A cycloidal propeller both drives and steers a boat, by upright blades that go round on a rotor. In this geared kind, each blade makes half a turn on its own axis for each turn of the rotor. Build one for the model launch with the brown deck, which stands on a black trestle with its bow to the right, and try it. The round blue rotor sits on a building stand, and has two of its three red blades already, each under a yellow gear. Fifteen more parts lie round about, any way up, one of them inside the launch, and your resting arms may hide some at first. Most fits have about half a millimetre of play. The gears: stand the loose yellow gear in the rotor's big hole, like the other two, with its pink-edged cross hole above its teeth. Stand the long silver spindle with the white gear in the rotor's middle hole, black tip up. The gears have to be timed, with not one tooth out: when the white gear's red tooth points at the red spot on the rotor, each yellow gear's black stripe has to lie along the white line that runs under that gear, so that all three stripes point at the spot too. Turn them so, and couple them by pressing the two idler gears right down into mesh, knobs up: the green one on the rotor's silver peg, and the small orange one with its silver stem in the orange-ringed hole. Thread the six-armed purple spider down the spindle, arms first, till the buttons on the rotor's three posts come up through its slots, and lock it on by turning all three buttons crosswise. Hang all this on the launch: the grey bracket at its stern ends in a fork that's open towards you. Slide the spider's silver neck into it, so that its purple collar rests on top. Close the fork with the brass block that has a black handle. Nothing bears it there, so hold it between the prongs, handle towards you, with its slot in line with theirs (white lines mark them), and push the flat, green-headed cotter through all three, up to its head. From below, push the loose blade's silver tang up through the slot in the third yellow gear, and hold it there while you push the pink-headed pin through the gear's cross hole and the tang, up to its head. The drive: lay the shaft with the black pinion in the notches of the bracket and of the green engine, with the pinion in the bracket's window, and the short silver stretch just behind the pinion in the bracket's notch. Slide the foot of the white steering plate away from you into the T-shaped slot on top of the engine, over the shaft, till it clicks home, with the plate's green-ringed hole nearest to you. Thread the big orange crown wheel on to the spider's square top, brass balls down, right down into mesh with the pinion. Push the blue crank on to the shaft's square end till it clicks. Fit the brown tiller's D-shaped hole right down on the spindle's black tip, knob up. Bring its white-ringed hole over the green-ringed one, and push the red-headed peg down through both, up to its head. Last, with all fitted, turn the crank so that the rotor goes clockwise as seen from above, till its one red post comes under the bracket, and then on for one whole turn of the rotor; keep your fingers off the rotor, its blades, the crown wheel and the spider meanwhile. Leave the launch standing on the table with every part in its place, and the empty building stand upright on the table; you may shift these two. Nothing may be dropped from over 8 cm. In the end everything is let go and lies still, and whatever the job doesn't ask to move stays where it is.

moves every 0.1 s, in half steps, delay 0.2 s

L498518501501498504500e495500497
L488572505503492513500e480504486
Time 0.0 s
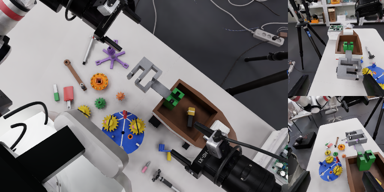C577 R528630255429541557568521570086e542628168 L493627325579539452446505416087e392619317

L467640502507484526500e460504469
L436698490510480536500e441504453
L400730467515484542500e429498442
L363740436518492545500e425490435
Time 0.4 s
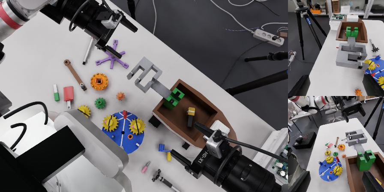C577 R528630255429541557568521570086e542628168 L487653326576553463455503411087e386619311

L334722406518500545500e424480431
L319688379515506542500e429470430
L323644365513512534500e437464436
L344600365508516525500e449464444
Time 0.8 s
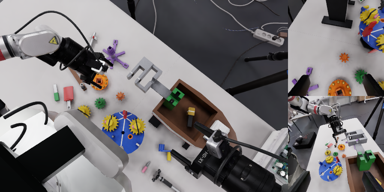C577 R528630255429541557568521570086e542628168 L455698310556579475456502410087e372616299

L379560388504514517500e463468458
L429528430502508509500e478480474
L472508471e492492491
L495500494
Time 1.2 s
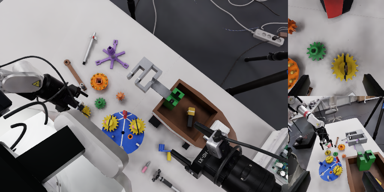C577 R528630255429541557568521570086e542628168 L430713288543587474448500415087e364610290

hold
hold
hold
L500500500500500500460
L500500500500500500460
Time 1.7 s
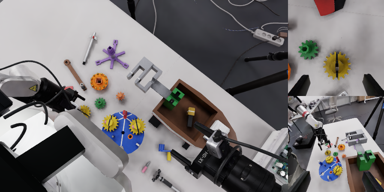C577 R528630255429541557568521570086e542628168 L430713287543587474448501415087e363609289

L500500500500500500472
L500500500500500500491
hold
hold
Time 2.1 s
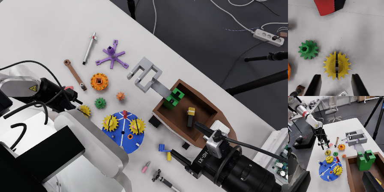C577 R528630255429541557568521570086e542628168 L430713287543587474448501415046e363610289

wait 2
L506510495
L512520492
L513524491
L512524492
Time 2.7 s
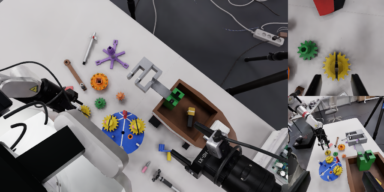C577 R528630255429541557568521570086e542628168 L431715286543587475448501415046e364611288

L510522494
L510518494
L506512495
L505510496
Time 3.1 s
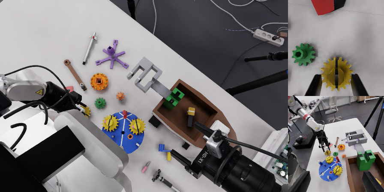C577 R528630255429541557568521570086e542628168 L433719285543587475448501415046e366615287

L504510499
L504506499498502501460
L502504499498502501460
L500502500500500500468
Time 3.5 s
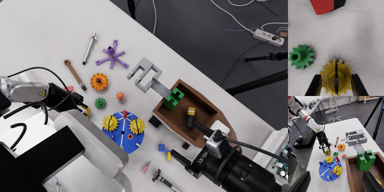C577 R528630255429541557568521570086e542628168 L434720284542587474447500415029e367617286

L499502498500500500475
L499502498500500500475
L500502500500500500475
L500490500
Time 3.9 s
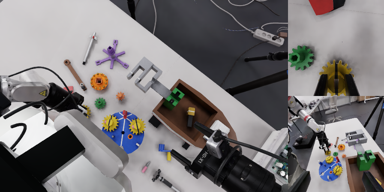C577 R528630255429541557568521570086e542628168 L434721284542587474447500415026e367616287

L499478498
L498470501
L498470501
L500470500
L500482500
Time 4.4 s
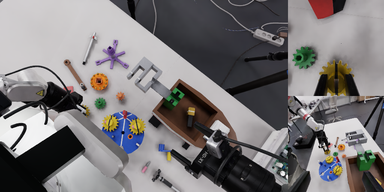C577 R528630255429541557568521570086e542628168 L434715284542587474447500415026e365614287

L498494501
hold
hold
hold
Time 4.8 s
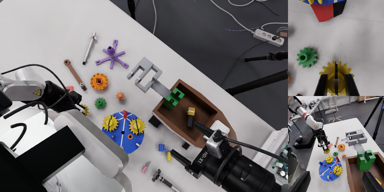C577 R528630255429541557568521570086e542628168 L434713284542587473447500415026e365612291

hold
L524482506497502497490e505500515
L573436514488512489490e516496549
L615378514480524483490e532488589
L618344502479536481490e541476602
L585348482481540487490e540470589
L544396481489528494490e528476560
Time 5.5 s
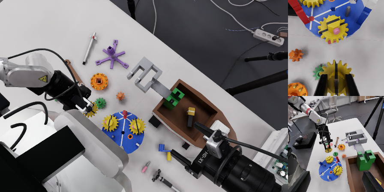C577 R528630255429541557568521570086e542628168 L454688284543577453432493427026e369609301

L516458491497512497490e512488524
L503492497
hold
hold
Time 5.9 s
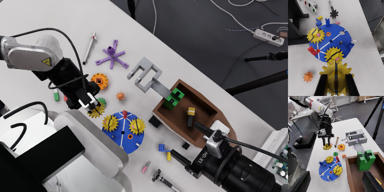C577 R528630255429541557568521570086e542628168 L457679282540574447426493433026e373607309

hold
L505502496e504504502
L515504487499504498490e512514505
L532506475496506495490e525528508
L545510464493510495490e539540511
L555510450492514494490e554548517
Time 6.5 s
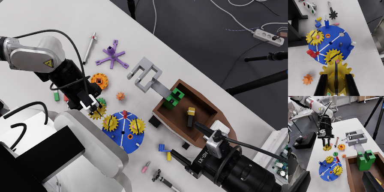C577 R528630255429541557568521570086e542628168 L460679279540573445424493435026e377610311

L561510436493520492490e569548522
L562512425496526493490e585548525
L560510419499532493490e599544526
L550512417503538495490e610536527
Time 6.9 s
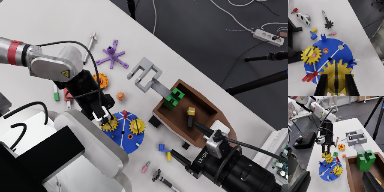C577 R528630255429541557568521570086e542628168 L473682264533569435414494450026e393619315

L539516419509542498490e619524524
L524520427513544500490e622512522
L512524440517544498490e619500519
L503532458521544497490e612488514
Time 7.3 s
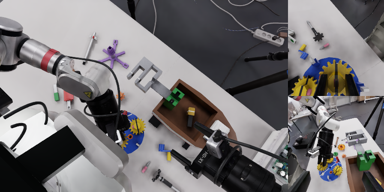C577 R528630255429541557568521570086e542628168 L480685250517572432404497473026e412624319

L496534474524540498490e604482508
L492534491526534499490e590478504
L491530502523530499490e574478500
L495522507517522498490e554482498
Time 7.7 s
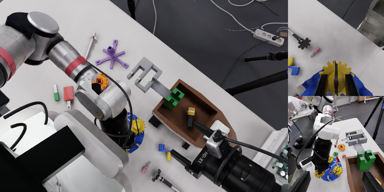C577 R528630255429541557568521570086e542628168 L479691243499582442400500501026e432622321

L498514507510512499490e533488498
L500506503506504500490e514496498
hold
hold
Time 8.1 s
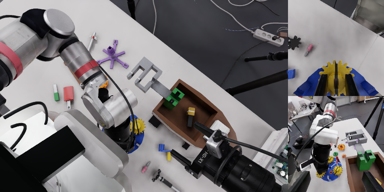C577 R528630255429541557568521570086e542628168 L478694245494586450401500511026e441619321

hold
hold
L502504499
L502508499502502499490
L501510502
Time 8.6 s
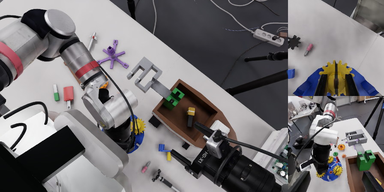C577 R528630255429541557568521570086e542628168 L478695244494587450401500512026e441619321

L500510500
L500510500
L499510498
L499510498
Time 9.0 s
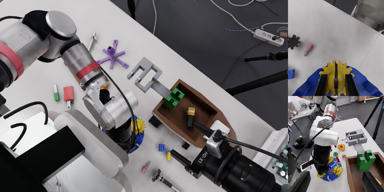C577 R528630255429541557568521570086e542628168 L479696245494587451401500513026e442619320

L499510498
L500512500
L500512500
L500510500
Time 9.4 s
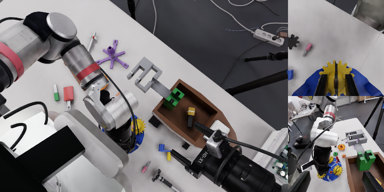C577 R528630255429541557568521570086e542628168 L479698244494587451401500513026e442620320

L500506500
hold
hold
hold
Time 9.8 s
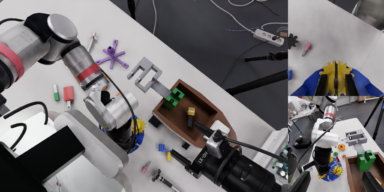C577 R528630255429541557568521570086e542628168 L479699244494587451401500513026e442621319

L500500500500500500514
L500500500500500500510
L500500500500500500508
hold
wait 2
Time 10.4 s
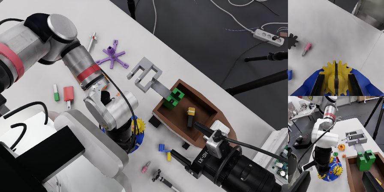C577 R528630255429541557568521570086e542628168 L479699244494587451401500513035e441620320

L500490506
L499480511
L502478514
L503478513502498499505
L503476516502498499505
L503478516
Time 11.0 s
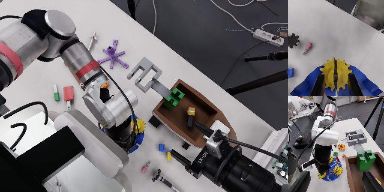C577 R528630255429541557568521570086e542628168 L479695247494587451401500512038e441618322

L502488509
L501496502
hold
hold
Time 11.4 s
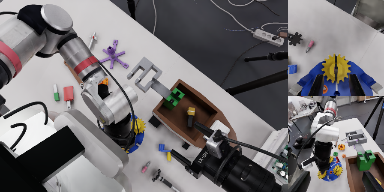C577 R528630255429541557568521570086e542628168 L479693248495587451401501512039e440617323

L501498504e497498503
L504500507497494497500e488494508
L505502515495486494500e476490515
L503502521495478491500e464486520
L504500526492474488500e454482524
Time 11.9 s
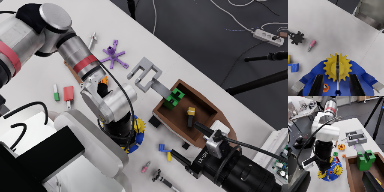C577 R528630255429541557568521570086e542628168 L480693250501586449400504505039e436615325

L502494530488470486500e444478524
L500488534488468486500e439474524
L496480535487466485500e435468522
L493472535483466483500e430462520
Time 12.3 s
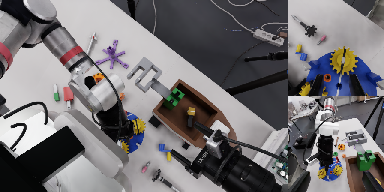C577 R528630255429541557568521570086e542628168 L481692255519581445402513485039e427611329

L488464535480468483500e428458517
L486454533480468483500e430456513
L484446530480470483500e431454509
L480442525478472484500e436454505
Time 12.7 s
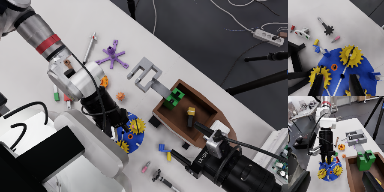C577 R528630255429541557568521570086e542628168 L481684262544569442411522459039e414603333

L478440524478476484500e442454500
L479440518480480486500e449456499
L482444516482482489500e454462495
L484452512487486491500e464468494
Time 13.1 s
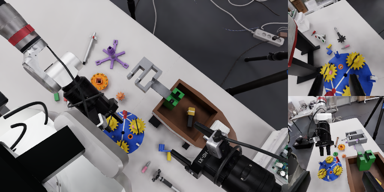C577 R528630255429541557568521570086e542628168 L477671267562554442423524440039e402594333

L487464509491490492500e475474495
L491478505493494495500e485486497
L496492501e493494498
hold
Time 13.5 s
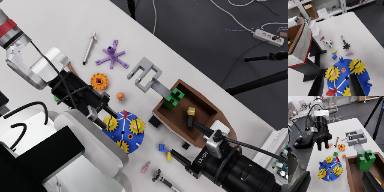C577 R528630255429541557568521570086e542628168 L475663269569545443430523433039e396589333

hold
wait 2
L500504500497498500500e500504500
L501520504492492499500e500520497
L501544510486484499500e499544490
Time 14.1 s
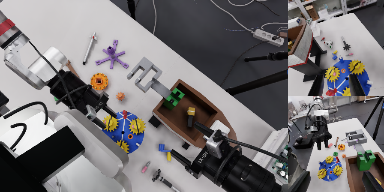C577 R528630255429541557568521570086e542628168 L475664269570544443431522431039e396592332

L498562513480476499500e497562481
L491574513477470498500e491576471
L481584511476466497500e486582459
L471586509478462496500e481584448
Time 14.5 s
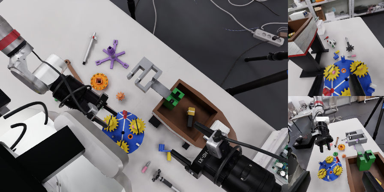C577 R528630255429541557568521570086e542628168 L474676272581534452445512417039e394603327

L460582506482460497500e476578439
L454574502486462499500e474568436
L453562498489468499500e476554439
L461544497493476498500e481540450
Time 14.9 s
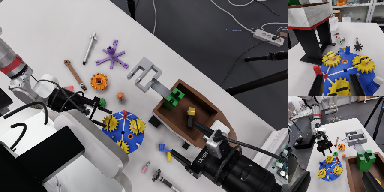C577 R528630255429541557568521570086e542628168 L467691273591527469467503405039e391615318

L475526498497486500500e488522468
L490512501498494501500e495508488
hold
hold
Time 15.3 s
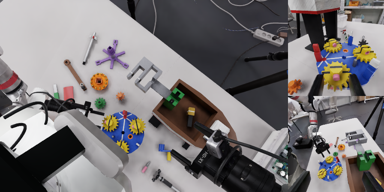C577 R528630255429541557568521570086e542628168 L461697272594526479479500402039e388622310

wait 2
L513502500
L524506495
L530506495
L527506495502498499500
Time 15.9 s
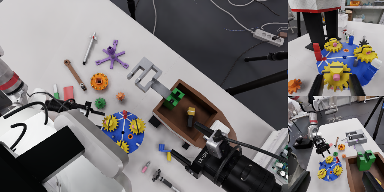C577 R528630255429541557568521570086e542628168 L464697272594526479479499402039e389623310

L526506496
L522506495
L516504497
L513504500
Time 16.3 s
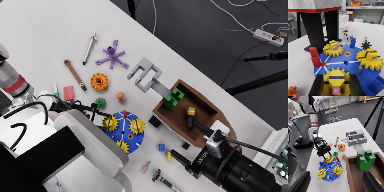C577 R528630255429541557568521570086e542628168 L469698271595526480480500402039e390625309

L507502499500500500460
L504502502500500500460
L501500502500500500474
L501500502500500500475
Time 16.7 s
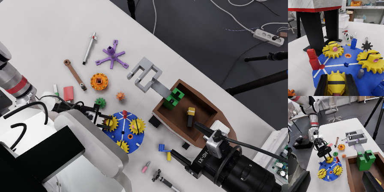C577 R528630255429541557568521570086e542628168 L470699270595526481480500402026e392626309

L501500502501500502475
L502500499501516502490
L500502497500532500490
L500502500502538499490
L497500500503538500490
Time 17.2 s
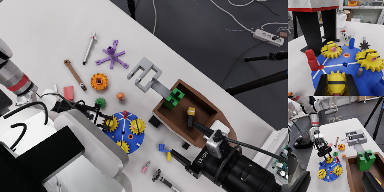C577 R528630255429541557568521570086e542628168 L470699270591526467466499406026e396624313

L497500500503538500490
L497500500502538499490
L499502498502538499490e531492518
L499502498503538500490e529494515
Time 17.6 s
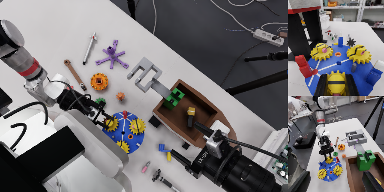C577 R528630255429541557568521570086e542628168 L469699270580526446445499417026e404622319

L500500503503536500490
L498500501502536499490
L499502498502538499490
L499502498500538500490
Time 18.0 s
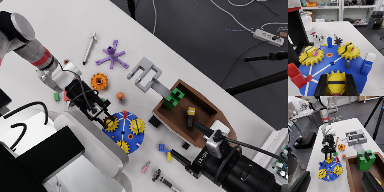C577 R528630255429541557568521570086e542628168 L469699269563526427424500434026e413620323

L497500500500538500490e548502501
L497502500502538499490e547504496
L498502501502522499514
L501500502503506500509
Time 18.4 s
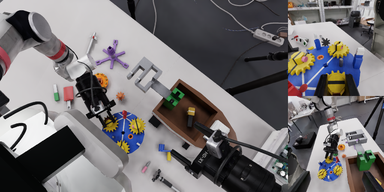C577 R528630255429541557568521570086e542628168 L468699269540525412409500459026e423620324

L500500500501500502508
hold
hold
hold
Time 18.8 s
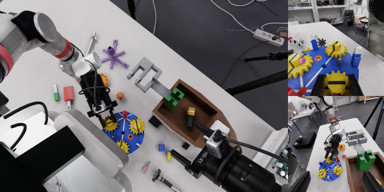C577 R528630255429541557568521570086e542628168 L469699269538526411408499460035e425620324

L495498507
L495496512
L493498517
L493498514
L492498512
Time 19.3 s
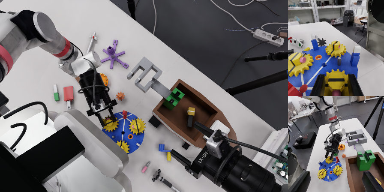C577 R528630255429541557568521570086e542628168 L468698271538526411408499460035e425620324

L494498511
L495498510
L497498508500500500505
L497498508500500500505
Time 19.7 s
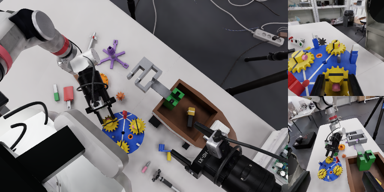C577 R528630255429541557568521570086e542628168 L467698273538526411408500460036e424619325

L495498510
L495498510
L495498510
L495498510
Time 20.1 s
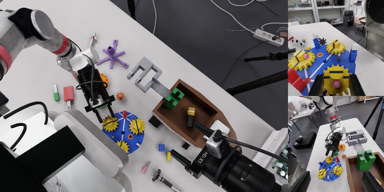C577 R528630255429541557568521570086e542628168 L466697274539526411408500460039e424619325

L495498510
L495500510
L495500510
L495498510
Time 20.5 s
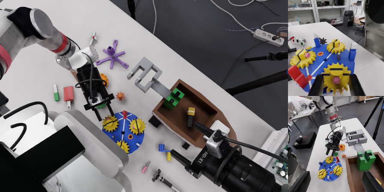C577 R528630255429541557568521570086e542628168 L465697276539526411408500460039e423618325

L497498505
hold
hold
hold
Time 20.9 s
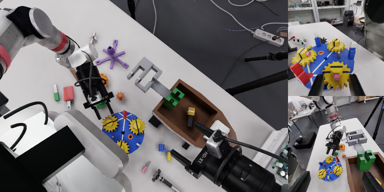C577 R528630255429541557568521570086e542628168 L465696277538526411408500460039e423618326

L498500501502500499500e496498501
L501496502502496496500e490494504
L504492502505492493500e481490509
L505486503508490491500e471482512
L508480503511488485500e464476513
L510474505513486484500e458472515
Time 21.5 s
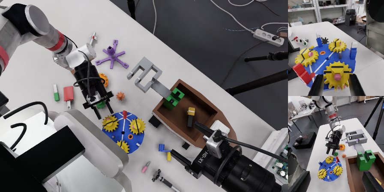C577 R528630255429541557568521570086e542628168 L466694278545528415411507455039e418614327

L512466508514484483500e452464515
L513458509518482481500e446458515
L513452509521484482500e442452513
L512444511524486482500e443448510
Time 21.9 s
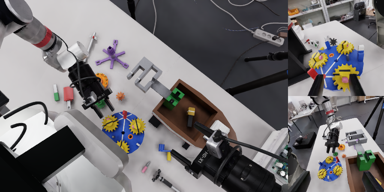C577 R528630255429541557568521570086e542628168 L468689279556531423417523449039e410608330

L513438512527488482500e444444506
L511434509527490485500e444442503
L510432505527492485500e449440499
L506430500529496485500e452438496
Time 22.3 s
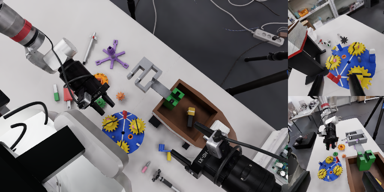C577 R528630255429541557568521570086e542628168 L471677281566537435426543448039e399597331

L502432496529498488500e457438493
L500434494529500491500e460440490
L496440490526502493500e465444488
L495444488524504495500e473450487
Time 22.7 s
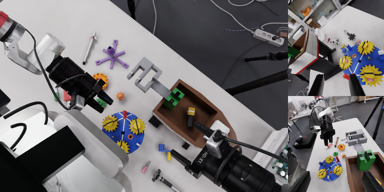C577 R528630255429541557568521570086e542628168 L471663281571544445431559459039e390585330

L494454487520504496500e478456487
L494462487517506496500e484464490
L495474488511504498500e488474492
L498484494507502499500e493484495
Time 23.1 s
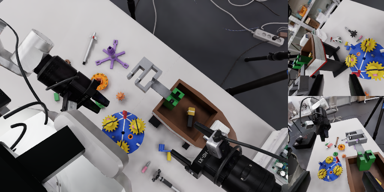C577 R528630255429541557568521570086e542628168 L470653278571550450432568472039e385575328

L497494497e497494497
hold
hold
hold
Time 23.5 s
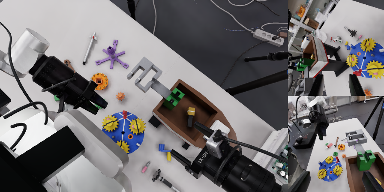C577 R528630255429541557568521570086e542628168 L469652278571551451432568473039e384573327

hold
L504502502503502500500e503504503
L513512502504502499500e511514506
L528522502509504498500e523530514
L538538501511506501500e537544521
L548546498516512500500e551552525
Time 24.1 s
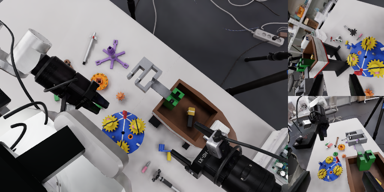C577 R528630255429541557568521570086e542628168 L473655278570553452432570478039e388578330

L554554493520516501500e568558526
L559560483524522503500e586558526
L560564475526528506500e605554523
L558566466532536509500e619548516
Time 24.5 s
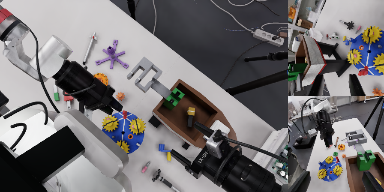C577 R528630255429541557568521570086e542628168 L483665277564561452429570494039e400587334

L551566461535542512500e630538507
L543562458537548513500e639526496
L534558463541552514500e644512484
L524552469544556515500e644500471
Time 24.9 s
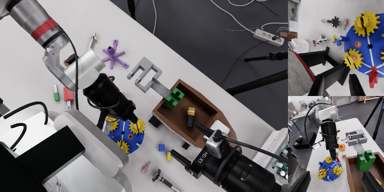C577 R528630255429541557568521570086e542628168 L493681268540580455428558539039e429595334

L514546480546556513500e636488459
L508538491547556515500e626482450
L503528500546554516500e612478443
L504520507541548514500e595476442
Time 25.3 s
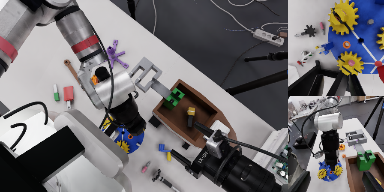C577 R528630255429541557568521570086e542628168 L495690265514595473448530580039e455594326

L502512514539542511500e578476443
L502506517532534509500e560478451
L502502514522524507500e541484462
L502502509514514504500e524492476
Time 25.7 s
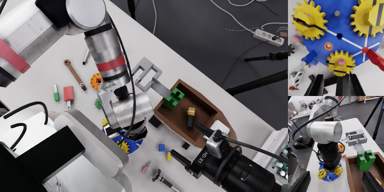C577 R528630255429541557568521570086e542628168 L495692267502600494470506595039e469591318

L501502504507506502500e509498489
hold
hold
hold
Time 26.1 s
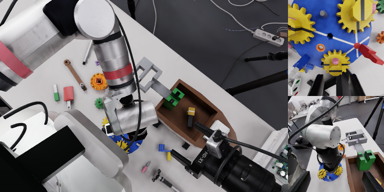C577 R528630255429541557568521570086e542628168 L495692268500600500476500597039e473590313

hold
L502512499
L502524499
L500528497e478546508
L500526497499500498500e471552512
L500524497
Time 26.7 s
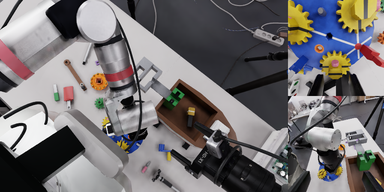C577 R528630255429541557568521570086e542628168 L495697268500600501477499597039e472594313

L500520500
L500514500e477534507
L499512498e471540509
L500510500
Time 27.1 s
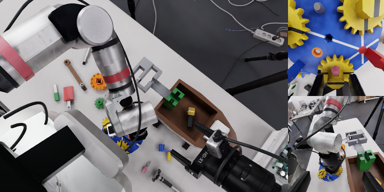C577 R528630255429541557568521570086e542628168 L495700268500600500477500597039e469600314

L502506499497500500460
L501502502499500498460
L501500502500500500474
L500500500500500500475
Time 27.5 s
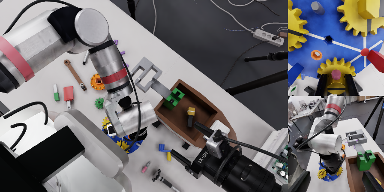C577 R528630255429541557568521570086e542628168 L495701268500600499476501597026e466604315

L500500500500500500475
L500500500500460500490
L500500500500420500490
L500500500500408500490e463546503
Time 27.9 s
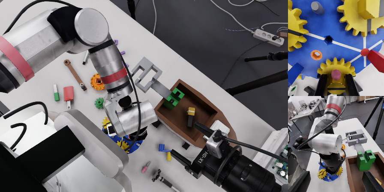C577 R528630255429541557568521570086e542628168 L495701268500600500464501593026e465606315

L500500500498408501490e466544500
L500500500498448501514
L500500500500488500509
L500500500500500500508
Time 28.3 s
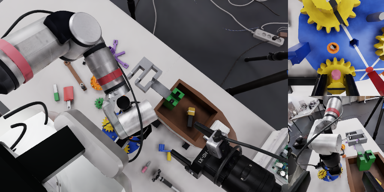C577 R528630255429541557568521570086e542628168 L495701268500600499419501559027e460611315

hold
hold
hold
L500488500
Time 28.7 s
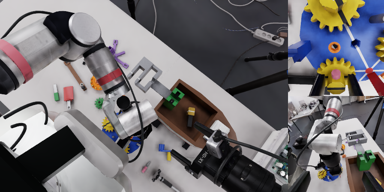C577 R528630255429541557568521570086e542628168 L495701268500600499419500559035e460611316

L500476500
L501476502
L501476502502500499505
L501472502500500500505e513470509
L501476502e515468508
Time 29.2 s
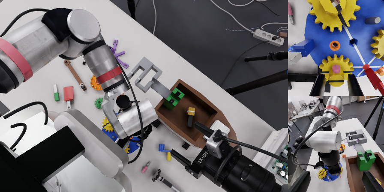C577 R528630255429541557568521570086e542628168 L495696267500600499419500559038e461608317

L503488503
hold
hold
hold
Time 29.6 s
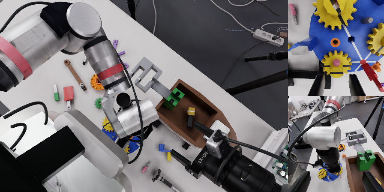C577 R528630255429541557568521570086e542628168 L495694268500600499419501559039e462606318

L494498500497498500500e492502507
L485494497487494500500e469508519
L472488495477490501500e439518534
L462480499470484499500e410522543
L454474505466482498500e386520546
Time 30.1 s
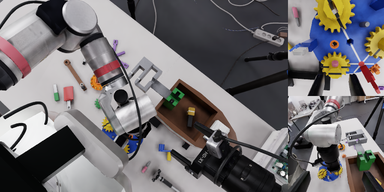C577 R528630255429541557568521570086e542628168 L493692267500600491417505556039e454607322

L448468519468480496500e368512543
L444464530472480492500e360502534
L442462537479482491500e361490522
L443464538487484491500e374480513
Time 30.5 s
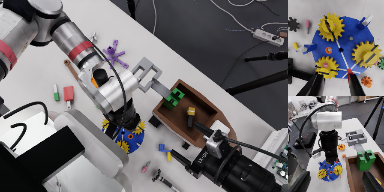C577 R528630255429541557568521570086e542628168 L481685271507594467411521541039e428608330

L448468534492488491500e395474504
L455476528496492495500e421474500
L472486516e455482500
L490494506e483492499
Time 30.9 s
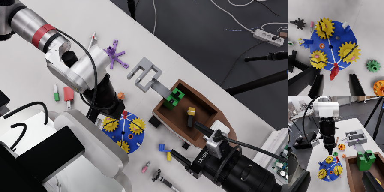C577 R528630255429541557568521570086e542628168 L472679277514592463410527533039e410606332

hold
hold
hold
hold
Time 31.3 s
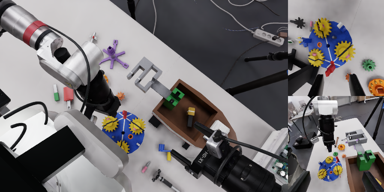C577 R528630255429541557568521570086e542628168 L470679278515592463409527532039e406604331

L501504504e497500500
L504514517e493502498
L507528536502496499500e489504496
L507540554503494497500e485504495
L502552572506494498500e483504493
L496562590507492496500e482506492
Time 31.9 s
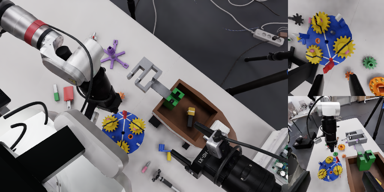C577 R528630255429541557568521570086e542628168 L472685287517592465410529532039e404605330

L487570604509492498500e478508490
L474574617513492500500e480508489
L461574626516490500500e477508488
L445572632518490500500e475506487
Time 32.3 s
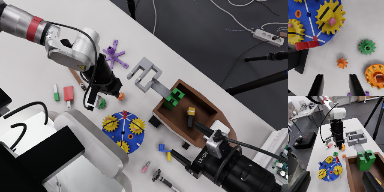C577 R528630255429541557568521570086e542628168 L470697305520594471409529531039e400606329

L426566635521492500500e474504488
L412558631521492503500e477504488
L403550623522494507500e480504489
L402542613522494507500e482504489
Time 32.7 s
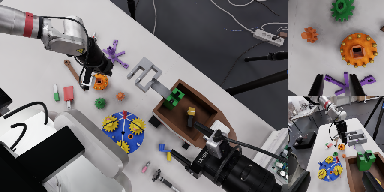C577 R528630255429541557568521570086e542628168 L456711333521597486408525530039e396607326

L406532597519496507500e484502490
L415522579517496507500e485502492
L435512556514498507500e489500494
L459506532508498503500e492500497
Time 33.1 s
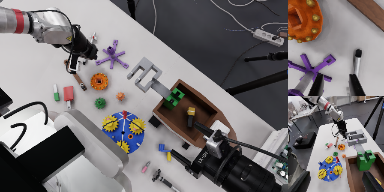C577 R528630255429541557568521570086e542628168 L437718353517599500406516531039e393608325

L483502514e497500500
L494500505
hold
hold
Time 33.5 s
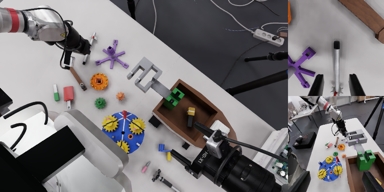C577 R528630255429541557568521570086e542628168 L432718357516599504406514531039e392608324

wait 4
L503512500504500510486
L506524500507500518486
L512528495506500519492
L507524496505500515500
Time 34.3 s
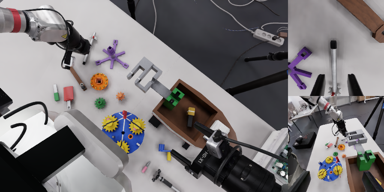C577 R528630255429541557568521570086e542628168 L432720357509599507405506531027e394609324

L507522499501500507500
L502522499
L502516499
L503514497
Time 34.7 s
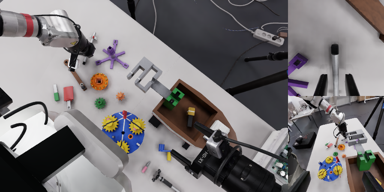C577 R528630255429541557568521570086e542628168 L433725357502600509405499530026e399613324

L504516499
L502512499500500500474
L502504499500500500474
L502500499500500500486
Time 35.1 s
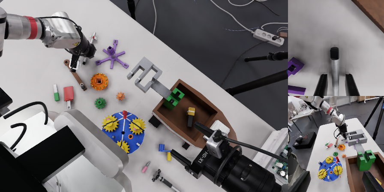C577 R528630255429541557568521570086e542628168 L433728358502600508405499530013e401615323

L502500499500500500489
L502500499500500500489
L503500497500500500489
L503488497
L500476497
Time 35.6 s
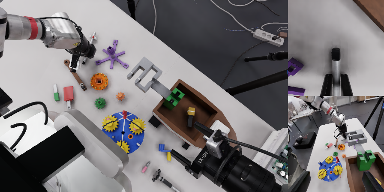C577 R528630255429541557568521570086e542628168 L433728358502600509405499530011e400615324

L497470503
L497472500
L498472501
L497484500
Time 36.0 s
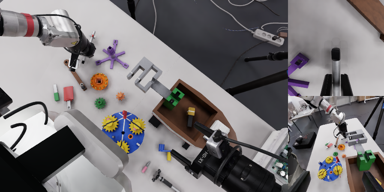C577 R528630255429541557568521570086e542628168 L434722357502600509405499530011e398612325

L498494501
hold
hold
hold
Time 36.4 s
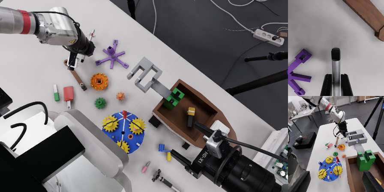C577 R528630255429541557568521570086e542628168 L434720357502600509405499530011e397610325

L502498496e497498500
L507496483493496498490e498498501
L515494466485490497490e501496504
L524488448479486497490e502492506
L535482430473484497490e504490507
L540474415468484496490e504490507
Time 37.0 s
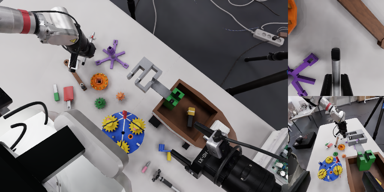C577 R528630255429541557568521570086e542628168 L437718348504600496403504522011e397609326

L545464403461482497490e505488509
L545452390456482498490e506486510
L546440381452484499490e506484510
L543426376449486502490e506484510
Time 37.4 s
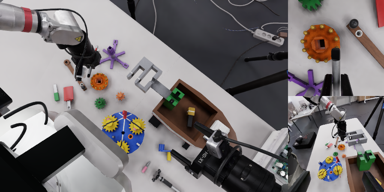C577 R528630255429541557568521570086e542628168 L446710326508594467401510506011e398606328

L540412375447488503490e506484510
L533400376444492503490e505484509
L526392383444494506490e505486509
L519386391446498507490e507486508
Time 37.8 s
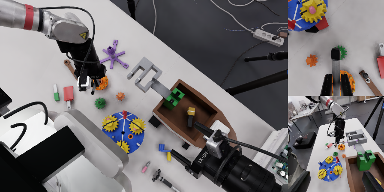C577 R528630255429541557568521570086e542628168 L454691300509574434400507494012e399603330

L516384402448500508490e507486508
L509386416453502506490e505486506
L504394431457504505490e502486506
L498406446463504506490e502488506
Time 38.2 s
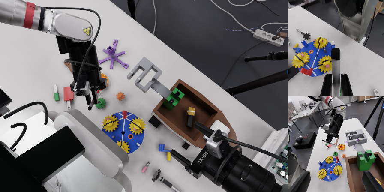C577 R528630255429541557568521570086e542628168 L457667280506546411400500493012e400600331

L497420460470504505490e501490504
L498440473477502504490e500492503
L500466484487502503490e501496502
L498488494e501498502
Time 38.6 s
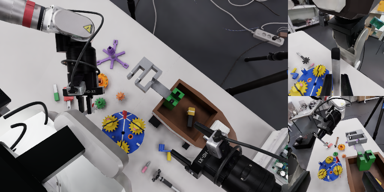C577 R528630255429541557568521570086e542628168 L457653273503528404400496495012e401599332

L500496497
hold
hold
hold
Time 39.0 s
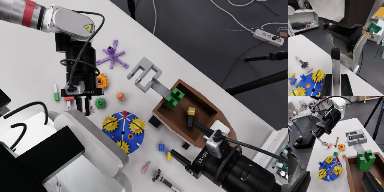C577 R528630255429541557568521570086e542628168 L457651273503526404400495496012e402600332

L506504498499498498490e503508497
L523518496493494495490e513528494
L544538493489490494490e528554486
L559554483485486495490e539576477
L567562474481484493490e544586465
L569566467479482494490e549588455
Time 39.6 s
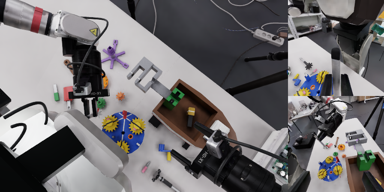C577 R528630255429541557568521570086e542628168 L464658271509519402401498490012e406608329

L567562461480482496490e546582450
L557554459482484497490e541570446
L542540463486488499490e532552454
L524526476492492499490e518530472
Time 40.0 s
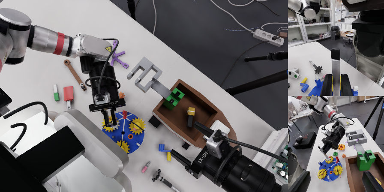C577 R528630255429541557568521570086e542628168 L478671263522505403402500478012e414623321

L511510491e506512489
hold
hold
hold
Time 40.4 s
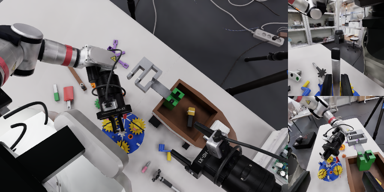C577 R528630255429541557568521570086e542628168 L481674260525502403403500475012e417629316

hold
L500506500498496501490
L500512500497494500490
L501510502
L503508500
L503510500
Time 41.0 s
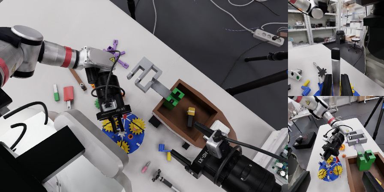C577 R528630255429541557568521570086e542628168 L481675260527500404404499473012e418629315

L500510500e515496505
L500510500e515494508
L500512503
L501510502
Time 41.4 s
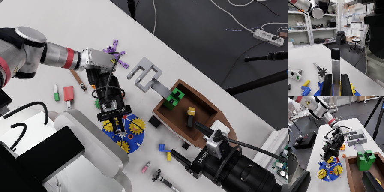C577 R528630255429541557568521570086e542628168 L481678260528500404404499472012e419630314

L500508500
L500508500
L500508500
L500508500
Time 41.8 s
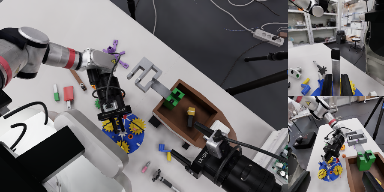C577 R528630255429541557568521570086e542628168 L481679260528500404404499472012e421630314

L500508500e514496504
L500508500e515496505
L500510500
L500510500
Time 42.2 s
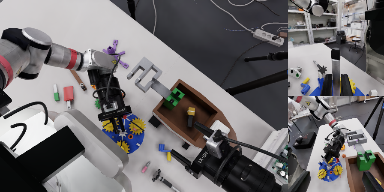C577 R528630255429541557568521570086e542628168 L481680260528500404404499472012e422630314

L500504500
hold
hold
hold
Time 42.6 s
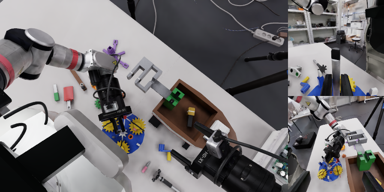C577 R528630255429541557568521570086e542628168 L481682260528500404404499472012e424630314

L500500500500502500514
L501500502500502500510
L500502500500500500507
hold
hold
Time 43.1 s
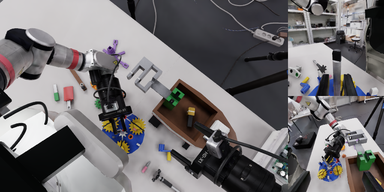C577 R528630255429541557568521570086e542628168 L481681260527500404404499473021e424630314

hold
L498500507
L498500513
L497500515
L499500514
L498498513
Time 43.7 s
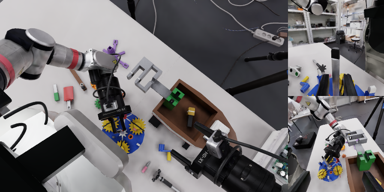C577 R528630255429541557568521570086e542628168 L480682262527500404404499473021e424630314

L499498511
L501498510e508490512
L501498510502500499519e509490511
L496502511503500500519
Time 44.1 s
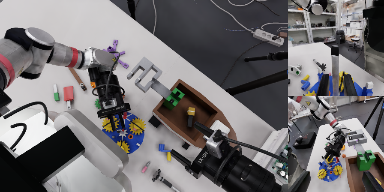C577 R528630255429541557568521570086e542628168 L480681263527499404404500473021e424630314

L496502511500500500511
L498500510
L501500510
L501498510
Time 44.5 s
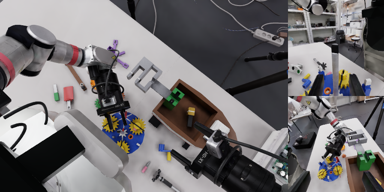C577 R528630255429541557568521570086e542628168 L479682266527500404404499473039e425629315

L501498510
L501498510e508490509
L501498507e509490511
L498502504
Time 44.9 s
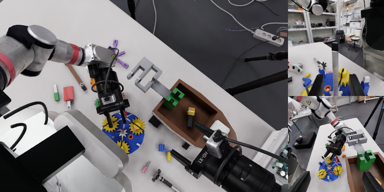C577 R528630255429541557568521570086e542628168 L479681267527500404404500473039e426628316

hold
hold
hold
hold
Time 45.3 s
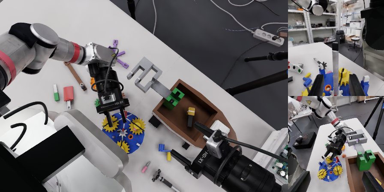C577 R528630255429541557568521570086e542628168 L479682267527500404404500473039e425626318

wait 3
L510498523507488502500e482488513
L525494578518466503500e448464537
L531486624525452505500e424444550
L521484606521460506500e438450538
L506490547510482502500e469474516
L499496508
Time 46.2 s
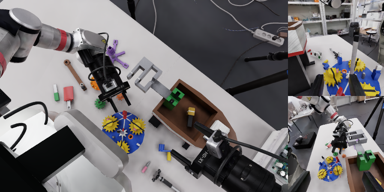C577 R528630255429541557568521570086e542628168 L484680287552516416415503448039e417620324

hold
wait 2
L493510498501498504500e490502498
L476540500506490513500e470506489
L452578502515480524500e442510482
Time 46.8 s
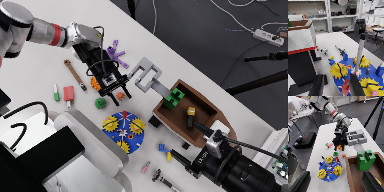C577 R528630255429541557568521570086e542628168 L483682288554518418416502445039e410619324

L426602506523474533500e419508470
L405610516529470536500e406504462
L394606528533466538500e404494459
L388594536534466537500e408486458
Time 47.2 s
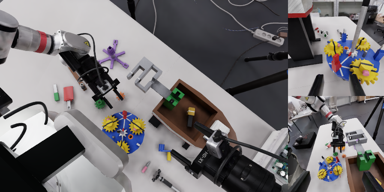C577 R528630255429541557568521570086e542628168 L471700290560542432427496432039e399619319

L395570538533472529500e422482462
L414546535527480522500e441480469
L446524523516488513500e465486480
L478510508507494505500e485494492
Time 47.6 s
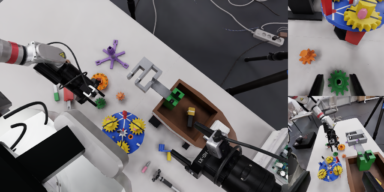C577 R528630255429541557568521570086e542628168 L450716298560568458443499418039e384617312

L496502501
hold
hold
hold
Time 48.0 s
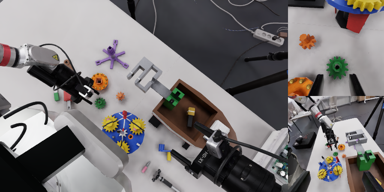C577 R528630255429541557568521570086e542628168 L447717299559571461445500416039e382616310

L508508493
L514516488
L518520487
L515520490
L515518493
L513516494
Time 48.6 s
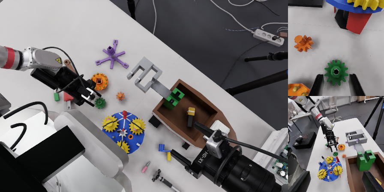C577 R528630255429541557568521570086e542628168 L450721297559571461445500416039e383619310

L510512494
L507510496
L507510496
L506506498500500500461
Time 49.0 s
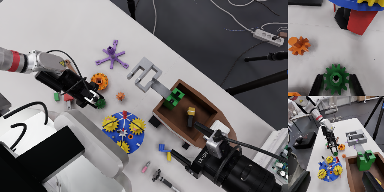C577 R528630255429541557568521570086e542628168 L452723296559571461445500416039e385621309

L503502500500500500461
L501500502500500500475
L501500502500500500481
L501502502500500500481
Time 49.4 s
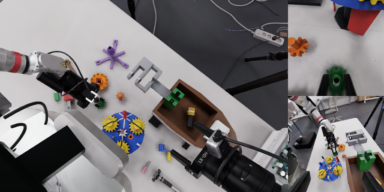C577 R528630255429541557568521570086e542628168 L452723295559571461445500416020e386622309

L501502502500500500480
L501488502
L501476502
L499470498
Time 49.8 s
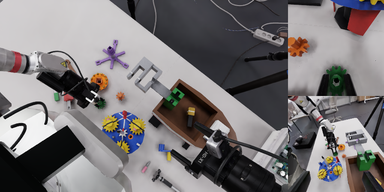C577 R528630255429541557568521570086e542628168 L453722295559571461446500416020e385620309

L497472497
L497472497
L499484498
L499496498
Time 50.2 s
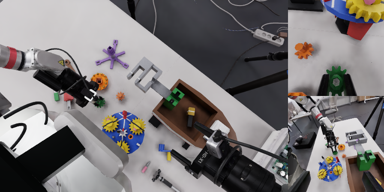C577 R528630255429541557568521570086e542628168 L453716295559571461445500416020e383617311

hold
hold
L502490499499502498490e497494503
L509464495497506497490e494478511
L515430490495512497490e488458523
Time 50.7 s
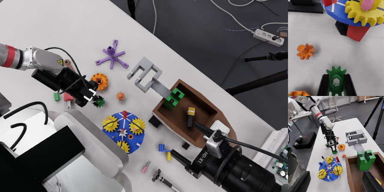C577 R528630255429541557568521570086e542628168 L453714295559570460445500417020e382613313

L518402481495520497490e486440530
L516386473496524495490e486428533
L507380462496526498490e488422532
L496388456497526503490e492422528
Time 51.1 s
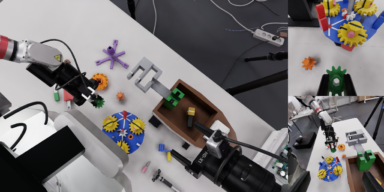C577 R528630255429541557568521570086e542628168 L455697291555568451436498424020e380604317

L491404455500524503490e494428521
L489426462501520504490e496444514
L490454477501512502490e499464508
L498480491502506499490e500484503
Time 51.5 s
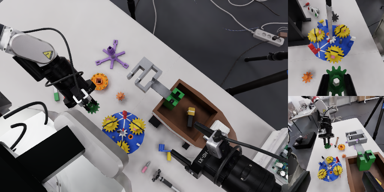C577 R528630255429541557568521570086e542628168 L453677282544568442424494436020e379591322

L500496497
hold
hold
hold
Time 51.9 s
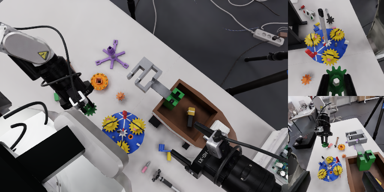C577 R528630255429541557568521570086e542628168 L453675281543569442423495437020e379590323

L505500490499504498490e503510500
L519504467495514497490e513538500
L534512442493524495490e528572499
L547520425496534495490e546596498
L554522419499538496490e566606493
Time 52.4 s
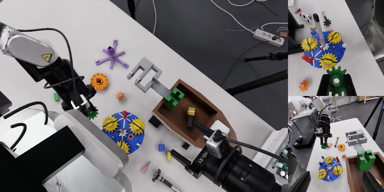C577 R528630255429541557568521570086e542628168 L458677273536566434415494448020e384599322

L561522424506538495490e579602490
L559520436510534496490e583586489
L552514453513526497490e575564488
L535510473509516498490e549538492
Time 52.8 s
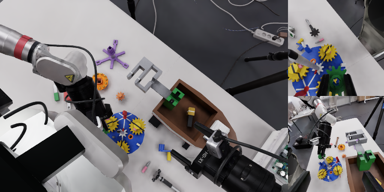C577 R528630255429541557568521570086e542628168 L468681259521568430405498469020e394614321

L514504488502506499490e520514496
hold
hold
hold
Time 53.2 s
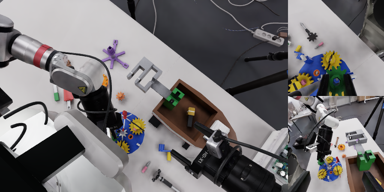C577 R528630255429541557568521570086e542628168 L472682256518570431403500475020e402621319

hold
L498508501
L498516501
L499518498
L499514498
L499510498
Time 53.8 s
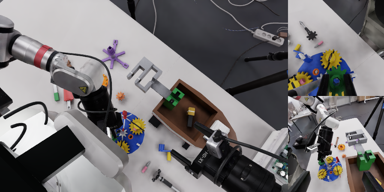C577 R528630255429541557568521570086e542628168 L472685256518570431403500475020e402622319

L500510497
L500510497
L500510497
L500510497
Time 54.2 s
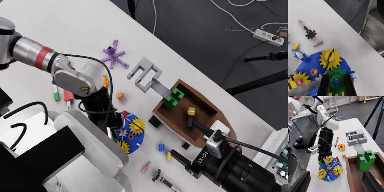C577 R528630255429541557568521570086e542628168 L472687256518570431403500475020e402622318

L502510499
L500508500
L500508497
L500508497
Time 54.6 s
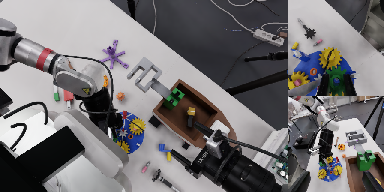C577 R528630255429541557568521570086e542628168 L472689257518571431403500475020e403623318

L500510497
L500510497
L500508497
L500508497
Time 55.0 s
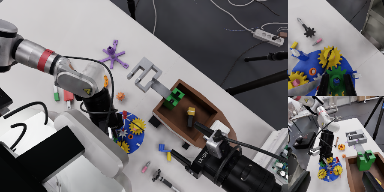C577 R528630255429541557568521570086e542628168 L472691256517570431403500475020e403624317

L500508497
L500504497
hold
hold
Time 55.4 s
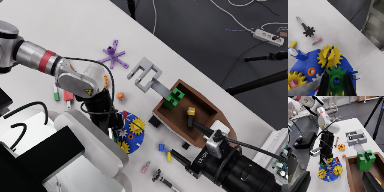C577 R528630255429541557568521570086e542628168 L472692256518570431403500475020e403625317

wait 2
L500500497
L499506498
L499512498
L500514500
L500510500
L500510500
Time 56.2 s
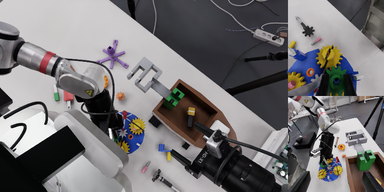C577 R528630255429541557568521570086e542628168 L472694256518570431403500475020e403625316

L500510500
L500508500
L500508500
L500510500
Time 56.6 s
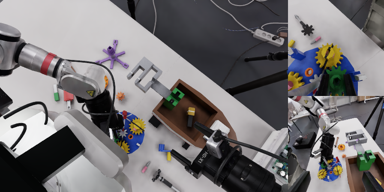C577 R528630255429541557568521570086e542628168 L472696256518570431403500475020e404626315

L500506500
L500506500
L500508500
L500510500
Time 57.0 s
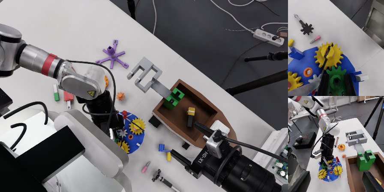C577 R528630255429541557568521570086e542628168 L472697256518570431403500475020e404627315

L500510500
L500508500
L500506500
hold
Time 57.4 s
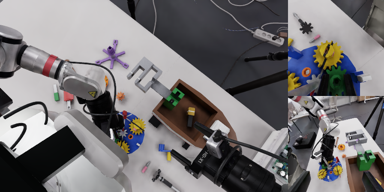C577 R528630255429541557568521570086e542628168 L472699256518570431403500475020e404627314

hold
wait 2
L500500500502500499514
L500500500502500499509
L500500500500500500507
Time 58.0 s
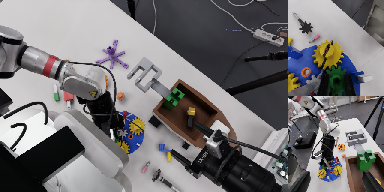C577 R528630255429541557568521570086e542628168 L472700256518570431403500475021e404627314

hold
hold
hold
L498492510
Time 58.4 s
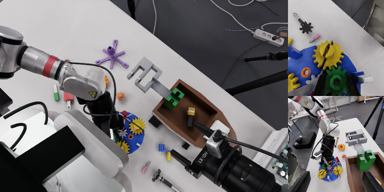C577 R528630255429541557568521570086e542628168 L472699256518570431403500475029e404627315

L496482517
L497478521
L499482517
L497484518
L496480520
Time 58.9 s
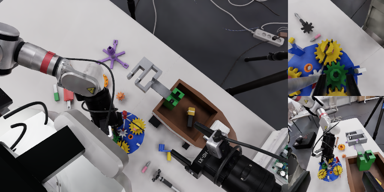C577 R528630255429541557568521570086e542628168 L471696260518570431403500475029e402624317

L496478522
L499482517
L499492508
hold
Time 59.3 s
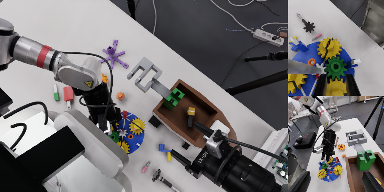C577 R528630255429541557568521570086e543628168 L470693263518570431403500475029e401622318

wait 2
R534506515505510493500e506492495
R614518544517532474500e519476486
R682526552523546456500e529462478
R658522530516538460500e523466480
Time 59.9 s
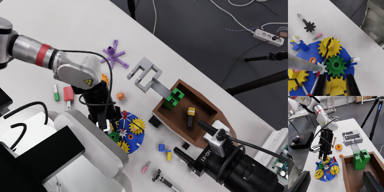C577 R538632260439542567577511563086e544626167 L470692263518570431403500475029e401622319

R573510508506518482500e509484489
R516504500
hold
hold
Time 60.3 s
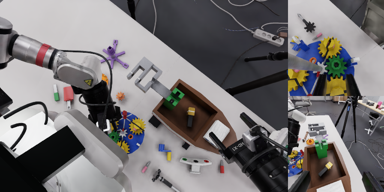C577 R558634264458546579586493550086e547622165 L470692263518570431403500475029e400621319

hold
L491496505505508496500e497492505
L469486522518524490500e490468522
L440474541532542483500e480440538
L425464551540554479500e473422542
L424458550540556482500e475418538
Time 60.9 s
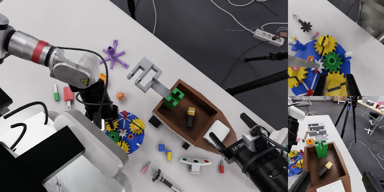C577 R558634264459546579586493550086e547622165 L464689268512577438401509492029e399615322

L437460541532548485500e479426528
L461472526521530490500e487450516
L485488510510512496500e494480505
L497498503
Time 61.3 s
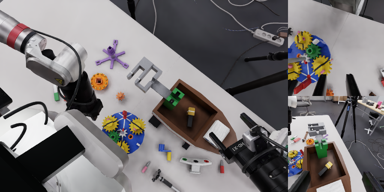C577 R558634264459546579586493550086e547622165 L451682276503589455406518528029e394602328

hold
hold
hold
L505506503500502497500e503502500
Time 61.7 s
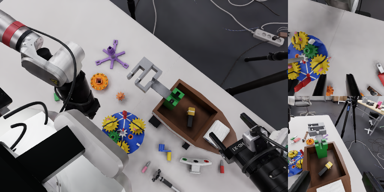C577 R558634264459546579586493550086e547622165 L450682276503590456406518529029e394601329

L513520515508510491500e507508499
L523540533518522484500e514518498
L531556545524532479500e523524499
L539566554529542475500e527528498
L543568558536550474500e531532497
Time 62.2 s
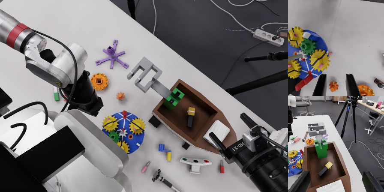C577 R558634264459546579586493550086e547622165 L455689282507593465414523545029e397604328

L547568557539554474500e534532497
L547562555539558477500e536532496
L547556552538560480500e536528496
L545546543537556481500e534524494
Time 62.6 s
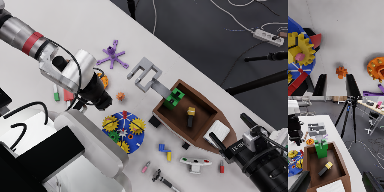C577 R558634264459546579586493550086e547622165 L466704296517598490450517585029e404610328

L539536535532548485500e530520495
L529526525525538492500e523516496
L519514513515522495500e516510497
L507506505504508499500e506504498
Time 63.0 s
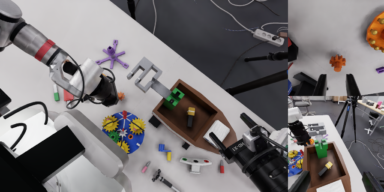C577 R558634264459546579586493550086e547622165 L473710303525597504479502598029e408614327

hold
hold
hold
hold
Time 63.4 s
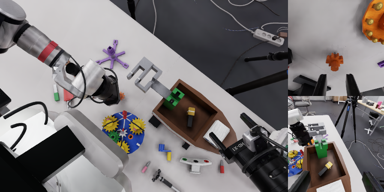C577 R558634264459546579586493550086e547622165 L474711303525597505482500598029e410615326

L503512497500504500507
L506522498500508500507
L507528499499508498505
L508526501499508498500
L507522499500508500500
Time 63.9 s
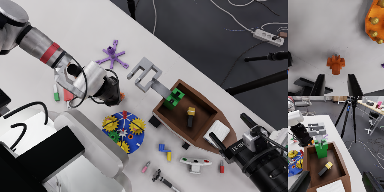C577 R558634264459546579586493550086e547622165 L475715303526596503486501599035e411616326

L507520499500506500500
L506512500
L503510500
L504512502
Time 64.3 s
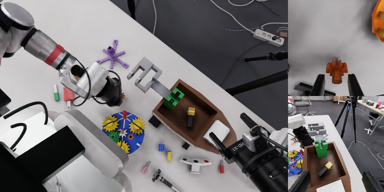C577 R558634264459546579586493550086e547622165 L476719303527596502490501600035e413618325

L501510502500502500464
L500504500500502500464
L500500500500500500478
L500500500500500500485
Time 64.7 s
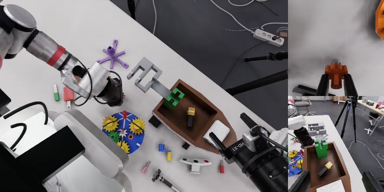C577 R558634264459546579586493550086e547622165 L476720303527596501491501600016e414619324

L500500500500500500485
L500500500500500500485
L500488500
L500476500
L500470503
L503468503
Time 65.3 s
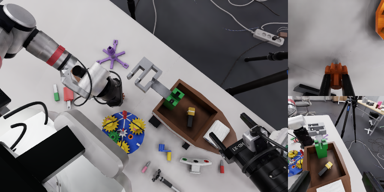C577 R558634264459546579586493550086e547622165 L476717302527596501491501600016e413617325

L501468502
L501480502
L500494503
hold
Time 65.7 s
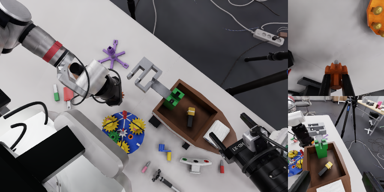C577 R558634264459546579586493550086e547622165 L476713302527596501491501600016e413615327

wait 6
L504488499498498501490e504494505
L513460491494492502490e513480515
L523422480490488506490e522462526
L518394466488486510490e526448530
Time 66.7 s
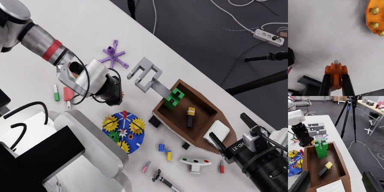C577 R558634264459546579586493550086e547622165 L477709302526597500487503599016e414612329

L507378457486488512490e527438532
L486378454489494515490e525432529
L468388459494498518490e521436524
L464412468497500515490e516448515
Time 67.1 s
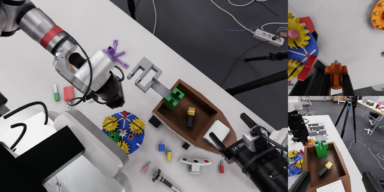C577 R558634264459546579586493550086e547622165 L476683292514599492477511597015e419600334

L474446483499502508490e508466509
L489480494e503486503
L497496500
hold
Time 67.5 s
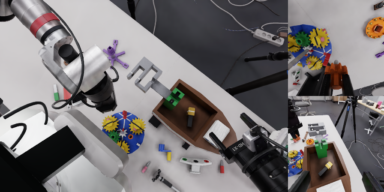C577 R558634264459546579586493550086e547622165 L472674289508599491477510597015e421594337

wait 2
Le503500500
L502500499498496501490e506500500
L505500496498490501490e508502501
L509500495498486501490e513502500
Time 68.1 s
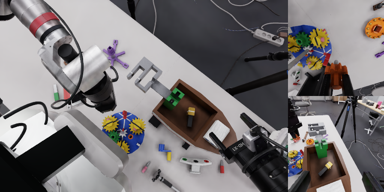C577 R558634264459546579586493550086e547622165 L472674289508599491475511596015e421593337

L509498495498484504490e516500500
L510498494497480505490e518500500
L515498493495476504490e520498499
L516496491495472504490e521498500
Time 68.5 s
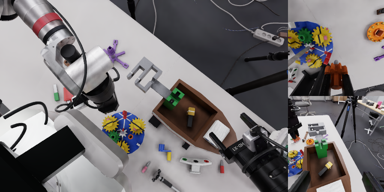C577 R558634264459546579586493550086e547622165 L474673287506599490462512592015e424593337

L515496490497470505490e526498499
L516496488495468507490e528496499
L516496488497464508490e530496498
L519494486497462508490e531496497
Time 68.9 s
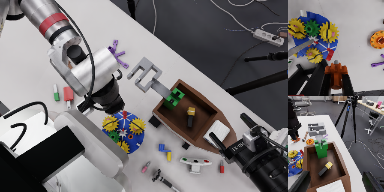C577 R558634264459546579586493550086e547622165 L476672286505599488444512582015e429593336

L518492484495460510490e533494495
L519492486495458510490e533492495
L520492483498458510490e534490494
L520492483498456510490e539490493
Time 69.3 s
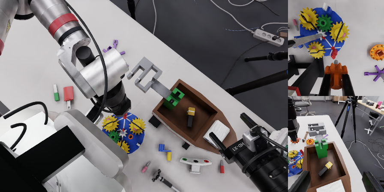C577 R558634264459546579586493550086e547622165 L481671282502599486419509557015e436591335

L517490483498456513490e536488493
L518490481498454513490e537488491
L518490481499452511490e538488489
L518488481500452513490e538486489
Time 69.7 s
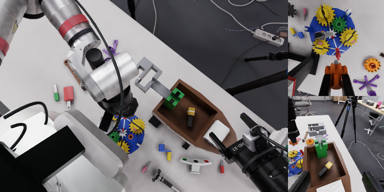C577 R558634264459546579586493550086e547622165 L484669279498599485405503531015e442589334

L517488480500454513490e539486487
L517488480503454513490e538486486
L514488480503454513490e537486484
L514488480503454513490e535484486
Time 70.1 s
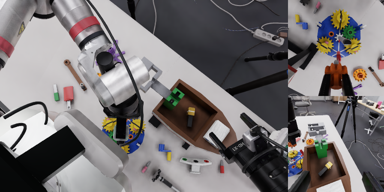C577 R558634264459546579586493550086e547622165 L487666275495599484400494495015e450586332

L513488481503454513490e534482484
L514488480505454512490e532482483
L513488481505456512490e532484483
L510488481505458512490e530484482
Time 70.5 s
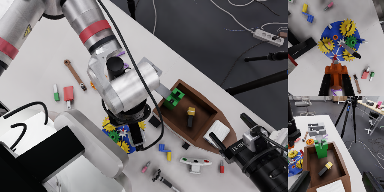C577 R558634264459546579586493550086e547622165 L489664271491598485409486461015e457583328

L510488481506460510490e528484481
L510490481506462510490e528484481
L508490482506464510490e526484481
L508490485508466509490e523486483
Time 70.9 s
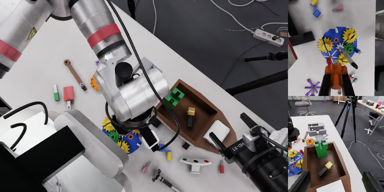C577 R558634264459546579586493550086e547622165 L491661267487598486429481433015e463580324

L507492486507468508490e520488483
L505494488507472508490e517488486
L505494488505474506490e517488486
L504494489505478506490e514490488
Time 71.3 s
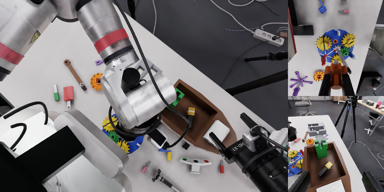C577 R558634264459546579586493550086e547622165 L493660264484598487447481418015e467577321

L502494490504482505490e511492491
L502496493504486505490e509494492
L502498496503490503490e506494495
L500498497501494502490e503496497
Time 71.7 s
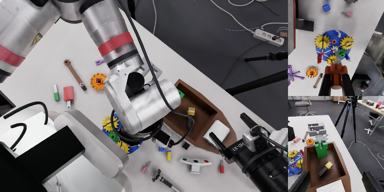C577 R558634264459546579586493550086e547622165 L493659262483598488458481411015e469576320

Le502498499
hold
hold
hold
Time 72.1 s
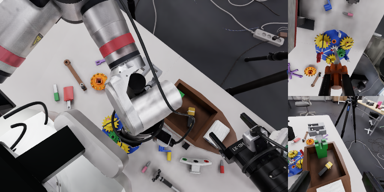C577 R558634264459546579586493550086e547622165 L493658262483598488459482411015e470578318

hold
L500524500503498503490e509518492
L497582500512498508490e525562471
L485642495526498512490e538610443
L470664481532502512490e536632422
L467644473528506508490e522620418
L475594477518506503490e507578441
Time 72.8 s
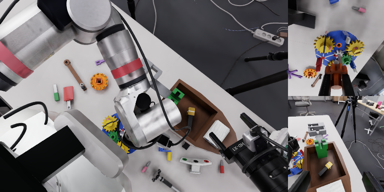C577 R558634264459546579586493550086e547622165 L490686260477597506460496408015e475593309

L488538489507502502490e502532475
L497508500
hold
hold
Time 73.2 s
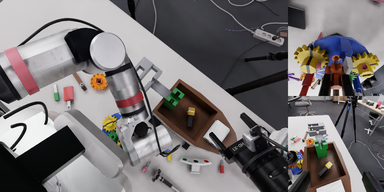C577 R558634264459546579586493550086e547622165 L488694257476596511458500409015e477604301

hold
L498504501
L497508500500502500490
L497512500
L499512498
L500512500
L502510499
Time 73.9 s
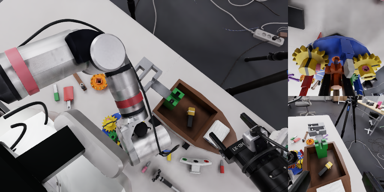C577 R558634264459546579586493550086e547622165 L488696258476596511458500409016e477605301

L502510499
L499510498
L500510500
L502510499
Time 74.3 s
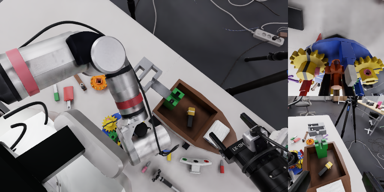C577 R558634264459546579586493550086e547622165 L487698258476596511458500409016e477606300

L502508499
L500508500
L500508500
L500510500
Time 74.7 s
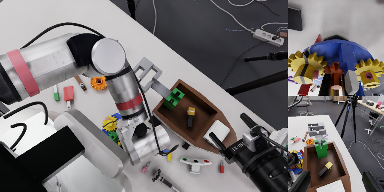C577 R558634264459546579586493550086e547622165 L487699258476596511458500409016e476607299

L502510499
L502508499
hold
hold
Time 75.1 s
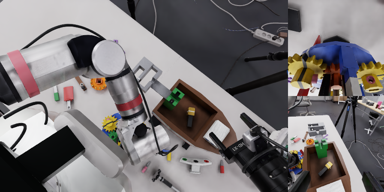C577 R558634264459546579586493550086e547622165 L488701258476596511458500409016e476608299

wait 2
L500500500500500500514
L500500500500500500510
L500500500500500500507
hold
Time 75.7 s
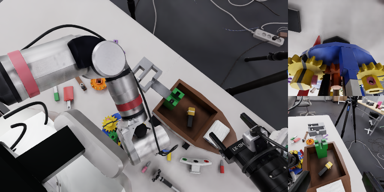C577 R558634264459546579586493550086e547622165 L488701258476596511458500409025e476608299

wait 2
L502488499
L506476498
L507476499
L507476499
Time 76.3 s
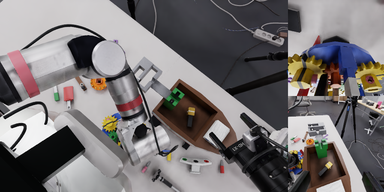C577 R558634264459546579586493550086e547622165 L488699257476596511457500410025e477607299

L507472499
L507474499
L503486500
L500496500
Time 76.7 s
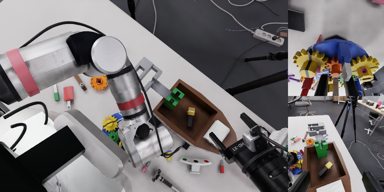C577 R558634264459546579586493550086e547622165 L489694257476596511458500409025e477605299

hold
hold
R528490481500506497500e501488486
R589466441506518492500e500464457
R629440410509528487500e499444440
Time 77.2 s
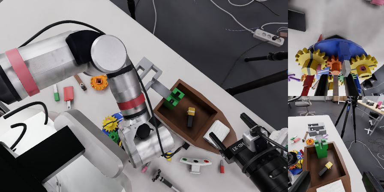C577 R560634263460546579587492548086e547620162 L489694256476596511458500409025e478604300

R605442425508524488500e498450452
R545470466505510493500e500476479
R509494492
hold
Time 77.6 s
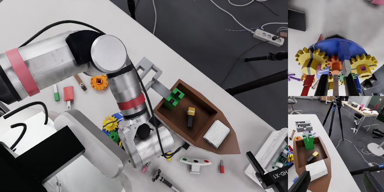C577 R579624249475544587592483535086e547613155 L489694257476596511458500409025e478604300

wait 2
L499498496496498501500e498498504
L494490484485494505500e495496512
L491478468474490507500e488492526
L492464454463484509500e482488537
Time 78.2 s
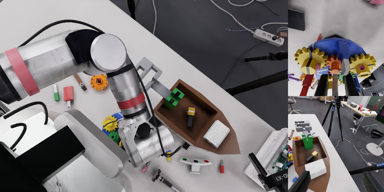C577 R579624249475543587592483535086e547612155 L489693255474596506460495409025e477603302

L497448442451478508500e477484547
L509430437444472506500e469480553
L525410437442468503500e463476555
L541392443442464497500e460474555
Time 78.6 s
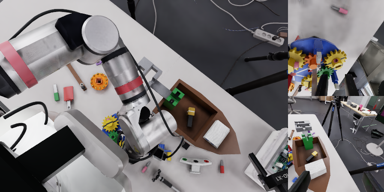C577 R579624249475543587592483535086e547612155 L488682243470591470475462411025e472600310

L554380456442464492500e455472555
L563376469447464488500e454472550
L566378485454462487500e454474545
L561386497460466487500e456476538
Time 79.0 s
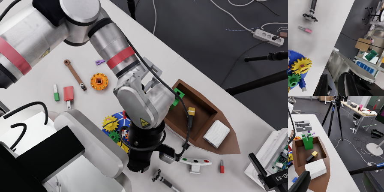C577 R579624249475543587592483535086e547612155 L498657233487570430493429430025e464594321

L553404507468472488500e462480530
L540430510478478490500e473484521
L522458507488486495500e484490512
L508484503496494498500e494496505
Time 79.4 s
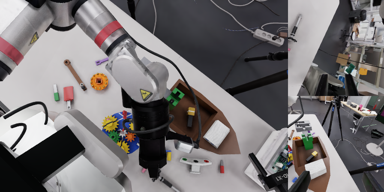C577 R579624249475543587592483535086e547612155 L509637234509551415500414448025e457590327

L503496500
hold
hold
hold
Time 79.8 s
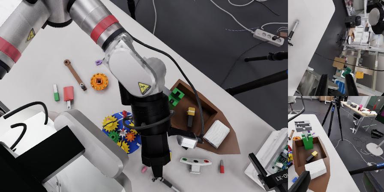C577 R579624249475543587592483535086e547612155 L510635234511550414500413450025e455589329

L507498502497498500500e498502501
L521488509492490497500e491504505
L542476522485476495500e478502511
L562466539481464493500e469502516
L576464561479454494500e460502518
L587464589478442493500e452500521
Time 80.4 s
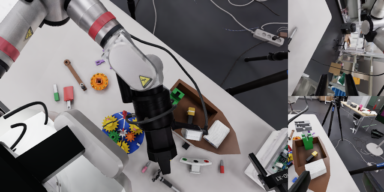C577 R579624249475543587592483535086e547612155 L521629240531539413505408461025e450589331

L593470620481434493500e445498521
L587482650486428496500e442498521
L576496680492422499500e439496518
L553512700497420503500e436494515
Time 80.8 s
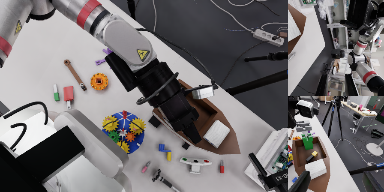C577 R579624249475543587592483535086e547612155 L538623262566527430514404476025e441589334

L526528710502422509500e437492512
L496542712505426515500e440490510
L468554702505430522500e443492507
L447556683508436525500e447492503
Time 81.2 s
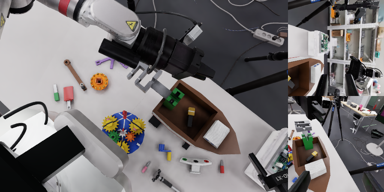C577 R579624249475543587592483535086e547612155 L544629311593534484532406490025e427587337

L435552654505446524500e454490502
L434546620505458522500e463492500
L447536585504470517500e473494499
L467522547501482510500e486496499
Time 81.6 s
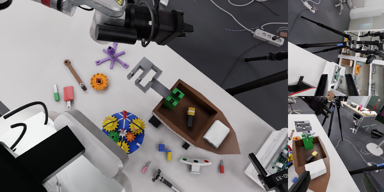C577 R579624249475543587592483535086e547612155 L531639341586548519549413500025e419585338

L484508519501492504500e494498500
L494504505
L499504498
L499504498
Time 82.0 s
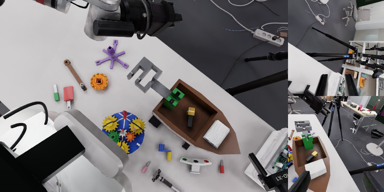C577 R579624249475543587592483535086e547612155 L529641345583551524552414502025e417585338

hold
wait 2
L498510510498496504500e503502500
L488536535495484510500e508510501
L470570566493466519500e516522497
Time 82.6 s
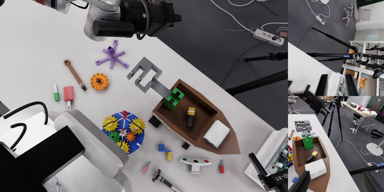C577 R579624249475543587592483535086e547612155 L528642345582552524553415503025e418586338

L443606581491452532500e523536496
L416632580487446543500e528544492
L389644567481442551500e531548489
L365648540479440558500e531552487
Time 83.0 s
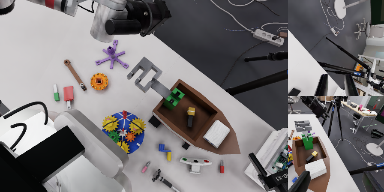C577 R579624249475543587592483535086e547612155 L517662361558570543565429527025e422591337

L349638506476444561500e532554483
L349622472471450562500e528550481
L359594453472458559500e527546479
L382568440474466549500e521540482
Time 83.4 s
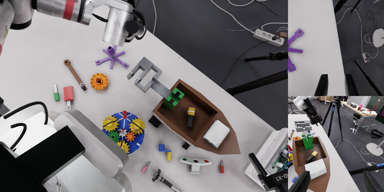C577 R579624249475543587592483535086e547612155 L483692362496592539568474568025e428602333

L410544448477476538500e514530485
L449522465486486523500e508518491
L481508487495494507500e503506497
L497502497
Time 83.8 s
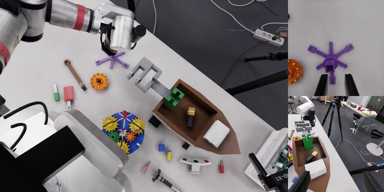C577 R579624249475543587592483535086e547612155 L467700353470592524561499579025e431608331

hold
hold
hold
L495510504500500500515
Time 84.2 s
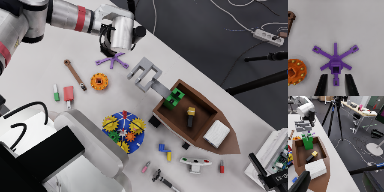C577 R579624249475543587592483535086e547612155 L467701352470592523560500580025e431608330

L492522507498500501515
L490528504498500501509
L491526502
L493524504
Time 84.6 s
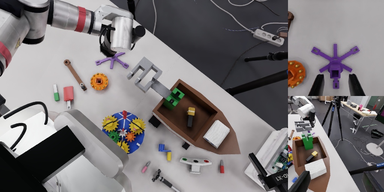C577 R579624249475543587592483535086e547612155 L466704353470593523560500580039e432610330

L493522504
L494516502
L494512502
L497510503
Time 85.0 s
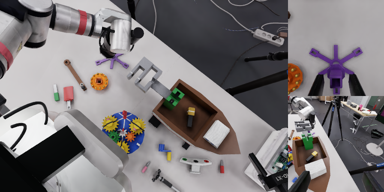C577 R579624249475543587592483535086e547612155 L465708354470593523560500580039e432612329

L496508501498500501461
L497504500498500501461
L500502500500500500475
L502502499500500500481
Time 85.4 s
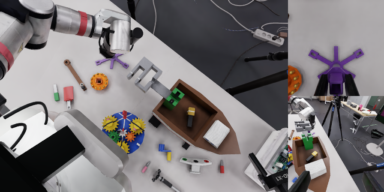C577 R579624249475543587592483535086e547612155 L464709354469593522560501580020e433612328

L502502499500500500481
L502502499500500500481
L502490499
L502478499
L500468503
L500468503
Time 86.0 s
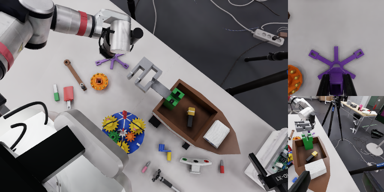C577 R579624249475543587592483535086e547612155 L464707354469592522560501580020e432611329

L501468502
L501480502
L503492503
hold
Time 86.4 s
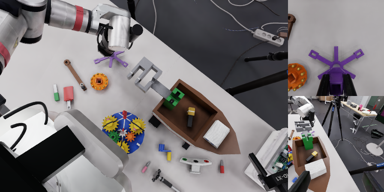C577 R579624249475543587592483535086e547612155 L464702354469593522561501580020e430608331

hold
L504496507502502496490e497496503
L517490523506506489490e488490505
L535478544514514480490e479484510
L554464559521522469490e468476515
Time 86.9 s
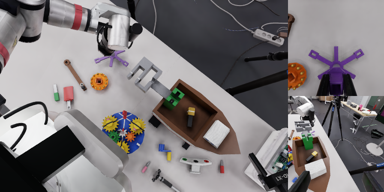C577 R579624249475543587592483535086e547612155 L465701356473593525562497578020e428607332

L567446566525530462490e456468517
L580424563529538457490e451462516
L591400551530546453490e444456514
L596380531530552453490e441450511
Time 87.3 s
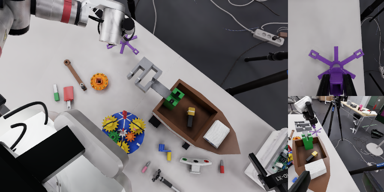C577 R579624249475543587592483535086e547612155 L480690369506590543572466560020e420601334

L596362504532558454490e441446508
L590350473532564457490e440444504
L577350439530568461490e441442498
L560358414527568467490e444442493
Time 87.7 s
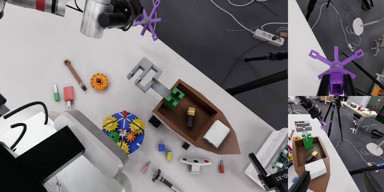C577 R579624249475543587592483535086e547612155 L502658368559565547570429510020e407589336

L540372394525566473490e450446491
L521390387524562479490e455450488
L505414387521556485490e463456487
L496438400518546490490e471464488
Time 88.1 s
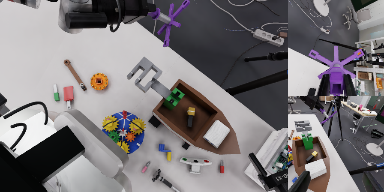C577 R579624249475543587592483535086e547612155 L510633346587545521550420467020e398579334

L493458424513534494490e479472491
L495476454506520498490e489484494
L498490483503506500490e496494498
L500496497
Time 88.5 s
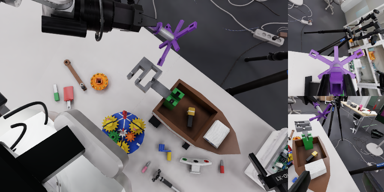C577 R579624249475543587592483535086e547612155 L509626333591541506539421452020e393573333

hold
hold
hold
L504496489502506499490e500504500
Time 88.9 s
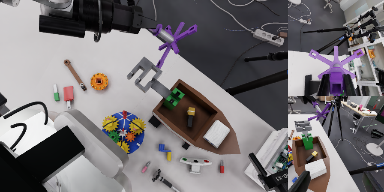C577 R579624249475543587592483535086e547612155 L509626333591541506539421452020e394573333

L517488462505518493490e508508503
L531478420509536489490e521512509
L539468379515552487490e533514514
L535462345520566483490e543516516
L519464320526580481490e554518517
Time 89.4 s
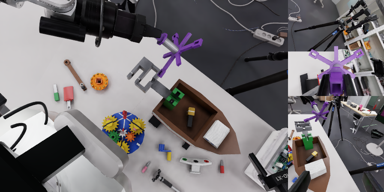C577 R579624249475543587592483535086e547612155 L514622318593536487521423439020e397575334

L496474305533588480490e563516517
L466490305540594479490e571512515
L438510315544598481490e580506513
L418532344551600482490e584498509
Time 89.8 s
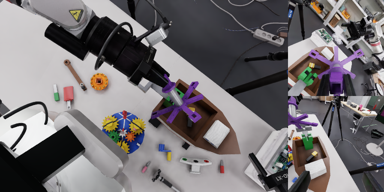C577 R579624249475543587592483535086e547612155 L511617274568534435459445428020e412577337

L405552378559598483490e588492504
L403568418562592483490e587484496
L409574459564586485490e583478492
L424574494562578486490e576474487
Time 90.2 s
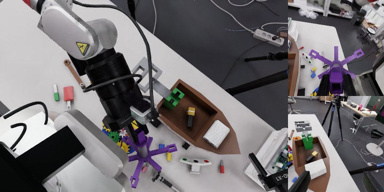C577 R579624249475543587592483535086e547612155 L494627252527556422415475453020e426576338

L446566520559568486490e569474485
L463556534553556488490e559476483
L479540540545544488490e547478484
L489526533535534491490e534482487
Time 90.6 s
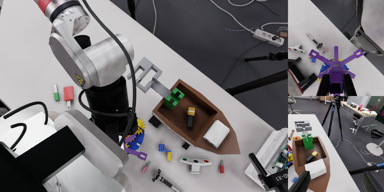C577 R579624249475543587592483535086e547612155 L482641255499585447400496494020e440572336

L496514520520520496490e523490490
L499506508507508499490e509496495
L500504503
hold
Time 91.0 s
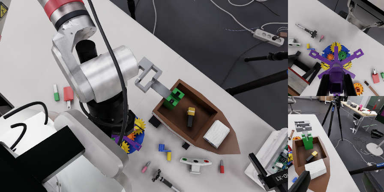C577 R579624249475543587592483535086e547612155 L481644260496592461401500510020e446569333

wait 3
L501504504
L502508506500498497490
L500516503
L499520498
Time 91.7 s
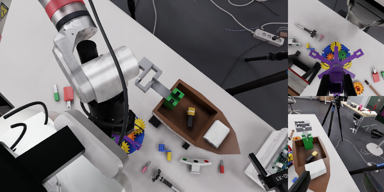C577 R579624249475543587592483535086e547612155 L481646261497592462400501510020e446570333

L497522497
L499524498
L499524498
L499522498
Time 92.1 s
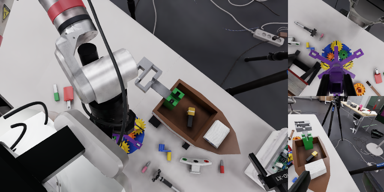C577 R579624249475543587592483535086e547612155 L481650261497592462400501510020e446572334

L500522500
L500524500
L500524497
L500524497
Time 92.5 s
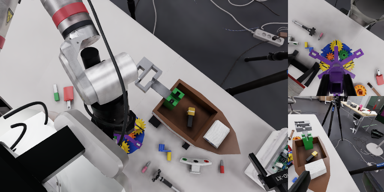C577 R579624249475543587592483535086e547612155 L481654261497592462400501509020e447575334

L499522498
L499522498
L499514498
L499512498
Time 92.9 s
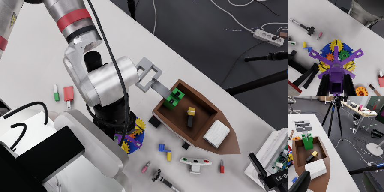C577 R579624249475543587592483535086e547612155 L481659261497592462400501510020e447578333

L500514500
L499516498
L499514498
L500514500
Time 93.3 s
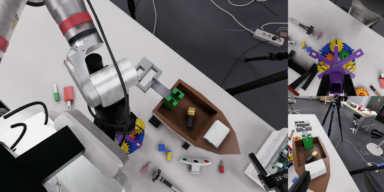C577 R579624249475543587592483535086e547612155 L481662261497592462400501510020e448580333

L502512499
L500512500
L499510498
L499510498
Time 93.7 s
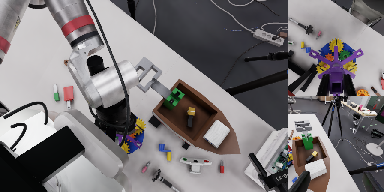C577 R579624249475543587592483535086e547612155 L481664261497592462400501509020e448581333

L500510500
L500510500
L500510500
L500506500
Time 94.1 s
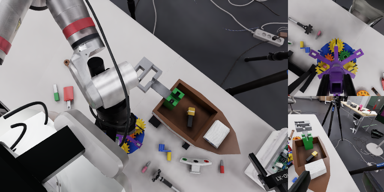C577 R579624249475543587592483535086e547612155 L481666260497592462400501509020e448582333

L500506500
L500508500
L500510500
L500512500
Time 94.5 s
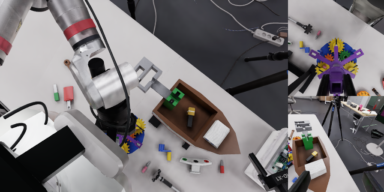C577 R579624249475543587592483535086e547612155 L481667260497592462400501509020e448583333

L500512500
L500506500
hold
hold
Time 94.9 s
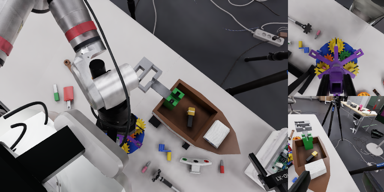C577 R579624249475543587592483535086e547612155 L481669260497592462400500509020e449585332

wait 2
L500502500
L502502499500500503490
L502506499
L499510498
L499512498
L499512498
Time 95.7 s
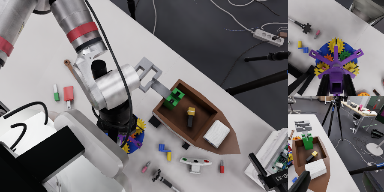C577 R579624249475543587592483535086e547612155 L481670260496592462400500510020e449585332

L500510500
L500510500
L500510500
L500510500
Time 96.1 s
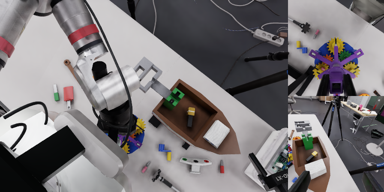C577 R579624249475543587592483535086e547612155 L481672260496592462400499509020e449587332

L500510500
L500508500e494516500
L500508500e494516500
L500508500
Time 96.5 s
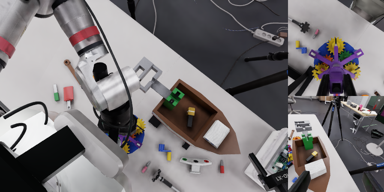C577 R579624249475543587592483535086e547612155 L481674260496592462400499510020e449588332

L500510500
L500510500
L500510500
L500508500
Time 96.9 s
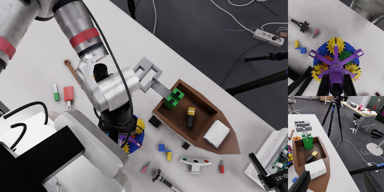C577 R579624249475543587592483535086e547612155 L481676260496592462400499509020e449590332

L500504500
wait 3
L500502500500510500490
L500500500500522500490
L499500498500526500490
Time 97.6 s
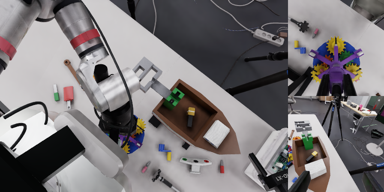C577 R579624249475543587592483535086e547612155 L481676260495592462401500513020e450591331

L497500500501524502490
L498500501501524502490
L498500501501526502490
L498500501501526502490
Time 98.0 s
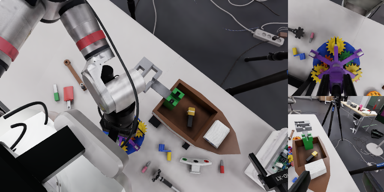C577 R579624249475543587592483535086e547612155 L481676260487592464406500533020e453590329

L498500501500524500490e512506492
L497500503500524500490e512508492
L498500501501524502490
L500500500501514502490
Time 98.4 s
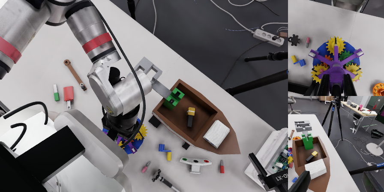C577 R579624249475543587592483535086e547612155 L480676260481592467413500550020e456590328

hold
hold
hold
L498500501500500500514
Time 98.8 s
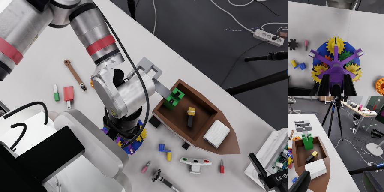C577 R579624249475543587592483535086e547612155 L481676260479592468415500553020e457591327

L498500501500500500509
L498500501500500500507
hold
hold
hold
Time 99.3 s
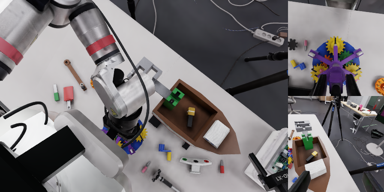C577 R579624249475543587592483535086e547612155 L480676261479592468415500553029e457590327

L503490503
L505478506
L509472508
L507476508
L507476508500500500511
L508474509500500500511
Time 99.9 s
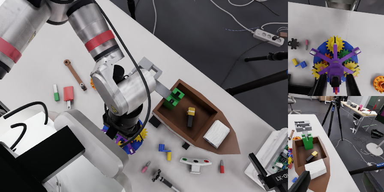C577 R579624249475543587592483535086e547612155 L481672262479592468415500553029e457588328

L511472509500500500507
L508476506
L505488503
L501496502
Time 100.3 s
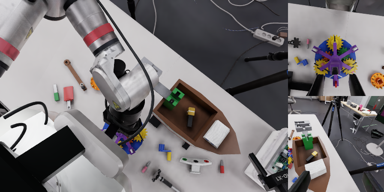C577 R579624249475543587592483535086e547612155 L482667264479592468415499553039e456585329

hold
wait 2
L503498500500504497500e500498500
L503498500500512494500e500498500
L505498503499520490500e502498499
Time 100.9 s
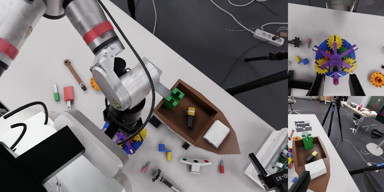C577 R579624249475543587592483535086e547612155 L482667264479592468416500554039e456584329

L507498502498532486500e504496499
L510498505498540483500e506494498
L510498505500548482500e507494496
L511496506500554479500e509494495
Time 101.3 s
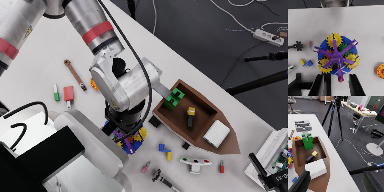C577 R579624249475543587592483535086e547612155 L484666265481594472433509574039e457583329

L512494505500560479500e509494495
L515494505502562477500e509492495
L517494504502564477500e509492495
L515494505503564479500e509492495
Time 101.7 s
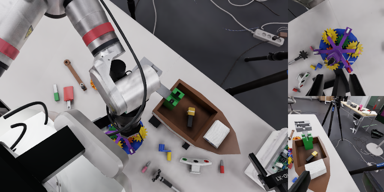C577 R579624249475543587592483535086e547612155 L486665267486597480474516595039e458582328

L515494505504564480500e509492495
L517492504503562482500e509492495
L517492504504556483500e507492496
L514492504505550485500e507494496
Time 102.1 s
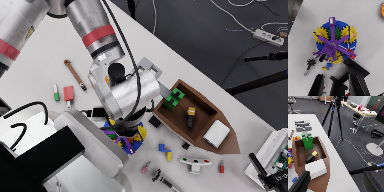C577 R579624249475543587592483535086e547612155 L489664268491599487517515598039e460581327

L511494501505546488500e507496496
L511494501503538492500e505496496
L508496501502526493500e503496497
L506498500502514496500e502498499
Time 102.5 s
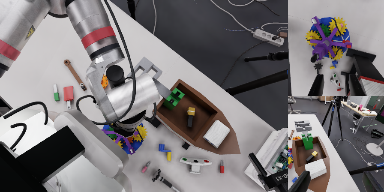C577 R579624249475543587592483535086e547612155 L492663269497600492550508586039e461580326

L502500499500506497500e502500499
hold
hold
hold
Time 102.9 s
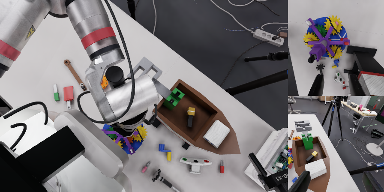C577 R579624249475543587592483535086e547612155 L492663269498600493554507584039e461581326

hold
L505526512503498500500e500514500
L504586536509496498500e496546498
L493634553511496498500e490572498
L478616545511496501500e487562498
L484554519e493530498
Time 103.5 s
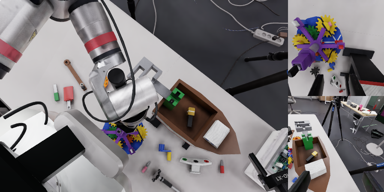C577 R579624249475543587592483535086e547612155 L493680277501600499552500585039e460586326

L496512501
hold
hold
hold
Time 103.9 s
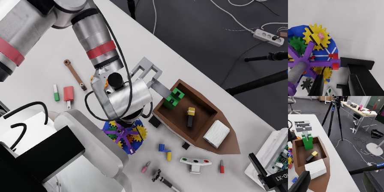C577 R579624249475543587592483535086e547612155 L491684278500600501552499585039e459591325

L502508499500500500487
L502514499500502500487
L499516498498502501492
L499514498e487526500
L499514498e486528502
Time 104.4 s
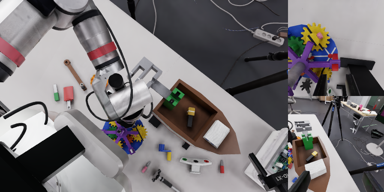C577 R579624249475543587592483535086e547612155 L491687278500600500553500585027e459593325

L497512497
L499510498
L499510498
L500510500
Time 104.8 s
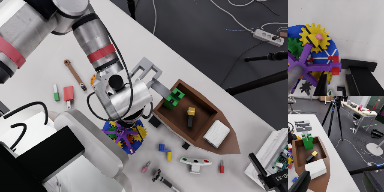C577 R579624249475543587592483535086e547612155 L491689278500600500552500585027e457597325

L499510498e490518501
L499510498e489520499
L499510498
L502510499499500498500
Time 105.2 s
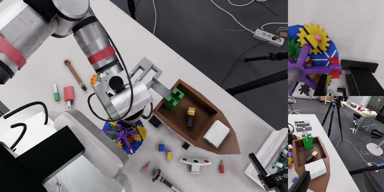C577 R579624249475543587592483535086e547612155 L491691278500600500552500585027e457599325

L500510497
L497510500
L498510501
L499508498
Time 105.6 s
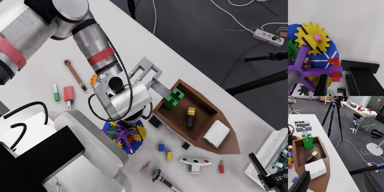C577 R579624249475543587592483535086e547612155 L491693278501600500552500585027e456600325

L499504498498502501473
L499502498498502501473
L500500500500500500486
L500500500500498500487
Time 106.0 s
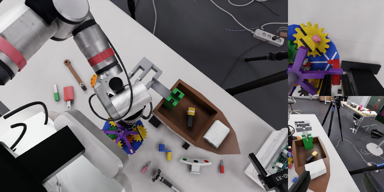C577 R579624249475543587592483535086e547612155 L491693278500600499553501585014e456601324

L500500500500500500487
L500500500501454502490
L500500500501406502490
L500500500500392500490
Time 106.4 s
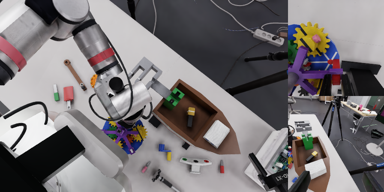C577 R579624249475543587592483535086e547612155 L491693278500600499540501592014e455603324

L499502498500392500490
L499500498500440500514
L499500498500488500512e500498500
L499500498498500501509
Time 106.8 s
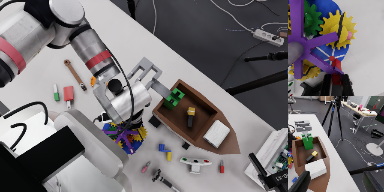C577 R579624249475543587592483535086e547612155 L491693278500600500474500597015e452607324

hold
hold
hold
L501500502500544500500
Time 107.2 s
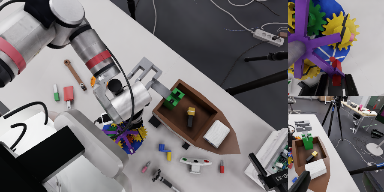C577 R579624249475543587592483535086e547612155 L491694277500600499474501597024e452606324

L501500502499590498500
L501500502502602499500
L498500501502602499500
L499500498500604500500
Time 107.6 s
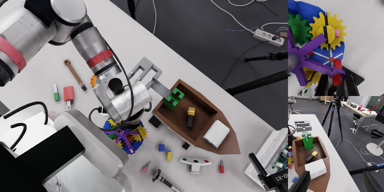C577 R579624249475543587592483535086e547612155 L491694278500600499536501593024e455602324

L498500501500602500500
L500500503500602500500
L500500503500602500500e509490498
L500500500500558500500e500502500
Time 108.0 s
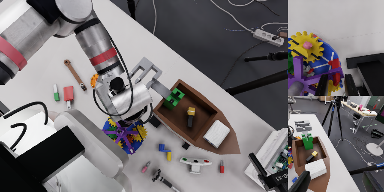C577 R579624249475543587592483535086e547612155 L491693278500600499592501540024e459597324

L499500498500510500500
hold
hold
hold
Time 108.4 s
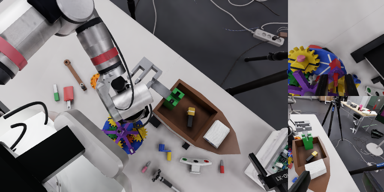C577 R579624249475543587592483535086e547612155 L492693277500600499596500526024e460596324

L498500501500500500489
L498500501501498502489
L498500501501498502480
L499500498500500500485e491512502
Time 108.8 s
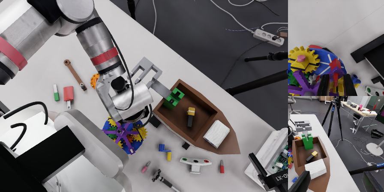C577 R579624249475543587592483535086e547612155 L491693278500600500596500527011e459597324

L500500500500500500494e490512504
L500500500500498500494
L500500500500498500494
L500500500500456500494
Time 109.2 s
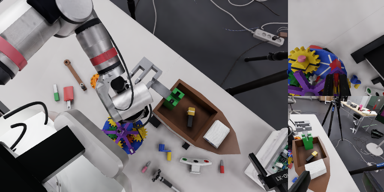C577 R579624249475543587592483535086e547612155 L491693278500600500596500527007e458598324

L500500500500414500494
L500500500500402500494
L500500500500402500494
L500500500500446500514
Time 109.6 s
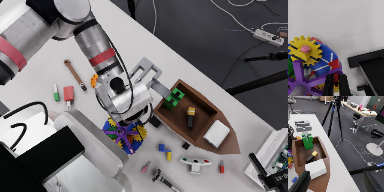C577 R579624249475543587592483535086e547612155 L491693278500600500571500571007e456601324

L500500500500488500512
L498500501500498500509
hold
hold
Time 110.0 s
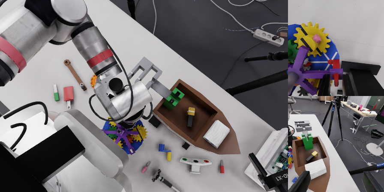C577 R579624249475543587592483535086e547612155 L491693277500600499552501586017e454604324

hold
L500488500
L500476500
L501476502
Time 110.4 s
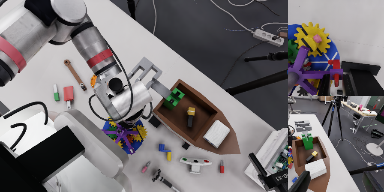C577 R579624249475543587592483535086e547612155 L491693277500600499551501586017e454603325

L501476502500500500522e511470506
L500472500500500500522e514466507
L501476502502502499513
L500490503
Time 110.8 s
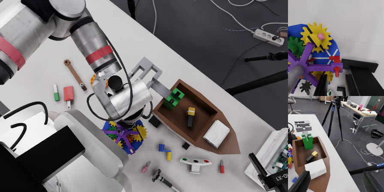C577 R579624249475543587592483535086e547612155 L491687277500600499551501586037e455600326

hold
hold
hold
L487498506498492504500e492496507
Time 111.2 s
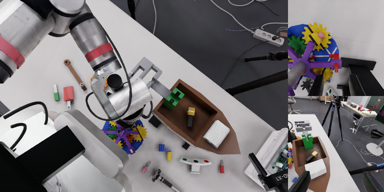C577 R579624249475543587592483535086e547612155 L491686278500600499551501586039e453597328

L455494518493470514500e469488522
L416486531488442523500e438478538
L383476533483420533500e409466547
L366462526483406538500e390456547
L363450513484400543500e381450537
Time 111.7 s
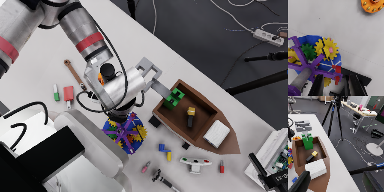C577 R579624249475543587592483535086e547612155 L475683283486598489514513598039e443593332

L375442497484402543500e381448524
L399442487487412537500e393450511
L426450485492432531500e418460502
L457468487494460521500e451476498
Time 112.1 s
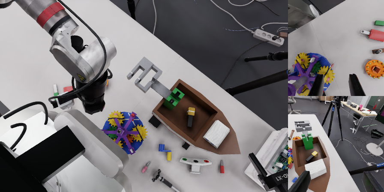C577 R579624249475543587592483535086e547612155 L448670283474589461438515577039e421583338

L483488493497484508500e480492499
hold
hold
hold
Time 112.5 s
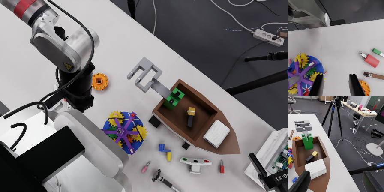C577 R579624249475543587592483535086e547612155 L445667281473586457428512568039e414581338

hold
L505506496498496501500e500508500
L518520487495482504500e502528499
L537538476491464508500e502556496
L549550465486450512500e498578489
L556558457482442516500e493592480
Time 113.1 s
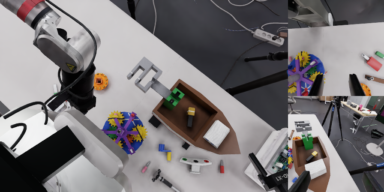C577 R579624249475543587592483535086e547612155 L450673278479583448416512553039e413589337

L553560457480438520500e486594472
L547556462481440521500e483586468
L536544471484450519500e481568469
L521528482489468512500e486542478
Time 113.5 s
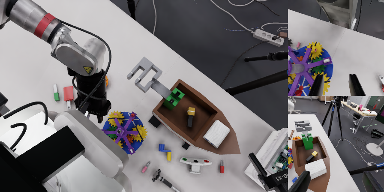C577 R579624249475543587592483535086e547612155 L459683271492574433401504517039e412602333

L509512492495488504500e494516490
L504502499
hold
hold
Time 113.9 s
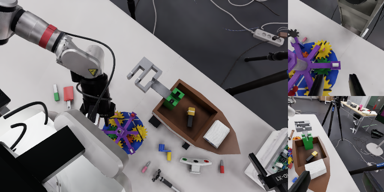C577 R579624249475543587592483535086e547612155 L462686268498571429400500503039e410609330

hold
L501510492500502500488
L501518483500504500488
L499520477500504500493
L499520480
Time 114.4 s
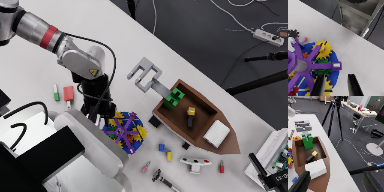C577 R579624249475543587592483535086e547612155 L462688267497571429400500504029e411610329

L497518481500504500500
L498516483
L498514486
L499512490
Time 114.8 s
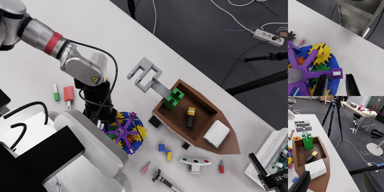C577 R579624249475543587592483535086e547612155 L462692263495571429400500507028e413614328

L499506496500500500472
L499502498500500500472
L500502500500500500485
L500502500500500500486
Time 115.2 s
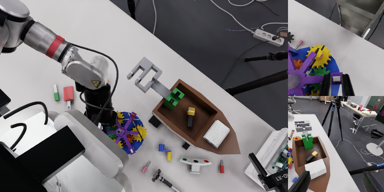C577 R579624249475543587592483535086e547612155 L462692262495571429400500507014e413615327

L500502500500500500486
L500502500502500499486
L500502500500484500490
L501502502500468500490
L498502504502464499490
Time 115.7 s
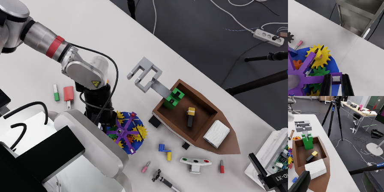C577 R579624249475543587592483535086e547612155 L462692261498570429400500502014e411614327

L498502504502464499490
L501500504502464499490
L501500504503464500490
L501502504502464499490
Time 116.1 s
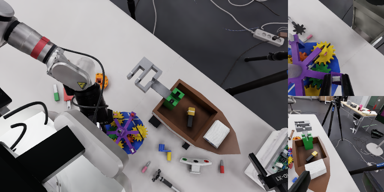C577 R579624249475543587592483535086e547612155 L462692261517570431403500476014e402612326

L500502503502464499490
L498500504500464500490
L498500504502464499490
L498502504503464500490
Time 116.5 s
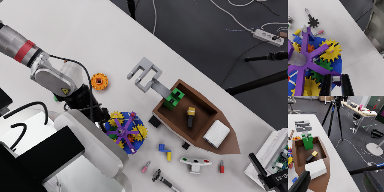C577 R579624249475543587592483535086e547612155 L462692261535570438413500451014e393611323

L500500503502466499490
L498500504500464500490
L498500504500464500490
L498500501500464500490
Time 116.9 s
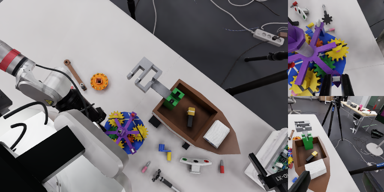C577 R579624249475543587592483535086e547612155 L462692261550571450429500429014e383611315

L500500500500464500490
L500500500500464500490
L500500500500462500490
L498500501501462502490
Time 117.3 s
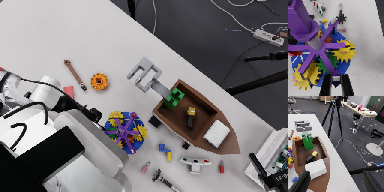C577 R579624249475543587592483535086e547612155 L462693262561570464450500413014e371614299

L498500501501464502490
L498500501500464500490
L498500501500462500490
L500500503500462500490
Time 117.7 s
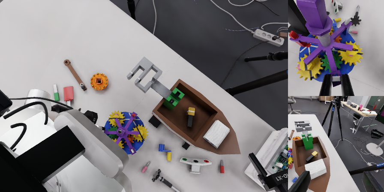C577 R579624249475543587592483535086e547612155 L462693261569571482474500403014e364615276

L500500503500462500490
L498500501500478500514e508490417
L498500501500494500510e505496466
L498502504498498501507
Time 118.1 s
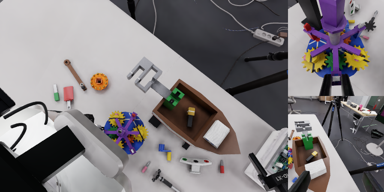C577 R579624249475543587592483535086e547612155 L462692261571570498497501400015e363614258

hold
hold
hold
L492492499
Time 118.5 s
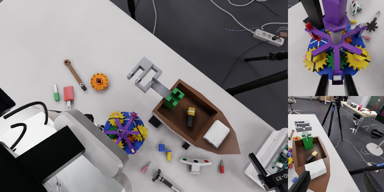C577 R579624249475543587592483535086e547612155 L462692262571571498498500400023e363612254

L484482500
L479478500500500500517
L480478501500500500517
L487486500500500500510
L496494501e500492487
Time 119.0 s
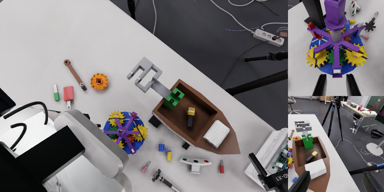C577 R579624249475543587592483535086e547612155 L458689262570571498498500400039e361609254

Le502498487
hold
hold
hold
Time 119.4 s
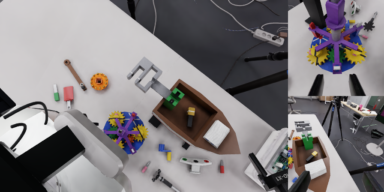C577 R579624249475543587592483535086e547612155 L458688262571571498498500400039e361607253

hold
hold
hold
R495504504499498498500e501500502
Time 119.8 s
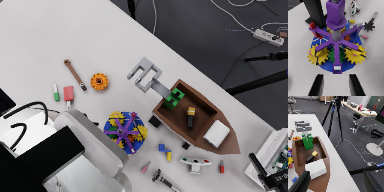C577 R579624249475543587592483535086e547612155 L458688262571571498498500400039e361607253

R482510513497492500500e505502506
R464520526496484498500e510504515
R444528536493476495500e515506521
R426536543492470494500e519508528
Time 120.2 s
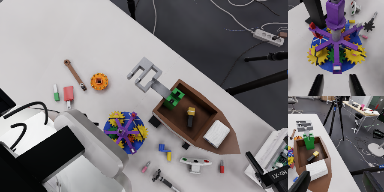C577 R575626252471545584590483540086e548613157 L458688262571571498498500400039e361607253

R412542545491462492500e522508534
R398546541492456491500e524508540
R388546536491454489500e524506543
R382548525490450488500e526504546
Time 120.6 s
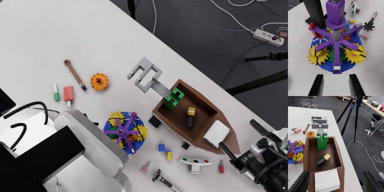C577 R554636261450553569573482566086e553614165 L458688262571571498498500400039e361607253

R380548514490446485500e528502550
R381550500491444484500e526500552
R386548487493444482500e525496550
R396546474491444481500e523492549
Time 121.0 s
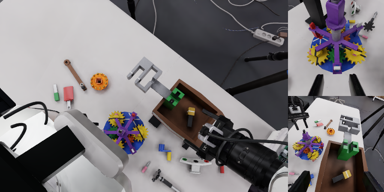C577 R532645264436561546545481588086e557615173 L458688262571571498498500400039e361607253

R408544463493446482500e522490547
R421542455493448482500e519490544
R436540450493452482500e517488541
R448534449494454484500e516486537
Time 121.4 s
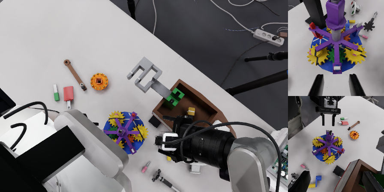C577 R513655257432572516505483598086e562614183 L458688262571571498498500400039e361607253

R461530449495460485500e513486531
R472526453497466487500e511486525
R482520460496472490500e509488519
R491514471498480494500e506492513
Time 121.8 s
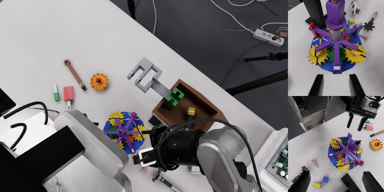C577 R504662246438579494475488596086e564611190 L458688262571571498498500400039e361607253

R496508483499488496500e504494507
R499504493e503496503
hold
hold
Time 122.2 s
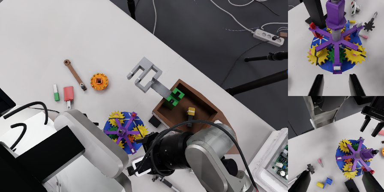C577 R502663242442580487465490593086e565610192 L458688262571571498498500400039e361607253

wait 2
R498510504e499502508
R487534516496494495500e496514538
R477562525494486490500e487524574
R474578525494480484500e482522589
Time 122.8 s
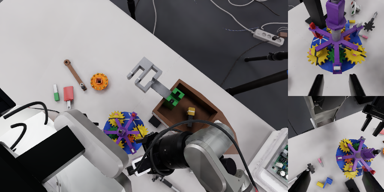C577 R501669244445582484462492592086e564612199 L458688262571571498498500400039e361607253

R482574519494480481500e480516584
R491550511495484485500e484508558
R497520505499492493500e492502525
R498504501
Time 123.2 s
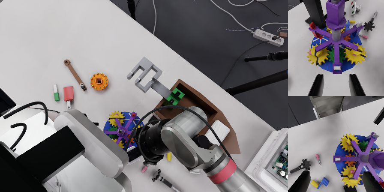C577 R498681247456586476452500588086e562614209 L458688262571571498498500400039e361607253

hold
hold
hold
R498500501498500501460
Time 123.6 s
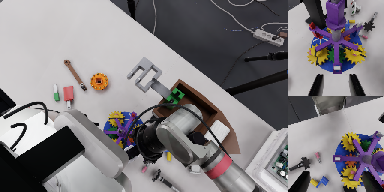C577 R498681248457587476451500587086e561615212 L458688262571571498498500400039e361607253

R498500501498500501460
R500500500501500502460
R500500500501500502475
R500500500500502500487
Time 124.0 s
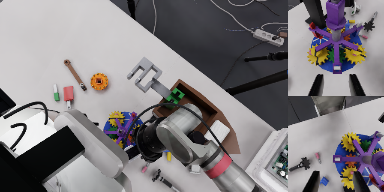C577 R497681248456587475451500587036e561615212 L458688262571571498498500400039e361607253

hold
hold
hold
hold
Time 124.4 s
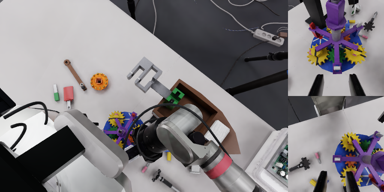C577 R497681248456587476451500587028e561615212 L458688262571571498498500400039e361607253

R495512497
R490522495
R488526492e499494514
R486526493e502490517
R492526494
R489524494
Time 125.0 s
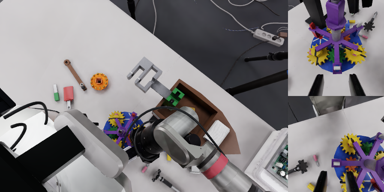C577 R495686247456586476451500587028e560616213 L458688262571571498498500400039e361607253

R489522494499498498500
R490520495e496500511
R490518495e498498510
R493516495
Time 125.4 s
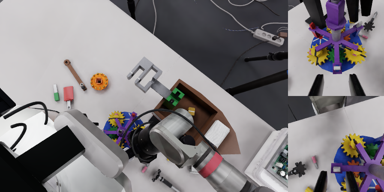C577 R493691246457587475451500587028e559616214 L458688262571571498498500400039e361607253

R495512497
R497506497500500500472
R499502498500500500472
R499502498500500500485
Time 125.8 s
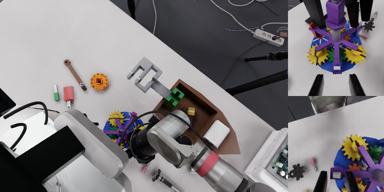C577 R492693245457587475450500587014e559617215 L458688262571571498498500400039e361607253

R499500498500500500487
R499500498500500500487
R500500500500500500487
R500500500500516500490
R500500500500530500490
R500500500500536500490
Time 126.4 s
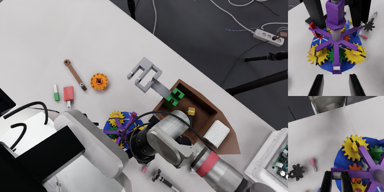C577 R492693245455587479457500590014e560617212 L458688262571571498498500400039e361607253

R500502500500536500490
R503502500500534500490
R503500500502534499490
R503500500502536499490
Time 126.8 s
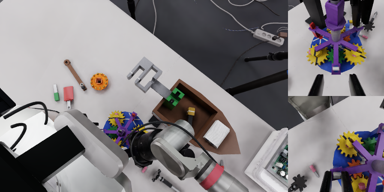C577 R491693245451587491482500598014e561617204 L458688262571571498498500400039e361607253

R504500502500536500490
R503500503500534500490
R503502503502534499490
R504502502502536499490
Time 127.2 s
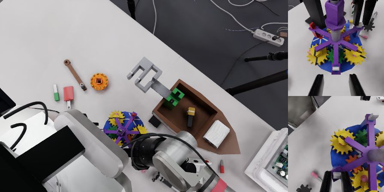C577 R491693245450587502505501600014e561617197 L458688262571571498498500400039e361607253

R504500502500536500490
R504500502500536500490
R504502502502536499490
R504502502502534499490
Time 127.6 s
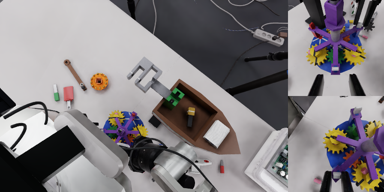C577 R491693245452587515531501595014e560618189 L458688262571571498498500400039e361607253

R504500502500534500490
R504500502499536498490
R504502502500536497490
R503502500502534499490
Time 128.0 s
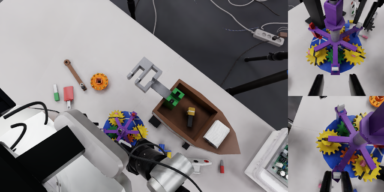C577 R492693245458587527555500584014e556621180 L458688262571571498498500400039e361607253

R502500499500534500490
R502500499498536501490
R502500499500536500490
R500500500499536498490
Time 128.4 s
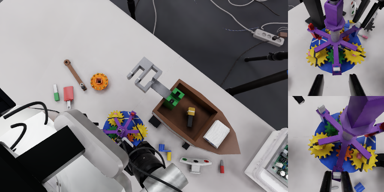C577 R492693245467587537575500567014e549624171 L458688262571571498498500400039e361607253

R499500498499534498490
R500502500500520500514
R502502499500506500510
R503500500500500500507
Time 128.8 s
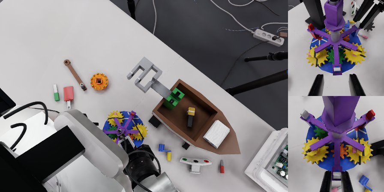C577 R491693245476587543587500549015e541627165 L458688262571571498498500400039e361607253

hold
hold
hold
R506490498
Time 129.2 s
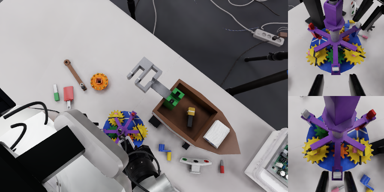C577 R491693245475587543587500549023e540627164 L458688262571571498498500400039e361607253

R508480491
R506486492e491494484
R504486489498502501517e489496481
R502480487498502501517
R503486492500500500510
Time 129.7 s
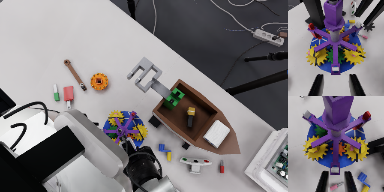C577 R493689243476587544587500549034e541625162 L458688262571571498498500400039e361607253

R502496496
hold
hold
hold
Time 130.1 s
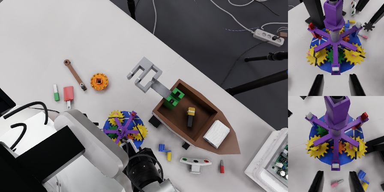C577 R493688243476587544587500549040e541624161 L457689262570572498497500400039e360607258

L469530513499504511500e496500517
L387594558498508541500e487500561
L296640637503508571500e482494611
L257620715510500582500e487484635
L360554650509498547500e497488582
L394514644510494536500e501486568
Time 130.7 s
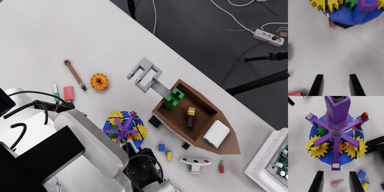C577 R493688243476587544587500549040e541624161 L419711290532595498495499400039e359605271

L403504626507490533500e503484561
L445496590510494518500e503488537
L492498515
L498500501
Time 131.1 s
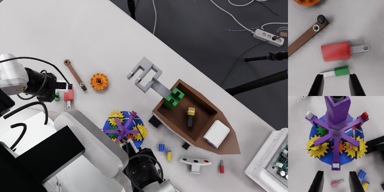C577 R493688243476587544587500549040e541624161 L405712309515599503500504400039e358603282

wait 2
Re503500503
R503498500498494501500e511498506
R505492503498484501500e522492513
R511486506500480503500e531488518
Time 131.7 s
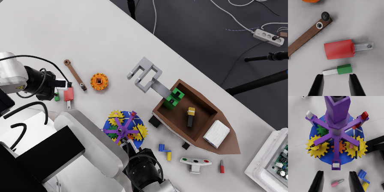C577 R493687242474587542586501551040e542623162 L405712309515599503500503400039e358603283

R512480508501476504500e537482521
R515474511502474506500e542478524
R516468515502474506500e543474526
R516464515502476506500e541472526
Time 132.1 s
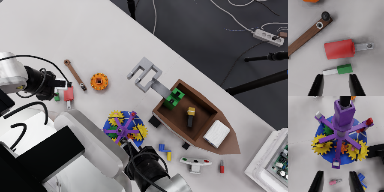C577 R495683243463585537576504565040e549620165 L405712309515599503500503400039e358603283

R516460515505476506500e538470523
R513458515508478506500e533470519
R510462515507484505500e527474516
R508470512504488505500e520480514
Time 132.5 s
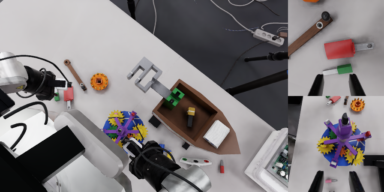C577 R497675246453582532563506577040e556615170 L405712309515599503500503400039e358603283

R505480509503492503500e512488508
R504494505e505494503
hold
hold
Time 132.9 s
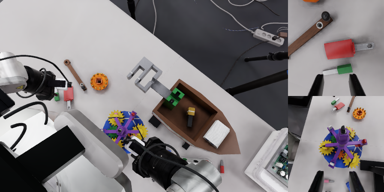C577 R498671247449580531558506581040e559612172 L405712309515599503500503400039e358603283

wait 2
R489500515505498503500e494516508
R457498551515492511500e479550531
R427494574522486516500e465576551
R434492562517486514500e468562546
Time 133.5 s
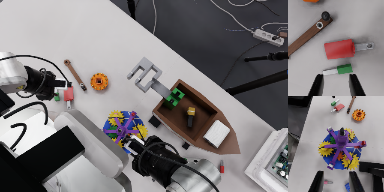C577 R494671252446577534556504583040e557615174 L405712309515599503500503400039e358603283

R470496526508494506500e484526522
R492498507
hold
hold
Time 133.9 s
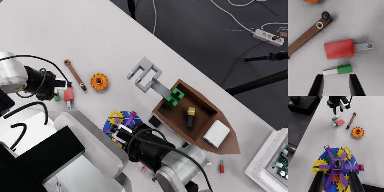C577 R486670260439571536551500586040e553624180 L405712309515599503500503400039e358603283

hold
R491508505
R485516510
R484520512
R482520513
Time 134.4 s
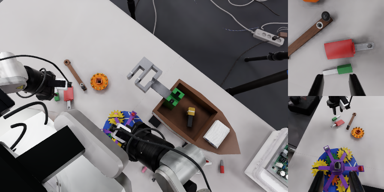C577 R485672261439571536551500586040e552625181 L405712309515599503500503400039e358603283

R482520513
R487516509
R491510505
R493508504
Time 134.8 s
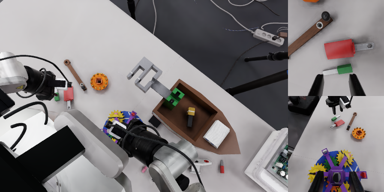C577 R481676263439571536551500586040e549629184 L405712309515599503500503400039e358603283

R495504504500500500460
R498502501500500500460
R500500500500500500475
R500500500500500500481
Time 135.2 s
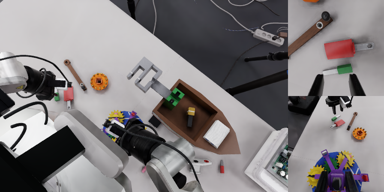C577 R480676263439571536551500586020e548630184 L405712309515599503500503400039e358603283

R500500500500500500481
R500500500500500500481
R501488502
R501476502
R501468504
R500464506
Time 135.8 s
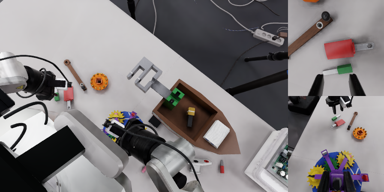C577 R481675263440571535551501586020e549630185 L405712309515599503500503400039e358603283

R498464504
R497464505
R497464505
R498470504501500502490
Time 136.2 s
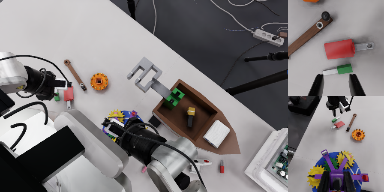C577 R481669263440571535551501586020e550628186 L405712309515599503500503400039e358603283

R500472506498500501490
R501468507
R498462510
R497462508500500503490
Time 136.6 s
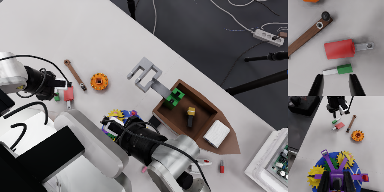C577 R481664264440572534552502586020e552628188 L405712309515599503500503400039e358603283

R497464508
R497464508500498503490
R498464507
R498472507
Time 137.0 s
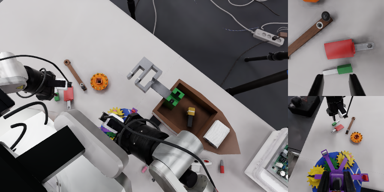C577 R481658265439572533551504586020e554626192 L405712309515599503500503400039e358603283

R497484505
R497490503
R496492501
R497492503
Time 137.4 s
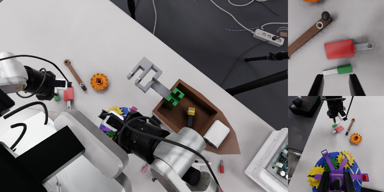C577 R482655265439572533551504586020e555626194 L405712309515599503500503400039e358603283

R497494503
R497494503
R497494503
R498496501
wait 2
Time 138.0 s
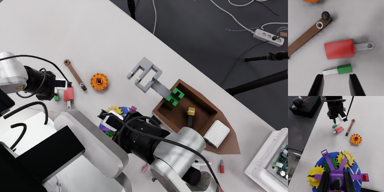C577 R481655266439572533551504586020e554626194 L405712309515599503500503400039e358603283

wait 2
R489496512500500503490e496506514
R463486540504498507490e485516550
R430474569506492510490e472522593
R408466577508488512490e462518615
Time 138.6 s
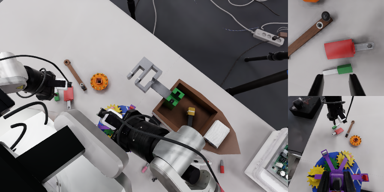C577 R478653269437570534551504586020e552627200 L405712309515599503500503400039e358603283

R407468564508488509490e460508606
R435480538504492505490e471502570
R473492515e486500530
R495500504
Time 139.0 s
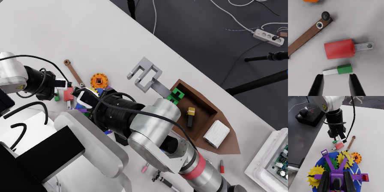C577 R461647282430564532544504590020e547630216 L405712309515599503500503400039e358603283

hold
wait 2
R515502511500506497490e504496499
R551504535498524491490e515490495
R598502561495544488490e526480493
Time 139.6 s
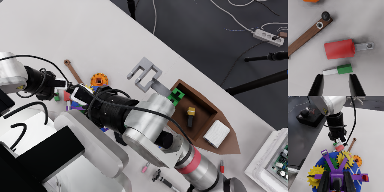C577 R463647284432565534548504588020e547628219 L405712309515599503500503400039e358603283

R621494570497554487490e532476491
R615488562498550489490e528476492
R579486540501534492490e519482497
R534492518502514496490e509492498
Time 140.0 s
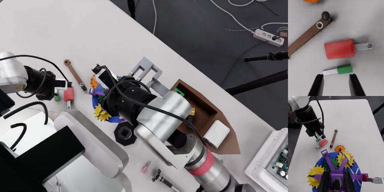C577 R484646296452571552575501567020e551626218 L405712309515599503500503400039e358603283

R508498503
hold
hold
hold
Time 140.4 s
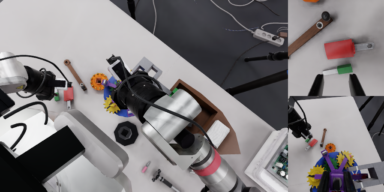C577 R487646298455571554577500564020e552624218 L405712309515599503500503400039e358603283

R508498506
R515498514
R519498518
R517498517
R516500518
R516500518e512484508
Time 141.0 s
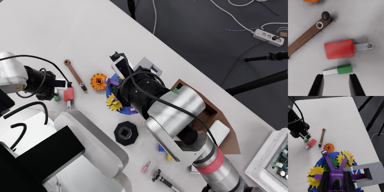C577 R489646300455571554577500564020e553623218 L405712309515599503500503400039e358603283

R516498518e512482508
R516500518
R509500511
R509498511
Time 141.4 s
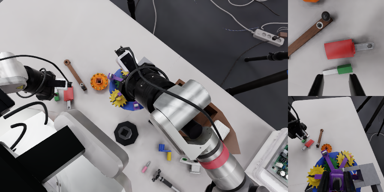C577 R492646304455571554577500564020e554621219 L405712309515599503500503400039e358603283

R510498512
R512498514
R510498512
R509498511
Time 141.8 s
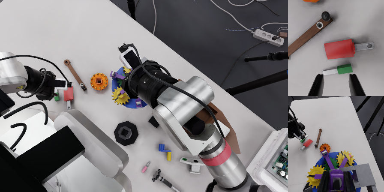C577 R494646306455571554577500564020e555620220 L405712309515599503500503400039e358603283

R509498513
R505498509
R507498508
R507498508
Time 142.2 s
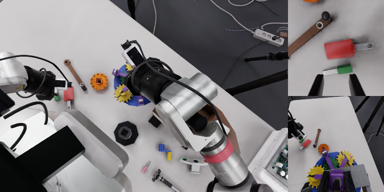C577 R496646307455571554577500564020e555619221 L405712309515599503500503400039e358603283

R506498510
R505498509
R505496509
R505496506
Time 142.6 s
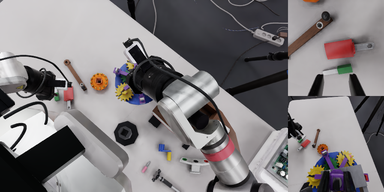C577 R497646309455571554577500564020e555619221 L405712309515599503500503400039e358603283

R505498506
R505498506
R504498507
R504498507
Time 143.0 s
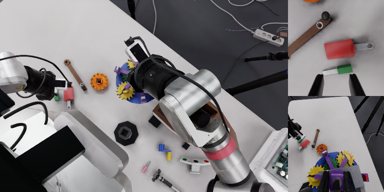C577 R498646310455571554577500564020e555619222 L405712309515599503500503400039e358603283

R504498507
R505498506
R504496505
R501500504
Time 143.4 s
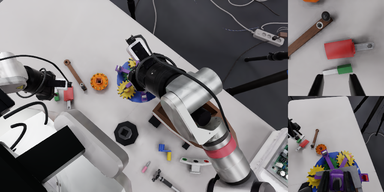C577 R498646311455571554577500564020e555618222 L405712309515599503500503400039e358603283

R500502503
R500504500
R500506500
R500504500
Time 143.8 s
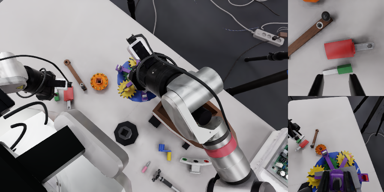C577 R498646311455571554577500564020e555618222 L405712309515599503500503400039e358603283

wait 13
R500500500
R500500500500500500514
R500500500500500500510
R500502500500500500507
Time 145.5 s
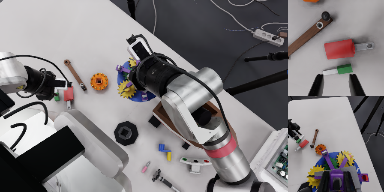C577 R498646311455571554577500564021e555618222 L405712309515599503500503400039e358603283

R502504499
R502504499
R500504497
R505494490
R511486485
R515480484
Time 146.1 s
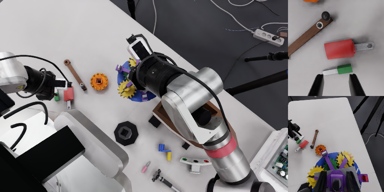C577 R498645311455571554577500564029e555618222 L405712309515599503500503400039e358603283

R509488489
R509488489500500500511
R512484487498500501511
R515480484500502500507
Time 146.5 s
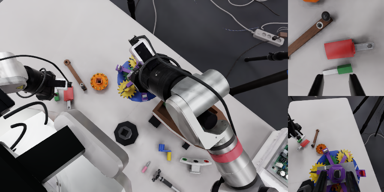C577 R501642308455571554576500564036e557616220 L405712309515599503500503400039e358603283

R511488491
R505498496
hold
hold
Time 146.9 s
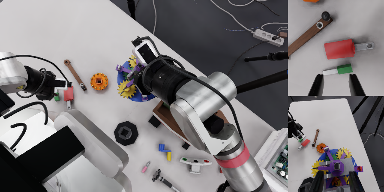C577 R502639306455571555577499564040e559615218 L405712309515599503500503400039e358603283

R503502497499498498500e502498499
R508502493500494494500e506492498
R512502490504488489500e513484494
R516502481505482485500e518478490
R522502476506478479500e521472487
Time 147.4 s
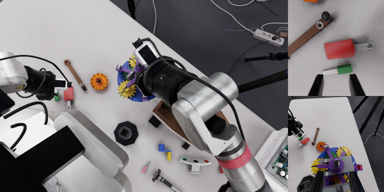C577 R504640305456572553574496567040e560613217 L405712309515599503500503400039e358603283

R526504472506474476500e524466485
R531504468506470474500e526460481
R537504463506468471500e527456476
R540502460508464469500e527452474
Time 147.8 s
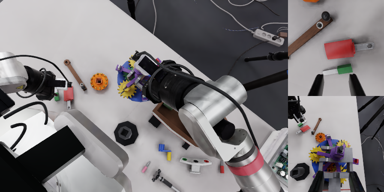C577 R510641298459578548555479581040e565606213 L405712309515599503500503400039e358603283

R541500456505462469500e525448471
R543500452505462469500e524444469
R545498451504462470500e520444465
R545496451503462473500e517444464
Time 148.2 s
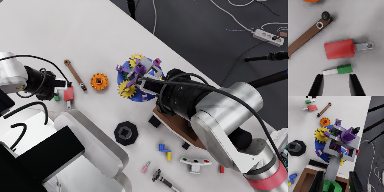C577 R518641290465584542528467590040e570597208 L405712309515599503500503400039e358603283

R543494449503464473500e514444461
R542492448502464475500e510444460
R539490450502466477500e506448461
R537488455501468480500e501450462
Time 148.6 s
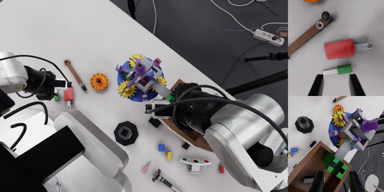C577 R527640279471589535495463593040e573585200 L405712309515599503500503400039e358603283

R530488455500470484500e500454463
R528488460501474486500e497460466
R524490463501478489500e497466469
R518490469499482490500e496470474
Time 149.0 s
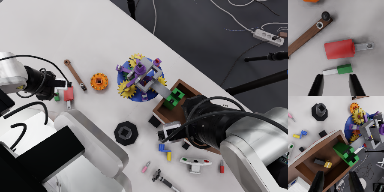C577 R535638269476593529468464588040e573575191 L405712309515599503500503400039e358603283

R513492475501484492500e496476480
R511494482500488494500e497482484
R505496490500494497500e498490491
R500498497e499496496
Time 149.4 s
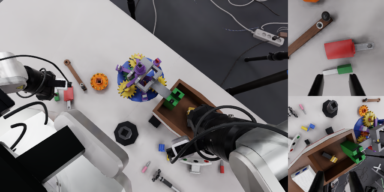C577 R538637264478594527458466584040e572571188 L405712309515599503500503400039e358603283

hold
hold
hold
hold
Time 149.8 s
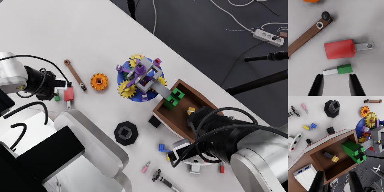C577 R538637264478594527457466584040e572571188 L405712309515599503500503400039e358603283

R500502503500498500500e501502504
R498510507498490501500e503506516
R495522512494480502500e506512534
R492532515490472501500e506516553
R489542518487466498500e504516566
R489550518486458496500e500514577
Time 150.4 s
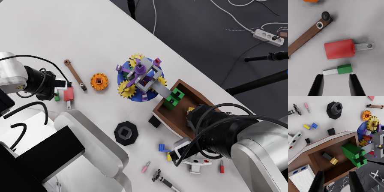C577 R537641266474595520446469578040e573572194 L405712309515599503500503400039e358603283

R492552515485452495500e495512583
R496552514482450492500e489506589
R502550511481450490500e482500592
R509546508481450487500e475494588
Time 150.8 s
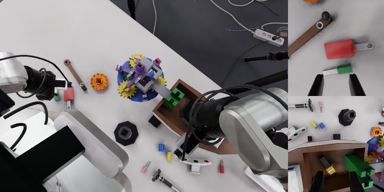C577 R536653270476597498418481554040e571574212 L405712309515599503500503400039e358603283

R520538504480454486500e471490580
R522528504481458484500e471488570
R525518505485466486500e472488556
R522510504489476491500e477490541
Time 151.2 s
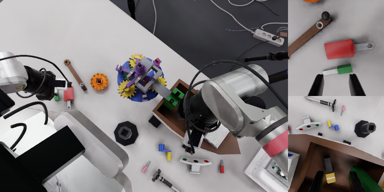C577 R540660271490597479404495526040e566573227 L405712309515599503500503400039e358603283

R514506504492486494500e487494525
R504502502497494497500e494498511
hold
hold
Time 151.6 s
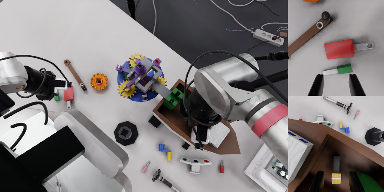C577 R542661271495597475401500517040e564572232 L405712309515599503500503400039e358603283

hold
hold
R502512499500500500486
R500524497500502500486
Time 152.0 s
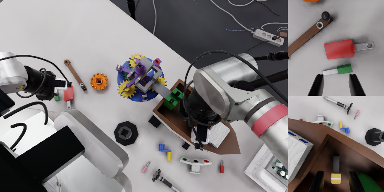C577 R542661271495597475401500517040e564572232 L405712309515599503500503400039e358603283

R499532493498502501492
R498528494
R498528494
R498530491
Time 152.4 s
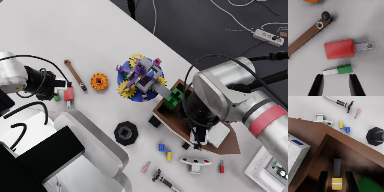C577 R542666271495597475402500518027e564574233 L405712309515599503500503400039e358603283

R498522491
R498516494
R496516495
R498518494
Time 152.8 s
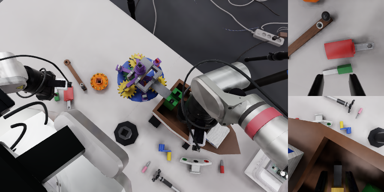C577 R542670270495597475402500518027e564577233 L405712309515599503500503400039e358603283

R498518494
R499512496500500500473
R497506497500500500473
R497502497500500500487
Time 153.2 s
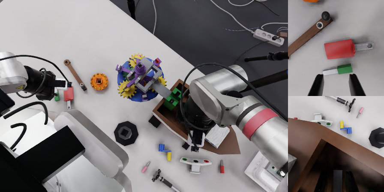C577 R542673269495597475402500518014e564578233 L405712309515599503500503400039e358603283

R497502497500500500487
R497502497498500501487
R499490498
R499478498
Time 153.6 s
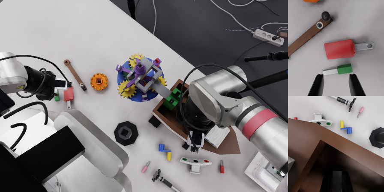C577 R542673269495597475402500518014e564577233 L405712309515599503500504400039e358603283

R500472503
R500472503
R500470503
R500468503
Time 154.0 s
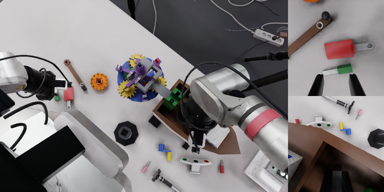C577 R542669269495596474402499518014e564575232 L405712309515599503500504400039e358603283

R500468503
R500468503
R500468503
R500468503
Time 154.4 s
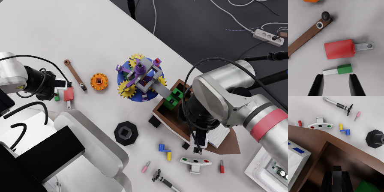C577 R542662269495596474402499518014e564572231 L405712309515599503500504400039e358603283

R500468503
R500468503
R500474503
R500486503
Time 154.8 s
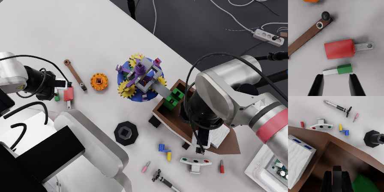C577 R542657269495596474402499518014e565569230 L405712309515599503500504400039e358603283

R501496502
R500498500
hold
L503504495500510500500e502502506
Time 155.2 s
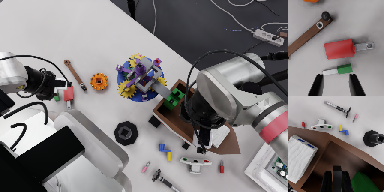C577 R542655269495597474402499518014e565568229 L405712309515599503500504400039e359603284

L511510485500532503500e507504523
L517518477502562506500e513504542
L513522473505586509500e519504555
L504520470506598510500e522498563
L490516477506604510500e525492566
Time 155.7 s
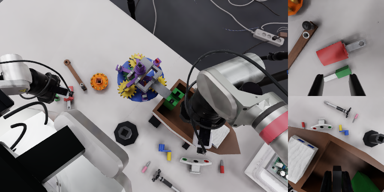C577 R542655269495597474402499518014e565568229 L407716305512599499459504409039e361603291

L478512487506602510500e525488563
L470508496506590510500e523486554
L469502501506570510500e518486540
L479500503504542507500e511490525
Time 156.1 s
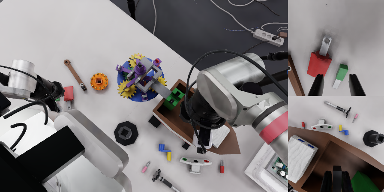C577 R542655269495597475402499518014e565568229 L403718301502600499406502465039e366602302

L493500501500516503500e505496509
hold
hold
hold
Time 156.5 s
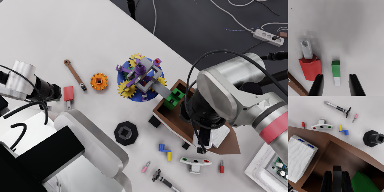C577 R542655269495597475402499518014e565568229 L401718301500600500403500478039e367601306

hold
L500512500500496500500
L500524500500492500500
L504526499499492498500
L503524497
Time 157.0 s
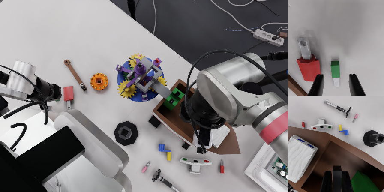C577 R542655269495597475402499518014e565568229 L401720302500600500403500475039e367602305

L502522499
L500520497
L502518499
L503516497
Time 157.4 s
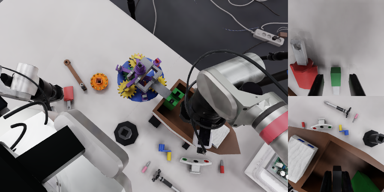C577 R542655269495597475402499518014e565568229 L401725302500600500404500473039e368606304

L503510497500500500460
L502504499500500500460
L500500500500500500474
L500500500500500500483
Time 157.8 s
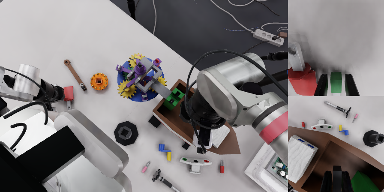C577 R542655269495597475402499518014e565568229 L401727301500600499404500473017e369608303

L500500500500500500483
L500500500500500500483
L500488500
L500476500
L500470500
L500470500
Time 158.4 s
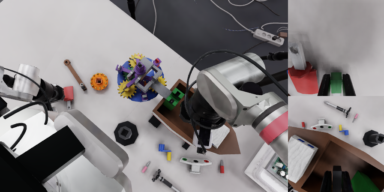C577 R542655269495597475402499518014e565568229 L401725301500600499404500473017e368606304

L500470500
L499482498
L499496498
hold
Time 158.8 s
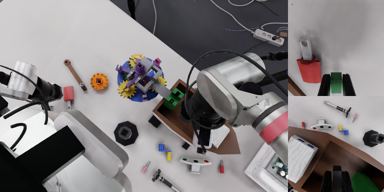C577 R542655269495597475402499518014e565568229 L401720301500600499404500473017e367602305

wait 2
R495494504500508500490e500498500
R485476513503526503490e502494493
R471456522505544509490e505488485
R465442527506556513490e507484481
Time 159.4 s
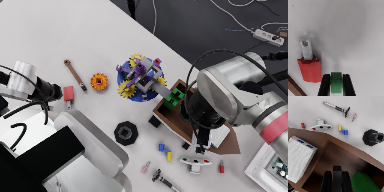C577 R540653270492597476404499526014e565567228 L401720301500600499404500473017e367602305

R464438529505556515490e507486478
R470444526503548513490e506488482
R480462517501530510490e504492489
R494484508501512504490e502496496
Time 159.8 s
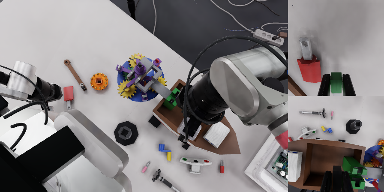C577 R533641275475596485422489561014e566565225 L401720301500600499404500473017e367602305

hold
hold
hold
hold
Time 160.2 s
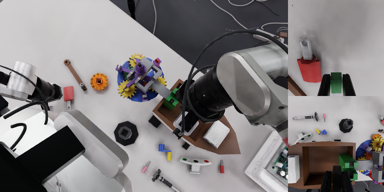C577 R532639276473595487425488565014e566566226 L401720301500600499404500473017e367602305

R474504504498500507490e498510510
R414508508491502523490e492538533
R348508510481504543490e485574553
R318496504476506552490e476594558
R333480499476506552490e474590546
R391478496483504538490e481562527
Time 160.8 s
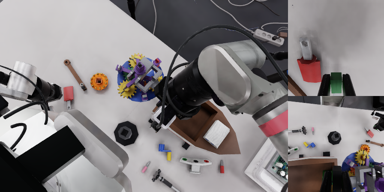C577 R502639278445580477434475571014e563576233 L401720301500600499404500473017e367602305

R456490498493502517490e492528509
R492498499
hold
hold
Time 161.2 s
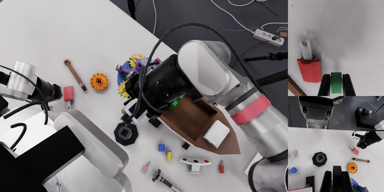C577 R492636277436572474438471573014e560584238 L401720301500600499404500473017e367602305

hold
R493510504499498493490e492500512
R479534515499494477490e468496543
R464560531503490458490e441486572
R459574541510488447490e416480586
R461570544515488444490e406476581
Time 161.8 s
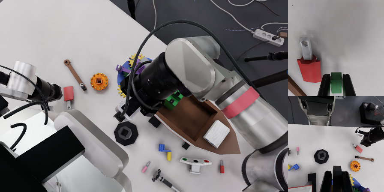C577 R487645282454584472430485570014e552583246 L401720301500600499404500473018e367602305

R472556540518490450490e413478565
R482534528514492467490e439486539
R495514512507496486490e473494515
R501502504
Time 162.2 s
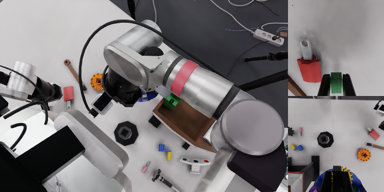C577 R482655288481596479424499565014e540580257 L401720301500600499404500473018e367602305

hold
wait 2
L503498497499496498490e500498500
L514494488495488494490e497494500
L529486472488476486490e494488500
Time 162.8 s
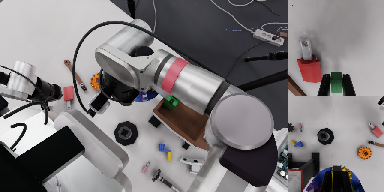C577 R482655289483596480424500564014e537579258 L402719301501600499404501471018e367601305

L544476459483464477490e492482499
L556466452478454474490e490478498
L566456448472446471490e490476498
L576444450467438468490e489472499
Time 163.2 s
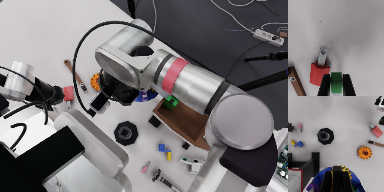C577 R482655289483596480424500564014e537579258 L410715293516598490415508448018e366599304

L581430454461432467490e489468499
L588416464456426467490e489466499
L588406474453424467490e492466499
L586398486450424467490e493464501
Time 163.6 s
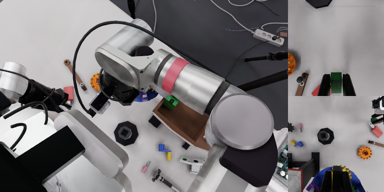C577 R482655289483596480424500564014e537579258 L427701284547586479454504412018e364593304

L581394499448424468490e494464502
L573394514447426469490e497466503
L562396526445430470490e497468503
L550402533448436471490e498468504
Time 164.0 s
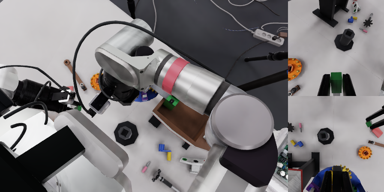C577 R482655289483596480424500564014e537579258 L445680284576564487507472404018e362586304

L540410537452442472490e501472504
L530422538455448475490e501476504
L521436537460456479490e501480504
L513450534470464484490e501484504
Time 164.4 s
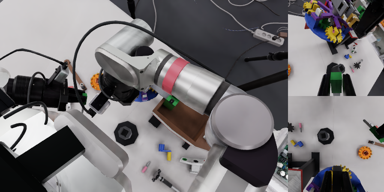C577 R482655289483596480424500564014e537579258 L453661292589545504535437431018e362581305

L508462525478474487490e503488503
L505478515488486492490e503492503
L502490506495494497490e501496502
L501496502
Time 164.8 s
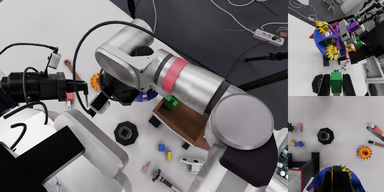C577 R482655289483596480424500564014e537579258 L455653297591538515540423450018e362578305

hold
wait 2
L504498507500496497490e497506497
L509498526498486491490e493524485
L516500549494472481490e486550472
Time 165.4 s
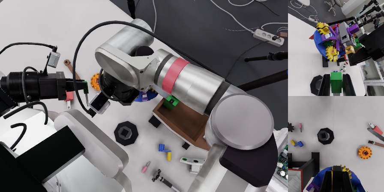C577 R482655289483596480424500564014e537579258 L455653298592537516540422451018e362580304

L523500567491460471490e486574459
L529502573486454465490e494594453
L533504572482452460490e505608451
L538506562479452457490e521614450
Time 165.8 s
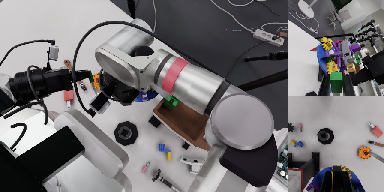C577 R482655289483596480424500564014e537579258 L460653310590522538535412467018e361593297

L543508550478456456490e535614454
L547508539476464457490e545604461
L546508526479472463490e549586468
L539506514484480472490e543564476
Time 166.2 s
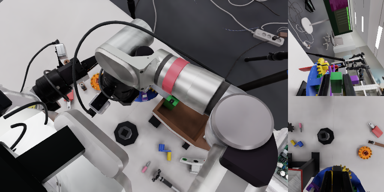C577 R482655289483596480424500564014e537579258 L469654322576503565510401493018e366615288

L524504506488488484490e528538486
L510502502495496494490e512514495
hold
hold
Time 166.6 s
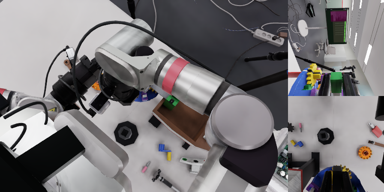C577 R482655289483596480424500564014e537579258 L473655324571500570500400500018e372623284

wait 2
R501500502
R504500505
R504500505
R505500503e497482503
R504500502e496480501
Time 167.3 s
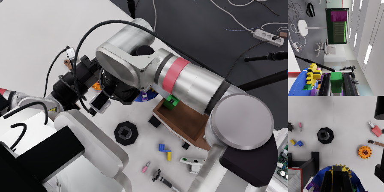C577 R483655290483596480424500564014e537578258 L473655324571500570500400500018e372623284

R505500506
R504500505
R503500503498502501490
hold
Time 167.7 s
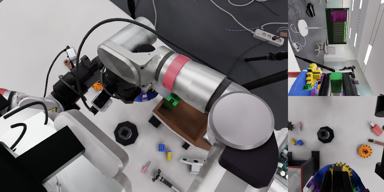C577 R484655291483597480424500565014e537577259 L473655324571500570500400500018e372623284

R500500500
Re498490501
Re498490501
hold
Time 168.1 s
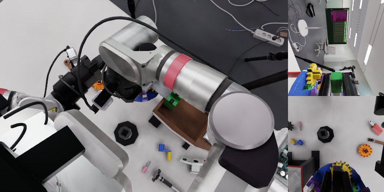C577 R484655291482596480424500565014e537576259 L473655324571500570500400500018e372623284

hold
hold
hold
hold
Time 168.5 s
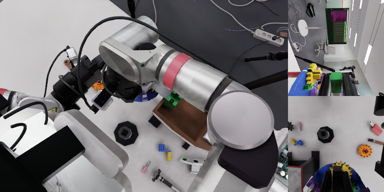C577 R484655291482596480424500565014e536576259 L473655324571500570500400500018e372623284

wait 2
R505500506
R509500511
R507500508
R504500505
R505500506
R507500508
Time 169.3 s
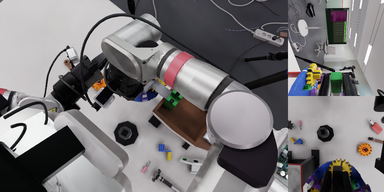C577 R485655293482596480424500565014e536576259 L473655324571500570500400500018e372623284

R505500506
R504500505
R504502505
R503502503e496492501
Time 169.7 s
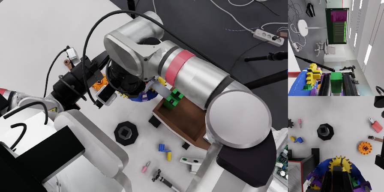C577 R487655295482596480424500565014e536576259 L473655324571500570500400500018e372623284

R503500503e496490501
R505500506
R504500505
R503500503
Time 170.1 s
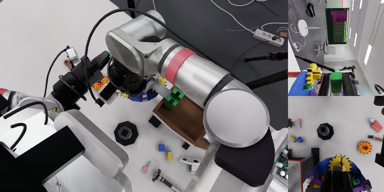C577 R488655296482596480424500565014e535575259 L473655324571500570500400500018e372623284

R503500503
R503500503
R503500503
R503500503
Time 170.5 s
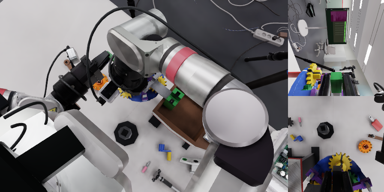C577 R488655297482596480424500565014e535575259 L473655324571500570500400500018e372623284

R503500503
R503500503
R503502503
hold
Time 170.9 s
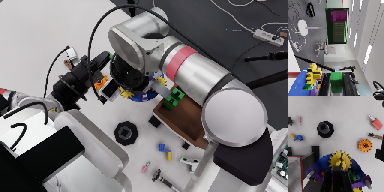C577 R489655298483596480424500565014e535575259 L473655324571500570500400500018e372623284

hold
hold
hold
hold
hold
R500498500
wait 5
L503500497
L506500495
L508500493
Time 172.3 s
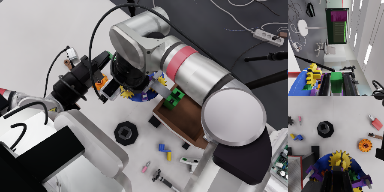C577 R489655298482596480424500565014e535576260 L473655323571500570500400500018e372624284

L505500493
L505500493
L508500493
L508500493
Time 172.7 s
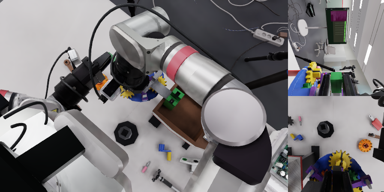C577 R489655298482596480424500565014e535576260 L474655322571500570500400500018e373625283

L506500492
L506502492
L506500495500500503490
L503500497
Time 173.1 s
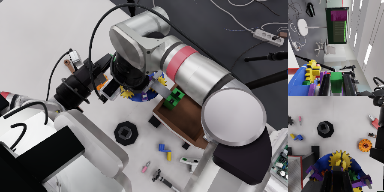C577 R489655298482596480424500565014e535576260 L476655321571500570499400500018e373626283

hold
hold
hold
hold
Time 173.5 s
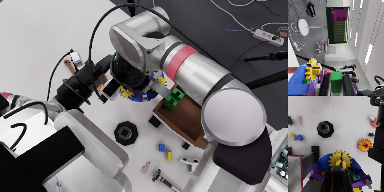C577 R489655298482596480424500565014e535575260 L476655320571501570501400500018e374626282

L499500498
L503500495
L509500492
L511500491
L509500492
L508502493
L508502493
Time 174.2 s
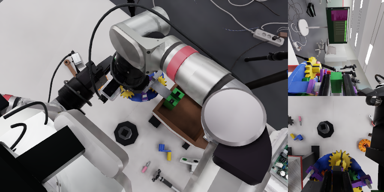C577 R489655298482596480424500565014e535575260 L478655319571501570501400500018e375627281

L509500492
L509500492
L509500492
L506502495
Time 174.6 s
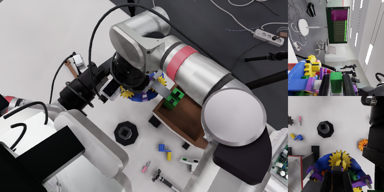C577 R489655298482596480424500565014e535575260 L479655318571501571501400500018e375628280

L506502495
L508500493
L509500492
L511500491
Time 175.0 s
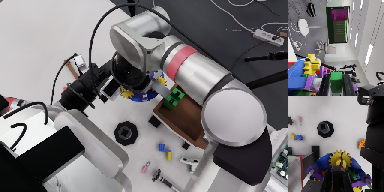C577 R490655298482596480424500565014e535575260 L480655317571501571501400500018e376629279

L514502488
L512502487
L509502487
L509502487
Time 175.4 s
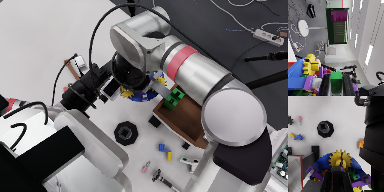C577 R490655298482596480424500565014e535575260 L480655317570500572501400500017e377630278

L509502487
L509502487
L508502488
L508502488
L509502487
L509502487
L508502488
L508502488
L509502487
L509502487
L508502488
R500500500502498499514 L508502488
R500500500502498499510 L508502488
R501500502500500500507 L509500489
R505502503 L505500493
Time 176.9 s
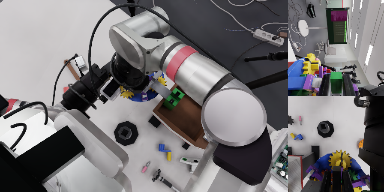C577 R489655297482596480424500565024e535575260 L481655316571501571501400500018e377630278

R503504500 L502500496
R503504500
hold
hold
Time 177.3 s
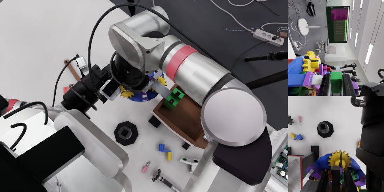C577 R489655298482596480424500565024e535575260 L482655316571501570501400500018e377630278

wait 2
L502500499500496500490
L503500497500492500490
L503502497499492498490
L503502497
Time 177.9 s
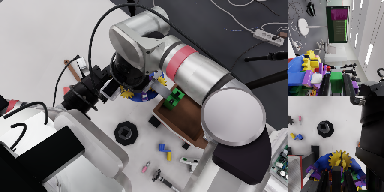C577 R489655298483596480424500565023e535575260 L482655315570501572501400501018e378631277

L506500498
L506500498
L506500498
L507500496
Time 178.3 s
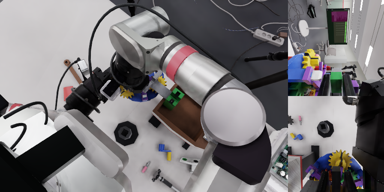C577 R489655298483596480424500565023e535575260 L483655314569501573500400501018e379632275

L510500494
L510500494
L509500495
L510500494
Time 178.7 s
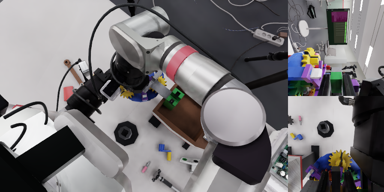C577 R489655298483596480424500565023e535575260 L484655313568501573500400501018e380633274

L512500492
L512500490
L511500491
L506500495
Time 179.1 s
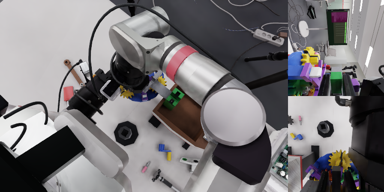C577 R489655298483596480424500565023e535575260 L485655313568501573500400501017e381634274

hold
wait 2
L502500499500500500514
L502500499500500500510
L501500502500500500507
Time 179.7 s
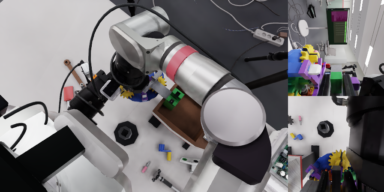C577 R489655298483596480424500565023e535575260 L486655312569501573500400501019e382634274

L500500506
L498500504
hold
R500494500 L494500500
R501488502 L492500497
R503484503 L491500492
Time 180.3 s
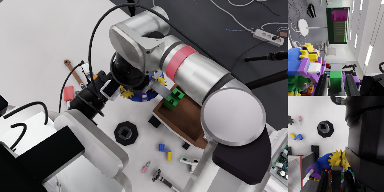C577 R489655298483596480424500565023e535575260 L486655312569501573500400501027e381634273

R504484505 L492500491
R503486503 L493500492
R501486504 L495500494
R500488503 L495500494
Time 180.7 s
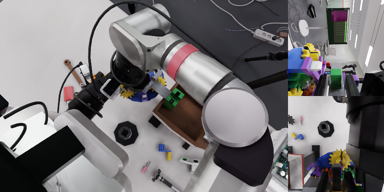C577 R490653298483596480424500565023e535574259 L484655310568501573500400501027e381633273

R503490503 L495500494500500500513
R501490502 L495500494500500500513
R501490502 L496500495500500500508
R501490502 L496500495
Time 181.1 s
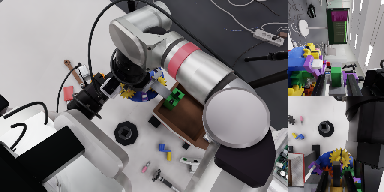C577 R490651298483596480424500565023e535574259 L484655310568501573500400501038e380633272

R503490503 L496500495
R500490503e497484500 L495500494
R500490503e497484500 L495498494
R503490503 L495498494
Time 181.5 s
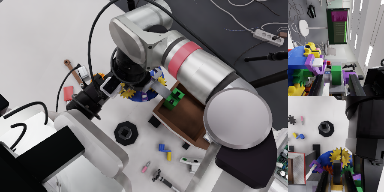C577 R490650299482596480424500565023e535572259 L483655309568501573500400501039e380633272

R503490503 L496500495
R503490503 L496500495
R503490503 L496500495
R503490503 L496500495
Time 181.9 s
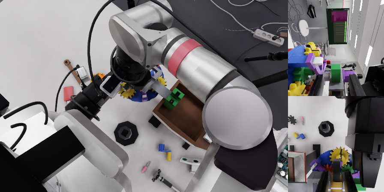C577 R490649299483596480424500565023e534571259 L482655308568501573500400501039e379632272

R501492502 L496500495
R498494501
R498496501
R498496501
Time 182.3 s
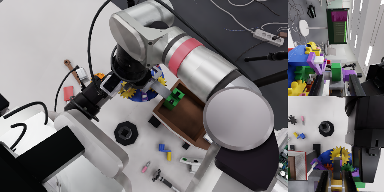C577 R491648299483596480424500565023e534571259 L482655308568501573500400501039e379632272

hold
hold
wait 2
L500500500500500500487
L500500500500500500487
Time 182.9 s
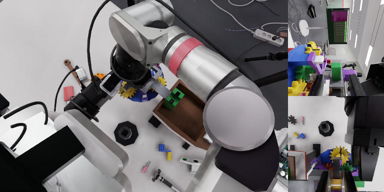C577 R491648299483596480424500565023e534571259 L482655307568501573500400501039e379632272

L500500500500500500492
hold
hold
hold
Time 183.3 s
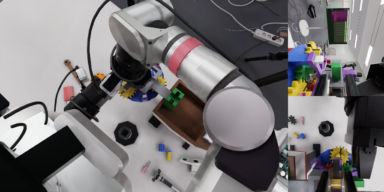C577 R491648299483596480424500565023e534571259 L482655308568501573500400501027e379632271

L504500505
L506500510500496500500
L509500511
L508502509499496498500
L506502510500496500500
L506500510500494500500
L508500509
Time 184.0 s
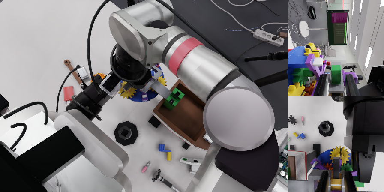C577 R490648299483596480424500565023e534571259 L483655310566501575500400501027e381634271

L508502509499496498500
L508502509
L507502508500496500500
L505502509
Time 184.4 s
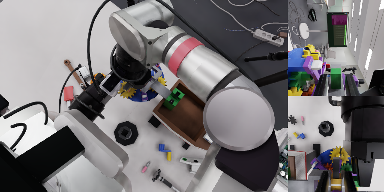C577 R490648299483596480424500565023e534571259 L485655311564501577499400501027e383635270

L505502509
L505500506
L505502503500500500473
L503502503500500500473
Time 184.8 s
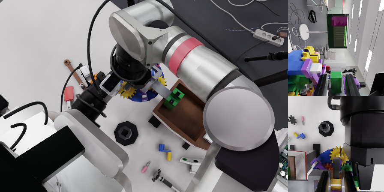C577 R490648299483596480424500565023e534571259 L485655312563500577499400501027e384636270

L501502502500500500483
L501500502500500500483
L501500502500500500483
L503500500
L504500499
L504500499
L506500498
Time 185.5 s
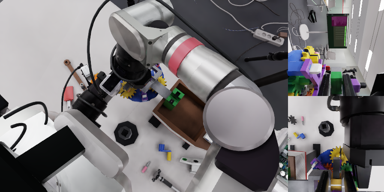C577 R490648299483596480424500565023e534571259 L486656312563500578499400501017e384636270

L505500496
L503500497
hold
hold
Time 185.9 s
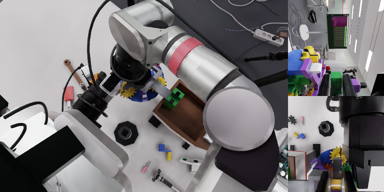C577 R490648299483596480424500565023e534571259 L486656312563500578499400501017e384636269

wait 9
L502500499
L500500500
L500500500500500500514
L500500500500500500510
L500500500500500500508
hold
hold
hold
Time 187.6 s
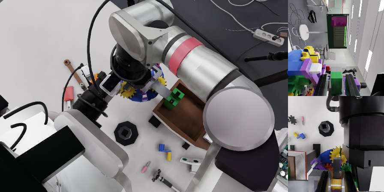C577 R490648299483596480424500565023e534571259 L486656312563500578499400501027e384636269

L496500495
L493500492
L492500491
L493498492
L493498492
L492500491
L492500491500500500513
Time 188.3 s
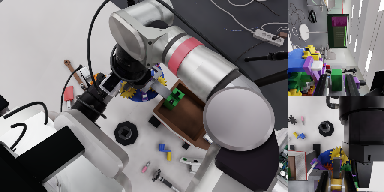C577 R490648299483596480424500565023e534571259 L484656310563500578499400501027e383635269

L492500491500500500513
L492498491500500500507
L493498492
L493500492
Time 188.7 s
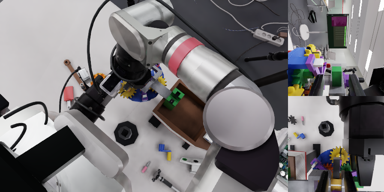C577 R490648299483596480424500565023e534570259 L483656309563500578499400501039e383635268

L492500491
L493500492
L496500495
hold
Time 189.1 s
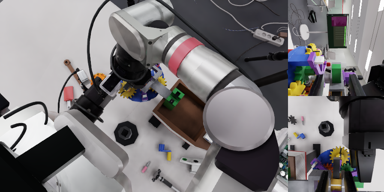C577 R490648299483596480424500565023e534570259 L482656308563500578499400501039e382634268

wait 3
L493504504500500503500e494496502
L475520511496500514500e481486511
L450540519494500526500e463470524
L430552523489502536500e449456536
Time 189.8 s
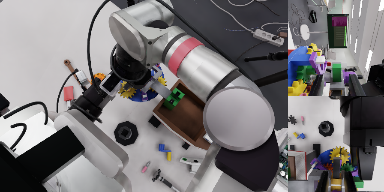C577 R490648299483596480424500565023e534570259 L480657308563504578504400502039e379632270

L415560524487504543500e442442543
L408558519487506549500e441432548
L404554511485510553500e447424551
L406544504484512548500e455420552
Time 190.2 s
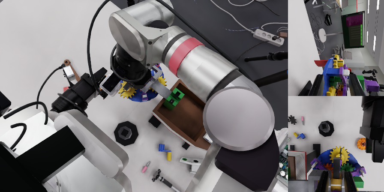C577 R490648299483596480424500565023e534570259 L461671313559534574539409511039e368619279

L414536495483514544500e465424548
L428526490486512539500e476434542
L447516490489510530500e486450533
L468510493492506518500e493468519
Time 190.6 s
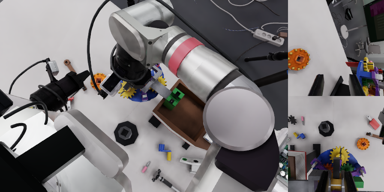C577 R490648299483596480424500565023e534570259 L445678312551557564564425516039e361608286

L487504498497504505500e497486508
hold
hold
hold
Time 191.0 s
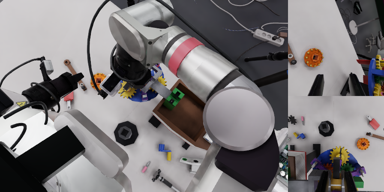C577 R490648299483596480424500565023e534570259 L441679311549563561570430516039e360602290

hold
L498504501500500503500e500502500
L493516501498500507500e501504502
L486530502495500512500e504506505
L476546502493502519500e507508508
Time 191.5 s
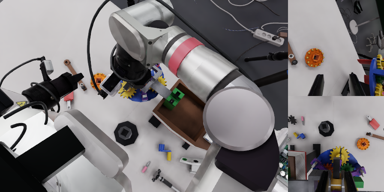C577 R490648299483596480424500565023e534570259 L441680311548564560571432516039e360603290

L469556501490504525500e509512511
L465562499488504529500e510514512
L462564499486506530500e512516514
L459568496483506533500e513516515
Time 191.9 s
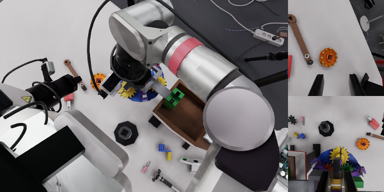C577 R490648299483596480424500565023e534570259 L433693311534578553584450519039e362605292

L457566493481506533500e514516517
L458562491479506528500e514516517
L461556489478506527500e514514517
L465550488477506525500e516514515
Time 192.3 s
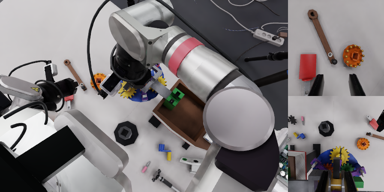C577 R490648299483596480424500565023e534570259 L423707309517590539594474520039e365608296

L471542485477506522500e516514515
L477536486477506517500e516512515
L483530486478504514500e515510514
L487522488481504511500e513510512
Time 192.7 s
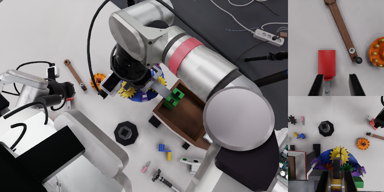C577 R490648299483596480424500565023e534570259 L417715306505597524598490519039e367610298

L495516491485504507500e511508509
L496512493488502505500e508506506
L499506496494500502500e505504503
Le503502503
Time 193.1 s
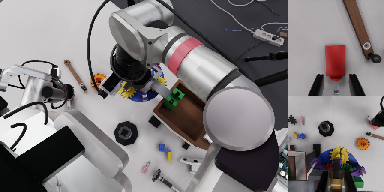C577 R490648299483596480424500565023e534570259 L414718303498599513598499518039e369611300

hold
hold
hold
hold
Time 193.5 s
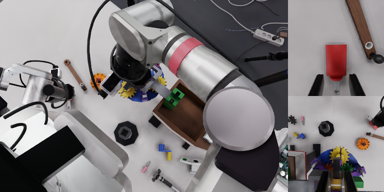C577 R490648299483596480424500565023e534570259 L415719303499599512598499518039e370611301

L502500499498500501525
L502500499498500501525
L500500500500500500514
hold
hold
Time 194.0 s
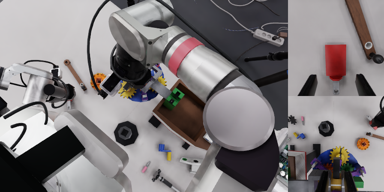C577 R490648299483596480424500565023e534570259 L415719303498599512598500518063e370611301

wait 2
L501512502
L501524502
L500528500
L501526502
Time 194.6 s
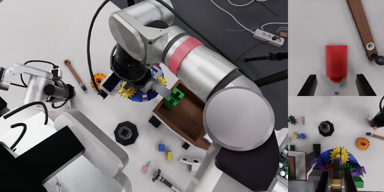C577 R490648299483596480424500565023e534570259 L414721303498599512598500518063e370613300

L501522502
L501516502
L501514502
L503512503
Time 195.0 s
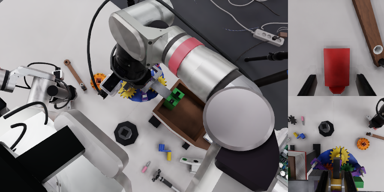C577 R490648299483596480424500565023e534570259 L414726303498599512598500518063e372616299

L503512503
L501508502500502500460
L502502499500502500460
L502500499500500500460
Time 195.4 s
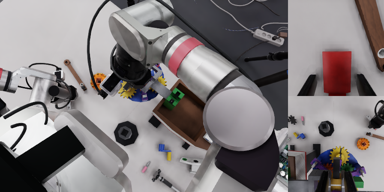C577 R490648299483596480424500565023e534570259 L414728304498599512598500518050e373617299

L502500499500500500460
L502500499500500500460
L502500499500500500460
L502488499
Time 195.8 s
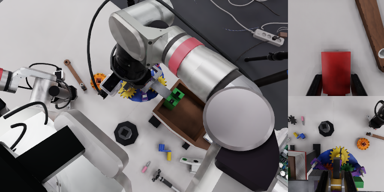C577 R490648299483596480424500565023e534570259 L414728304498599512598500518043e373617299

L502476499
L497470503
L497470503
L498470501
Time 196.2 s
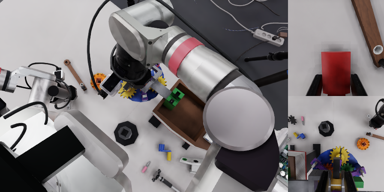C577 R490648299483596480424500565023e534570259 L415723303498599512598500517043e371614300

L498482501
L498494501
hold
hold
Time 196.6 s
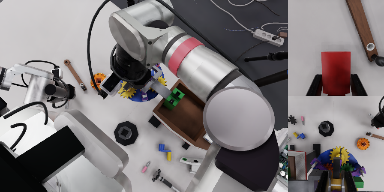C577 R490648299483596480424500565023e534570259 L415720304498599512598500517043e371613300

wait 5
L512500490499494498490e503508495
L541500459495476497490e511532480
L579496424490460495490e525560462
L602488410490454495490e536572453
L595482420490458495490e537564455
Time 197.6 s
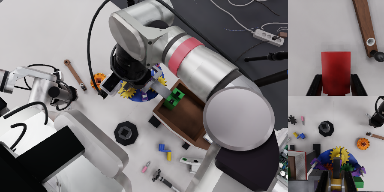C577 R490648299483596480424500565023e534570259 L421720296497600508594500534043e373618297

L566484445493472495490e528542468
L530492480497488497490e512518487
L509498498
hold
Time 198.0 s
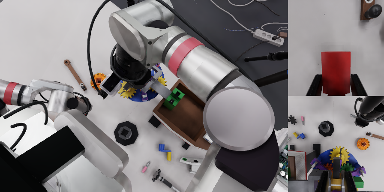C577 R490648299483596480424500565023e534570259 L435717284498600503585500553043e378627290

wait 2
L507504499501490502490e508510491
L523518496505466503490e522532465
L535532488507440505490e539550435
L537536479507428508490e550554420
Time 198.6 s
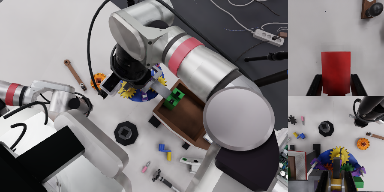C577 R490648299483596480424500565023e534570259 L438720284496600505574500568044e382631284

L529530472505432509490e551544424
L519518476504454507490e536526447
L505508488501482504490e516510476
L500504497
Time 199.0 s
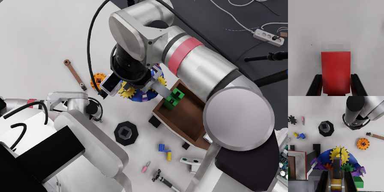C577 R490648299483596480424500565023e534570259 L443724280489599505542500591044e388638274

hold
hold
hold
L499508498
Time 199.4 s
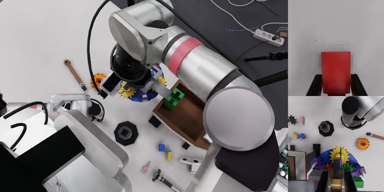C577 R490648299483596480424500565023e534570259 L443725279488599505541500591044e390639272

L500514500
L500516500
L501512502
L500510500
L502506499500500500514
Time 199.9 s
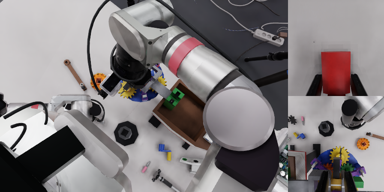C577 R490648299483596480424500565023e534570259 L442728279488599505541500591044e390639272

L502504499500500500513
L502502499500500500511
hold
hold
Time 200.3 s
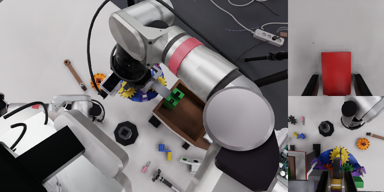C577 R490648299483596480424500565023e534570259 L442728279488599505541501591055e391640272

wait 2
L503488500
L504476499
L503482500
L499484498
L499476498
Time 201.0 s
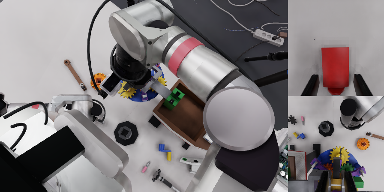C577 R490648299483596480424500565023e534570259 L444725279488599505541500591055e390639272

L500482500
L498494501
L496500501
L496500501
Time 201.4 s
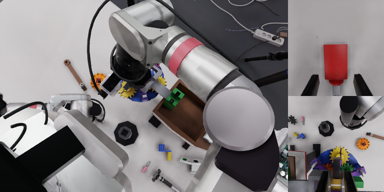C577 R490648299483596480424500565023e534570259 L444722279488599505541500591055e390639272

hold
hold
hold
L482486516498504504500e488494510
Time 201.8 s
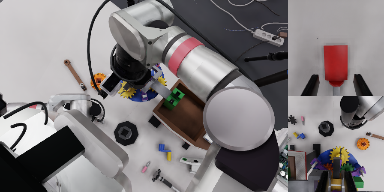C577 R490648299483596480424500565023e534570259 L443722280487599505541501591055e387637274

L445454547494512511500e466478532
L420424569490520516500e451464547
L436432558493518514500e460468540
L474468525497508505500e484486519
L495492504
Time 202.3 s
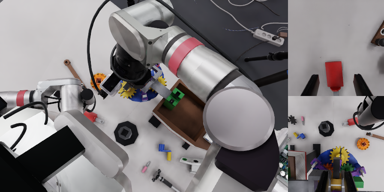C577 R490648299483596480424500565023e534570259 L431710290479598501551510586055e383634278

hold
hold
hold
L483506517500502506500e495496510
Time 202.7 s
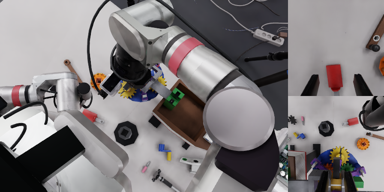C577 R490648299483596480424500565023e534570259 L431709290479598501551510585055e381632282

L439516561499508514500e488482535
L390520621497510524500e477464562
L365506664497506527500e474448580
L371482678500502521500e478442582
L396464658503498513500e482444568
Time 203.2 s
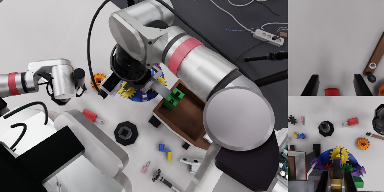C577 R490648299483596480424500565023e534570259 L411712311465594499554521581055e378627290

L437468605502496506500e491462542
L475486545e497484518
L497498508
hold
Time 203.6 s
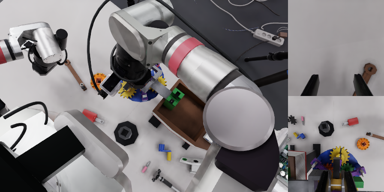C577 R490648299483596480424500565023e534571259 L396707333459591499552524582055e375619300

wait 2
R483496499498514510500e512506495
R446484499490546535500e532522485
R425468502482568553500e546534476
R443468504481554543500e537530479
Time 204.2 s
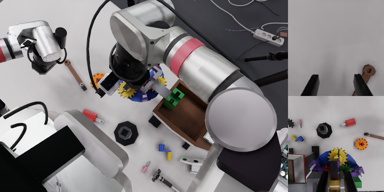C577 R485646299469593481435494576023e537572258 L396707333459591499552524582055e375618301

R476484502490524519500e516514491
R494496502498506504500
hold
hold
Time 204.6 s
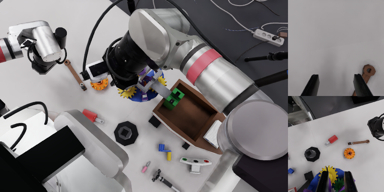C577 R478642300448584484457491590023e542576256 L396707333460591499552524582055e375618301

hold
R496502498500500503500e502502499
R479504494501498510500e500508500
R457508490501496520500e500516500
R437512485504496529500e500524500
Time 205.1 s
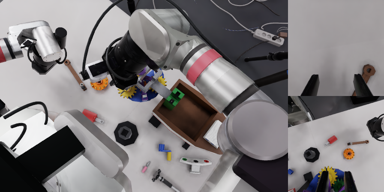C577 R475642300444581484457487589023e542577256 L396707333460591499552524582055e375618301

R423512482504498536500e500530500
R415510481504500539500e497536500
R411510482504504541500e496540501
R410510485504510541500e496544498
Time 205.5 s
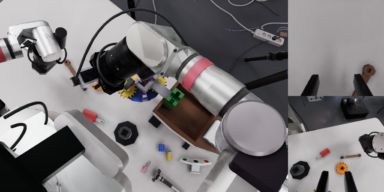C577 R459644297424564487462472588023e542583255 L396707333460591499552524582055e375618301

R417514490504518539500e496546495
R424516494503524534500e495548494
R436526497499526527500e493548492
R449538496497528518500e491548492
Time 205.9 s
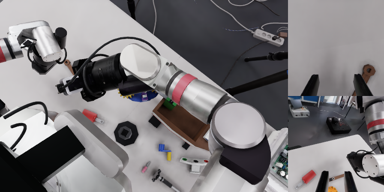C577 R443646296410544500481461590023e541591255 L396707333460591499552524582055e375618301

R461550494495530510500e492546491
R470560486491530502500e491546489
R479568479489526494500e491542489
R487572469488520489500e491538489
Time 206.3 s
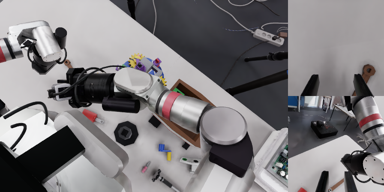C577 R435655296409537519504462593023e539600253 L396707333460591499552524582055e375618301

R491570463487516488500e491534489
R494566460488512486500e492528491
R496554461491508487500e492524491
R498540467491504489500e495520491
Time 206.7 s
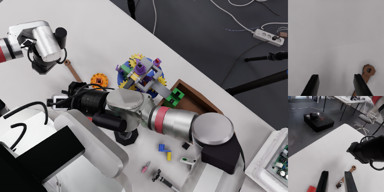C577 R434670290416547527513469594023e538607251 L396707333460591499552524582055e375618301

R499524477492502494500e498512494
R498510491e497506497
R496502495
hold
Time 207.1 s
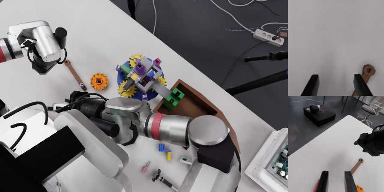C577 R434675285420553527514473595023e537609250 L396707333460591499552524582055e375618301

hold
hold
R527556501488514492500e500524484
R593678483461540473500e496568453
R646770430438556456500e491596426
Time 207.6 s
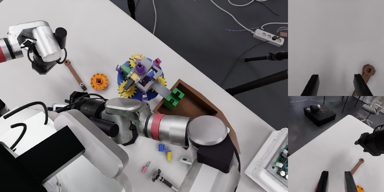C577 R435679286422555528517475595023e536613247 L396707333460591499552524582055e375618301

R594672435460532472500e494560450
R553596441474516483500e493536467
R528548471487510491500e496518483
R513524481495504497500
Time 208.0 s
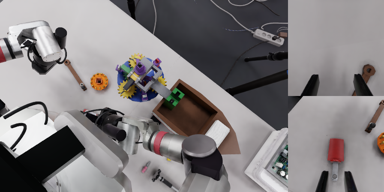C577 R456716275444579526539498592023e535624239 L396707333460591499552524582055e375618301

hold
hold
hold
hold
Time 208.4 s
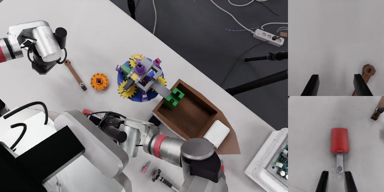C577 R457719273445580525541500591023e534626237 L396707333460591499552524582055e375618301

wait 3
R494510505500500500511
R488518510500500500511
R482520510498500501506
R485520507
R489518509e478518493
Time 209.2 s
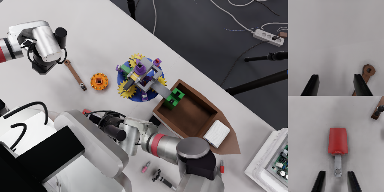C577 R456722274445580524541500591033e532627238 L397707333460591499552524582055e375618301

R489516509e481520487
R490510506
R488506505
R490508504
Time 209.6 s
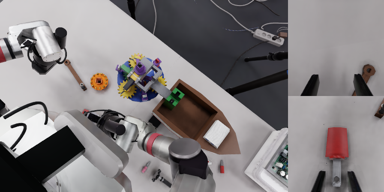C577 R454726276445580524541500591033e527630238 L397707333460591499552524582055e375618301

R493504501500500500466
R497500500500500500466e499508490
R497498500500500500481e501506492
R499500498500502500487
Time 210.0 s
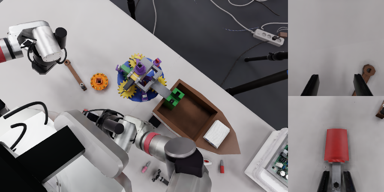C577 R453726276445580524540499592014e526630238 L397707333460591499552524582055e375618301

R497500500500500500487
R500500500500500500487
R501488502
R500476500
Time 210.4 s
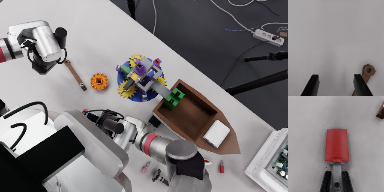C577 R453726276446580525541499591014e527631236 L397707333460591499552524582055e375618301

R497470500
R498470501
R498470501e517506477
R500482503e510512475
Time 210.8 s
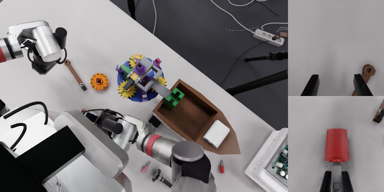C577 R453721276446580524541500591014e530631235 L397707333460591499552524582055e375618301

R499494498
hold
hold
hold
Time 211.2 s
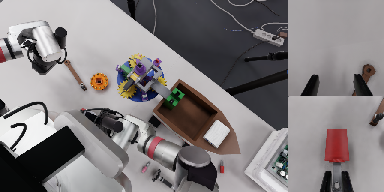C577 R453719276446580525540499591014e532631232 L397707333460591499552524582055e375618301

R500494497504496502490e507500496
R505476488520484504490e529498478
R509456477535472507490e550496460
R507440468542468509490e558492448
R504436468540472510490e552490450
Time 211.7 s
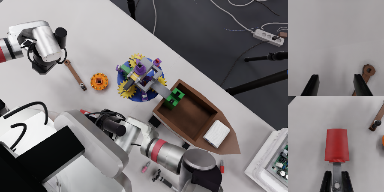C577 R454714274441575529530487595014e536631228 L397707333460591499552524582055e375618301

R500452476528482508490e535492464
R501480489511492504490e515496484
R497496497
R500500500
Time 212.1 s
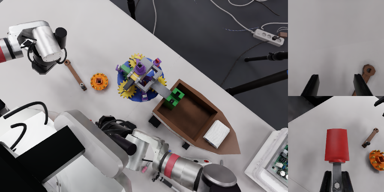C577 R454705269433566534517469594014e544630221 L397707333460591499552524582055e375618301

hold
hold
R510496499506496498490e507496496
R539490496521484487490e529480491
R576480493537470476490e554458485
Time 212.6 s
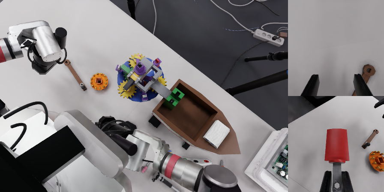C577 R455705269432565534516468593014e547628220 L397707333460591499552524582055e375618301

R603468488549458465490e570438477
R612454483557450459490e576422469
R608442481560448459490e574414463
R596434480557450462490e563412459
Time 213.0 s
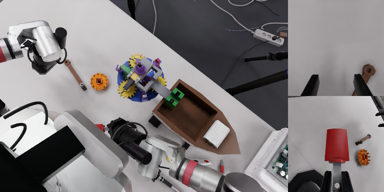C577 R474698266438568538479438576014e557617215 L397707333460591499552524582055e375618301

R580436479549456465490e548418458
R557444483537466473490e534434466
R532464491523478483490e519460479
R511486498509492492490e506484492
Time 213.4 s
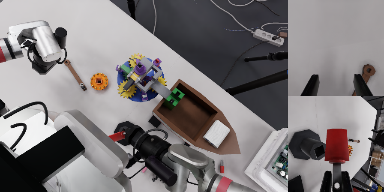C577 R491686262442568544443427538014e568603208 L397707333460591499552524582055e375618301

hold
hold
hold
hold
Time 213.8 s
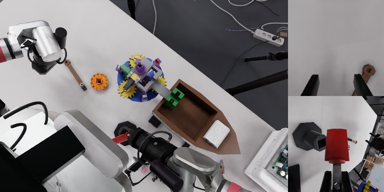C577 R492684262442568545440428533014e569599206 L397707333460591499552524582055e375618301

L507502505503506500500e501500502
L522504516507520496500e502496506
L545504530512540490500e502492511
L570502538515558487500e503488519
L597500533518574484500e505484524
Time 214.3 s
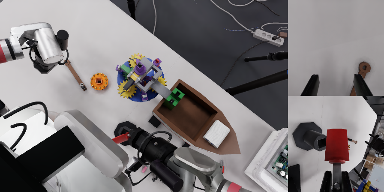C577 R492684262442569545439428533014e569599206 L401707336463593510565518574055e376617303

L622496516517590480500e505480527
L639490486516600476500e504476529
L648482451512606471500e502472530
L646474409506610471500e502468530
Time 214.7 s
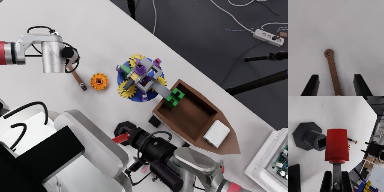C577 R492684262442569545439428533014e569599206 L426706340493593537598498522055e376613308

L631464371504610470500e504468529
L607454339499606469500e502466527
L578442321495600470500e500464524
L548434316492592470500e500464521
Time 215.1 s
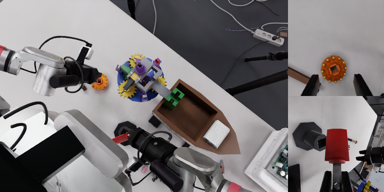C577 R492684262442569545439428533014e569599206 L454699315542587525580477445055e377607313

L523428324489580469500e499466517
L503430344489568475500e499470514
L494436373490554479500e499476511
L490448408491538484500e499482508
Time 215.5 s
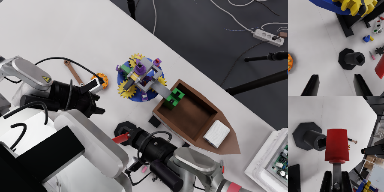C577 R492684262442569545439428533014e569599206 L460684279564575486528460413055e376600317

L491468447494520490500e498488504
L496488480499508496500e501496502
L499498496
hold
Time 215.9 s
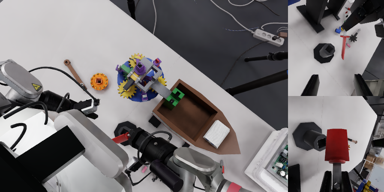C577 R492684262442569545439428533014e569599206 L459677266566569471509455411055e376597318

hold
hold
L507506499e506510500
L528518492e524536506
L545530479501506502500e549560511
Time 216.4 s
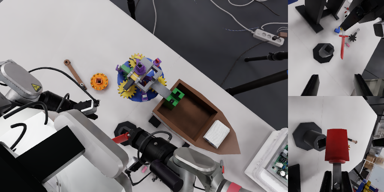C577 R492684262442569545439428533014e569599206 L460677266566569471509455411055e379600319

L553534467503512503500e568568515
L548532464504514505500e571560515
L532522473503512503500e553538510
L514510488501506502500e522514504
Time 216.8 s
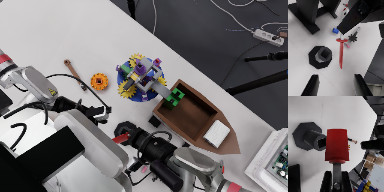C577 R492684262442569545439428533014e569599206 L469684260562572469504457410055e387608321

L502504499
hold
hold
hold
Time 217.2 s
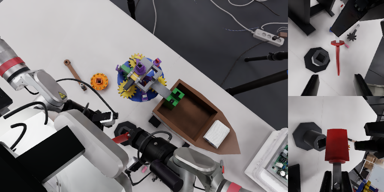C577 R492684262442569545439428533014e569599206 L470685259561572467502458409055e392613321

L506510495500500500466
L512516490498500501466
L514518488498500501479
L513516491
L509516492
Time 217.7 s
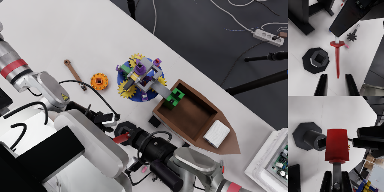C577 R492684262442569545439428533014e569599206 L473688257561572467502457410022e394615320

L509514492
L509514492
L508512493
L506510495
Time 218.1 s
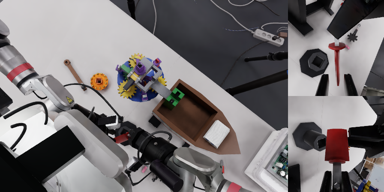C577 R492684262442569545439428533014e569599206 L475690256561572467502457410022e396618319

L506510495
L506508495
L506508495
L505508496
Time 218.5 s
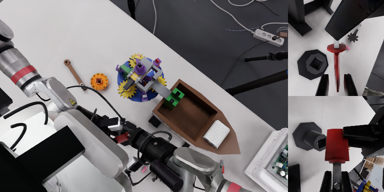C577 R492684262442569545439428533014e569599206 L476692255561572467502457410022e397620318

L505508496497500500500
L505506496
L506506498
L507506496
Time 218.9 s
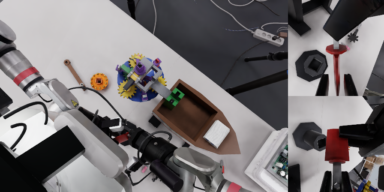C577 R492684262442569545439428533014e569599206 L476694254561572466502456410022e398621318

L507506496
L507506496
L507506496
L507504496
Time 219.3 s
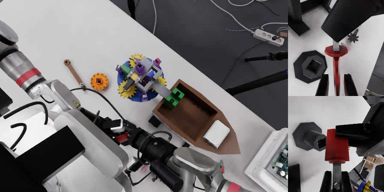C577 R492684262442569545439428533014e569599206 L477695253561572466502456410022e399622317

L506504498
L503502500500500500477
L503500500500500500477
L503500500500500500490
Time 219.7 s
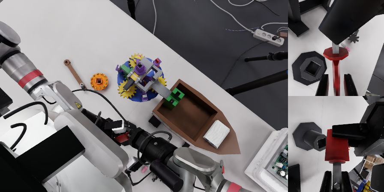C577 R492684262442569545439428533014e569599206 L478696253561572466502456410009e400623317

L501500502500500500492
L501500502500500500492
L501500502500500500492
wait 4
R499498498500500500514
R499498498500500500511
R499500498500500500508
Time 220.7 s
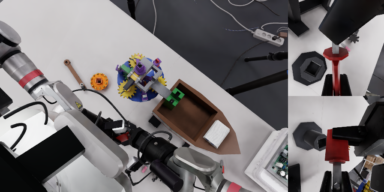C577 R492684262442568545440428533020e569599206 L478696253561572466502456410009e400623317

R504502502
R503502500
hold
R509492495
R516484488
R518480487
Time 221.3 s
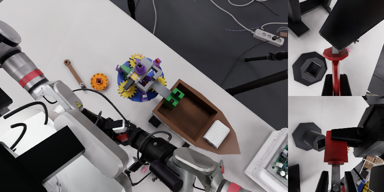C577 R493683261443569545439428533024e570598205 L478696253561572466502456410009e400623317

R516480488
R513484491
R513484491
R514480488
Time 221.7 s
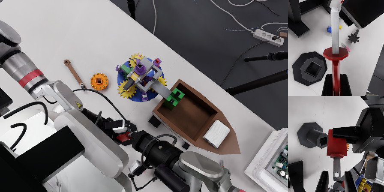C577 R497679259443569545439428533024e572593202 L478696253561572466502456410009e400623317

R516478488
R516480488
R513484491
R506492495
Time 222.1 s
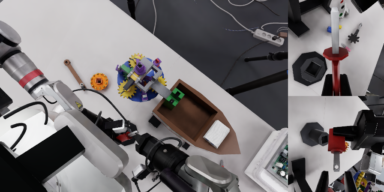C577 R500675256443569545439428533024e572589200 L478696253561572466502456410009e400623317

R502496499
hold
hold
R499500498498502501500e500500497
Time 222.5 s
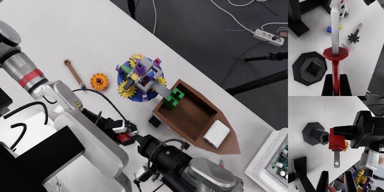C577 R500675256443569545439428533024e573588198 L478696253561572466502456410009e400623317

R499502496498506504500e498506489
R499506490495514507500e498514476
R500508484494522508500e496520461
R501510480492528509500e492524451
R506512476491532511500e490522443
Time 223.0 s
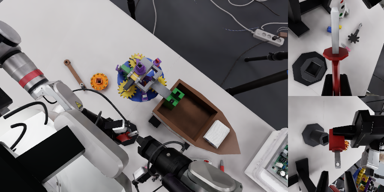C577 R500676254445568549448426543024e572590192 L478696253561572466502456410009e400623317

R513512473489536512500e486520435
R518510469489540512500e482514431
R522510465489542509500e478508429
R525508462489542509500e477502430
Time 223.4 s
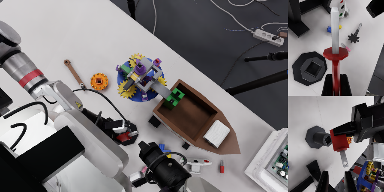C577 R503678249452567557465426558024e569593181 L478696253561572466502456410009e400623317

R531506460489542509500e475494434
R533504458490540506500e476488439
R530502458491536505500e477484446
R525498462494532505500e479482455
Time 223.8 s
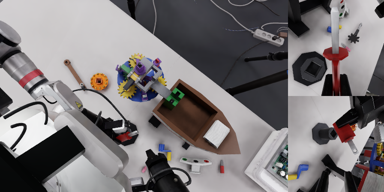C577 R510679240468570565492430571024e564592166 L478696253561572466502456410009e400623317

R522496465495526504500e481480463
R519494470497520503500e486482472
R514496477498516501500e489486481
R508498488498510501500e494492490
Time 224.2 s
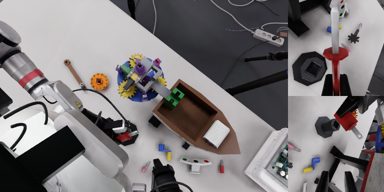C577 R514678234477571567506432573024e561590160 L478696253561572466502456410009e400623317

R502498496e497496497
hold
hold
hold
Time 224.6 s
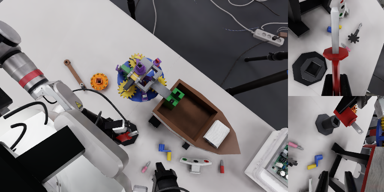C577 R514678232480571568509433573024e560588158 L478696253561572466502456410009e400623317

hold
Re500500500
R500502500498504501500e500502500
R501502502498508504500e499504498
R500502506499510508500e497508500
R500504506499514511500e496510498
R501506507498518513500e496514498
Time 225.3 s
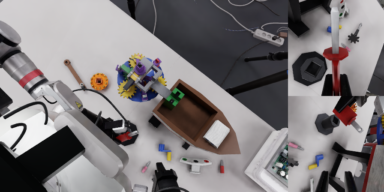C577 R515678233481571568516434573024e560589158 L478696253561572466502456410009e400623317

R501508510497522515500e495516497
R501508510497524518500e495518497
R501508510496526520500e493518498
R501510510496530522500e492520497
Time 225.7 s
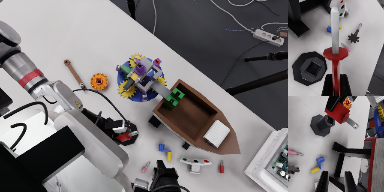C577 R515679234483570569536439570024e559592157 L478696253561572466502456410009e400623317

R501510510495534525500e490522495
R502512511495536525500e489524496
R502512511495538528500e488526495
R502514511496540530500e485526495
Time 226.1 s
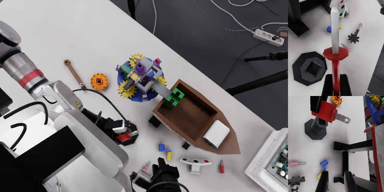C577 R515681236487570571559448562024e557596156 L478696253561572466502456410009e400623317

R502514511496542532500e485528495
R502514511498544534500e485528495
R504516510496546535500e482528494
R502516509496548535500e479530494
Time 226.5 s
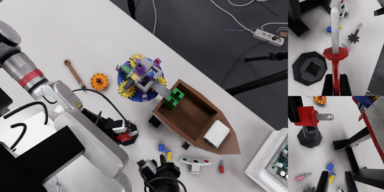C577 R515684239493569572586467540024e554602155 L478696253561572466502456410009e400623317

R502518509496550538500e479530494
R502518509497552539500e476530494
R504518507497554539500e475530495
R502520506497556539500e474530494
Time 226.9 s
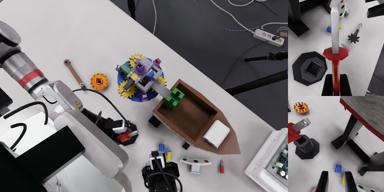C577 R516687241500570572600495506024e550607154 L478696253561572466502456410009e400623317

R502520506498556541500e472530495
R503522503498558541500e471528494
R503522500497560542500e469528495
R500522500500560543500e466526495
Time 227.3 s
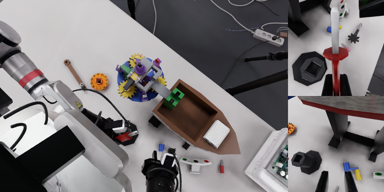C577 R516692242509573568587528460024e543614153 L478696253561572466502456410009e400623317

R502522499500560543500e466526495
R499524496500562543500e465526496
R499524496501564541500e463526497
R498524491500564540500e462524496
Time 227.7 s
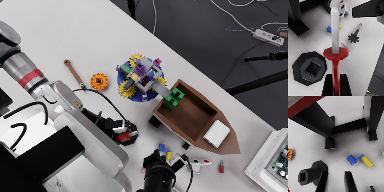C577 R516696242515576563548550428024e536619152 L478696253561572466502456410009e400623317

R496524490500564540500e462522496
R495526488500564540500e462520499
R495526488501564538500e462520499
R494524487502564536500e462518499
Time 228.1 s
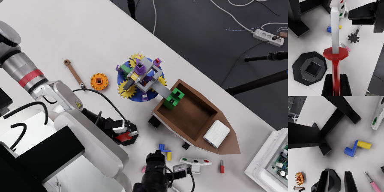C577 R516701240520581555494557418024e528624151 L478696253561572466502456410009e400623317

R491524484502564536500e460516500
R491524484500564534500e460516500
R490524482499564533500e460514500
R487522482501564531500e462512501
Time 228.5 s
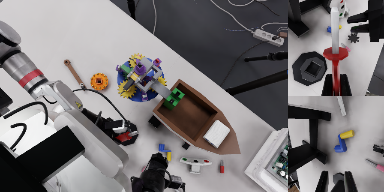C577 R514706237523586546443550435024e521627151 L478696253561572466502456410009e400623317

R486522481501562531500e462510501
R486522481499560530500e462510501
R485520479499560527500e463508503
R483518480500558524500e466508503
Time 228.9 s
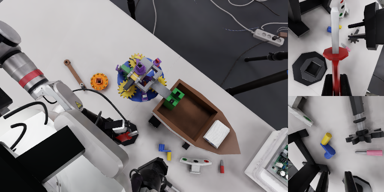C577 R512710233522591536411534469024e513629152 L478696253561572466502456410009e400623317

R482518479498554523500e466508503
R483518480497554521500e467506505
R480516480497552521500e468506506
R480514483499548520500e470504505
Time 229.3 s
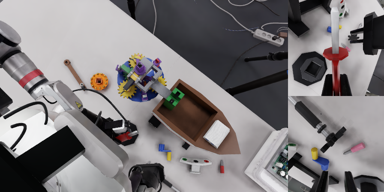C577 R509713229520594528402520503024e507631152 L478696253561572466502456410009e400623317

R481514482496546517500e471504504
R483512483496544514500e474504507
R481510484498540513500e477502504
R481510484498536513500e479500503
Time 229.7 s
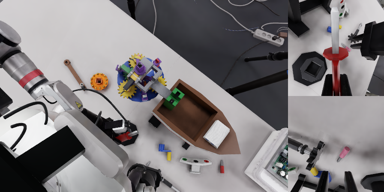C577 R505716225517597519409508540024e501631153 L478696253561572466502456410009e400623317

R484508487498532513500e480502504
R485508489496530511500e483502504
R487506491497526508500e485502505
R488504492498520507500e487500503
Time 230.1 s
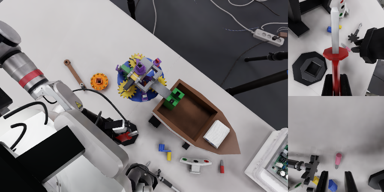C577 R502717223513598515418502558024e497632154 L478696253561572466502456410009e400623317

R491504492497516505500e489500502
R492504494498512504500e491500502
R495502497500508503500e496500501
R496502498e498500501
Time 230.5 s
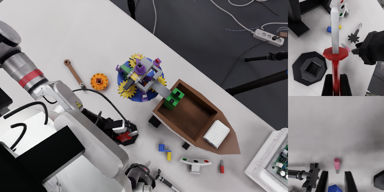C577 R501718222511599512426500567024e495632154 L478696253561572466502456410009e400623317

hold
hold
hold
hold
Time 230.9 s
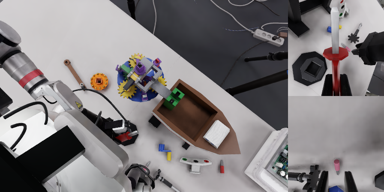C577 R500718221511599512427500568024e495632155 L478696253561572466502456410009e400623317

R500512503500496500508
R504522505500492500508
R508526509500490500505
R508524506500490500500
R508522506500492500500
R507520505500494500500e504508510
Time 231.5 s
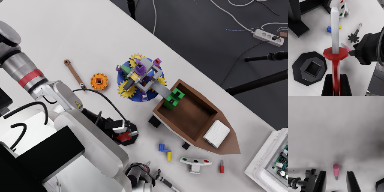C577 R501723222510599512423500564031e497634156 L478696253561572466502456410009e400623317

R505514506e498504507
R502512506
R504512505
R503508503502498499468
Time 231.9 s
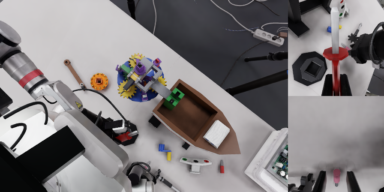C577 R502727223509599512421500562031e498635158 L478696253561572466502456410009e400623317

R503502503502498499468
R501500502500500500482
R501500502500500500490
R501500502500500500490
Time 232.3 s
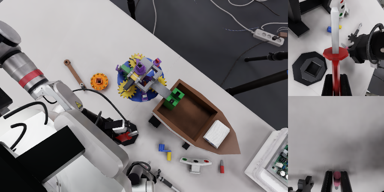C577 R502728223509599513421500561011e498635158 L478696253561572466502456410009e400623317

R501500502500500500490
R501488502
R500476500
R499470498
R499470496
R499472498
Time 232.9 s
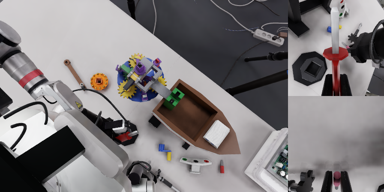C577 R502724224510599513421500562011e498634157 L478696253561572466502456410009e400623317

R497484497
R497496497
R499500496
R499500496
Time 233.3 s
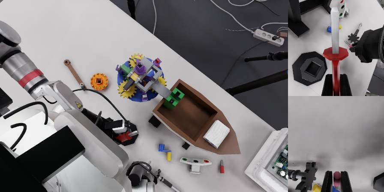C577 R502720224510599513421500562011e498633156 L478696253561572466502456410009e400623317

R497500497
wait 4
L498500501502498499492e496500498
L492504509506496500492e489500496
L480508520510492502492e482496494
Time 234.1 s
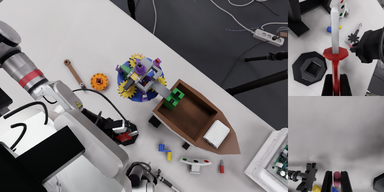C577 R502720223509599513421500561012e498633156 L479696253561572467502456410009e399623317

L475508532514486501492e474494494
L468508536516482500492e468492491
L464502541516478497492e461488489
L463494545517476496492e458486488
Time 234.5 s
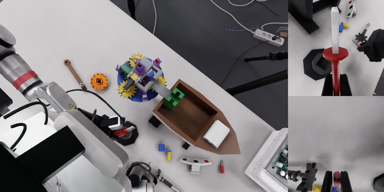C577 R502720223509599513421500561012e498633156 L474697259563575479511465407009e395622315

L462484548518474493492e457482487
L465472548516472488492e459480486
L467464544515474487492e460480487
L472458538513476484492e463480487
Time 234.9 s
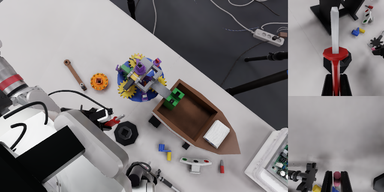C577 R502720223509599513421500561012e498633156 L467694270570572502527476407009e387619313

L476454534511476482492e468480488
L477454528508480482492e472482489
L481456521505484485492e477482491
L486466515504488489492e482486494
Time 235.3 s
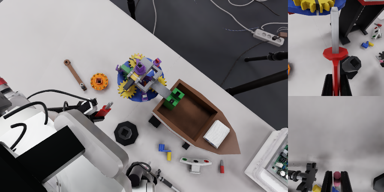C577 R502720223509599513421500561012e498633156 L462685277576562519540479411009e380615310

L494478508501492492492e490494495
L497490503e496498498
hold
hold
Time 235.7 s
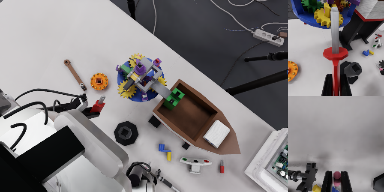C577 R502720223509599513421500561012e498633156 L460680279578558525544478413009e377613310

hold
hold
L501502502e502504499
L502512506504498499492e505510496
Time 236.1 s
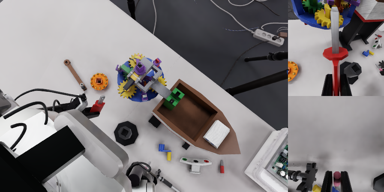C577 R502720223509599513421500561012e498633156 L460680279578557525544478413009e378613309

L504524510507498499492e509520492
L507534515507496496492e515526490
L511542522510494496492e519534486
L517548525515492495492e524542482
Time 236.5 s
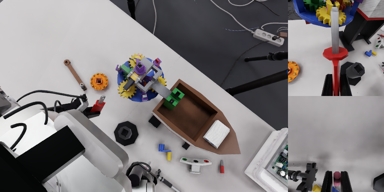C577 R502720223509599513421500561012e498633156 L460684281578556528546480413009e379616308

L520552530515490493492e529546478
L525554532516490491492e533548474
L527552535519490491492e539550472
L532550534518488490492e543550471
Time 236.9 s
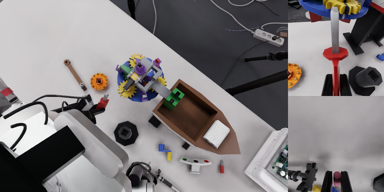C577 R502720223509599513421500561012e498633156 L464697288578548540552488415009e386626303

L536546535519488489492e548548467
L539538533519490486492e551546464
L540532531519490486492e554544461
L543526529519490486492e555540460
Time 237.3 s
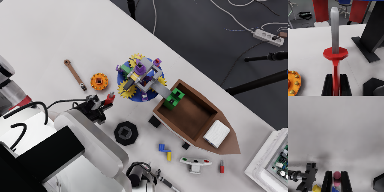C577 R502720223509599513421500561012e498633156 L469705294578537551557493418009e394634297

L543518526519490486492e557536459
L542510522518490487492e557530459
L541504517517492486492e555526460
L540498513515494484492e555520460
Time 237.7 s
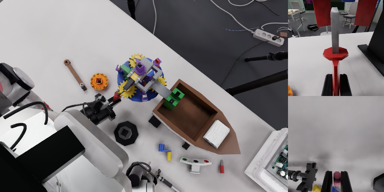C577 R502720223509599513421500561012e498633156 L478709299576520562563498422009e406642287

L538494510515496487492e552516463
L535490507514496488492e548512467
L530490504511496491492e542508469
L525488502509498492492e536506474
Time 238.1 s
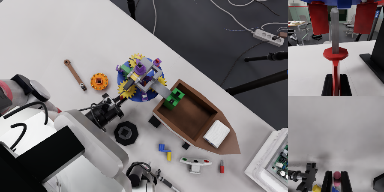C577 R502720223509599513421500561012e498633156 L485708301575508565565500424009e415645281

L520488501508498493492e529504478
L517492501506500495492e524502482
L511494501e515502487
L504496502e508500493
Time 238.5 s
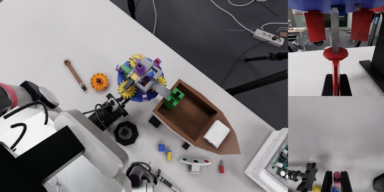C577 R502720223509599513421500561012e498633156 L488707301575501566566500425009e420646277

hold
hold
hold
hold
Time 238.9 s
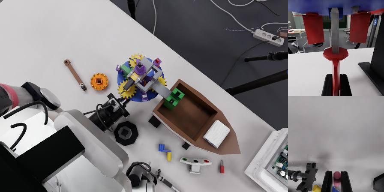C577 R502720223509599512421500561012e499634157 L489706301575500566566500425009e421646276

R501496507e504502502
R505488530504502505490e515510511
R510472563511504509490e529520525
R511456589513506512490e544528539
R505438604514504517490e556532552
R496420612515498521490e563532564
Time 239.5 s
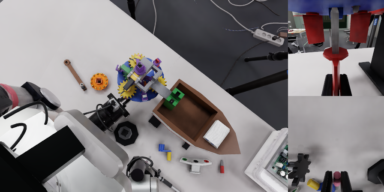C577 R502713237502598518424489564012e505638163 L489706301575500566566500425009e421646276

R488406611517490523490e567528572
R481394601515484521490e571520579
R474386583513480518490e571514582
R470386563510474515490e566506583
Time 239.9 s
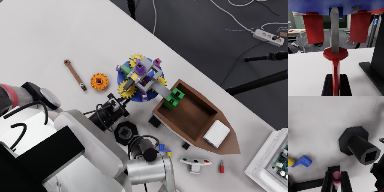C577 R498693258483595527422470556012e518642177 L489706301575500566566501425009e421646276

R469394540509470511490e559498578
R474408522508470506490e552492569
R479426510504474502490e544490560
R488444505503480500490e532490549
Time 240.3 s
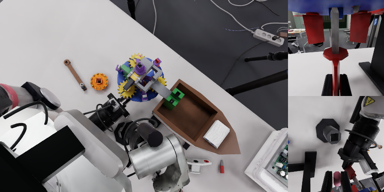C577 R491673264470592527415462537012e528643191 L489706301575500566566501425009e421646276

R493468501502486499490e519492528
R501488502e509496511
hold
hold
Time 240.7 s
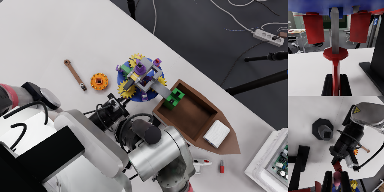C577 R490667265469592525412462530012e533641197 L489706301575500566566501425009e421646276

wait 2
R501500504502496499490e507496505
R502502511505484490490e524488522
R504506523509468479490e542476543
R511510531511458472490e555462561
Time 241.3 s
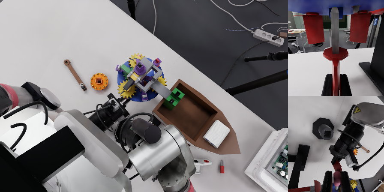C577 R491667266471592525408466521012e537638202 L489706301575500566566501425009e421646276

R522514534511456467490e560450567
R533516535510456462490e559442568
R542514533507462462490e551440562
R540510528504472470490e538448547
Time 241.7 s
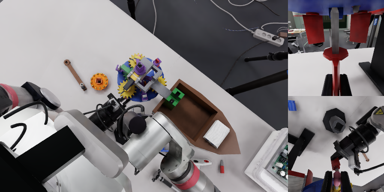C577 R494670273484596525401486492012e546631212 L489706301575500566566501425009e421646276

R527506516503482482490e522466526
R511502506502492493490e509486508
hold
hold
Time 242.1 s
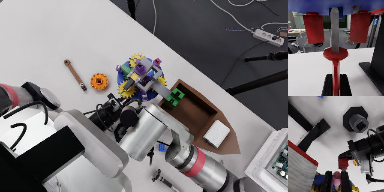C577 R500671276495597525402500478012e552624219 L489706301575500566566501425009e421646276

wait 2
L500490497499498498492
L500482494
L499478496
L497478500
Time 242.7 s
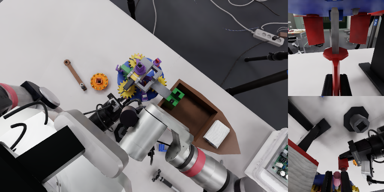C577 R500671276495597526402500478012e552624219 L489704300575500566566500425009e420646278

L498478501
L499480498
L499478498
L500478500
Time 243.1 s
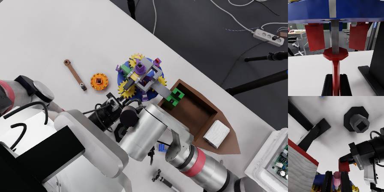C577 R500671276495597526402500478012e552624219 L489699300575500566566500425009e415645283

L500478500
L500478500
L499480498
L499480498
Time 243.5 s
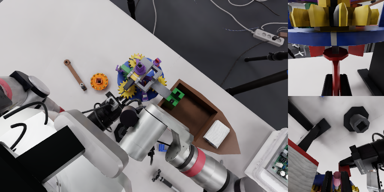C577 R500671276495597526402500478012e552624219 L489695300575500566566500425009e412644286

L500488500
L500496500
hold
hold
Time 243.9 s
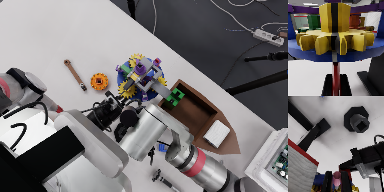C577 R500671276494597526402500478012e552624219 L489692300575500567567500425009e410643288

L506500492497510500492
L512500487499520498492
L511498488500516500492
L512498490501516502492
L514498488500518500492
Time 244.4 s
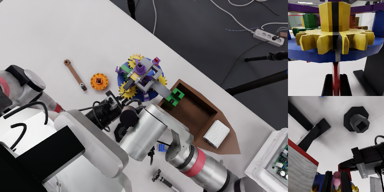C577 R500671276494597526402500478012e552624219 L490693299581501559559499419009e410642291

L513500491500518500492
L513498491500516500492
L513498491500516500492
L513498491500516497492
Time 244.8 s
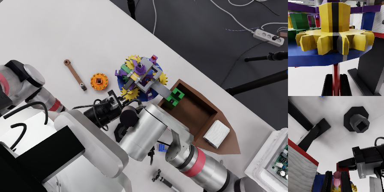C577 R500671276495597526402500478012e552624219 L493693297587501549549499413009e410641294

L510498494500514497492
L509500495500512500492
L512500495501512502492
L512498495500512500492
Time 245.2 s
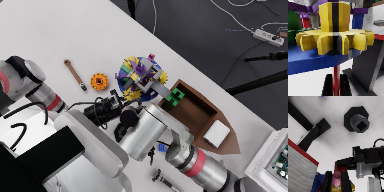C577 R500671276495597526402500478012e552624219 L494693296591501542542499409009e410640297

L510498494500512500492
L509498495502510499492
L512498495502512499492
L510500496500512500492
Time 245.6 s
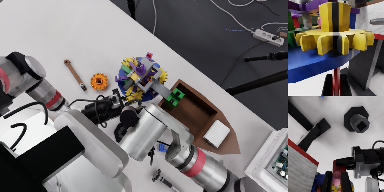C577 R500671276495597526402500478012e552624219 L496693295594501534534499406009e411639300

L510498496500512500492
L510498496500512500492
L510498496500512500492
L507498499502506499492
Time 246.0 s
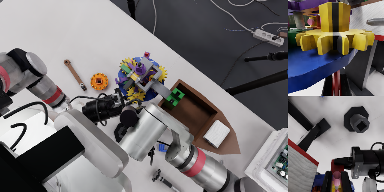C577 R500671276495597526402500478012e552624219 L498693294596501527527499404009e412638302

hold
hold
hold
hold
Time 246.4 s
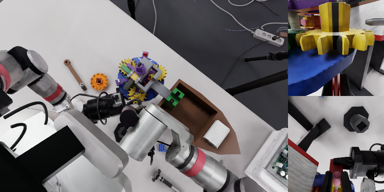C577 R500671276495597526402500478012e552623219 L498693294597501524524500403009e413637303

R502500506500496500490
R502498511501492502490
R503496513503490500490
R503496513503490500490e516476510
R499498514e513476515
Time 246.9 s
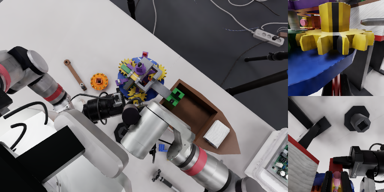C577 R501671278493596526404500473012e553622220 L499693294597500524524500403009e413637303

R497500515
R494500511
R494500511
R494500511
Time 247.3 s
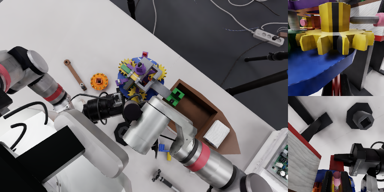C577 R500670281493596527404501471012e554620223 L499692294597500524524500403009e413637303

R494500511
R494500508e503488513
R494498508e505486515
R495500507
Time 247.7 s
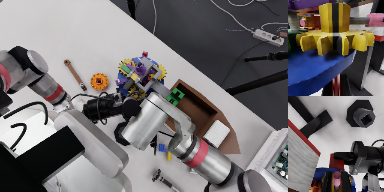C577 R500670283493596527404501471012e553619225 L499692294597500524524500403009e413637303

R495500507
R494500505
R494500505
R494500505
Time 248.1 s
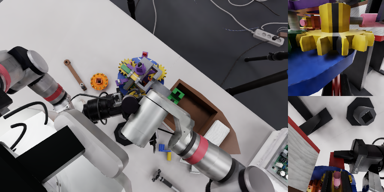C577 R499671285493596527404501471012e553618226 L499692294597500524524500403009e413637303

R495500504
R495500504
R495500504e502490509
R494500505e502490509
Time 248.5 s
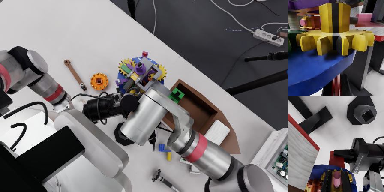C577 R499671286493596527404501471012e553617227 L499692294597500524524500403009e413637303

R495500504
R494500505
R494500505
R494500505
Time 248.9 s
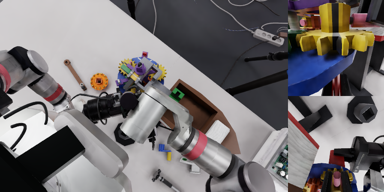C577 R499670287493596527404501471012e553616229 L499692294597500524524500403009e413637303

R494500502
R496500501
R496500501
R496500501
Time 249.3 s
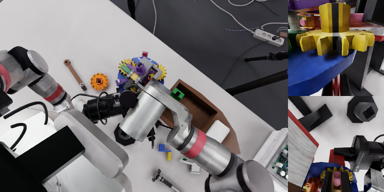C577 R499671287493596527404501471012e553616229 L499693294597500524524500403009e413637303

R496500501
R496500501
R496500501
R496500501
R496500501
R496500501
R496500501
R496500501
R496500501
R497500500
R500500500
R500500500500500500514 L500500500500500500514
R500500500500500500510 L500500500500500500509
R500500500500500500508 L499502498498500501506
L496506495
L496508498
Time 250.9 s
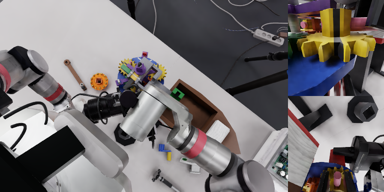C577 R499670287493596527404501471021e553616229 L499691294597499524524499403018e413637303

L496506498
R499496498 L487504498
R500492497 L480502496
R500488497 L479500494
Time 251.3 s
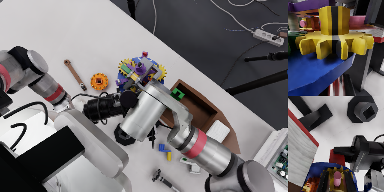C577 R499670287493596527404501471021e553616229 L498692294597501524524499403018e412637303

R500490497 L482500494
R500490497 L482500494
R500492497 L485498495
R502494499 L489498496
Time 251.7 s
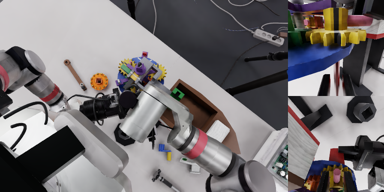C577 R499668287492596527404501471021e553615229 L494693293597501524524499403018e410637303

R502494499500500500519e507486505 L490498495500500500522
R502494499500502500519e508484506 L489498496500500500522
R499494498500500500510 L489498496500500500513
R499496498 L490498498e485500492
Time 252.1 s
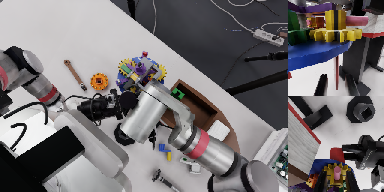C577 R499667287493596527404501471039e554614230 L492692292597501524524499403037e409637303

R499496498 L492498497e485502492
R500494497 L493500498
R502494499 L495500497
R500496500 L493498498
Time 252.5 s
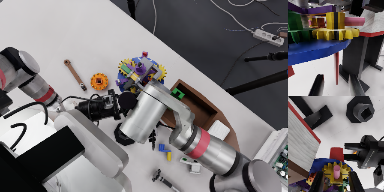C577 R499667286492596527404501471039e554613230 L490693292597501524524500403039e407637302

R500496500 L493498498
R500496500 L493498498
R499496498 L495498497
R500496497 L495500497
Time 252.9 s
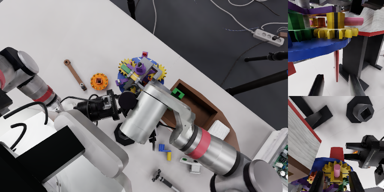C577 R499666286493596527404501471039e555612230 L489692292597501525525500403039e406636302

R502496499e507486505 L495498497
R502496499e507486505 L493498498
R499496498 L493498498
L495500497
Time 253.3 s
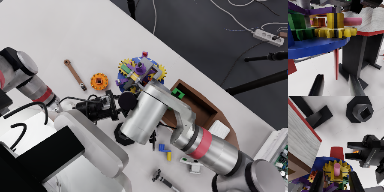C577 R499665286493596527404501471039e555611231 L488692291597501525525499403039e405636302

R499498498 L496500498
hold
hold
hold
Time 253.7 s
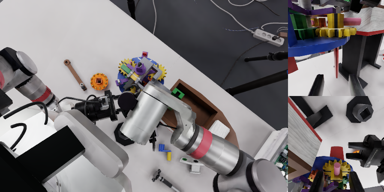C577 R499665286493596527404501471039e556610230 L487692291597501524524499403039e405636302

hold
R500492494500498503500e505498496
R499470480498488507500e515490484
R497446463498478513500e526482472
R495426446497470515500e534476460
R497416432500462516500e538470452
R498418425502458511500e538468449
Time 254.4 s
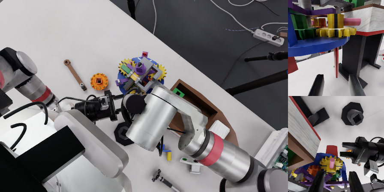C577 R498652276479595522412491453039e561606224 L487692291597501524524499403039e405636302

R501428425504460507500e530470453
R502446435504468505500e523474459
R500470457503480503500e513484473
R500488484501492502500e506494489
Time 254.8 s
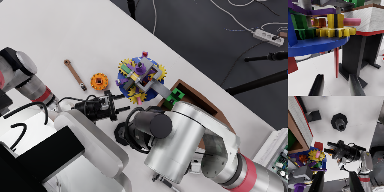C577 R498639263469594517427488433039e566602217 L487692291597501524524499403039e405636302

hold
hold
hold
hold
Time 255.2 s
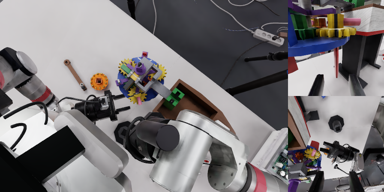C577 R498638261468593517430488430039e568600214 L487692291597501524524499403039e405636302

R502504499e500500497
R505512493494498502500e502502490
R508524485488496505500e503504482
R512534477484494506500e503506473
R516542470479492510500e505508466
R518548463476494512500e504508459
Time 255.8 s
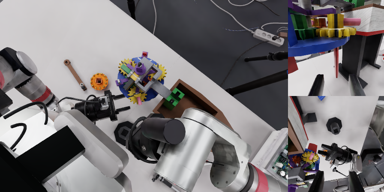C577 R499642258465593509433482428039e568601211 L487692291597501524524499403039e405636302

R522552458476496515500e505506454
R522556452477494520500e504504449
R524558448477498522500e503502445
R527560442477500522500e501500443
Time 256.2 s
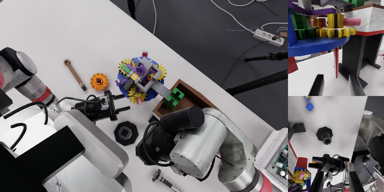C577 R504654249452587491441460429039e569601201 L487692291597501524524499403039e405636302

R529560438480502523500e500496445
R529558435483506523500e499494443
R532556433484510522500e497492444
R532554433487512519500e495488449
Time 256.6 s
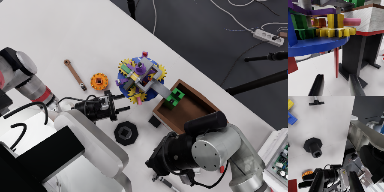C577 R510666236438576481449443436039e569600189 L487692291597501524524499403039e405636302

R533552432492512515500e495486451
R532548433494512511500e495486457
R532542436494512508500e494486463
R527534442494510505500e495488470
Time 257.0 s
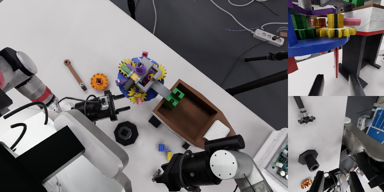C577 R516675225430569483450435442039e568598181 L487692291597501524524499403039e405636302

R523528451495508504500e496490477
R517520462497506503500e496492483
R510512475e498494489
R502504490e499498496
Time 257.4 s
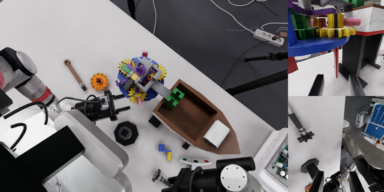C577 R521680214427566485449432447039e567596176 L487692291597501524524499403039e405636302

hold
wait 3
R506524500505500496500e497510500
R520580501515492484500e490534504
R531636497527482474500e481562509
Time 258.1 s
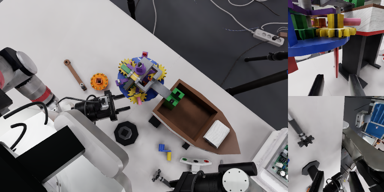C577 R523685214429569487447436444039e566600176 L487692291597501524524499403039e405636302

R531658489532474470500e472574508
R524642482528472471500e470568508
R511592485517478483500e477546507
R502538493505490493500e490520504
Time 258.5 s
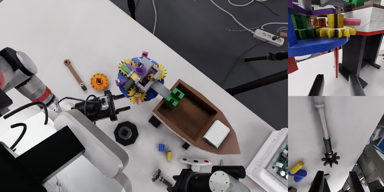C577 R529712213446584492448459425039e563608177 L487692291597501524524499403039e405636302

R500508500
hold
hold
hold
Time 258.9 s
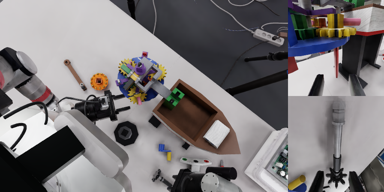C577 R529716212448585491450462422039e561613177 L487692291597501524524499403039e405636302

hold
R492510499
R486520499
R482524497501502502500
R485522497
R485518497
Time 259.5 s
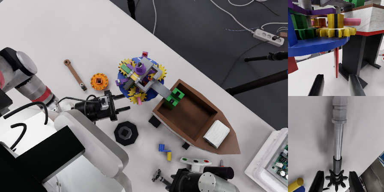C577 R526720212448585492449462422039e559615178 L487692291597501524524499403039e405636302

R486516499
R492512499
R494510500
R496510498
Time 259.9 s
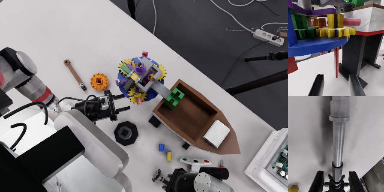C577 R524723212448585493449462422039e558617178 L487692291597501524524499403039e405636302

R496506498500500500460
R497502497500500500460
R499500498500500500475
R499500498500500500485
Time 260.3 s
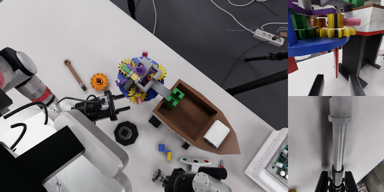C577 R524724212448585493449462422016e558618178 L487692291597501524524499403039e405636302

R499500498500500500485
R499500498500500500485
R500488500
R502476499
R503472500
R501470502
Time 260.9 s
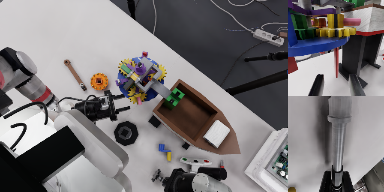C577 R524722211448585493449462423016e558616178 L487692291597501524524499403039e405636302

R503470503
R504482505
R504494505
R503498503
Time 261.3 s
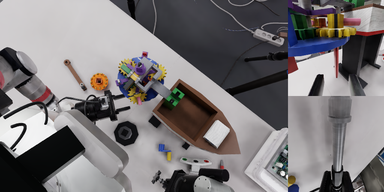C577 R523717211448585493449462423016e560613176 L487692291597501524524499403039e405636302

R503498503
R503500503
R503500503
R503500503
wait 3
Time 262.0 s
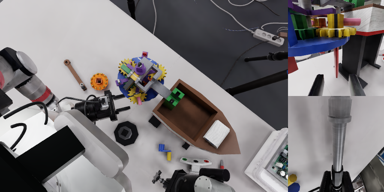C577 R524716211448585493449462422016e561611176 L487692291597501524524499403039e405636302

hold
R496492501e503494500
R486470496498496501490e509482498
R474444488497490505490e517464496
R462422477495486507490e523450493
R455410470492486507490e523442490
R452406462492486507490e519440489
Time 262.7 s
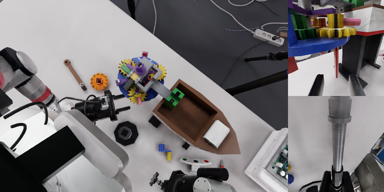C577 R518703209446583487456459420016e564604175 L487692291597501524524499403039e405636302

R453412461492488507490e515444490
R461428465493490504490e511454491
R478456477497494503490e505470493
R491482489e502488496
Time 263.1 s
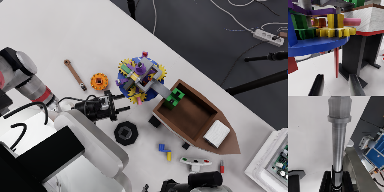C577 R509688202445580479464454419016e567596173 L487692291597501524524499403039e405636302

R497496497
hold
hold
hold
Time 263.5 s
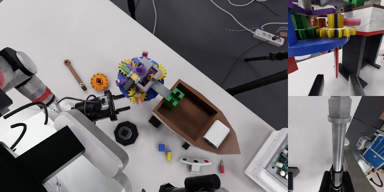C577 R509686202444580478464453419016e568592174 L487692291597501524524499403039e405636302

R504492520502504499490e501498504
R519472574508508493490e507494518
R538438639518512487490e515488532
R542396683528514486490e519478544
R536358691532512485490e519470550
R523332673535510486490e518464551
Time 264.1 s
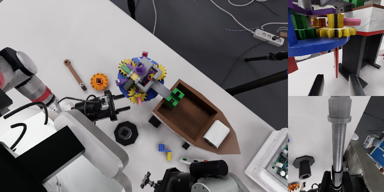C577 R515674226449586492454465418016e569590178 L487692291597501524524499403039e405636302

R508324638535508486490e514460546
R497338598531504487490e510462539
R490372562525502489490e506468529
R491422532516500494490e503480519
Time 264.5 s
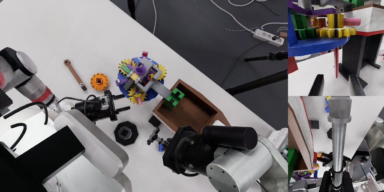C577 R518639255458590515446489416016e572583187 L487692291597501524524499403039e405636302

R495468510506498498490e501492507
R498494501
hold
hold
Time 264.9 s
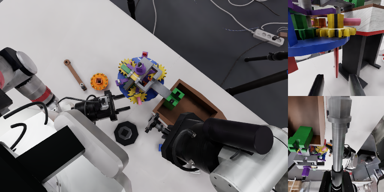C577 R517629259461589521446496416016e573580190 L487692291597501524524499403039e405636302

hold
R502502511e501506510
R507508536500504497490e502520533
R513516568500508494490e500538564
R512526593499510493490e493550590
R504534605496510490490e482552611
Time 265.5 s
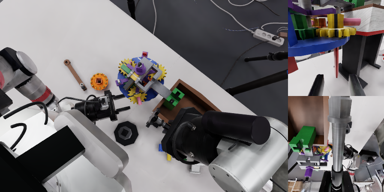C577 R518631266463590522444497418016e572584198 L487692291597501524524499403039e405636302

R494540606494508487490e470546621
R484542598493508482490e459536618
R478538582491506481490e454526606
R479530561494504484490e457516582
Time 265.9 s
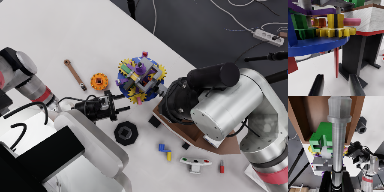C577 R518639288474594521437500422016e568593219 L487692291597501524524499403039e405636302

R486518536496504490490e471508549
R493508514e489502520
hold
hold
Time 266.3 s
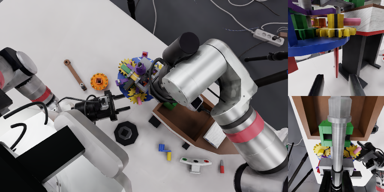C577 R515643296482597518436503424016e562596232 L487692291597501524524499403039e405636302

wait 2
R501504502
R501510502
R500514500
R502516499500500503490
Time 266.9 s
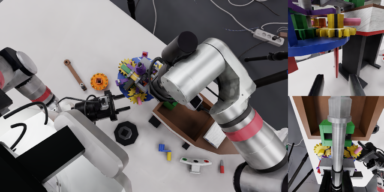C577 R515644297483597519435503424016e561596232 L487692291597501524524499403039e405636302

R502518499
R502520499
R502518499
R500516497
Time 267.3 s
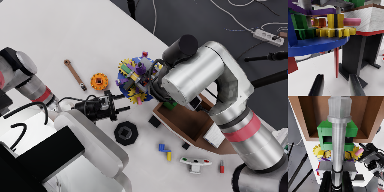C577 R515647297482596519435503424016e561598231 L487692291597501524524499403039e405636302

R500514497
R499514498
R499514498
R500512497
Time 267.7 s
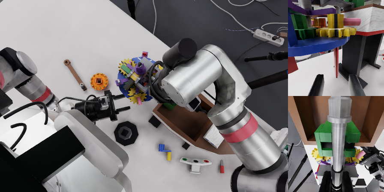C577 R515650297482596519435503424016e561599231 L487692291597501524524499403039e405636302

R500512497
R500510500
R499510498
R499508498
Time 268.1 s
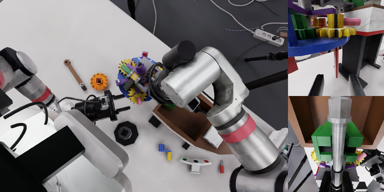C577 R515652297482596519435503424016e561600231 L487692291597501524524499403039e405636302

R499510498
R499508498
R499506498
R499506498
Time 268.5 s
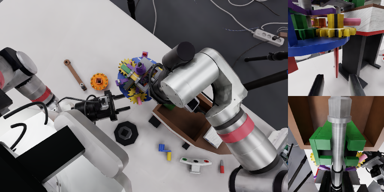C577 R515653297482596519435503424016e561601230 L487692291597501524524499403039e405636302

R499508498
R500510500
R500510500
R500508500
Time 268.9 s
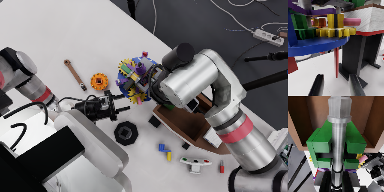C577 R515654297481596519435502424016e561601230 L487692291597501524524499403039e405636302

R500506500
R500506500
R500506500
hold
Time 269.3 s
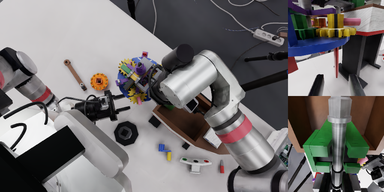C577 R515655297481596519435502424016e560602230 L487692291597501524524499403039e405636302

hold
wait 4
R500500500500500500514
R500500500500500500510
R500500500500500500507
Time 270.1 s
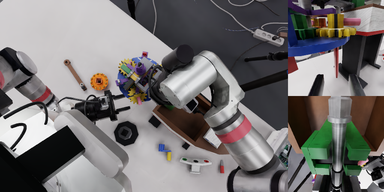C577 R515656297481596519435502424017e560602230 L487692291597501524524499403039e405636302

hold
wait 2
R502488496
R505476493
R506482498
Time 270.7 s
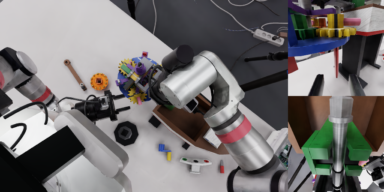C577 R515655296481596518436502424025e561602230 L487692291597501524524499403039e405636302

R506480500502502499515
R507474496502500499515
R506480498502500499509
R503492500
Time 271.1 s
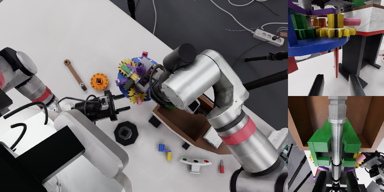C577 R516651296481596519435503424039e561600230 L487692291597501524524499403039e405636302

hold
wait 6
R507480496501498502500e508490491
R525428486511496504500e527466467
R540370470524490503500e546438437
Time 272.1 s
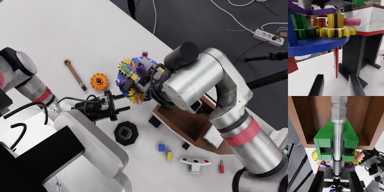C577 R516649295481596519436502424040e564596227 L487692291597501524524499403039e405636302

R544338446530484498500e549418416
R536342429529480488500e539414408
R524376427523480483500e524424418
R511428448515486487500e513452444
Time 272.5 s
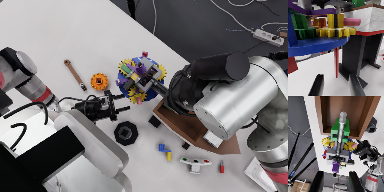C577 R524619285480592534444518419040e570585215 L487692291597501524524499403039e405636302

R503474479506496495500e503482476
R499496496
hold
hold
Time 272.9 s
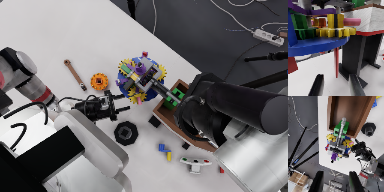C577 R526610278483590539450526417040e573577206 L487692291597501524524499403039e405636302

hold
R503510497e500504494
R505532490497498503500e501512483
R511564480493496504500e504522468
R514594467487496506500e502530453
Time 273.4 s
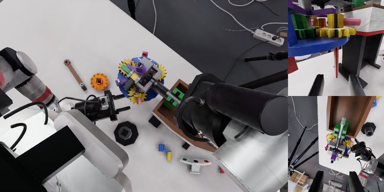C577 R526612278481590538450525417040e573579204 L487692291597501524524499403039e405636302

R511616448484494509500e499532440
R505630429482492510500e495532427
R497636410482492513500e490528421
R484632392481492514500e486522417
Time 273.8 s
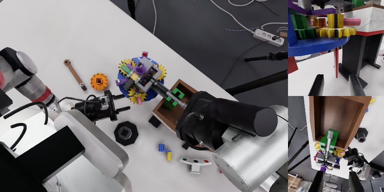C577 R528638266473592527454513412040e572585191 L487692291597501524524499403039e405636302

R474622378482490516500e482512421
R461606372483490517500e480502425
R456586372483492517500e479494433
R452566383486492515500e481490445
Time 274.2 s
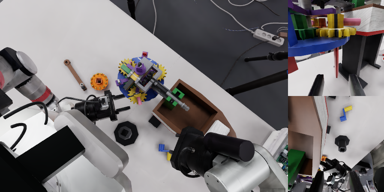C577 R521661242461591514461497408040e569587176 L487692291597501524524499403039e405636302

R455546399491494513500e483488456
R463530424492496512500e487488469
R478516453495498507500e493492482
R491506481e496498493
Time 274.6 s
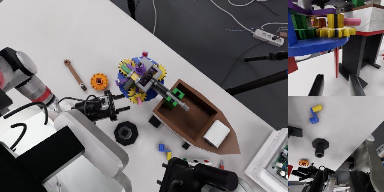C577 R513670224453588506465488407040e566585168 L487692291597501524524499403039e405636302

R498502494
hold
hold
hold
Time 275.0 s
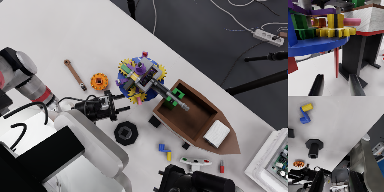C577 R513670222452588506465488407040e566585166 L487692291597501524524499403039e405636302

R501502502e500504500
R507508502500500497500e500508500
R514520504502500493500e497512500
R519528507504500489500e497518500
R525536510505500488500e496522498
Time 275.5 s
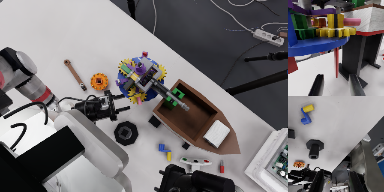C577 R514672223455589507465490407040e565586166 L487692291597501524524499403039e405636302

R530544511507500486500e493526495
R533550511508502482500e490530495
R536552511509502479500e489534494
R536554511509500479500e486536493
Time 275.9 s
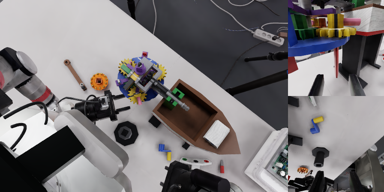C577 R521681226465593512465499407040e564592166 L487692291597501524524499403039e405636302

R539556511510500478500e485538495
R540558510510500478500e482540492
R541558507509498477500e479542491
R538556507509498474500e478542493
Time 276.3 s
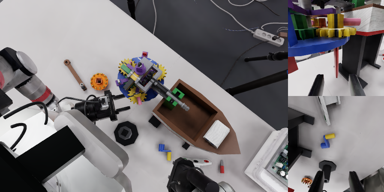C577 R529692228481596519466512407040e561599164 L487692291597501524524499403039e405636302

R534554505509498474500e475542492
R530552501509498477500e472540489
R527548501507498478500e471538491
R523544499506496476500e471536491
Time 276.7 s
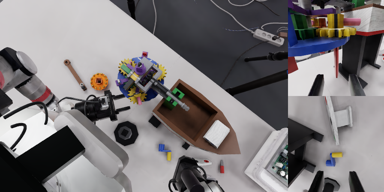C577 R538705230502596527472526408040e555609162 L487692291597501524524499403039e405636302

R519538497507496478500e468534491
R515536495506496479500e470530489
R510532496506494479500e469530492
R506526498506494482500e469526492
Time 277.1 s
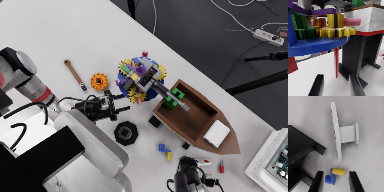C577 R542711230515594532479534408040e550615161 L487692291597501524524499403039e405636302

R500524494505496485500e472522492
R500518497504496486500e476520494
R496516495501494489500e478516496
R497512497502496490500e483512496
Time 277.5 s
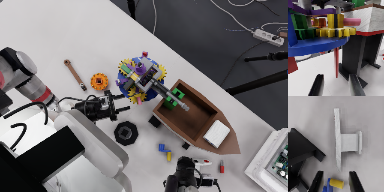C577 R543716230525590536488540409040e545619159 L487692291597501524524499403039e405636302

R500508497502498493500e487508498
R497506497e492504497
R499504498e496502498
hold
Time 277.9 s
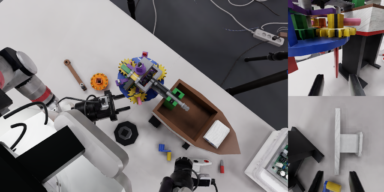C577 R543718230529588538492541409040e542622159 L487692291597501524524499403039e405636302

hold
hold
hold
R500500500500498500476
R500500500500498500476
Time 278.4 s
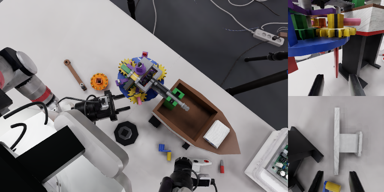C577 R543718230529588538492542409035e542622159 L487692291597501524524499403039e405636302

R502500499500500500487
hold
hold
hold
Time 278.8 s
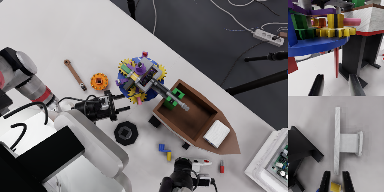C577 R543718230529588538492541409017e541623159 L487692291597501524524499403039e405636302

hold
R501510504
R504522510
R503524516502500499500
R502522514
R502520514503500500500
R501512510
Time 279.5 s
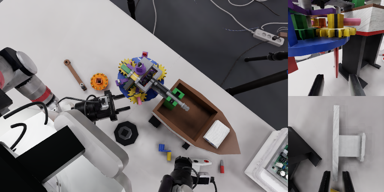C577 R544722231529588538492542409017e540624161 L487692291597501524524499403039e405636302

R502508509
R504508510
R504510510
R502510509
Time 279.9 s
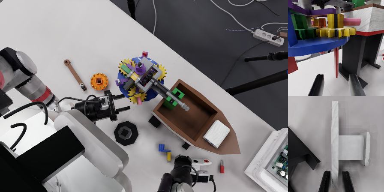C577 R545725233529588539492542410017e539626162 L487692291597501524524499403039e405636302

R500506506502500499483
R498502504500500500483
R500500500500500500492
R500500500500500500492
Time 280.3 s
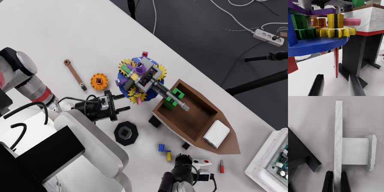C577 R546725233530587539492542410009e540627163 L487692291597501524524499403039e405636302

R500506503500500500492
R498502504
R498500504
R498500504
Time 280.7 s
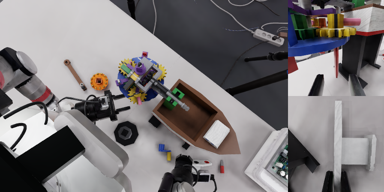C577 R546725232530587538493542410009e540626162 L487692291597501524524499403039e405636302

R498500504
R498488504
R497476503
R500470500
R500472497
R502470499
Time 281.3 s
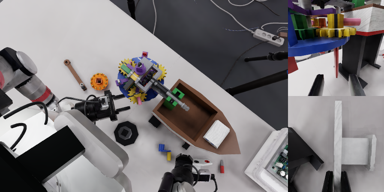C577 R545721233530587539493543410009e541624162 L487692291597501524524499403039e405636302

R502478499
R502490499
hold
hold
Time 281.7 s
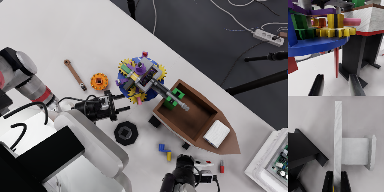C577 R545718233530587539493543410009e542623160 L487692291597501524524499403039e405636302

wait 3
R491500502500498503492e500500500
R470498508502492509492e497500497
R442494516506482516492e495498491
R416486522511474522492e492496488
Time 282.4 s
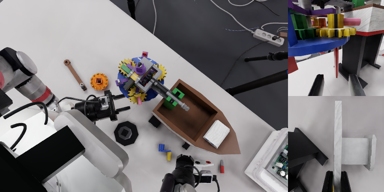C577 R541717234524588541495543410009e542622159 L487692291597501524524499403039e405636302

R393474529517468525492e493494485
R377458535522464529492e490494482
R367438538529462530492e487492479
R369414541537464531492e486488478
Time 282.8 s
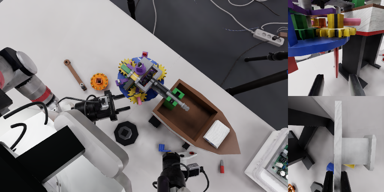C577 R518710241495583555508556417009e540621156 L487692291597501524524499403039e405636302

R376392543545468530492e488486476
R392374543550472528492e486486478
R409360542555480524492e486486478
R433352539557490520492e486486478
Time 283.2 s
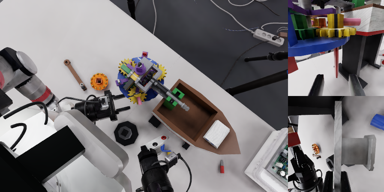C577 R495690249467561572512579439009e538619153 L487692291597501524524499403039e405636302

R452350533556496515492e487486479
R475356527550502512492e487486482
R494368521545508509492e491486484
R505386515541512507492e491488487
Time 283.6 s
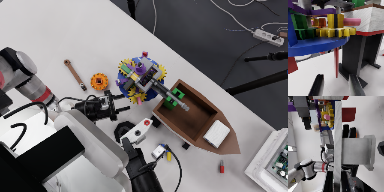C577 R485655257460520590503598480009e535616148 L487692291597501524524499403039e405636302

R511410509532514507492e491492489
R512436505522512504492e493494492
R507462502513506502492e499496496
R503484500e499498498
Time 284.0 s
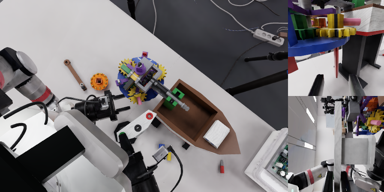C577 R487639258467500594499600500009e534614146 L487692291597501524524499403039e405636302

R500496500
hold
hold
hold
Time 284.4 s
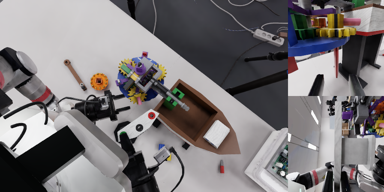C577 R487637258468498595499600502009e534614146 L487692291597501524524499403039e405636302

R500502500e503502503
R503506503501494502492e520504514
R508510509503486503492e542504530
R515516514501482502492e559502544
R524520516503480500492e570496553
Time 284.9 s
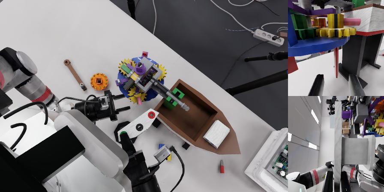C577 R488639259463497593497600502009e538614149 L487692291597501524524499403039e405636302

R537520521502480499492e575488562
R546518526499480496492e573478564
R555510530499482496492e566470562
R557504530500484494492e558466555
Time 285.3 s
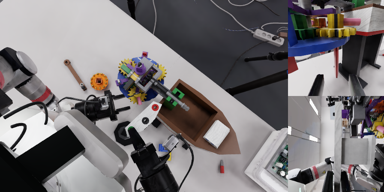C577 R495643263451497587496600501009e551611160 L487692291597501524524499403039e405636302

R556498528498488494492e545466546
R547496523498492494492e533470532
R529496515500494494492e520480520
R511498506e508492509
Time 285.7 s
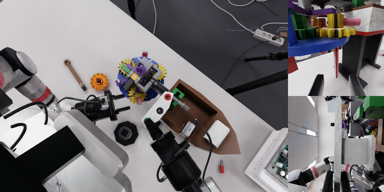C577 R506643269443500582499600500009e561606169 L487692291597501524524499403039e405636302

hold
hold
hold
hold
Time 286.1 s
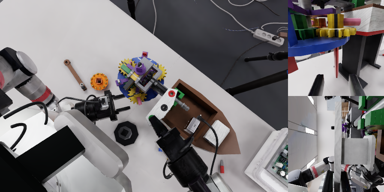C577 R507643270442500581500600500009e562605171 L487692291597501524524499403039e405636302

R504498505500502500492
R506498510501504502492
R512498516
R514500517
R509498513
R508500512
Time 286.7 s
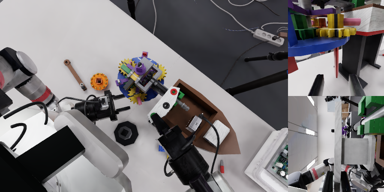C577 R509642272443500582500600500009e563605172 L487692291597501524524499403039e405636302

R510500512
R510500512
R510500512
R510500512
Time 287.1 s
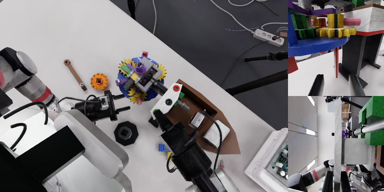C577 R511642274443499582499600500009e563605173 L487692291597501524524499403039e405636302

R509500511
R508500509
R508500509
R507500508
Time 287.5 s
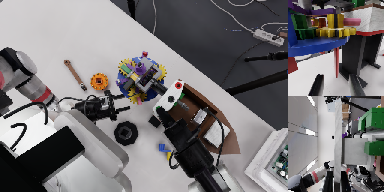C577 R512642277443499582499600500009e564605175 L487692291597501524524499403039e405636302

R507500508
R507500508
R507500508
R505500506
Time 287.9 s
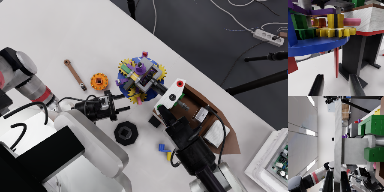C577 R513642278443499582499600500009e564605176 L487692291597501524524499403039e405636302

R504500505
R504500505
R505500506
R505500506
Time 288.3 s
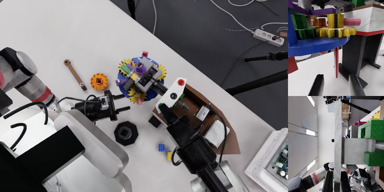C577 R514642279443499582499600500009e564606177 L487692291597501524524499403039e405636302

R505500506
R505500506
R505500506
R505500506
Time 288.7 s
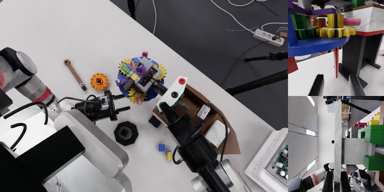C577 R515642280443499582499600500009e565606177 L487692291597501524524499403039e405636302

R505500506
R503500503
hold
hold
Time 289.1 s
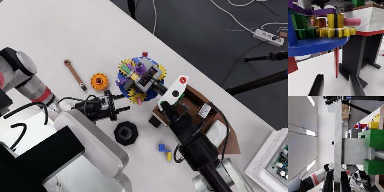C577 R515642280443499582499600500009e565606178 L487692291597501524524499403039e405636302

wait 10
R501500502502502499514
R501500502502502499510
R501500502500500500507
hold
hold
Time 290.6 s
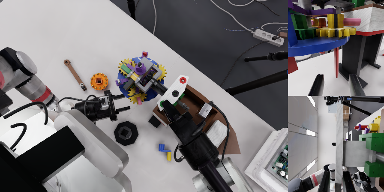C577 R516642281444499583500600501019e565606178 L487692291597501524524499403039e405636302

hold
R502500493
R505500488
R508502485
R509502487
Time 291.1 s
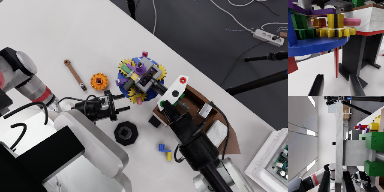C577 R516642280443499582500600501019e565605178 L487692291597501524524499403039e405636302

R508502488
R508504491
R506502492
R506502492497500500521
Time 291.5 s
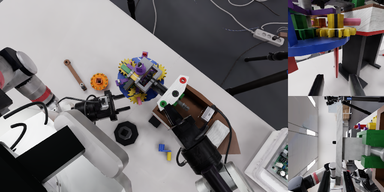C577 R518642277443499582500600501019e565604176 L487692291597501524524499403039e405636302

R506502492497500500521
R505502493500500500512
R505502493
R505502493
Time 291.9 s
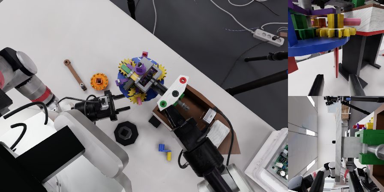C577 R519642276443499582500600501039e565603175 L487692291597501524524499403039e405636302

R505502493
R505502493
R505502493
R506502495
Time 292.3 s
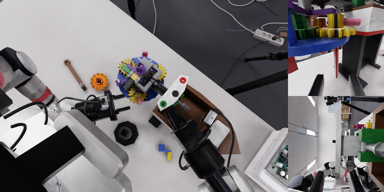C577 R519642275443499582500600501039e565602175 L487692291597501524524499403039e405636302

R506502495
R505502493
R505502493
R505502493
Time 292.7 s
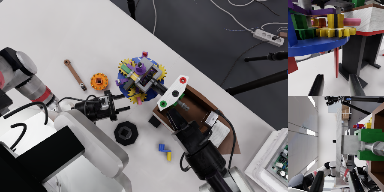C577 R520642274443499582500600501039e565602174 L487692291597501524524499403039e405636302

R505502493
R505502496
R503502497
hold
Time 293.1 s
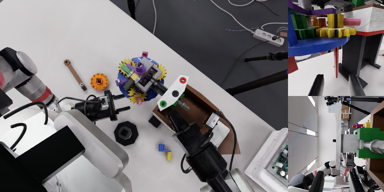C577 R521642273443499582500600501039e565601174 L487692291597501524524499403039e405636302

hold
L493502504498504501500e494494505
L471514515497514508500e474480522
L441528533493524519500e450456540
L410540549492532533500e432434553
L380544564492532546500e423412558
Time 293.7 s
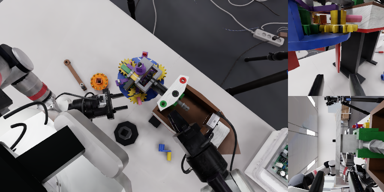C577 R521642273443499582500600501039e565601174 L481695294599508514514497401039e399630307

L357544576494528558500e425398554
L345536584498522562500e436392545
L350524587504514560500e449398533
L374510577508508549500e464416523
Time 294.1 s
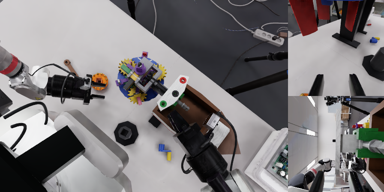C577 R521642273443499582500600501039e565601174 L453705308588546492495493400039e386613316

L421502550505504530500e481448511
L470500520502500511500e493480504
hold
hold
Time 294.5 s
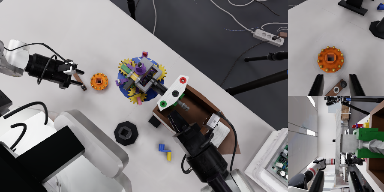C577 R521642273443499582500600501039e565601174 L435706319574566491493495400039e381601320

hold
hold
L514522504503500503500e509518498
L538562517509500511500e525552492
L551568522511500509500e529560491
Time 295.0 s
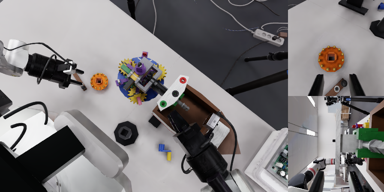C577 R521642273443499582500600501039e565601174 L437710320572569493493496400039e382604320

L533534514505500503500e518532493
L508508506
hold
hold
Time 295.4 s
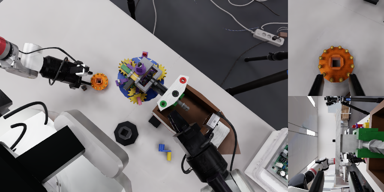C577 R521642273443499582500600501039e565601174 L442717322571571495494499400039e384609319

hold
L498502501500500500540
L498502501500500500540
L502500499500500500533
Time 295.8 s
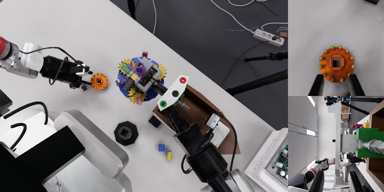C577 R521642273443499582500600501039e565601174 L442717322570571495494499400052e384609319

L502500499500500500514
L502500499500500500505
hold
hold
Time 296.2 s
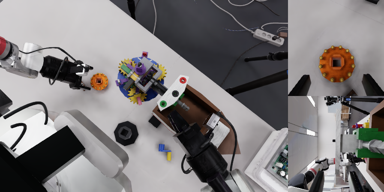C577 R521642273443499582500600501039e565601174 L442717322570571495493499400085e385610319

hold
L507508499
L516518497
L521520497
L514514498
L514516498
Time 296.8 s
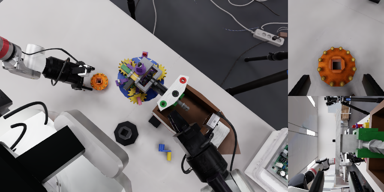C577 R521642273443499582500600501039e565601174 L444720322570571495494499400085e386612318

L517520498
L513512500
L511512501
L514516501
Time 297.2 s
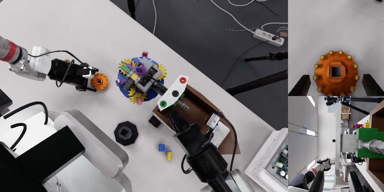C577 R521642273443499582500600501039e565601174 L447722321571571495494499400085e389615317

L514512498
L508508501
L507510499
L510510499
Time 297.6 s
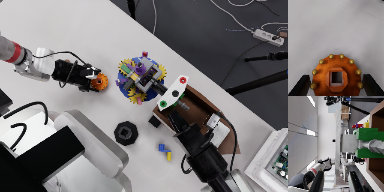C577 R521642273443499582500600501039e565601174 L450725321570571495494499400085e391618317

L510510499
L506506500501502502460
L503502500501502502460
L500502500500500500460
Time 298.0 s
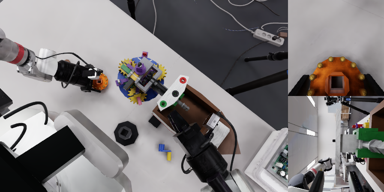C577 R521642273443499582500600501039e565601174 L451726321570571495494500400082e392619317

L500502500500500500460
L500502500500500500460
L499488498
L499476498
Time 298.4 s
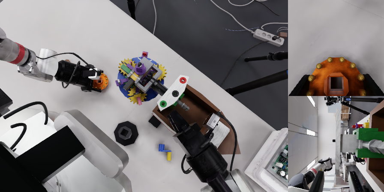C577 R521642273443499582500600501039e565601174 L452726321571571495494500400082e392618317

L500468503
L501470504
L501470502
L501480502
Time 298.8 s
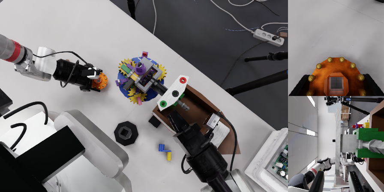C577 R521642273443499582500600501039e565601174 L451722321570571495493500400082e390615318

L501492502
hold
hold
hold
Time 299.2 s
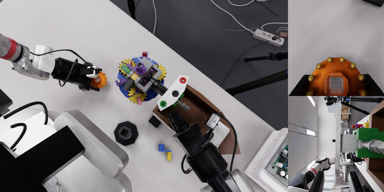C577 R521642273443499582500600501039e565601174 L451719321570571495493500400082e388612319

hold
L507486502499502496490e497494503
L521458500498504486490e494482508
L540418494493508474490e490466516
L551382482487514464490e490452522
L550352470482522458490e488440523
L540334452476528457490e486430523
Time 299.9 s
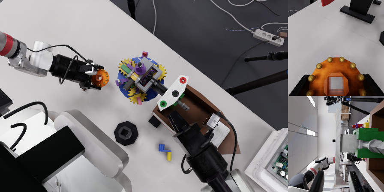C577 R521642273443499582500600501039e565601174 L458704319581557487487496401082e386606321

L525324437473532460490e487426519
L507328428470536465490e487426516
L487344424468538472490e489432509
L477368430473534478490e491442505
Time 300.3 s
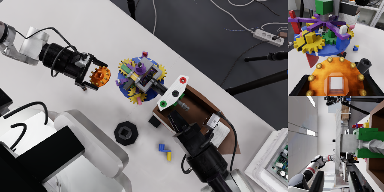C577 R521642273443499582500600501039e565601174 L463664304586524455459481411082e383591325

L476400447480528486490e494454502
L483440468489518494490e496472501
L492476488497508497490e497488500
L497494497
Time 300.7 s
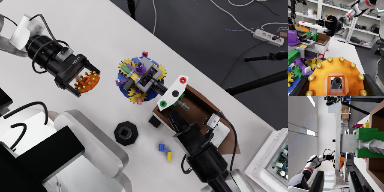C577 R521642273443499582500600501039e565601174 L459647295579510440443475422082e382583326

hold
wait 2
L517494498499498496490e504508502
L560476496495494485490e515524508
L613448490492490472490e534542515
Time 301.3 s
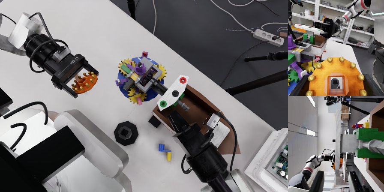C577 R521642273443499582500600501039e565601174 L462646295580507440443476421082e384585327

L648422478487490464490e554554522
L659400463483492462490e572558525
L651388446480498467490e585552525
L630386430479504473490e592542521
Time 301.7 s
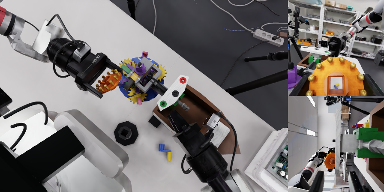C577 R521642273443499582500600501039e565601174 L488632291583485446444481419082e393592330

L602396425483508480490e588532516
L570420431487510488490e573520511
L539450453491508492490e548510506
L513480478496504498490e521502503
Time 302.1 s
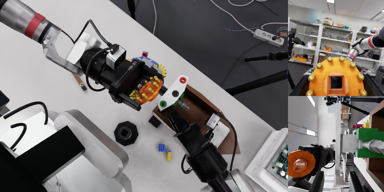C577 R521642273443499582500600501039e565601174 L510612278578467447439480424082e407599333

L503496495
hold
hold
hold
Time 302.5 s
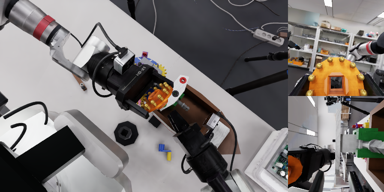C577 R521642273443499582500600501039e565599172 L512609275576465446437479425082e412600334

R495484485498498504500e500488487
R478448450498492513500e498458464
R462422425497486518500e498434452
R465434438497486515500e497444463
R482470473500494506500e497474484
R496494495
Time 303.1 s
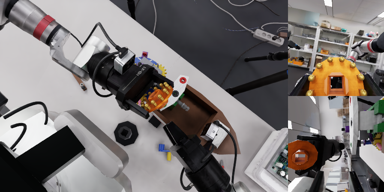C577 R515630261437495578489599498039e565592167 L512609275576465446437479425082e412600334

hold
hold
hold
R502492506502498506500e501508504
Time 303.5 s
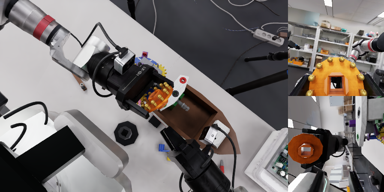C577 R515629261437494577489599498039e565592167 L512609275576465446437479425082e412600334

R510470521510496521500e500530516
R516444534520490536500e502552530
R519434534524484543500e501562541
R516440528521482537500e500556543
R510460518517486523500e498538531
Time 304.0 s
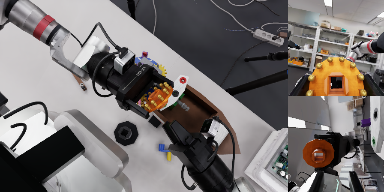C577 R518620266436472571466594507039e565598170 L512609275576465446437479425082e412600334

R504482507509494508500e499516514
R500494500
hold
hold
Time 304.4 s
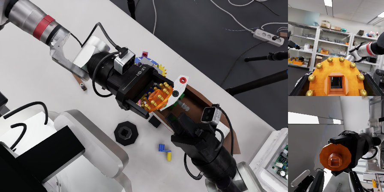C577 R519615268435461565457589511039e564604175 L512609275576465446437479425082e412600334

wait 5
R494496508500500500507
R488492513500500500507
R485488516
R488490513
R488492510
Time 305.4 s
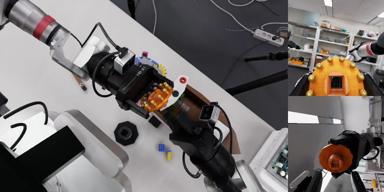C577 R517614269435461565457590511045e565604175 L512609275576465446437479425082e412600334

R488492510
R491492511
R492494509
R492494509
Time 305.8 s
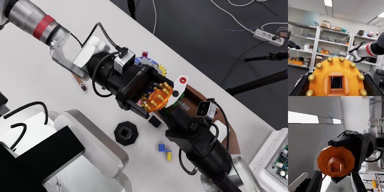C577 R514612272435461565457590511045e565605177 L512609275576465446437479425082e412600334

R492494509
R494494508
R495496507
R495496507
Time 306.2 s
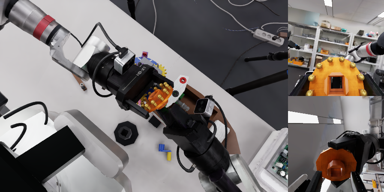C577 R513611273435461565457590511045e565605177 L512609275576465446437479425082e412600334

R494496505
R495496504
R497496505
R497496505
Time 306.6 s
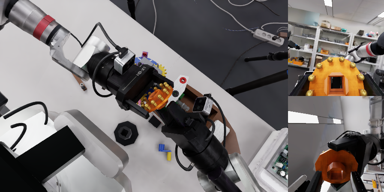C577 R512611273435461565457590511045e565606178 L512609275576465446437479425082e412600334

R497496505
R497498505
R495498507
R495498507
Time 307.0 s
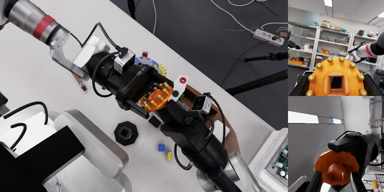C577 R512610274435461565457590511045e565606178 L512609275576465446437479425082e412600334

R495496504
R495496504
R497498505
R498498504500502500460
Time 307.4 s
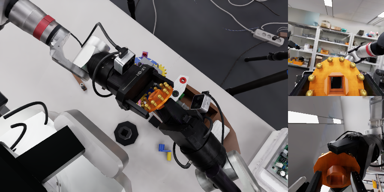C577 R511610275435461565457590511045e565606179 L512609275576465446437479425082e412600334

R500500503500502500460
R500500500498500501468
R500502500498500501469
R501502502498500501469
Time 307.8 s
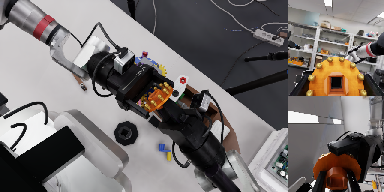C577 R510609276435460565457590512032e565606179 L512609275576465446437479425082e412600334

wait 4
L499500498500500500514
L499500498500500500505
hold
hold
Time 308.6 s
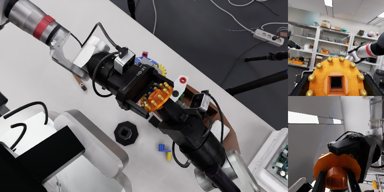C577 R511610276435461565456589511032e565606179 L512609275577465446437479425085e412600334

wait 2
L491504508
L482508513
L479514515
L482514516
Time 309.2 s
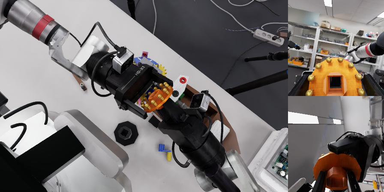C577 R510610276435461565457589511032e565606179 L510609276576465446437479425086e411599334

L483512514
L485512513
L488510510
L489510512
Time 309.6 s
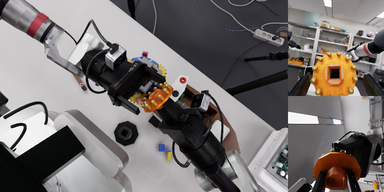C577 R511610276435461565457589511032e565606179 L506611279576464446437479425086e408598334

L489508512
L491510511
L491508508
L492508509
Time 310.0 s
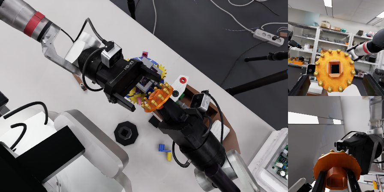C577 R511610276435461565457589511032e565606179 L504612280576465446437479425086e406597334

L492508509
L494508508
L494508508
L494506508
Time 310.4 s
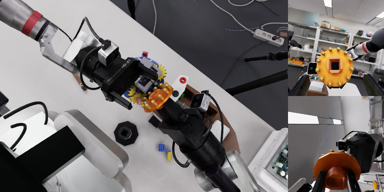C577 R511610276435461565457589511032e565606179 L502613282576465446437479425086e405596334

L494506508
L494506508
L494508508
L494508505
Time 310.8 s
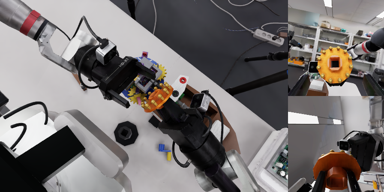C577 R511610276435461565457589511032e565606179 L501614283576465446437479425086e404596334

L494508505
L494506508
L495506507
L498506504
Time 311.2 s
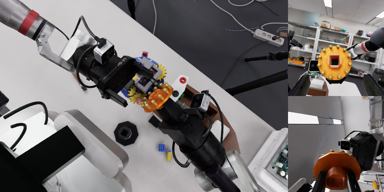C577 R511610276435461565457589511032e565606179 L499614284576465446437479425086e404595334

L500504503
L500504503
L500502503
L500502503
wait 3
L492516525501488507500e482492497
L468554576504462523500e439472487
L438584609509444537500e414450477
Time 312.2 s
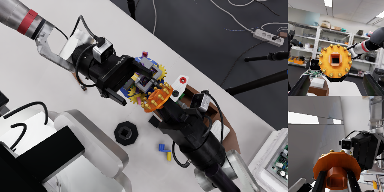C577 R511610276435461565457589511032e565606179 L498618289582469452444477420086e398592332

L438572588509456535500e431452478
L468532536503482516500e470476489
L494504505
hold
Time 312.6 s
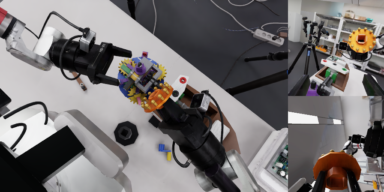C577 R511610276435461565457589511032e565606179 L489629303595486472470473409086e390587330

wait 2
L498518513504494507500e496498498
L483574551512482526500e486496493
L453640601525470550500e475490487
L406686639533462569500e470486484
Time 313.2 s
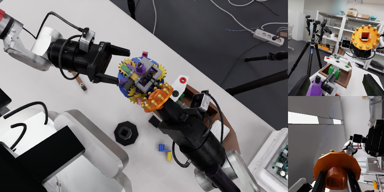C577 R511610276435461565457589511032e565606179 L488635307597495478477475406086e388586329

L354700655532460580500e466482482
L310684651528462584500e467480481
L293648631524470580500e472478482
L316602596518478564500e480482486
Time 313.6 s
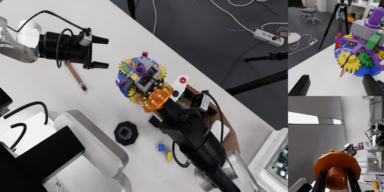C577 R511610276435461565457589511032e565606179 L460674337586549509513495401086e382583326

L380554556510486539500e488488492
L450518522503494516500e496494498
L490500506
hold
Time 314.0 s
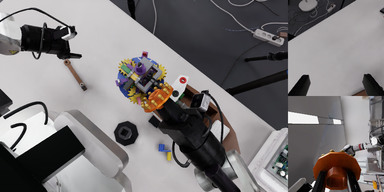C577 R511610276435461565457589511032e565606179 L434688350565572522523509403086e379581324

hold
hold
R500498503e501500502
R505496515499504498490e502498506
R512494532495508497490e505496512
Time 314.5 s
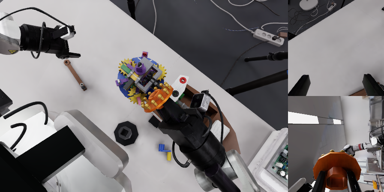C577 R511609276436461566457590511032e565606180 L434688350565572522523509403086e379580324

R518490545492510497490e507494518
R523486557490512498490e510490523
R526482567487514498490e511488528
R527480571485514495490e513486531
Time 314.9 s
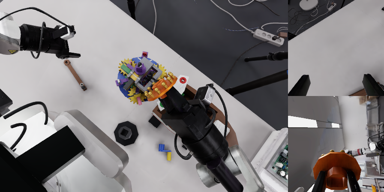C577 R514607285439466572460591510032e566605182 L434688350565572522523509403086e379580324

R528474576483516496490e513482534
R527472577482516497490e514478538
R523470575480514496490e513476539
R520470572478514496490e513472539
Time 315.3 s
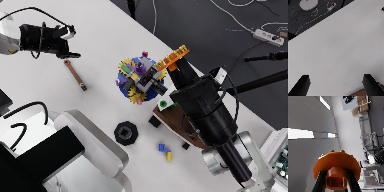C577 R521603302449480583464593501032e569600190 L434688350565572522523509403086e379580324

R516466565475512495490e511468541
R509468556474510494490e510466539
R502468548474510494490e508464540
R493470538474506494490e507462539
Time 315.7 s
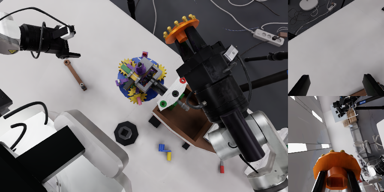C577 R524597316456499590467593486032e571593198 L434688350565572522523509403086e379580324

R485472526472502492490e506456537
R482478516471502491490e503456534
R478478505472500492490e502458530
R473480497472498492490e499460527
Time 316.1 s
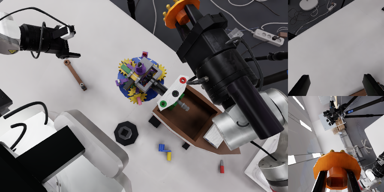C577 R522592320459520589472590467032e572585205 L434688350565572522523509403086e379580324

R471484488472496489490e498460525
R472484479475496490490e497462521
R475486477478496490490e497466518
R476490476480496489490e496470517
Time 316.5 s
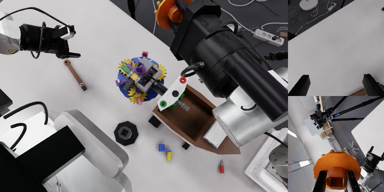C577 R516589317460540582479583449032e572577210 L434688350565572522523509403086e379580324

R479492476484494490490e496474514
R482494479486496493490e497478508
R490498485489498494490e498484507
R494498490495498497490e498492504
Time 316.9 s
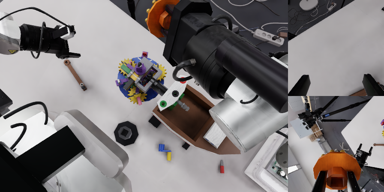C577 R513588312460552576486578439032e572572212 L434688350565572522523509403086e379580324

R497500497e498498501
hold
hold
hold
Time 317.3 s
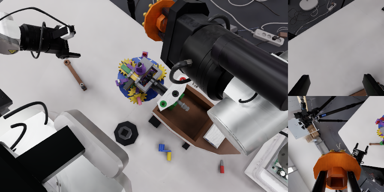C577 R512588312460553575487577438032e571571214 L434688350565572522523509403086e379580324

hold
R501506502497502500490e500500506
R501518510489504499490e496504522
R497538521479504500490e488508545
R494554529470506499490e481512564
R488570529462508496490e470514579
R480580525455510494490e461514589
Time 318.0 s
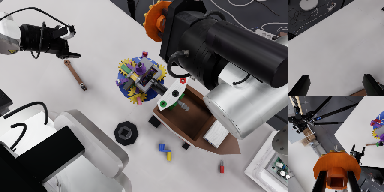C577 R512597316464567565485565426032e567573224 L434688350565572522523509403086e379580324

R472586516451510489490e449512594
R467588505447508485490e438510593
R467584492446508480490e430510590
R467576481449508478490e426508580
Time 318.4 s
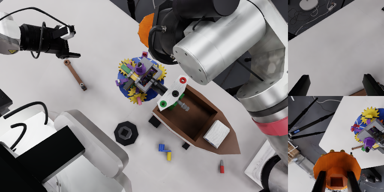C577 R506615318475589539484535408032e557575241 L434688350565572522523509403086e379580324

R469564474454508474490e424506568
R474550470459506474490e428504557
R480536470466504476490e437504544
R486524475475504480490e452502531
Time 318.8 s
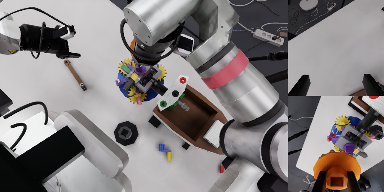C577 R501627313493599509482507402032e543576254 L434688350565572522523509403086e379580324

R491514484487502488490e470502518
R496506493496502495490e490502506
hold
hold
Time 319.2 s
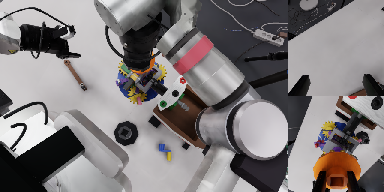C577 R499629310500600500481500402032e537577258 L434688350565572522523509403086e379580324

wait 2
R499506498
R497510500
R496510498502500499490
R497506500e505476496
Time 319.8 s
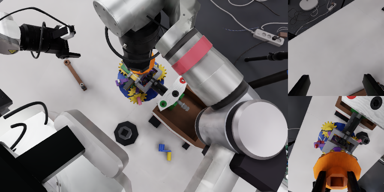C577 R499630310501600500481500402032e537576258 L434688350565572522523509403086e379580324

R500506500e505470496
R504504502
R501506502
R500506500
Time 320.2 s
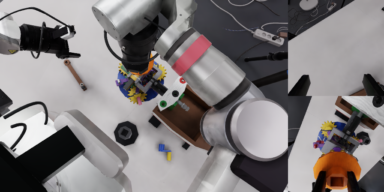C577 R499632310501600501481501402032e537574258 L434688350565572522523509403086e379580324

R500506500
R500508500e503488497
R501504502e502486499
R504500502
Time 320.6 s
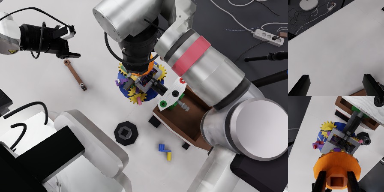C577 R498634310501600501481501402032e537574258 L434688350565572522523509403086e379580324

R501504502
R500506500
R500506500
R500506500
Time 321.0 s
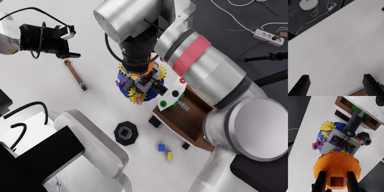C577 R499634310501600501481501402032e537573258 L434688350565572522523509403086e379580324

R501506502
R500506500
R498506501
hold
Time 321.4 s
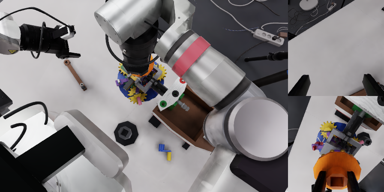C577 R499635310501600501481501402032e537573258 L434688350565572522523509403086e379580324

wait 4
R501500502
R501508502
R500514500
R500514497
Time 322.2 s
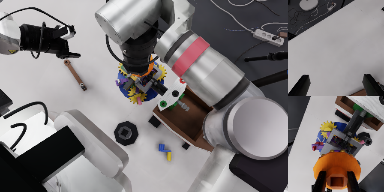C577 R499636310501600501481501402032e537574258 L434688350565572522523509403086e379580324

R499512498
R500512500
R500512500
R500510500
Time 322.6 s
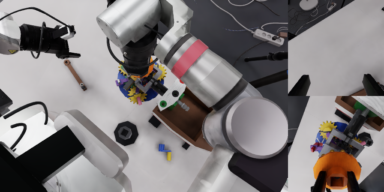C577 R499639310501600501481501402032e538575258 L434688350565572522523509403086e379580324

R500510500
R500508500
R500508500
R500508500
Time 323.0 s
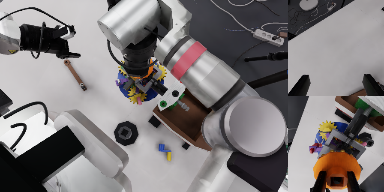C577 R499641310501600501481501402032e538577258 L434688350565572522523509403086e379580324

R500506500
R500506500
R500504500
R500504500
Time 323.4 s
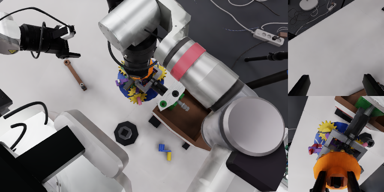C577 R499642310501600501481501402032e538577258 L434688350565572522523509403086e379580324

R500506500
R500506500
R500506500
R500506500
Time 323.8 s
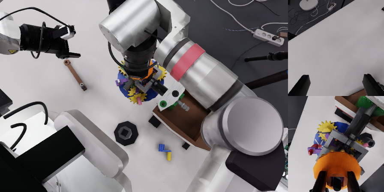C577 R499643310501600501481501402032e538578258 L434688350565572522523509403086e379580324

R500506500
R500506500
R500506500
hold
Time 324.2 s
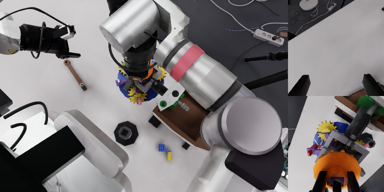C577 R499644310501600501481501402032e538578258 L434688350565572522523509403086e379580324

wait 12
R500504500501502502514
R500504500501502502510
R502502499500500500508
hold
hold
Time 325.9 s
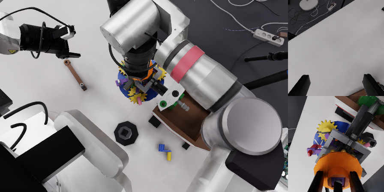C577 R498645310501600502480502402041e538579258 L434688350565572522523509403086e379580324

hold
R500488500
R500476500
R500468503
R500466503
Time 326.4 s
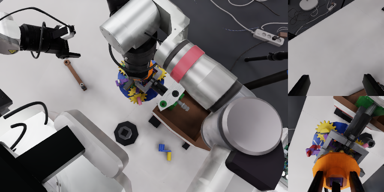C577 R499643309501600501480501402041e538578258 L434688350565572522523509403086e379580324

R500478503
R498490504
R498496501
R498496501
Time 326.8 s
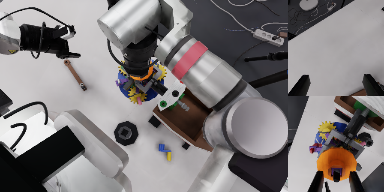C577 R499639310501600501480501402041e538576258 L434688350565572522523509403086e379580324

R498496501
R500496503
R500496503
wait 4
R501488502503500503500e509498495
R507458502510500512500e533490480
R520420499518496521500e561482458
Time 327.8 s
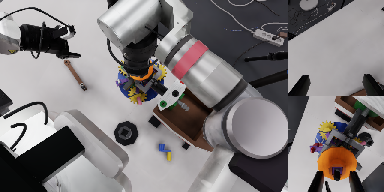C577 R499636310499600503480503402041e542574255 L434688350565572522523509403086e379580324

R536386496529494525500e581478435
R548360485539494524500e590474414
R556350470545494519500e587472399
R560358456546494508500e574472393
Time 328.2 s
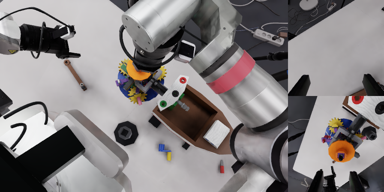C577 R507611308482595526482523404041e555570242 L434688350565572522523509403086e379580324

R555380450541494499500e557474401
R542410453533494495500e537480418
R525448468520498496500e521488448
R509482487509500498500e509496479
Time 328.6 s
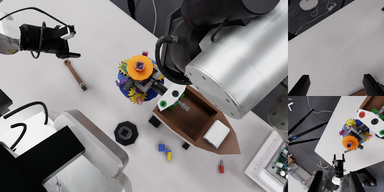C577 R517589299481585549486547413041e565565227 L434688350565572522523509403086e379580324

hold
hold
hold
hold
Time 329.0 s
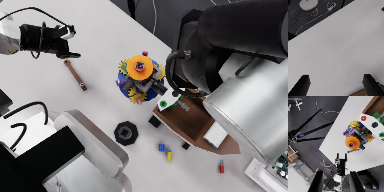C577 R518587298481584552487550414041e568565222 L434688350565572522523509403086e379580324

R502510499497502503500e500504500
R510530496492510507500e505514493
R522560489486520512500e513528484
R530590480480528517500e516544473
R532614467476536521500e518554463
R532632451470544523500e518560453
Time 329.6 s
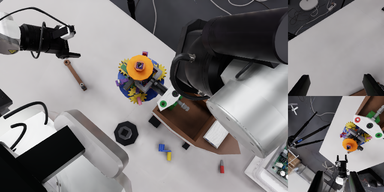C577 R523601295481587546467538414041e570572217 L434688350565572522523509403086e379580324

R526646432464548526500e514562443
R516654415461550528500e511562433
R505654395458552528500e507560425
R490646379457554527500e500554421
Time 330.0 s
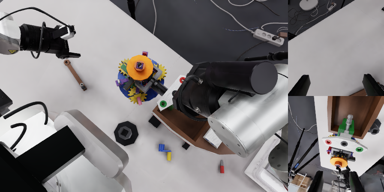C577 R527627283478592533436512424041e572582207 L434688350565572522523509403086e379580324

R476634368456552525500e493544419
R464618360453550525500e489536420
R451598357454548524500e486526422
R445576363457544521500e483518425
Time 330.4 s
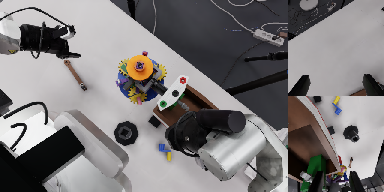C577 R523655256469594513413477457041e571591191 L434688350565572522523509403086e379580324

R443556372460540518500e482510433
R444538390465534517500e483504443
R450524408472528514500e485500455
R462514432478520508500e490498467
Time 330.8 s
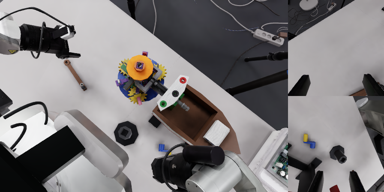C577 R512667231458590497410457494041e569594178 L434688350565572522523509403086e379580324

R478506459487510506500e493498482
R491502484494504502500e496500493
R496500495
hold
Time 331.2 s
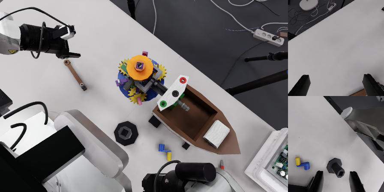C577 R507669221453588492412454507041e567594173 L434688350565572522523509403086e379580324

hold
hold
R501506504503500500500e500504500
R509520519506502498500e496514501
R519542534510506494500e491530502
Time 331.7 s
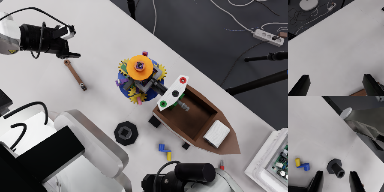C577 R507669222453588493412454507041e566596173 L434688350565572522523509403086e379580324

R525560547515510490500e487544503
R531574555517510486500e481554503
R536586556518510481500e476562505
R534592552520510480500e470564502
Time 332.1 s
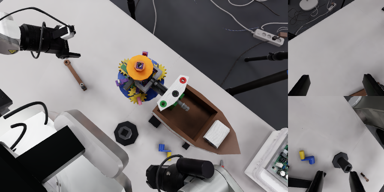C577 R514683233463593507408462508041e563605173 L434688350565572522523509403086e379580324

R531594545517510480500e464564502
R528592539514508480500e460564503
R522588531514506480500e456560501
R514582522513502481500e456554501
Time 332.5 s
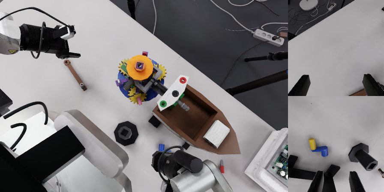C577 R521702243479595521403476509041e556617174 L434688350565572522523509403086e379580324

R506570513508500485500e459546501
R504556507507500486500e463538500
R500542503504500489500e472526501
R497526500502498493500e483516502
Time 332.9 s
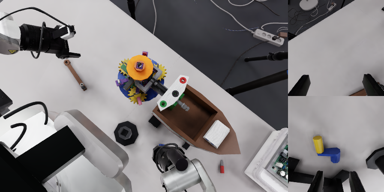C577 R523716246490596527401487509041e549626174 L434688350565572522523509403086e379580324

R497510500e493506501
R497502500
R497500500
hold
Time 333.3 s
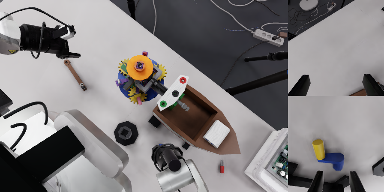C577 R523718246492596528401489508041e546628174 L434688350565572522523509403086e379580324

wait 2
R498512504
R497522508
R496524514
R496522514498498501500
R498520513
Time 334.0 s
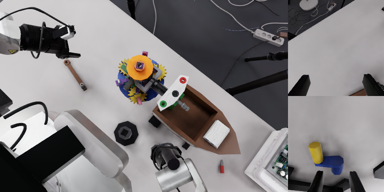C577 R522722247492596527401489508041e545630176 L434688350565572522523509403086e379580324

R499518511
R498512507
R500508506
R500510506
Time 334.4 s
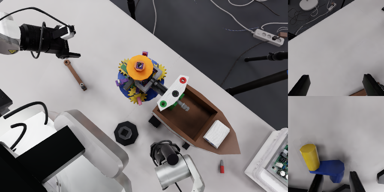C577 R521725249491596527401489507041e544632179 L434688350565572522523509403086e379580324

R500506506500498500460
R500502503500498500460
R501500502502500499473
R501500502500500500477
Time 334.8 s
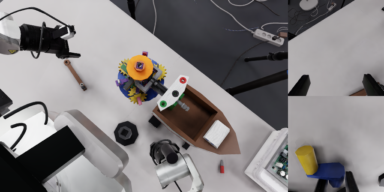C577 R521726249491596527401489507024e543632180 L434688350565572522523509403086e379580324

R500500500500500500477
R501500502500500500477
R500488500
R500476500
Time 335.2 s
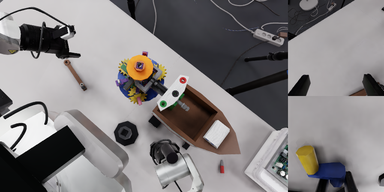C577 R521726249491596527401489506024e544632179 L434688350565572522523509403086e379580324

R503470500
R502470499
R502472499
R502484499
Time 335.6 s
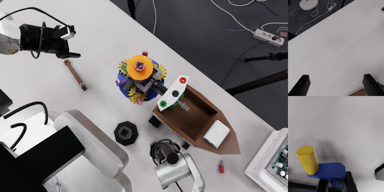C577 R521720250491596527401489506024e545631178 L434688350565572522523509403086e379580324

R502494499
hold
hold
hold
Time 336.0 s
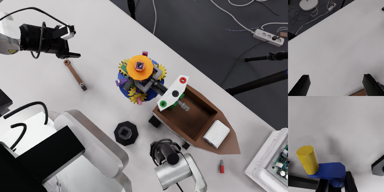C577 R521718250491596527401489506024e546630177 L434688350565572522523509403086e379580324

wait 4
R493492498e499498496
R477468491500498506490e502492487
R459438486499494511490e507484478
R446418480498492513490e509480474
R444412475498490513490e509480474
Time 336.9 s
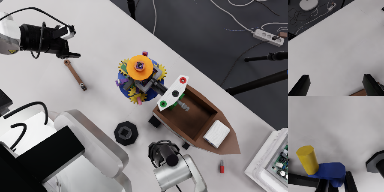C577 R517712248487596526401485505024e547628175 L434688350565572522523509403086e379580324

R451424474499488511490e509480477
R470450481501492507490e505486485
R488480492e502494493
R497496497
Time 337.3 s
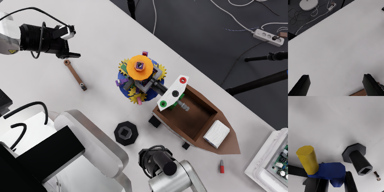C577 R507697243478594524403477499024e548625171 L434688350565572522523509403086e379580324

hold
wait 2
R500500500499498498490e502500506
R497498497496492501490e512496514
R498494494494482502490e524490524
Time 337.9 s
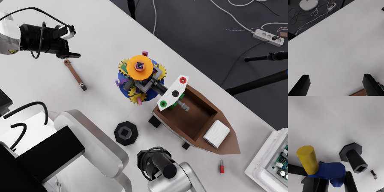C577 R506696242477595523403477498024e550623172 L434688350565572522523509403086e379580324

R501494486489476502490e533482532
R501490480486472502490e541476541
R508484475484466503490e545468546
R516480470480464504490e547458549
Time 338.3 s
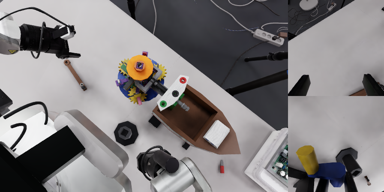C577 R506694239471595510405473482024e556619178 L434688350565572522523509403086e379580324

R525474468479466503490e547452552
R532466467479466503490e545444549
R538458465477470504490e541438547
R541452468477474504490e537434542
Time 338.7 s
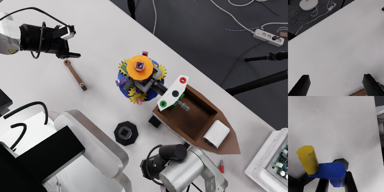C577 R510689232468594490412467465024e564611187 L434688350565572522523509403086e379580324

R539446472477476504490e530434538
R537444476480480504490e523436533
R534446481484486506490e518440524
R527450485485490505490e514446517
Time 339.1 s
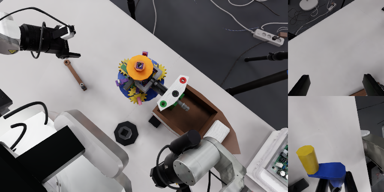C577 R517678225468589469421457457024e570598194 L434688350565572522523509403086e379580324

R521456490488494505490e509456513
R513466494493496504490e507468508
R510480496e504480505
R504492499e501492502
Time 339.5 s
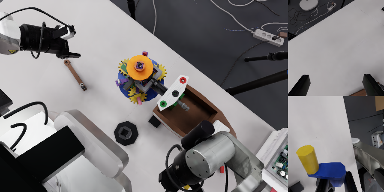C577 R521669223466585460425450457024e572589197 L434688350565572522523509403086e379580324

hold
hold
hold
hold
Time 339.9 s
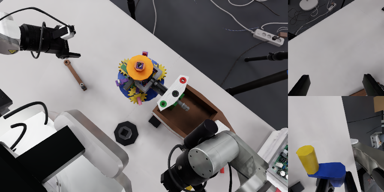C577 R522668223466585459425450457024e573586199 L434688350565572522523509403086e379580324

R507492508e501496507
R522474531497500500490e501484520
R542448564499504498490e503466534
R550420592503506500490e501450541
R546390605508506503490e497436545
R533366612512504508490e494428545
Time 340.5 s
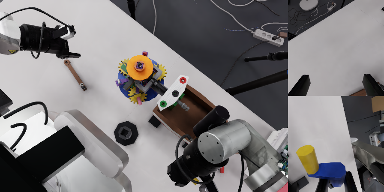C577 R528658233465584459424449460024e573581203 L434688350565572522523509403086e379580324

R519354605515502511490e490428540
R505358588517502514490e486434530
R498380565516500513490e486446520
R496424538511498509490e491468513
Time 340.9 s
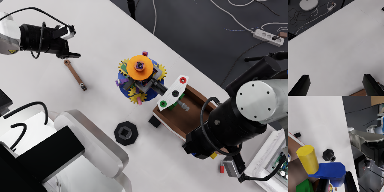C577 R532626255455584469429446455024e571568211 L434688350565572522523509403086e379580324

R497470515e497488505
R500494503
hold
hold
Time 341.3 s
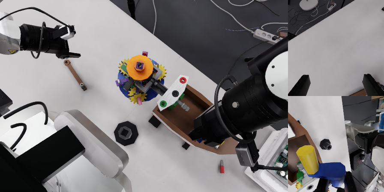C577 R532620259453584472431445453024e570563213 L434688350565572522523509403086e379580324

hold
R501502504e498502504
R505510512498498504490e499508514
R508524522498498510490e497518527
R512538529498498513490e496528538
R516548534496496514490e491536548
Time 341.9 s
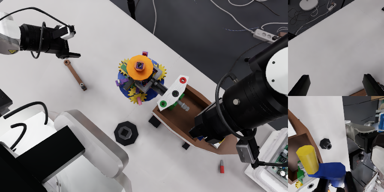C577 R533621261451582471433443452024e569565216 L434688350565572522523509403086e379580324

R519560534495496515490e486542554
R519570534496496517490e483548557
R518574530497496515490e479552555
R517576525498496513490e475554553
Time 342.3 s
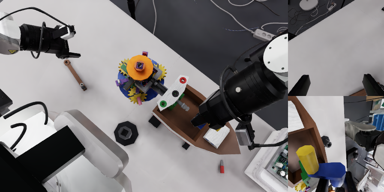C577 R537635270442575467443434450024e566574227 L434688350565572522523509403086e379580324

R514576519499494511490e471554549
R510572512501494510490e470552542
R508562506501496507490e472546535
R505552503501496504490e475538527
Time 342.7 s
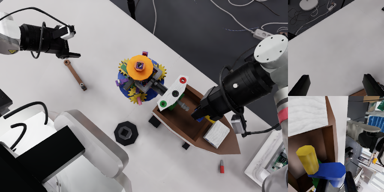C577 R540648274438571465451431447024e561583236 L434688350565572522523509403086e379580324

R504538502e479530521
R503524500500498503490e486518512
R503512497e492508507
R500504497
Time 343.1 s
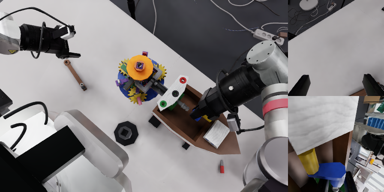C577 R541656274437569465454430445024e557589240 L434688350565572522523509403086e379580324

hold
hold
hold
R500500503
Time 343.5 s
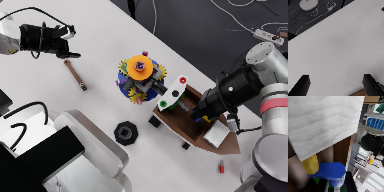C577 R541656274437569464454430445024e557590241 L434688350565572522523509403086e379580324

R497500503
R495498504
R494498505
R494498505
R494498505500502500490
R494498505
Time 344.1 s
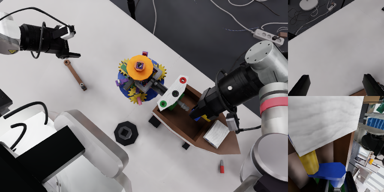C577 R539656275437569464454430446024e556589241 L434688350565572522523509403086e379580324

R497498503
hold
hold
hold
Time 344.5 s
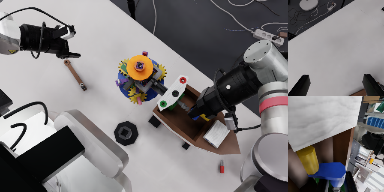C577 R539656275437569465454430446024e556589241 L434688350565572522523509403086e379580324

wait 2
R500500503
hold
R497500503
R495500504
R494500505
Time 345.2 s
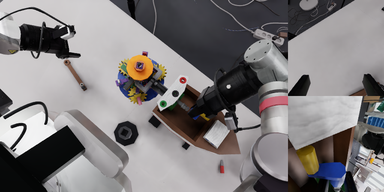C577 R539656276437569465453430446024e556589242 L434688350565572522523509403086e379580324

R494500505
R495500504
R495500504
R495500504
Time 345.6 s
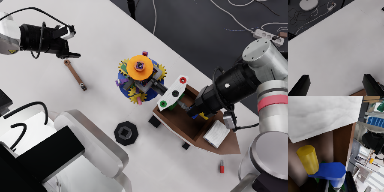C577 R538656277437569465454430446024e556589242 L434688350565572522523509403086e379580324

R494500505
R494500505
R495500504
hold
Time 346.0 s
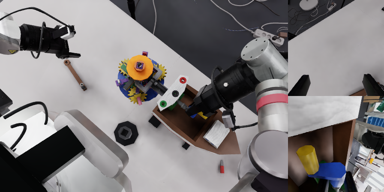C577 R537655277437569465454430446024e556589243 L434688350565572522523509403086e379580324

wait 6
R500500500503500497490
R500500500505500496490
R500500500
R495502504
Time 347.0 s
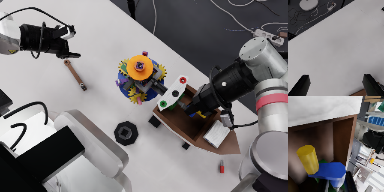C577 R537655278437570466453431445024e556589242 L434688350565572522523509403086e379580324

R494502505
R495500504
R495500504
R495500504
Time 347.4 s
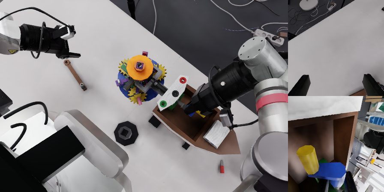C577 R536655278438571466453432445024e556588242 L434688350565572522523509403086e379580324

R495500504
R495500504
R493500504
R493500504
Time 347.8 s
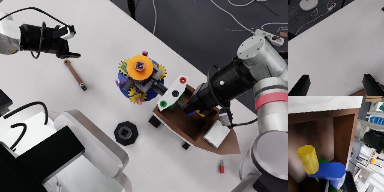C577 R535656279438571466452432445024e556588243 L434688350565572522523509403086e379580324

R494500505
R494500505
R493500504
R493500504
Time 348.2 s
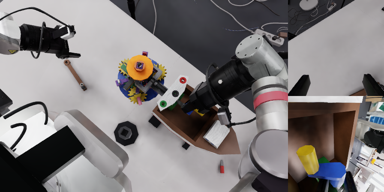C577 R534656280438571466452432445024e555588243 L434688350565572522523509403086e379580324

R495500504e497490505
Re498490504
hold
R497500503
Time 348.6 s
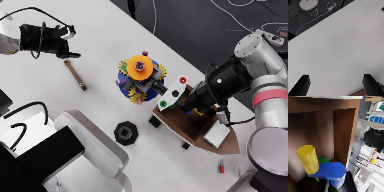C577 R534655280438571466452432445024e555588244 L434688350565572522523509403086e379580324

R497500503
hold
hold
hold
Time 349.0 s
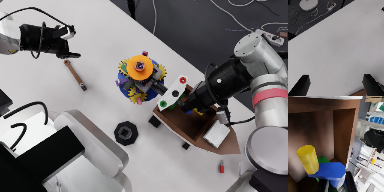C577 R534656280438571466452432445024e554588244 L434688350565572522523509403086e379580324

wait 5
R498500501
R500500500
R500500500500500500514
R500500500500500500510
R500500500500500500508
hold
hold
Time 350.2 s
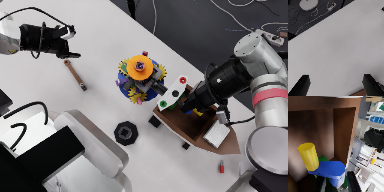C577 R534655280438571466452432445033e554588244 L434688350565572522523509403086e379580324

hold
R508492503
R517484507
R514484507
R512484508500500500507
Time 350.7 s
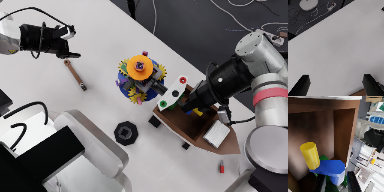C577 R536654281438571466452432445033e553587245 L434688350565572522523509403086e379580324

R516480510500500500507
R513482509
R505492503
hold
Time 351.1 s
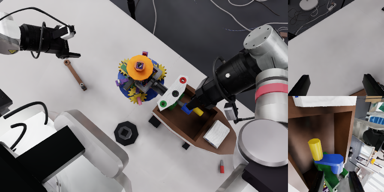C577 R538650283438571466452432445040e551588247 L434688350565572522523509403086e379580324

hold
hold
hold
L501500502e500502500
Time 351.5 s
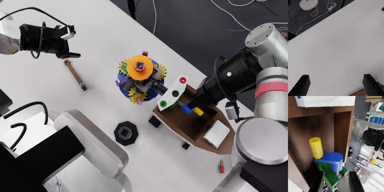C577 R538650283438571466452432444040e551588248 L434688350565572522523509403086e379580324

L501500504500498500500e500502500
L499502508500494500500e500502500
L500502513499490498500e501504502
L502502517500488497500e501506502
L503500521500486497500e501506502
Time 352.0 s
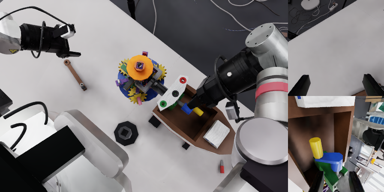C577 R538650283438571466452432445040e551588248 L434688352565572525527509404086e379581324

L501502523500484497500e500508500
L501502528500482497500e501508502
L496504530499480496500e501508502
L496502532499478496500e503510500
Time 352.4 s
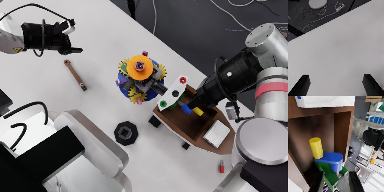C577 R538650283438571466452432445040e551588248 L434688358562571533540508409086e379582324

L495504534497476497500e501510502
L492504536497474497500e503510500
L488508535499472498500e503512500
L485510534499470498500e503512500
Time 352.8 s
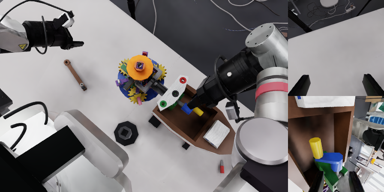C577 R538650283438571466452432445040e551588248 L432689365557570543556506417086e380584324

L482510531497468497500e503514500
L479510531495466497500e503512500
L475514529493466498500e503514500
L473518526494466500500e503514500
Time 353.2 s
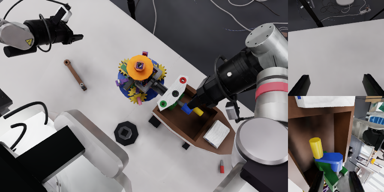C577 R538650283438571466452432445040e551588248 L428691371547570553572503431086e380586324

L470520520492466499500e503516500
L469520516492466499500e503514500
L467522510490464501500e503514500
L467526505489464499500e504516499
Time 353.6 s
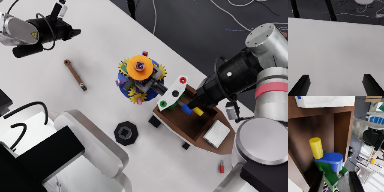C577 R538650283438571466452432445040e551588248 L420696376531574559589500454086e381589324

L469526501486466499500e504516499
L468528493484466500500e504514499
L471530488484464500500e504516499
L472530482484466500500e504516499
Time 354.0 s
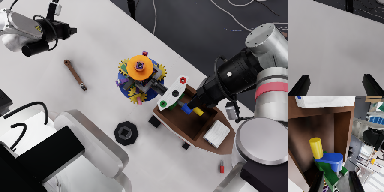C577 R538650283438571466452432445040e551588248 L414700375517580558597497475086e381591324

L475530477483468499500e504514499
L478530471482468500500e504514499
L484530466480468499500e504514499
L488528465480470496500e503514497
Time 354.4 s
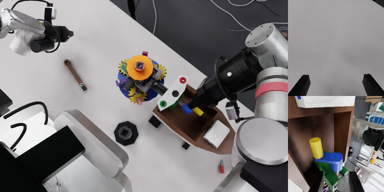C577 R538650283438571466452432445040e551588248 L408708369502588548600495503086e382594324

L490526461479472497500e503512497
L495526457479472497500e504512499
L500524457480474496500e504512499
L504520459480476496500e504512499
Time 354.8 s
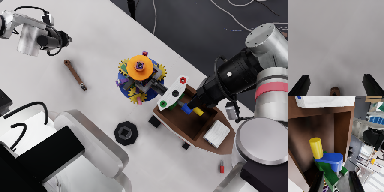C577 R538650283438571466452432445040e551588248 L406713361496594534597495525086e383597324

L507518459480476496500e503512497
L512516458480478496500e503510497
L512514458482480494500e503510497
L513512463483482493500e502508499
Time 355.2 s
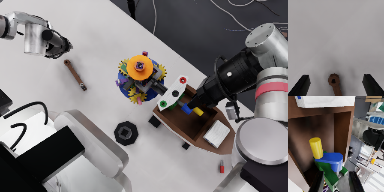C577 R538650283438571466452432445040e551588248 L407716353494598520592497539086e384598323

L514510464483482493500e503508497
L517508467485484495500e504508499
L516508473488488495500e504508499
L516506478490490495500e502508499
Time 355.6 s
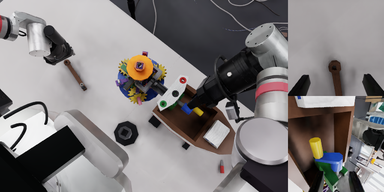C577 R538650283438571466452432445040e551588248 L410718345497600507586499552086e384600323

L516504481490490495500e502506499
L511502482492492497500e502504499
L506502489496494498500e502502499
L505502493e500502500
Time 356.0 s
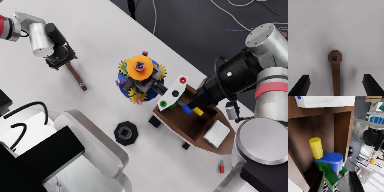C577 R538650283438571466452432445040e551588248 L413719341500600501582500557086e384601323

L503502495e500502500
L503500497
L503500497
hold
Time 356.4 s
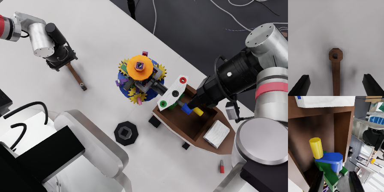C577 R538650283438571466452432445040e551588248 L413719341500600501582500558086e384601323

hold
hold
L502500499497500500460
L500500500499500498460
L498500501500500500465
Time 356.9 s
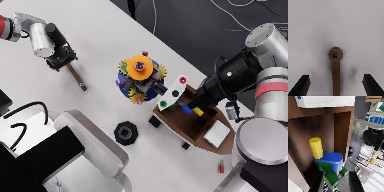C577 R538650283438571466452432445040e551588248 L414719340500600500582500558063e385601323

L497500500500500500484
L498500501500500500494
hold
hold
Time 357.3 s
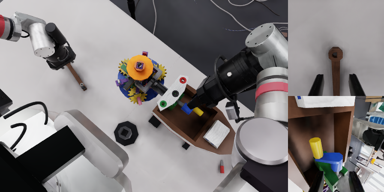C577 R538650283438571466452432445040e551588248 L413719340500600500582500558038e385601323

hold
L500512500
L499524498
L503530495
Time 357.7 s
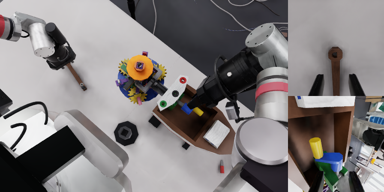C577 R538650283438571466452432445040e551588248 L413720341500600500582500558038e385602323

L503526497497500500500
L503522497
L503518500
L503514497
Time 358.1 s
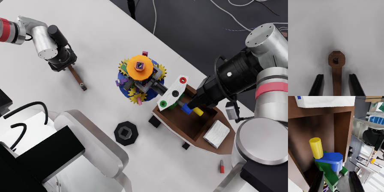C577 R538650283438571466452432445040e551588248 L413725340500600499582500558038e387606322

L504512499
L503514500
L503508500500500500461
L504504499500500500461
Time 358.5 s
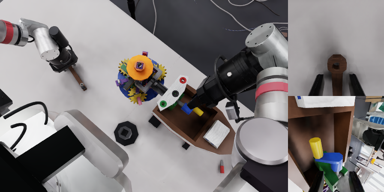C577 R538650283438571466452432445040e551588248 L413728340500600499582500558031e388609321

L504502499500500500476
L503500497500500500483
L503500497499500498483
L503502497499500498483
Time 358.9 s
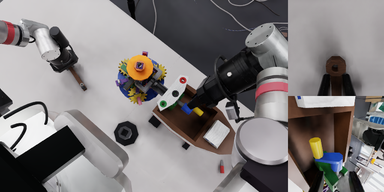C577 R538650283438571466452432445040e551588248 L413728340500600499582500558017e388609321

L502490499
L502476499
L498470501
L498470501
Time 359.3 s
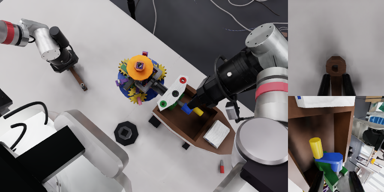C577 R538650283438571466452432445040e551588248 L414726340501600499581500558018e387607322

L498470501
L498482501
L498494501
hold
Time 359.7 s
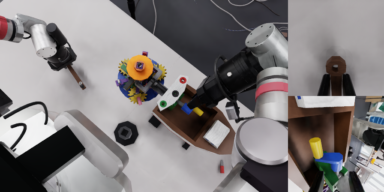C577 R538650283438571466452432445040e551588248 L414721340501600499581500558018e386603323

hold
L514492501500504500490e503496503
L556470510499510493490e510488512
L615436523498520486490e522478523
L663398526497530481490e532466531
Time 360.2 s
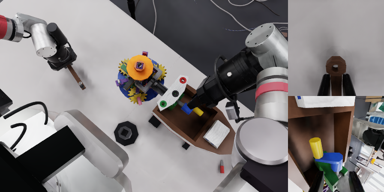C577 R538650283438571466452432445040e551588248 L418719340502600498583500555018e387601324

L690360515498542476490e539456535
L696326497498556473490e540444537
L681300474499566474490e542436533
L653284450504574478490e538428528
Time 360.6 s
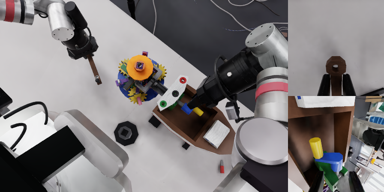C577 R538650283438571466452432445040e551588248 L453692342515599492595488528018e393593330

L611282433511582482490e532424522
L565296423516584488490e525426513
L527322424522580495490e518430506
L498356433524572498490e511438501
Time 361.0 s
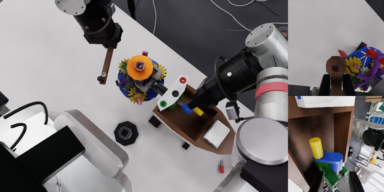C577 R538650283438571466452432445040e551588248 L477645327519597487590477464018e400577335

L481390448524562500490e505448496
L476424463521546503490e502460496
L483456480514526501490e500476497
L493482492506510500490e499492498
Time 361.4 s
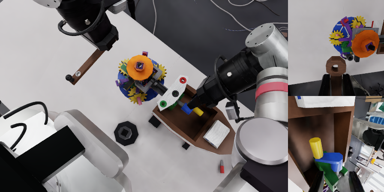C577 R538650283438571466452432445040e551588248 L474625317515599494570486430018e402569335

L499496498
hold
hold
hold
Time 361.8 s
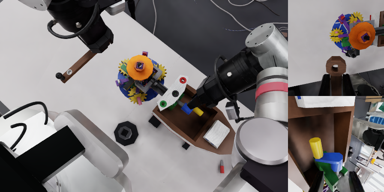C577 R538650283438571466452432445040e551588248 L473623316514599496567487427018e404567335

L506502498e507504502
L523510490497496503490e532514509
L547522484497494505490e564528519
L562530473497494508490e592536518
L568534465499494511490e608534512
L568534460503494513490e615528501
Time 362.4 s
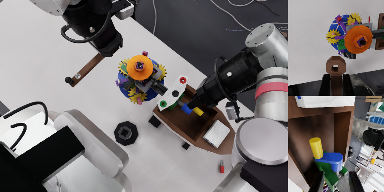C577 R538650283438571466452432445040e551588248 L481627313511599494571489430018e415571337

L560532459508496512490e610522492
L547524465509498511490e589514487
L529514478508500506490e556508489
L512506492e522502495
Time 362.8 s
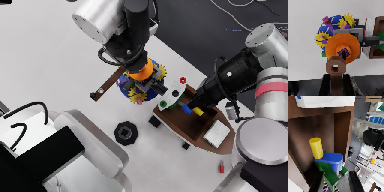C577 R538650283438571466452432445040e551588248 L493634305502600499574498433018e433576337

hold
hold
hold
hold
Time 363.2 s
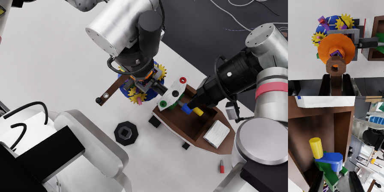C577 R538650283438571466452432445040e551588248 L494634304501600501575500433018e439577336

L503502497500492500490
L503504495500484500490
L503506495500482500490
L502506496500488500490e502484499
L502504496e500482500
hold
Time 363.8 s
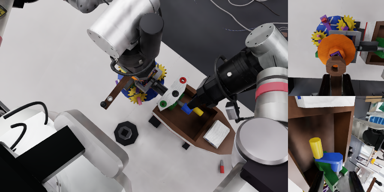C577 R538650283438571466452432445040e551588248 L495636303501600501581500441018e439576336

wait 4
L498502501
hold
L498506501
L499510498
L500510500
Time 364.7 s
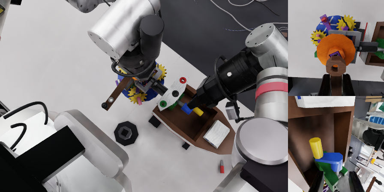C577 R538650283438571466452432445040e551588248 L495636303501600501581500442018e439575336

L499510498e500490500
L499510498e500488500
hold
hold
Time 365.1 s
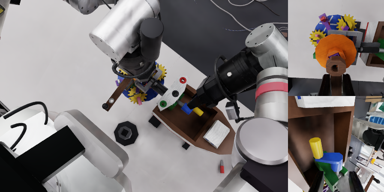C577 R538650283438571466452432445040e551588248 L495638303501600501581500442018e439574336

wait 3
L502500499
L502504499
L502508499
L500510500
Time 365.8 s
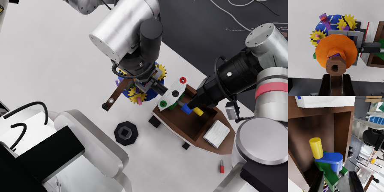C577 R538650283438571466452432445040e551588248 L495638303501600501581500441018e439574336

L500512500
L500512500
L499508498
L499504498
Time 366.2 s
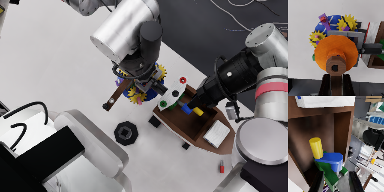C577 R538650283438571466452432445040e551588248 L495640303501600501581500441018e439575336

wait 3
L503500497497484503490
L507498496494470505490
L507498496495468504490
L507498496498466501490
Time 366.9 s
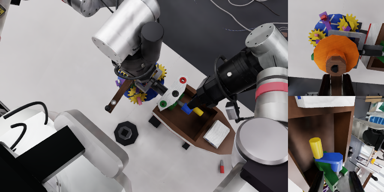C577 R538650283438571466452432445040e551588248 L496640303499600499588500453018e440575336

L509498498500466500490
L509500498500466500490
L509500498500466500490
L508500501500468500490
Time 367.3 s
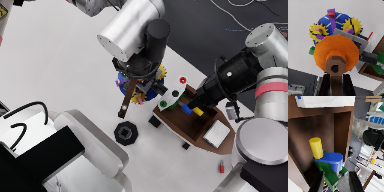C577 R538650283438571466452432445040e551588248 L497640302500600498597500478018e442576335

L508498501500468500490
L508498501500466500490
L506500500500480500490
L507500502500482500490
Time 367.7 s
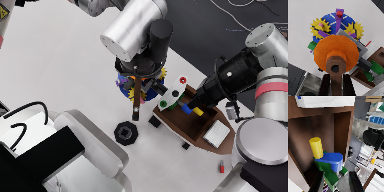C577 R538650283438571466452432445040e551588248 L499640302500600498600500500018e443576335

L510500502500470500490
L510500502500466500490
L508500503500466500490
L508500503500466500490
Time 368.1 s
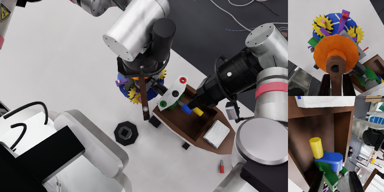C577 R538650283438571466452432445040e551588248 L501640302501600498598500522018e443576335

L510500505501466502490
L510500505501468502490
L508498506500468500490
L504498505500480500490
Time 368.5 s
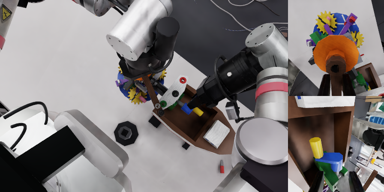C577 R538650283438571466452432445040e551588248 L502640303501600498589500545017e444576335

hold
hold
hold
hold
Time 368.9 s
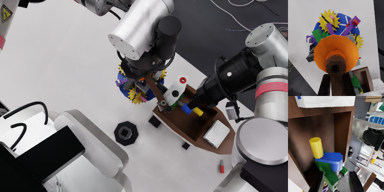C577 R538650283438571466452432445040e551588248 L503640303501600498587500550018e445576334

hold
hold
L500500500500500500514
L500500500500500500510
L500500500500500500508
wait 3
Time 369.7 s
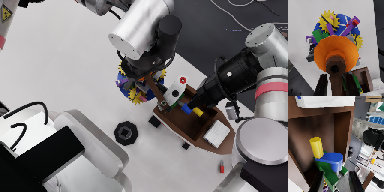C577 R538650283438571466452432445040e551588248 L503640303501600498587500550027e445575334

L500488500
L500476500
L501470502500500500513
L501470502500500500513
L500482500500500500507
L500494500
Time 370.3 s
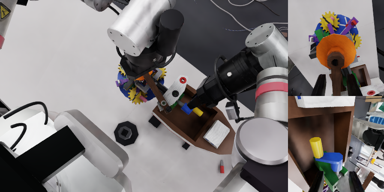C577 R538650283438571466452432445040e551588248 L503635303501600498587501550038e445573334

hold
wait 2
R516502497500504500500e503502497
R554504483502514496500e524500476
R602508459505528490500e552496444
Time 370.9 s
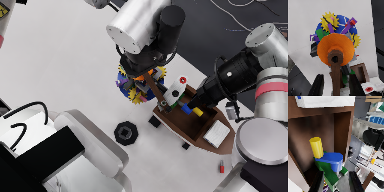C577 R541650282438571468450432445040e554587244 L503634303501600498587500550039e445573334

R645506436507540486500e571490417
R666504407506546482500e568488401
R670500385503546479500e563484390
R661492369500544476500e549480389
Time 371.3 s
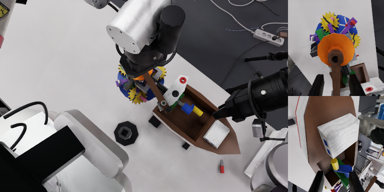C577 R567651270439578486432440457040e563586232 L503634303501600498587500550039e445572334

R636486370499540477500e538476394
R602484388500532482500e525478412
R557490432501518489500e512486447
R522496473499506496500e504494480
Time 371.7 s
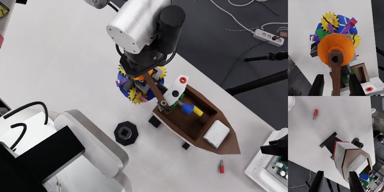C577 R596649244451587502415452480040e571582214 L503634303501600498587500550039e445572334

hold
hold
hold
hold
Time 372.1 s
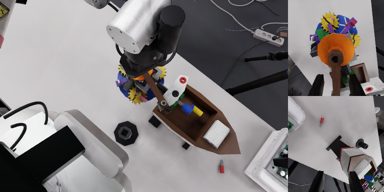C577 R599648240453588503413454482040e572581209 L503634303501600498587500550039e445572334

R499508498499500498500e500500494
R502530490493504495500e502506490
R510558475485508489500e501518486
R514584464478512484500e500528482
R512602458479512481500e499534477
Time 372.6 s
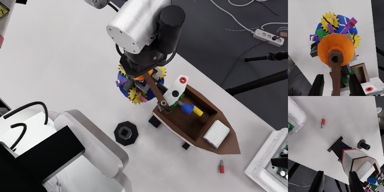C577 R600657237458591498410458489040e572584207 L503634303501600498587500550039e445572334

R509618452479512476500e499538472
R507624447481512474500e497540466
R503624445485510473500e494544463
R494624453492508472500e492544460
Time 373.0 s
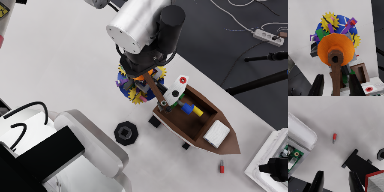C577 R603678229472595489404472501040e572590202 L503634303501600498587500550039e445572334

R483616465499506474500e489542457
R475604471504504478500e488538455
R466594482511504480500e486534456
R455580491517504486500e486530456
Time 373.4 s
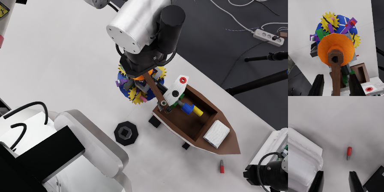C577 R600702221491599488401492507040e570598194 L503634303501600498587500550039e445572334

R500500500500500500500
R500500500500500500500
R505506506505504493500
R506496500
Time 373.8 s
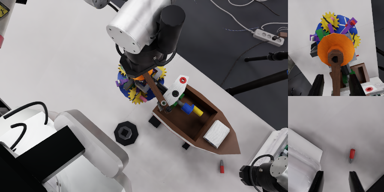C577 R601703222495599491400495508040e570599192 L503634303501600498587500550039e445572334

R506496498
hold
hold
hold
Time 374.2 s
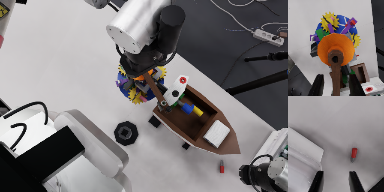C577 R601703222496600492400497509040e570598191 L503634303501600498587500550039e445572334

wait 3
R487498503500500500494
R474496504500500500494
R473494502
R482496500
R486508499504500499500
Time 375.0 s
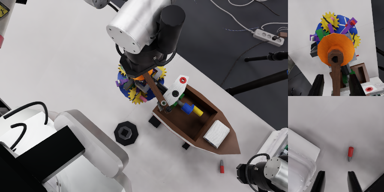C577 R597702223496600492400496509034e570597190 L503634303501600498587500550039e445572334

R485520497506500498500
R482526492506500498500
R482524494506500498500
R485522495504502499500
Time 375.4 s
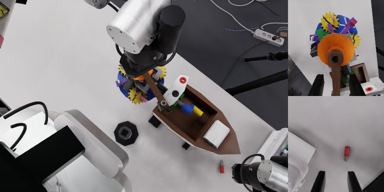C577 R594705224497600496400498508034e570597188 L503634303501600498587500550039e445572334

R488520495504502499500
R490516495
R490516495503500500500
R490516498504500499500
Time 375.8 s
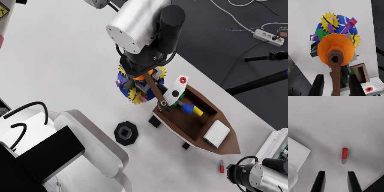C577 R592709223498600499400498509034e569599186 L503634303501600498587500550039e445572334

R490518495504502499500
R490516495504502499500
R492516494
R492514497503500500500
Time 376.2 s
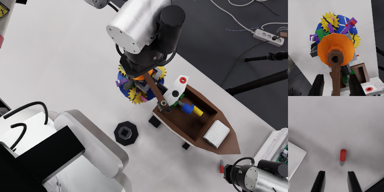C577 R590712223499600503401499510034e569600186 L503634303501600498587500550039e445572334

R492512497
R493510495503500500500
R495510497
R495510497502500499500
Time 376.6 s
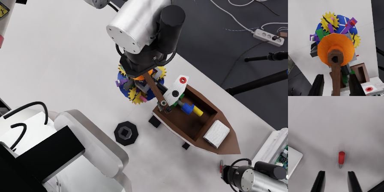C577 R589714223499600505401499510034e568601185 L503634303501600498587500550039e445572334

R496508498
R493508495503500500500
R495508497
R496508495
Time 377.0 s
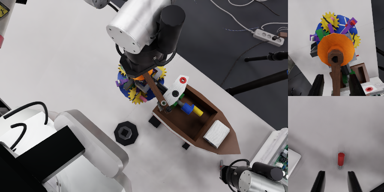C577 R588716223500600506400500510034e568602185 L503634303501600498587500550039e445572334

R497506500502502499500
R496506498
R495508497
R496508495503500500500
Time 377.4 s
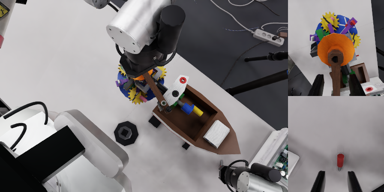C577 R588717223501600507401500511034e567603184 L503634303501600498587500550039e445572334

R496508495
R496506495
R497506497
R497506497
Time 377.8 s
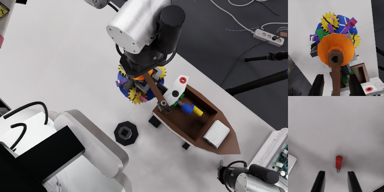C577 R587718223501600508401500510034e567604184 L503634303501600498587500550039e445572334

R497504497
hold
hold
hold
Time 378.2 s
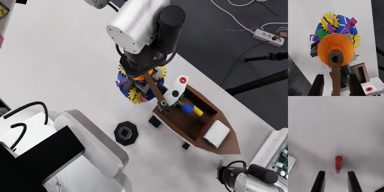C577 R587718223501600508401500511034e567604184 L503634303501600498587500550039e445572334

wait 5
R498512501
R497524503502502499500
R495528504
R497526503
R498522504
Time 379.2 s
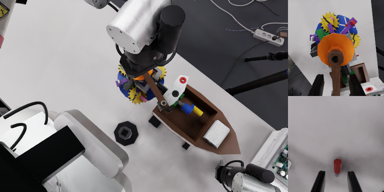C577 R586723223501600509401500511034e566607186 L503634303501600498587500550039e445572334

R498514501
R500510500
R501512502
R501514502
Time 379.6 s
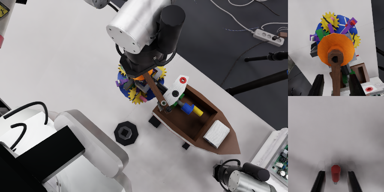C577 R586726223501600509401500511034e565610187 L503634303501600498587500550039e445572334

R503512503
R501506502500500500466
R501500502500500500466
R500500500500500500480
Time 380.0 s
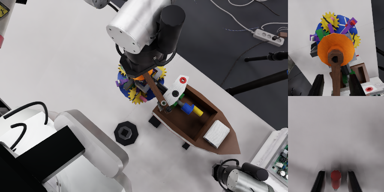C577 R585728224501600509401500512021e564612188 L503634303501600498587500550039e445572334

R500500500500500500486
R499500498500498500486
R502500499500500500486
hold
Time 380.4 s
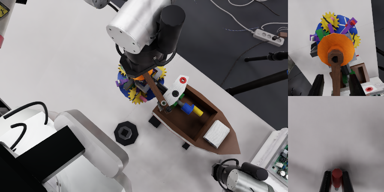C577 R585728224501600509401500511015e564612188 L503634303501600498587500550039e445572334

R499488498
R496476498
R498470501
R498470504
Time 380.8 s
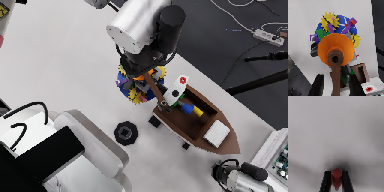C577 R584726223501600509401500512015e565610187 L503634303501600498587500550039e445572334

R497470505
R498470504
R501482504
R503494500
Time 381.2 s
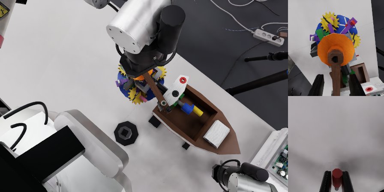C577 R583720224501600509401500511015e566606185 L503634303501600498587500550039e445572334

hold
R504498502
R504498502
R504498502
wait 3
R486500496500502503490e498500494
R453502488498506510490e493504480
R414502474496510514490e486508459
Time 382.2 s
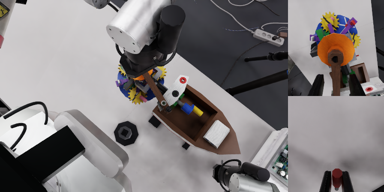C577 R583719224500600509401499512015e566604183 L503634303501600498587500550039e445572334

R393494468496514517490e480506443
R393482468496518514490e476502436
R410470472498518510490e475498437
R431464478498516504490e477492443
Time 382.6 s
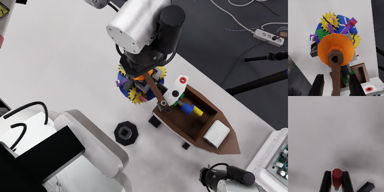C577 R563718219491599506403490523015e563605174 L503634303501600498587500550039e445572334

R454468484500514500490e481492456
R475478492502508499490e486494472
R490490495e495498488
hold
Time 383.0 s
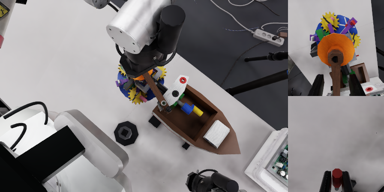C577 R553711215490599507406489532015e560604165 L503634303501600498587500550039e445572334

hold
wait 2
R500510503499506498490e492514499
R502530511496526495490e473548497
R500552516493548492490e447582493
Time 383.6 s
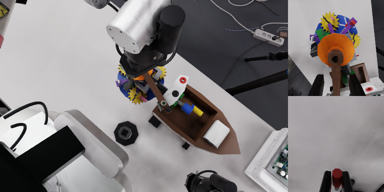C577 R553713216492599507407490537015e556609164 L503634303501600498587500550039e445572334

R501560502492562491490e426592490
R500554482491564492490e421580489
R498536476490546495490e442550492
R495516488494520500490e475522498
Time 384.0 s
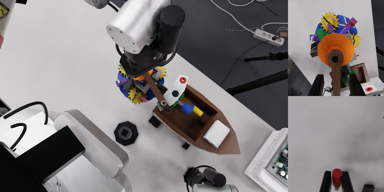C577 R554723215500600502429499571015e547620163 L503634303501600498587500550039e445572334

R499504498
hold
hold
hold
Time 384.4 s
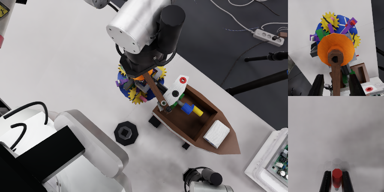C577 R554724214501600500433500575015e542624162 L503634303501600498587500550039e445572334

R498508501
R498514501
R498516504502498499490
R498510504
R500506503
R500506503
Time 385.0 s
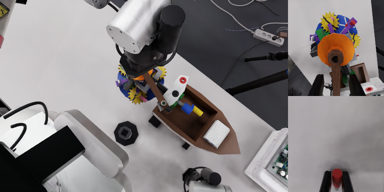C577 R553727214501600500433500574015e542625163 L503634303501600498587500550039e445572334

R500506503500500500514
R500502503500500500513
R498502501500500500510
hold
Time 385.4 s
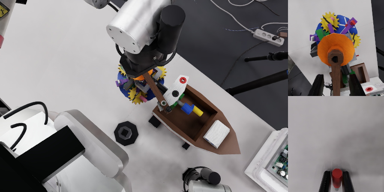C577 R554728214501600500433501574026e541626164 L503634303501600498587500550039e445572334

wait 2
R500488503
R498476501
R502482499
R499482496500500500514
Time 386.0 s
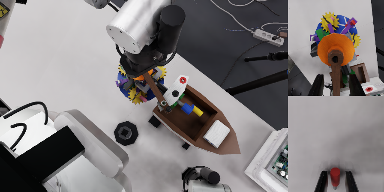C577 R553725215501600500433501574026e542625163 L503634303501600498587500550039e445572334

R499476496500500500514
R502484496500500500508
R500494497
hold
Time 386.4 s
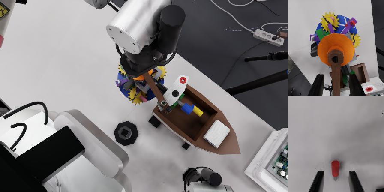C577 R553722214501600501433500574040e543623161 L503634303501600498587500550039e445572334

hold
R502500496
R502500496
hold
hold
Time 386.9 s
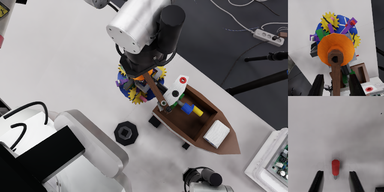C577 R553722214501600501433500574040e543623161 L503634303501600498587500550039e445572334

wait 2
R493498495497492500500e502498499
R481492484492468494500e503494497
R464482473484442487500e505490493
R452470465480424483500e506486489
R450456469480416480500e508482488
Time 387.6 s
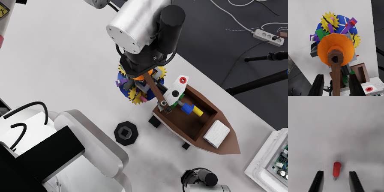C577 R550720211507600495418509557040e543621160 L503634303501600498587500550039e445572334

R452446475483420480500e508480488
R457444484490432482500e506482489
R467452489493448485500e505484490
R478468496495468491500e503492495
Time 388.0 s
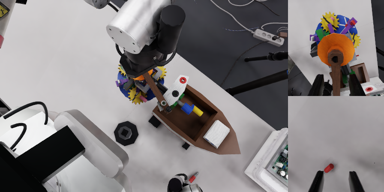C577 R541709206526596492404526503040e545618158 L503634303501600498587500550039e445572334

R490486501500488497500e502496499
R500496503
hold
hold
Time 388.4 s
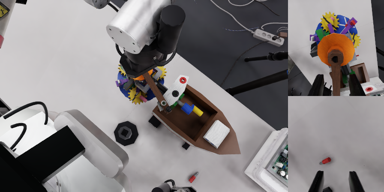C577 R539705205531595494405530489040e545616157 L503634303501600498587500550039e445572334

hold
R500504500499496498500e500502503
R506514495493482495500e501506507
R514526488487462488500e500512513
R517534486481446482500e500518518
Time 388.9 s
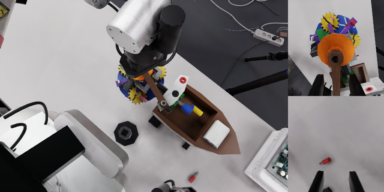C577 R540707204534594494408532478040e545618158 L503634303501600498587500550039e445572334

R520540483475430477500e501522523
R524540488471416472500e502522527
R525536492468406469500e502522530
R523532502467400468500e505520533
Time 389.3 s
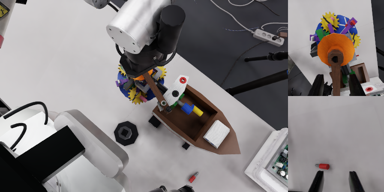C577 R544715200553585501441537428040e546621163 L503634303501600498587500550039e445572334

R519526513466396463500e505520533
R512518524467394462500e505518533
R505512527471400464500e506514532
R499508530477408464500e506512529
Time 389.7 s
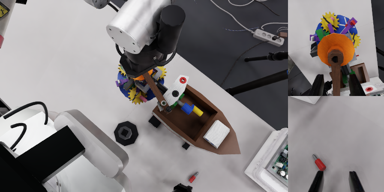C577 R548720203564572527518520404040e547625169 L503634303501600498587500550039e445572334

R495504528482422470500e505510524
R493502522488442476500e506506519
R495502515493466485500e502504511
R497500508498488494500e500502506
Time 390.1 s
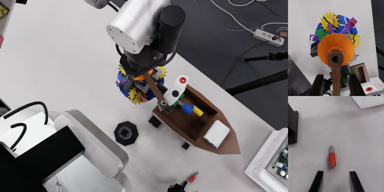C577 R547720207558565549563502422040e547626172 L503634303501600498587500550039e445572334

R500500506
R498500504
hold
hold
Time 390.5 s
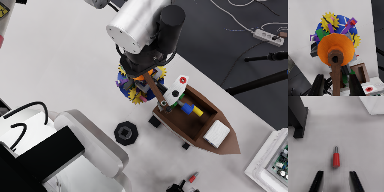C577 R547721208557564551567499426039e547627174 L503634303501600498587500550039e445572334

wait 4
R508508506500498500494
R515518511501498502494
R516520513
R513518512e484504482
R509514511e482504476
R510510499
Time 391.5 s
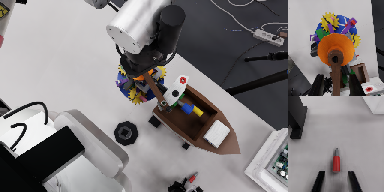C577 R550725211556564552568501427034e546628174 L503634303501600498587500550039e445572334

R510508502
R505508506
R507508508e491504492
R504506505500502500466e491502489
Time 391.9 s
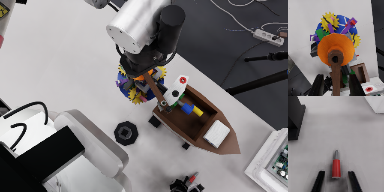C577 R551726211556564552568500426034e545628172 L503634303501600498587500550039e445572334

R500502497500502500466
R499502498500500500480
R500502497500500500486
R497502497500500500486
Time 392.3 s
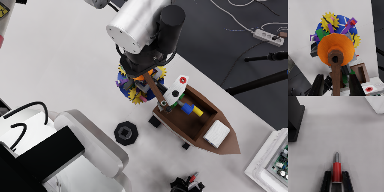C577 R552727212557564552567500426014e544629171 L503634303501600498587500550039e445572334

R497502497498500501486
R497488497
R499476498
R503470497
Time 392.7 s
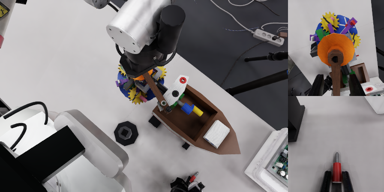C577 R551725212556564552568500426014e545627171 L503634303501600498587500550039e445572334

R503470500
R503470500
R504482502
R504494502
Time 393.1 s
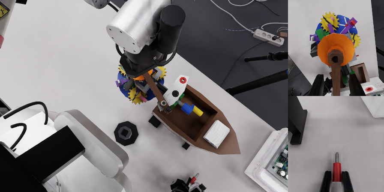C577 R551720212556565552567500426014e547624169 L503634303501600498587500550039e445572334

R504498502
R504498502
R504498502
hold
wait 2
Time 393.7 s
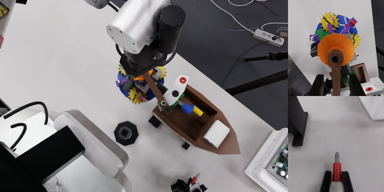C577 R552719212556564552567500426015e548623169 L503634303501600498587500550039e445572334

hold
R508500501e501498502
R528500502496502498490e512490505
R558500506490506501490e526480509
R584494515489508502490e539466514
R606484522489510502490e546454516
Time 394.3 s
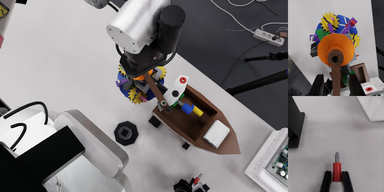C577 R557720212557566548566497425015e551620170 L503634303501600498587500550039e445572334

R616472530490510504490e550444518
R619456540494512508490e550432518
R617440550499514511490e548424516
R610422563503514513490e541418514
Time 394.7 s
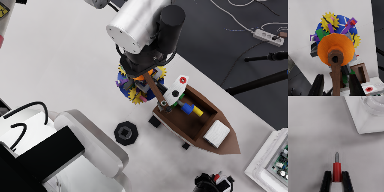C577 R580715217558573537560493420015e560609173 L503634303501600498587500550039e445572334

R597406575510512515490e535414510
R582390585519508516490e526412506
R566378588523506517490e518414500
R552372590526502515490e509420495
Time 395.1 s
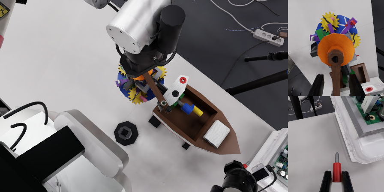C577 R600696231552577537553505415015e568593175 L503634303501600498587500550039e445572334

R536372588529500512490e502428493
R523380575526498512490e498438491
R514394565523496509490e495450488
R508416549521496506490e495464491
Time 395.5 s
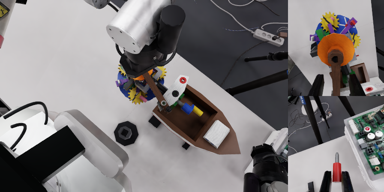C577 R608671248545574551551526418015e569578174 L503634303501600498587500550039e445572334

R501450528512498505490e496480495
R501482510e499492498
R500496506
hold
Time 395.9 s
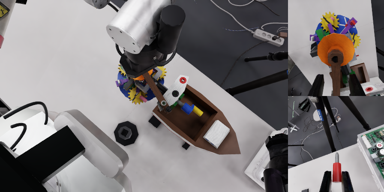C577 R609659254541570558551535421015e568572173 L503634303501600498587500550039e445572334

hold
hold
R497498505501502502490e501502502
R489492520508508509490e501502504
R477482541516516518490e504502510
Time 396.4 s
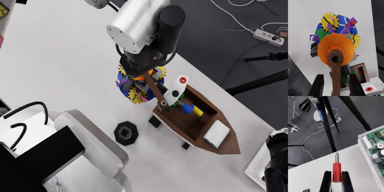C577 R609659255541570558549537421015e569572174 L503634303501600498587500550039e445572334

R463472561524522527490e506502516
R449466576527528537490e508502522
R436460582528532547490e509502526
R419452586529534555490e509500532
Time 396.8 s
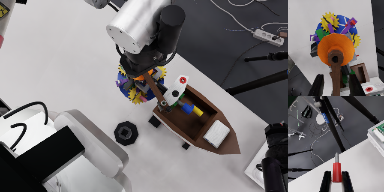C577 R602654266538569562527556422015e570572176 L503634303501600498587500550039e445572334

R403448586527534559490e509498535
R388446581521534564490e510496539
R374444572515532566490e507492542
R364444559509528566490e505486543
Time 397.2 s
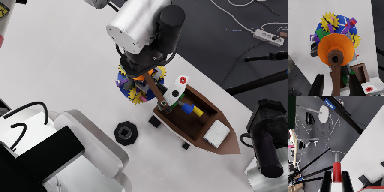C577 R580643284522572566471570434014e572571184 L503634303501600498587500550039e445572334

R355446540501526565490e504484544
R354450520493524562490e503482543
R356454505487520556490e500480540
R363460489482516550490e499478538
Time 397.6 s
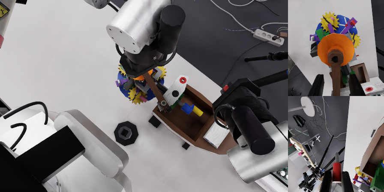C577 R550633291499578563430544444014e572568193 L503634303501600498587500550039e445572334

R374466474477512541490e496476535
R392472464476510534490e495476531
R411478461477508525490e495480525
R432484464480508517490e496484522
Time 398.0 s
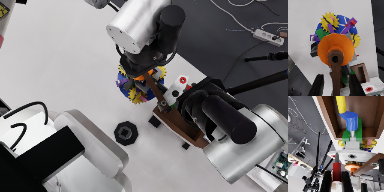C577 R525627285481585550416512448014e572564199 L503634303501600498587500550039e445572334

R450488472486506512490e496486517
R472492482492502507490e497492508
R491498492e498498504
hold
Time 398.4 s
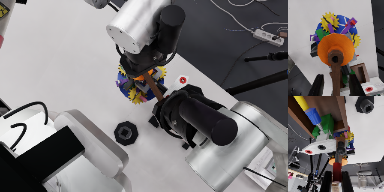C577 R517625280476587543413501450014e571561202 L503634303501600498587500550039e445572334

hold
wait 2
R497506503
R498514504503500500490
R498512501
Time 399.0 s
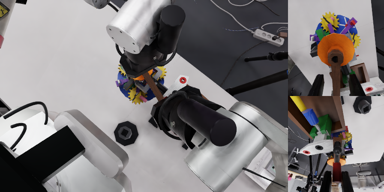C577 R516625280476587543413501450014e571561202 L503634303501600498587500550039e445572334

R499512498
R500514500
R499516498
R499514498
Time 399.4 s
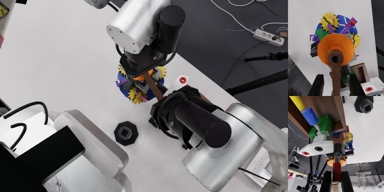C577 R516627280476586544413502450014e571562203 L503634303501600498587500550039e445572334

R500512500
R500512500
R500510500
R500510500
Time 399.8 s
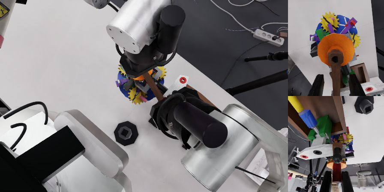C577 R516630280476586544413502450014e572564203 L503634303501600498587500550039e445572334

R500508500
R500508500
R500508500
R500508500
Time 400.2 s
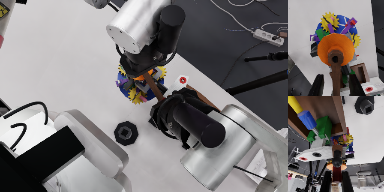C577 R516631280476586544414502450015e572564204 L503634303501600498587500550039e445572334

R502508499
R502508499
R502508499
R500508500
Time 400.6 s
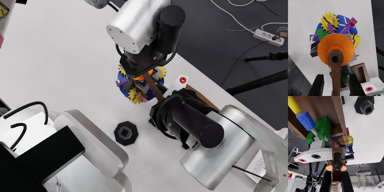C577 R516632280476586544413502450015e572565204 L503634303501600498587500550039e445572334

R500508500
R500508500
R500508500
R500506500
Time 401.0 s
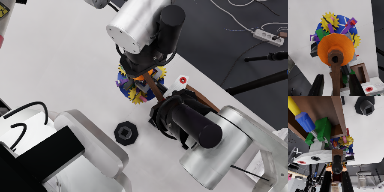C577 R516633280476586544413502450015e572566204 L503634303501600498587500550039e445572334

R502504499
hold
hold
hold
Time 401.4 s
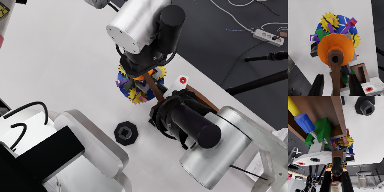C577 R516634280476586544413502450015e572566204 L503634303501600498587500550039e445572334

R500502500
R500500500
R500500500500500500514
R500500500500500500510
R500500500500500500508
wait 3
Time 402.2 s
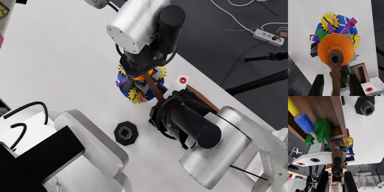C577 R516634280476586544413502450024e572565203 L503634303501600498587500550039e445572334

R503488495
R506478489
R503482495
R503482495502500499516
R505476490500500500516
R505482493500500500509
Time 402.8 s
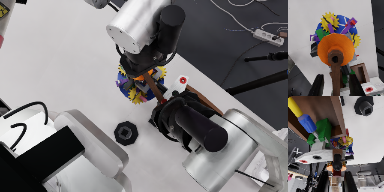C577 R517630278476587544413501450035e572564201 L503634303501600498587500550039e445572334

R502494499
hold
hold
R507486499502500496500e499496496
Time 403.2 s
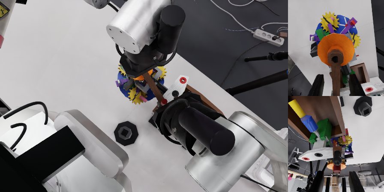C577 R518629278476587544413501450040e571562198 L503634303501600498587500550039e445572334

R530458495503500485500e497486484
R551426485501500473500e494478471
R557408474499498469500e491474465
R549412468499498472500e490476464
R532440475500498482500e493484474
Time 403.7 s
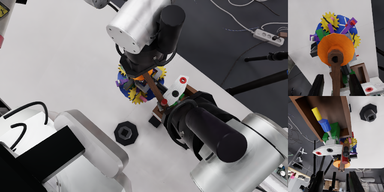C577 R528614273493590543416517449040e570559194 L503634303501600498587500550039e445572334

R512474490502498493500e497494487
R503494497
hold
hold
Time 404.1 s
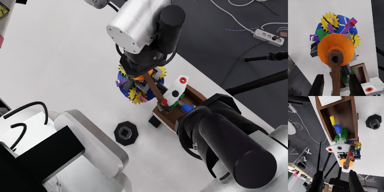C577 R531609271497590543417522449040e570557191 L503634303501600498587500550039e445572334

hold
R504508505497498497500e502506511
R522534516491494492500e509524532
R542572530485488486500e516552555
R553608534477484483500e518580567
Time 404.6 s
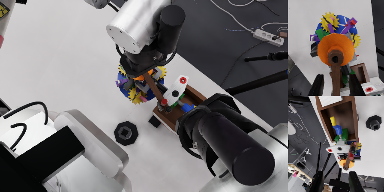C577 R533611272499591541419523446040e571561194 L503634303501600498587500550039e445572334

R553636525472480482500e512604569
R545650512470480484500e503616558
R530646495470484486500e493614543
R515622487475488490500e486596530
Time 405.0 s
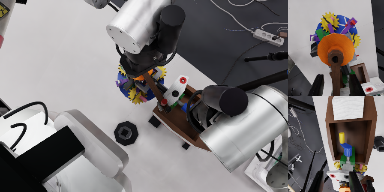C577 R544637278508597525431523431040e572577206 L503634303501600498587500550039e445572334

R505578488485492495500e489560515
R502532493493498498500e494524505
R502506499
hold
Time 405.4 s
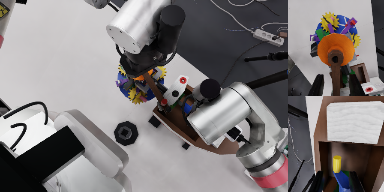C577 R546654276511598513437518425040e571592211 L503634303501600498587500550039e445572334

hold
hold
R501508502500500500487
R503514503500500500487
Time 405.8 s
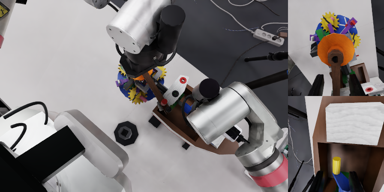C577 R546654276511598513436518425037e571592211 L503634303501600498587500550039e445572334

R498518501500500500493
R498516501
R498514501
R501512502
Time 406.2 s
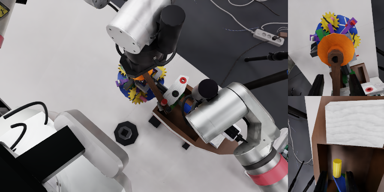C577 R546657276512598513436518425028e570593211 L503634303501600498587500550039e445572334

R501512502
R498512501
R498510501
R500508500
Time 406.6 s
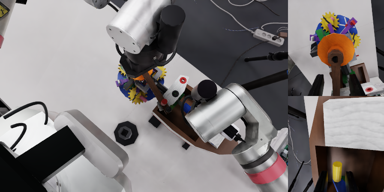C577 R547659277512598513436518425028e570594211 L503634303501600498587500550039e445572334

R500508500
R498508501
R498508501
R500508500
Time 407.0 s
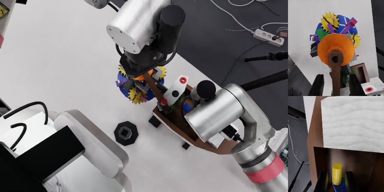C577 R547660277512598513436518425028e570595211 L503634303501600498587500550039e445572334

R500508500
R498508501
R498506501
R500506500
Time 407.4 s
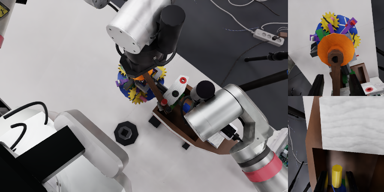C577 R547662277512598513436518425028e570596211 L503634303501600498587500550039e445572334

R500508500
R500508500
R500508500
R500504500501500502473
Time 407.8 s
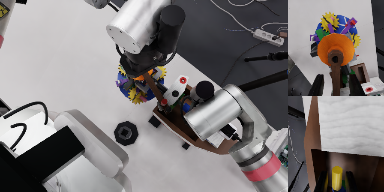C577 R547663277512598513436518425028e569596211 L503634303501600498587500550039e445572334

R497502500501500502473
R500500500500500500483
R500500500500500500484
R500500500500500500484
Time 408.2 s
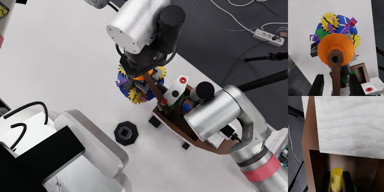C577 R547663277511598514436518425017e569596211 L503634303501600498587500550039e445572334

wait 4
R505490506
R508480512
R510476515
R506474510
R504470507
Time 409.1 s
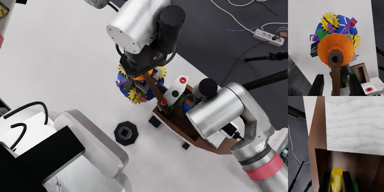C577 R548660279511598513436517425017e570595212 L503634303501600498587500550039e445572334

R501468507
R496470501
R492470497
R490470495
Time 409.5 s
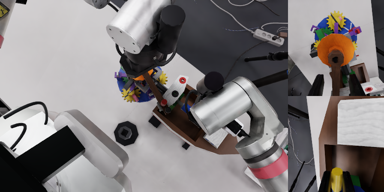C577 R549655279512598513436518425017e570593213 L503634303501600498587500550039e445572334

R485476489
R483478486
R481480484e505474496
R479486481e505474496
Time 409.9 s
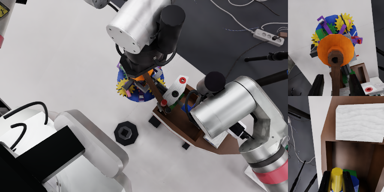C577 R547650277512598514436518426017e571590212 L503634303501600498587500550039e445572334

R477492480
R477496480
R476502478
R476508478
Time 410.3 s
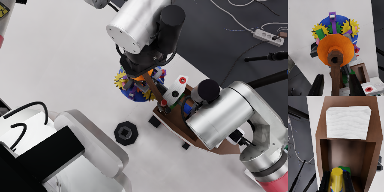C577 R544648273512598514436519425017e572587210 L503634303501600498587500550039e445572334

R477510480
R477518480
R479524481e500498497
R481524484e500498497
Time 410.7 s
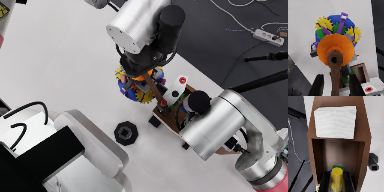C577 R540649269512598514436519425017e572587209 L503634303501600498587500550039e445572334

R489522494
R492526497
R492528497
R498526501
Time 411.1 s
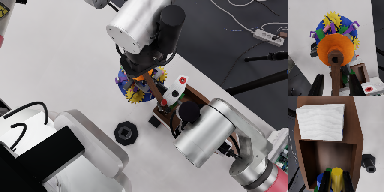C577 R538655266512598513436518425017e572588208 L503634303501600498587500550039e445572334

R502528506
R504528507
R506524510
R510522515
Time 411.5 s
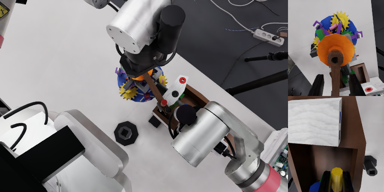C577 R538661267511598514436518425017e571591208 L503634303501600498587500550039e445572334

R512522516
R514516519
R515512521
R517508523
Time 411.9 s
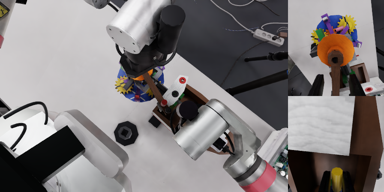C577 R540664270511598514436518425017e571593209 L503634303501600498587500550039e445572334

R517502523
R517496523
R518494524
R518488524
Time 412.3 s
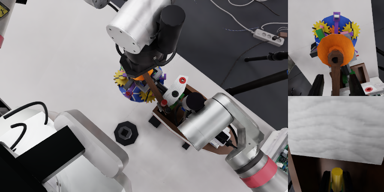C577 R544665274511599513436517425017e570594211 L503634303501600498587500550039e445572334

R517482523
R514480519
R512476516
R507472515
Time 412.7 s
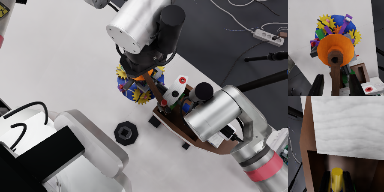C577 R547662278511598513436517425017e570592213 L503634303501600498587500550039e445572334

R508472512
R504470507
R500468503
R496468501
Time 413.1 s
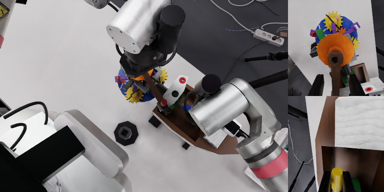C577 R549658279511598513436517425017e571590213 L503634303501600498587500550039e445572334

R490472495
R487472491
R485474489
R481480484
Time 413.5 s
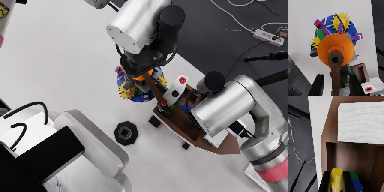C577 R548651278512598514436518425017e571587212 L503634303501600498587500550039e445572334

R480484483
R479486481
R477494480
R476500478
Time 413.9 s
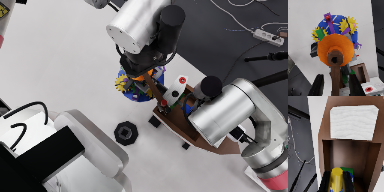C577 R545648274512598514436518425017e572585211 L503634303501600498587500550039e445572334

R476502478
R477508480
R477514480
R477518480
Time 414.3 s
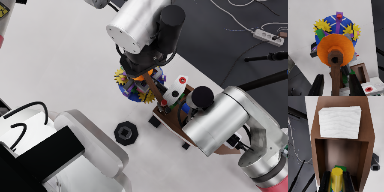C577 R541648270512598514436519426017e572585209 L503634303501600498587500550039e445572334

R480524483
R485526489
R488526492
R492528497
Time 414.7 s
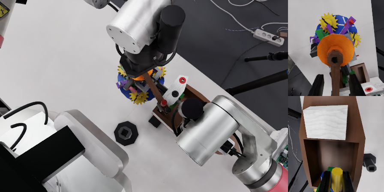C577 R538652267512598513436518425017e572587208 L503634303501600498587500550039e445572334

R497528500
R498528501
R502526506
R505522509
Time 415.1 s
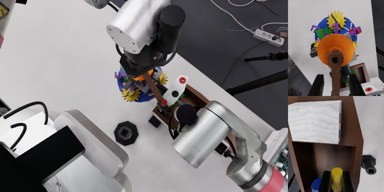C577 R538658266511598514436518425017e572590208 L503634303501600498587500550039e445572334

R505520509
R505518509
R506514510
R506510510
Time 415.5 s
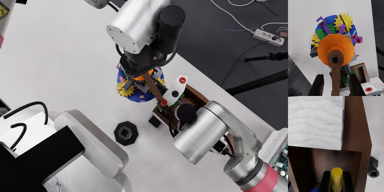C577 R539662268511598514436518425017e571592208 L503634303501600498587500550039e445572334

R506508510
R508508512
R508508512
R506506510
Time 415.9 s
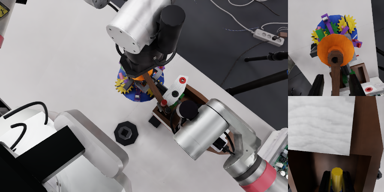C577 R540664270511598513436517425017e571593209 L503634303501600498587500550039e445572334

R504504507
R504502507
R504502507
R504502507
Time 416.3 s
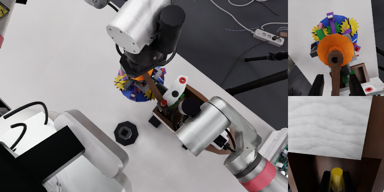C577 R541665271511598514436518425017e571593210 L503634303501600498587500550039e445572334

R504500507
R504500507
R504500507
R504500507
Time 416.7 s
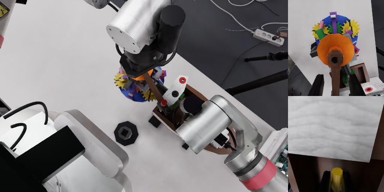C577 R542665272511598513436518425017e570594210 L503634303501600498587500550039e445572334

R504498507
R504498507
R504498507
R504498507
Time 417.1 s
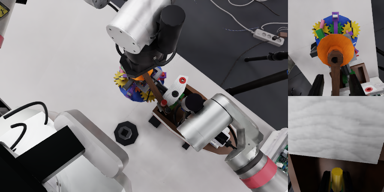C577 R543665273511598513436517425017e570594210 L503634303501600498587500550039e445572334

R504500507
R505500509
R504498507
R501500504
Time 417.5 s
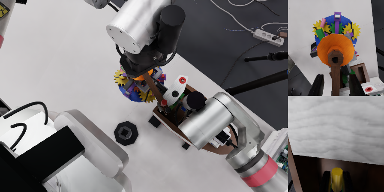C577 R544665274511598514436518425017e570594211 L503634303501600498587500550039e445572334

hold
hold
hold
R504496507
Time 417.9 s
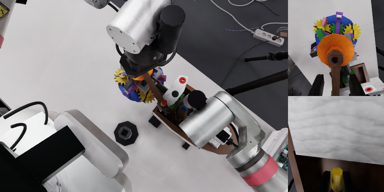C577 R544665274511598513436518425017e570593211 L503634303501600498587500550039e445572334

R508494512
R509492513
R509492513
R506494510
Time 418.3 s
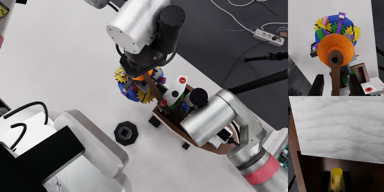C577 R545665275511598513436517425017e570593211 L503634303501600498587500550039e445572334

R506494510
R505494509
R508486512
R512478516
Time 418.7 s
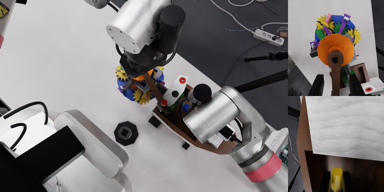C577 R546664277511598513436517425017e570592212 L503634303501600498587500550039e445572334

R513474518
R506484510
R501492504
R500496503
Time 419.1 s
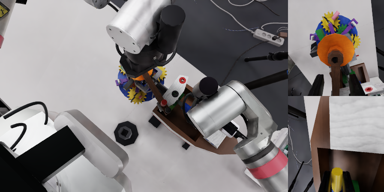C577 R548661279511598513436518425017e570591213 L503634303501600498587500550039e445572334

R500496503
R500496503
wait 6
R498500501500500500514
R498500501500500500509
R500502500500500500506
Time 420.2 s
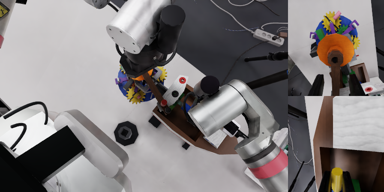C577 R548660279511598514436518425022e570591213 L503634303501600498587500550039e445572334

R502504496
R502504496
R502504496
R500492494
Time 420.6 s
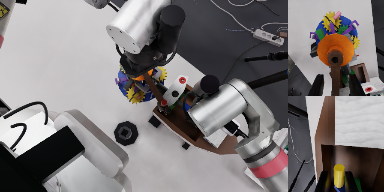C577 R548660280511598514436518425026e570590213 L503634303501600498587500550039e445572334

R498478494
R497468497
R497468500
R499478498
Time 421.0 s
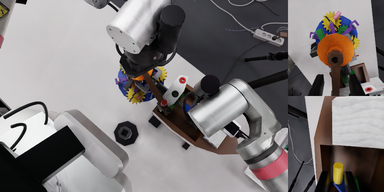C577 R548656278511598513436517425026e571589213 L503634303501600498587500550039e445572334

R499478498500500500514
R497474497500500500515
R497468500502500499509
R497468497
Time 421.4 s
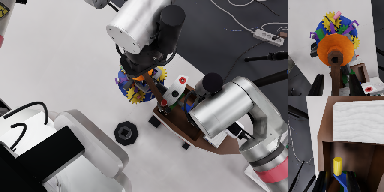C577 R547652278511599513436517425039e571587213 L503634303501600498587500550039e445572334

R499478498
R500490500
hold
hold
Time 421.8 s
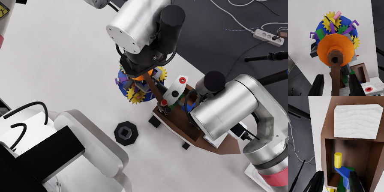C577 R547648277511598513436518425040e571585213 L503634303501600498587500550039e445572334

hold
hold
hold
hold
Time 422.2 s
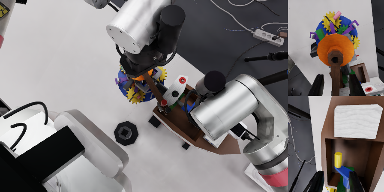C577 R547648277512598514436518425040e571585213 L503634303501600498587500550039e445572334

hold
hold
hold
hold
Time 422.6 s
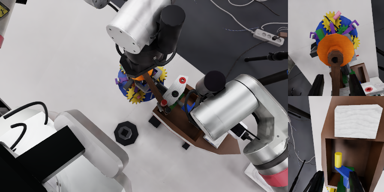C577 R547648277512598514436518425040e571585213 L503634303501600498587500550039e445572334

hold
hold
hold
hold
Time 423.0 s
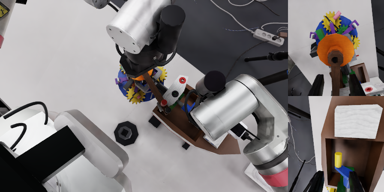C577 R547648277512598514436518425040e571585213 L503634303501600498587500550039e445572334

done
